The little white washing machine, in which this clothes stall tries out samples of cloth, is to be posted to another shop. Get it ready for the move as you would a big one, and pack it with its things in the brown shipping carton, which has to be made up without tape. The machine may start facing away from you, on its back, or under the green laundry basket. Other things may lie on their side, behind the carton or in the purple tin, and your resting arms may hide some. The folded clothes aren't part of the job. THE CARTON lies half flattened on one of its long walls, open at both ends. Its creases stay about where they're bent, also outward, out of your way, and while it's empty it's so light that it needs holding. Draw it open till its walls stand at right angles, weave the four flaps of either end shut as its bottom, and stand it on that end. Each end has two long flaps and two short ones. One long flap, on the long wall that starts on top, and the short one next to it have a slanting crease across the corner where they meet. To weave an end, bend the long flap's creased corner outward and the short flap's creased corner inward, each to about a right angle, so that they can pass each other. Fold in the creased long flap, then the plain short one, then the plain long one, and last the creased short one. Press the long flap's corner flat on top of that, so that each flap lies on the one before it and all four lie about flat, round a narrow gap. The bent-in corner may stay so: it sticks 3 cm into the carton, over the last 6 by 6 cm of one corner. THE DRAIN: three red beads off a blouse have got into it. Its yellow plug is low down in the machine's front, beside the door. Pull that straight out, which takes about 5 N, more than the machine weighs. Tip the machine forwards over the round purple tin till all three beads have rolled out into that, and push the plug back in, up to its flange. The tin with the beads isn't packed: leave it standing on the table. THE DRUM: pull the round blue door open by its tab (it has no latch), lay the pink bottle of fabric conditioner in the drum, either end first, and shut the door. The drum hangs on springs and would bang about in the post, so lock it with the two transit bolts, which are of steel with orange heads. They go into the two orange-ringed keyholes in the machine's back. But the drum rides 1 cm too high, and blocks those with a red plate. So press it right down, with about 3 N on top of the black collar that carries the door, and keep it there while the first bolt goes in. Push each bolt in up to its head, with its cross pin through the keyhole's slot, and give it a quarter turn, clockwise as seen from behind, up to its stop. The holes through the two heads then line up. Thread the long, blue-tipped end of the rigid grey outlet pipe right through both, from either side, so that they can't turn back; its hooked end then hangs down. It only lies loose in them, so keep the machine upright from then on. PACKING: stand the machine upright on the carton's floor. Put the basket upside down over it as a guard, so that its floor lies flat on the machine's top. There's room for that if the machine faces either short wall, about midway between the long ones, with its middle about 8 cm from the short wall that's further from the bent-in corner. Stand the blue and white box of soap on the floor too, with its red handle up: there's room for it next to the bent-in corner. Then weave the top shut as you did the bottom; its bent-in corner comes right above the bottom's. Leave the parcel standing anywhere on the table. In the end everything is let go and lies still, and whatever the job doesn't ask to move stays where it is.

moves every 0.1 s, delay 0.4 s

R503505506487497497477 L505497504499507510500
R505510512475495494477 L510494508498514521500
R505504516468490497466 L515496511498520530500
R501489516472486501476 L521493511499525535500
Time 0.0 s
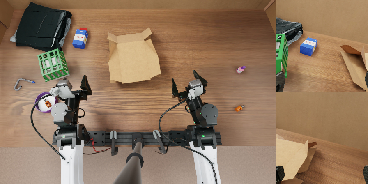C572 R548661323469495595594484530092 L431670322498508600598478503093

R499486522475484509466 L524489511503528537500
R497488526477483515476 L525489511505530537500
R492490536477485519466 L524492510508531537481
R487490545477486520476 L523495509509531537481
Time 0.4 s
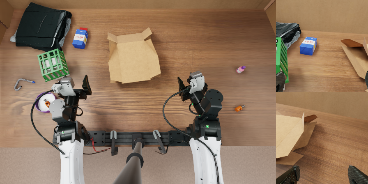C572 R553672326469531590594495534052 L432672325506512599600495495093

R478492556479489519493 L523497508512531536471
R473494562481492518500 L522497509516532536479
R466501563481494516500 L520498508519531534471
R466507562480497514500 L519501507520531533480
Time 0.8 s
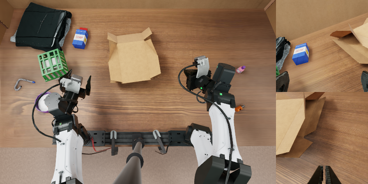C572 R553676333453556568588526540003 L437673329526517595591528470079

R464513560479498512500 L518502506523531531491
R464516559479499511500 L516503506525531530500
R462521557479499509500 L516506504527530528500
R461524555480499508500 L515505503530530526500
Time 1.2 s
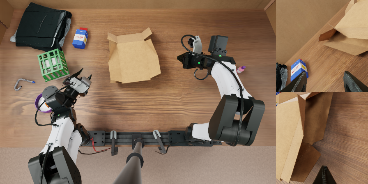C572 R546681352439563547579550536000 L442676332546519587566559452040

R458529547484500507500 L514507501532529524500
R454532540487500506500 L513509500533528522500
R457528526492501505500 L518510498534528519500
R461523518496501504500 L522511498535529516500
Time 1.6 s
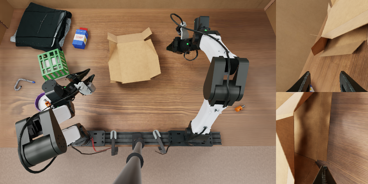C572 R535691369433569527574564521000 L447680335564518575532582453036

R475510511499501503500 L530508499525527510500
R487501509500501503500 L537505499515525505500
R494496510 L527499499510517502500
R496495510 L514499499505510500500
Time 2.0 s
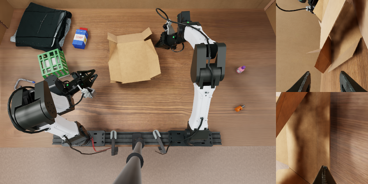C572 R522703379430570517572568513000 L451684336578513561503597476036

R497496510 L505500499502505499500
R497496510 L504499500501504499500
R497497507 L504500500500504499500
R497498503 L504500500500504499500
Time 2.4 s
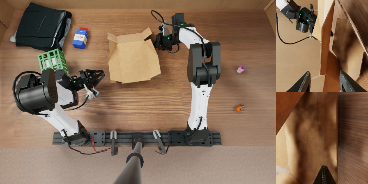C572 R518706379430570515571569511000 L460686336588509546493599493036

R498499501 L502500499499503499500
hold
hold
hold
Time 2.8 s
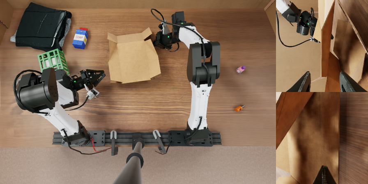C572 R518705381430569517571570512000 L461686336589509544493600495036

hold
hold
R498509501 L513501503502504501500
R495517501502501500500 L525502505502509501500
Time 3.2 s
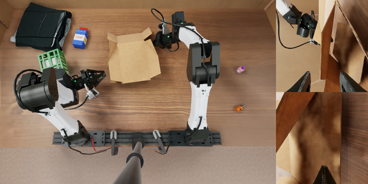C572 R517705381429568517570570512000 L461686335590508542494600493036

R495523498 L533504506501512500500
R496526490497500499500 L530506507500510500500
R497526486494500498500 L521506506498506500500
R498524487494500498500 L517505505497504500500
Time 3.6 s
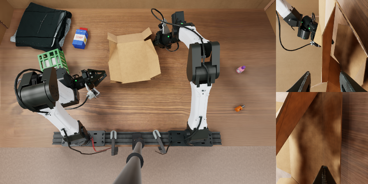C572 R517705383428567519570570514000 L464686335592508538493600496036

R498520488495500498500 L515505506497503500500
R499520488495500498500 L514506506496502500500
R499520488495500498500 L511506506496501500500
R500519487495500498500 L508505506497499500500
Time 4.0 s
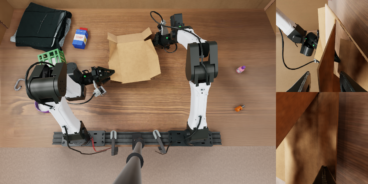C572 R516709384428566521569571516000 L474686336597507525492600501036

R500518487495500498500 L507505506497499500500
R500517487495500498500 L507505506496499500500
R500516487495500498500 L507505506496500500500
R500516487495500498500 L507505506497500500500
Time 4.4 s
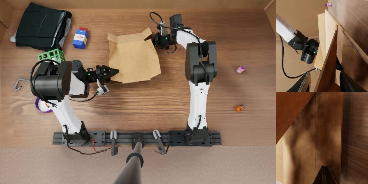C572 R515710385428566522569571516000 L479687337598507519493600501036

R500516487495500498500 L505505505497499501500
R500512489496500498500 L503505504496498501500
R500508494 L501503504498497501500
R501506496 L500501504500497501500
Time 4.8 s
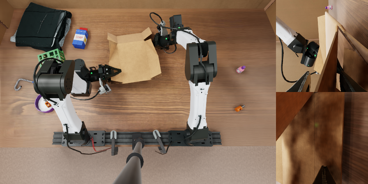C572 R515711384428566521569571515000 L482687337598507516493600501036

R501506496 L500501504500497500500
R501505496 L500501504
R501505496 L500502503498497500500
R501505496 L499504502496498500500
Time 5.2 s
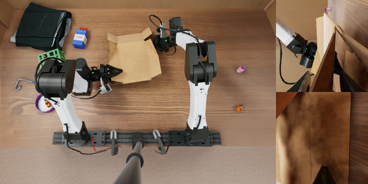C572 R515713382428566520569571514000 L483688337599507515493600498036

R501505496 L499503501
R501505496 L500502500
R501505496
R501505496
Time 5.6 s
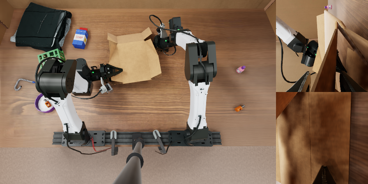C572 R515713382428566520569571514000 L483688338598507517493600500036

R501505496
R501505496
R501505496 L502500499
R501505497 L503500500
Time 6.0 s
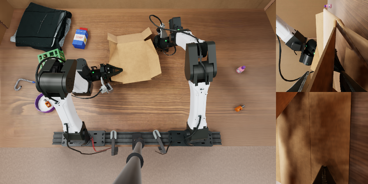C572 R515713382428566520569571514000 L483688339598508518493600498036

R501505496 L503500500
R501505496
R501505496 L501501499500499500491
R501505496 L501502498500499500491
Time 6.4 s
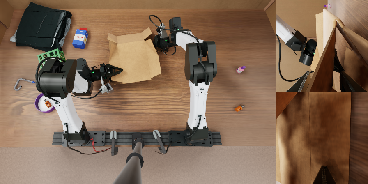C572 R515713382428566520569571514000 L483688339598508517493600498036

R501505496 L501504497499499500482
R501505496 L500505496498498500484
R501505496 L502504496498499500489
R501506497 L503503497
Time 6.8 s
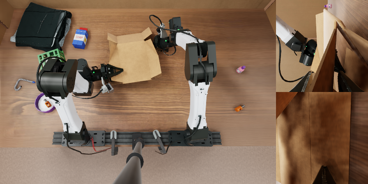C572 R515713382428566520569571514000 L484688339598507518493600498029

R501505497 L504502498
R501505497 L505502498
R501505497 L504502498499499501495
R501505497 L503502499499499501495
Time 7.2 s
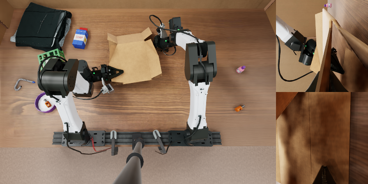C572 R515713382427566520569571514000 L484689338598507518493600498009

R501505497 L503502498
R501504497 L503501499
R501505497 L503501499
R501504497 L502501499
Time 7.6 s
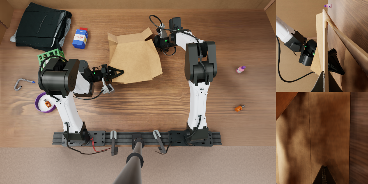C572 R515713382427566520569571514000 L484689338598507518493600498003

R501504497
R501504498 L501499501
R501504498 L501498502
R501504498 L501498502
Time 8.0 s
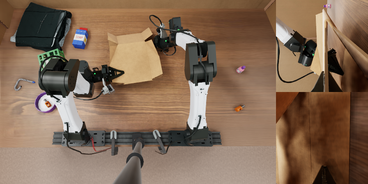C572 R515713382427566520569571514000 L484690338598508518493600497003

R501504498 L501498502
R501504498 L500498502
R501504498 L500498502
R501504498 L500498502
R501504498 L500498502
R501504498 L500498502
R501504498 L500498502
R501504498 L500498502
R501504499 L499490508
R501504498 L498482514
R501504499 L496475522
R501504499 L494473527
R501504499 L492474530
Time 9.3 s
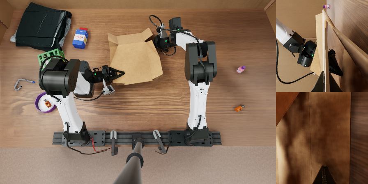C572 R515713382428566520569571514000 L485690337598508518492600497003

R501504498 L491476532
R501504499 L490478533
R501504498 L489481534
R501504499 L489485534
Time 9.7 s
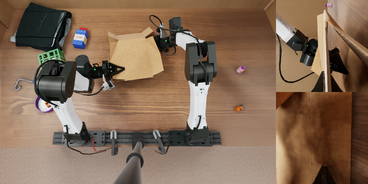C572 R515713382428566520569571514000 L485684342598509517491600497003

R501504499 L488488534
R501504499 L488492534
R501504499 L487495533
R501504498 L488498525
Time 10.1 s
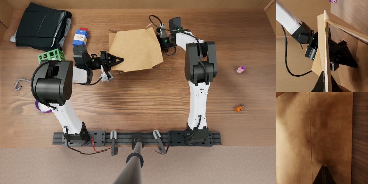C572 R515713382428566520569571514000 L484678350598508517492600497003

R500504498 L489501522
R501504499 L489502521
R501504498 L489503521
R501504499 L489503519
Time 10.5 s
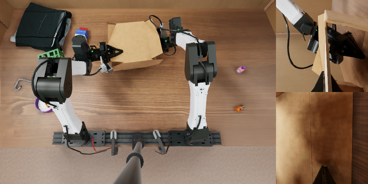C572 R515713382428566520569571514000 L483675359598509517492600497003

R501504498 L489504515
R500504498 L489504514
R501504499 L489504514
R501504499 L489505515
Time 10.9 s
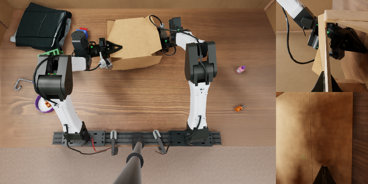C572 R515713382428566520569571514000 L483674364598508517492600497003

R500504499 L489505515
R500504498 L490505512
R501504499 L490505509
R501504499 L490505508
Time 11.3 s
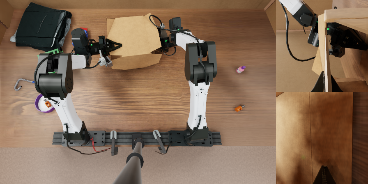C572 R515713382428566520569571514000 L482674367598508518492600497003

R501504499 L490504508
R500504499 L490504508
R500504498 L490504507
R501504499 L493504505
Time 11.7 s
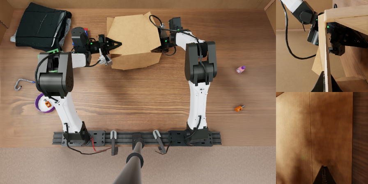C572 R515713382428566520569571514000 L482674368598508518492600497003

R501504498 L494503503
R500504499 L496502502
R501504499 L497501501
R501504499 L498500501
R501504499
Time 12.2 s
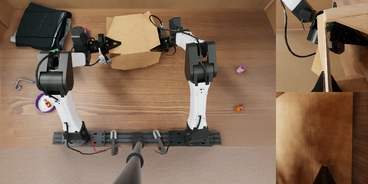C572 R515713382428566520569571514000 L481675370598508518492600497003

R501504499
R501504499
R501504499
R517490499
R533476499
R549467498498501502500
R562457505501503504500
R562446506499507511500
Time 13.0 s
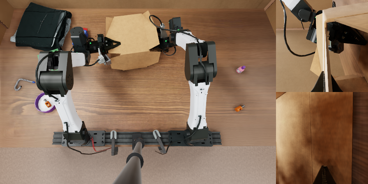C572 R515713382428567519569571513000 L480676370598508518492600497003

R553436504497509518500
R540427504497511525540 L504478492501502500498
R532423504498514529540 L506457485501503499498
R530424506499517530540 L515458462503505498498
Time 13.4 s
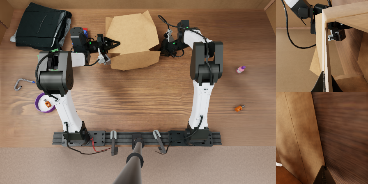C572 R528713371429570506570572495000 L480676370598508519492600497003

R530424508500521530529 L523468440505509497498
R526426511499522529520 L528485424502512497498
R521427509496522528506 L532495419500514497498
R503438512494518523500 L530495417501515496498
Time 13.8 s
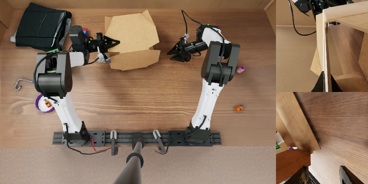C572 R542702361418557499554577465043 L480672369598509520492600494003

R490450517493514519500 L526494417500515496498
R491457517497511514500 L521495427497514497498
R495462517503508510500 L518496437497513498498
R501466517507507507500 L512495458500510499498
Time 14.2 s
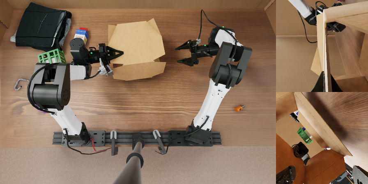C572 R547690357407537507526575440067 L486668349599505515495600498003

R505467516509507505500 L508495473501508500498
R505468516510506505500 L505494482503506500498
R505469515511506504500 L504493484505506500498
R505471514511505504500 L504494484505506500498
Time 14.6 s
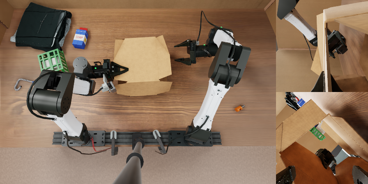C572 R543686358405529508515569429067 L492668330600501506499600496003

R504474512510504503500 L504494484505506500498
R503483509506503502500 L504495486505505500498
R503493505503502501500 L502497491504503500498
R503499502 L501499496503502500498
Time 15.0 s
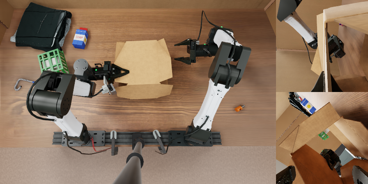C572 R543683359404527511512570430067 L492668329600501505499600494003

R503501501
hold
hold
hold
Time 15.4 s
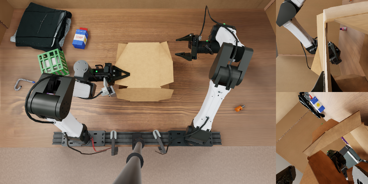C572 R543678361404524515508575434067 L493666325600501500499600496003

hold
hold
hold
R492503502493499500500
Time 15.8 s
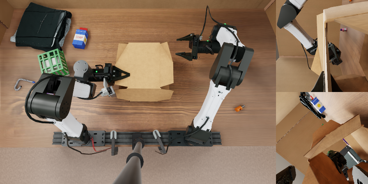C572 R544678362404524516507575434067 L493666325600501500499600498003

R483504505485498502500
R476506506484498502500
R471512503485498502500
R473517500485499503500
R478515496483500504500
R482512494485500504500
R484509494489500503500
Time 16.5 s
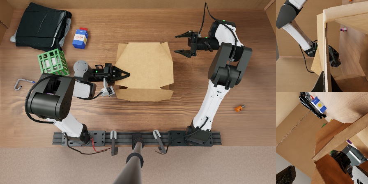C572 R541676364404525515508572432067 L493666324600501500499600498003

R484509493491500503500
R484506492492500502500
R484503492493500502500
R484501492493500502500
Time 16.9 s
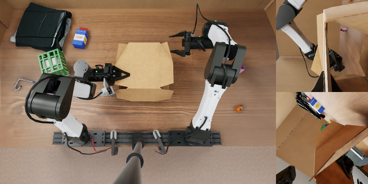C572 R535678366404525512508567427067 L493666324600501500499600498003

R487501491492499503500
R491502490492499503500
R493504492494499502500
R494504493496499502500
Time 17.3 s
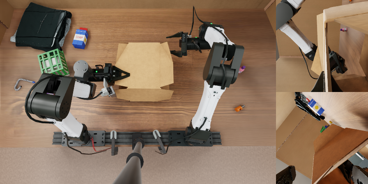C572 R532680367404525513508567426067 L493666324600501500499600498003

R494504493496499502500
R494504493496499502500
R494504494496499502500
R496503495497499501500
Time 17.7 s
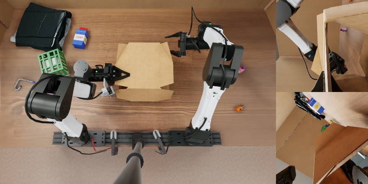C572 R531680366404525512507565424067 L493666324600501500499600498003

R498502497
R500503499
R500503500
R500502500
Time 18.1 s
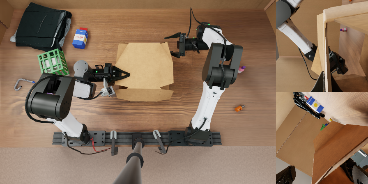C572 R530680365404524511507563423067 L493666325600501500499600498003

R500502500
R500502500
R500502500
R500502500
R500502500
R500502500
R500502500
hold
R502503499507499499500
R503504499515497499500
R505505499521496498500
R506504500525495498500
R507506500526495498500
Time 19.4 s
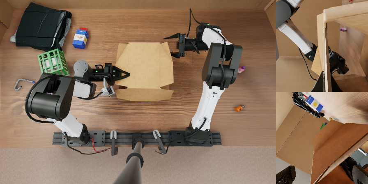C572 R529680365403524510507563422067 L493666325600501500499600498003

R507507501527495498500
R509508502527495498500
R510508503527495498500
R510508503529495497500
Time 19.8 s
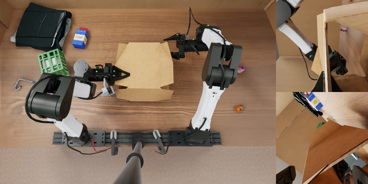C572 R529681363403523510511575435067 L493666325600501500499600498003

R510506503531495497500
R509505498530495496500
R509507493529495496500
R507510488526496497500
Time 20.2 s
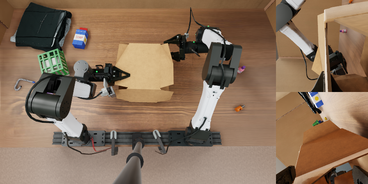C572 R530683362403521509515588454067 L493667324600501498499600497003

R504510486525496496500
R503505490519496496500 L500499502
R503499495513497495500 L500499502
R512492501509499495500
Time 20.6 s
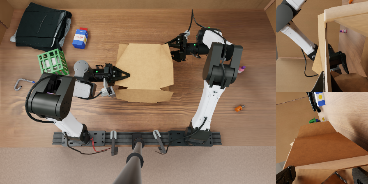C572 R532685360403520510517596479067 L493667324600501498499600497003

R521489504506500495500
R531487505509500495500
R539489508515500494500
R540498506523499492509 L500500498
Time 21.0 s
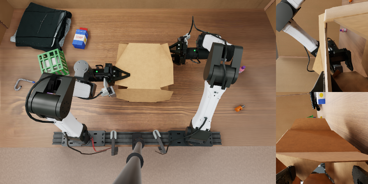C572 R532688358402518511518598493067 L493667325600501499499600497003

R537503503528498489509
R531500500530496487513
R527495498529495486509
R519487495529492485508
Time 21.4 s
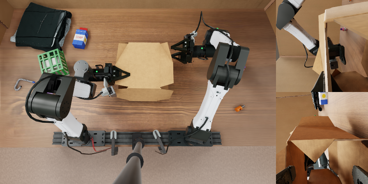C572 R540682357403519513519598494069 L493667325600501500499600499003

R512478493530490484500
R505472491529488483500
R501470489528488483500
R498472487526487483500
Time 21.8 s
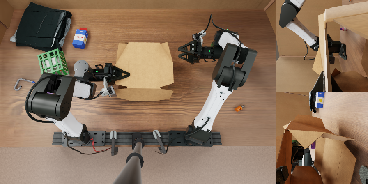C572 R549684357404524516527595516084 L493667325600501500499600499003

R497474486524486483500
R495477485523485483500
R495478484522485484500
R495477484523486484500
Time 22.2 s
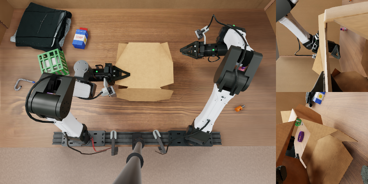C572 R550677356407533515536583543087 L493667325600501500499600498003

R496476484524486484500
R496476484523486484500
R496478484523486484500
R497479484522486484500
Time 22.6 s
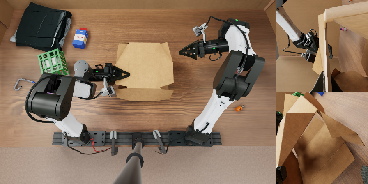C572 R548671352410543510538566565087 L493667325600501500499600498003

R497479484522486484500
R496480484522486484500
R495481484521486483500
R489493489517489486500
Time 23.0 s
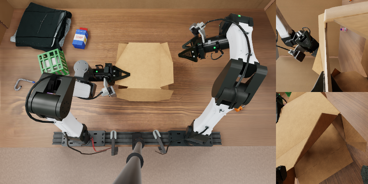C572 R546663349415552509536544582087 L493667325600501500499600498003

R486504493512492490500
R485512495506495493500
R488512497503498494500
R494505498502500495500
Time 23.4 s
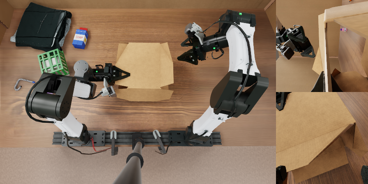C572 R543656345422561509527521594087 L493667325600501500499600498003

R496502498501502496500
R497501500502503497500
R496503499501502498500
R496502499500502498500
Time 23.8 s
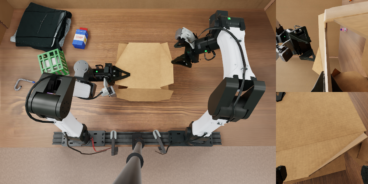C572 R538660344424565508520512597087 L493667325600501500499600498003

R496502500500502498500
R496502501501502498500
R497501500501503498500
R499499499500503498500
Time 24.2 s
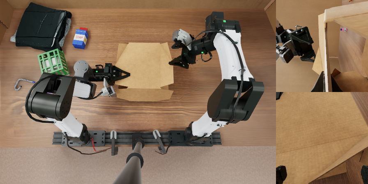C572 R536662344425566508520511597087 L493667325600501500499600498003

R501496499501503498500
R502495500501502498500
R502495500501502498500
R502495500502502498500
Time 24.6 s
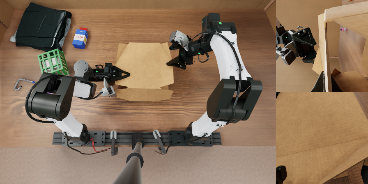C572 R534665344425566508520511597087 L493667325600501500499600498003

R502495501502502498500
R502496500
R502498500
hold
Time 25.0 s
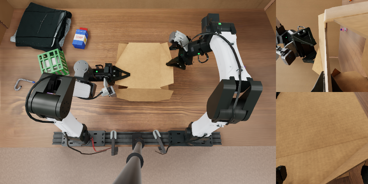C572 R533665344425566508521512597087 L493667325600501500499600498003

hold
hold
hold
hold
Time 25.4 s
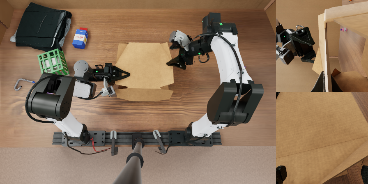C572 R534663344426567510522510597087 L493666325600501500499600498003

R499502499504495499500
R497503498508491499500
R496505496512487499500
R495505495515485499500
R492503493515485499500
R489501492514486500500
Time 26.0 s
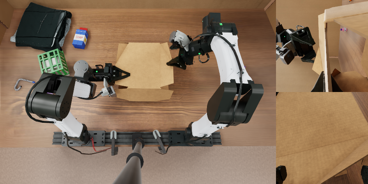C572 R534664344426567510521509597087 L493666325600501500499600498003

R491500494510490500500
R493500495506493500500
R503494497503495501500
R512488497501497501500
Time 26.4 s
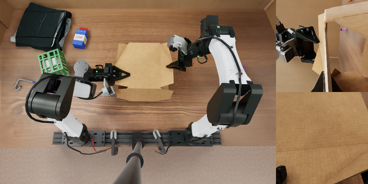C572 R533665343426567510510497599087 L493667325600501500499600498003

R518480499502497501500
R522474505505498501500 L500499503
R523482508505500501460 L500499503
R523493507503501501460 L500499502
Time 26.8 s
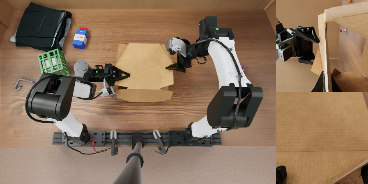C572 R532665341426567508505493600087 L493667324600501499499600498003

R515499504499504501460 L500499502
R507500503498507501460 L500499502
R500501500496510501463
R498501496493512501483
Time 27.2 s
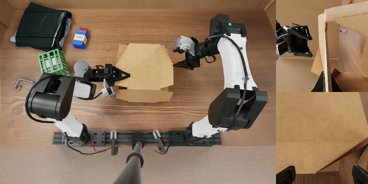C572 R539659339427567509506493600058 L493667324600501498499600498003

R496500493491513502500
R496501493491514502500
R494503492490514502500
R494503492490514502500
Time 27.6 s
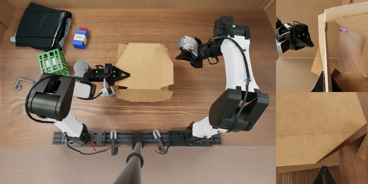C572 R541659339427567513512494599000 L493667324600501499499600498003

R494503493490514503500
R494503493490514503500
R494504492490514503500
R494504492490514504500
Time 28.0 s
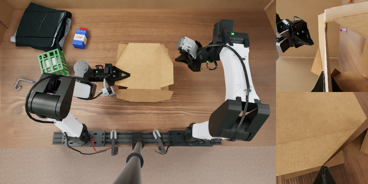C572 R540660337429567519525499597000 L493667324600501499499600498003

R495504493490514504500
R495504493490514504500
R495504493491514505500
R495504493491514505500
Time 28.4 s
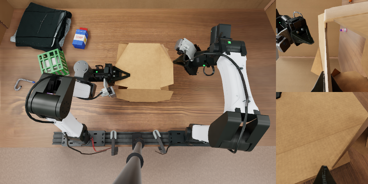C572 R538660335430567524538506592000 L493667324600501499499600498003

R495504493490514505500
R494504494490514506500
R495505494491514506500
R495505493490514506500
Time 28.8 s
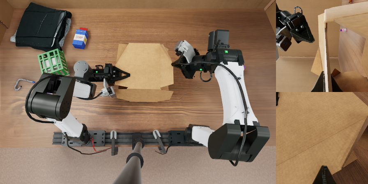C572 R537661332431566530549512586000 L493667324600501499499600498003

R497504495492510504500
R499503498494506503500
R500503501496503501500
R500503501497502501500
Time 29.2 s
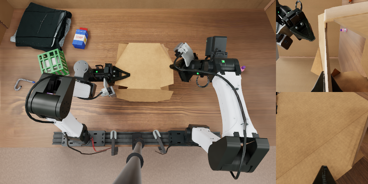C572 R535662330432564536559520578000 L493666324600501499499600498003

R500503502
R500503501
R500503501
R500503501
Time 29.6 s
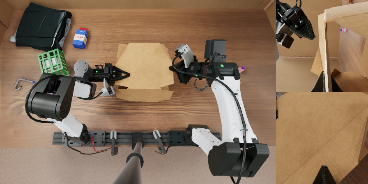C572 R534662328432563537563525573000 L493666324600501499499600498003

R500503501
R500502501
R500502501
hold
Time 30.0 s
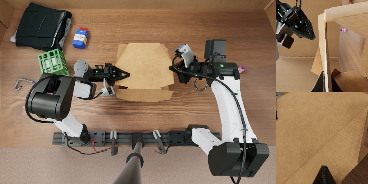C572 R534662328432563537564526572000 L493666324600501499499600498003

hold
hold
hold
R502509500
R504518499
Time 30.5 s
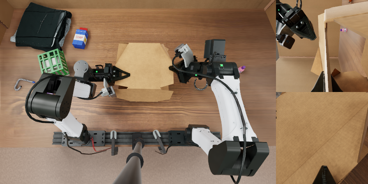C572 R534663329432564537564527572000 L493666324600501499499600498003

R504526498
R503527498
R500528498
R497528497
R490525497
R484523496
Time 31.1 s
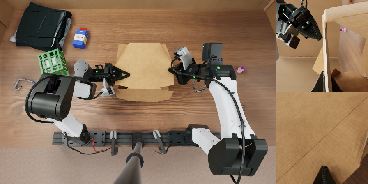C572 R534669329432564537564526572000 L493666324600501499499600498003

R479519496497501501500
R477515496496501501500
R485510496495502501500
R493507496495502501500
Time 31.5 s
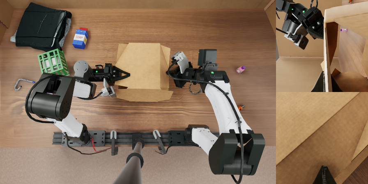C572 R532677329432563538563524574000 L493666324600501499499600498003

R512505497496502501500
R527503497
R538501498
R537501494497499502500
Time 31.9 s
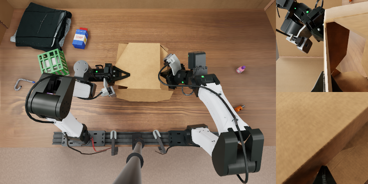C572 R527681329432563538563524574000 L493666324600501499499600498003

R533499490494500504500
R519492497499498503500
R512492497498500504500
R509495492493502505500
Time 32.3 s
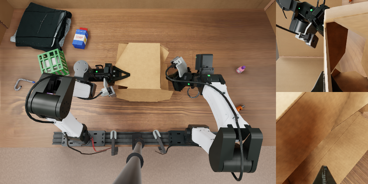C572 R536685326434567534568532566000 L493666324600501499499600498003

R511499486487506507500
R511499486486507508500
R510498485486508509500
R508499485486508510500
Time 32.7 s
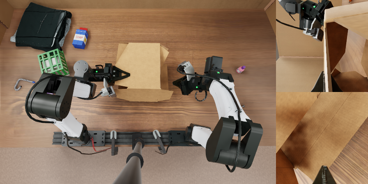C572 R543688319433570527568543559000 L493666324600501499499600498003

R507499484486508511500
R507499483486508511500
R506499482486508512500
R505500481486509513500
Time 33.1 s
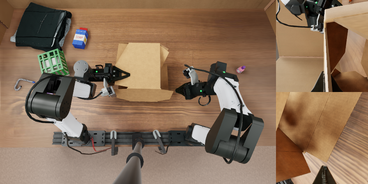C572 R546691311430570517569559540000 L493666324600501499499600498003

R501500480486509514500
R499499480487509515500
R487497486492507512500
R479496493497505508500
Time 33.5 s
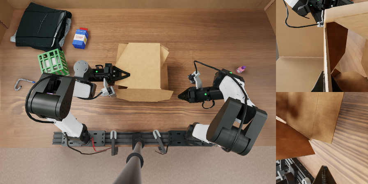C572 R548692303424565510565573519000 L493666324600501499499600498003

R476494499499504506500
R478492502499505505500
R485492503499505505500
R487493503499505504500
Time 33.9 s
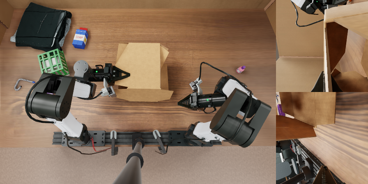C572 R546693295417556506556583500000 L493666324600501499499600498003

R488494504500504503500
R487493503500504503500
R488493503500504503500
R489493503500503504500
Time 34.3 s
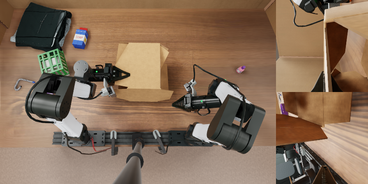C572 R540693294416554506554584499000 L493666324600501499499600498003

R489493503500503504500
R490493502500503503500
R492493502500503503500
R495493502500503503500
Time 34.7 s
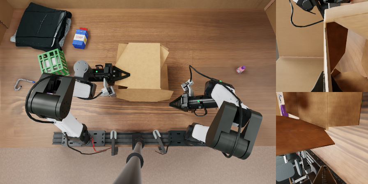C572 R536693294416554507554584498000 L493666324600501499499600498003

R497494502500502503500
R498494502502502503500
R498495502502501503500
R498495502502501503500
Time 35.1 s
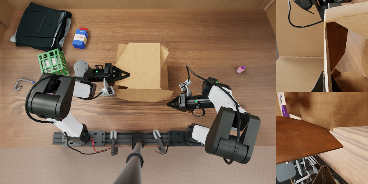C572 R534693294416554507554584497000 L493666324600501499499600498003

R498495502502501502500
R499497502
R500498501
hold
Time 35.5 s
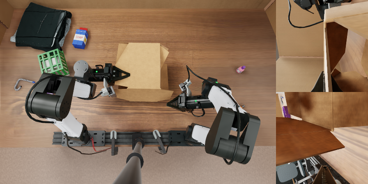C572 R534692294416553507553585495000 L493666324600501499499600498003

hold
hold
R501501509
R501502518
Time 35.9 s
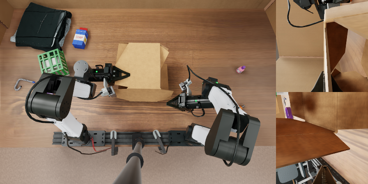C572 R533691295415552509552585497000 L493666324600501499499600498003

R501503526
R501500531501500499500
R497499532
R493498531
R487497528
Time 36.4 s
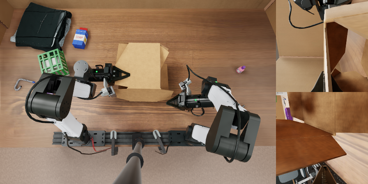C572 R533693297415552508552586497000 L493666324600501499499600498003

R483497525497502501500
R478496520496503502500
R475495516495503502500
R483495509494503502500
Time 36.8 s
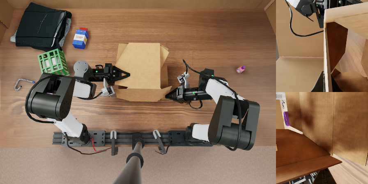C572 R532694305416553509553585501000 L493666324600501499499600498003

R491495503493504501500
R507489501495503501500
R519483500
R530488508503500500500
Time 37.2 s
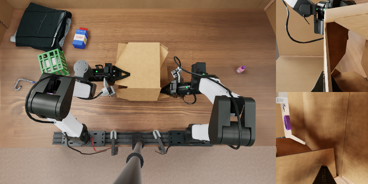C572 R526695311416553509553585502000 L493666325600501500499600498003

R538497521511498499500
R536514522511496498500
R533525520511495497500
R527525516509495496500
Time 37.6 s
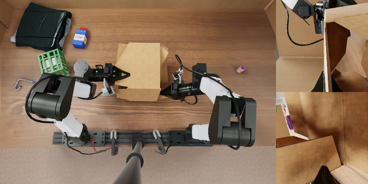C572 R528692308415553506552585488000 L493666325600501500499600498003

R522530514507495497500
R518533514506496497500
R514530511505496497500
R502523508504497497500
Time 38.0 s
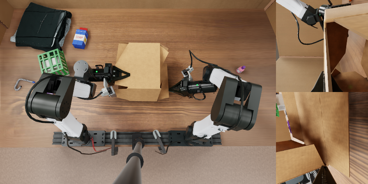C572 R538696313414551509550586490000 L493666325600501500499600498003

R494517508504498497500
R488514504
R484513496495500500500
R488509496493501501500
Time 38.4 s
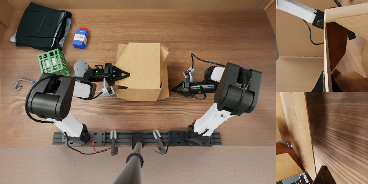C572 R542705316414550509550586495000 L493666325600501500499600498003

R491507497494501501500
R491507498495501501500
R490508497495501501500
R490508497495501501500
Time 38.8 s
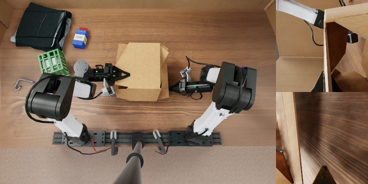C572 R539710318416553511553585501000 L493666325600501500499600498003

R491508497495501501500
R492508497495501501500
R494506496495501501500
R496505496495501501500
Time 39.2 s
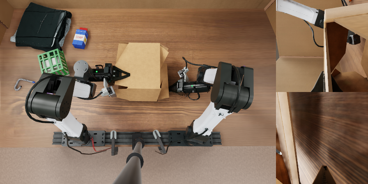C572 R537711319416553511553585501000 L493666325600501500499600498003

R497504497496500501500
R498504498497500500500
R498503498
R498503498
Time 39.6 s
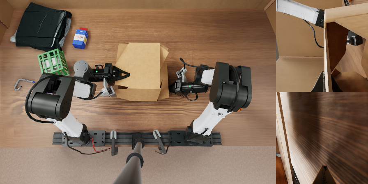C572 R535712319416552511553585500000 L493666325600501500499600498003

R499503498
R500503499
hold
hold
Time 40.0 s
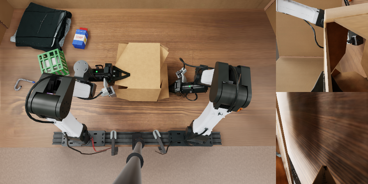C572 R535712318415552510552585498000 L493666325600501500499600498003

hold
hold
R501492501
R501483501
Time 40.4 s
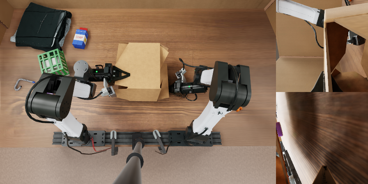C572 R534713318415552509552585497000 L493666325600501500499600498003

R502475504
R503469510505500499500
R502467514507500498500
R500466514507500499500
R495467512507500499500
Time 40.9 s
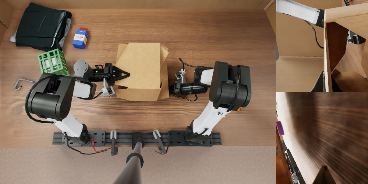C572 R534711316415552507551585493000 L493666325600501500499600498003

R491468511506500499500
R485470510505500500500
R482472509503501500500
R479477508
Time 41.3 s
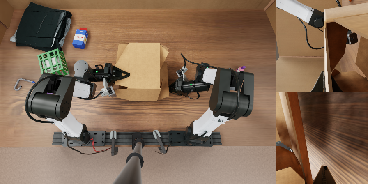C572 R534704316415552507552585494000 L493666325600501500499600498003

R477480508502502501500
R483484504500503502500
R489486499498502504500
R508487500499501505500
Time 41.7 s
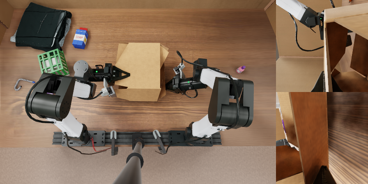C572 R529698317416554507554584497000 L493666325600501500499600498003

R523487501502499505500
R523487507506499504500
R522488527519494504500
R519487535523490505500
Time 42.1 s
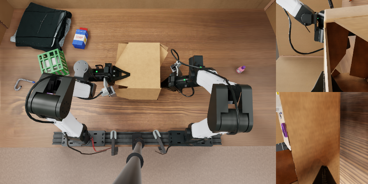C572 R526697318418556508556583495000 L493666325600501500499600498003

R517487543528488506500
R513487546531487506500
R510486546533487506500
R510487546532488506500
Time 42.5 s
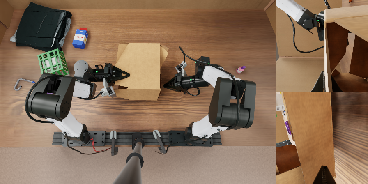C572 R532695319415553506552585493000 L493666324600501499499600498003

R511487545532489506500
R512488545532490507500
R513489544532491507500
R513490544533492507500
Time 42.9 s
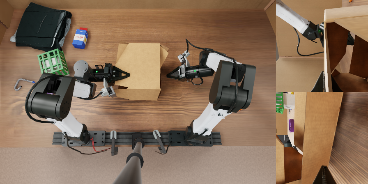C572 R536694332411546507546587519000 L493666324600501499499600498003

R513491544533493506500
R513491544533494506500
R513492542533495506500
R514492541533495506500
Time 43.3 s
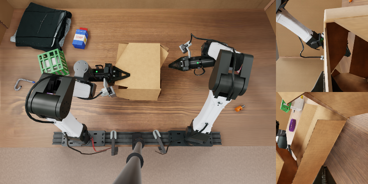C572 R538693346408538508538581544000 L493666324600501499499600498003

R505495539531496505500
R498497538530497504500
R496495526521499503500
R488495516511499503500
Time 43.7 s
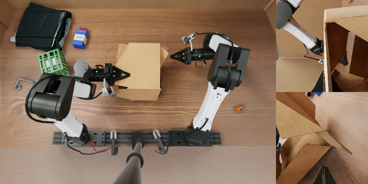C572 R541693359405530510529568567000 L493666324600501499499600498003

R483496510505499503500
R481497505501500503500
R485497500497501503500
R489493498495502503500
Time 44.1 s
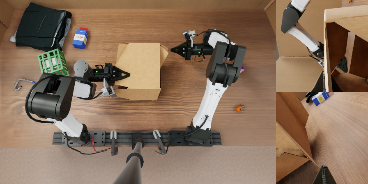C572 R541694370404525515526549583000 L493666324600501499499600498003

R491486501497502503500
R491483501
R491480502
R491480502
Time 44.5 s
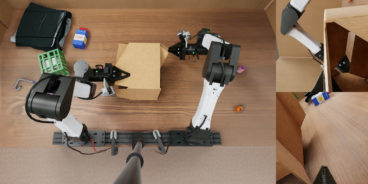C572 R536698372404524514524545586000 L493666324600501499499600498003

R491481502
R493481501
R495480500
R498480500
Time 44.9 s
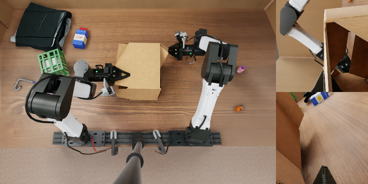C572 R533700372404524515525548584000 L493666324600501499499600498003

R500480501
R500480501503500501500
R500480501504500501500
R500482501503500501500
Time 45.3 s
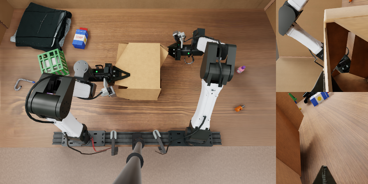C572 R531700372404523515525549583000 L493666324600501499499600498003

R500489500
R500497499
hold
R500502500
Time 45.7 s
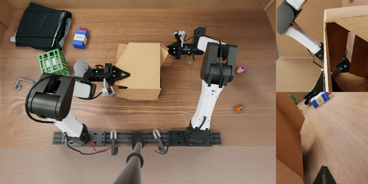C572 R531697373404523516525548584000 L493666324600501499499600498003

R500502500
R500502500
R500502500
R500502500
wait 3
R502501494
R504500488499499501500
R508499481
R510496479505499500500
R510494478507500500500
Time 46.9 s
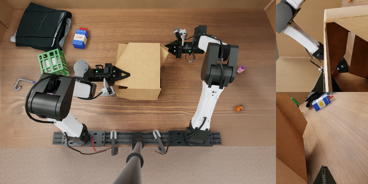C572 R531695373404522516525547585000 L493666324600501499499600498003

R508491478509500499500
R502490477508500499500
R498491477507500499500
R492492480505500500500
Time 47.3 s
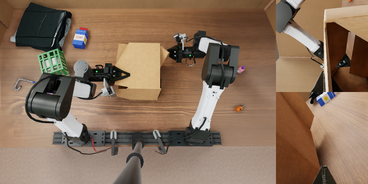C572 R531697365403522513523554581000 L493666324600501499499600498003

R486494482
R480495486
R474495487496500501500
R480496491493500501500
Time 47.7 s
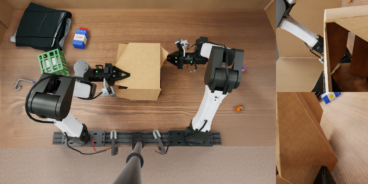C572 R531695357403522514523549584000 L493666324600501499499600498003

R488496493491500501500
R503495496494500501500
R514493496
R522489501505499500500
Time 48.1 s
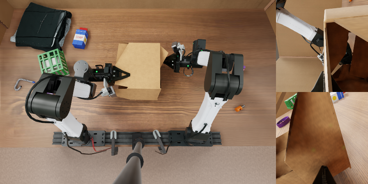C572 R526694354404522516524543587000 L493666324600501499499600498003

R529488510513499499500
R532492511516499499500
R533498509516499498500
R532490506516500494500
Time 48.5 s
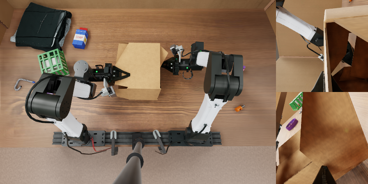C572 R526694348403523512523559577000 L493666324600501499499600498003

R532481505515500490500
R520472503512503486500
R510463503512505484500
R502457500507509485500
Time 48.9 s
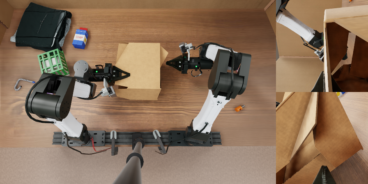C572 R535688347403521513523559577000 L493666324600501499499600498003

R499462495498514489500
R491479497492514493500
R486491500489512496500
R486501502488511499500
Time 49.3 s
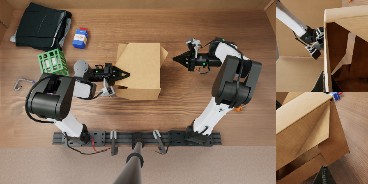C572 R541678349407529522533541585000 L493666324600501499499600498003

R490508503488509499500
R493509503490506499500
R494508505493504499500
R495508506497503498500
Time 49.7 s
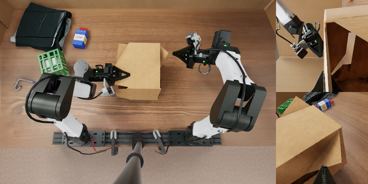C572 R538668349412535533544533583000 L493666324600501499499600498003

R495508505497503498500
R494509505498502498500
R496508505498502498500
R498507504498502498500
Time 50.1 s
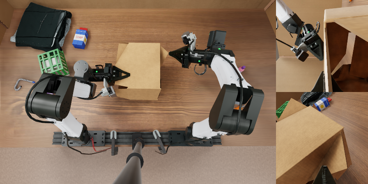C572 R535669350413536534547540579000 L493666324600501499499600498003

R501506503498502498500
R502506503499502498500
R502506503
R502506503
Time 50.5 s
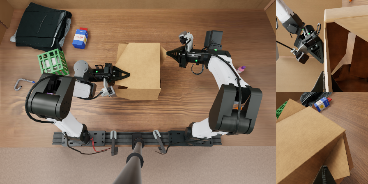C572 R532670350413536534548541578000 L493666324600501499499600498003

R501505502
R501504502
R500503501
hold
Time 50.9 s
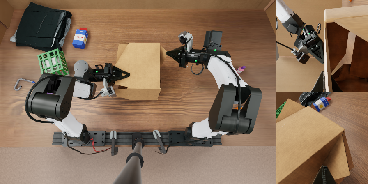C572 R532670351414537534548541577000 L493666324600501499499600498003

hold
hold
R500508504
R501515508501500500500
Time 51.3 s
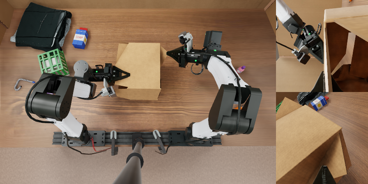C572 R533671351415538535550540577000 L493666324600501499499600498003

R500521510
R499524509
R494522509
R491521508
R485518505
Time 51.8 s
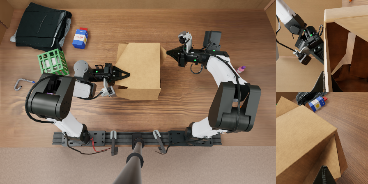C572 R533673353415538536550538578000 L493666324600501499499600498003

R482516504497500501500
R488511502496501501500
R493508499495501501500
R507507496495500501500 L501500498
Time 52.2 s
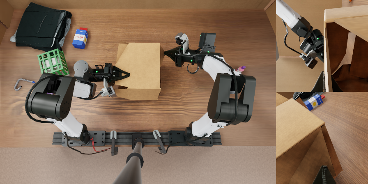C572 R531680357415537536549537579000 L493666324600501499499600498003

R517507496496499500500 L501500498
R523504498
R519496505505498500500
R517488510509498501500
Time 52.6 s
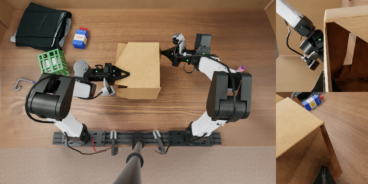C572 R528682358415537537550537578000 L493666325600501501499600497003

R515486509508497501500
R516488508506498501500
R515488509507498501500
R513488509508498501500
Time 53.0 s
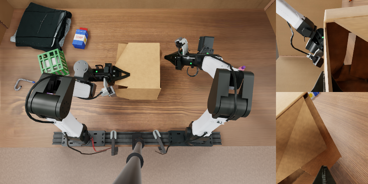C572 R533687355415541534551544574000 L493666325600501500499600498003

R513489509507498501500
R512489508506498501500
R512489508507498501500
R510489508507498502500
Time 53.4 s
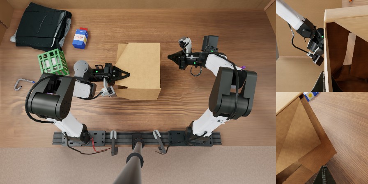C572 R537686355415541534551543574000 L493666325600501500499600498003

R507489508506499502500
R505489508506499502500
R504489508505499502500
R504489508505499502500
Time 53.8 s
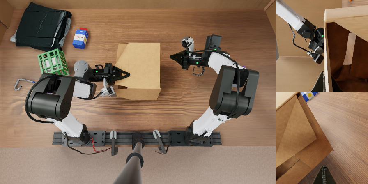C572 R540686355415541534550543575000 L493666325600501500499600498003

R505489508505499501500
R504491505504500501500
R502495503
R500498501
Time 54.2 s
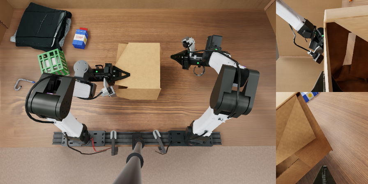C572 R540686355415540534550542576000 L493666325600501500499600498003

hold
hold
hold
hold
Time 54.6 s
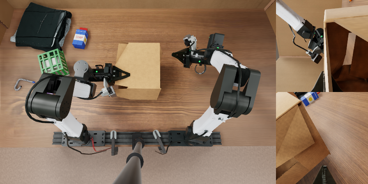C572 R541684357414538535549540577000 L493666325600501500499600498003

hold
hold
R513487491497507492500 L500476501
R527474482496515484500 L500451502499499500498
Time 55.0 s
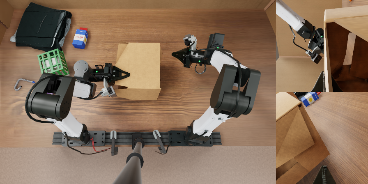C572 R541683357414538535549539578000 L493666325600501500499600498003

R538462476497521477500 L500438504495497500498
R542461473498524473500 L500438507491495499498
R542472468494526474500 L500459510481492499498
R544480467491528475500 L500473513474491499498
R546481465492530476500 L500482514471490499498
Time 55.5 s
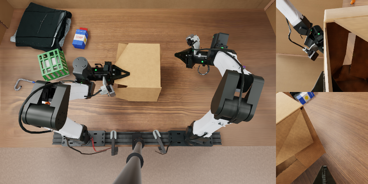C572 R546678354420545540558538573000 L493660324600503499497599490003

R547477465493530476500 L499483515470489499498
R547473464495531476500 L499484514471489499498
R547470464497531476500 L499483514471489499498
R536479476498524482500 L499485514471489498498
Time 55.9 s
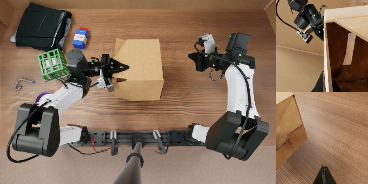C572 R558664343445563555580523555000 L493649326600503504498595470003

R525490488498516488500 L499486514472488498498
R516500496497509494500 L498488513471488498498
R510502497497506496500 L498488512471488498498
R507501497498504497500 L498487512471488498498
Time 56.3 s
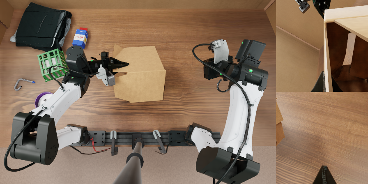C572 R569655330475574563595506531000 L493648329599507512501580440003

R506501497498504498500 L498486511471487497498
R504500498499503498500 L497486510472486497498
R503499499 L497486510472486497498
R501498500 L497487510472486497498
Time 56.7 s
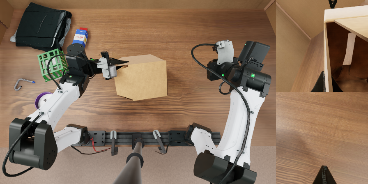C572 R573653329485575564597500523000 L493649331597513519509556417003

R500498500 L497487510473486497498
L496487508473485497498
L496486508473484497498
L497485507482488497498
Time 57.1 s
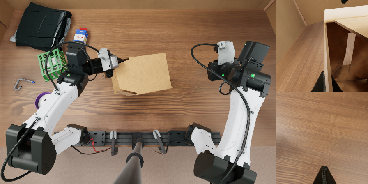C572 R575654328488577563598499520000 L492650333594520526520526406003

L498484506492492497498
L499486504497496497498
L500486502499498498498
L500486501
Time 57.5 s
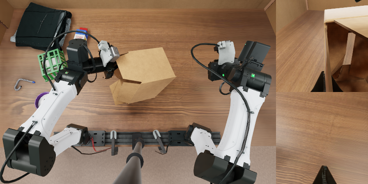C572 R575654328489577563598499519000 L491651334591529531533497406003

L500486501
L500488501
L500493500
L500497500
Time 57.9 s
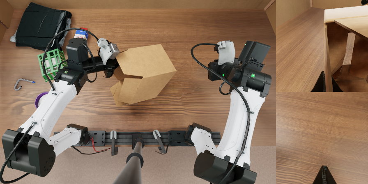C572 R575653328489577563598499519000 L490651335589530533537491408003

hold
hold
hold
hold
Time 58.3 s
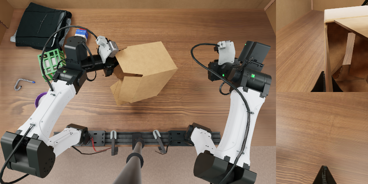C572 R575653328489577563598499519000 L490648335589529534538491408003

L499501500491496500498
L497501501483491499498
L496500503477487499498
L496500504475484499498
L495500504474482499498
L494502504474481499498
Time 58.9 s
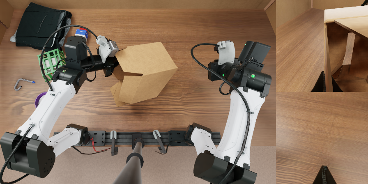C572 R575653328489577563598499519000 L490648335589531534539486409003

L493503504474480499498
L493503504474479499498
L493503504474479500498
L492504504474478500498
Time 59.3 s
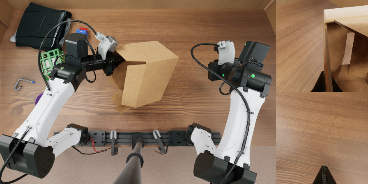C572 R575653328489577563598499519000 L489649334584541536551463423003

L492506505475477501498
L491509504475476501498
L490511503476475502498
L489511503476474503498
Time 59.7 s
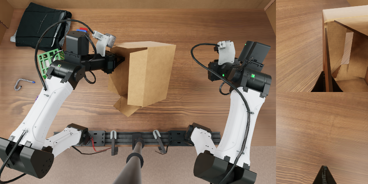C572 R575653328488577563598499520000 L487648332577552538564444447003

L489513503477473503498
L488516504478472503498
R491483501500490494523 L488520502478471504498
R481467501501480487523 L487523502478471504498
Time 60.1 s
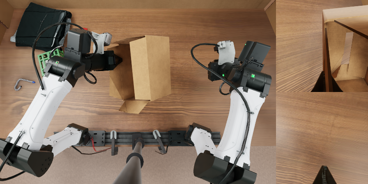C572 R575653328488577563598499520000 L484649330567563539573436478003

R472456505504472481538 L487527502479471505498
R468460505504469478525 L486530502479471505498
R460477502503471478535 L486536500480471506498
R453490501504474479524 L486540500481470507498
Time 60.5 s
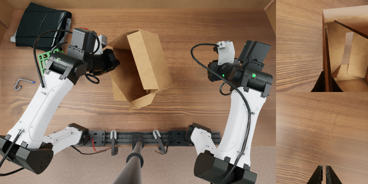C572 R573650327486577562597498524015 L481652328555574539577437512003

R450504498504481482512 L484548496482469508498
R451510498506486485500 L481558492481468510498
R453515498506491487500 L479561490482469511498
R454523496504494488500 L480557492485471512498
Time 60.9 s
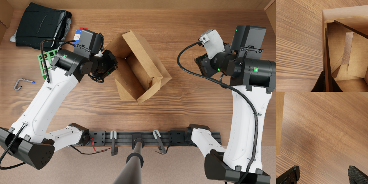C572 R558637328478577560580479556063 L479658327542583536571445544003

R454526498503495488500 L484542494490479509498
R455528500503496488500 L487529496494487507498
R469533503502499489500 L490519497497493506498
R482536504502502491500 L492517497497496505498
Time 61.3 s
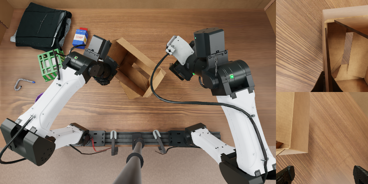C572 R535636327471574560559464573069 L476671324527591531557459571003

R497528505501505492500 L492517496497498505498
R503519504500505494500 L493517496497499505498
R505513505500505495500 L494514497497499504498
R504513504499504496500 L496509499498500503498
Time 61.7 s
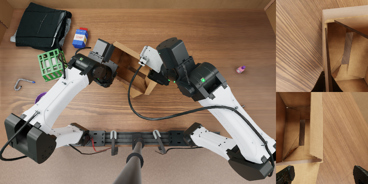C572 R518641326468573560546457577069 L474675324521593530548463580003

R504513504499503496500 L498504500
R503513504499503496500
R503511503499503497500
R502507502
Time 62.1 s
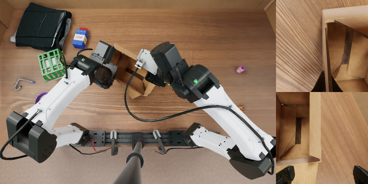C572 R518644326471573561546455576069 L473679323517594528548467581003

R501502501
hold
hold
hold
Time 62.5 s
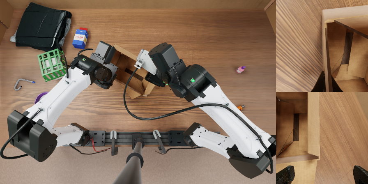C572 R518647327475575561546454576069 L472679323516595528548468581003

R502491491
R504482483499500501500
R499492494
R493497512502501506500
R492505517502501505500
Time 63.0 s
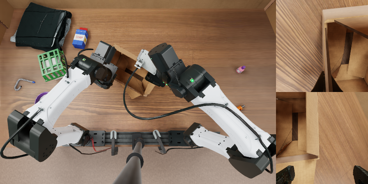C572 R519647327476575561547454575069 L472679323516595528548468581003

R495518514
R496523512
R496519511
R497515509
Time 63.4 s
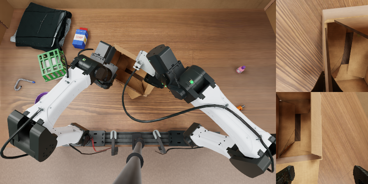C572 R517647326474574562548454575069 L472679323516595528549468581003

R498511506
R499509505
R499508504
R498508505
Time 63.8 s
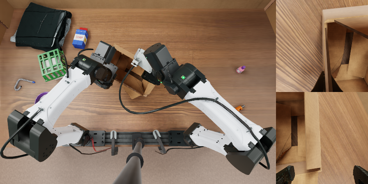C572 R516653331475575562549455574069 L472679323516595528549468581003

R498508505
R498509505
R499508504
R500506502
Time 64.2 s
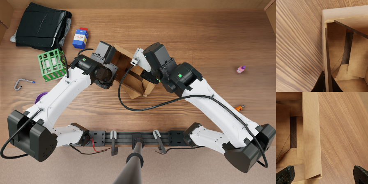C572 R515655333475575562549455574069 L472679323516595528549468581003

R501503501
hold
hold
hold
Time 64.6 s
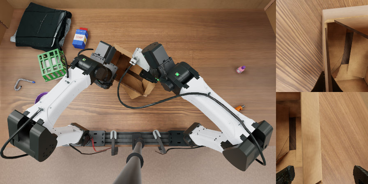C572 R514658334475575561549455575069 L472679323516595528549468581003

hold
hold
R503494505
R507487511
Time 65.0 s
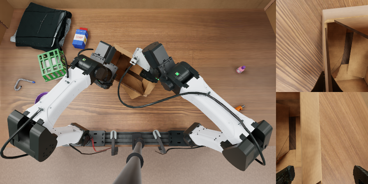C572 R514658335475575561549455575069 L472679323516595528549468581003

R509481517
R508473521
R507473523503498502500
R509477524504498502500
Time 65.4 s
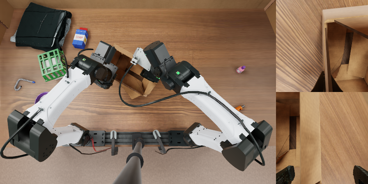C572 R515659335475576559548456576069 L472679323516595528549468581003

R509483525503498501500
R511487526504499501500
R507487521504500500500
R504486513505500500500
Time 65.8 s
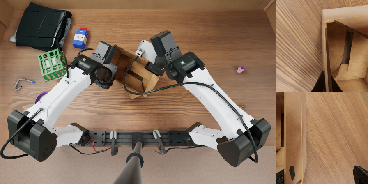C572 R519656341475578558548458577069 L472679323516595528549468581003

R496474499505501500500
R491464488505501500500
R486455481505502501500
R483451477506502502500
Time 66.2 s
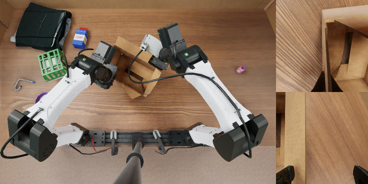C572 R522657346473578556547460578070 L472680323516595528548468582003

R490457486507504504500
R497467495507505504500
R502476500506506503500
R502481500504504502500
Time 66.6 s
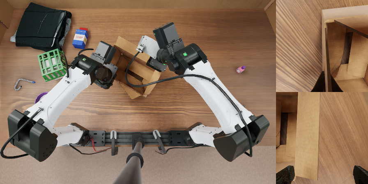C572 R519652341474580554543460580069 L472680323516595528549468581003

R501481499504503502500
R500480500505503503500
R500484500504502502500
R501489499503502502500
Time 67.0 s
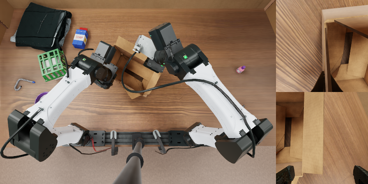C572 R517648339474579556545458579069 L472680323516595528549468581003

R501494500
R500498499
hold
hold
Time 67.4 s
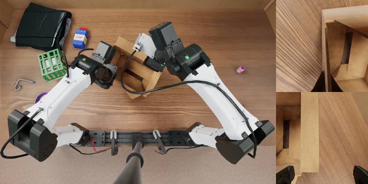C572 R517644339474576559547457577070 L472680323516595528549468581003

hold
hold
R524504500497507503500 L501496485495495502498
R547509500493516507500 L501493470490489504498
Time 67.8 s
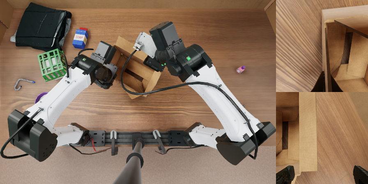C572 R517643339474576560548456576070 L472680323516595528549468581003

R565514497491522511500 L503488464489485504498
R568521492488523513500 L503485465490482505498
R564526488488523515500 L502485466491481506498
R561527487489522517500 L503485467491480506498
R559527484490522519500 L502496478495483504498
R557525482491522521500 L502506489498487502498
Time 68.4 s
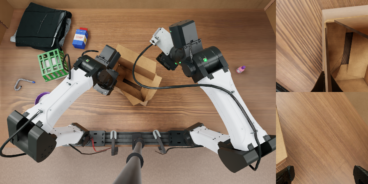C572 R534641339481575564565461565070 L472678311509599513544484588003

R555525480494522522500 L501508495500492501498
R553524479496522523500 L499507495499495501498
R529520485497513518500 L498506496
R505515493498503513500 L498505496
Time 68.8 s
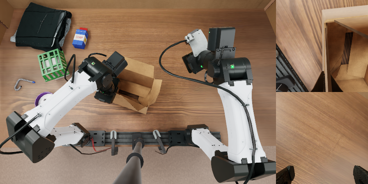C572 R559646335490577564587476543070 L473675300501600503531497595003

R491513497498497509500 L498505496
R492513497497497507500 L498505496
R495513497497498505500 L498504497
R496513497497499505500 L498504498
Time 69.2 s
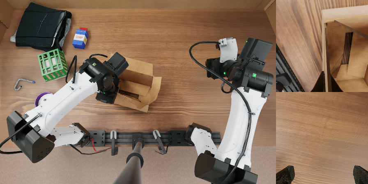C572 R577650329495576565598492518070 L473676300501600503525497597003

R497511498497499504500 L499503498
R498506499 L499502499
R499504500
R500503500
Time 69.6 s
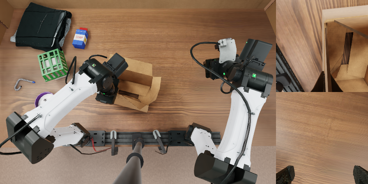C572 R575651329490576565598496520070 L473676300502600503524497597003

R501503500
R501502500
hold
hold
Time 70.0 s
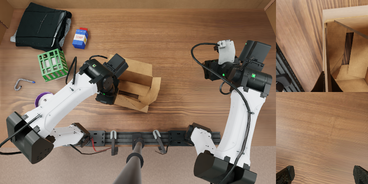C572 R574652328487576564598499521070 L473677299501600503524497597003

hold
L499505500
L498509501
L497512501
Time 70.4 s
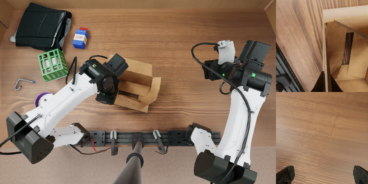C572 R574653328487576563598500521070 L473677299501600503524497597003

L497511503500501500498
L498507503
L499503503
L500502503501501500537
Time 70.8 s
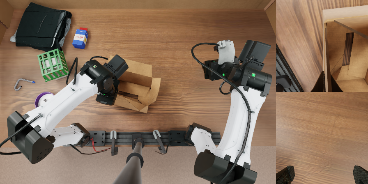C572 R574653328487577563598500521070 L473678299501600502524498597003

L499502503501501500537
L499501503501501500520
L499500504
L500500502
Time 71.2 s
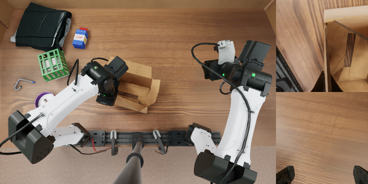C572 R574653328487577563598500521070 L473680299501600502525498597011

hold
L500486501
L499472501502500498500
L502458504504500496500
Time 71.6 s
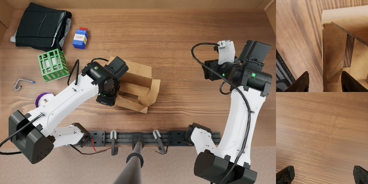C572 R574653328487577563598500521070 L473681299500600502526498596039

L505451507507500494500
L505448506507500494500
L503448505507500494500
L503462505506500495500
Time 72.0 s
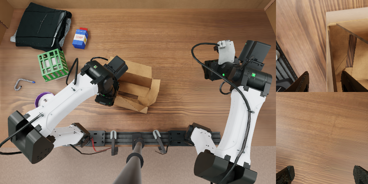C572 R574653328487577563598500521070 L472678298499600501527499596039

L503477504505500496500
L501488501503500497500
L501490501503500497500
L501490501503500497500
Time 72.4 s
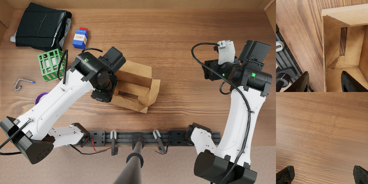C572 R574653328487577563598500521070 L472664299502600505528495596039

L501490501503500497500
L501490501503499498500
L501493500
L500497500
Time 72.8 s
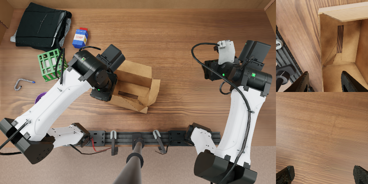C572 R574653328487577563598500521070 L473662300503600506528493596039

hold
hold
hold
L489495509502504499500
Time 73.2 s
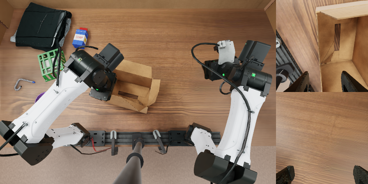C572 R574653328487577563598500521070 L473660300505600508528490596039

L479490519504509499500
L471486525506515499500
L470486525507520500494
L469487524508522501494
L469487523508523501500
L468488522507523503500
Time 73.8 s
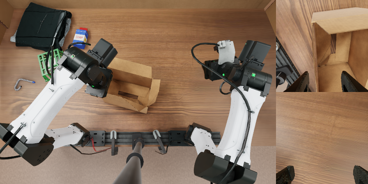C572 R574653328487577563598499521070 L468658304506599511527488595039

L468488521507523504500
L469490520507523505500
L467495521505523506492
L467500523505523507492
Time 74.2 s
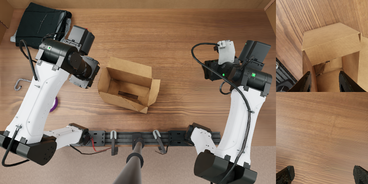C572 R574653328487577563598499521070 L456653313506598519540480590034

L466502525504523507500
L466507523503523508500
L466511523503523508500
L466514522503522508500
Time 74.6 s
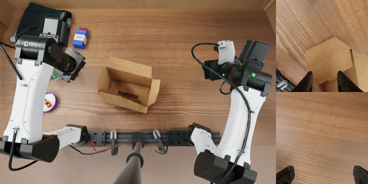C572 R574653328487577563598499521070 L443649319504596526554476580028

L466519519500521508495
L466525515498521508495
L466530514496520508500
L466531512495519508500
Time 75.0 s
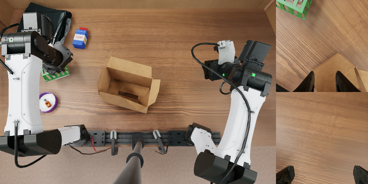C572 R574653328487577563598499521070 L429649327500595533568476569027

L466531511495519508500
L465531510495519508500
L467533509495517507500
L472534507494516506500
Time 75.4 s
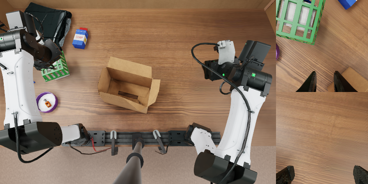C572 R574653328487577563598499521070 L416652333494593536579482558023

L479533505494514504500
L483530504495512503500
L488526503495509502500
L494527502495507500500
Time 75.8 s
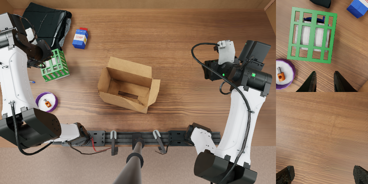C572 R574653328487577563598499521070 L403658337490592537588491547023

L498527503496505499500
L499527502496504499500
L500526501496503498500
L500526501496502498500
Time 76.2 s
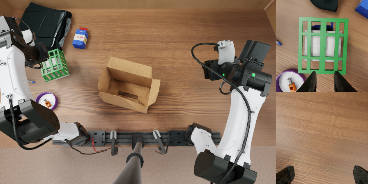C572 R574653328487577563598499521070 L397662339488592537592496540023

L500526501496502498500
L500526501496502498500
L501523500496502497500
L501520499496502497500
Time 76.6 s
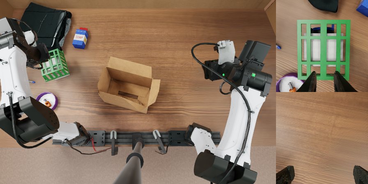C572 R574653328487577563598499521070 L396665340488592537593497538023

L501518498496502498500
L501517498496502498500
L501517498496502498500
L502517498496502498500
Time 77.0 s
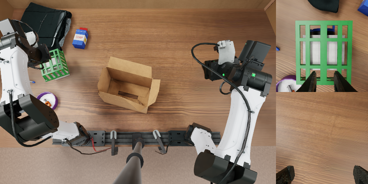C572 R574653328487577563598499521070 L396668341488592537593497538023

L501514498497501498500
L501508499
L500502500
hold
hold
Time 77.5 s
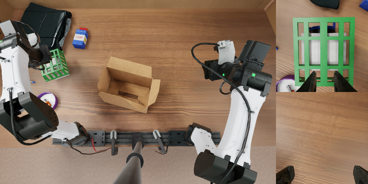C572 R574653328487577563598499521070 L396671341489593534593497537023

L499509504
L498516507
L499519505
L500517504
L500512504
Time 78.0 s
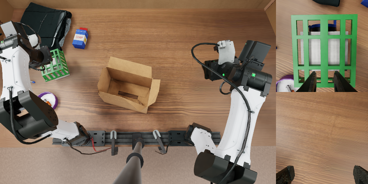C572 R574653328487577563598499521070 L396672341489593534593498537023

L500510504
L500510503
L501507502
L501506502
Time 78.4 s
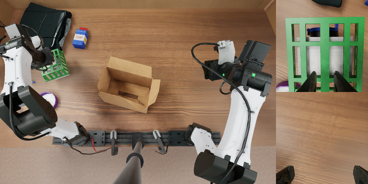C572 R574653328487577563598499521070 L395678343489594534593498537023

L501506503
L500508504
L501507503
L502505501
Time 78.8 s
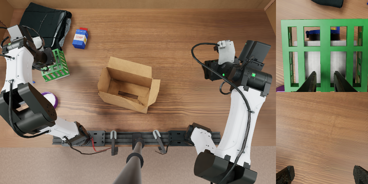C572 R574653328487577563598499521070 L394681344489594534593497537023

L502502501
L502500501501500500494
L502500501501500500494
L502500500500500499490
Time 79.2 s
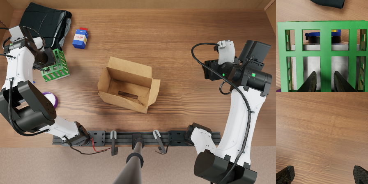C572 R574653328487577563598499521070 L394683345489594533593497537023

L501498501500500500491
L501498501501500500493
L501498501501500500494
L500498501501500500495
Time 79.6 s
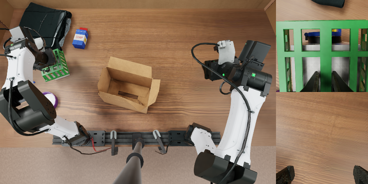C572 R574653328487577563598499521070 L394684345489594533593497537015

L500498501501500500495
L500498501501500500504
hold
hold
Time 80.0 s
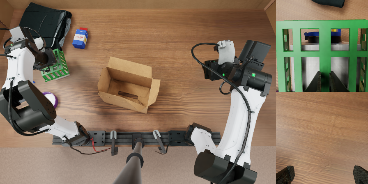C572 R574653328487577563598499521070 L394684345489594533593497537012

hold
hold
hold
hold
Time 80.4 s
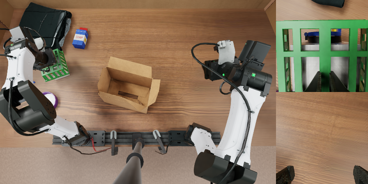C572 R574653328487577563598499521070 L394684345490594534593497537012

hold
L500474500
L500450499
L504431508502502501500
L507422518506503503500
L519449523506506503500
L531479527504508502500
L538502524500509501500
L527504519499506501500
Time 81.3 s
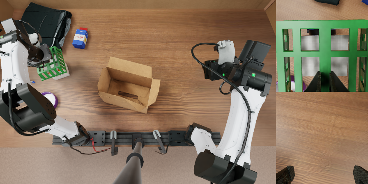C572 R574653328487577563598499521070 L395670343492595530593496536012

L524506519499506501500
L526507520500506501500
L533507524500508502500
L526505519500506502500
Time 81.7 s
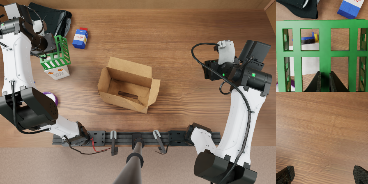C572 R574653328487577563598499521070 L406662350495593535597496526012

L526506518499505502500
L527505520500505502500
L534505524501507502500
L526503520501505502500
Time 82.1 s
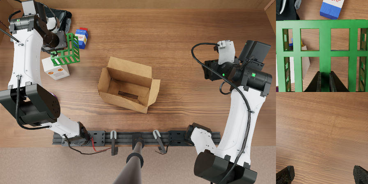C572 R574653328487577563598499521070 L416665355499594535599495516012

L525503519501505502500
L528503519501506502500
L535505522502507503500
L528504518501506503500
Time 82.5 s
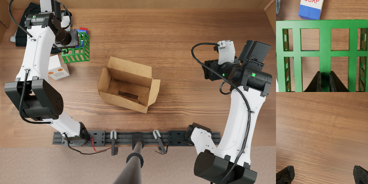C572 R574653328487577563598499521070 L428668360503594534600494508012

L527505517501505503500
L529505518501505503500
L536506520501507503500
L528505517501505502500
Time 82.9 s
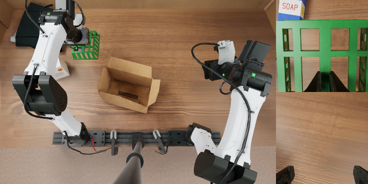C572 R574653328487577563598499521070 L438670364506594534600494499012

L528505516502505502500
L530505517502505502500
L538506519502507502500
L531506515501506503500
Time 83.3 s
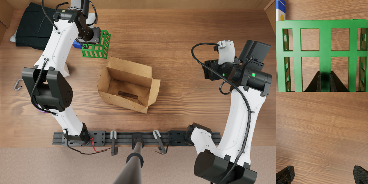C572 R574653328487577563598499521070 L450672368509594533599494490012

L530507514501506503500
L532507514502506502500
L538509514502507502500
L531508512501505503500
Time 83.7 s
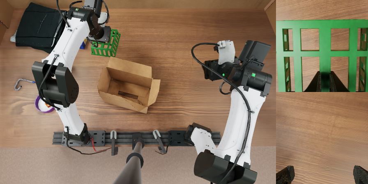C572 R574653328487577563598499521070 L460675372512594532598494482012

L531509512501505503500
L532510512501506502500
L538513511501507503500
L530512508500506503500
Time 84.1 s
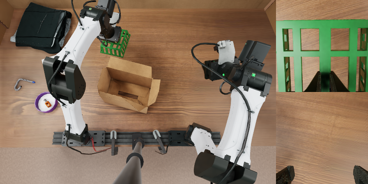C572 R574653328487577563598499521070 L472677374515594531596494474012

L531514507500506503500
L531515508501506503500
L537517510501507502500
L531515507501506502500
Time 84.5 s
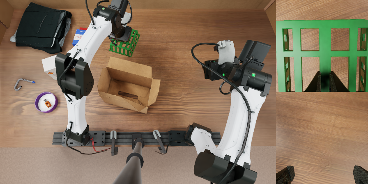C572 R574653328487577563598499521070 L483681377517593531594494466012

L529520505500506503500
L529523505501506503500
L532527506501507502500
L525533504501506502500
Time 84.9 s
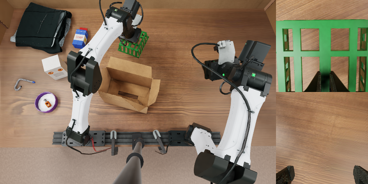C572 R574653328487577563598499521070 L494685379519594529591494460012

L515535504501504502500
L504525502500502503500
L498527497498501504500
L498529497498501504500
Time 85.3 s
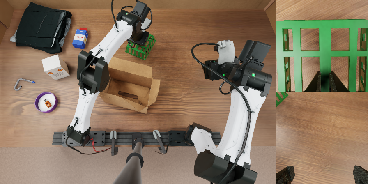C572 R574653328487577563598499521070 L503692380521594528589494454012

L497526497498501504500
L498519497498501504500
L498515498498501504517
L498514498499501504517
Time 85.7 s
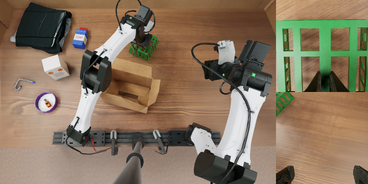C572 R574653328487577563598499521070 L506697382523593530588494453012

L498514498499501504511
L498514498499501504500
L498514497498501504500
L499512497498501503500
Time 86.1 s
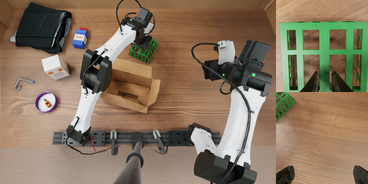C572 R574653328487577563598499521070 L506699381522593530588494453023

L496493493
L494472489
L495469492
L498468498504500499500
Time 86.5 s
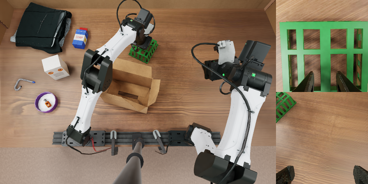C572 R574653328487577563598499521070 L506701381521593529588495452028

L500469502505500498500
L501470502505500498500
L501470502505500497500
L501470502505500497500
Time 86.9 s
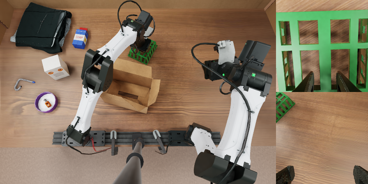C572 R574653328487577563598499521070 L504703378518595524587495452028

L501473502505500497500
L501482501503500498500
L500495500
L500504499
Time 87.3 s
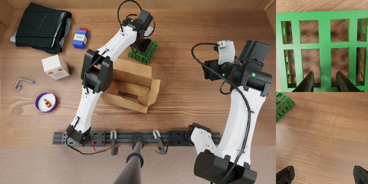C572 R574653328487577563598499521070 L504701378518595525587496452028

L500506499
L500506500
L500506500
L500505500
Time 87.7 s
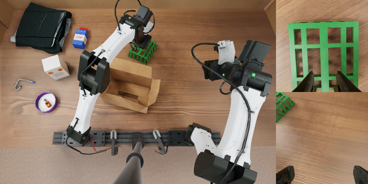C572 R574653328487577563598499521070 L504694379521593529587496451028

L500505500
L500505500
L500505500
L500505500
L489485496499497500500
L478466491500495500500
L464449490501492500500
L456431493505489498500
L464438501507489497500
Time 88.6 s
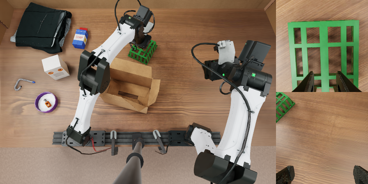C572 R574653328487577563598499521070 L504694378520594528587496451028

L461442500507488497500
L457449493504488499500
L449449487503486499500
L440444486504483499500
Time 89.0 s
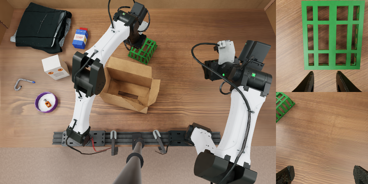C572 R574653328487577563598499521070 L496685373517595525589496455028

L442453485504484499500
L448465486503485500500
L453477484501486501500
L466485488500490501500
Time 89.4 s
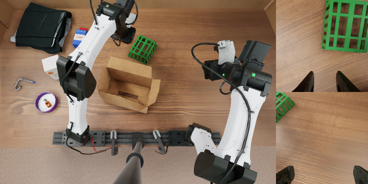C572 R574653328487577563598499521070 L483672370514595527594496465028

L465487487500489501500
L461488484500489500500
L454487480500487501500
L464485485502489500500
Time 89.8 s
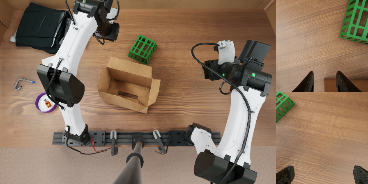C572 R574653328487577563598499521070 L467663366510595529597497478028

L466486484502489500500
L463489481500489500500
L457491477499487501500
L466490482500490501500
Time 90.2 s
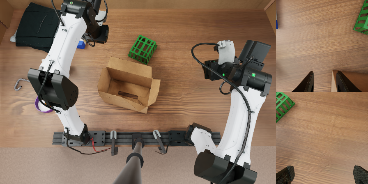C572 R574653328487577563598499521070 L456663362506596526599497487028

L468489481501490501500
L466491479500489500500
L459491474499487500500
L468491480500490500500
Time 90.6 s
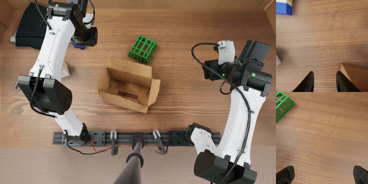C572 R574653328487577563598499521070 L445662356503597524600498497028

L470491479500491500505
L468492476500490500505
L462493471499489500500
L471492478500492500500
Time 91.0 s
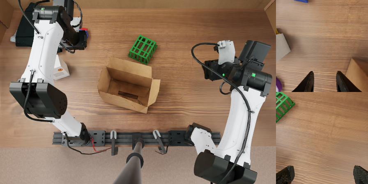C572 R574653328487577563598499521070 L435662350500598521600498508028

L473492478500492500500
L471494475499491500500
L465495469498489500500
L474493476500492500500
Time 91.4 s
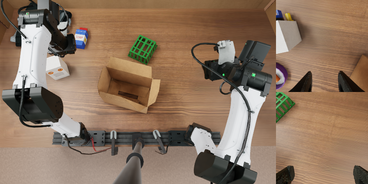C572 R574653328487577563598499521070 L424661344498598518598499518032

L476495476500493500500
L474497472499492499500
L468499467497489498500
L477497475499492499500
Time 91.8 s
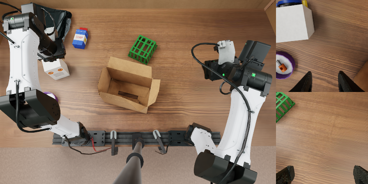C572 R574653328487577563598499521070 L415661337497599514596499528032

L480503477498493498500
L478509474497492498500
L473514470495490497500
L481509478497493498500
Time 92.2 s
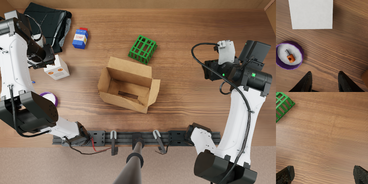C572 R574653328487577563598499521070 L405662329497600509592499538032

L483514482496494497500
L483522481494494496500
L478531478492492494500
L484525484494494495500
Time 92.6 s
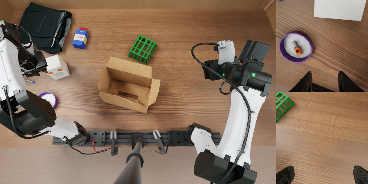C572 R574653328487577563598499521070 L398666321499600503588500547032

L486526484494495495500
L485527482494494495500
L482534477492492493500
L487527482493494494500
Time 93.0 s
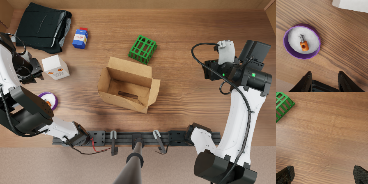C572 R574653328487577563598499521070 L392672315503600497585499553032

L490527483494495494500
L490526483496496496500
L491528481495495495500
L493525482495496495500
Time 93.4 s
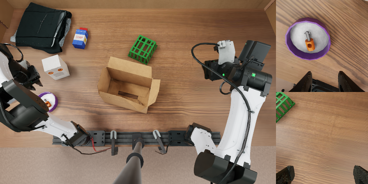C572 R574653328487577563598499521070 L388681310510599490581498559032

L495519487496497497500
L497516490498498498500
L499515492
L500514492
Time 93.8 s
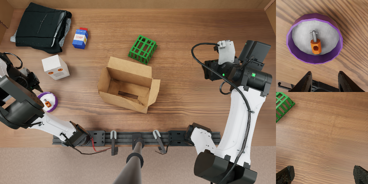C572 R574653328487577563598499521070 L385689305516598485578497563032

L500513492
L500512493
L500512493
L501512493
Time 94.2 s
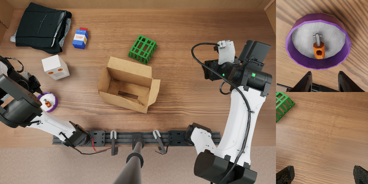C572 R574653328487577563598499521070 L384694304518597484577496564032

L500510493
L500507493
L499505494
L499504495
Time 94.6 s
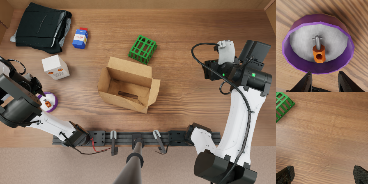C572 R575653328487577563598499521070 L385697303518597484577496564032

L498504495
L498504495
L499503496
L500502497
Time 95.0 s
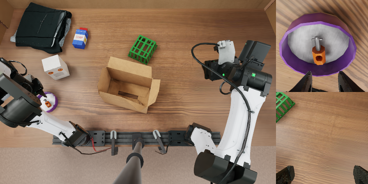C572 R575653328487577563598499521070 L385698303518597484577496564032

hold
hold
hold
hold
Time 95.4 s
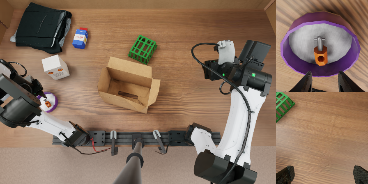C572 R575653328487577563598499521070 L385699302519597484576496565032

L500509498500497500500
L501516495500494500500
L503517494499493500500
L505516495499495499500
L504513497499496500500
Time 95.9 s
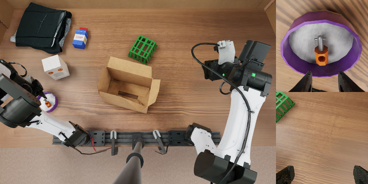C572 R575653328487577563598499521070 L384700301518597484576496565032

L504512498499497499500
L503510498
L502507499
L502506499
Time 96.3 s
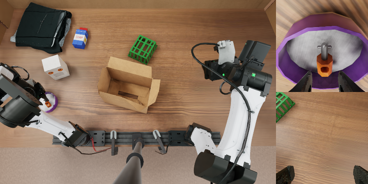C572 R575653328487577563598499521070 L385705300518597484574497567032

L502507499
L503508498
L503507498
L502503500
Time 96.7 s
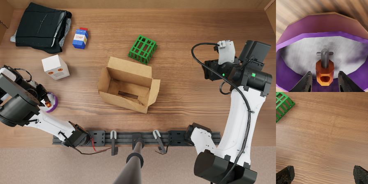C572 R575653328487577563598499521070 L385709299519597484574497568032

L501501501
L501500501500498500494
L501500501500498500494
L501500501500498500488
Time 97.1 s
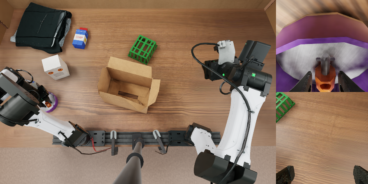C572 R575653328487577563598499521070 L386711298519597484573497568032

L501500501501498500488
L501500501501499500488
L501500501501499500489
L501500500500500500494
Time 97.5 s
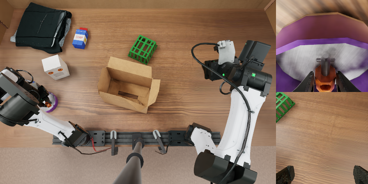C572 R575653328487577563598499521070 L386711298519597484573497568025

L501500500500500500494
L500500500500500500494
L500500500500500500504
hold
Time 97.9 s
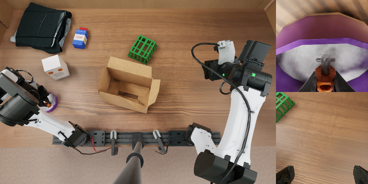C572 R575653328487577563598499521070 L386711298519597484572497569020

hold
L496478500
L492456499500502500500
L483458502502503502500
L470469509507504507500
L472481506505505506500
L476485502503506504500
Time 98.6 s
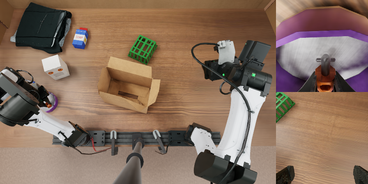C572 R575653328487577563598499521070 L388709297523595481572497569020

L475487502502506503500
L475489501501506502500
L475492501501507502500
L476493500500507502500
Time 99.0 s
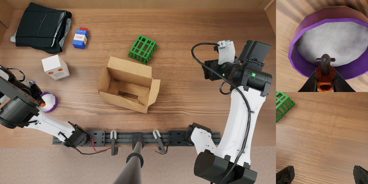C572 R575653328487577563598499521070 L382702297521596483572496569020

L475493499500507502500
L475493499500507502500
L475494498500507501500
L475494498500507501500
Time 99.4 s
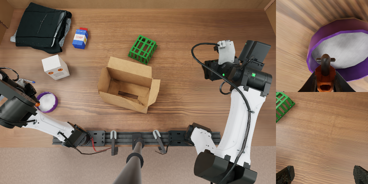C572 R575653328487577563598499521070 L377701297519597484574496567020

L475495498500507502500
L475495498500507502500
L476494498500507502500
L475494497499507501500
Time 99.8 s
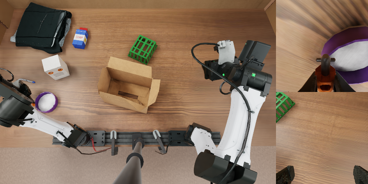C572 R575653328487577563598499521070 L371700296519597484577496564020

L472498496499507501500
L469503495499508501500
L467505494499508501500
L467506494499509501500
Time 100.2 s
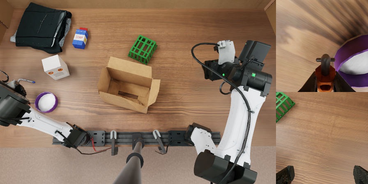C572 R575653328487577563598499521070 L365701296518597483579496561020

L475511496500508502500
L484517498500506502500
L490518499500505501500
L498519498498504499500
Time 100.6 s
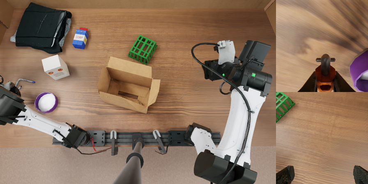C572 R575653328487577563598499521070 L357703294518597482581496558020

L500513496498503498500
L500506496498502499500
L498502497499502499517
L498501498499502500517
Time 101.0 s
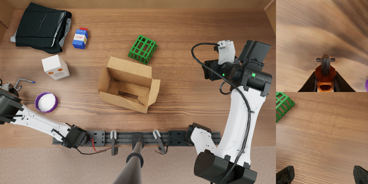C572 R575653328487577563598499521070 L352709294515597483584497555020

L498500498499502500511
L498500498
L498500498
L498500499
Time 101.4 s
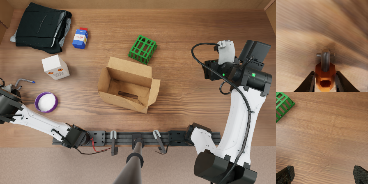C572 R575653328487577563598499521070 L353711294516597482584496555031

L496485503
L494469507
L491471509
L490482509502500504500
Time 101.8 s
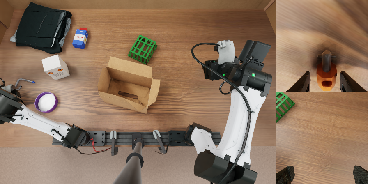C572 R575653328487577563598499521070 L352711293516597481584497554036

L495490505
L497492504
L497492504
L497493504
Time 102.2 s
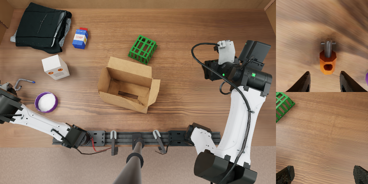C572 R575653328487577563598499521070 L351706294517597480585496553036

L497494503
L498495503
L499496503
L500497502
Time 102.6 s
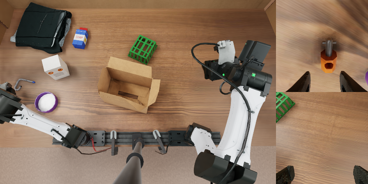C572 R575653328487577563598499521070 L351705294517597481585496553036

L500497502
L500498502
L500498502
L500498501
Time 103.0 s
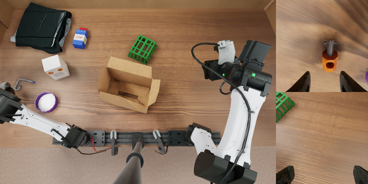C572 R575653328487577563598499521070 L350704294516597481584497553036

L500498501
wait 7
L505480510502501502500
L509462520503502504500
L517451533506503508500
L521450539509503511500
L530455538510502509519
L536461535510501506519
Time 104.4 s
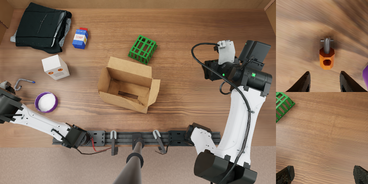C572 R575653328487577563598499521070 L352701295516597480585497553036

L537473530509500503528
L537483525508500500520
L535489522507500499509
L536495522507501499519
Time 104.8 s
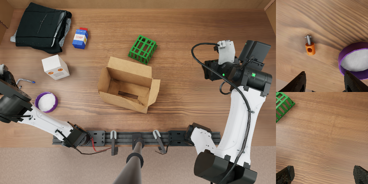C572 R575653328487577563598499521070 L358683308500599489588505547050

L538499524508501499519
L537501526509501500510
L538505525509501499500
L538509524509501498500
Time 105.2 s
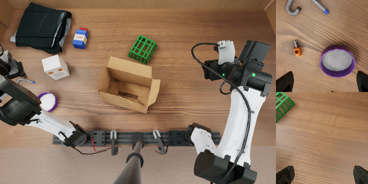C572 R575653328487577563598499521070 L369673318494600499589506545078

L539512523508502497500
L537517522508502496500
L533520518506501496500
L528521514505501496500
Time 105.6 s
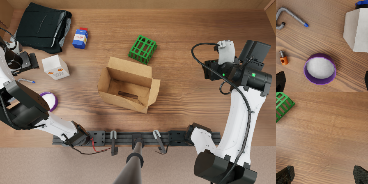C572 R575653328487577563598499521070 L380670328489599512591505541092

L523519510503500496500
L518516506502500496500
L511518503500500496500
L506520501499500496500
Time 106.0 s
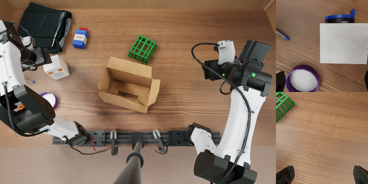C572 R575653328487577563598499521070 L390672336489597523593502537092

L504521500498500496500
L504522499498500496500
L504523499497500497500
L505524499497500496500
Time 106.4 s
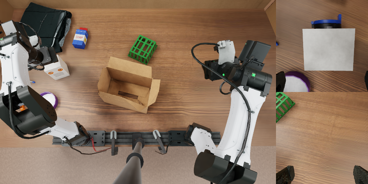C572 R575653328487577563598499521070 L395674340490596527593499537092

L504524499497500496500
L504523498496500496500
L504521497496500496500
L504520498496501496500
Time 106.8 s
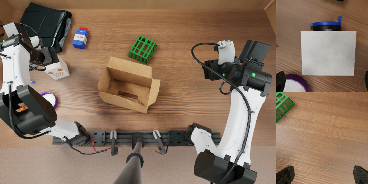C572 R575653328487577563598499521070 L394676340490595529593499537092

L504520497496501496500
L504519497496501496500
L504519497496501496500
L504517498496501497500
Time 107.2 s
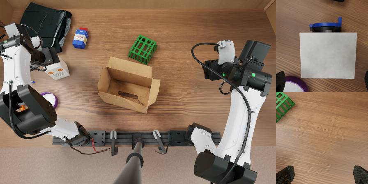C572 R575653328487577563598499521070 L394677341489595529593499538092

L502512499497500498500
L501506499
hold
hold
hold
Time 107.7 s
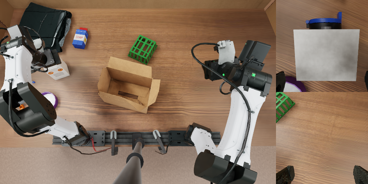C572 R575653328487577563598499521070 L395681340492596527593497537092

hold
L500501501
L501501502
L501502502
L501503502500500500500
L501504501
L500506501
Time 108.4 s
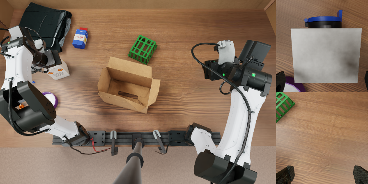C572 R575653328487577563598499521070 L395682340492596526593497537092

L500506501
L500506501
L499512502
L499517504
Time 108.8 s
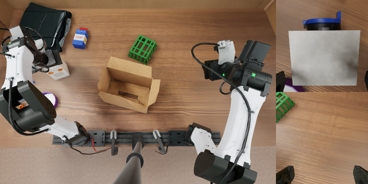C572 R575653328487577563598499521070 L396683341492596527593497537092

L499518503
L500516501
L500512502
L500510502
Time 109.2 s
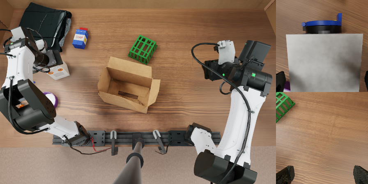C572 R575653328487577563598499521070 L395685342492596528593497537092

L500509501
L500509501
L499509502
L499510502
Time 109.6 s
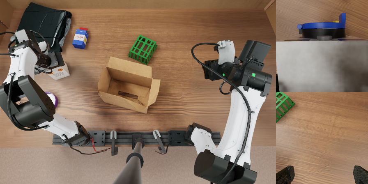C572 R575653328487577563598499521070 L395690343492596527593497537092

L500507500
L500504499
hold
hold
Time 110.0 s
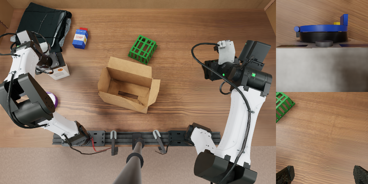C572 R575653328487577563598499521070 L395693344492596527593497537092

L500501500500500500460
L500501500500500500460
L500501500500500500460
L500501500500500500460
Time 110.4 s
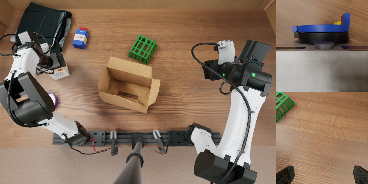C572 R575653328487577563598499521070 L395694344492596526593497537092

L501501500500500500460
hold
hold
hold
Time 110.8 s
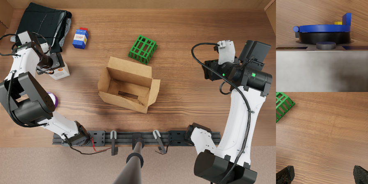C572 R575653328487577563598499521070 L395694344492596527593497537080

hold
R480498514502498505494 L503478501501503499490
R459496528504496510494 L506456502502507498490
R444496536504495515491 L514449509507518496490
R440499535501496518494 L517445523516529495490
R439500533499497520492 L521446529523536495490
R437499532498496520494 L525448526525540494490
R434497530498496521491 L527449524528541495490
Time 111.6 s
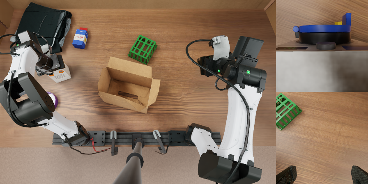C572 R567652335481573566596502526064 L397693340498598520594495535080

R433494529498495521494 L528448524530541495490
R432493527496494521491 L528445523533540496490
R431494525495493520494 L528445522535540496490
R429495523494492520491 L528443521537539497490
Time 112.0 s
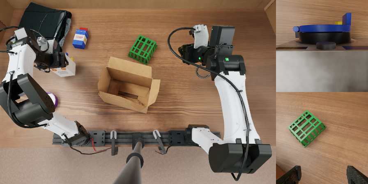C572 R547653347464567565593517534053 L405688345516595528598483503080

R428496521493491519494 L528443520539538497490
R427496518492490518494 L528442518542536498490
R426497516492490518500 L529441516543535497490
R426497513491489518500 L527444511540531497490
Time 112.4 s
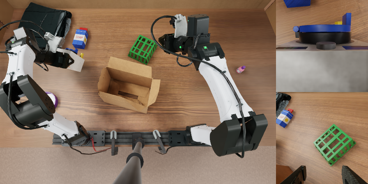C572 R524653358447559561585534541042 L414683350536586537590478463080

R426499511490489517500 L526448507537528497490
R425500508489488516500 L518454505529519498490
R424501505488487515500 L513459502522512498490
R425503501488486514500 L508463501517507498490
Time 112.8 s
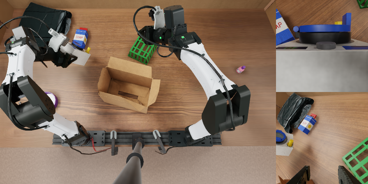C572 R501654365432552551573549547035 L422676355552572545572491431080

R426505498488487514500 L506464501514505498490
R440511491490490510500 L505465501513504498490
R453516485492494506500 L504465501512503498490
R473510488495497504500 L504468502511503497490
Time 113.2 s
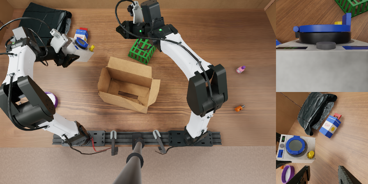C572 R477656370419545537559564550035 L426673357561564547560503420080

R486504494497499502500 L502477502508502497490
R494504498 L500486503504501498490
R496505499 L499492503
R497504499 L498495503
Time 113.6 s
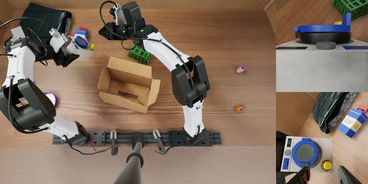C572 R458660368412540526547573550035 L427668357562560550558508419080

R497505500 L499498502
R497504500
R497504500
R497501499
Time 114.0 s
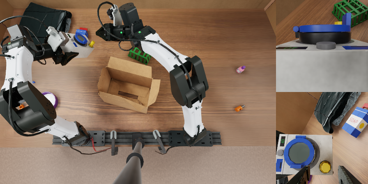C572 R456660367411539525546574549035 L428664357564556552556510418080

R498498499
R498497499
R499497500
R499497500
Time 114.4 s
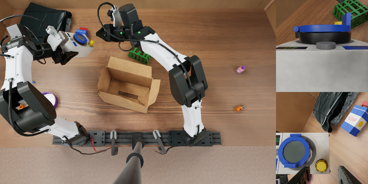C572 R456662367412540525547575547035 L428663357564556552556511418080

hold
hold
hold
hold
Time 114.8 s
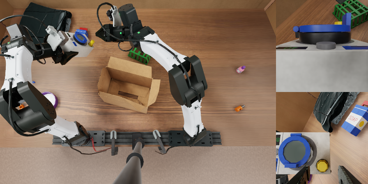C572 R456661367411539525547575548035 L428663357564556552556511418080

R496505497
R491511494
R487516491
R488524490
R493530492496501497500
R496532495495502497500
R498530496495502497500
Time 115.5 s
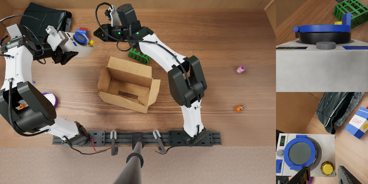C572 R453659366410537525544574550035 L428663357564556552557511418080

R499527496496502497500
R499525496496502497500
R499525496497502497500
R499525496497502497500
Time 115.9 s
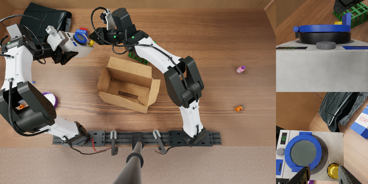C572 R449662364410536524543574551035 L428664357564556552557511418080

R500525495496501497500
R502524496496501496500
R503523496496501496500
R503522496496501497492
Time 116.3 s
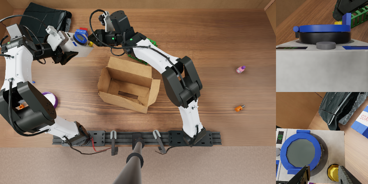C572 R447663363410535525543575551035 L428664357564557552557511418080

R503522496496501497492
R503522496496501497484
R503522495496500497484
R502518495497500497486
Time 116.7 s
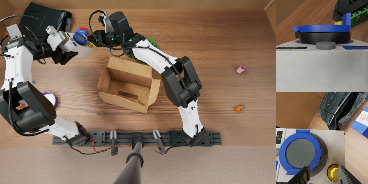C572 R446664363410535525543574551033 L427664357564557552557511418080

R500513495497499498490 L502498500
R499510495498498499493 L503497500502501498490
R499507495 L503497500502501498490
R499506496 L504497500501502497490
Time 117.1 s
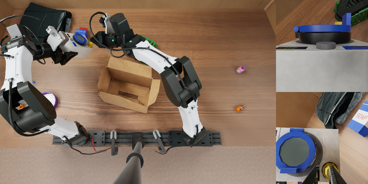C572 R447667363411537526545574549012 L427664357562558552557511419080

R499506496 L503497500501501497490
R499505497 L503497500502501497490
R499505497 L504497500502501498490
R499505497 L504497500501501498490
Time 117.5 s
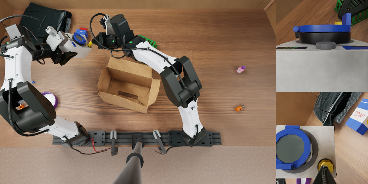C572 R448668363411538526546574549000 L426665357562559552558511419080

R499505497 L504497500501501498490
R499504497 L504497500501501498490
R499504498 L504497500
R499504498 L503497500
R499504498 L503497500
R499504498 L503497500
R499504498 L503497500
R499504498 L503497500
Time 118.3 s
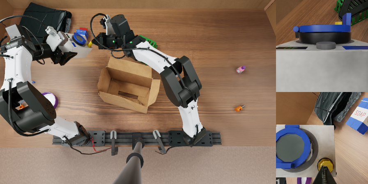C572 R448668363411538526545575549000 L426665357562559552558511419080

R499503498 L503497500
R499503498 L503497500
R499503498 L503497500
R499503498 L503497500
R499503498 L503497500
R499503498 L503497500
R499503498 L503497500
R499503498 L503497500
R499503498499500499534 L503497500
R499503498499500499534 L503497500
R499501501500501499519 L504497500501501497490
R502485508504503502500 L499503499
R502484508504503502500 L499502499
R502484507504503502500 L499502499
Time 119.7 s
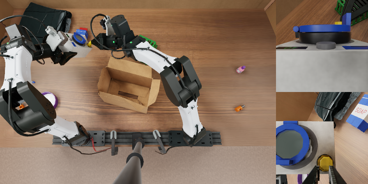C572 R447671361411539523545576547023 L426664357563557553557511419080

R507480510504503502500 L499502499
R512476512504502502500 L499502499
R517471514504502502500 L499502499
R519466516504502502500 L499503499
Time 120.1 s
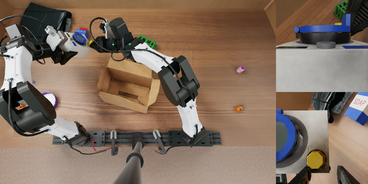C572 R447673360411541521546576546033 L427663357564556553557511419080

R520460518506502502500 L498503499
R521451521508502504500 L497505499498499503490
R515448519510501506500 L496507499498499504490
R510449515510501507500 L495508499497498505490
R507451511510501507500 L495508499497498505490
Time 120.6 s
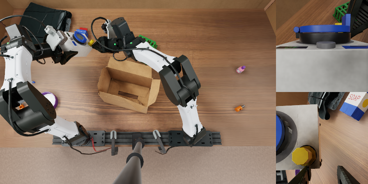C572 R450675360413545519549576543033 L428662357566554553557511418080

R506453510509501506500 L495507499498499504490
R506453510509501506500 L496506499498499503490
R506453511510501506500 L497504499
R505457510509501506500 L498503499
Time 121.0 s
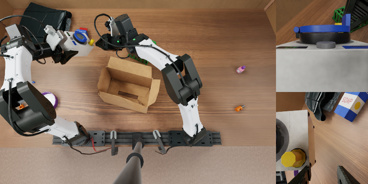C572 R453675362413546520550576542033 L428662358566553553557511418080

R504470506506501504500
R502489503503500502500
R500503501
R500508501
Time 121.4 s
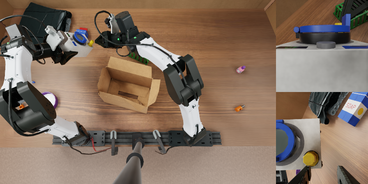C572 R454668364412542522547576545033 L427663357564556552557511419080

R500508501
R500508501
R500508501
R500508501
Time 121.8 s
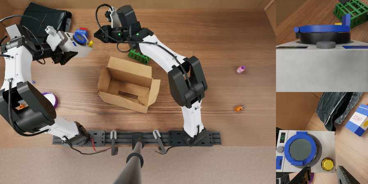C572 R454661365411538524545575549033 L427664357564556552557511419080

R500508501
R500508500
R500508500
R500508500
R494516499497501499500
R490522497496501500500
R490525496495501500500
R490527493494501499500
R488524490495501498500
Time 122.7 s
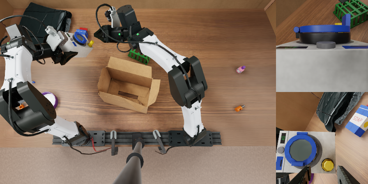C572 R454660365410537524544575550033 L427664357564556552557511419080

R488521489495501498500
R489518490496501498500
R492517493496502498500
R493518494496502498500
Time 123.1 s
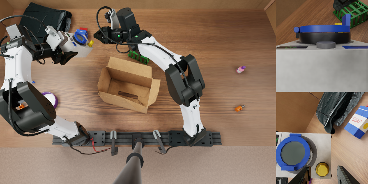C572 R452664366410535525543575550033 L427664357564556552557511419080

R493518494496502498500
R492519493496502498500
R493518493496502497500
R495516494496502497500
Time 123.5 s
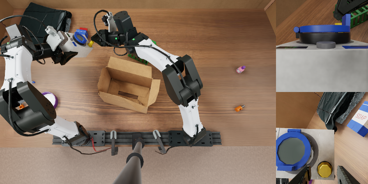C572 R449666364409535524542576550033 L427664357564556552557511418080

R497514495496502498500
R498513496497502498492
R498513496496502498492
R498512496497502497484
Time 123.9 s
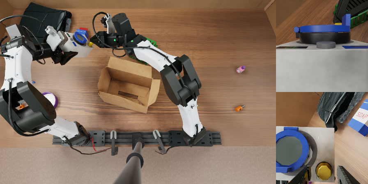C572 R448668364409535524542576550033 L427663357564556552557511418080

R497510496497501498484
R498507497498501499487
R500507499498501499490
R500506499499500499491
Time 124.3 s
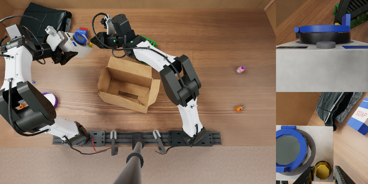C572 R448669363410536524543576549023 L427664357564556552557511418080

R500505499499500499495 L500498500
R500504499499500499495 L500498500
R500504499499500499495 L501498500
R500504499 L501498500
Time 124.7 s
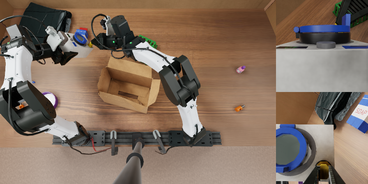C572 R447670363410537524544577547013 L427664357564557552557510418080

R500504499 L500498500
R500504499 L500498500
R500504499 L500498500
R500504499 L501498500
R500504499 L501498500
R500503499 L501498500
R500503499 L500498500
R501503499 L500498501
R500502499 L500497501
R500502499 L500497501
R501502500 L500497501
R500502500 L500497501
R500502500 L500497501
L500497501
L500497501
L500497501
L500497501
L500497501
R503499501 L500497501
R506497503 L500498501
R508494505 L500497501
R511490507 L500498501
R515485509 L500497501
R518480512 L500497502
R523475515 L500497502
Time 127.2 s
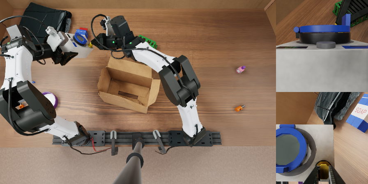C572 R447670362410537524544577547013 L427665357564557552557510418080

R527469518504501501490 L498497501
R524471518505501502490 L496497501
R520473517506502502490 L494499501
R518476516506503502490 L492501501500498503490
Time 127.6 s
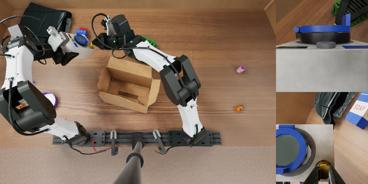C572 R448670362410539522544578545013 L428665357565557550556509418080

R517477516506504501490 L492502501500498503490
R517477516506504501490 L492502501500498503490
R517477517506504502490 L493502501500498503490
R518477517505504502490 L493502501500498503490
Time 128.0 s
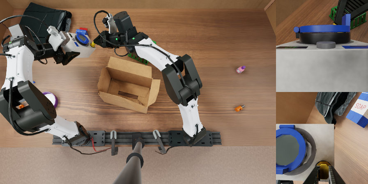C572 R450668362410539518543578545013 L430664357567554550555509417080

R517477516505504501490 L493502501500498503490
R517477516505504502490 L493502501500498503490
R517477517506504502490 L493502501500498503490
R517477516505504502490 L493502501500498503490
R517478516505504502490 L493502501500498503490
R517477516505504502490 L492502501500498503490
R500500500500500500490 L493502501500498503490
L493502501500498503490
R502499501 L492502501500498503490
R504499503 L494502500499498503490
R504499503 L495502500499498503490
R505499502 L495502500499498503490
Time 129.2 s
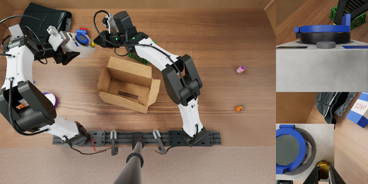C572 R450668362410539519543578545013 L430663357567554550555509417080

R505499503 L495502501499498503490
R503496507502504502490 L492505500498497504490
R502493511506507504490 L489509499497496506490
R508490514505508504490 L487512498495496507490
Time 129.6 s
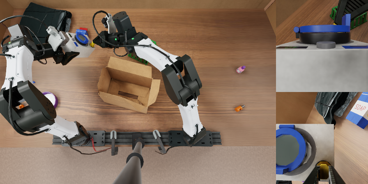C572 R450668362410539520544577546013 L429663357567554551555509417080

R514485516503507503490 L488516496494496508490
R521478519502507503490 L488517496493496508490
R525473522503507503490 L486520495492495509490
R525473522503506503490 L486519495492495509490
R528469524503506503490 L486520495492495509490
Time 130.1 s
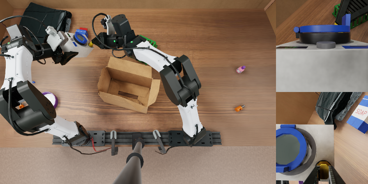C572 R448669363410536523543577548013 L428664357565555552556511418080

R531465526504506503490 L485521495492495509490
R533462528504506503490 L485521495492495510490
R534460528505507503490 L483521495492495510490
R532461528506507504490 L482521495492494510490
R531461527507507504490 L484520495492495509490
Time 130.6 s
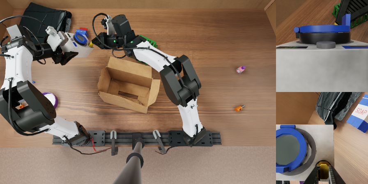C572 R448669363410537523543577547013 L428664357565556552556510418080

R518452518510503506490 L501517494492500504490
R510450509510500506490 L513514494493503501490
R507446507511499506490 L514512495494503500490
R504444507512499507490 L511510496496503499490
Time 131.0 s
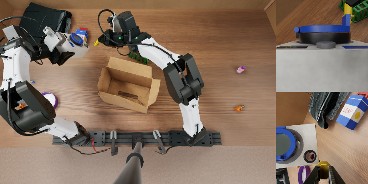C572 R456671368412541525548578540013 L421665358558560555560514422080

R503441508513499508490 L506508496497501499490
R502440509513499509490 L503507497
R502440509513499509490 L503507497
R502440509513499509490 L503507497
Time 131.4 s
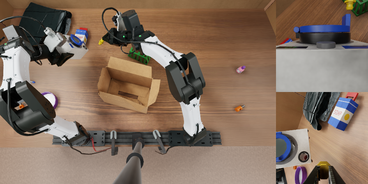C572 R459673369414544526551578537013 L421667357556564553560513421080

R503440509513499509490 L502506497
R502444507512499508490 L501503499
R502453503510500507490
R500467500507499505490
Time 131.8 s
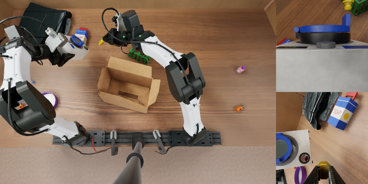C572 R459673369414544526551578537013 L422668356556565552560512421080

R500487498
R499503500
R500509500
R500509501
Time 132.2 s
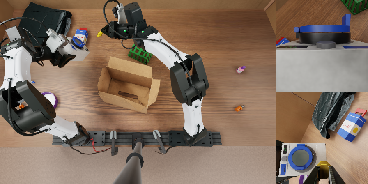C572 R460660372411535530545577545013 L422669356556565551560511421080

R500509501
R500509501
R500509501
R500509501
R500508501
R500508501
R500508501
R500508501 L488501490498497501490
R500508501 L476502481496494503490
R500507500 L467502473495492506490
R500505500 L470499478497493507490
R500503500 L470496476498493509490
R501503500 L470493472498493509490
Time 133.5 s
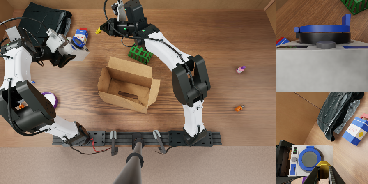C572 R459656372410533530543577547013 L422669355556565551560510421080

R500503500 L466492467497492510490
R500502500 L472493475498494509490
R501502500 L473495473497495509490
R501502500 L472496469496494508490
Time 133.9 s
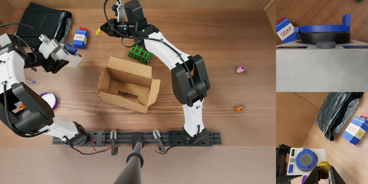C572 R459657372410533529544577547013 L413672348550570550566506426080

L467495464495493509490
L473494472497495509490
L475496472496496508490
L473498469495496508490
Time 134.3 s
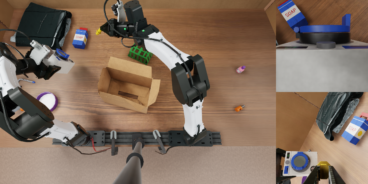C572 R459657372410533529544577547013 L404672340543575550572505431080

L468499464494494508490
L473498472496496509490
L476499474496497508490
L478501473495497507490
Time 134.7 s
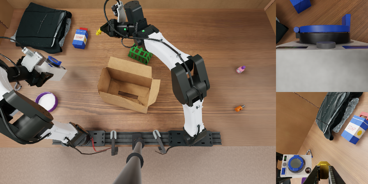C572 R459658372410534529544577546013 L396673331537579549576504435080

L476503470494496506490
L475505468493496506490
L477508466492496505490
L478510465492496504490
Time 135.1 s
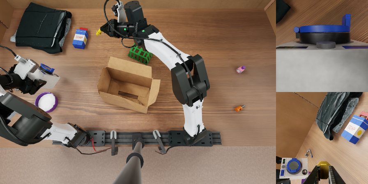C572 R459658372410534529544577546013 L388675323531583547580504440080

L482510469492497502490
L486511473492498501490
L489510477493499501490
L488508478494499501490
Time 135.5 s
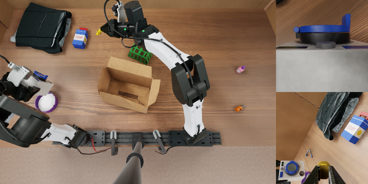C572 R459658372410534529544577546013 L381676314525586545583505445080

L489508477494499500490
L490508477493499500490
L489507477493499500490
L489506477493499501490
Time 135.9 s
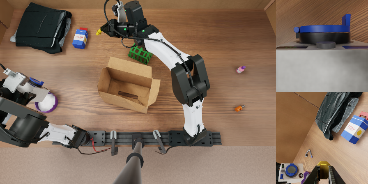C572 R459658372411534529544577546013 L377679308522588542585504447080

L488506476494498501490
L487505476494498501490
L488505476494498501490
L488506477493499500490
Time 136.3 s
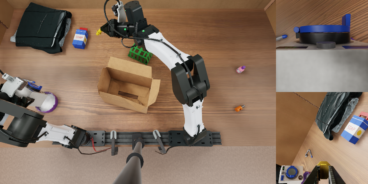C572 R459658372411534529544577546013 L375681303523589539586501449080

L492503485488500504490
L496500493483500508490
L498497498479500511490
L500494501478499513490
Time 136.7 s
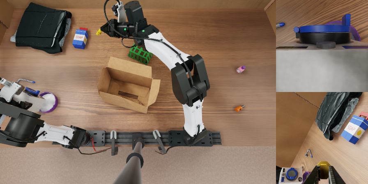C572 R459658372411534529544577546013 L372683298522590538587499451080

L499491498477497514490
L497489496476495516490
L496489495475495516490
L495488495475495517490
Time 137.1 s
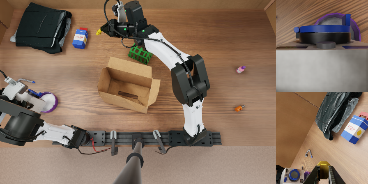C572 R459658372411534529544577546013 L373686298520595525586495449080

L492489494476495518490
L491490493478494517490
L490490491480494515490
L488491492481495515490
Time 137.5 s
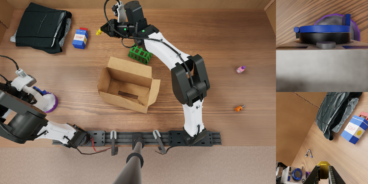C572 R459658372411534529544577546013 L376685302510599506585494448080

L487492493481496515490
L487492495481497515490
L486493492484497513490
L484493490488497512490
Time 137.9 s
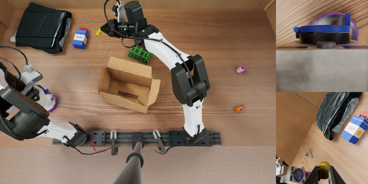C572 R459658372411534529544577546013 L378684305501600491586494450080

L484492488490497510490
L484492489491498509490
L485492490492499508490
L486492490493500508490
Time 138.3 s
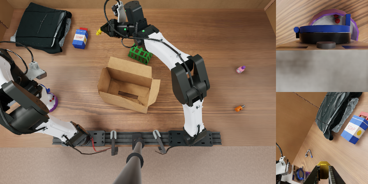C572 R459658372411534529544577546013 L379684306495598480587494451080

L487493491494500507490
L489493493495500506490
L492495495496500505490
L494498496497500503490
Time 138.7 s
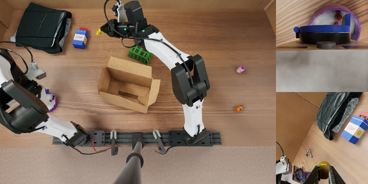C572 R459658372411534529544577546013 L378684305494597477588495453080

L497500497
hold
hold
hold
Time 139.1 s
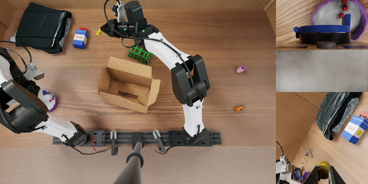C572 R459658372411534529544577546013 L376682304489596474588498453080

hold
R497487481498494501490 L499489494512500494490
R494474463496488503490 L497478489523501488490
R491460447495482506490 L513465501533503487490
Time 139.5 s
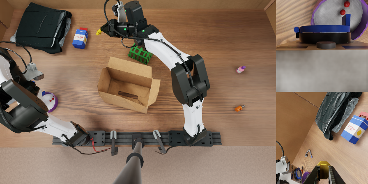C572 R459658372411534529544577546013 L375683303488595472588498453080

R490441437497479509490 L532453519538507490490
R486436429498477511490 L551451538539510491490
R484440425497477511490 L560454543538511489490
R481464437497482508490 L564457543535511488490
R480485449497488505490 L566458541534511486490
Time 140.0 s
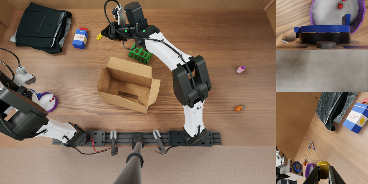C572 R460658365409537520542580543013 L374678298497599487590497457080

R485495467498493503490 L568456538533511484490
R493494480498496502490 L569455536533510483490
R498486489500498502490 L571453533532511481490
R499484491502498503490 L572450530531512480490
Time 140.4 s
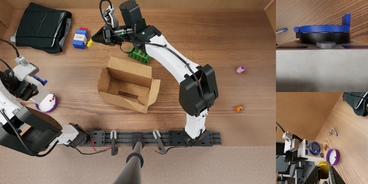C572 R454644347404529503527584548013 L389664308503598518586507449080

R499484491502498503490 L568452525528513479490
R499484491502498503490 L564454521526513479490
R499486491502498502490 L552459516522511482490
R499489492501498502490 L543464512519510485490
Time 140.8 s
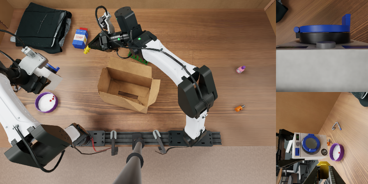C572 R452647342404529499526585545013 L407652317516589542581512443080

R499494494 L530471510515507488490
R499499497 L522477508513506491490
L518480507511505493490
L517481506511505494490
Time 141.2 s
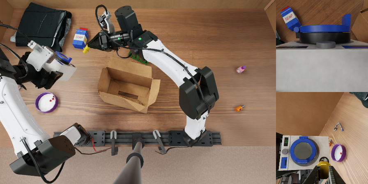C572 R452644341404528500524585547013 L422643321532578553577511437080

L516482505511505494490
L516482505511505494490
L516484504509505494490
L513489503506504494490
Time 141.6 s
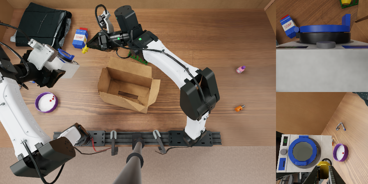C572 R451642340404527499523585547013 L424642322535576555577510437080

L509493503504503495490
L505495502503502496490
L503497502502501498490
hold
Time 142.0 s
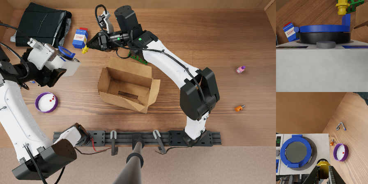C572 R451642340404527498523585547013 L427638323537571559576513436080

hold
hold
hold
R498501498501499500490
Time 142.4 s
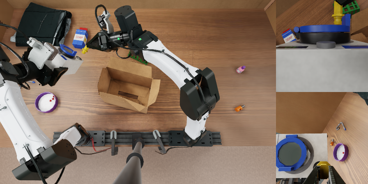C572 R451642340404527498523585547013 L428637324541568561575513435080

R495502495
R495502495
R495503496
R496504497
R496505498
R497505499
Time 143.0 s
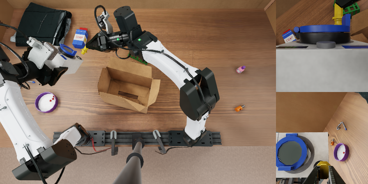C572 R450642339404526497522585548013 L429637324541568561575513435080

R496503499
R496503500
R497503501
R499503502
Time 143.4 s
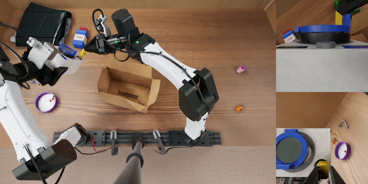C572 R449644337404526496521585548013 L429637324541568561575513435080

R500502504
R500502504
R500501504
R500501504
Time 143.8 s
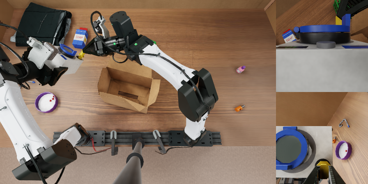C572 R448644335404526495520585548013 L428637324541568561575513435080

R500501503
R500501502
hold
hold
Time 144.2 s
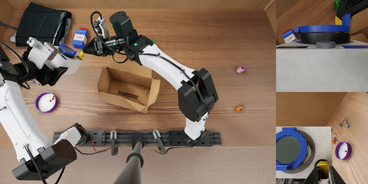C572 R447645336404526496521585548013 L428637324541568561575513435080

hold
hold
hold
R506495505
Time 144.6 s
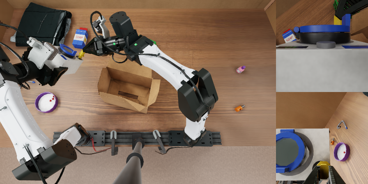C572 R447645337404527498522585548013 L428637324541568561575513435080

R512490511
R511488510
R507483508503498504490
R500482503505498505490
R497485499505498504490
R495488498504498504490
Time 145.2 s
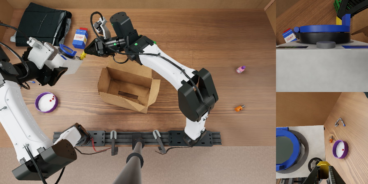C572 R449647337405530497525586545013 L428637324541568561575513435080

R497489499504498503490
R496492497503498503490
R494495495503499502490
R494496495502499502490
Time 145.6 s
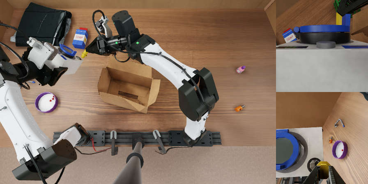C572 R450646338404529498525586545013 L428637324541568561575513435080

R497498496
R499498499
R500498500
R500498500
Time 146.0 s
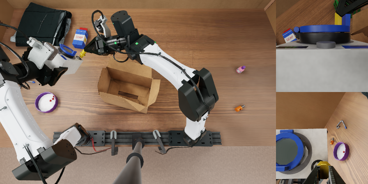C572 R448645337404527497523585547013 L428637324541568561575513435080

R500497500
R500497500
R500498500
R500498500
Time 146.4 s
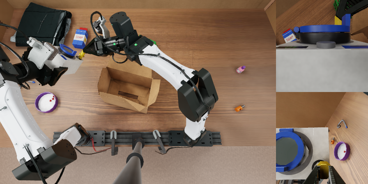C572 R448645336404527497522585547013 L428637324541568561575513435080

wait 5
R506493505
R512488511
R511487510
R507484509503499503490
R501485504505498504490
R497487499505498503490
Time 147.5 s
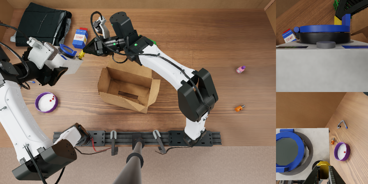C572 R448645336404527497523585547013 L428637324541568561575513435080

R496490498504498503490
R497491498504498502490
R496494497503499502490
R494496495503499502490
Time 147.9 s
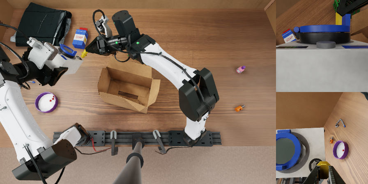C572 R450646338404528498524586545013 L429637324541568561575513435080

R494498495
R497502497
hold
hold
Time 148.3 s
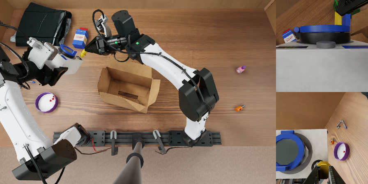C572 R449644337404526498522585547013 L429637324541568561575513435080

hold
hold
R500500500
R499501499
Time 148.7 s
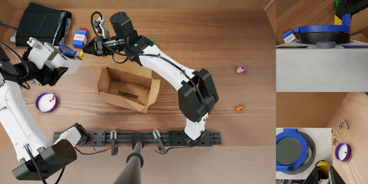C572 R447644336403526497521585549013 L429637324541568561575513435080

R497502497
R496502495
R495503494
R494505493
R495505495
R495505496
R494506494
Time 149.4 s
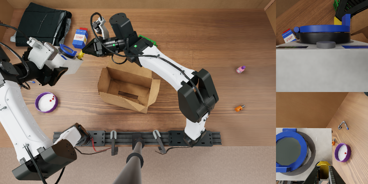C572 R447645335403525498521585549013 L428637324541568561575513435080

R494506494
R495505494 L502499500
R496504495 L502498500
R496504495 L503498500
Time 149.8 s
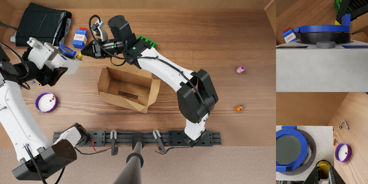C572 R446646334403525498521585549013 L428637324540569560575513435080

R496504495 L503498500
R496504495 L503498500
R496504495 L502498500
R497503496 L502498500
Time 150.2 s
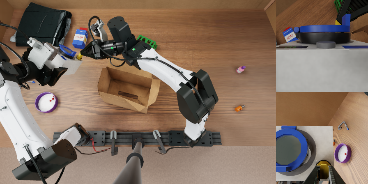C572 R445646334403525499521584549013 L428637324540569560575513435080

R498503497 L502499500
R499502498 L502499500
R499502498 L502499500
R499502498 L502499500
R499502498
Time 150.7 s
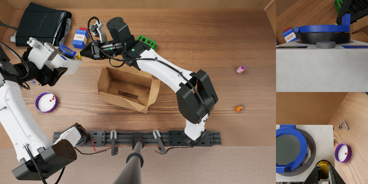C572 R445646334403525499522584549013 L428637324540569560575513435080

R499502498
R499502498
R499502498
R499502498
R499502498
R499502498
R501501500499499499514
R502499502499499499507
R502499502500499500513
R503496507501501501506 L496503500
R503496507 L496502500
R503497509 L495504500498498503490
R503497509 L495504500498499503490
R503497509 L495504500498499503490
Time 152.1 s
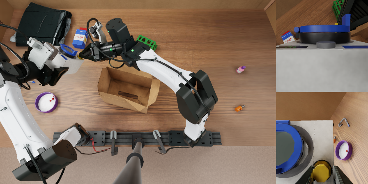C572 R444647332404526497521585548025 L429636324543566561574512434080

R507494512 L495503500498499503490
R509492514 L495503500498499503490
R509490515 L495503500498499502490
R510487517503502501500 L496503500
R510487519504502501500 L496502500
R509488518504503501500 L497502500
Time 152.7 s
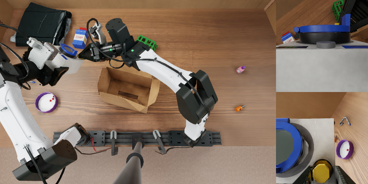C572 R445647331404526495521586547027 L430636324543566561574512434080

R509489518504503501500 L498500500
R508490517504503501500
R507491516504503501500
R505492515504503501500 L499498501
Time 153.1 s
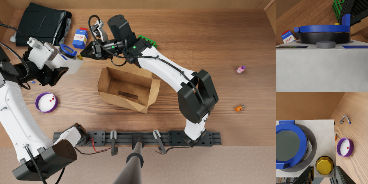C572 R447645332404527494521586546027 L429637324542568561575512435080

R504494513503503501500 L499498500
R504495513503503501500 L499498500
R504496513503503501500
R504496514503503501500
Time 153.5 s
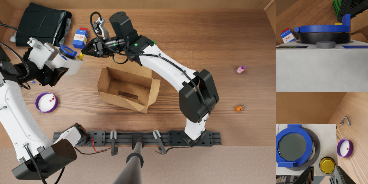C572 R448644334404526494521586547027 L429637324542568560575511435080

R503496512503503500500
R502497508
R501499504
R500501503
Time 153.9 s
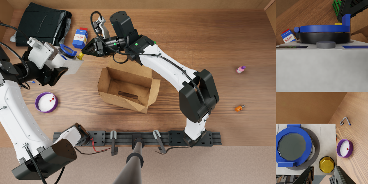C572 R448643335404526494520586547027 L429637324542568560574512434080

R500502502
R500502502
hold
hold
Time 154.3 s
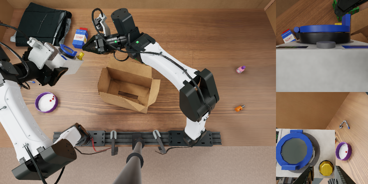C572 R449642336403526496520585549027 L429637324542568560574512434080

hold
hold
R521498508501507499500
R543495517503513497500
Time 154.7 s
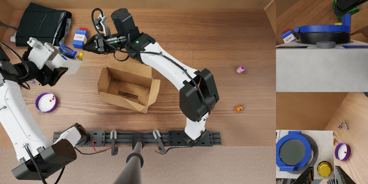C572 R449642337404526497521584549027 L429637324542568560574512434080

R563496518505520494500
R572489513508523493500
R572487506510524493500
R572491504510524492500
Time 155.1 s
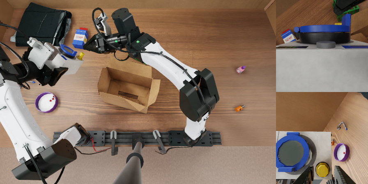C572 R451643339404528500524584548027 L429637324542568560574512434080

R573499504508524490500 L494483487506500509490
R574504503507524488500 L488467474511500517490
R573505500506524487500 L509471487503500522490
R573504498506523487500 L536484505492500524490
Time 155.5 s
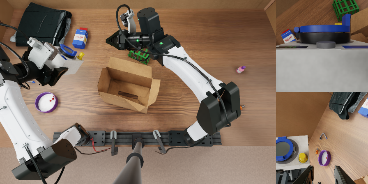C572 R474642345409534525542579544027 L429637324542568560574512434080

R573504496505523487500 L552502519484493519490
R574505494505522487500 L542513526483480517490
R573507491503522486500 L531514533489470517490
R572508489502521486500 L529510536497467518490
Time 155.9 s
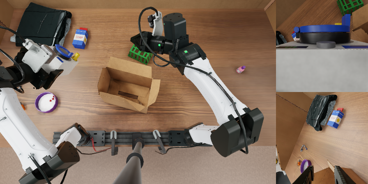C572 R498642347424543549562571534027 L431628320535570562568527432080

R571508486501521485500 L531501535507467516490
R571509484500521485500 L534495534514468515490
R571510482499520485500 L537491532519470511490
R570510480498520485500 L539488532523471509490
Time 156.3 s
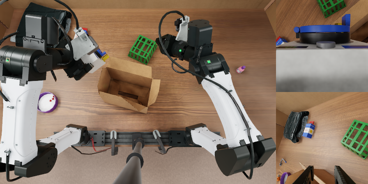C572 R523642346445551566578560518027 L457632326526585547560523424080

R568511477497519484500 L541486528526473506490
R567511475496519484500 L543484526529475503490
R566510473494518484500 L545481521531476499490
R565509471493518485500 L546479518532477497490
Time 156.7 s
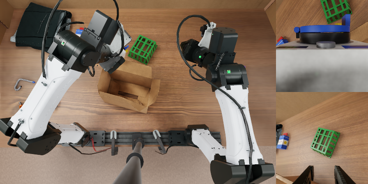C572 R547642341471559576588548497027 L477634333509585552568533434080

R564506469493518485500 L547477513533479494490
R562501468493517484500 L548476510534480491490
R561498466492517484500 L547475504535481488490
R560497465491517484500 L547473500535482486490
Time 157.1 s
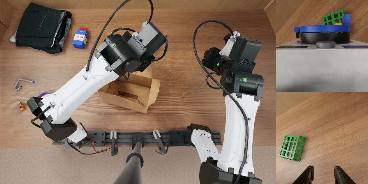C572 R571646333498567574590534472027 L500635336503575566575542449080

R560499462488517485500 L545476494534483483490
R559502461486518487500 L544479490534484480490
R524500491488503494500 L536496494530485481490
R489497522490489502500 L526516499526484486490
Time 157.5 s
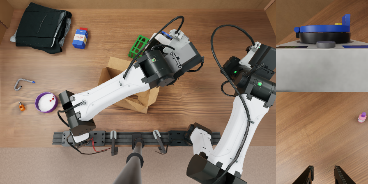C572 R593648321523574564584517449027 L524635336506559580584540464080

R465495544492480508500 L505545512518484498490
R457495550494478510500 L491564520513484505490
R453496550494479511495 L480570523509486510490
R450497549495480513495 L475567525508487510490
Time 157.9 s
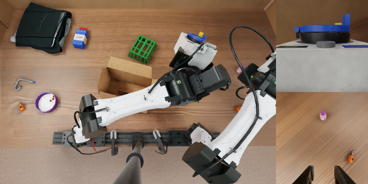C572 R607649313537580547577502437027 L548633331519535592595518474080

R447499548494481513495 L470558526507487509490
R445501547494481514500 L470553523506488509490
R442502545493481513500 L473541516505489509490
R441503542492482513500 L476531511505491508490
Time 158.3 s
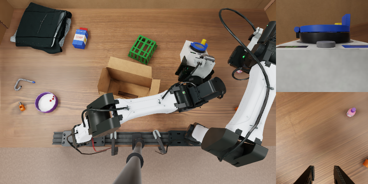C572 R595648329517589543591503458024 L555653335518526595597512478080

R439507537491482513500 L478516506505491506490
R439510534491483512500 L478506504505491505490
R453518516495488509500 L478501503505490505490
R467523501498493507500 L478501503505490504490
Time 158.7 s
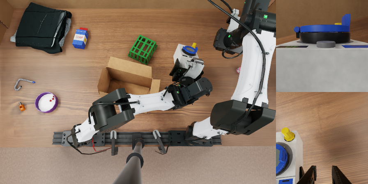C572 R580649344497594534597511478021 L552670342515525596597516481080

R481515491499498505500 L478501504504489504490
R488504488499499504500 L478501503504489504490
R489492492503499503500 L479499504505490503490
R490491493503499503500 L481497503505490502490
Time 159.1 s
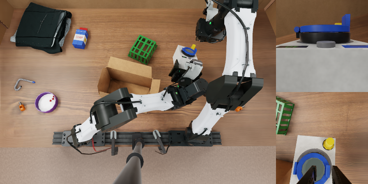C572 R564655355484596523598518493021 L552672342516525596596517480080

R490492492502500503500 L484495503504491502490
R490494492502500503500 L489493502503493501490
R491495494502500503500 L493494501503495500490
R495496497 L497494501502497499490
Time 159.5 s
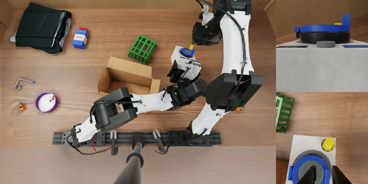C572 R563659354483596520598519494021 L550674342513524596596519482080

R498499499 L499495500
R499502500 L501497500
R500502500 L502497500
L502497500
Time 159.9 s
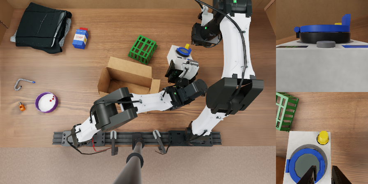C572 R561657353481596523598521495021 L546674343506522597597523489080

L502497500
L502497500
L502497500
L502498500
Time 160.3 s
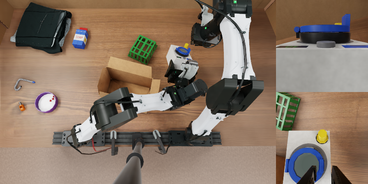C572 R560657353480595523597522495021 L546673343505521598597522490080

L502498500
L502498500
L502498500
R499505498 L502498500
R498509496 L502498500
R497510493499500500500 L502499500
R497506493
R497501495
R498501496
R498502496
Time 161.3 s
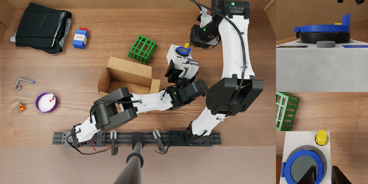C572 R560660352480595522597522495021 L546673343505521598597522490080

R499504495
R499503495
R499500497
R500498498
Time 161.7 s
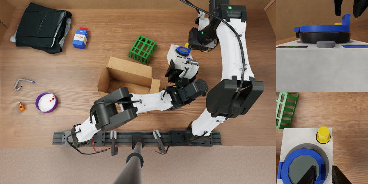C572 R559662351480595522597522495021 L546673343505521598597522490080

R500497499500500500495
R501497499500500500495
R501496499501500500494
R501497499501500500494
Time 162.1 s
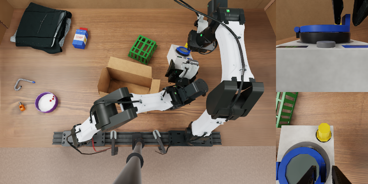C572 R558664350480596521597522494021 L546673343506521598597522490080

R501497499500500500494
R501498500500500500495
R501499500500500500495
R501499501500500500495
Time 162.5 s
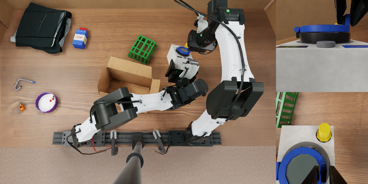C572 R558664350480595522597522495014 L546673343506521598597522490080

R500499501500500500495
hold
hold
R500499501501500500507
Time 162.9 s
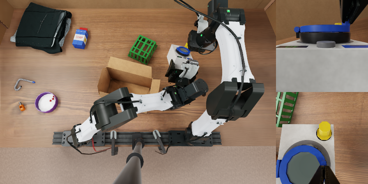C572 R558664349480596521597522494005 L546673343506521598597522490080

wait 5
R504496503501497495500 L499500500500504507490
R508493505501495490500 L499500500499508515490
R512491506501492486500 L498501500499512522490
R512494507500491484500 L496504499497514528490
R512497507500491483500 L494507499496516531490
R511499507499491483500 L494508500496517531490
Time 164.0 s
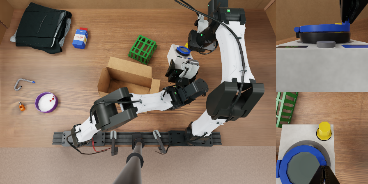C572 R559663350481596522598520495005 L547672343506521598597522489080

R511500507499491482500 L494507500496517531490
R511499506499491482500 L495506500496517531490
R510501505499491482500 L495506500497518531490
R510501504499491482500 L495506499497518530490
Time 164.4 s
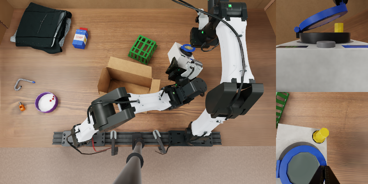C572 R563659351494597523600506503005 L548670343512522597589541480080

R508503503498491482500 L495506500497518531490
R507503503498491482500 L495505499497517531490
R506505502499491482500 L495505500497517530490
R506506500499491482500 L496505500497518530490
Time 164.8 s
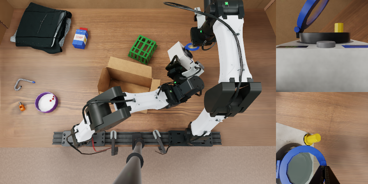C572 R567657353508597525599488512005 L548670344518528594572562468080

R507507498498492482500 L498505499497519529490
R508503495499493481500 L501501497497519528490
R507500495500495486500 L502498497498515520490
R505497495501497490500 L502497497499511512490
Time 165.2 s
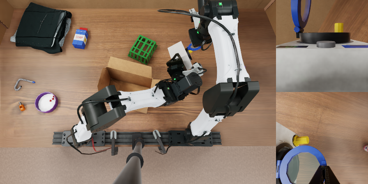C572 R569656354521594527593472523005 L546670344521535591547578459080

R504496496501499494519 L502497497499507506490
R502497496501499496519 L501497497499506504490
R502498497500500497511 L501495498500504502490
R503501497499500496500 L500493499
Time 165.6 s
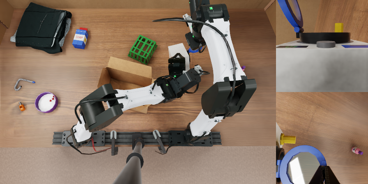C572 R571658355532591527587460530005 L546672345523543587522585452080

R503504498499500497500 L499492500
R502504498 L498492500
R500498497 L498493500
R497492497 L497493500
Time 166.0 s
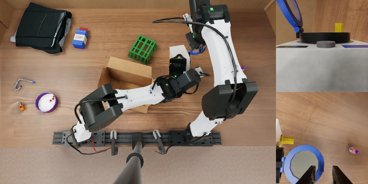C572 R571656354533590529586458530022 L547673344525546585514585450080

R496489497 L497495500
R496486499 L497498500
R496483501503501501500 L497503500
R495483501503501501500 L498505500
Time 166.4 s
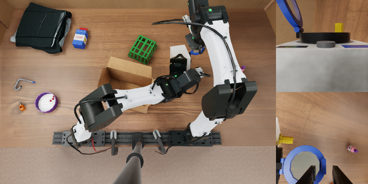C572 R571657353536589528585457531023 L547672344526545585514585450080

R495484502503501501500 L498505500
R496487503503502501500 L499503500
R498490504503502501500 L499503500
R499494504503502501500
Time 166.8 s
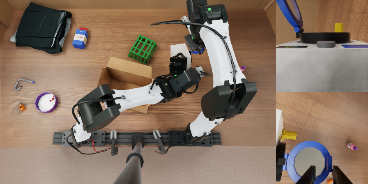C572 R570655352536590526584457533023 L547670344527545585515586451080

R499495504502502501500
R499495503502502501500
R499495503502502502500
R499497503
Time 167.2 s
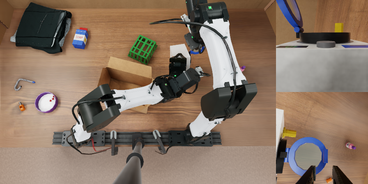C572 R569652351536589527584456533023 L547671344526545585515586450080

R499500502
R499502501
R499503501
R499503501
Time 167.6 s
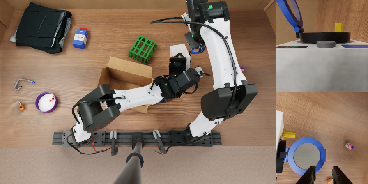C572 R569651352536589528584456531023 L547671344526545585515586450080

R499503501
R499503501
R500503501
R500502501
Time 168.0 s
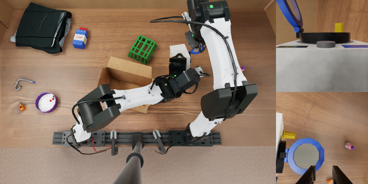C572 R569650352536589529585456530023 L547671344526545585515586450080

hold
hold
hold
hold
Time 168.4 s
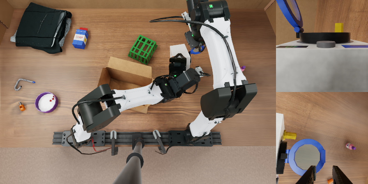C572 R569651352535589528585457531023 L547671344526545585515585450080

R508492492503509501500
R516485485505518503500
R530487481510529504500
R542489480514536505500
R547494476515539505500
R548498472515540504500
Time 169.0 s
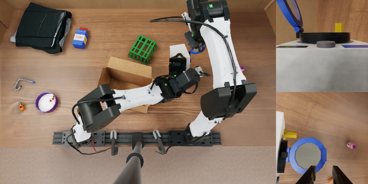C572 R569651351536590526586458529023 L547671344526545586515586451080

R546504474515541503506
R545508476514541503506
R546513481514541502505
R546517485514541502500
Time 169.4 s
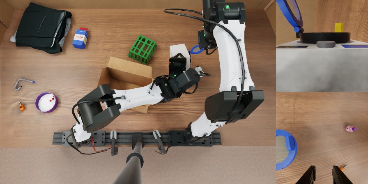C572 R581649345539589523592461493023 L547671344526545586515586451080

R546524493514541501500
R545531500514541501500
R546542505512541501505
R546552507510541502505
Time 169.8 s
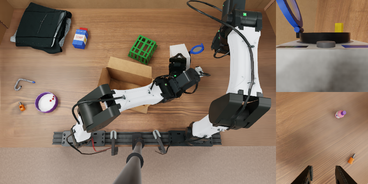C572 R595654340544588518582470451029 L547671344526545586515586451080

R547556506510542501500
R546555504511542500500
R545555500510539499500
R545555498509536499500
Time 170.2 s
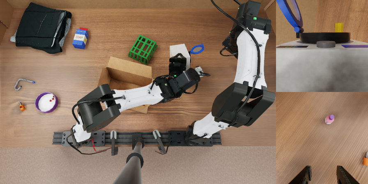C572 R609663343548587514555483418033 L547671344526545586515586451080

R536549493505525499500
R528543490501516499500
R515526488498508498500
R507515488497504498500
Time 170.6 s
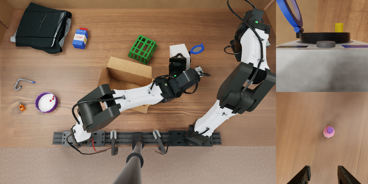C572 R623680349550586507518497402034 L547671344526545586515586451080

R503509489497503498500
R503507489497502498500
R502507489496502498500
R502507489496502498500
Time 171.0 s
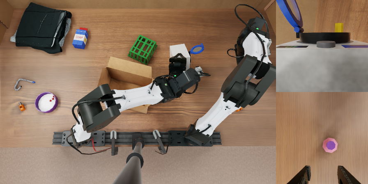C572 R630691350551586503502502400034 L547671344526545586515586451080

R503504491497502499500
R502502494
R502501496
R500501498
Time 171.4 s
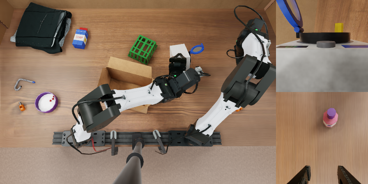C572 R630692349551586502502501400034 L547671344526545586515586451080

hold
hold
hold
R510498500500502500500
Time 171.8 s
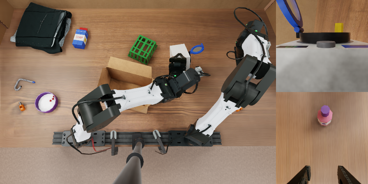C572 R631693347552585500500499400034 L547671344526545586515586451080

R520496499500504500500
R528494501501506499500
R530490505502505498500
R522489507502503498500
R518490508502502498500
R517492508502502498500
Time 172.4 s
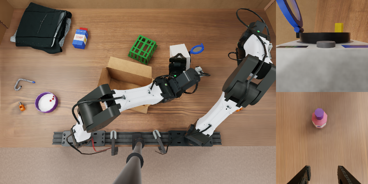C572 R634694345551586496497497400034 L547671344526545586515586451080

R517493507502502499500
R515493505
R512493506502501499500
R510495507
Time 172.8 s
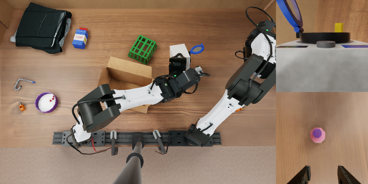C572 R641692345552585494492498400034 L547671344526545586515586451080

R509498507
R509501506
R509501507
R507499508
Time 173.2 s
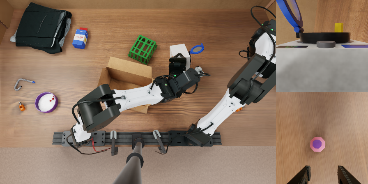C572 R644692345552585493489498401034 L547671344526545586515586451080

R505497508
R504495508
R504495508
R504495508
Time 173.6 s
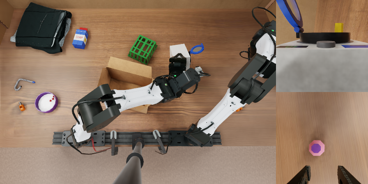C572 R646694344551585492488498401034 L547671344526545586515586451080

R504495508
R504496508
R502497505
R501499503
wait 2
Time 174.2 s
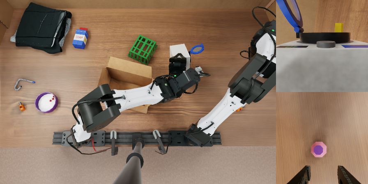C572 R647693345552585493489499401034 L547671344526545586515586451080

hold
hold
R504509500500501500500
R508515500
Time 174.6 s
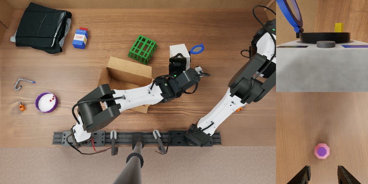C572 R647693346553585494490499401034 L547671344526545586515586451080

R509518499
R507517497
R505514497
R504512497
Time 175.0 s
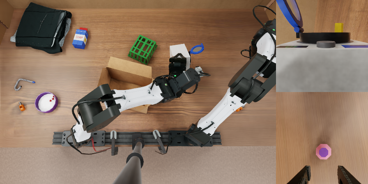C572 R648694347553585495489500401034 L547671344526545586515586451080

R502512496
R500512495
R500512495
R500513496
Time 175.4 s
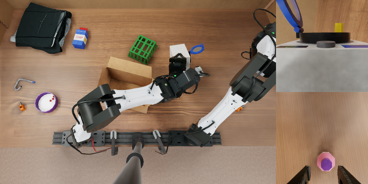C572 R651698347553584495489501401034 L547671344526545586515586451080

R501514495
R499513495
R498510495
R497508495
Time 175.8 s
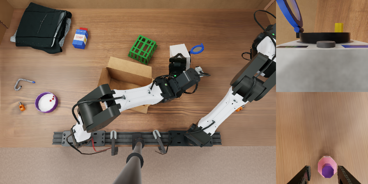C572 R653700347554584495489501401034 L547671344526545586515586451080

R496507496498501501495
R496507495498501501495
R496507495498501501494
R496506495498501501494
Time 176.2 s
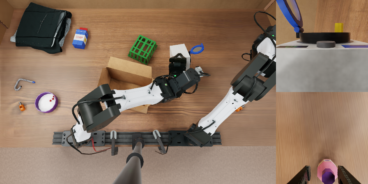C572 R654701347553584495489501401034 L547671344526545586515586451080

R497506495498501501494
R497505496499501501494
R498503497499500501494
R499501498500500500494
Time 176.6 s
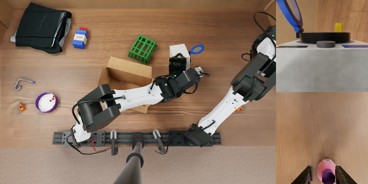C572 R654702347553584495489501401027 L547671344526545586515586451080

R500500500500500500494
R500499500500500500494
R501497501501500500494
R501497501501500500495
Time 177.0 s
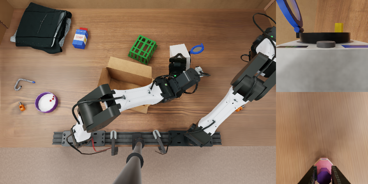C572 R653703346552585493489499401019 L547671344526545586515586451080

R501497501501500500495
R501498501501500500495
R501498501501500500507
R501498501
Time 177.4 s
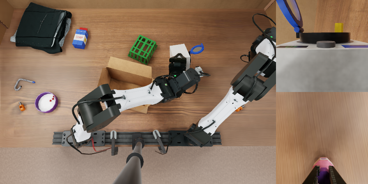C572 R653704346552585493489499401014 L547671344526545586515586451080

R501498501
R501498501
R501498501
R500498501
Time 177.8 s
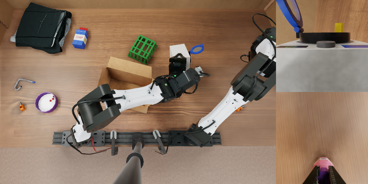C572 R653704346552585493489499401013 L547671344526545586515586451080

R501498501
R501498501
R500498501
R500498501
R500498501
R500498501
R500498501
R499487501 L500495504499501493490
R498476502 L500491508497501487490
R497465503501499500500 L499488511496502483490
R499456506503498498500 L499484510495503480490
R492455509504494499500 L501478508495504478490
R485456512505491501500 L503473505496506476490
R479457514506487502500 L504466505497506475490
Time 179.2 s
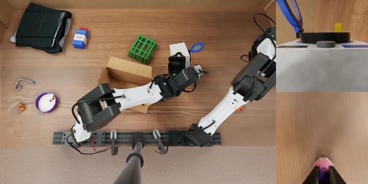C572 R652702344549587491489496401014 L546671346528544586521584450080

R476459516506485503500 L503462504497507474490
R471463517505483504500 L503460504497507474490
R467466518505482505500 L503461504497508474490
R466467518505481505500 L503461503498508475490
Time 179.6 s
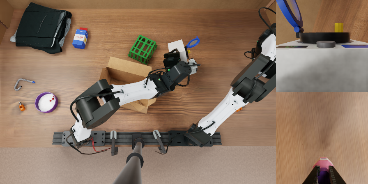C572 R649694345546589494492498400014 L545673351535542584535577446080

R466466518506481505500 L503462502498509475490
R467465517506481505500 L503463500499509478490
R467465517507481505500 L504463498499509480490
R466466516507481505500 L504463496500509482490
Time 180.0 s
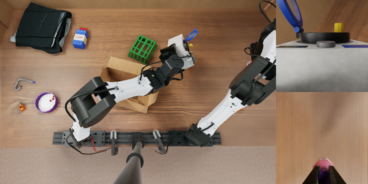C572 R641687348539592503505502400014 L544669355545536582550566444080

R465466515507481505500 L504462496501510482490
R454460517509476507500 L504464494501509486490
R444453518511472509500 L504466492501507490490
R437447519513468510500 L505468490502507492490
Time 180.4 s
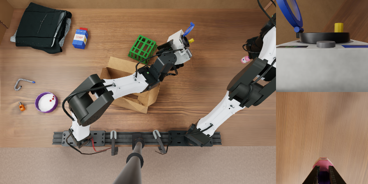C572 R633681351529595512519507402014 L543666359552530580559556441080

R434445519515467510500 L505468490503506493490
R433447517516466510500 L505469490503506493490
R432449514516466511500 L505468491503506493490
R431449511516466511500 L505471492503505494490
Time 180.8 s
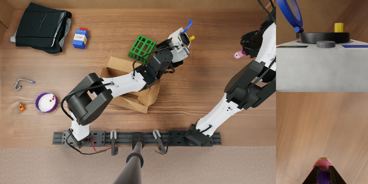C572 R620673353515597521537515408014 L543665360556526579562550439080

R431448509517467511500 L504479495502504496490
R430447507518467511500 L503491497
R430445505519467512500 L502501499
R429448502520468512500 L502503500
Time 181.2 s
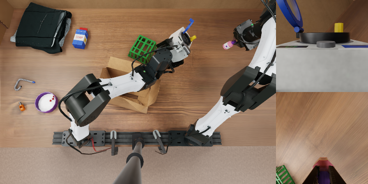C572 R602660357494594534558531425014 L543661359559524577562548438080

R429453501521469512500 L501503501
R439475498515477509500 L500503501
R449492495511485506500 L500503501
R466500493506491503500 L500503501
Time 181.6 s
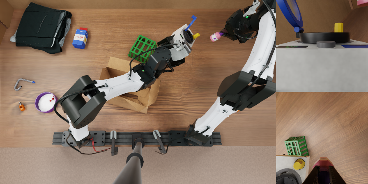C572 R583646359471586541571548449014 L544656358562521576562547437080

R479502492501495503500 L500503501
R488499495500497502500 L500502501
R491498496501497502500 L501502501
R491498496501497501500 L501502501
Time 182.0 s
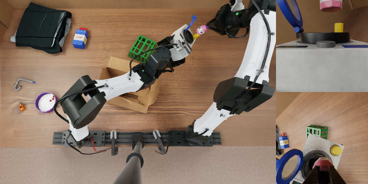C572 R567641361456577546575560473014 L544656358562521576561547437080

R491498496501497501500
R492498497
R494497498
R497498499
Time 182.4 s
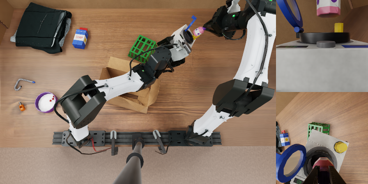C572 R565641360454576545575561474014 L544657358562521576561547437080

hold
hold
hold
hold
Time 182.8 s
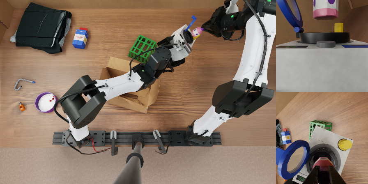C572 R563641360453576545575561475014 L544657358562521576561547437080

hold
R492509500
R485519499
R480523496
R482523495497503501500
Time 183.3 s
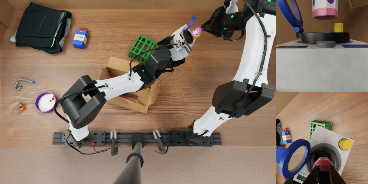C572 R563641360452576545575562476014 L544657358562521576561547437080

R491515496497504500500 L500498500
R496512497496505500500
R498510499497504499500
R499508499497504499500
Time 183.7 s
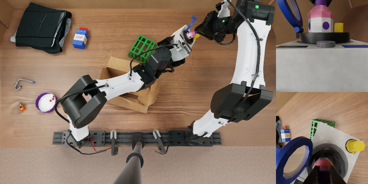C572 R557646360451574546576562481014 L544657358562522576561547437080

R501506499497504499500
R504503500498504499514
R504502500499504499507
R504502500499503499500
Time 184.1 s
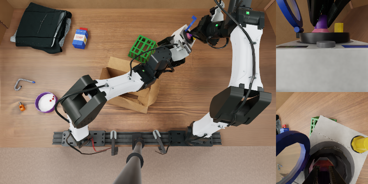C572 R554650359450574545575563480014 L544657358562521576561547437080

R504502500498503499500
R504502500498503499500
R503502501
R502501500
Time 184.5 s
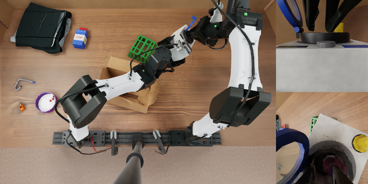C572 R554650359450574545575563479022 L544657358562521576561547437080

R504498501
R506494501
R511487502
R516480506
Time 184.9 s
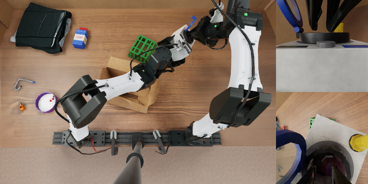C572 R554651359452575546575562477021 L544657358562521576561547437080

R514485509503499499500
R509496510502498499500
R503502508
R503503507
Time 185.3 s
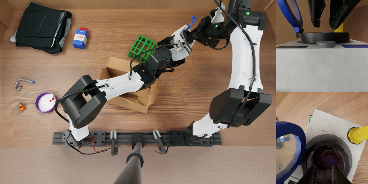C572 R555648357452576544575561474021 L544657358562521576561547437080

R503501507
R502500507
R502501505
R501501503
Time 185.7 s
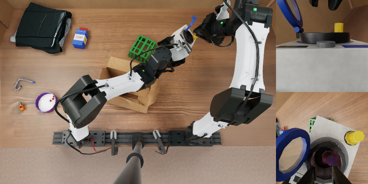C572 R557646357453576545575561474021 L544657358562521576561547437080

hold
hold
hold
hold
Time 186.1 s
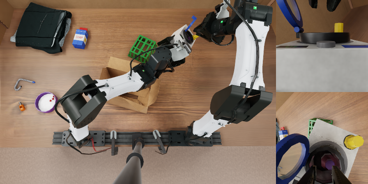C572 R558646359453576545576561476021 L544657358562521576561547437080

hold
hold
L489510513500506511490
L478520525500513522490
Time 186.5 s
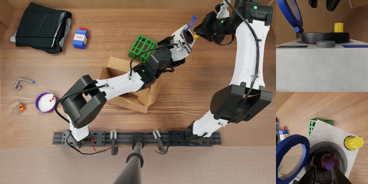C572 R558646359453576545576561476021 L544657358562521576561547437080

L467526534501522528490
L463522537502528528490
R504508499493505501500 L473522524502536524490
R508515497485510501500 L486527509500543520490
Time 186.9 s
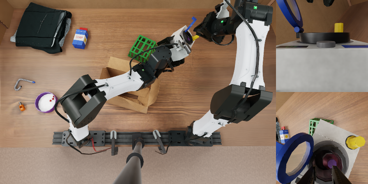C572 R558646359453576545576561476021 L543660359562527573556550434080

R506531494476516501500 L505533485498548516490
R504543494472520499500 L520534468497550513490
R502539493476518497495 L532528454497548508490
R500533492480515496495 L537521450497545503490
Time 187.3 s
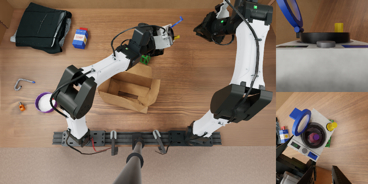C572 R558647359452577543575561474021 L526668373563550559525559423080

R498529490483512496494 L533514456498537499490
R499529489484511496494 L529510462498530496490
R499531488484510497494 L519507474498520496490
R499531489484510496495 L512506482497513496490
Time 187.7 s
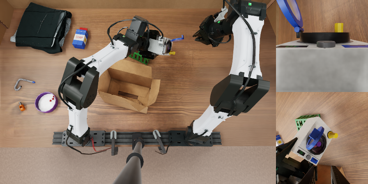C572 R559655358457584532568554450018 L528680367570566526481552417080

R498535488482511495495 L508505487496508497490
R497540486479513494495 L507506488495507497490
R498533487483511495500 L506506488495506497490
R500523488488508496500 L506507488495506498490
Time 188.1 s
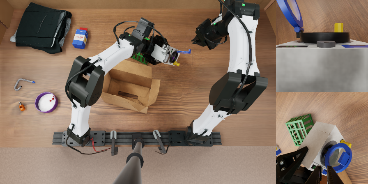C572 R559660356461588526563546438009 L535682359574567509461553424080

R501514490492504496500 L505507489495504498490
R500511492494502496500 L504505492496503498490
R500510492495501497500 L503501494498502499490
R499510492495501497500 L502500497
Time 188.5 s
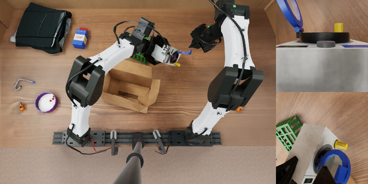C572 R558668355465592517558535427000 L535681358575566506459553426080

R500509492495501498500
R500505495497501498500
R500502498
hold
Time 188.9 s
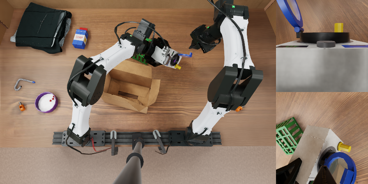C572 R558669354467593515557533424000 L536683356576565502458551425080

hold
hold
hold
hold
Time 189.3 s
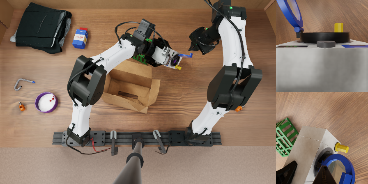C572 R558670353469594513557529423000 L537683356576565501458551425080

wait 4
R499502492500499501500
R497505483
R495506478501498501500
R493500479504498500500
R490500482504498500500 L499498502
R488503483504498500500 L498499502
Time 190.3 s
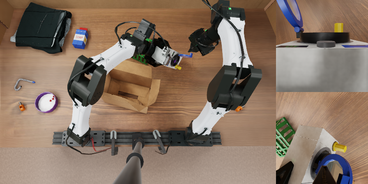C572 R557673350469594510557527422000 L537683356576565501457551425080

R485507487503499500500 L498499502
R485508490 L499499502
R487504495 L499499501
R488502499
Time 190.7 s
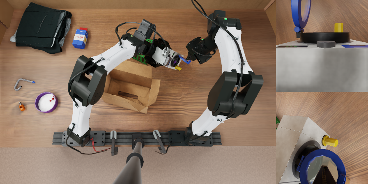C572 R555677343469594509558527423000 L537683355576565500457551425080

R489499503503501501500 L500498499
R490499504503501501500 L501498499
R491498504503501501500 L501498499
R492497503503501501500 L500498499
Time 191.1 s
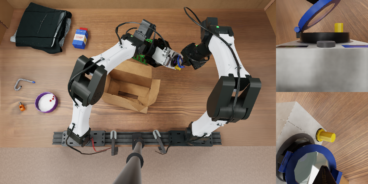C572 R551681340469595508559526423000 L537684356575566501457551425080

R492497504503501501500 L500498499
R492497505503500501500 L500498498
R491498506503500501500 L501498498
R493498506 L500499498
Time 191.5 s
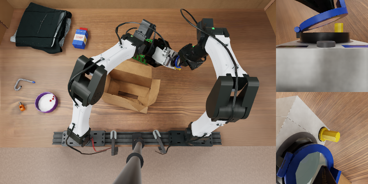C572 R548683340469595509558526423000 L537683356575566501457551426080

R495498505
R497498504
R497498504 L500499498
R497498504 L500499498
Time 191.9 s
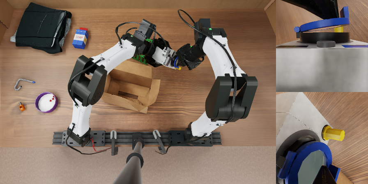C572 R546683341469595509558527423000 L537683356575566502457551425080

R498498503
R498498502
R499498502
R499498501
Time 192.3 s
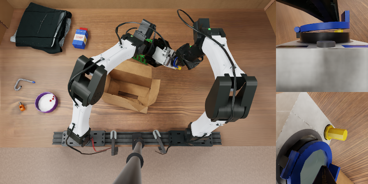C572 R546683341469595510558527423000 L537683356576565502457551425080

R499498501
R499498501
R499498501
R499498501
R499498501
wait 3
R510497494 L493494508499497501490
R520494488501501499500 L487489517497495502490
R528493482501501498500 L484482524497493502490
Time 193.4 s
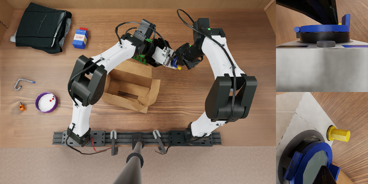C572 R545683342468594511558528424000 L537683356576565501457551425080

R534492477501500496500 L484474536501490501490
R536498478501500495500 L483476539501489501490
R537504481500500493500 L481484534498489503490
R539508481499500492500 L480490533497489505490
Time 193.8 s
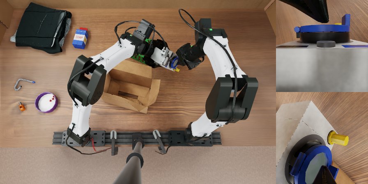C572 R547682341467594512557530423000 L534683355574567498457545422080

R541509481499500491500 L479494534497489506490
R542509480499500490507 L475501534496487507490
R542508479499500490507 L472506532495486507490
R541508478499500490509 L469507531495485508490
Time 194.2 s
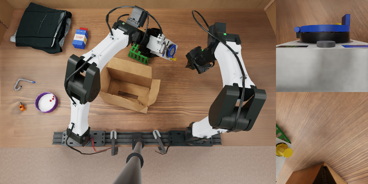C572 R557680336469594515555530422000 L528673363574567504464544418080

R541508478498500490507 L469507530494485508490
R552510473497500488514 L456507531492480510490
R562512467497501487511 L443508531489474511490
R569513459495501486515 L431511528487470512490
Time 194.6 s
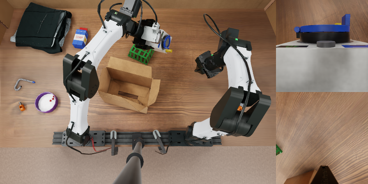C572 R568682332474595516554528420004 L521667369572569508472539412080

R569512457494500486511 L425513525487467513490
R567512454493498486515 L424510520487466513490
R565513452491498487511 L425505514487467513490
R562515448489498489507 L425501507488467513490
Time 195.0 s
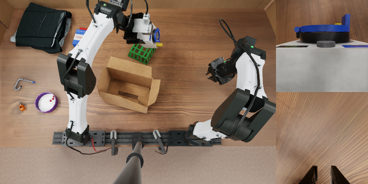C572 R583685325482597517551524417021 L507665375565575512486527405080

R561516447488498491500 L424496505490467513490
R558522446486498493500 L426498496492467513490
R556524448486497494500 L427504486492468513490
R539529463489496495500 L434516473491471512490
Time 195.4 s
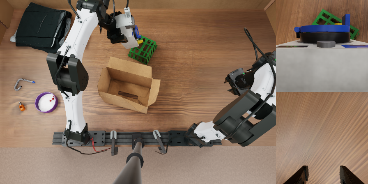C572 R605686313494599516548517414039 L483671378552584515516508402080

R524533477492495496500 L440528466490474512490
R509525486493496498500 L448537462490478511490
R497519485492497502500 L453542462491480511490
R498512486493498502500 L466538474493486509490
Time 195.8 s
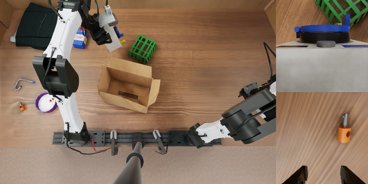C572 R622693298499600508545507411040 L461671375540590520546500411080

R499509488494498501500 L476534485495491508490
R499509488494499501500 L484528496498495508490
R499509488494499501500 L487524497498497507490
R499508490495499501500 L487516497498497507490
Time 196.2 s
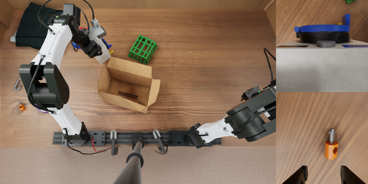C572 R626698297503600507548505412040 L448682363531593519564494423080

R500505493497500501500 L487511498498498507490
R501503496 L487508499498498507490
R500501498 L487507499498498507490
L487507499498498507490
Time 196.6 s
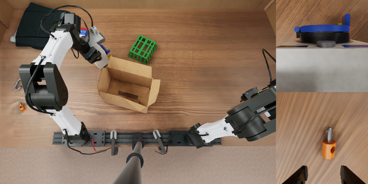C572 R626699295502600504549502413040 L446690361530594519567494426080

L487507499498498507490
L489507499498498506490
L491506499498498505490
L494506499498499503490
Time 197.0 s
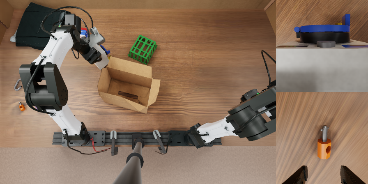C572 R626700294502600502549501413040 L446690361529594519567494426080

L497505499
L499504499
L500504499
L501504499
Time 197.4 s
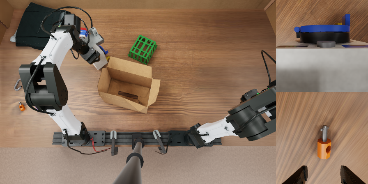C572 R626700294502600502549501413040 L443691361525595519568497427080

L501504500
L501503500
L501502500
hold
hold
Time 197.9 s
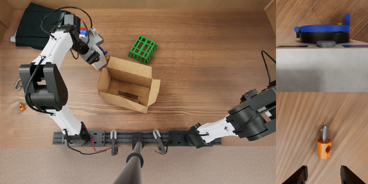C572 R626700293502600502549501413040 L443691360523595519568498427080

hold
hold
hold
hold
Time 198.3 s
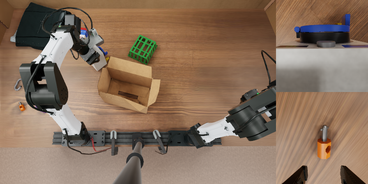C572 R626700293502600502549501413040 L443692360523596518568497427080

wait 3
L501501501
L501503501
L501506501
L501508501
L501508499
L501507497
L501506496499500500514
L501506496499500500513
L501506496499500500512
L501507494
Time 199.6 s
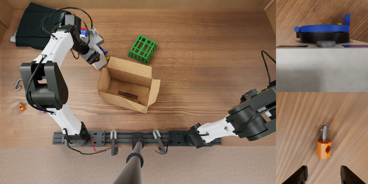C572 R626700293502600502549501413040 L442693361523595519568498427080

L500507494
L500506494
L497488494
L493473492
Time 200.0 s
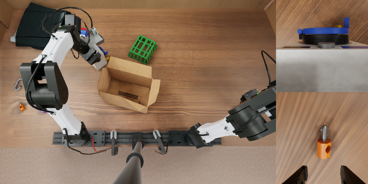C572 R626700293502600502549501413040 L443693362524595520568498427092

L491457493
L489444499505501500500
L492452506508501500500
L495468509509502501500
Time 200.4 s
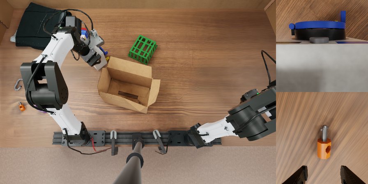C572 R626700293502600502549501413040 L443694359524596516569495427092

L498483506505502501500
L498488504504502501500
L498488505504502501500
L498488505504502501500
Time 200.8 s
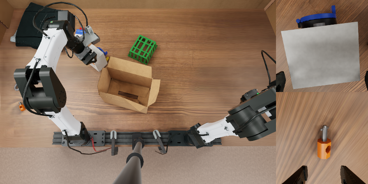C572 R626700293502600502549501413040 L440684356524596515570494429092

L498488505504501500500
L498491503
L499494501
L500496500
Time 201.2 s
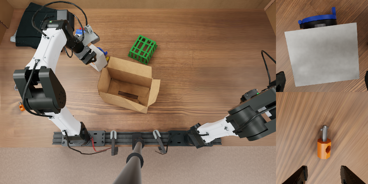C572 R626700293502600502549501413040 L440683357524596516569495428092

hold
hold
hold
hold
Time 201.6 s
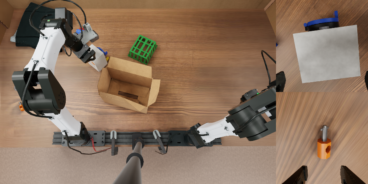C572 R626700293502600502549501413040 L440680358524595518569497427092

R501510500
R501518500
R501520499499501500500
R499521499
R499521499
R499519499
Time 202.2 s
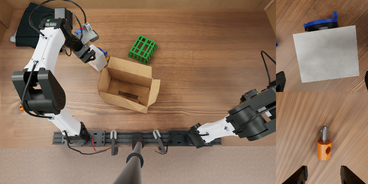C572 R626701294503600502549501413041 L440680357524595518568497427092

R499517499499502502500
R499514499
R499513499
R499514499
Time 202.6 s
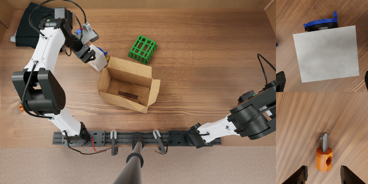C572 R627706294504600503549501413041 L440680357524595518568497427092

R500515499
R499514499
R499510499
R499508500
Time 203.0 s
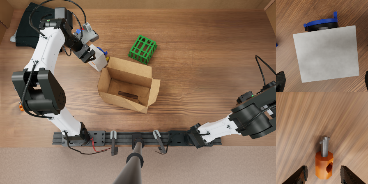C572 R626709294504600503549501413041 L440680357524595518568497427092

R499507500499502501494
R499507500499502501494
R499506499499502501488
R499506500499501501488
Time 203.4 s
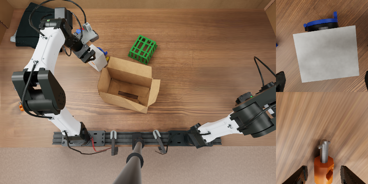C572 R626711294503600502549501413041 L440680357524595518568497427092

R499505500499501501488
R499504500499500501488
R500501500500500500488
R500501500500500500489
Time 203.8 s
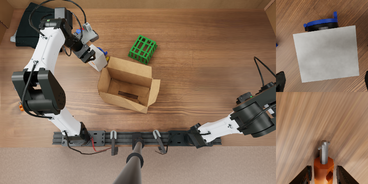C572 R626712294503600502548501412029 L440680357524595518568497427092

R500501500500500500494
R500501500500500500494
R500501500500500500494
R500501500500500500504
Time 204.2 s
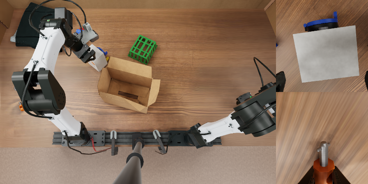C572 R626712293502600502547501412020 L440680357524595518568497427092

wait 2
R498486501500499500500 L500501497501497499500
R496471503500498500500 L499501494502493498500
R496457505500497499500 L499502490503490497500
R496457520503492495500 L501509488500490497500
R494462534506487491500 L502515490498492497500
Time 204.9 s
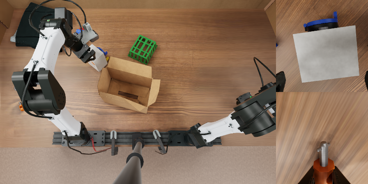C572 R626712293502600502547501412020 L440680358524595519569497427092

R483471538505484493500 L503519493497493497500
R487478526503489496500 L503518493497495498500
R484481524503490497500 L502514493497497498500
R480483526503488496500 L502510494497499499500
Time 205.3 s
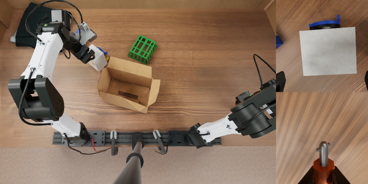C572 R621707294498600499551500414020 L439677357524593527574501433092

R473483532504485496500 L502509495
R480484523504489497500 L502509495
R478486519503490498500 L502509495
R473488520503489498500 L502508495
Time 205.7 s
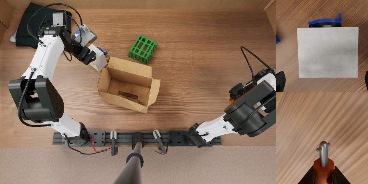C572 R615704302499600499563500422020 L439680356524593528577499436092

R466488526503486498500 L502506497
R475488518503490498500 L501503499
R475487518503490498500 L501502500
R472487520503489499500 L501502500
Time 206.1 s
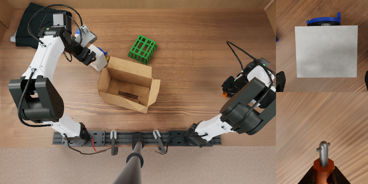C572 R608703310500600500574500432020 L439681355524593526577498436092

R465488524503486499500
R475487519503490499500
R475487519503490499500
R472487522504489499500
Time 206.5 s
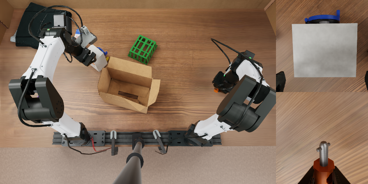C572 R598703317500600500583500444020 L439681355524593526577498436092

R465487527504486499500
R476487523504490499500
R476488523504490499500
R471489523503489500500
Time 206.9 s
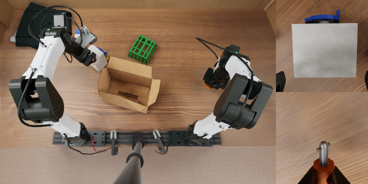C572 R589704322500600500590500456020 L439682355524593526577497436092

R463489527503486500500
R474488522503490500500
R473488520503490500500
R469488521503488500500
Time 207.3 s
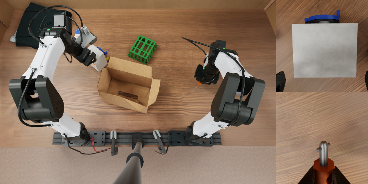C572 R579703327501600501595500468020 L439682355524593526577497436092

R461488524503485500500
R471488519503489501500
R472494518503490501500
R469499518503488501500
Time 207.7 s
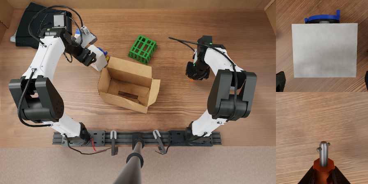C572 R569703332501600501598499482020 L439682355524593526577497436092

R467501518503488501500
R477507516503491501500
R489510515504496501500
R495511511503498501500
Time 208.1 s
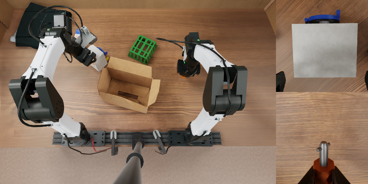C572 R560704336501600500600499494020 L439682355524593526577497436092

R497511505
R497507500
R497502498
R497498500500498501517
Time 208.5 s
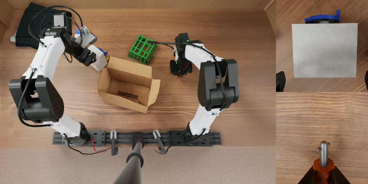C572 R554710340500600502600500502020 L439682355524593526577497436092

R497497500500498501517
R497497500500498500511
R497497500
R497497500
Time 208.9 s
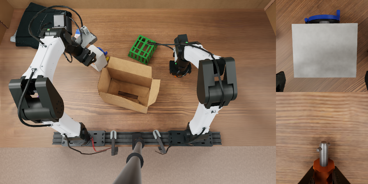C572 R554712341500600503600500502022 L439682355524593526577497436092

R498497500
R499491500
R499486501
R499482504
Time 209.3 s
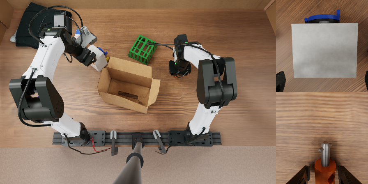C572 R553712341500600503600500502035 L439682355524594526577497436092

R498479509504499501500
R498477512506499501500
R498475513507500501500
R498474513507500501500
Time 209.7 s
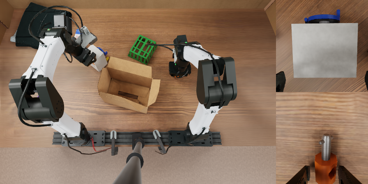C572 R553712338501600499600499503035 L439682355524594526577497436092

R498473514507500501500
R498475513507500501500
R498479512507500501500
R498481512507500501500
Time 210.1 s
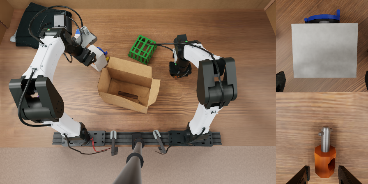C572 R553710337501600497600499503035 L439682355524594526577497436092

R498483512506500501500
R498483512506500501500
R498483512506500501500
R499486509506500501500
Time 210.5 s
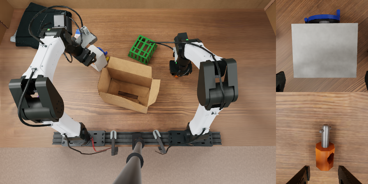C572 R553708338501600498600499503035 L439682355524594526577497436092

R499491505503500501500
R500497502
hold
hold
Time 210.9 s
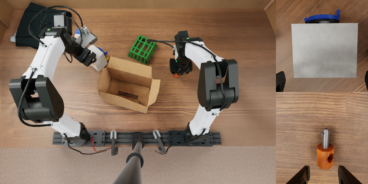C572 R553705340500600501600500503035 L439682355524594526577497436092

R501502499
hold
R501502499
hold
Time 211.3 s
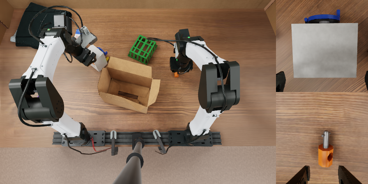C572 R553704341500600504600500504035 L439682355524594526577497436092

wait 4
L500501500
L501502500
L502503501
L502503500
L502504500
L503505500
L503506501
L503506501
L505509501
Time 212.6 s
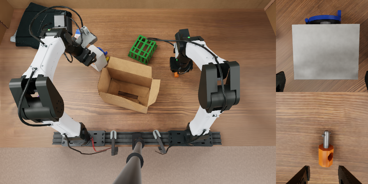C572 R553704341500600504600500504035 L439682355524593526577498437092

L506511502
L506511501
L505510501
L504507500
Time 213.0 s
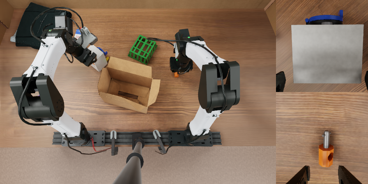C572 R553704341500600504600500504035 L439684356524593526578498437092

L504506501
L505507501
L505509501
L504508500
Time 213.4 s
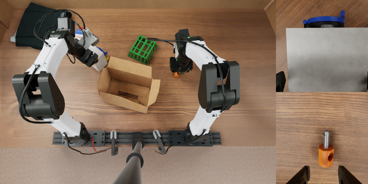C572 R553704341500600503600500504035 L440687357525593526577497437092

L503505499
L503502500
L503500500
L503501499
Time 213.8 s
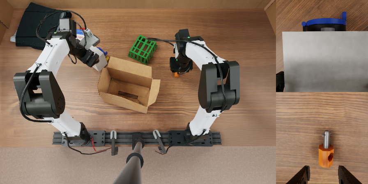C572 R553704341500600503600500504035 L441690357525593526577497437092

L501500500500500500460
L500500499500500500460
L500500500500500500460
L500500500500500500460
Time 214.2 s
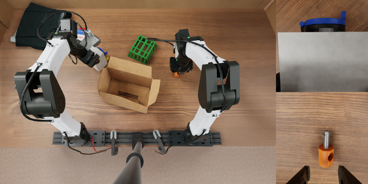C572 R553704341500600503600500504035 L441690357525593526577497437092

L500500500500500500460
hold
hold
hold
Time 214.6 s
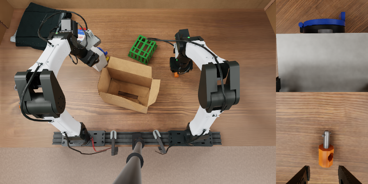C572 R553704341500600503600500504035 L442690357525593526577497437080

hold
L499498501500502500490
L498496502500505500490
L497496503500507500490
L496496505501509500490
L496497506501510500490
L497499506501510500490
L497499504501508500490
L497499503501505500490
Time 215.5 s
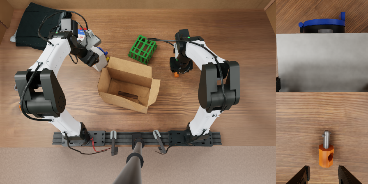C572 R553704341500600503600500504035 L442690358525593525575497434080

L497500502500503500514
L497500502500502500513
L497500501500502500512
L497497502
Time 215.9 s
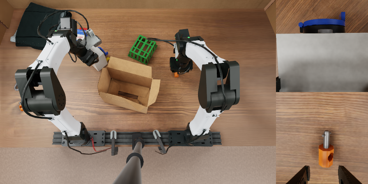C572 R553704341500600503600500504035 L442690359527593524571497429080

L497495503
L497495504
L499495504
L500496504
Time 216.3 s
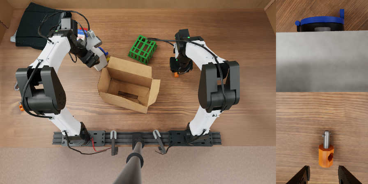C572 R553704341500600503600500504035 L442692358527594522569497428092

L500496501
L499495500
L499494499
L499492500
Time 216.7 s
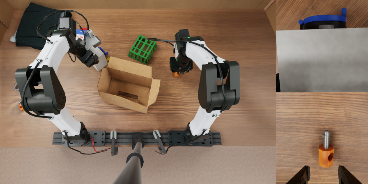C572 R553704341500600503600500504035 L441691359527594522569497427092

L499491500
L499490500
L498489499
L497486499
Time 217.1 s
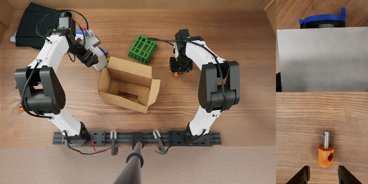C572 R553704341500600503600500504035 L441690358528594522569497427092

L497483499
L497481499
L496472497503500500500
L494462496504500500500
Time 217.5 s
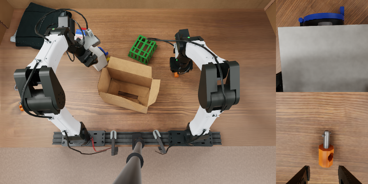C572 R553704341500600503600500504035 L440689358528594520569496427092

L495466499506500500500
L497474502507500501500
L500484500505500500500
L500488499503500500500
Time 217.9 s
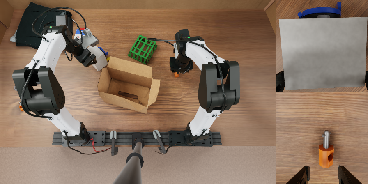C572 R553704341500600503600500504035 L439686356528594517569493428092

L500488499503500500500
L500488500503500500500
L500489501503500500500
L500492501
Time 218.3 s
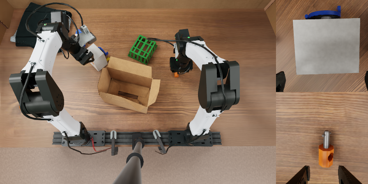C572 R553704341500600503600500504035 L438682356528594520569495428092

L500496500
hold
hold
hold
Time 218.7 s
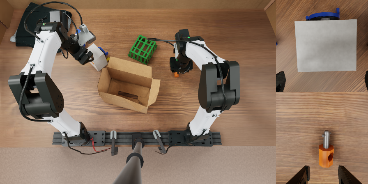C572 R553704341500600503600500504035 L438679356528594522569496428092

hold
R510481498503503500500 L513488506500499504500
R520463495506507500500 L526475512500498507500
R528455496511510500500 L535476519501497509500
R531453499516511500500 L538489521500495509500
R532461494514511500500 L534504519496492510500
R524475492509508500500 L523514514494492509500
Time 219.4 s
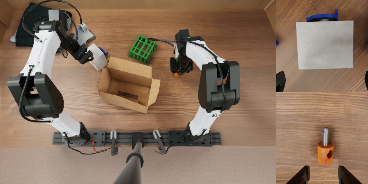C572 R554703339500600501600500503035 L439676356527594522569497427092

R524477491508508499500 L524513514497491509493
R526475489509509499500 L527509515499491509493
R531470488510510498500 L534506518500492509500
R524473490509508498500 L527509514499493508500
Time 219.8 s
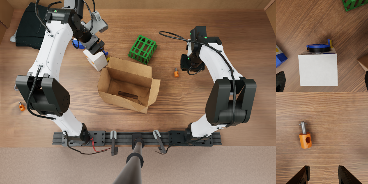C572 R563691338500599513600501491035 L453666362522594526568505427092

R523475490509507497500 L526512513500491508492
R525476487509508497500 L529512512501490508492
R530472484510510497500 L537511512502490507500
R524475487509508497500 L529513509501492506500
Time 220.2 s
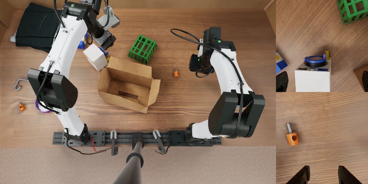C572 R571684335502598521598502481035 L464663367516594529570510429086

R523476486509507496500 L528516506501489505492
R524477484508508496500 L530517505502487505492
R528473481509510495500 L539517503502486504495
R522477486508508496500 L532518502502488504500
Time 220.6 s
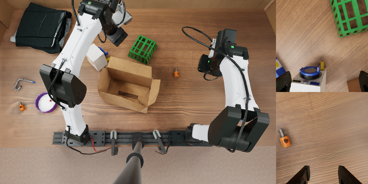C572 R579677332506596529596502472035 L476662369512594533573514433079

R522477485508507495500 L530521499501485502492
R524476483508508494500 L530522498502483500492
R528472480509510494500 L537523497503482499500
R521476483508508494500 L531522497502485500500
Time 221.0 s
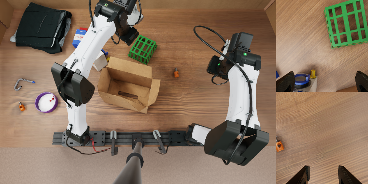C572 R587671328512593536593502462035 L487662369510592537577517439071

R521475483507508494500 L530523496502484499492
R522473482508508493500 L532523495503482498492
R527468480509510492500 L537523493504481497500
R521470485509507492500 L531523494503484498500
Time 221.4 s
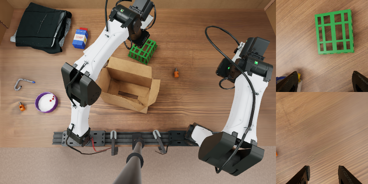C572 R594665323520589541588502453035 L498664366509591540584515448063

R520467485509508491500 L531523494503484497491
R522464483510509490500 L532523493504483496491
R526459480511511489500 L537524491505482495500
R520463484510508490500 L531523491503485497500
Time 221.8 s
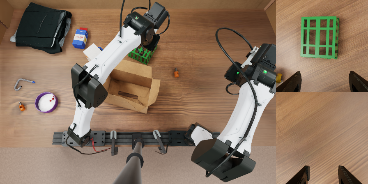C572 R601660317528586543583501444035 L510666362509590543590511459056

R512472492507504492500 L530524491503484497495
R505480498505501494500 L531524492504483496495
R504482500504500495500 L536525488505482495500
R504482500504500495500 L530524490504485497500
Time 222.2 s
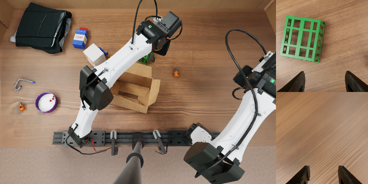C572 R608654311537581544576500436035 L521669358511588546595504470048

R504482500504501495500 L529525488504486497500
R503483500504501496500 L528526487506485496500
R502486500504501496500 L532528484507485496500
R501491499503501497500 L525528485505487498500
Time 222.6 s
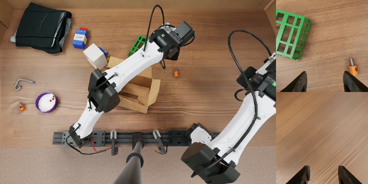C572 R609652309540580545575499434035 L532671353512586549598497481044

R501495499 L519536482506489502500
R501498500 L516539482509489504500
L514543476511490506500
L508543478509492508500
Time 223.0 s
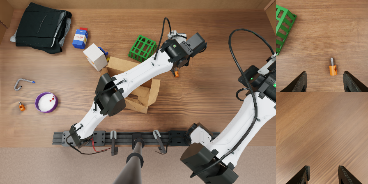C572 R610649309542578547575499434035 L542674347515583554599488490044

L502549480510493510500
L496551485511494511500
L492552487511495512500
L492547486511496512500
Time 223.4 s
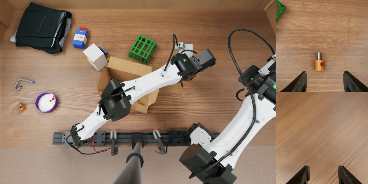C572 R610648309543577548575499434035 L550678340515579560599485495044

L492539489509496511500
L491537495507496510500
L491536501506496508500
L490537503505497508500
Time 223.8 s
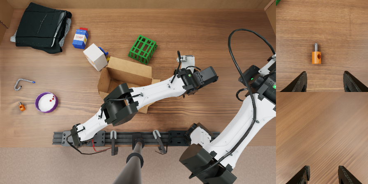C572 R610648309543576548575499434035 L553687334511574566599488496044

L489537502503497509500
L488537502503497509500
L489536502503498508500
L489535502503498508500
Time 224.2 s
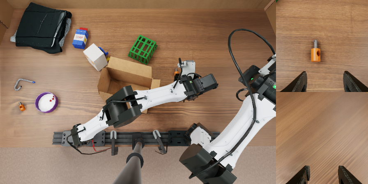C572 R610648309543576548575499434035 L553691333510571569599489497044

L488534502503498509500
L488531501503498509500
L488530500502498510500
L487528500502498510500
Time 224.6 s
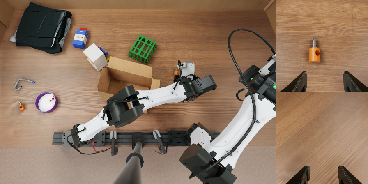C572 R610648309543576548575499434035 L554694333510571570599489497044

L488527500503498509500
L489525501503498509500
L488525501503498509500
L490523500502498508500
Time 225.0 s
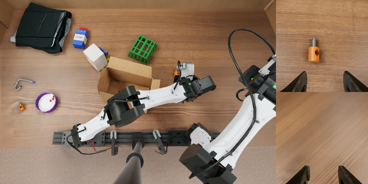C572 R610648309543576548575499434035 L554696333510571570599489497044

L493514500501499505500
L497504500
L499498500
L500498500
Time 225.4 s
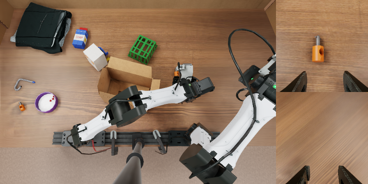C572 R610648309543577548575499434035 L552700334506570571600494498044

L500498500
L501498500
L501497500
L502497500
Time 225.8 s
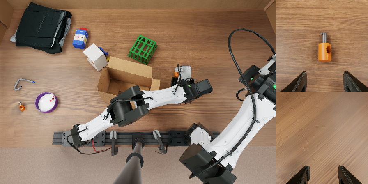C572 R610648309543577548575499434035 L550703334503570571600498499044

L502497500
L502497500
L501497500
L501497500
L502504508
L502509514
L502512514
L499517515
L500520514
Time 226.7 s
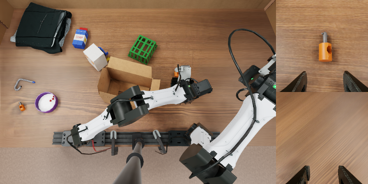C572 R610648309543577548575499434035 L550703334503570572600497499044

L502518511
L503515510
L504511508
L505510509
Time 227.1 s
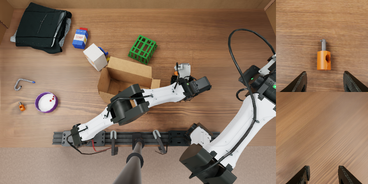C572 R610648309543577548575499434035 L551705338503569573600496499044

L505511509
L504512510
L503512509
L503509506
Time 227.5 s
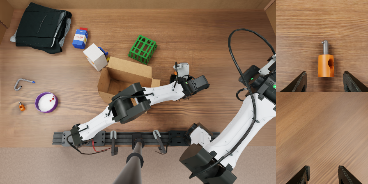C572 R610648309543577548575499434035 L550708340503569572600497499044

L504507504
L505505504499501500493
L505505503499501500493
L504505503499501500486
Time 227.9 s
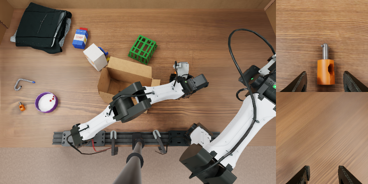C572 R610648309543577548575499434035 L550710342503569572600497499044

L502506502499501500486
L501505502499501500486
L501502502500500500486
L501500501500500500488
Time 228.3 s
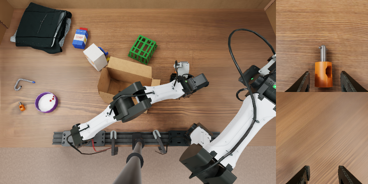C572 R610648309543577548575499434035 L551710342503569572600497499034

L500500500500500500489
L499500499500500500493
L499500499500500500493
L499500499500500500493
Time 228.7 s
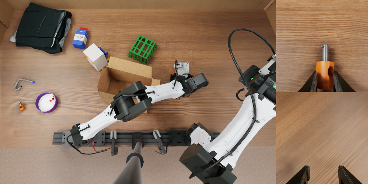C572 R610648309543577548575499434035 L551711343504570572600497498020

hold
hold
hold
R481502516501491503500 L496477501499500501490
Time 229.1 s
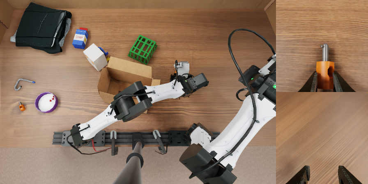C572 R610648309543577548575499434035 L552711343504570572600497498020

R462505532501482505500 L493454503498501501490
R447507543502477506494 L481442518492503501490
R441508545503476507494 L475432533488506497490
R439509543502477509491 L468427544486508494490
R438513540501477510493 L464429545485511493490
R437514539500477510492 L464436537485515492490
R435513537500477509495 L465442530485518490490
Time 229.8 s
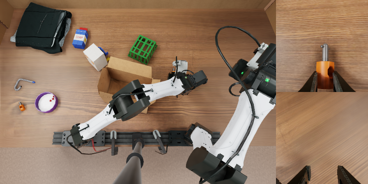C572 R599649320532577555586501449032 L545708344498576565600506497020

R433514534499478509494 L462445521485519488490
R432512533499478509500 L459445517486520486490
R432511531499479509493 L454447508486521486490
R431511529499478509495 L452450502486521485490
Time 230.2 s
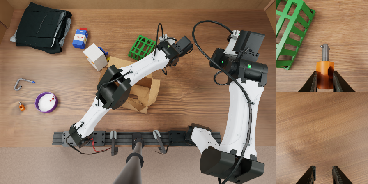C572 R580652335511577562596508474022 L528693360501587549600503492020

R430512526499478509495 L451455493487521483490
R429513524498478509500 L452458488489521480490
R428513521497478509500 L451460480492520477490
R427513519497478508500 L450463474493519475490
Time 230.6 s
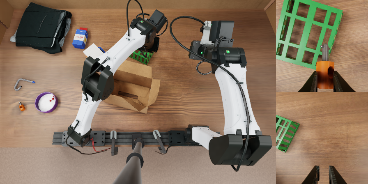C572 R558657348490578562599514498014 L508685366512595528598494480020

R426514517497478508495 L450465471496517472490
R426514515497477508495 L452464472499516470490
R426515512497477508496 L454462471504513467490
R425516509497477507500 L456460473510511465490
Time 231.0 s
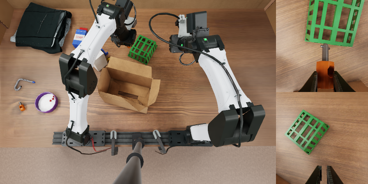C572 R536662358471577556596521521010 L486678365529595510592475471020

R424516506497476507500 L455465473515508467490
R424517504497476507500 L454470475518506469490
R425517502496475507504 L455484477519506476490
R425518499496475507500 L455496480519506481490
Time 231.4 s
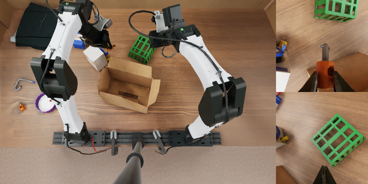C572 R513667365454576546587528540000 L464673358552585501581451467020

R426520495495475506500 L457508480519506487490
R426521491495475506500 L457517481518506491490
R433524490496478505500 L457525480516505493490
R440527490497482505500 L456531479514505493490
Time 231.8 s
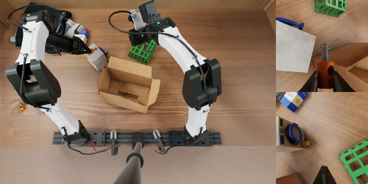C572 R489672370441574533575535557000 L443671351572569508566435462020

R458526491497488504500 L462536481511504491490
R471524492497492502500 L467539484510503489490
R485515494498495501500 L492531499503503487490
R491507495498496502500 L513522512498502485490
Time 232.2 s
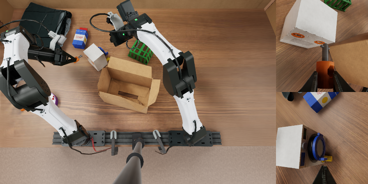C572 R465679371432572516559540570000 L425678344576562516562437453020

R494504495498497502500 L518507517499501489490
R495504495498497501500 L513495516502500494490
R495505494498497501500 L506489512503498496490
R495506494498497501500 L503490510503498497490
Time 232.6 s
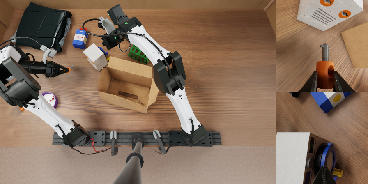C572 R457685370431571511555541573000 L414692339582554516554432451020

R497508494498497500500 L504491508502498497490
R497507495498497500500 L504491508502498497490
R498505496 L504493506502498497490
R499501498 L503495505
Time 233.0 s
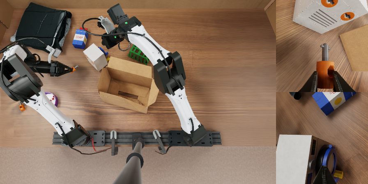C572 R457685371430570511554542573000 L418695341585551513550428451020

R500498499 L502497503
R501497500
R501497500
R500497500
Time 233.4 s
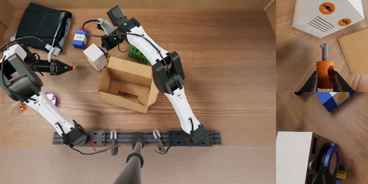C572 R456687369430571508552544573000 L418693342586548515549428451020

R500497501
R500497501
R500498501
hold
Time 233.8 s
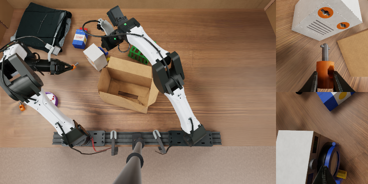C572 R456687369430571508552543574000 L419693343586547516549428451020

hold
R498502500
R496505500
R493508500
R492511500
R493512501
R496513501
R498513502
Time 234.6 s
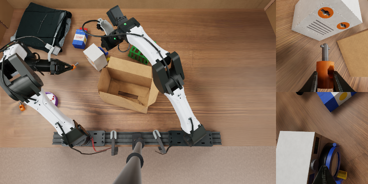C572 R455687369429570508551543574000 L419693343586547516549428451020

R498512503
R499514502 L504501503
R500515502 L507501506
R500516501 L509501508
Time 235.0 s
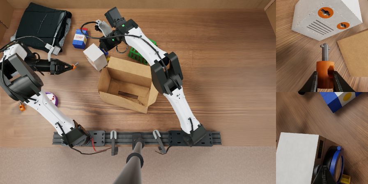C572 R453688368429570508550543575000 L419693343586547516549428451020

R501515501498502498500 L507501507
R501517500497502498500 L505500507
R502519499497502498500 L505499508
R502519499497502498500 L506499508
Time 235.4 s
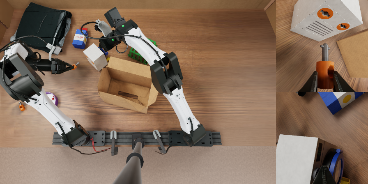C572 R452688369428569508550543576000 L420693344586548515549428451020

R503520498497502497500 L507499509
R503521497496502497500 L506499509
R503520497496502497500 L504499507
R503520497496502497500 L502498505
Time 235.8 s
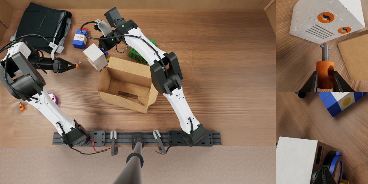C572 R452688370428568509549542576000 L422693345586548514549427451020

R503519497496502497500 L500498504
R503520497496502497500 L500499504
R503520497496502497500 L500499504
R503520497496502497500 L500499504
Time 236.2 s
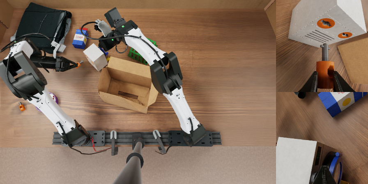C572 R452688370427568509549542576000 L424694347586548514549427452020

R503516498496502497500 L500498502
R503511500498501498500 L501499501
R502509500 L500499501
R502509500
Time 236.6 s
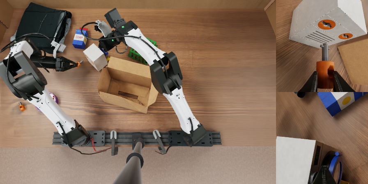C572 R452690370428569509550542576000 L424694347586548515549427452020

R502509500
R502507500
R502504500
R502504500
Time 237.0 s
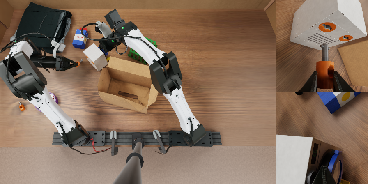C572 R452691369428569508550543575000 L424693348586548516549428451020

R502503500
R502503500
R501503500
R501502500
R501502500
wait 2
L503498501
L505497503499501499490
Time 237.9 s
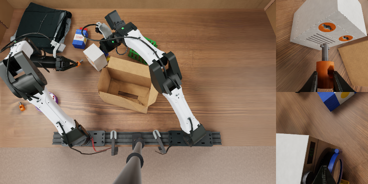C572 R452692369429570508551544574000 L424693348586548516549428451020

L507497505
L507498507
L506499508
L503500507
L503500508
L503501509
L503501508
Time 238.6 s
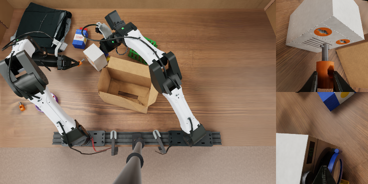C572 R452693369429570508551544574000 L426693349587547514548427451020

L502501506
L500502504
L499502503
L499502503
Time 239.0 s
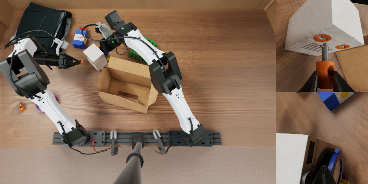C572 R452693369429570508551544574000 L428692350587547514548427451020

L499502503
L499502503
L500502502
L500502501
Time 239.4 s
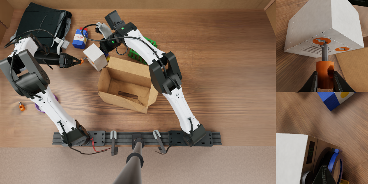C572 R452693369429570508551544574000 L428692351587547514548427451020

L500503500
L500503500
L500503499
L500502499
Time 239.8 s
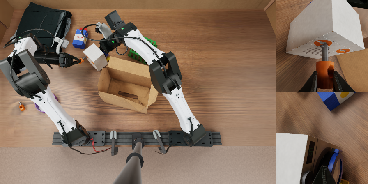C572 R452693369429570508551544574000 L428692352587547515548427451020

hold
hold
hold
L501501501
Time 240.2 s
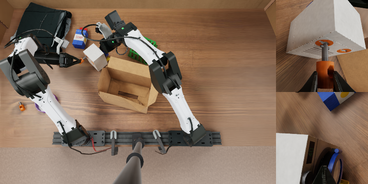C572 R452693369429570508551544574000 L428692352587547515548427451020

L502501502
L504501503
L505500505
L507499507
L507499507
L507499507
L506499507
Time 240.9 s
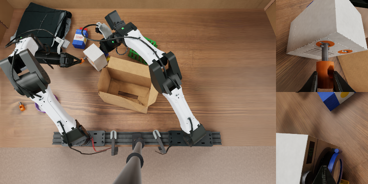C572 R452693369429570508551544574000 L428693352587547515548427451020

L506499507
L506499507
L504499505
L502499503
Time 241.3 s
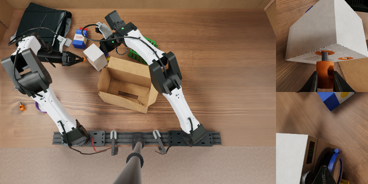C572 R452693369429570508551544574000 L431693354587547515548427451020

hold
hold
hold
hold
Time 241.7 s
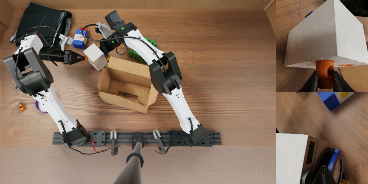C572 R452693369429570508551544574000 L432693356587547515548427451020

hold
L500499501506500506490
L500500501512500512490
L502499497515500516490
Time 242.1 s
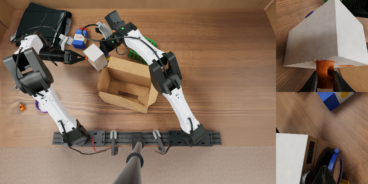C572 R452693369429570508551544574000 L432693356587547515548427452020

L502499492513500518490
R499500498 L502499491512499519490
R499500498 L502499491512499519490
R499500498 L502499491512499519490
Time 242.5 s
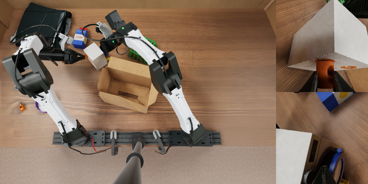C572 R453693370429570508551543574000 L432693358584550521552436444020

R499501498 L502500491513499519490
R499501498 L501500491513499519490
R499500498 L501500491513499519490
R499501498 L501500491513498519490
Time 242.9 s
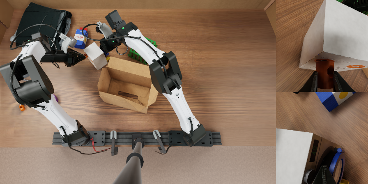C572 R453692370429570508551543574000 L432693359573560532563459435020

R498500498 L501500491514498519490
R498500498 L500500491513498519490
R498500498 L500501491513498519490
R498500498 L500501491514498519490
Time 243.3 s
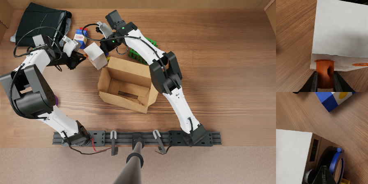C572 R453692370429570509551543574000 L432692359561566545569485429020

R499500498 L500501490514498520490
R499500498 L500501490514498520490
R499500498 L500501491515498520490
L500501491515499520490
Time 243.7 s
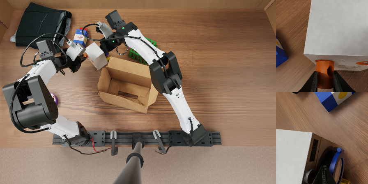C572 R453692370429570509551543574000 L431692359547567558570512430020

L500501491515499520490
L500501491515499520490
L500501491515499520490
L500501491515499520490
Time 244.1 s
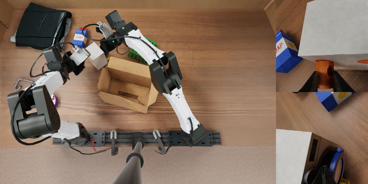C572 R453693370429570509551543574000 L431692359533562571566539436020

L500501491515499520490
L499502492509499514490
L498503493503499509490
L499502494500499505490
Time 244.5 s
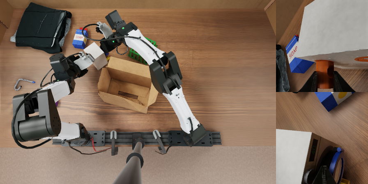C572 R453693370429570509551543574000 L431691359521552583557562446020

L499502494500499504490
L499502494500499503490
L499502493500499503490
L499502494
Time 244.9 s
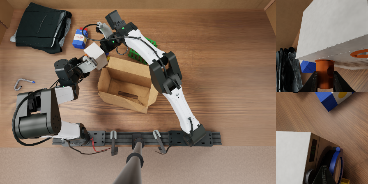C572 R453693370429570509551543574000 L432690358516545588549574453020

L500501495
L500501496
R501500502 L500501497
R502500502 L500501498
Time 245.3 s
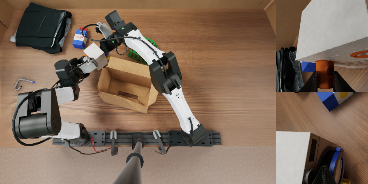C572 R452693369429570508551543574000 L431691358514545588547575454020

R502500502
R501500502
R502500502
R502500502
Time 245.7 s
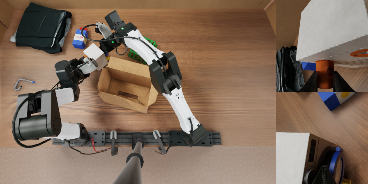C572 R452693369429570508550544575000 L431691357513545588547576454020

R501499502 L501501499500501500514
R501500502 L501501499500501500514
R501500502 L500500500500500500510
R501500502 L497497503
R501499502 L497497503
L497497503
R501499502 L495495498
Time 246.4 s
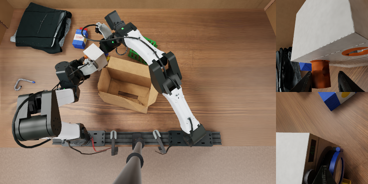C572 R452693369429570508550544575000 L432692356515546588546575453032

R501499502 L493494493
L492493490
L493497488
L494501488
L494501489
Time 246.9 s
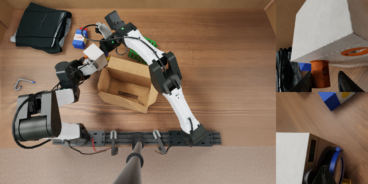C572 R452693369429570508550544575000 L432691356515546588545576453032

L495501490
L494500490
L496501491
L497502494
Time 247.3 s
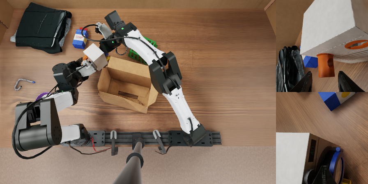C572 R452693369429570508550544575000 L431689353514545588546576454032

L498503496
L497504496
L497504496
L497504497
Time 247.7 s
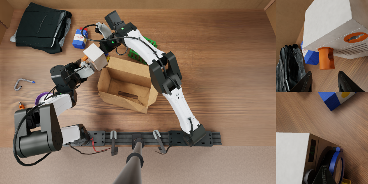C572 R452693369429570508550544575000 L430687351514544589546576454032

L498503497
L499502498
hold
hold
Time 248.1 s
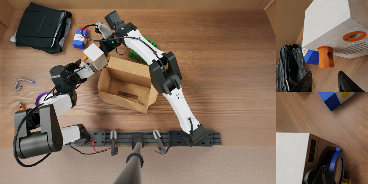C572 R452693369429570508550544575000 L430688351514545588546576454032

hold
hold
L484497485497497499500
L468494470495494498500
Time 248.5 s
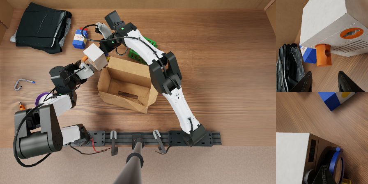C572 R452693369429570508550544575000 L429688350514545588546576454032

L455489465495490497500
L452488469495490497500
L452489470495490495500
L449482473497490495500
L449474474501490495500
L450473473502490494500
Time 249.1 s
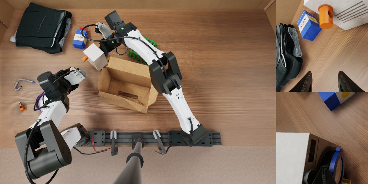C572 R452693369429570508550544575000 L417690338506554584556568452032

L452473470504490493506
L452473468506490493506
L453476465508488492505
L454478464509486492500
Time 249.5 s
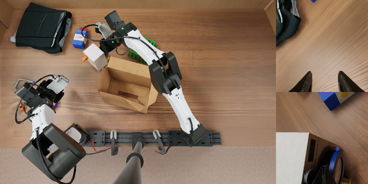C572 R452693369429570508551543574000 L399690324497563577572555458032

L457486464511482490500
L459493464511479487500
L466505468511476483500
L469511471511473481500
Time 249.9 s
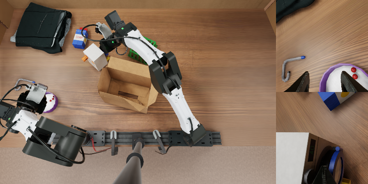C572 R452693369429570508551543574000 L383686308490563577586544475039

L473517474512470479500
L480526474513469475500
L485536479514468472500
L485540483515468472500
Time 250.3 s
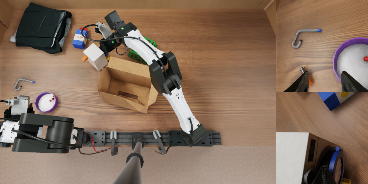C572 R452693369429570508551543574000 L370687294477559577594534503039

L487537499511477477500
L488534510507485482500
L493523511504491487500
L499516507502495490500
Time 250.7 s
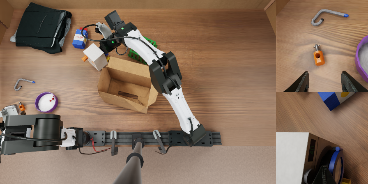C572 R452693369429570508551543574000 L361694285461555574592517535039

L501510503501496493500
L500507502500498496500
L501507503500499496500
L501507503500499497500
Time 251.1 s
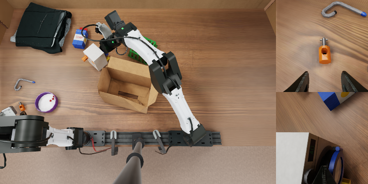C572 R452693369429570508551543574000 L357702286458554572587502549039

L500505502
L500503501
hold
hold
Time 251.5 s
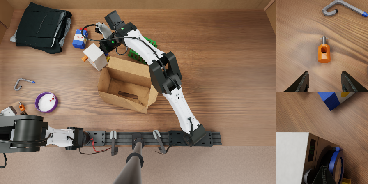C572 R452693369429570508551543574000 L358703286458555572586498551039

hold
hold
L495506507
L492510513
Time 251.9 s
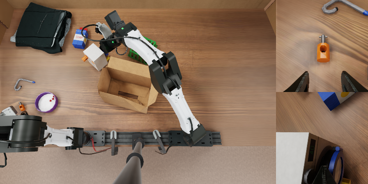C572 R452693369429570508551543574000 L358704287458556572585497552039

L493512513
L493510511
L491507508
L491506508
L490504506
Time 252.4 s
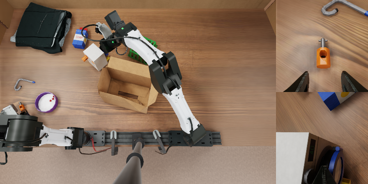C572 R452693369429570508551543574000 L356706290458555572586499551039

L490501504
L488500504
L487499505
L486499506
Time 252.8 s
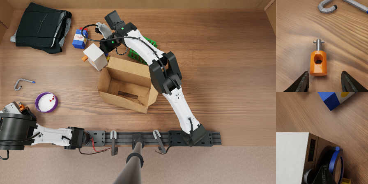C572 R452693369429570508551543574000 L355710293460556572586497551039

L487498505
L489498502
L491498500
L491498499499499501493
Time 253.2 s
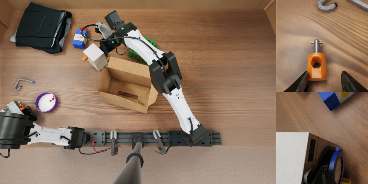C572 R452693369429570508551543574000 L355712295460556572586496551039

L491498499499500501493
L492498499499500501486
L494497500500500501486
L496498500500500501486
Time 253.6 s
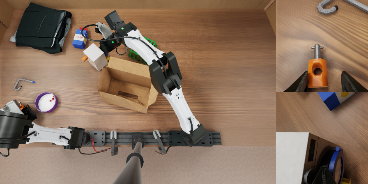C572 R452693369429570508551543574000 L354712296459556572586496551038

L498498500500500501488
L498498500500500501488
L499498500500500501493
L499498500500500501493
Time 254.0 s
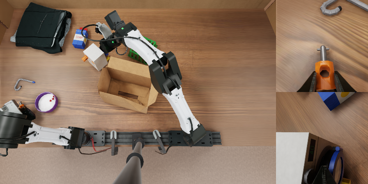C572 R452693369429570508551543574000 L352712296459556572586497552021

L499498500500500500493
L499498500
L499498500
hold
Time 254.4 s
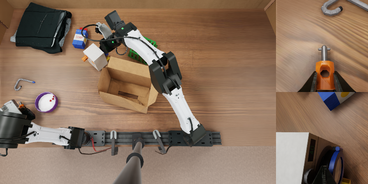C572 R452693369429570508551543574000 L352712296459556572586497552020

hold
hold
hold
hold
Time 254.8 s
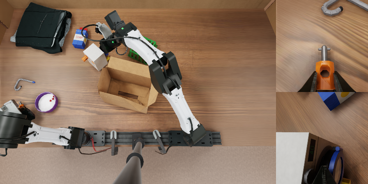C572 R452693369429570508551543574000 L352712296459557572586497552020

hold
L503475503500502501490
L507452506500505501490
L520447520499515504490
L531453534499525508490
L548471542499533506490
L556478543500536505490
L557478541503537507490
L558476540505537507490
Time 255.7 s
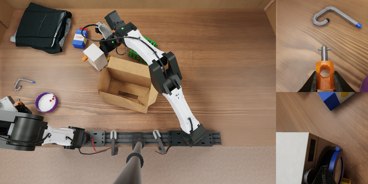C572 R452693369429570508551543574000 L358701298467560573589493546020

L560480539506537506490
L562484538507538506490
L564490535507537504490
L565494532507537503490
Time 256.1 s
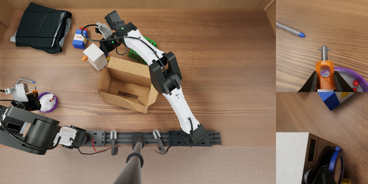C572 R452693369429570508551543574000 L377695311496563577599492512020

L566497529507536502490
L568500527507536500490
L567503526505531498490
L564503526504527497490
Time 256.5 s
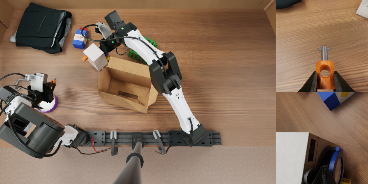C572 R452693369429570508551543574000 L399693323526562574596494472020

L547501526504516497490
L533500524502507495490
L518500514499501494490
L510503504496499494490
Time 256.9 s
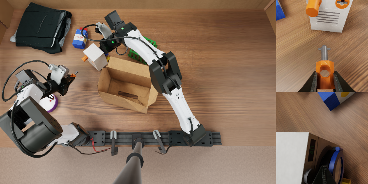C572 R452693369429570508551543574000 L422693333551560561578498437020

L504504501497498495490
L503504501498499497490
L503504500498500497490
L503504500498500497490
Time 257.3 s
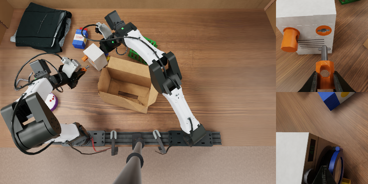C572 R452693369429570508551543574000 L432692340558558558570501429020

L502503500
L502501500
hold
hold
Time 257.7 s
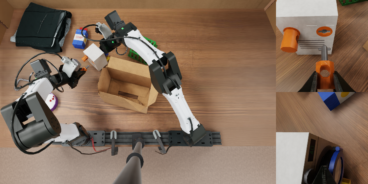C572 R452693369429570508551543574000 L432693340558558558571499430020

hold
L503499502502500499490
L504498503
L507500503
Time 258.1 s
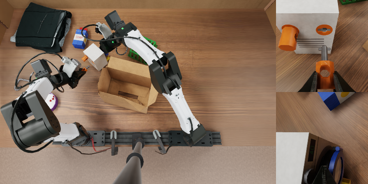C572 R452693369429570508551543574000 L433693340558558557572497430020

L508502502
L508503502
L505504500
L505505500
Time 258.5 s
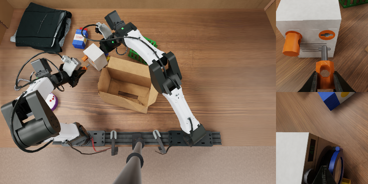C572 R452693369429570508551543574000 L433692342558556559571500430020

L504506501
L503506501
L501507499497498500490
L500506498498498501490
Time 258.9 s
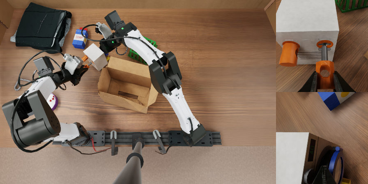C572 R452693369429570508551543574000 L436691344560555559571499429020

L500506497
L499507496
L499507496
L499507496
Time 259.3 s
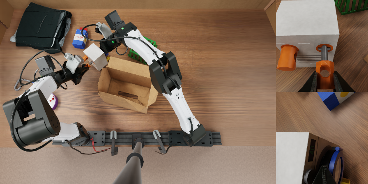C572 R452693369429570508551543574000 L437691345560554559571498429020

L500506496
L499505497
L499502498
hold
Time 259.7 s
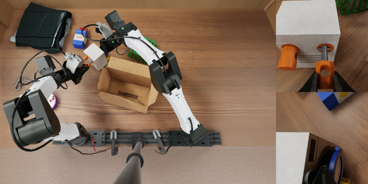C572 R453693369429570508551543574000 L437691345560554559571498430020

hold
hold
hold
L501499501499500501490
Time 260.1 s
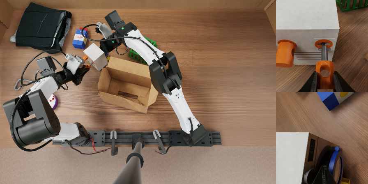C572 R452693369429570508551543574000 L437693344559556559572498430020

L502498502
L503498504
L504497506
L505496509
L506495511
L507495511
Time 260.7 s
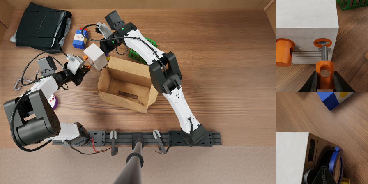C572 R452693369429570508551543574000 L437693344558557558572497430020

R498500498 L507496512
R498500498 L506496512
R497499496 L507496513
R495499495 L505496512
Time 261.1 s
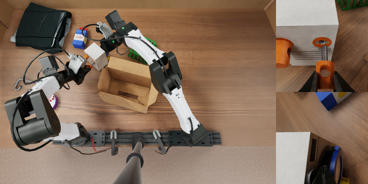C572 R453693370429570509552543574000 L439694345558558558572497431020

R495499494 L505496511
R494499494 L504495510
R495499494 L504495510
R495499494 L504495510
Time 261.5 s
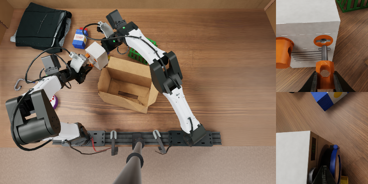C572 R454693371430571510553542574000 L440694346557558558573497431020

R495499494 L504495510502502500490
R495500494 L504495510502502500490
R495499494 L504495510502502500490
R496500495 L504494510502502500490
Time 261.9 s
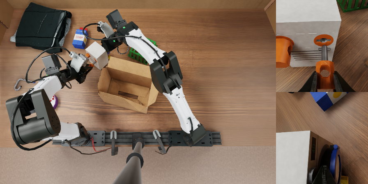C572 R454693371430571510553542574000 L440694346557558558573496432020

R497500495 L504492510503503500490
R497500495 L505492510503503500490
R498500496 L505492511503503500490
R498501496 L504491510504502500490
R498501496 L503489511504502500490
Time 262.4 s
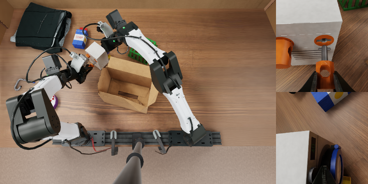C572 R454693371430570510552542574000 L440695346557559558573496432020

R498501496 L503489510504502499490
R498501496 L503489511504502500490
R498501496 L503488511504502500490
R498501496 L503488511504502500490
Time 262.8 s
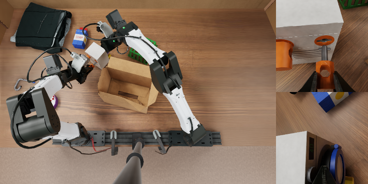C572 R454693371429570510552542574000 L440696346557560557573495432020

R498501496 L503488511505502500490
R498501496 L501489505505500500490
R498501496 L498489500504497499490
R498501496 L497489496504496499490
R498501496 L496489493504495499490
R499501497 L495490492504495499490
L496492494503496499490
R502501501 L496493494502496499490
R503501503 L495493493502496499490
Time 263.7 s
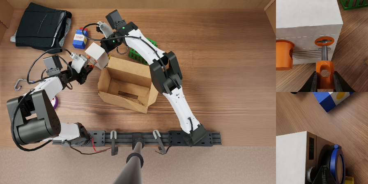C572 R453693370429570509552543574000 L440695345555559559575496434020

R504501503 L494494492502495499490
R504501505 L493495492502495499490
R505501506 L494497494501496499490
R506501507 L495498496500497499490
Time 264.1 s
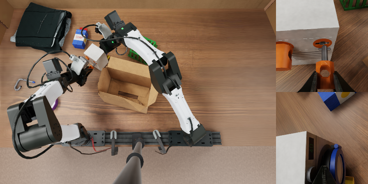C572 R452693369429570508550543575000 L440694343553558561577497436020

R506501507 L495499497
R506501507 L495499497
R505501506 L495499497
R505501506 L496499497
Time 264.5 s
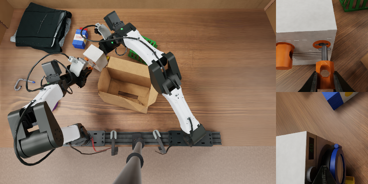C572 R451693368428570506550544575000 L440693342552557563578497438020

R505501506 L498499497
R504501505 L499499498
R503501504
R503501504
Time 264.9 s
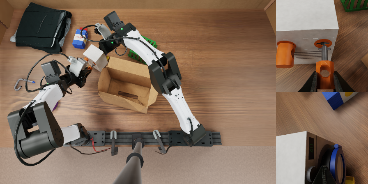C572 R451693368428570506550544575000 L439693342552557564579497439020

R503501503
R502501503
R502501503
R502501503
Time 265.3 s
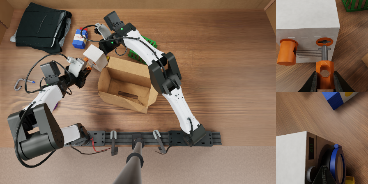C572 R451693368428570506550544575000 L438692341551557564580497440020

R502501502
R502501502
R502501502
R502501502
R502501502
R502500502
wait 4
L497498495500497501490
L495497490499495502490
L495497492499495502490
L495500498499496502490
L495503500499497502490
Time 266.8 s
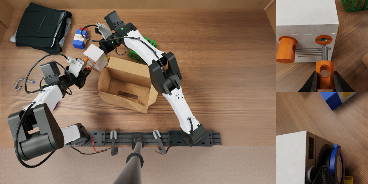C572 R452693368429570507550544575000 L438692341551557564580497440020

L498504503499498502490
L499504506
L501503509
L501504509
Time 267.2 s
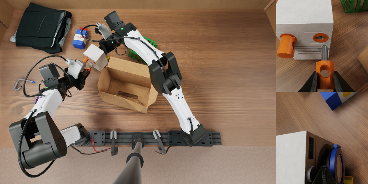C572 R452693368429570507550544575000 L438691338550556566581497442020

L503505509
L503505510
L502503511
L501502509
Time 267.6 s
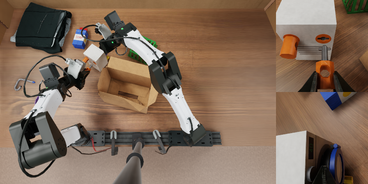C572 R452693368429570507550544575000 L438690339549556567582498443020

L499501509
L498500509
L498500508
L498500508
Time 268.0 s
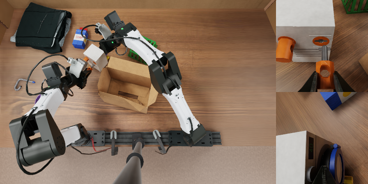C572 R452693368429570507550544575000 L440691340549557566582496443020

L498499508
L498498507
L498496507
L499497505
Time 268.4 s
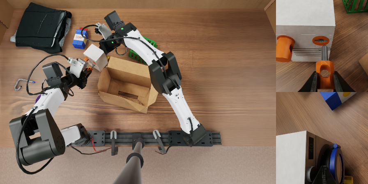C572 R452693368429570507550544575000 L440692340549557566582496443020

L499499502
hold
hold
L502499502
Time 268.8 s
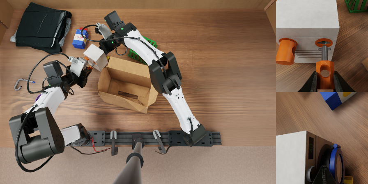C572 R452693368429570507550544575000 L439692342547558566582498444020

L503499503
L504500505
L504500506
L505500508
L506499508
L505499508
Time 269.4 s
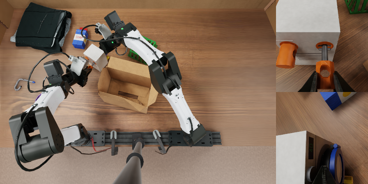C572 R452693368429570507550544575000 L440692343547558566582498443020

L505499507
L505499507
L505499507
L504499505
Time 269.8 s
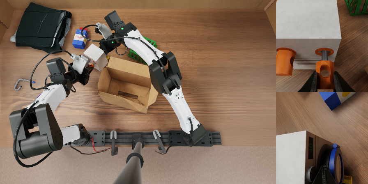C572 R452693369429570507550544575000 L442692345547558566582498443020

L502499503
hold
hold
hold
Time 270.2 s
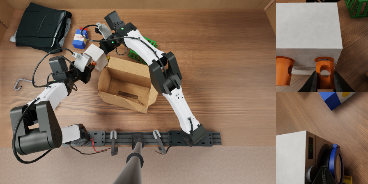C572 R452693369429570507550543575000 L443692347547558566582498443020

hold
L499499502504504504490
L496499503507507509490
L494499503510510513490
L492499504512512516490
R498500498 L492499504514512517490
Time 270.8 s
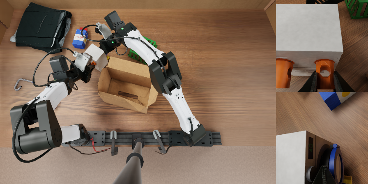C572 R452693369429570507550543575000 L443692348547558566583498444020

R498500498 L491500503514512517490
R498500498 L492500501515510517490
R498500497 L493502499515508517490
R497500497 L495503497515505518490
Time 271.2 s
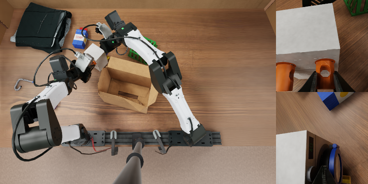C572 R453693369429570508551543574000 L443692349546558567577512437020

R497500497 L495503496515503518490
R498500497 L495502496515501518490
R498501498 L497501496515501518490
R498501498 L497501496514500518490
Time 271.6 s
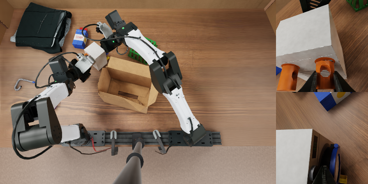C572 R453693370430570509552542574000 L441691351544554572567534434020

R499501498 L497501496514500518490
R499500498 L498502496509500512490
R499501498 L498502495505500507490
L498502495502500504490
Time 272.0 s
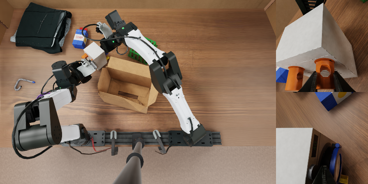C572 R453693370429570509552543574000 L440691351536548580558556441020

L499502495
L499502495
L499502495
L500502496
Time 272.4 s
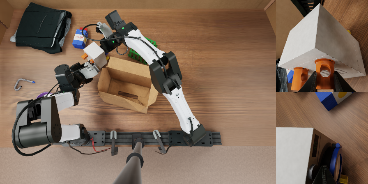C572 R453693370429570509551543574000 L440690351531543585551567447020

L500501496
L500501497
L500501497
L501500498
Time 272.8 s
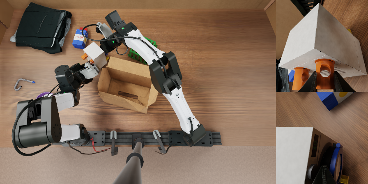C572 R453693369429570508551543574000 L439690351530543585550569448020

hold
hold
R501500502
hold
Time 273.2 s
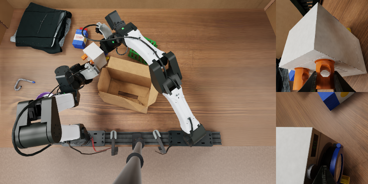C572 R452693369429570507550544574000 L439691351530543585550569448020

L501500500500501499514
hold
L501500500500501500496
L499501500499500500488
L498502500499499500494
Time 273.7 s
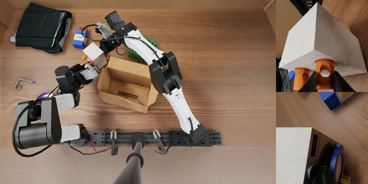C572 R452693369429570507550544575000 L439691350530543585550569448021

L498502501
R500499502 L499502501
R500499502 L499502501
R500499502 L499502501500499501520
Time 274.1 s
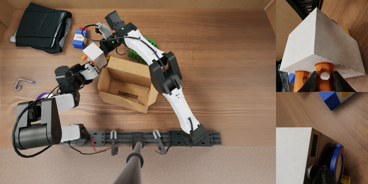C572 R452693369429570507550544575000 L440690350531542585550569447021

R500499502 L498502501500499501520
R500499502 L498502500499499501510
R500499502 L498502500
L498502501
hold
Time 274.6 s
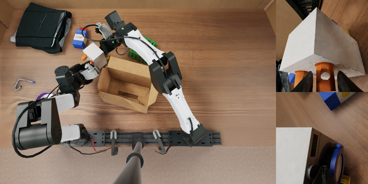C572 R452693369429570507550544575000 L440690350531542585550569447035

L499500501495499495500
L500500501490499489500
L501493503488500485500
L502487505489500482500
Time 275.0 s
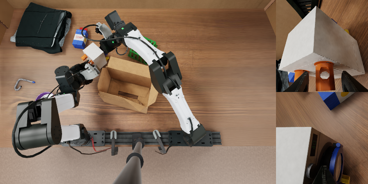C572 R452693369429570507551544574000 L440690350531543585550569447040

L504484505490500481500
L505483506490500480500
L505482506490501480500
L505483506490501479500
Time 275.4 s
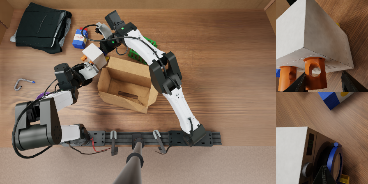C572 R452693369429570507551543574000 L439695349533554577556555438040

L505486505489501479500
L506489504488501479500
L506489505488501479500
L505488505488500479500
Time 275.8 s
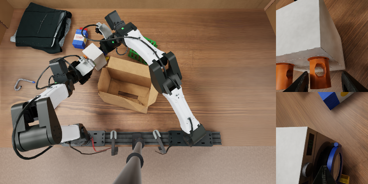C572 R452693369429570507551543574000 L439694349541560569565534432040

L504488505493500484500
L504488505498501489500
L504490504501501493493
L504492503501501494493
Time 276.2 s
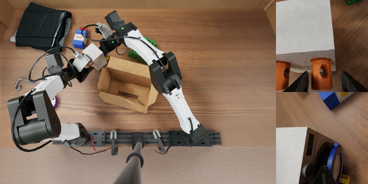C572 R452693369429570507551543574000 L440694349552563558570509429040

L503492503501501495486
L502493503501501496486
L502494503501500497486
L503496501500501497487
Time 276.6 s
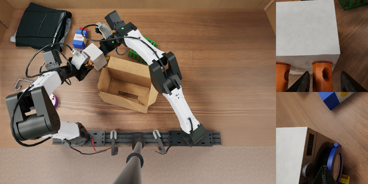C572 R452693369429570507551543574000 L440693349556561555570500429036

L503497500500501498488
L503497500501501498493
L502497500501501499493
L502498500501501499493
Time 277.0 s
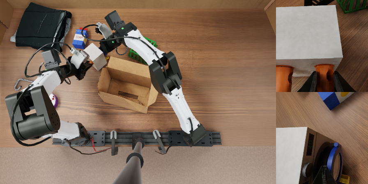C572 R452693369429570508551543574000 L440692350557560556570499429021

L502498500
L502498500
L502498500
L501498500
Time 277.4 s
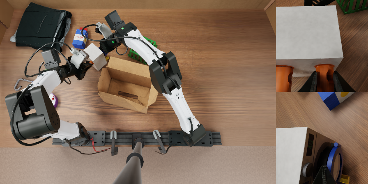C572 R452693369429570508551543574000 L440692350558560556571498429020

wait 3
L501499500506501505490
L501499500511501510490
L500500499514500515490
L500499498515500518490
L500498498515500520490
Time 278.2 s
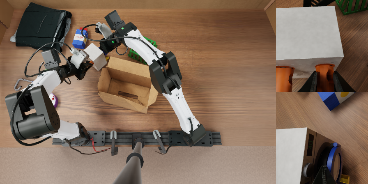C572 R452693369429570508551543574000 L441692350558559556570498429020

L500499498516501520490
L500498499516501520490
L500498498516501520490
L500498498516500521490
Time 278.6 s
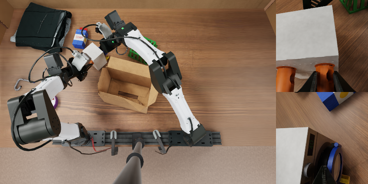C572 R452693369429570508551543575000 L440692351552557564570515430020

L500498498516500521490
L500498498516500521490
L500498498516500520490
L500498498516500520490
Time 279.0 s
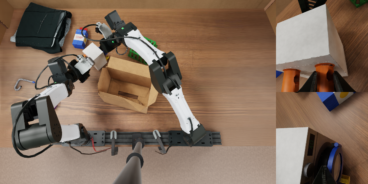C572 R452693369429570508551543575000 L440692351543553573565539434020

L500499498516500520490
L501500499511500515490
L501500499505500509490
L501500499502500505490
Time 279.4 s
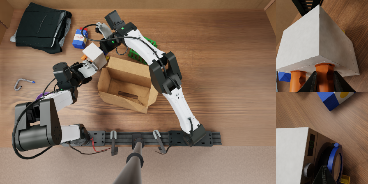C572 R452693369429570508551543575000 L440691351533547582555561443020

L501500499502500504490
L501500499501499504490
L501501499501499503490
hold
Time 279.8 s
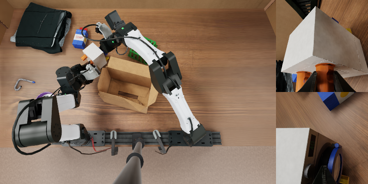C572 R452693369429570508551543574000 L440690351529541586547573450020

L500501498
L500501498
hold
hold
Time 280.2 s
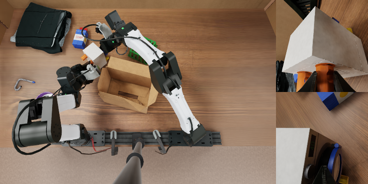C572 R453693369429570508551543574000 L440690351528541587545574451020

hold
hold
hold
hold
hold
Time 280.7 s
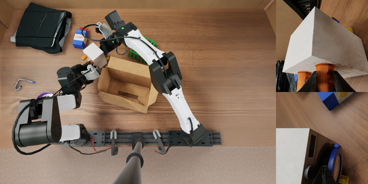C572 R453693369429570508551543574000 L440690351527541587545575451020

hold
L500501500500500500514
L500501500500500500513
L499501500500500500510
L496502500
L495502501
L495502501
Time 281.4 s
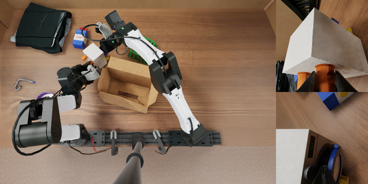C572 R452693369429570508551543574000 L441690350528540587544575451028

L492501495
L490499491
L491497488
L494497492
L496498493
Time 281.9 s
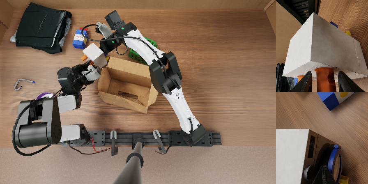C572 R452693369429570508551543574000 L441690350529540587544575451032

L496500493
L495500491
L495499492
L496499491
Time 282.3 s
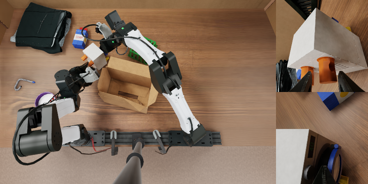C572 R452693369429570508551543574000 L439688347528540587544576452032

L497500493
L498500496
L499502498
L499502498
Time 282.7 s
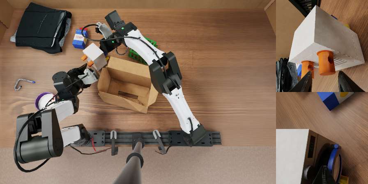C572 R452693369429570508551543574000 L438688345528540587544576451032

L498502498
L498502499
L499502499
hold
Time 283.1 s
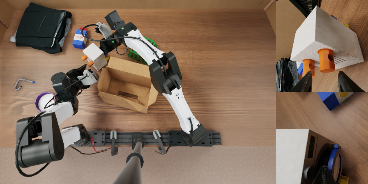C572 R452693369429570508551543574000 L438687344528540587544576452032

hold
hold
hold
R504496503 L480498494495496499500
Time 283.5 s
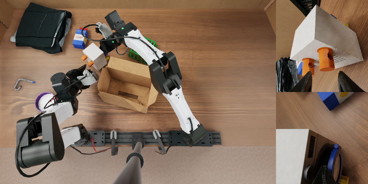C572 R452693369429570508551543574000 L437688344528540587544575451032

R507492507 L460495489490492498500
R507486508 L442483500491488499500
R507480512502501502500 L435471517495488501500
R505473512505501505500 L432475520493488501500
R503467511506501507500 L431485515489487499500
R500462508506501508500 L430489511488487498496
R499453504506501509500 L428489509488487498500
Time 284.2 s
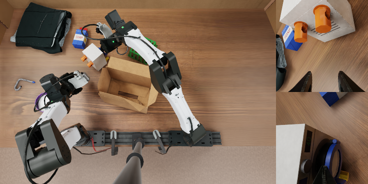C572 R454693368431572506552545573000 L423692338520555581555562444032

R497444503507501510500 L425491505488486498495
R497435502508501511500 L424492502487486498500
R497433503509501511500 L423495498487486497500
R497437503508500510500 L423496495487486497500
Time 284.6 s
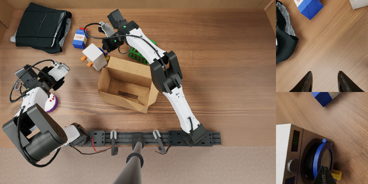C572 R456694370431572507553544572000 L401690340511568573568548445030

R493446497507500510500 L423498491486486496495
R489454492507500510500 L424499488486486494495
R486456487507500511500 L424500485486485494500
R483454484507500511500 L424502482486485493500
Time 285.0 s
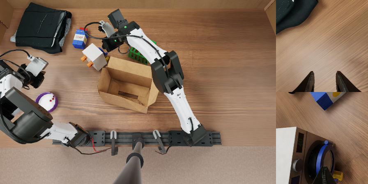C572 R455691371429570509554545572000 L378690338507579561581530450027

R480453481507500510500 L428508479487486492500
R480453480507500510500 L431514477488486492500
R485452487506500509500 L453525485492490495500
R490454491505499508500 L473534494495495499500
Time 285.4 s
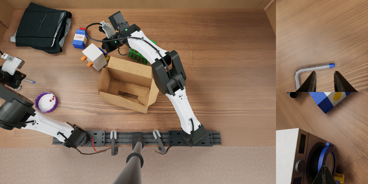C572 R454692370427567512554545571000 L356690331510588547592510461023

R491453494505499508500 L489525499497498501500
R491453494505498508500 L494514504
R491453494505498508500 L498508502
R491453494506497508500 L499508502
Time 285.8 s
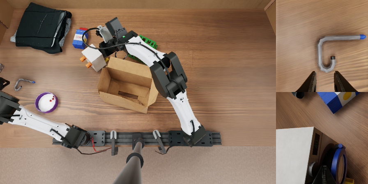C572 R451692366426565515554545571000 L337696323514591539596497473023

R491455495506497507500 L499508502
R492462496505497506500 L500508502
R495476498503498505500 L500508502
R498490501 L501507502
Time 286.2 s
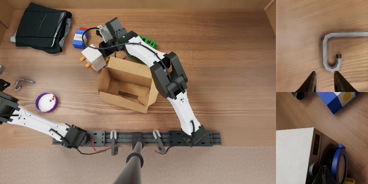C572 R451691366425565516554545571000 L335699323512591539597498474023

R501499504 L501505502
R502502504 L501502502
R502501504
R502501504
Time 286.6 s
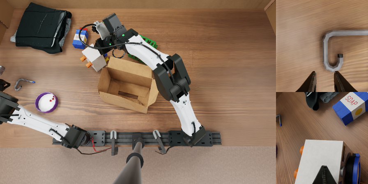C572 R448681364421559516549545574000 L335700323512592538597498475023

R501501503
R500501502
R500501502
R500501502
R500502502
R500502502
R501503501
R501503501
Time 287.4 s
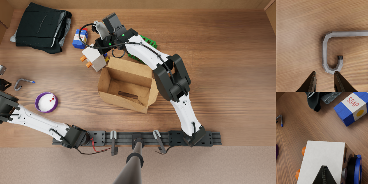C572 R448680364421559516549545575000 L335701324512592537597497475023

R501504501
R501504501
R501504501 L501509504
R501504501 L502517507500499499500
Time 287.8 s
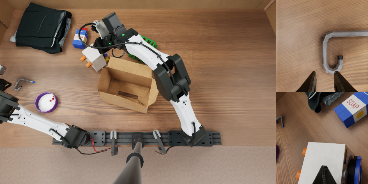C572 R447679364420558517549545575000 L335701324512592537597497475023

R501504501 L505519506
R501504501 L506520505499499497500
R501504501 L505518503
R501504501 L504516503
R501503500 L504514502
R500503500 L503513502
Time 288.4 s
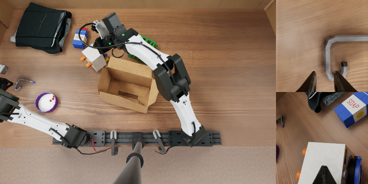C572 R447679364420558517549545575000 L335704326511592538597499475023

R500503500 L503512502
R500503500 L503512502
R500503500 L504513502
R500503500 L504511501
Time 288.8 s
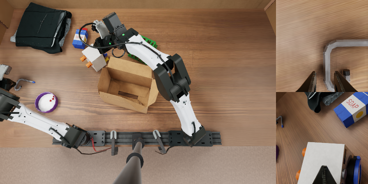C572 R448679364420558517549545575000 L336708327511592538597498475023

R500503500 L504509500
R500503500 L503506499
R500503500 L502505499499499498478
R500502499 L502505499499499498478
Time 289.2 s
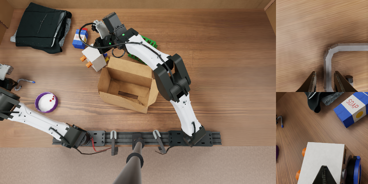C572 R448679364420558517549545575000 L336711329511592538597498475023

L502504499499499498494
L501504499499499499494
L501504499499500499494
L502504499
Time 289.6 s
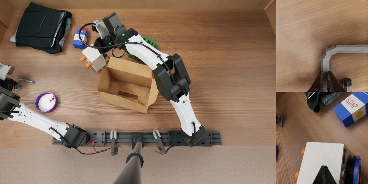C572 R448680364421559517549545574000 L336711329512592538597498475008

L501504499
L501504499
L501504499
L501504499
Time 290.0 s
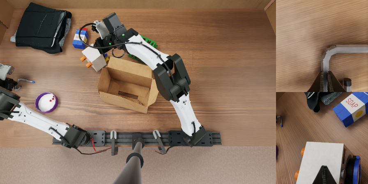C572 R448680364421559517549545574000 L336711329512592538597497476008

L501504499
L501504499
L501504499
L501504499
L501504499
L501503499
L501504499
L500504499
L502489500
L503474502500501499493
L503459504
L495458508504501504493
L496453518509502507493
L505450524511504505493
L514442531514506504493
L508441530514505506493
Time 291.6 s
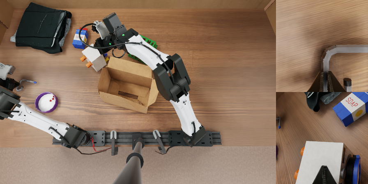C572 R448680364421559517549545574000 L340710328519592534596489475008

L510440533517505506493
L513440535519506506493
L520440539520507505493
L518445532518506504494
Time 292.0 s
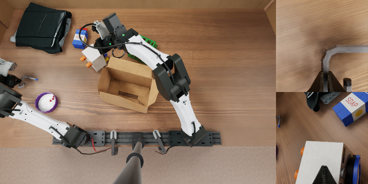C572 R448680364421559517549545574000 L345707332523591534595486471008

L522452532518506502493
L524458532518507501493
L530460535519508500493
L525459529517507501493
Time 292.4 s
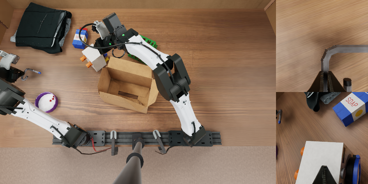C572 R448680364421559517549545574000 L351701341527587540593488464008

R500502500500501499500 L526457529518507500493
R500504499500502499500 L526456530519507500494
R500506499501503499500 L531456533520508499494
R501505499501503499500 L526457527517507500493
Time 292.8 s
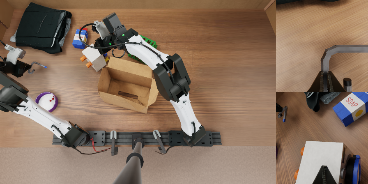C572 R448680364421559517549545574000 L360701350533582546589488456008

R500502498501503499500 L528456527517507499494
R498498497501503500500 L528457528518507498494
R497498495502503500500 L534458531519508496494
R498498494501503499500 L528458525517507497494
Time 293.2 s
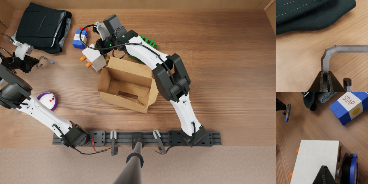C572 R448683364422560518551545573000 L369701358541576550585489448008

R499499494 L526461522516506496493
R498500495 L524465521516506496493
R498500495 L528469523516507496493
R498500495 L532472524515508495494
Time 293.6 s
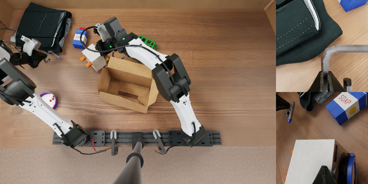C572 R448685365422559522553544572000 L379700366548570553580491440008

R498501495 L533477521514508494494
R497501495 L531482516513507493493
R497501495 L521484509510504493494
R498502495 L519486507508504493494
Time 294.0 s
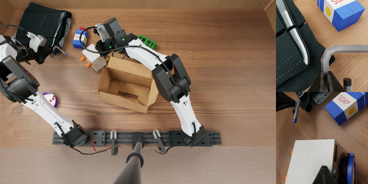C572 R448685365423559523555543572000 L387698373554563556575494434008

R498502496 L517486507508504494494
R499503497 L518487508509504495493
R500502498 L515486507508504496493
R500503498 L512484501506502496493
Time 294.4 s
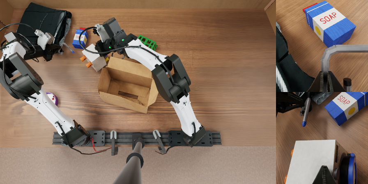C572 R448685365423559524555543572000 L395698378560557556570496429008

R500503498 L509481497506501497493
R500503498 L508479496506501498493
R500503498 L508475497507501499493
R500503499 L508471498508501500493
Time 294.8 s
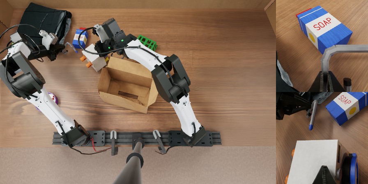C572 R447685364423560524555543572000 L400700379564553556567496426008

R500503499 L508467498508501500493
R501503499 L505462501509501501493
R500503499 L501458504511500502493
R500503499 L499456506511500502493
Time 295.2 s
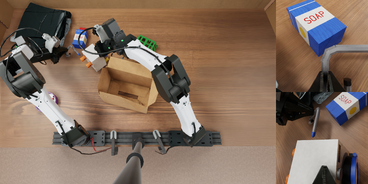C572 R447685364423560524555543572000 L403705377566553554567492426008

R500503499 L500457506510500502493
R500503499 L499458506510501502493
R500503499 L499459505510501502493
R500503499 L499462505510501501493
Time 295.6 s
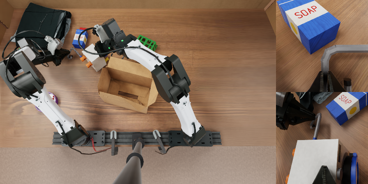C572 R447685364423560524555543572000 L405706375566553553567490426008

R500503499 L500471504508500501493
R500503500 L500483502505500501493
R500502500 L500494500
R500502500
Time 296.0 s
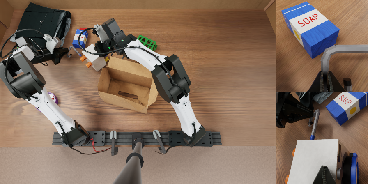C572 R447685364423560524555543572000 L405702376566551555567493426008

R500502500 L499502499
R500502500
R500502499
hold
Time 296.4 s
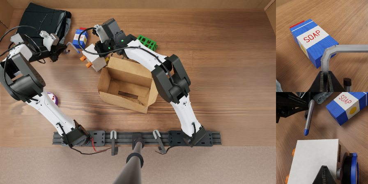C572 R447685364423560524555543572000 L405695377566548558567498425008

R500502500 L500502497
R500502500 L502502494
L504501493
L504498493
L504497494
L503497496
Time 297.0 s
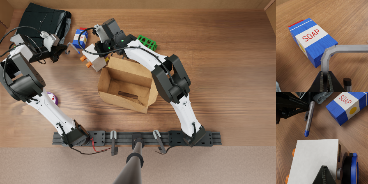C572 R447685364423560524555543572000 L405696376566548558567498425008

L503498496
L504499496
L504499496
L503498498
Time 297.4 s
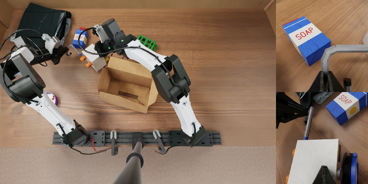C572 R447685364423560524555543572000 L407696373566548558567498425008

L501498500
hold
hold
hold
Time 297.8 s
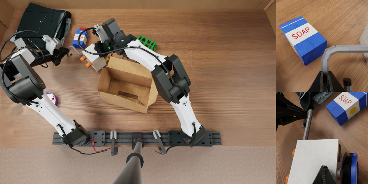C572 R447685364423560524555543572000 L408696372566548558567498426008

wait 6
L501500499
L502500498
L503501496
L505503494
L506504493
L506504493
L504503495
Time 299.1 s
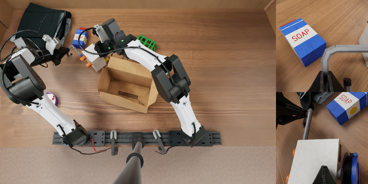C572 R447685364423560523555543572000 L409695372566548558567499426008

L503502497
L502502498
L502502498
L502502498
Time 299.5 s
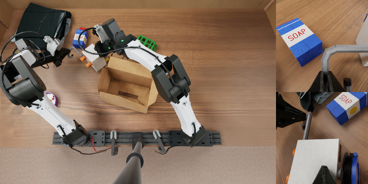C572 R447685364423560523555543572000 L410696370565548558567499426008

L502502498
L501502499
hold
hold
hold
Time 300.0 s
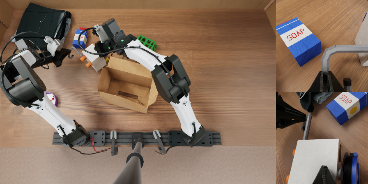C572 R447685364423560523555543572000 L410696370565549558567499426008

L502500498
L504501496
L507500493
L509500492500501499493
L511500489
L512500487
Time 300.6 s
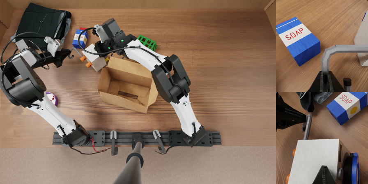C572 R447685364423560523555543572000 L411696369565549558567499426008

L514500486
L515500486
L509500491
L508500491
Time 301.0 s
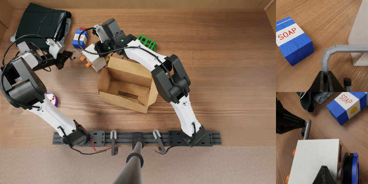C572 R447685364423560523555543572000 L413696366566548558567498426008

L507500492
L509500491
L506500495
L505501495
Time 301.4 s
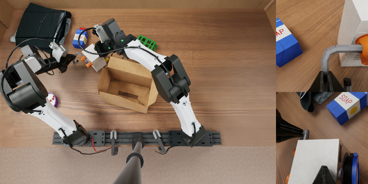C572 R447685364423560523555543572000 L418696362566548558566499425008

L505501495
L506500494
L506500494
L505501495
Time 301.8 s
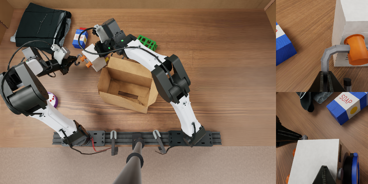C572 R447685364423560523555543572000 L420696360566548558566499425008

L503501497
hold
hold
hold
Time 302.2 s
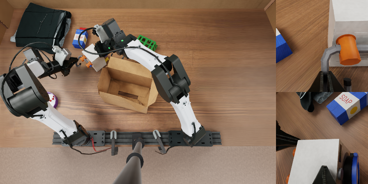C572 R447685364423560523555543572000 L422696358566548558566499425008

hold
hold
L500500500500500499514
L500500500500500499514
L500500500500500499511
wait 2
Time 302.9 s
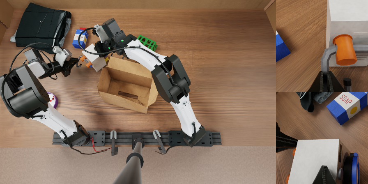C572 R447685364423560523555543572000 L422696357566548558566498425009

hold
L496497496
L493495493
L491493493
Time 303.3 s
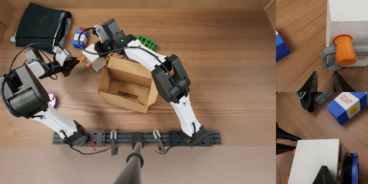C572 R447685364423560523555543572000 L422696357566548558566498425020

L488490496503500502500
L487488498504500503500
L487487499505501503500
L486487500505501503500
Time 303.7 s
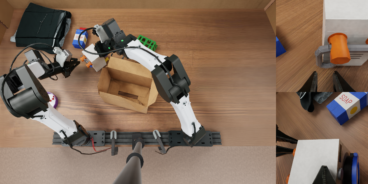C572 R447685364423560523555543572000 L423697355568548556566494425020

L485486501506500504500
L487487503506500504500
L489489504505500503500
L491490504504500502500
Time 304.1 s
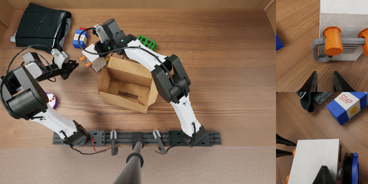C572 R447685364423560523555543572000 L422696352568548555566492425020

L491491505504500502500
L491491505504500502500
L491492505504500502500
L493494504503500502500
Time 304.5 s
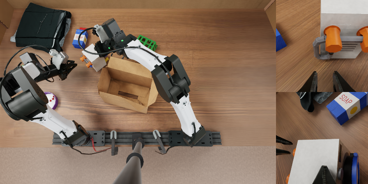C572 R447685364423560523555543572000 L420695352568548556566494425020

L497497502
hold
hold
hold
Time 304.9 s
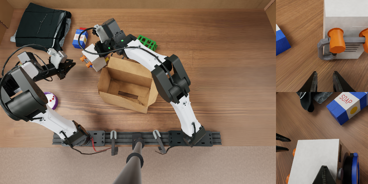C572 R447685364423560523555543572000 L419693353567548557566497425020

R517484500 L499483497494501503500
R533468500499501499500 L498466494488502505500
R551468504494511494500 L506461503484504515500
R564469514491521491500 L515467511482505523500
R567471522492530489500 L526484512476504527540
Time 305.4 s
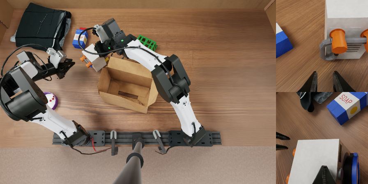C572 R447685364423560523555543572000 L419692352568548556566495425020

R562463527495535490500 L527497509471501528540
R559452527498537491514 L523503507471497531540
R557444529501539491510 L520505508473494534533
R558436533506540491516 L518515509477492536521
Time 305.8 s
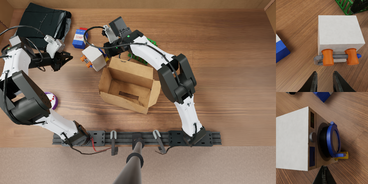C572 R463689362436575519569544557000 L423677353565563543562490422031

R559435535509541490510 L517524510480490538506
R564438532510541488510 L506535508486490529500
R566441531511541487505 L496542507491490520500
R569446529512541485500 L488536504494491512500
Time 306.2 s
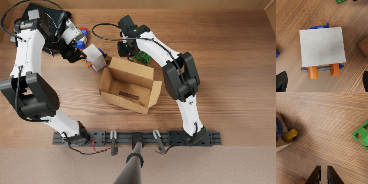C572 R485695362465591520593531522013 L436671355546586523560489421089

R571453527512541483500 L489531496492493508500
R549463524513530489500 L492526495492495506500
R527468522514518496500 L494523496493497505500
R510468516513509500500 L495523496493497505500
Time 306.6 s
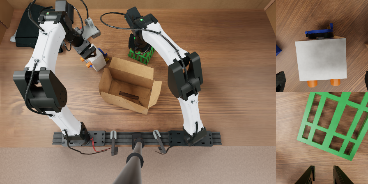C572 R505687364496597523598508484024 L442675359524596517565498424092

R503467513512505502500 L495522496494497504500
R502467513511504503500 L496519496495498503500
R501469512510503504500 L498511497497499502500
R500472509509502504500 L500504499
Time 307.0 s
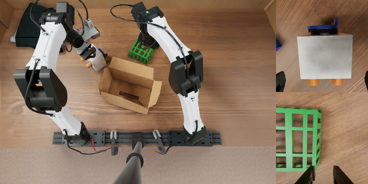C572 R519685367518596523591493459024 L440677359520597516567498426092

R502478505506501503500
R502480504506501502500
R501482503505500502500
R500485503504500502500
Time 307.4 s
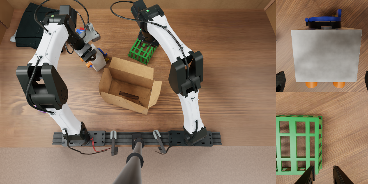C572 R519682369519594527590495457024 L439682358517598512569497428092

R500492501
hold
R500503499
R499504499
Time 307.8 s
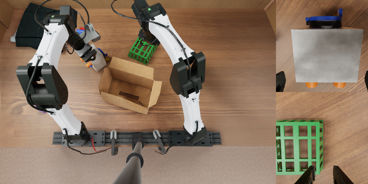C572 R520678370518593531590498455024 L439682358517598512569497428092

R500504499
R500504499
R500504499
R500503499
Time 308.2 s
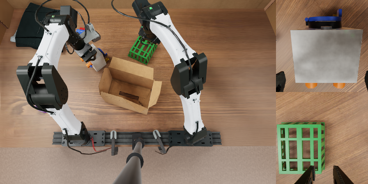C572 R520676371517593533589500455024 L439682358517598512569497428092

R500503499
R500503499
R500503499
R500503499 L501500500
R500503499 L503501501
R500503499 L504502501
R500503499 L504503501
R500503499 L502504501
R500503499 L501505501
R499503499 L501506501
R499503499 L501507500
R500503499 L501511500
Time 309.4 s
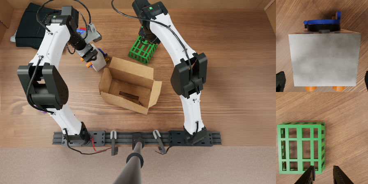C572 R520676371517593533589500455024 L440682358517598512568497427092

R500503499 L502514501
R500502499 L502514500
L502513500
L500509500
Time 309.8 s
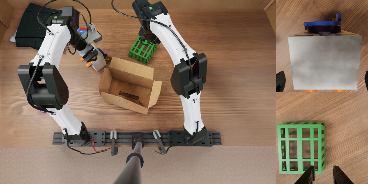C572 R520676371517593533589500455024 L440683359517598513568498427092

L500509500
L500510501
L501512500
L501510500
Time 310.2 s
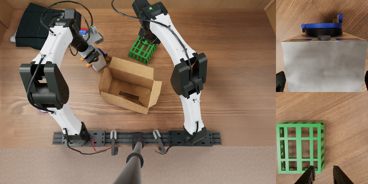C572 R520677371517593532589499455024 L441687359517598513568498427092

L501507499
L500504500
L500503500
L500504500
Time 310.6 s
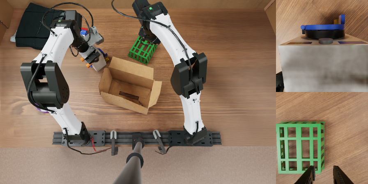C572 R520677371517593532589499455024 L441689359517598513568498427092

L500504500499499501460
L500503500499499501460
L500502499499500501460
L500502499499500501460
L500502499499500501460
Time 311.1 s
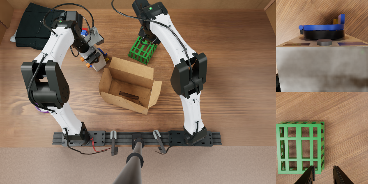C572 R520677371517593532589499455024 L441690359517598512568497427086

hold
hold
hold
hold
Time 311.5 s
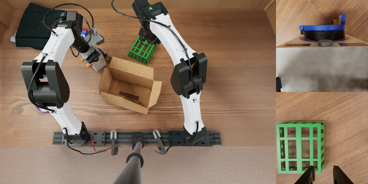C572 R520677371517593532589499455024 L441690359517598512569497428080

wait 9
L500478500
L499455500501500500490
L499432506507500500490
L498415518517500500490
L498404524525500499490
L499400517526500499490
L499396509527500499490
L499390505529500499490
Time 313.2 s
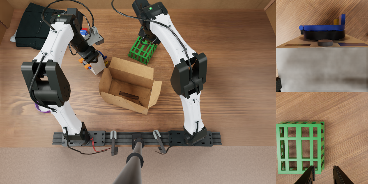C572 R520677371517593532589499455024 L442683356516599504569492428080

L505389495529504499490
L511392485528508499490
L526410470525517500490
L538425460522525500490
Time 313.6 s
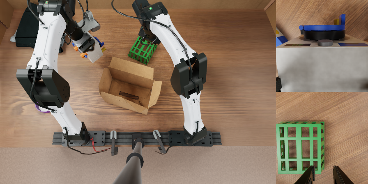C572 R520677371517593532589499455024 L442663361516597517569502427080

L546443449518532501490
L548457443514535501490
L546468440512536500490
L545474439511537500490
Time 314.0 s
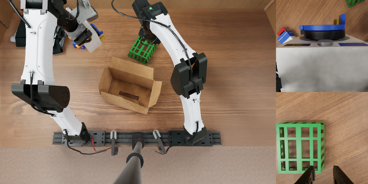C572 R520677371517593532589499455024 L447642357517594530562514423080

L542477437511537499490
L540478436512538498490
L537479434514537496490
L534481434515537494490
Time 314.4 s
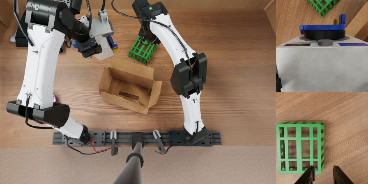C572 R520677371517593532589499455024 L464635341524593528532520407080

L523490450508528495490
L512500466500519498490
L504500484500510499490
L502495491501506497490
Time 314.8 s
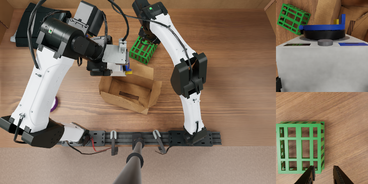C572 R520677371517593532589499455024 L478636322531593520493524403080

L502489496504503495490
L501487496504503495490
L501487496504503495490
L501486497504503494490
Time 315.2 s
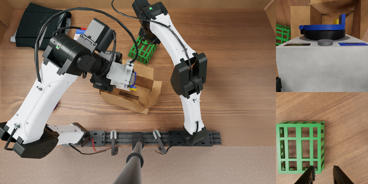C572 R520677371517593532589499455024 L483639312532594513475521406080

L501486497504502494490
L501486497504501495490
L500488498504501496490
L500491500503500497490
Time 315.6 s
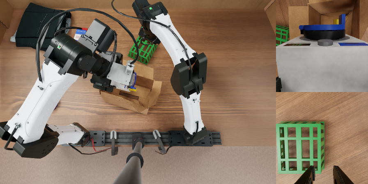C572 R520677371517593532589499455024 L483639312532594512473521406080

L500494501
L501496501
L500497501
L500498501
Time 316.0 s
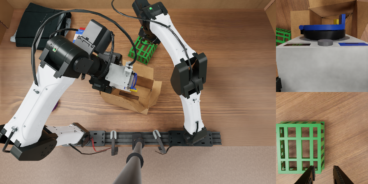C572 R520677371517593532589499455024 L483637310535593513472524407080

hold
hold
hold
hold
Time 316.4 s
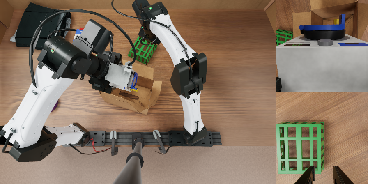C572 R520677371517593532589499455024 L484636310537592514472525407080

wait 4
L501506502498500502490
L502511503496500503490
L504522506492500507490
L505532508488500510490
L507541510485499512490
L505544508484499513490
L502545505486499512490
L500547503487499512490
L499550500489499511490
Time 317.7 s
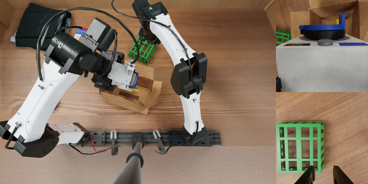C572 R520677371517593532589499455024 L485640312533594509471520406080

L498552499489499510490
L497553497490500510490
L496552495491500509490
L494552494492500508490
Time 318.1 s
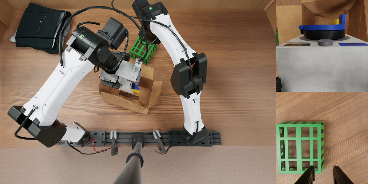C572 R520677371517593532589499455024 L487650315527596500471509405080

L491552492493500508490
L487551492493500507490
L483546492494500507490
L484536492494501506490
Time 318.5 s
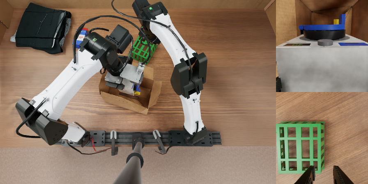C572 R520677371517593532589499455024 L488662317524597497471505404080

L483530493495501506490
L484527494496501505490
L485527492496501505490
L485524491495501505490
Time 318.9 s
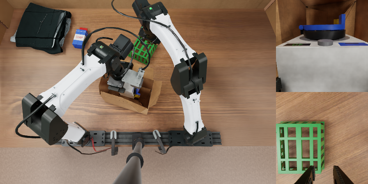C572 R520677371517593532589499455024 L488674317523597495471502404080

L486520491495501505490
L488519491496501505490
L488521491496501505490
L488522490495501505490
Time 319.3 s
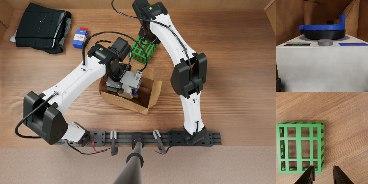C572 R520677371517593532589499455024 L486680318522597495471502404080

L488521490495501505490
L489518490495501505490
L489516490495501505490
L489516490495501505490
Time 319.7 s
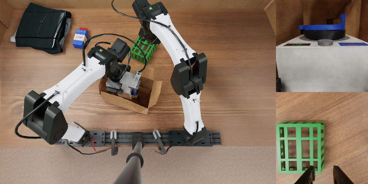C572 R520677371517593532589499455024 L485682319522597495471502404080

L490516490495501505490
L490515490495501505490
L490515490495500505490
L491512492496500504490
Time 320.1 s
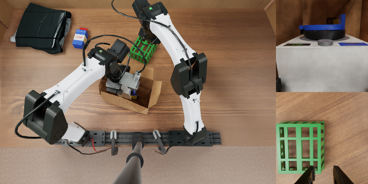C572 R520677371517593532589499455024 L484683319522597495471502404080

L494509495497500503490
L496505497498500502490
L498503498
L499503498
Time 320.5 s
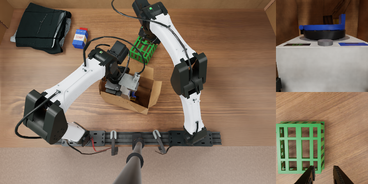C572 R520677371517593532589499455024 L483685317521598493471500404080

L499502498
L499501499
L500500499
hold
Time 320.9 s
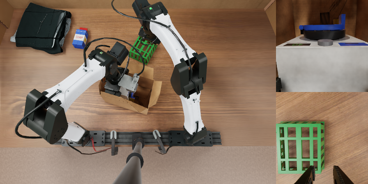C572 R520677371517593532589499455024 L482686317519598492471498404080

L501503500
L501506501
L500507500
L501505501
L502502502
L502501502501501500514
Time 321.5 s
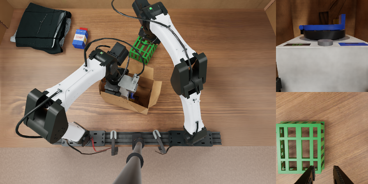C572 R520677371517593532589499455024 L482687316518598491471497404080

L502501502501501500510
L502501502501500499509
L501501501
hold
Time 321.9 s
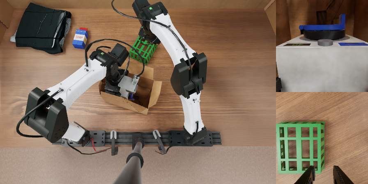C572 R520677371517593532589499455024 L481688316518598490471496405080

hold
hold
hold
hold
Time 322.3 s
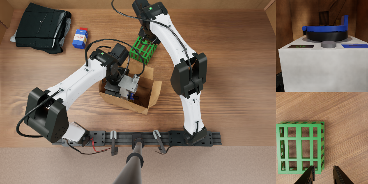C572 R520677371517593532589499455024 L482688317518598491470497405090

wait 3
R482508500 L500476499
R463517500 L500451499
R456529502500500499500 L503428505503500499500
R456536501 L507418512507500496500
R477533505501503498500 L496426520508489495500
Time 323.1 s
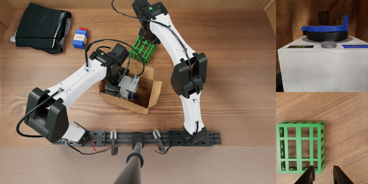C572 R520677371517593532590499455024 L481688316518598491470496405090

R495527511503504499500 L485436528509479495500
R503512510504504499500 L471453534507468495500
R508506504502503498500 L465464536507462494500
R509505501500503498500 L461472535506458494500
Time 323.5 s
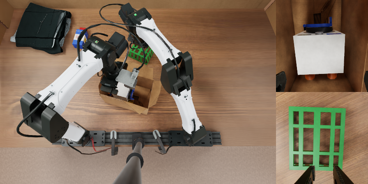C572 R506687371516594530591497459024 L480669315516598488471493404090

R509504500500503498500 L459473532506457493500
R508503500500503498500 L458477537507457492493
R508503500500503498500 L457481542508456492493
R507502500 L460496547508460492493
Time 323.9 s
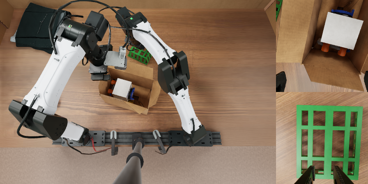C572 R503692373516593533591500458024 L470655326522597501503500400090

R505501500 L464510551506463493500
R502499500 L467528550503468493494
R500497501 L468542546498471493500
R499497501 L467547543498473493494
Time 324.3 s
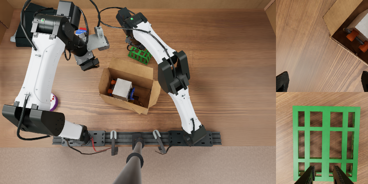C572 R505692373517593532590498457024 L454652338524595518547505412083

R499497501 L466546542499473493500
R499497500 L465545540500473492500
R499497500 L464546539500473492500
R499497500 L463548537500474492500
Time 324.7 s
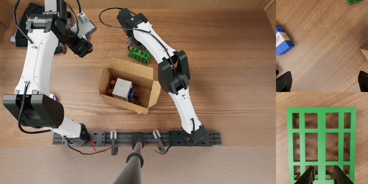C572 R506693373519593532589497455024 L441660356521591534573508432076

R499497500 L462549536500474492500
R499497500 L464552535500475492500
R499497500 L466553534501476492500
R499497500 L479549527499482494500
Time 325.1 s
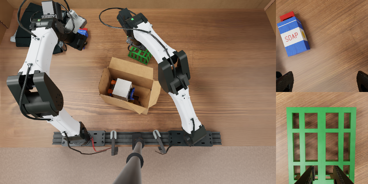C572 R506693373519593532589497455024 L429674372517588544589505455074

R499497500 L490544521498488496500
R499498501 L496526513498493498500
R499498500 L497511509499496500500
R499497501 L496499508501497501500
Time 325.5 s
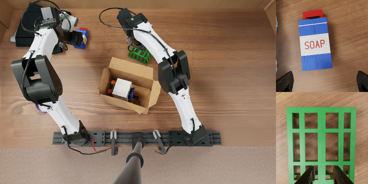C572 R506693373519593532589497455024 L418690384512585551597500476074

R499498500 L496496508502497501500
R499498501 L496496508502497501500
R499498501 L497496508501498502500
R499498500 L497497507
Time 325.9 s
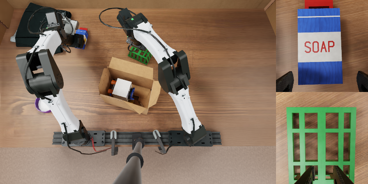C572 R506693373519593532589497455024 L416700386513587548598496482074

R499498501 L497498505
R499498500 L499500501
R499498500 L500501501
R499498501
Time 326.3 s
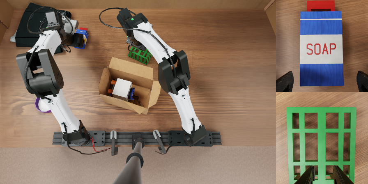C572 R506693373519593532589497455024 L416700387512586550599496484074

R500498501
R499498501
R499498500
R501507504
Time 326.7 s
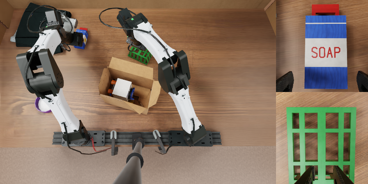C572 R506693373519593532589497455024 L415699388510586550599497485074

R503514507500500501500
R504518506
R508524502497500499500
R509529499495499498500
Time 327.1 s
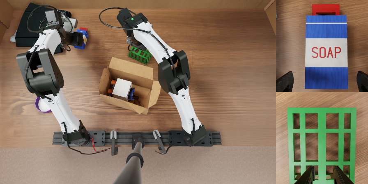C572 R506693373518593533589498455024 L415699388510586550599497485074

R509530497494499498500
R508529496494499498500
R507528495494498498500
R506529494493498497500
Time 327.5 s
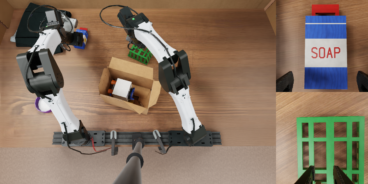C572 R505694377516592537589503454024 L415699388510586550599497485074

R506530495493498497500
R506531496494499498500
R506531496494499498500
R507532493492499497500
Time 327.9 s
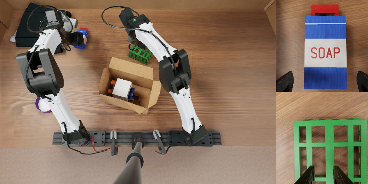C572 R506696378516591538589503454024 L415699388510586550599497485074

R507530492492498497500
R506530492492498497494
R506530492492498497494
R506530492492499497488
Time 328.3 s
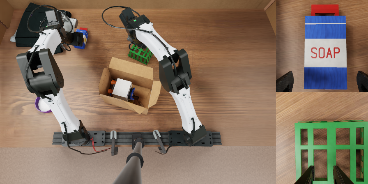C572 R506696379515591539589505454024 L415699388510586550599497485074

R505527493493499497489
R504520494495499498492
R502510496497499499494
R501508496498500499495
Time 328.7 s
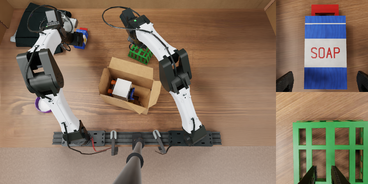C572 R506698379515591537589504455017 L415699388510586550599497485074

R502508496
R502508495
R502508496
R502508496
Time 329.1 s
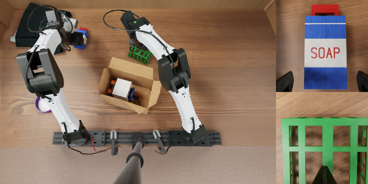C572 R507701378516592535590501456000 L415699388510586550599497485074

R502507496
R502507496
R502507496
R502507496
R502507496
R502507496
R502507496
R502507496
R502507496
R502507496
R502507496
R502507496
R501502494
R500496492
R499491492
R498486490
R496481491
R495476493
R493476497502500502525
R490476501504500503525
R487474507507500505515
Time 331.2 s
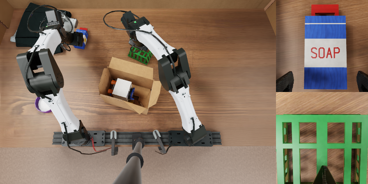C572 R508701376518593532590498456000 L415699388510586550599497485074

R487475508507500505500
R487475508507500505500
R487475508507501505500
R488476507507501504500
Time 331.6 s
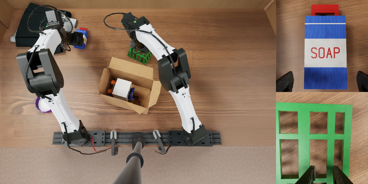C572 R510701373521594527589492456024 L415699388510586550599497485074

R492480505506501503500
R497486503504500502500
R500487503503501501500
R501488503503500501500
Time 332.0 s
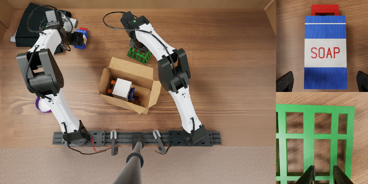C572 R508700374519594529589495456024 L415699388510586550599497485074

R501490503
R502494502
R502498502
R502503500
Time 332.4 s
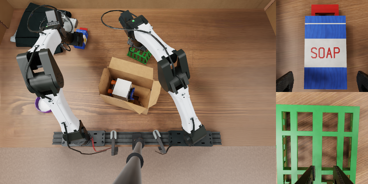C572 R507698374518594530589497455024 L415699388510586550599497485074

R502504500
R502504500
R502504500
R501504500
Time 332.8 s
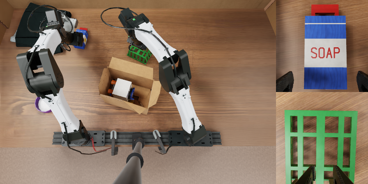C572 R506695375517593533589500455024 L415699388510586550599497485074

R501504499
R501504499
R501504499
R501504499
R501504499
R496487494499501500500
R490471489498502500500
R490475496
R487492506504502503500
R495514503
R499520502
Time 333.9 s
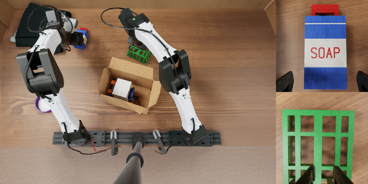C572 R507693373519593531589497455024 L415699388510586550599497485074

R501523500497502498500
R502524499496502498500
R502523500497502499500
R502523500497502498500
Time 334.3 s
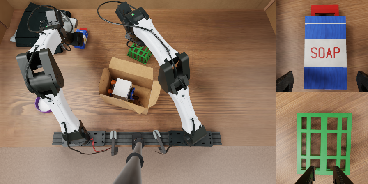C572 R504685374516592535590501455024 L415699388510586550599497485074

R503521497496502498500
R502517498496502498500
R501517498496502498500
R501516498497501499500
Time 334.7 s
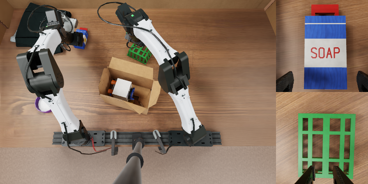C572 R504688375516592535590502455024 L415699388510586550599497485074

R500514499
R500510499
R500509498
R500507498
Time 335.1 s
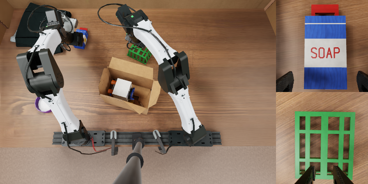C572 R504689374517593534589500455024 L415699388510586550599497485074

R500504499
R500502499
hold
hold
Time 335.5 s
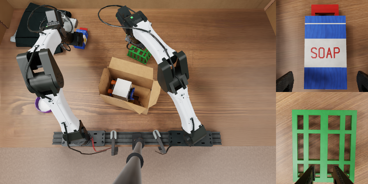C572 R504691374517593533589499455024 L415699388510586550599497485074

hold
hold
hold
R501509503
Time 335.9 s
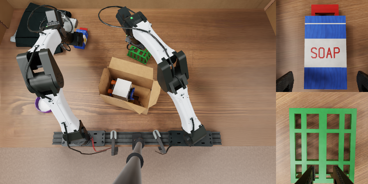C572 R505692374518593532589499454024 L415699388510586550599497485074

R503516506
R505517504
R506517504
R506516505
R506515504
R505513503
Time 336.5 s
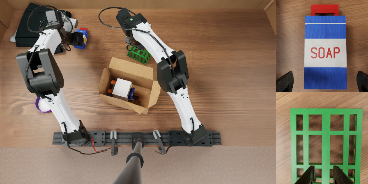C572 R504695375517593533589500454024 L415699388510586550599497485074

R505510502498500499500
R504509503
R504509504
R503508505
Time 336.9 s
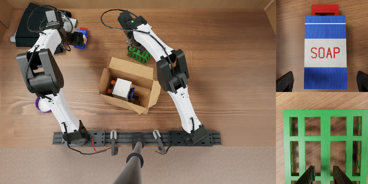C572 R505700376517593533588500453024 L415699388510586550599497485074

R503506505
R503504504
R503503502
R503502502499499500494
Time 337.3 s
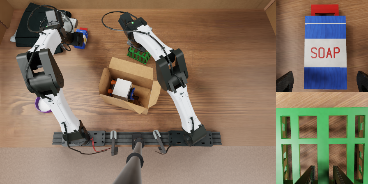C572 R506703376518593532588499453024 L415699388510586550599497485074

R503502502499499500494
R503502502499499500488
R502501501499499500489
R502501501500499500492
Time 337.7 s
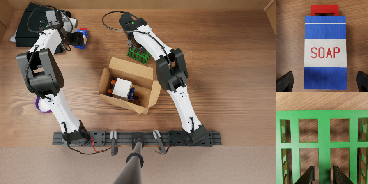C572 R506704377518593532588499453023 L415699388510586550599497485074

R501500501500499500493
R501500501500499500495
R501500500500499500495
R501500500500500500504
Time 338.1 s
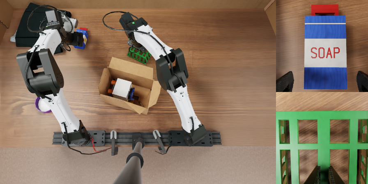C572 R506704377518593532588499453012 L415699388510586550599497485074

hold
hold
hold
R501477499
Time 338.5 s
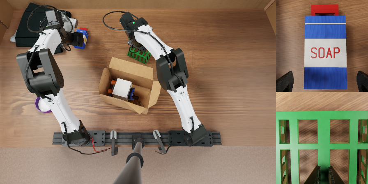C572 R506704378518593532589499454012 L415699388510586550599497485074

R501453498
R503432497502495501500
R500419503507490505500
R508417491507482506500
R512405486510476508500
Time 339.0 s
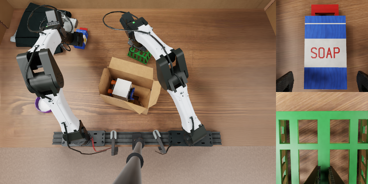C572 R508702376519594529589496454012 L415699388510586550599497485074

R516397477513472508500
R518401473513469506500
R518414467512467503500
R518424465511466502500
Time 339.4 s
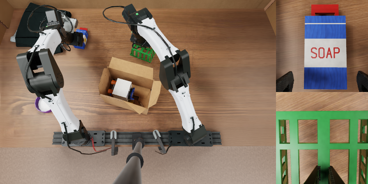C572 R511689373517595526593494463012 L415699388510586550599497485074

R518429462512465500500
R518428459514464500500
R507434453514461499500
R496442447513458498500
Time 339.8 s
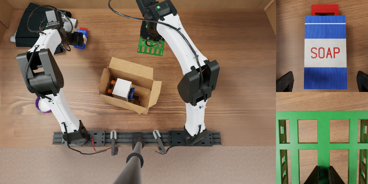C572 R519663365502592538599502490012 L415699388510586550599497485074

R473463445508456497500
R457480446503455496500
R442494446499456496500
R440500447497459497500
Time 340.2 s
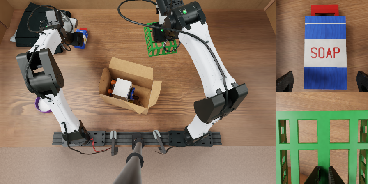C572 R526646354488588546597501523012 L415699388510586550599497485074

R442502448497461497500
R444504448496462497500
R445506448495463497500
R445503448496464498500
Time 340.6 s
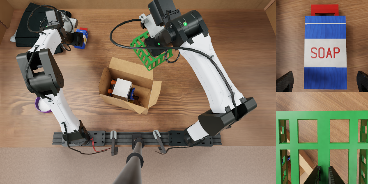C572 R514642340475589537578496563012 L415699388510586550599497485074

R458503461499472501500
R471507473500481504500
R485502486501490504500
R495497489500495503500
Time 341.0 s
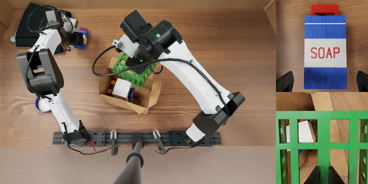C572 R497648324471594518547498588012 L415699388510586550599497485074

R495488491501497504500
R495488491501497504500
R495487491501497504500
R495487491501497504500
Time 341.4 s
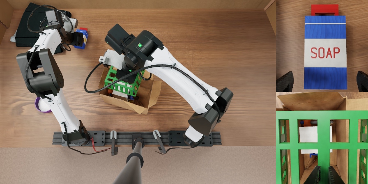C572 R489654318470595510530499595012 L415699388510586550599497485073

R496487493501498504500
R498488495501499504500
R499488497502500504500
R500490498502500503500
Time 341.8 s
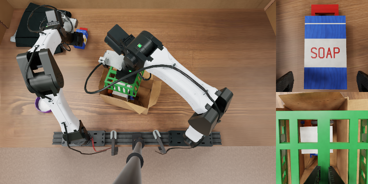C572 R488654317470595510529499596012 L415699388510586550599497485073

R499494500
R499498502
R499500502
R499500502
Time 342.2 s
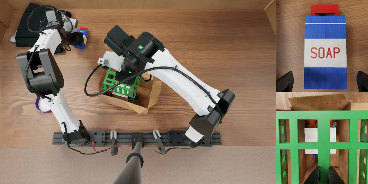C572 R488652316467594509527500596012 L415699388510586550599497485073

R499500502
R499500502
R499500502
hold
R499502501
R500502501
R500502501
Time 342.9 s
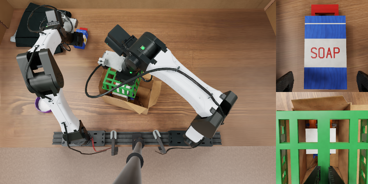C572 R488651315466593510527499596012 L415699388510586550599497485073

R500502500
R499508500499500499500
R498515499498501500500
R499527498
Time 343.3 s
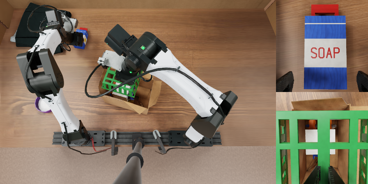C572 R487650316465593511527499596012 L415699388510586550599497485073

R503540495496501497500
R504542493496501497500
R502539494497500498500
R499536494
R497533494
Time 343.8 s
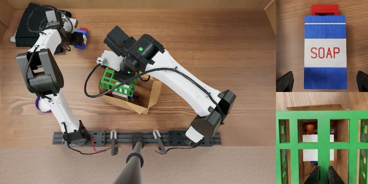C572 R485655317464592512527499596012 L415699388510586550599497485073

R499526493
R503527493497501497500
R504528494497502497500
R504528494497501497500
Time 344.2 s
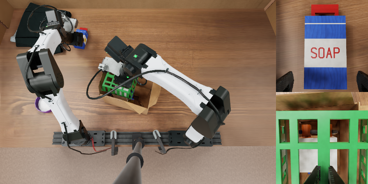C572 R483667318464593511527499596012 L415699388510586550599497485073

R505525494497501497500
R505522494498501497500
R505521494497501497500
R505521494497501497500
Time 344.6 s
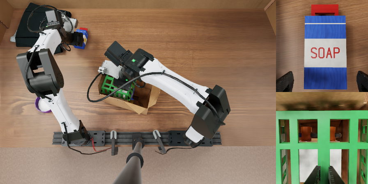C572 R482672318463592511527499596012 L415699388510586550599497485073

R505521495498501497500
R505522494497501496500
R506519494497501496500
R506517494497501496500
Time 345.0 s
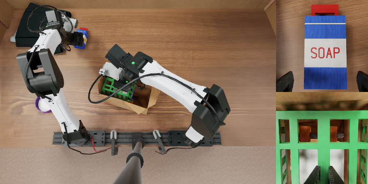C572 R482676318463592511527499596012 L415699388510586550599497485073

R506517494497501496500
R506516494497501496500
R506515495497501496500
R505513496498500497500
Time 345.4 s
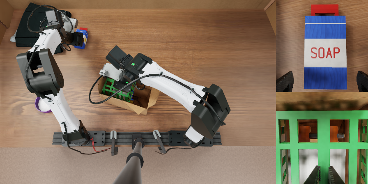C572 R482678318463592511527499596012 L415699388510586550599497485073

R503508498
R502504499
hold
hold
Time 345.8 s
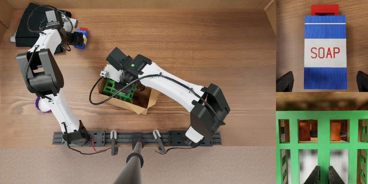C572 R482680317464593510528500596012 L415699388510586550599497485073

hold
R500502500
R499504500
R499506500500501500500
R499506500
R500504500
R500502501
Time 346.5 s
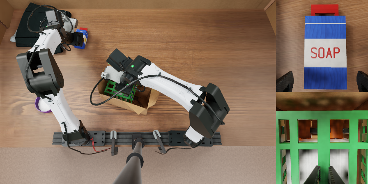C572 R483682316465593509527501596012 L415699388510586550599497485073

R500502501500501499515
R500502501500501499515
R501502501500501499509
hold
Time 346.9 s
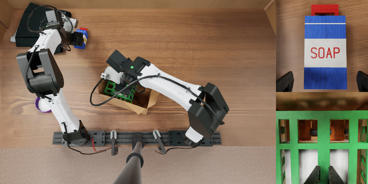C572 R483683316465593509528501596012 L415699388510586550599497485073

hold
hold
hold
hold
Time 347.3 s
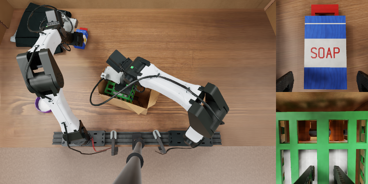C572 R483683316465593510528501596025 L415699388510586550599497485073

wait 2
L501509505503500499500
L503516509504500498500
L504521506503501498500
L505529499498500497500
L505527498497500498500
L505523500497500498500
L505519500
L503514501
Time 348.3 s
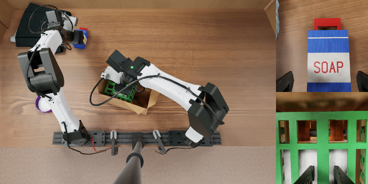C572 R483683316465593510529501596025 L415700393510582556599499484073

L502510503
L501508505
L502508507
L502507507
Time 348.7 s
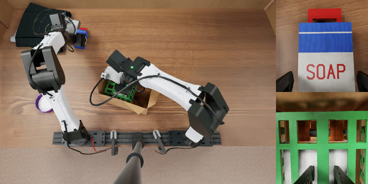C572 R483683316465593510529501596025 L416707393511584553599497484073

L501503507
L500499506
L500497506502499500493
L500497506502499500493
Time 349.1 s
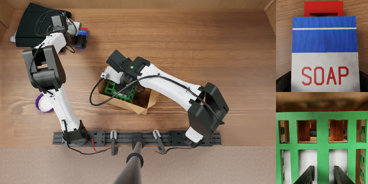C572 R482683317465593510529501596025 L416710393512584552599496484073

L500497505502499500486
L499498505502499500486
L499498503501499500486
L500499502500500500486
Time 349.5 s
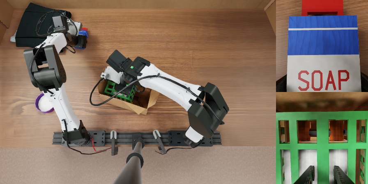C572 R482683317465593510529501596025 L417711394512584552599496484069

L500499502500500500493
L500499501500500500493
L500499500500500500493
hold
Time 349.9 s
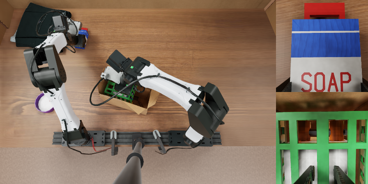C572 R482683317465593510529501596025 L417711394512584553599496484056

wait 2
R500478499 L501476500
R500455499 L502452499501501500490
R497433504502501504500 L514434498506510500490
R489416513505503511500 L525419500514519500490
R490425527501511519500 L539408499521530500490
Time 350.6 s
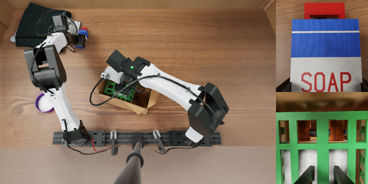C572 R483683316466594509529501596025 L417710395512584552599496484056

R493441539496518526500 L549409495524537500490
R499458547489523530500 L555418486524540500490
R499462548487523532500 L558431478522542499490
R499459546486521535500 L558439471522542499490
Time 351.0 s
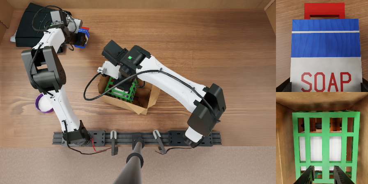C572 R483668316469595507530503595025 L421701392518585549597493476056

R500454546486520537500 L557441469523542499490
R504450548486518539500 L556438467526541499490
R507448548486516539500 L556435466528540499490
R512446548487513539500 L551439465527537499490
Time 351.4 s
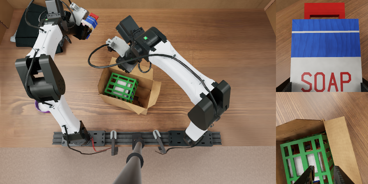C572 R484660333449585511551520583025 L437678391538573556582502442056

R515444546487510538500 L546444465526534498490
R518443544488507537500 L535456470521527498490
R518443543490504536500 L526465474517521498490
R501455527492501527500 L516475480512514498490
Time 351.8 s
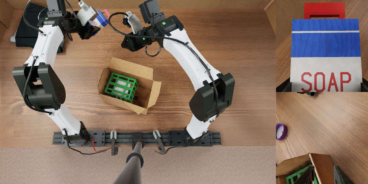C572 R487654352427565518559548565025 L453662385559561552555517418056

R484467511494498518500 L510480484509509498490
R483473497497496511500 L506483486506506498490
R488472493500496508500 L505484487505504498490
R496470493503497506500 L504484487505504498490
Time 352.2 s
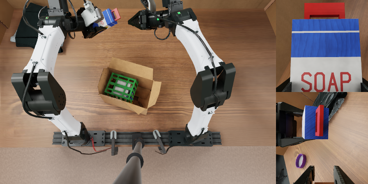C572 R492645372412539525547572552025 L463652380572552546534531411056

R500470495505497505500 L504484487505504498490
R500470495506497505500 L504486490504503499490
R500470495507497505500 L502492494502502499490
R501475496506498504500 L501500497
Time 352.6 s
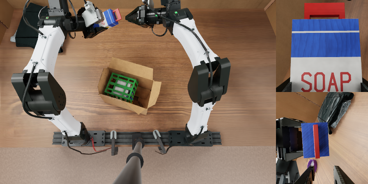C572 R488645374409534523540580544025 L464651379573551545531533411056

R501480496505499502500 L500505499
R501483496504499501500 L499504500
R502486496504500501500 L499502501
R502490496
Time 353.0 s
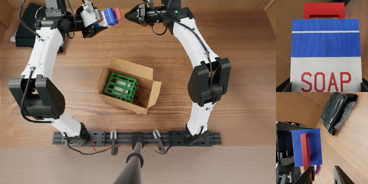C572 R487643374407531522538580546025 L466646376576547545529537412056

R501494497
hold
R501505500
R500506501
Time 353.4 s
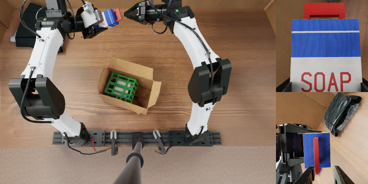C572 R487639374407529521536580549025 L466647376576548545529537412056

R500506501
R500506501
R501506501
R501506501
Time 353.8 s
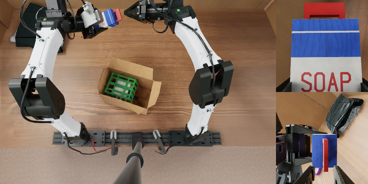C572 R487637373406528522535579550025 L466647376576548544529536411056

R500505500
R500503500
R500502501
hold
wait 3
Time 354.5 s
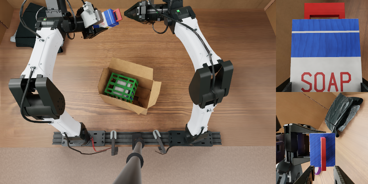C572 R487638373407528522535579550025 L466647376576548544529536411056

R492504503499498502500
R487506505499496504500
R487508506497496504500
R483514504494496502500
R482513503494497501500
R483507503496498502500
R485501504498499502500
R489501504
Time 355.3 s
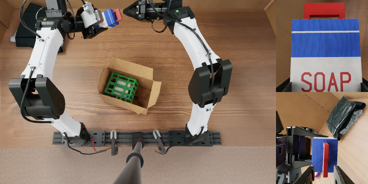C572 R486637375406525522533578553025 L466647376576548544529536411056

R489503505
R488504507
R487505507
R489504507
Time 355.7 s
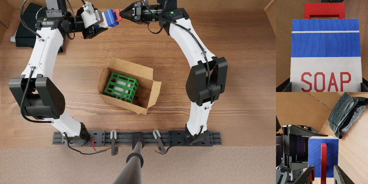C572 R482639374405525519531580552025 L466647376576548544529536411056

R492503507
R494502507
R495502507499500500493
R495502507499500500493
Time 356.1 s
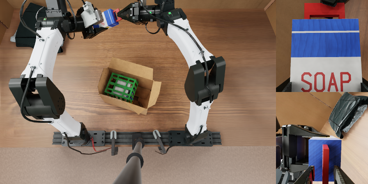C572 R480640374405525518531580551025 L466647376576548544529536411056

R496503504498500500487
R497503501498500500488
R499501500499500500491
R500500501500500500494
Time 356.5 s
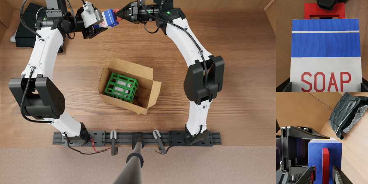C572 R479640375405524518531580551021 L466647376576548544529536411056

R500501501500500500495
R500501501500500500495
R500501501500500500495
hold
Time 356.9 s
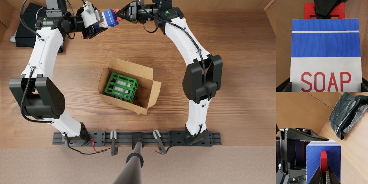C572 R478640376405525518530581550006 L465647376575548545529536412056

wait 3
L501500499500500500525
L501500499500500500525
L500500499500500500516
R501494497
R501491495
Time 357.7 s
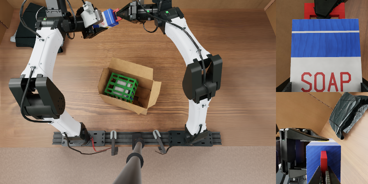C572 R478641376405525518530581550006 L465647376575548545529537412060

R501491495
R501492495 L492495494
R501492496 L485491490
R501492496 L483487488
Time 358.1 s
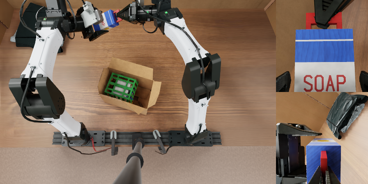C572 R478643377405526519532582548006 L466647376576548544529536411080

R501492496 L486484492504500500500
R501493496 L489481492505501500500
R501493497 L491482490504501500500
R501494497 L489483491504501501500
R501494498 L490484492504501501500
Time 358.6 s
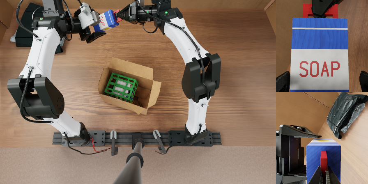C572 R478643377405526518532582548006 L462648374576549543530533410080

R501497499 L491484493504501501500
R500500500 L492485493504500500500
R500502500 L492486493504500500500
R500503501 L493486492503500500500
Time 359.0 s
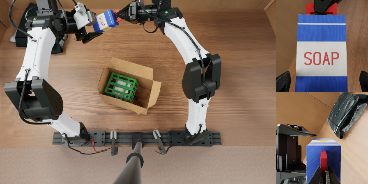C572 R478642376405525518531582549006 L459645372576549543529533410080

R500503501 L495489493
R500503501 L496490495503500501500
R500503501 L497490496503500501500
R500503501 L498490496
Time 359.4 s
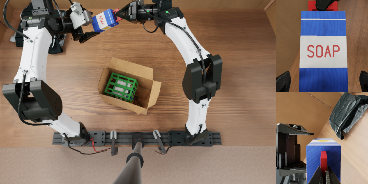C572 R478640376405525518530581550006 L457643371576548543529534411080

R500503500 L498490496
R500503500 L498491496
R500502500 L498492497
L498495499
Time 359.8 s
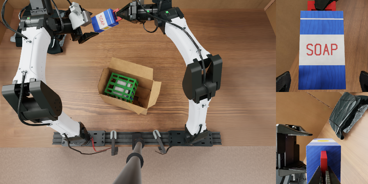C572 R478640376405525518530581550006 L457643370576548543529534411080

hold
hold
L500502500
L501502500
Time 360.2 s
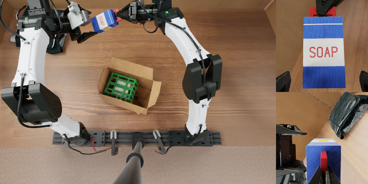C572 R478641376405525518530581550006 L456640370576548544529537412080

L500502500
L500502500
hold
L500502500
L500502500
hold
R518487497 L483499489495493500500
R536475493 L465496478490485500500
R543467477499506495495 L454496471487475501500
R543459464500511491495 L453501470484469502500
R529466448499517485495 L455511469480464501500
R517480442497521481495 L453518471478461499500
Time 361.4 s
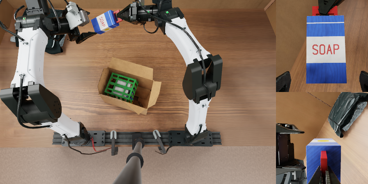C572 R480642375405527517532583547006 L453640368575549545532534411080

R511499443492525477495 L452522470477459497506
R511511447487529475495 L451521469478457497506
R514516453486533474495 L452520468480457496505
R518515456487536474495 L451519466482456496500
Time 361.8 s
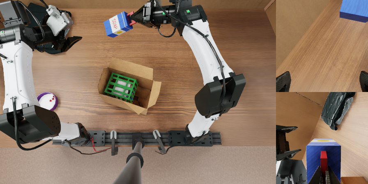C572 R494630360412539527547580538006 L438636357559555559556525421080

R523510458491537475495 L451520465484455495500
R527502460495537475495 L452520463485455495500
R536490467505536478495 L453519462487454495506
R542483471512534481495 L454519461488454495506
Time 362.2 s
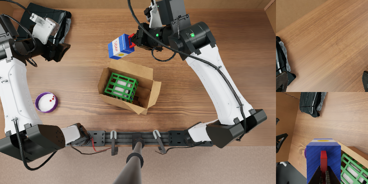C572 R495630334433564536573567517006 L424639346535565568584511447086

R537492486511527481495 L454518459490453495500
R527503500507521481495 L455518457491453495500
R513505512506516487495 L456518456492453495500
R503505514505511491495 L457518455494453495500
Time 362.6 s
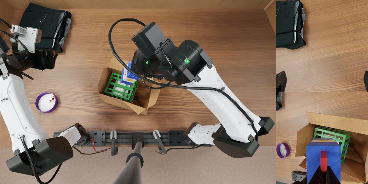C572 R503634312466585540591540491006 L410641334508571570599503486091

R499500513505507495495 L458518454495453496500
R500499511504506496495 L460517452496453497500
R499499510504505497495 L471514466497465498500
R498499510503504497495 L482512479497478499500
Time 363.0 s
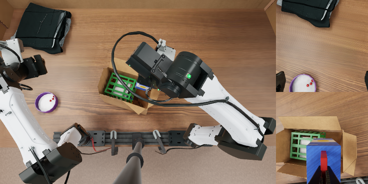C572 R512634307487587547594525479006 L398643321482575564596498529092

R498500508503503497495 L490511489496488499500
R499500505502502498495 L492511492496492500500
R501499503 L493510493496494500500
R501499501 L493510494496494500500
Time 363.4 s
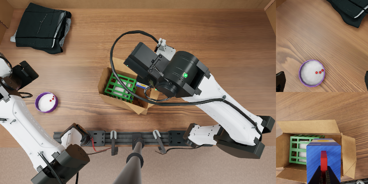C572 R512634308490586549594524476006 L389645310462576553578495562092

L494507495497496500500
L496505497498497500500
L498504499
L499503501
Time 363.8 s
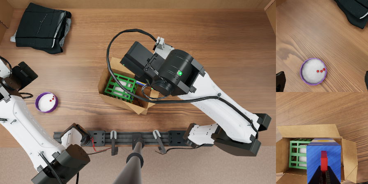C572 R512634310493586551594523474006 L388646308460577550574495567092

L499501502
hold
hold
hold
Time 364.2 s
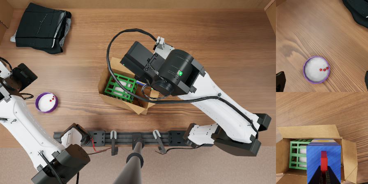C572 R512634310493585552594523474006 L387647307458577547572496570092

hold
R498507500498499498495
R497513500496499496495
R494524501493499493495
R492535501490499490495
R491543500488499489495
R492546499487499489495
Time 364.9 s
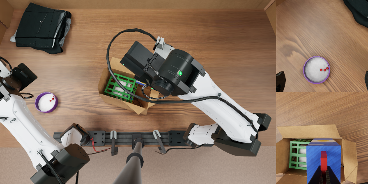C572 R512634310493585551594523474006 L387647307458578547571497570092

R493546500488500491495
R494545501491500493495
R497546502492500494495
R500546502493500495495
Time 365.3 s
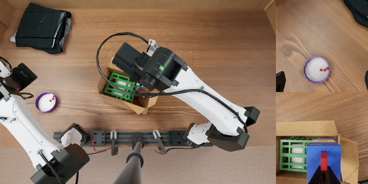C572 R510643311502590545596512473006 L387647307458578547571497570092

R502546501494500496495
R504546500495499496495
R505546499496499497495
R506542498496499497495
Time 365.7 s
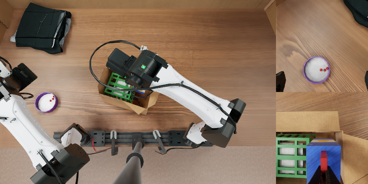C572 R507655311507592538596504473006 L387647307458578547571497570092

R507531498496499498495
R507525498497499498495
R506523499497499499495
R506523498497499499495
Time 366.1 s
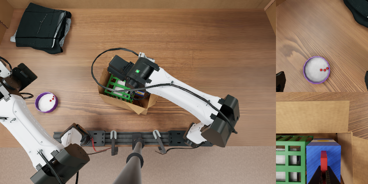C572 R506669312509593537596502472006 L387647307458578547571497570092

R506520498497499499495
R506517498497499499495
R505515498497499498495
R505515498497499498495
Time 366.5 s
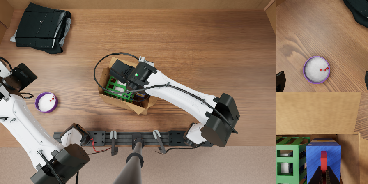C572 R507676313509593536596501472006 L387647307458578547571497570092

R505517498
R506519498497500498495
R506517497497500498495
R506514498497500498495
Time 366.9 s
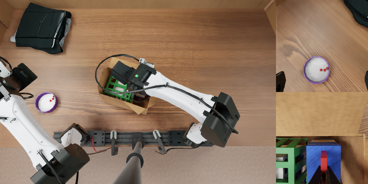C572 R507679313509593536596501473006 L387647307458578547571497570092

R506512498497500498495
R505511498497500498495
R505511497497499498495
R505511497497499498495
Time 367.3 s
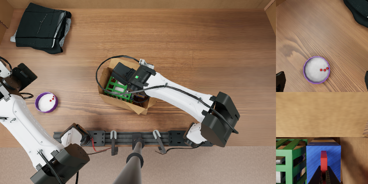C572 R507681313509593536596502473006 L387647307458578547571497570092

R504509498497499498495
R502505499
R501502499
hold
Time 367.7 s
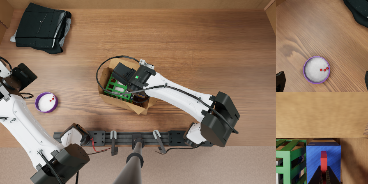C572 R507682313509593535596501472006 L387647307458578547571497570092

hold
hold
hold
R500502500
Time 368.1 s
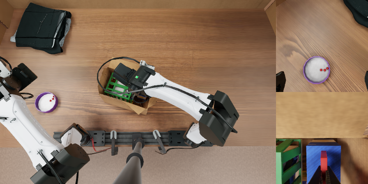C572 R508684313510594533596499473006 L387647307458578547571497570092

R500505501
R501507500
R501505500
R501502500
R501502499500501500519
R501502500500501500519
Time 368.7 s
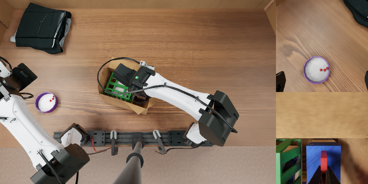C572 R508685313510594534596499473006 L387647307458578547571497570092

R502502499500501499513
R502502499
R501502499
hold
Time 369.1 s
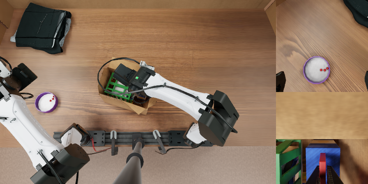C572 R508685313510594534596500473016 L387647307458578547571497570092

hold
hold
hold
hold
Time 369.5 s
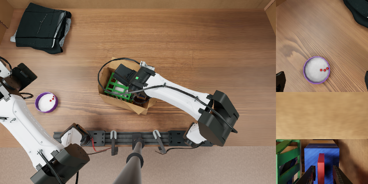C572 R508686313510594534596499473023 L387647307458578547571497570092

R501475500
R501450500
R495428504502497503500
R490420507504494506500
R495438501502480502500
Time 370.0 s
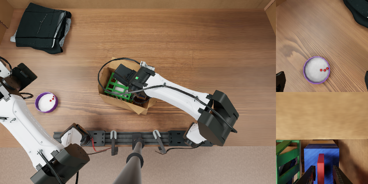C572 R509686312511594533596498473023 L387647307458578547571497570092

R498457497499468498500
R504475492497459494508
R504480490496455495508
R505482488496453496512
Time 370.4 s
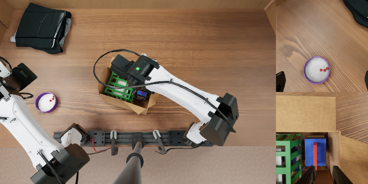C572 R510667311514594531597494475023 L387647307458578547571497570092

R508486486495452494508
R510491484495451492511
R510494483495450492508
R510494483495450492512
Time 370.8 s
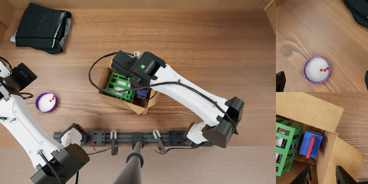C572 R512660311509594532599487510032 L387647307458578547571497570092

R509494483496450493508
R509494484496450493511
R509495483497450493508
R508495483497450494512
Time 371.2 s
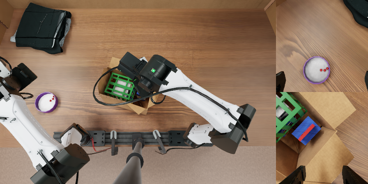C572 R516659308504595530583480553047 L387647307458578547571497570092

R508495482497449494508
R508495483498449494500
R508495482498449494500
R508498483498449495500
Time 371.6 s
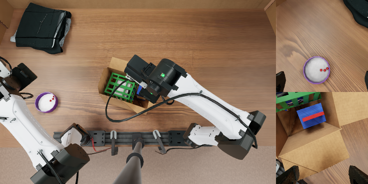C572 R519658306500596528548476584061 L387647307458578547571497570092

R507501483499450495500
R502517490499461497500
R496531497499472500500
R496533500498483501500
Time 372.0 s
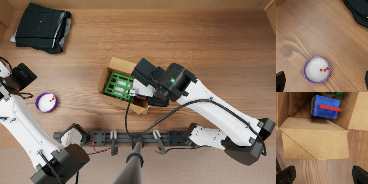C572 R522657303496597525503475597067 L387647307458578547571497570092

R497527498497489501500
R496512497498493503500
R496502496498495503500
R496498496498496504500
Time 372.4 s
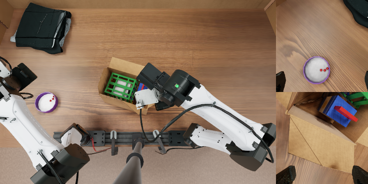C572 R522665303493597524469475592067 L387647307458578547571497570092

R496497496498497504500
R496497496498497504500
R496497496498497504500
R496497496499498504500
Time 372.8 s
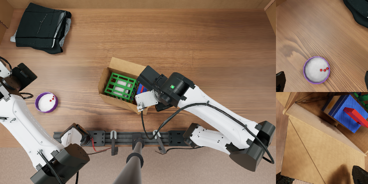C572 R522670303494597522464477590067 L387647307458578547571497570092

R497497497499499503500
R499498498
hold
hold
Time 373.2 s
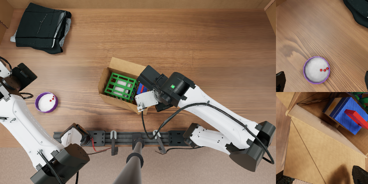C572 R522670303492597521463478590067 L387647307458578547571497570092

hold
R500498502500507502500
R499498503499514504500
R498497503499520505500
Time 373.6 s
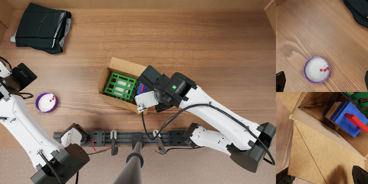C572 R521670302490597520463477590067 L387647307458578547571497570092

R496496504498524506500
R496496504498526507500
R495495505498526507500
R492493506498527507500
R490492507498527507500
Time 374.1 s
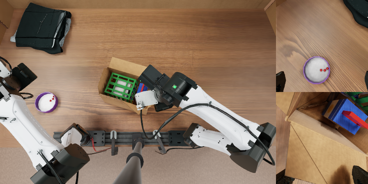C572 R521670302490597520473478594067 L387647307458578547571497570092

R486491510498527507500
R483491511499526507500
R481493513499523506500
R481496515499520505500
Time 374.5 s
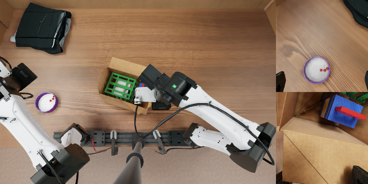C572 R521670302489597521497479598067 L387647307458578547571497570092

R485496513500514504500
R489496509501509503500
R495487502502504502500
R499478498503500501500
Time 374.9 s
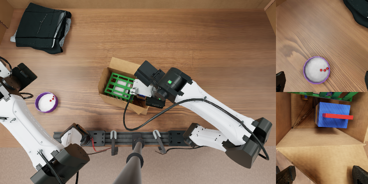C572 R519669304489597520520482596067 L387647307458578547571497570092

R501468497
R500462496503500501500
R492469497504508503500
R485480497503516504500
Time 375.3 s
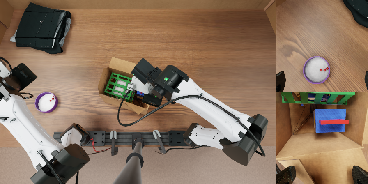C572 R517668305489597520527484595067 L387647307458578547571497570092

R484489497502524504506
R484493498501528503506
R484494499502530503500
R484494499502531503500
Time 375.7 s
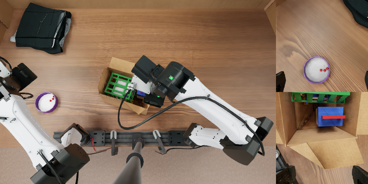C572 R517660302489597520528484595067 L387647307458578547571497570092

R484494499503532503500
R484494499504532504500
R484494499504532504500
R484493499504532504500
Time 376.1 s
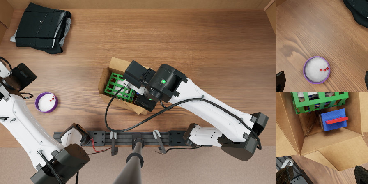C572 R513659299491597521549486586072 L387647307458578547571497570092

R483494499505532505500
R482494498506531505500
R483494498506531505500
R483494499507531506500
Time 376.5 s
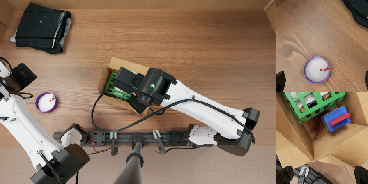C572 R508658296494597523571488569072 L387647307458578547571497570092

R483495499507531506500
R483494498507531506500
R482495498507531507500
R482496497508531508500
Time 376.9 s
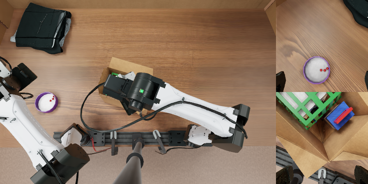C572 R503658292497597526587490548072 L387647307458578547571497570092

R484503498508528507500
R486508500508524506500
R489511501507520504500
R493510503506514502500
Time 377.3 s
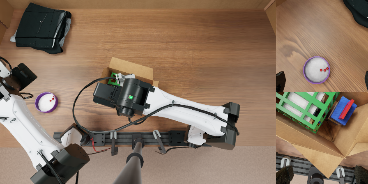C572 R498657289499596529597494522072 L387647307458578547571497570092

R497513504505509499500
R498514505505505498500
R499514504505503498500
R500514504505502497500
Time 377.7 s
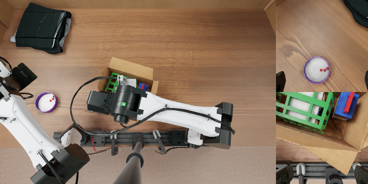C572 R494659287499595532600501501072 L387647307458578547571497570092

R500512504505502497500
R500511504505502498500
R500509504505501498500
R500506503505501498500
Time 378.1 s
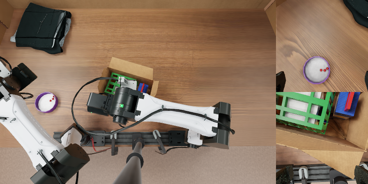C572 R493663287500594533600502496072 L387647307458578547571497570092

R500503503505501498500
R500502503505501499500
R500502504504501498500
R500501504504501498500
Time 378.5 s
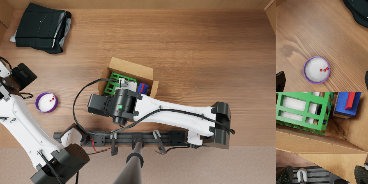C572 R493666287501594533600501495072 L387647307458578547571497570092

R500501503504501499500
R499501502503501499500
R500502501
R500502501
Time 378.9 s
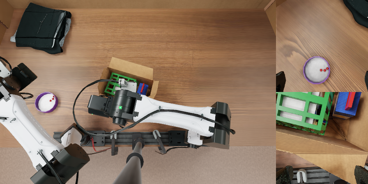C572 R493666287501594534600501495072 L387647307458578547571497570092

R500502501
hold
hold
hold
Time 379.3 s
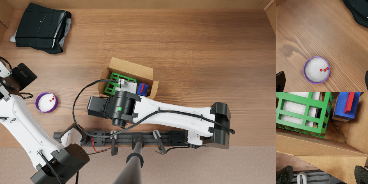C572 R493666288502593537600500494072 L387647307458578547571497570092

hold
R498504500499507502500
R497507500499514505500
R496509499500520507500
R496510498500523508500
R494513498500521508500
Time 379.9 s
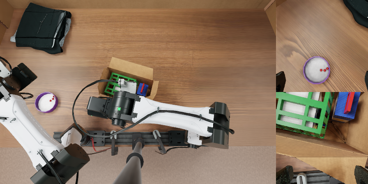C572 R493666288502593537600500494072 L387647307458578547571497570092

R492515498500518507500
R494512497499512504500
R496507497499507502500
R499493495499503501500
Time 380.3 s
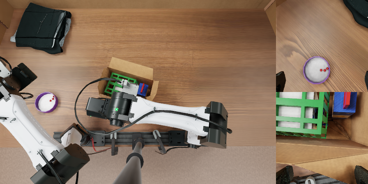C572 R491669288503593537597506477072 L387647307458578547571497570092

R500482492
R498471489
R492463488500500505500
R487474493499500506464
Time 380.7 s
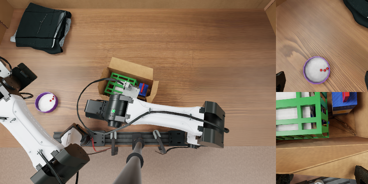C572 R490672287504593537594510466072 L387647307458578547571497570092

R483487498498499505464
R483496501497498504460
R482497501496497504462
R481495501496496504475
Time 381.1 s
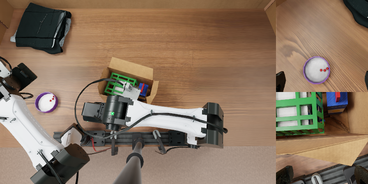C572 R490665284505593537594508466063 L387647307458578547571497570092

R480495502496495505500
R480496503496495505500
R481496503495495505500
R481496503496495505500
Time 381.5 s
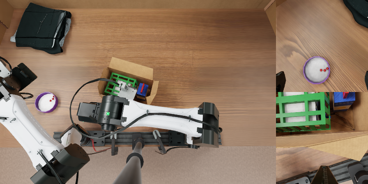C572 R487665284504593536594509467001 L387647307458578547571497570092

R482496503496495504500
R484497503496495504500
R484497503496496504500
R486497503497497504500
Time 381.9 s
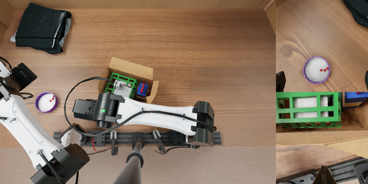C572 R482666285501594534595510470000 L387647307458578547571497570092

R487497503497497504500
R490498503497497504500
R491498503498498504500
R493500502498498503500
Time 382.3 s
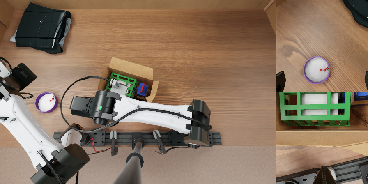C572 R479668286499595532596510473000 L387647307458578547571497570092

R496502502498498502500
R498504502
R500507502
R500505501
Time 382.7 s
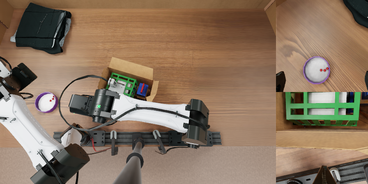C572 R476669287496595532596512474000 L387647307458578547571497570092

R501502500
hold
hold
R503499509
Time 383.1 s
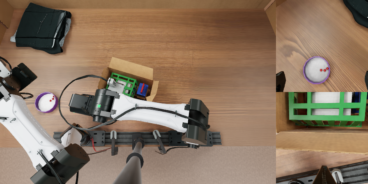C572 R475670287495595532596514474000 L387647307458578547571497570092

R506498518
R508497526
R509496526
R509499525499497501500
R509501526500497501500
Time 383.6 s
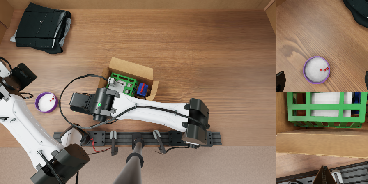C572 R476670289495595531596513474000 L387647307458578547571497570092

R509507524500497500500
R509510522
R508515518
R508518514
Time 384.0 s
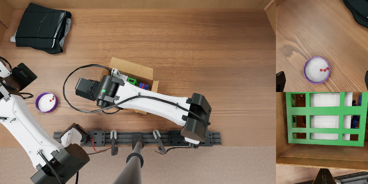C572 R478672298496595530595513473000 L387647307458578547571497570092

R507511508
R506504504
R504485503500499500500
R502466503500499501500
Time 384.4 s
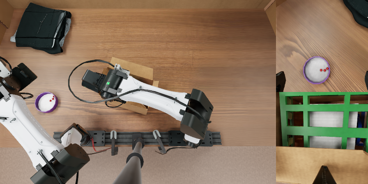C572 R479677304495595529596513474000 L387647307458578547571497570092

R487456508501499509500
R465452513503498520500
R459460512502497524500
R459464510501496524500
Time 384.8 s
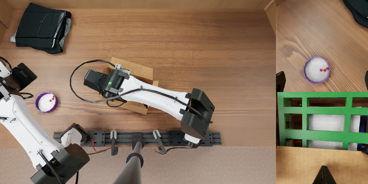C572 R481677304496596529596512475000 L387647307458578547571497570092

R459467509501495523500
R459468509501494523500
R470475506501495517500
R479491506500496510500
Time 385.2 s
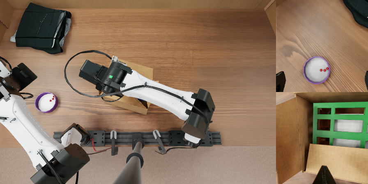C572 R472667308480593532593528476000 L387647307458578547571497570092

R482501506500497506500
R484508507499497503500
R487512506499498501500
R490509505
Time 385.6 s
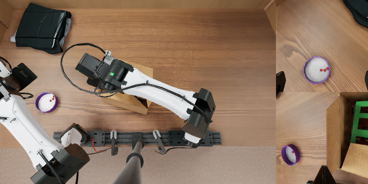C572 R461662312461586533586547480000 L387647307458578547571497570092

R492505504499498502500
R494504503
R495507503
R494508503
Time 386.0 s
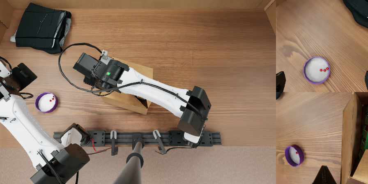C572 R456665314458585533585549481000 L387647307458578547571497570092

R495509502
R495510503
R497507502
R498504501
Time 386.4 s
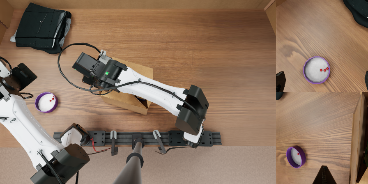C572 R454666315457584533584551481000 L387647307458578547571497570092

R499502500
hold
hold
hold
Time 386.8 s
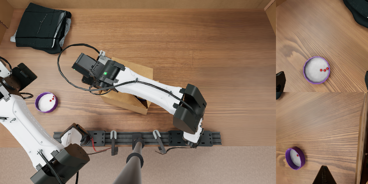C572 R453669316457584533584550481000 L387647307458578547571497570092

hold
hold
hold
hold
hold
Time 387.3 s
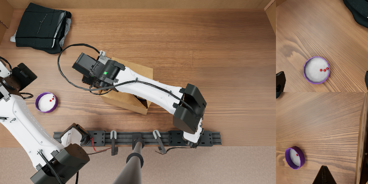C572 R453669316457584532584550481000 L387647307458578547571497570092

R509500499
R519500497
R528499494
R530488493
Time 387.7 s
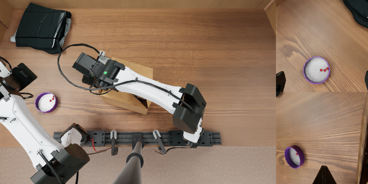C572 R453669315457584531584550482000 L387647307458578547571497570092

R528484494502500504500
R527488494502500504500
R524498494502500503500
R522505493
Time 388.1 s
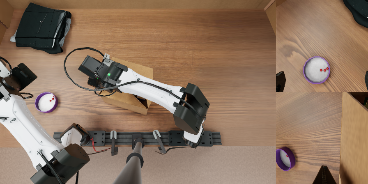C572 R458675315460587530586547480000 L387647307458578547571497570092

R519512493
R516517494
R513512495
R512508496
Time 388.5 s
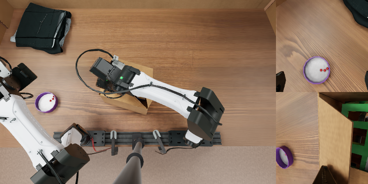C572 R465675313457585531584550481000 L387647307458578547571497570092

R517490505495503497500
R522475514490505497500
R525467525488508499500
R515462531489508505500
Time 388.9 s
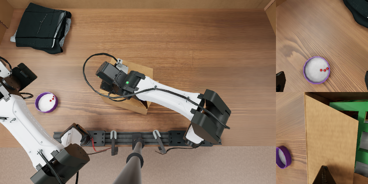C572 R467678313454583532583553482000 L387647307458578547571497570092

R509467526490506507500
R510471523488506507500
R513471523487507508500
R510471522489507508500
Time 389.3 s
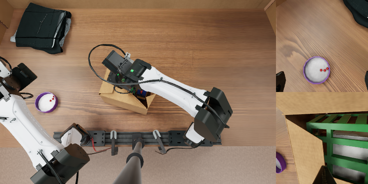C572 R477674318463589525584544469000 L387647307458578547571497570092

R511470522490507509500
R513469521489507510500
R512472519490507509500
R513471521490508510500
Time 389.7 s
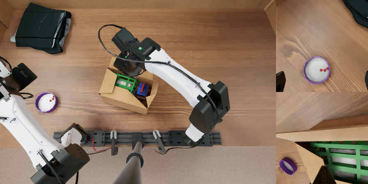C572 R484668326462591516579541454000 L387647307458578547571497570092

R515470520489508511500
R512473517491507510500
R507494513494506509500
R501514508496503508500
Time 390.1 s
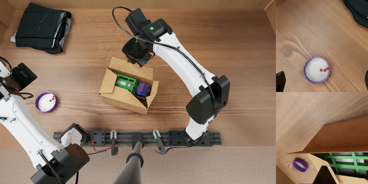C572 R490661334459591509571538440000 L387647307458578547571497570092

R500520502495502506500
R502524496495502503500
R499521496498501503500
R499520494
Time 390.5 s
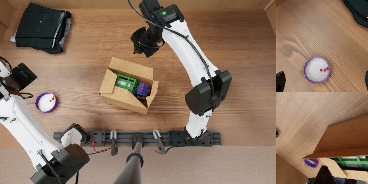C572 R495658341452588505562538431000 L387647307458578547571497570092

R500513493
R499505495
R499502495
R499499496
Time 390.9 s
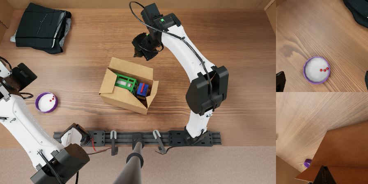C572 R496669342450587503560537429000 L387647307458578547571497570092

R499499496
R499497496
R499497496
R499498496
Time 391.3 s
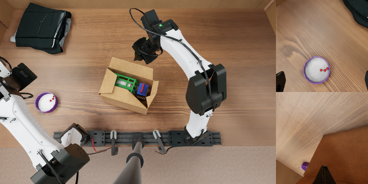C572 R496675342450587502560536429000 L387647307458578547571497570092

R499497496
R499494496
R499491496
R499490497
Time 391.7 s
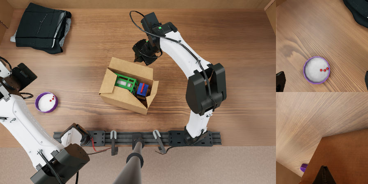C572 R496678342450587502560536429000 L387647307458578547571497570092

R499490497
R498490497
R499490497
R499490498
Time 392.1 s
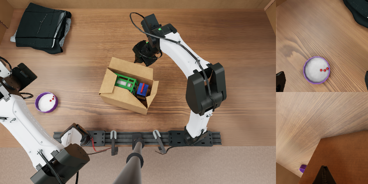C572 R496679341450587502560536429000 L387647307458578547571497570092

R499492499
R499496499
hold
hold
hold
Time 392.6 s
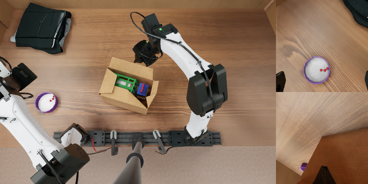C572 R496677341449586502559538429000 L387647307458578547571497570092

R498494492
R496488485
R495482480
R493480477500500499500
R494484475
R494490474499500497500
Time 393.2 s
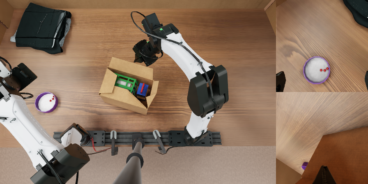C572 R496676340448586503559538428000 L387647307458578547571497570092

R494496472499500497500
R494500472499501497500
R494506473499501497500
R494510475500501497500
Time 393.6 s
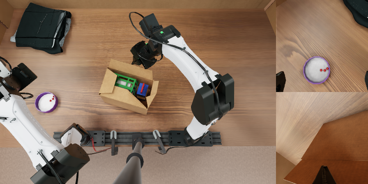C572 R493669333447585504558540429000 L387647307458578547571497570092

R494517478499501497500
R494522479499501498500
R496527483499501498500
R498530486498501497500
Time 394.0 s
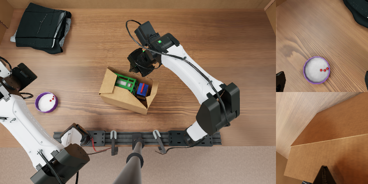C572 R491668324448585503559539430000 L387647307458578547571497570092

R500523491498501496500
R501516495498501496500
R512495496499501496500
R522479495499500496500
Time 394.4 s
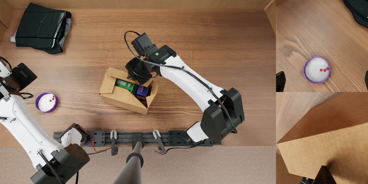C572 R488673318446584504559541430000 L387647307458578547571497570092

R530463497500500496500
R529449507505499500500
R529454507509499499500
R532466501510498496500
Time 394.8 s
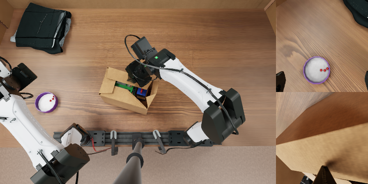C572 R490675315449586502559537428000 L387647307458578547571497570092

R529479499508498494500
R532484500509498492500
R536486499509499490500
R535486498509499489500
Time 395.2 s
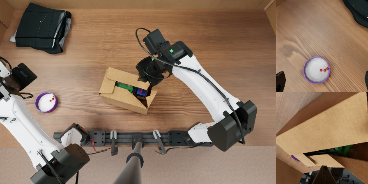C572 R502663312452588501558532426000 L387647307458578547571497570092

R536486497509499489500
R539487496508498488500
R536488498508498488500
R530500499508498489500
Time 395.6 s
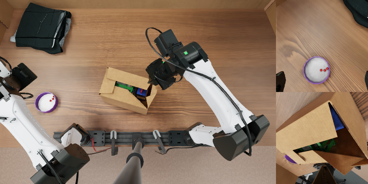C572 R512659308458591503561530426000 L387647307458578547571497570092

R527514500507498488500
R518527501504498490500
R509531505502498492500
R503529507500499494500
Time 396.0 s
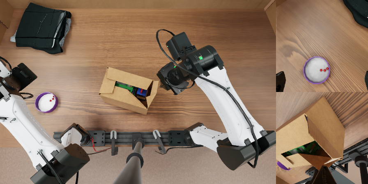C572 R523656303467594506563527427000 L387647307458578547571497570092

R501524505500499495500
R501518503500499495500
R501516502500499495500
R501514503500500496500
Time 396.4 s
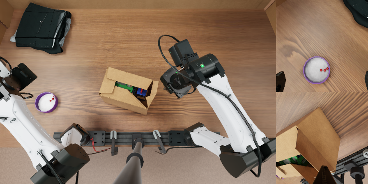C572 R527662303472595510565527429000 L387647307458578547571497570092

R501514503500500496500
R501513503500500496500
R501513503500500496500
R501513503500500496500
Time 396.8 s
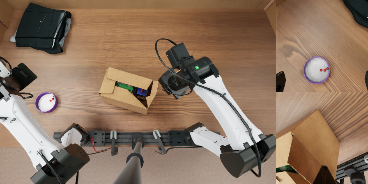C572 R526667304473596510566527430000 L387647307458578547571497570092

R502511502499500496500
R503508502499500496500
R503506502500500496500
R503506502500500496500
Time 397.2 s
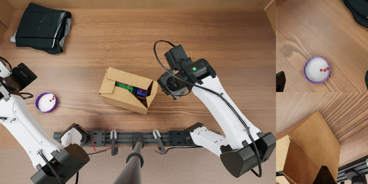C572 R525670304473596511566527430000 L387647307458578547571497570092

R503506502500500496500
R502505503500500496500
R502505503499500497500
R502504502
R501503502
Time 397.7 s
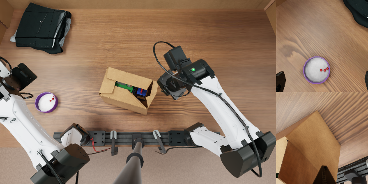C572 R525671304473596510566526430000 L387647307458578547571497570092

hold
hold
hold
hold
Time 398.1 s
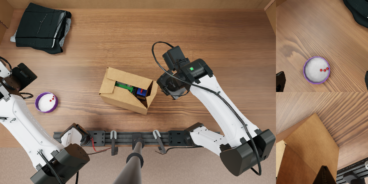C572 R526672304475596510567524430000 L387647307458578547571497570092

hold
R492496502
R484492503
R477488506
R474483509502501502500
R474485509502502502500
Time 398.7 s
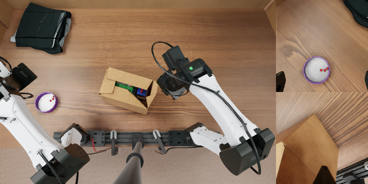C572 R526673305476597509567523429000 L387647307458578547571497570092

R473488509502503502500
R473494509502503501500
R473498509502503502500
R476503509502502502500
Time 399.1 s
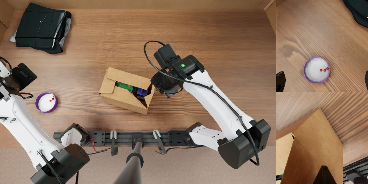C572 R520672306477597508569522431000 L387647307458578547571497570092

R479507509502502502500
R483512507501502502500
R488517504
R495515499
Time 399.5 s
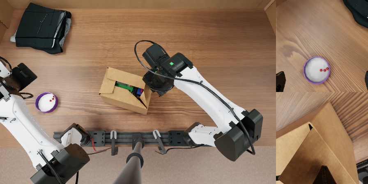C572 R512673307477597508568522430000 L387647307458578547571497570092

R499512496
R498489493499497498500
R497470490500494498500
R492466487503486498500
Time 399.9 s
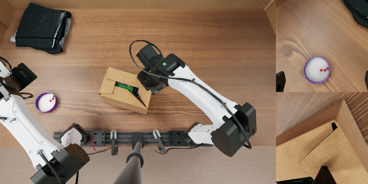C572 R507676311474596512567526430000 L387647307458578547571497570092

R486468491509480501500
R488480486509476499500
R490484484509474499500
R490482485510473500500
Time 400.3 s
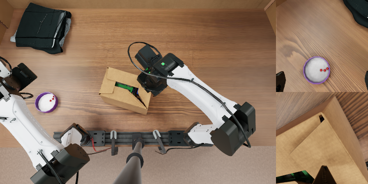C572 R508673307478597508570521431000 L387647307458578547571497570092

R491480485511472501500
R491479484511472501500
R491479483511472501500
R491480483511472501500
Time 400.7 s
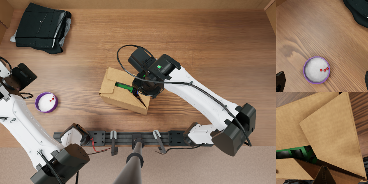C572 R504670303478597507584522450000 L387647307458578547571497570092

R491480484511472501500
R492480484511473502500
R492481484511473502500
R493489484510474502500
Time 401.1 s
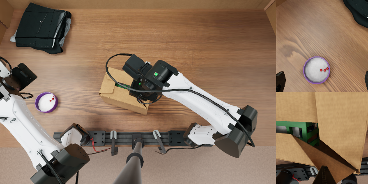C572 R502668297478597507595523477000 L387647307458578547571497570092

R494496486509477501500
R497500490507482501500
R501506493505488500500
R502507497503493500500
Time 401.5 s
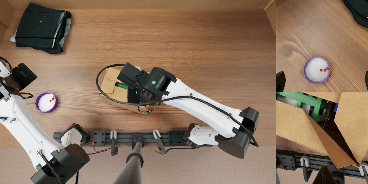C572 R500667292477597508597523505000 L387647307458578547571497570092

R503506497502496501500
R503505498502497501500
R503505497502497501500
R502504498502498501500
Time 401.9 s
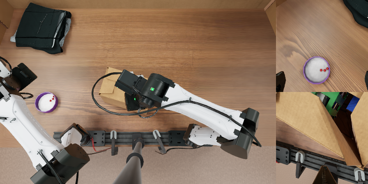C572 R499668289475596510595523522000 L387647307458578547571497570092

R502503498
R502500498
R502498497
R501497497
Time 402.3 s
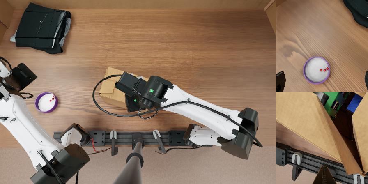C572 R499671289475596510595522524000 L387647307458578547571497570092

R501497497
R502496498
R502496498
R501496498
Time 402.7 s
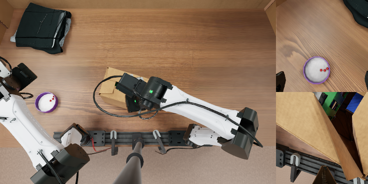C572 R499673289475596510595522524000 L387647307458578547571497570092

R501499499
hold
hold
hold
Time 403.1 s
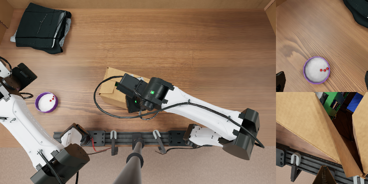C572 R499672289474596511594523525000 L387647307458578547571497570092

hold
R506498507
R513496514
R518496519
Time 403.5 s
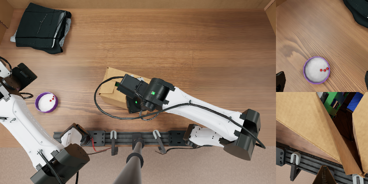C572 R499672289474596511594523526000 L387647307458578547571497570092

R520498520
R519505517498498501500
R517512514497497501500
R512519510497497501500
R507523507498497501500
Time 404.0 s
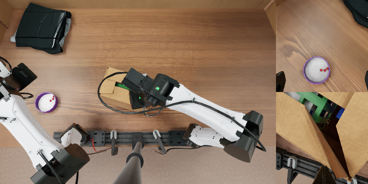C572 R503671294474596513594522525000 L387647307458578547571497570092

R503516502498497501500
R502508499497498500500
R503489498
R504474498
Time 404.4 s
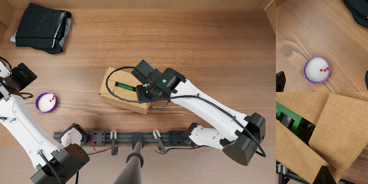C572 R509675300474596513594522525000 L387647307458578547571497570092

R503459500
R496448506502501505500
R495462505501501505500
R494479504501501505500
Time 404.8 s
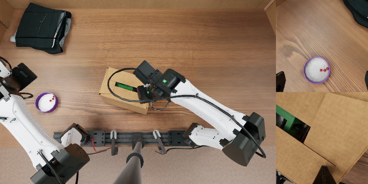C572 R511677299476597510594520527000 L387647307458578547571497570092

R496490503500501503500
R496492502499501503500
R496492502499501503500
R496492502499501503500
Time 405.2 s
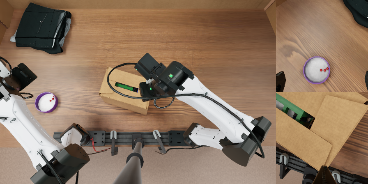C572 R512666299476597511594520527000 L387647307458578547571497570092

R496493502
R497496501
R498499500
hold
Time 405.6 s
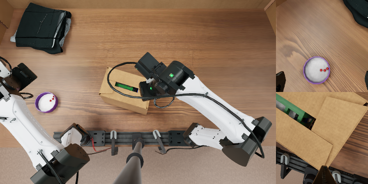C572 R512665299475596511594521526000 L387647307458578547571497570092

hold
hold
hold
hold
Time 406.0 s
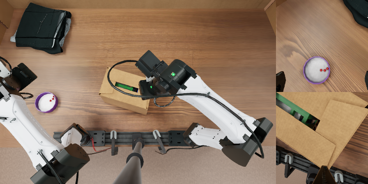C572 R511663299473596511594523526000 L387647307458578547571497570092

hold
R513498509503501501520
R525496517506502503520
R534494522508501504513
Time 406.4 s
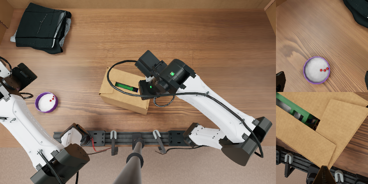C572 R511663299473596510594523526000 L387647307458578547571497570092

R526496512507498503500
R526500510507496502521
R529502512508496501521
R536501515509497501510
R526501509508496501500
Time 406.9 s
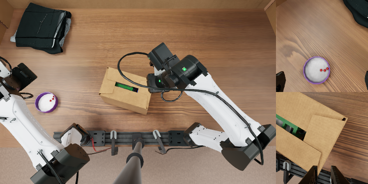C572 R518661306471594517595525521019 L387647307458578547571497570092

R526502508508495500521
R529502509508496499521
R536501512510497498510
R524502507508496499500
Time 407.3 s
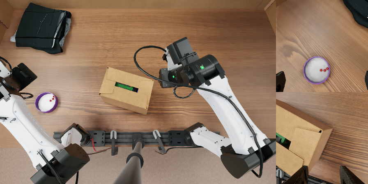C572 R528659312470592526594526520039 L387647307458578547571497570092

R525503506508495498500
R528502507509496497500
R536501509511498496500
R524502505508496496500
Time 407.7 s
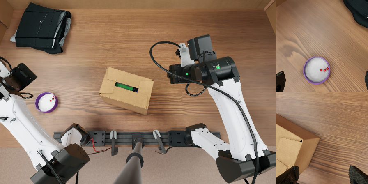C572 R539657318470589535595524520059 L387647307458578547571497570092

R524502504508496495500
R528502506509497494500
R534501507510498493500
R524503503507497494500
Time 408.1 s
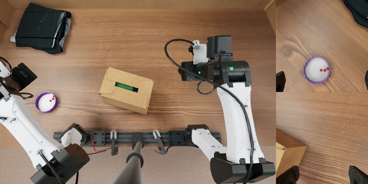C572 R550655322474585545596519520059 L387647307458578547571497570092

R519504501506496494500
R517504500505497495500
R517504500505498495500
R513504500504497496500
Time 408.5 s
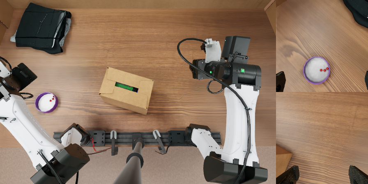C572 R562654326480582554598512518059 L387647307458578547571497570092

R509505499503497496500
R507506499502497497500
R505506499502498498500
R505506499502498498500
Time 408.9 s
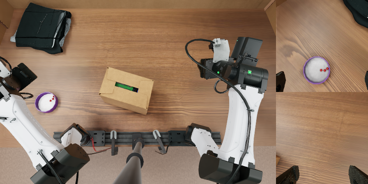C572 R569652327485579559598505518059 L387647307458578547571497570092

R505507498502498498500
R505507498
R502507498
R499506498
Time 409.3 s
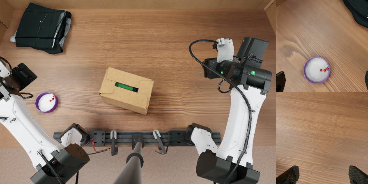C572 R573651328488578562598501518059 L387647307458578547571497570092

R497507498
R497507498
R497507498
R498507498
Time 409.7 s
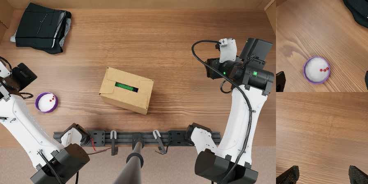C572 R575651329489577563598499518059 L387647307458578547571497570092

R498506498
R498503498
hold
hold
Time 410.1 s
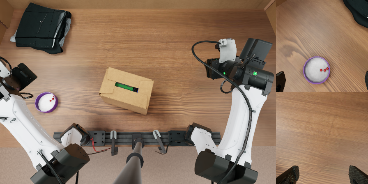C572 R575652329489577563598499519059 L387647307458578547571497570092

hold
hold
hold
hold
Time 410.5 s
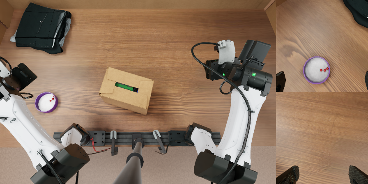C572 R575653328488577563598499520059 L387647307458578547571497570092

hold
hold
hold
hold
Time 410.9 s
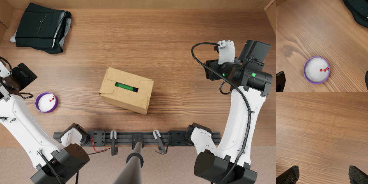C572 R575653328488577563598499520059 L387647307458578547571497570092

hold
hold
hold
hold
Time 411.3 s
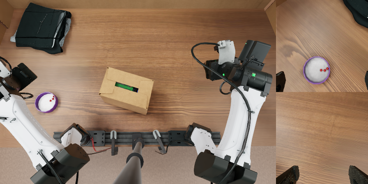C572 R575653328488577563598499520059 L387647307458578547571497570092

hold
hold
hold
hold
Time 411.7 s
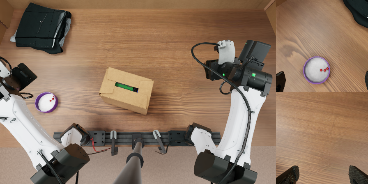C572 R575653328488577563598499520059 L387647307458578547571497570092

done
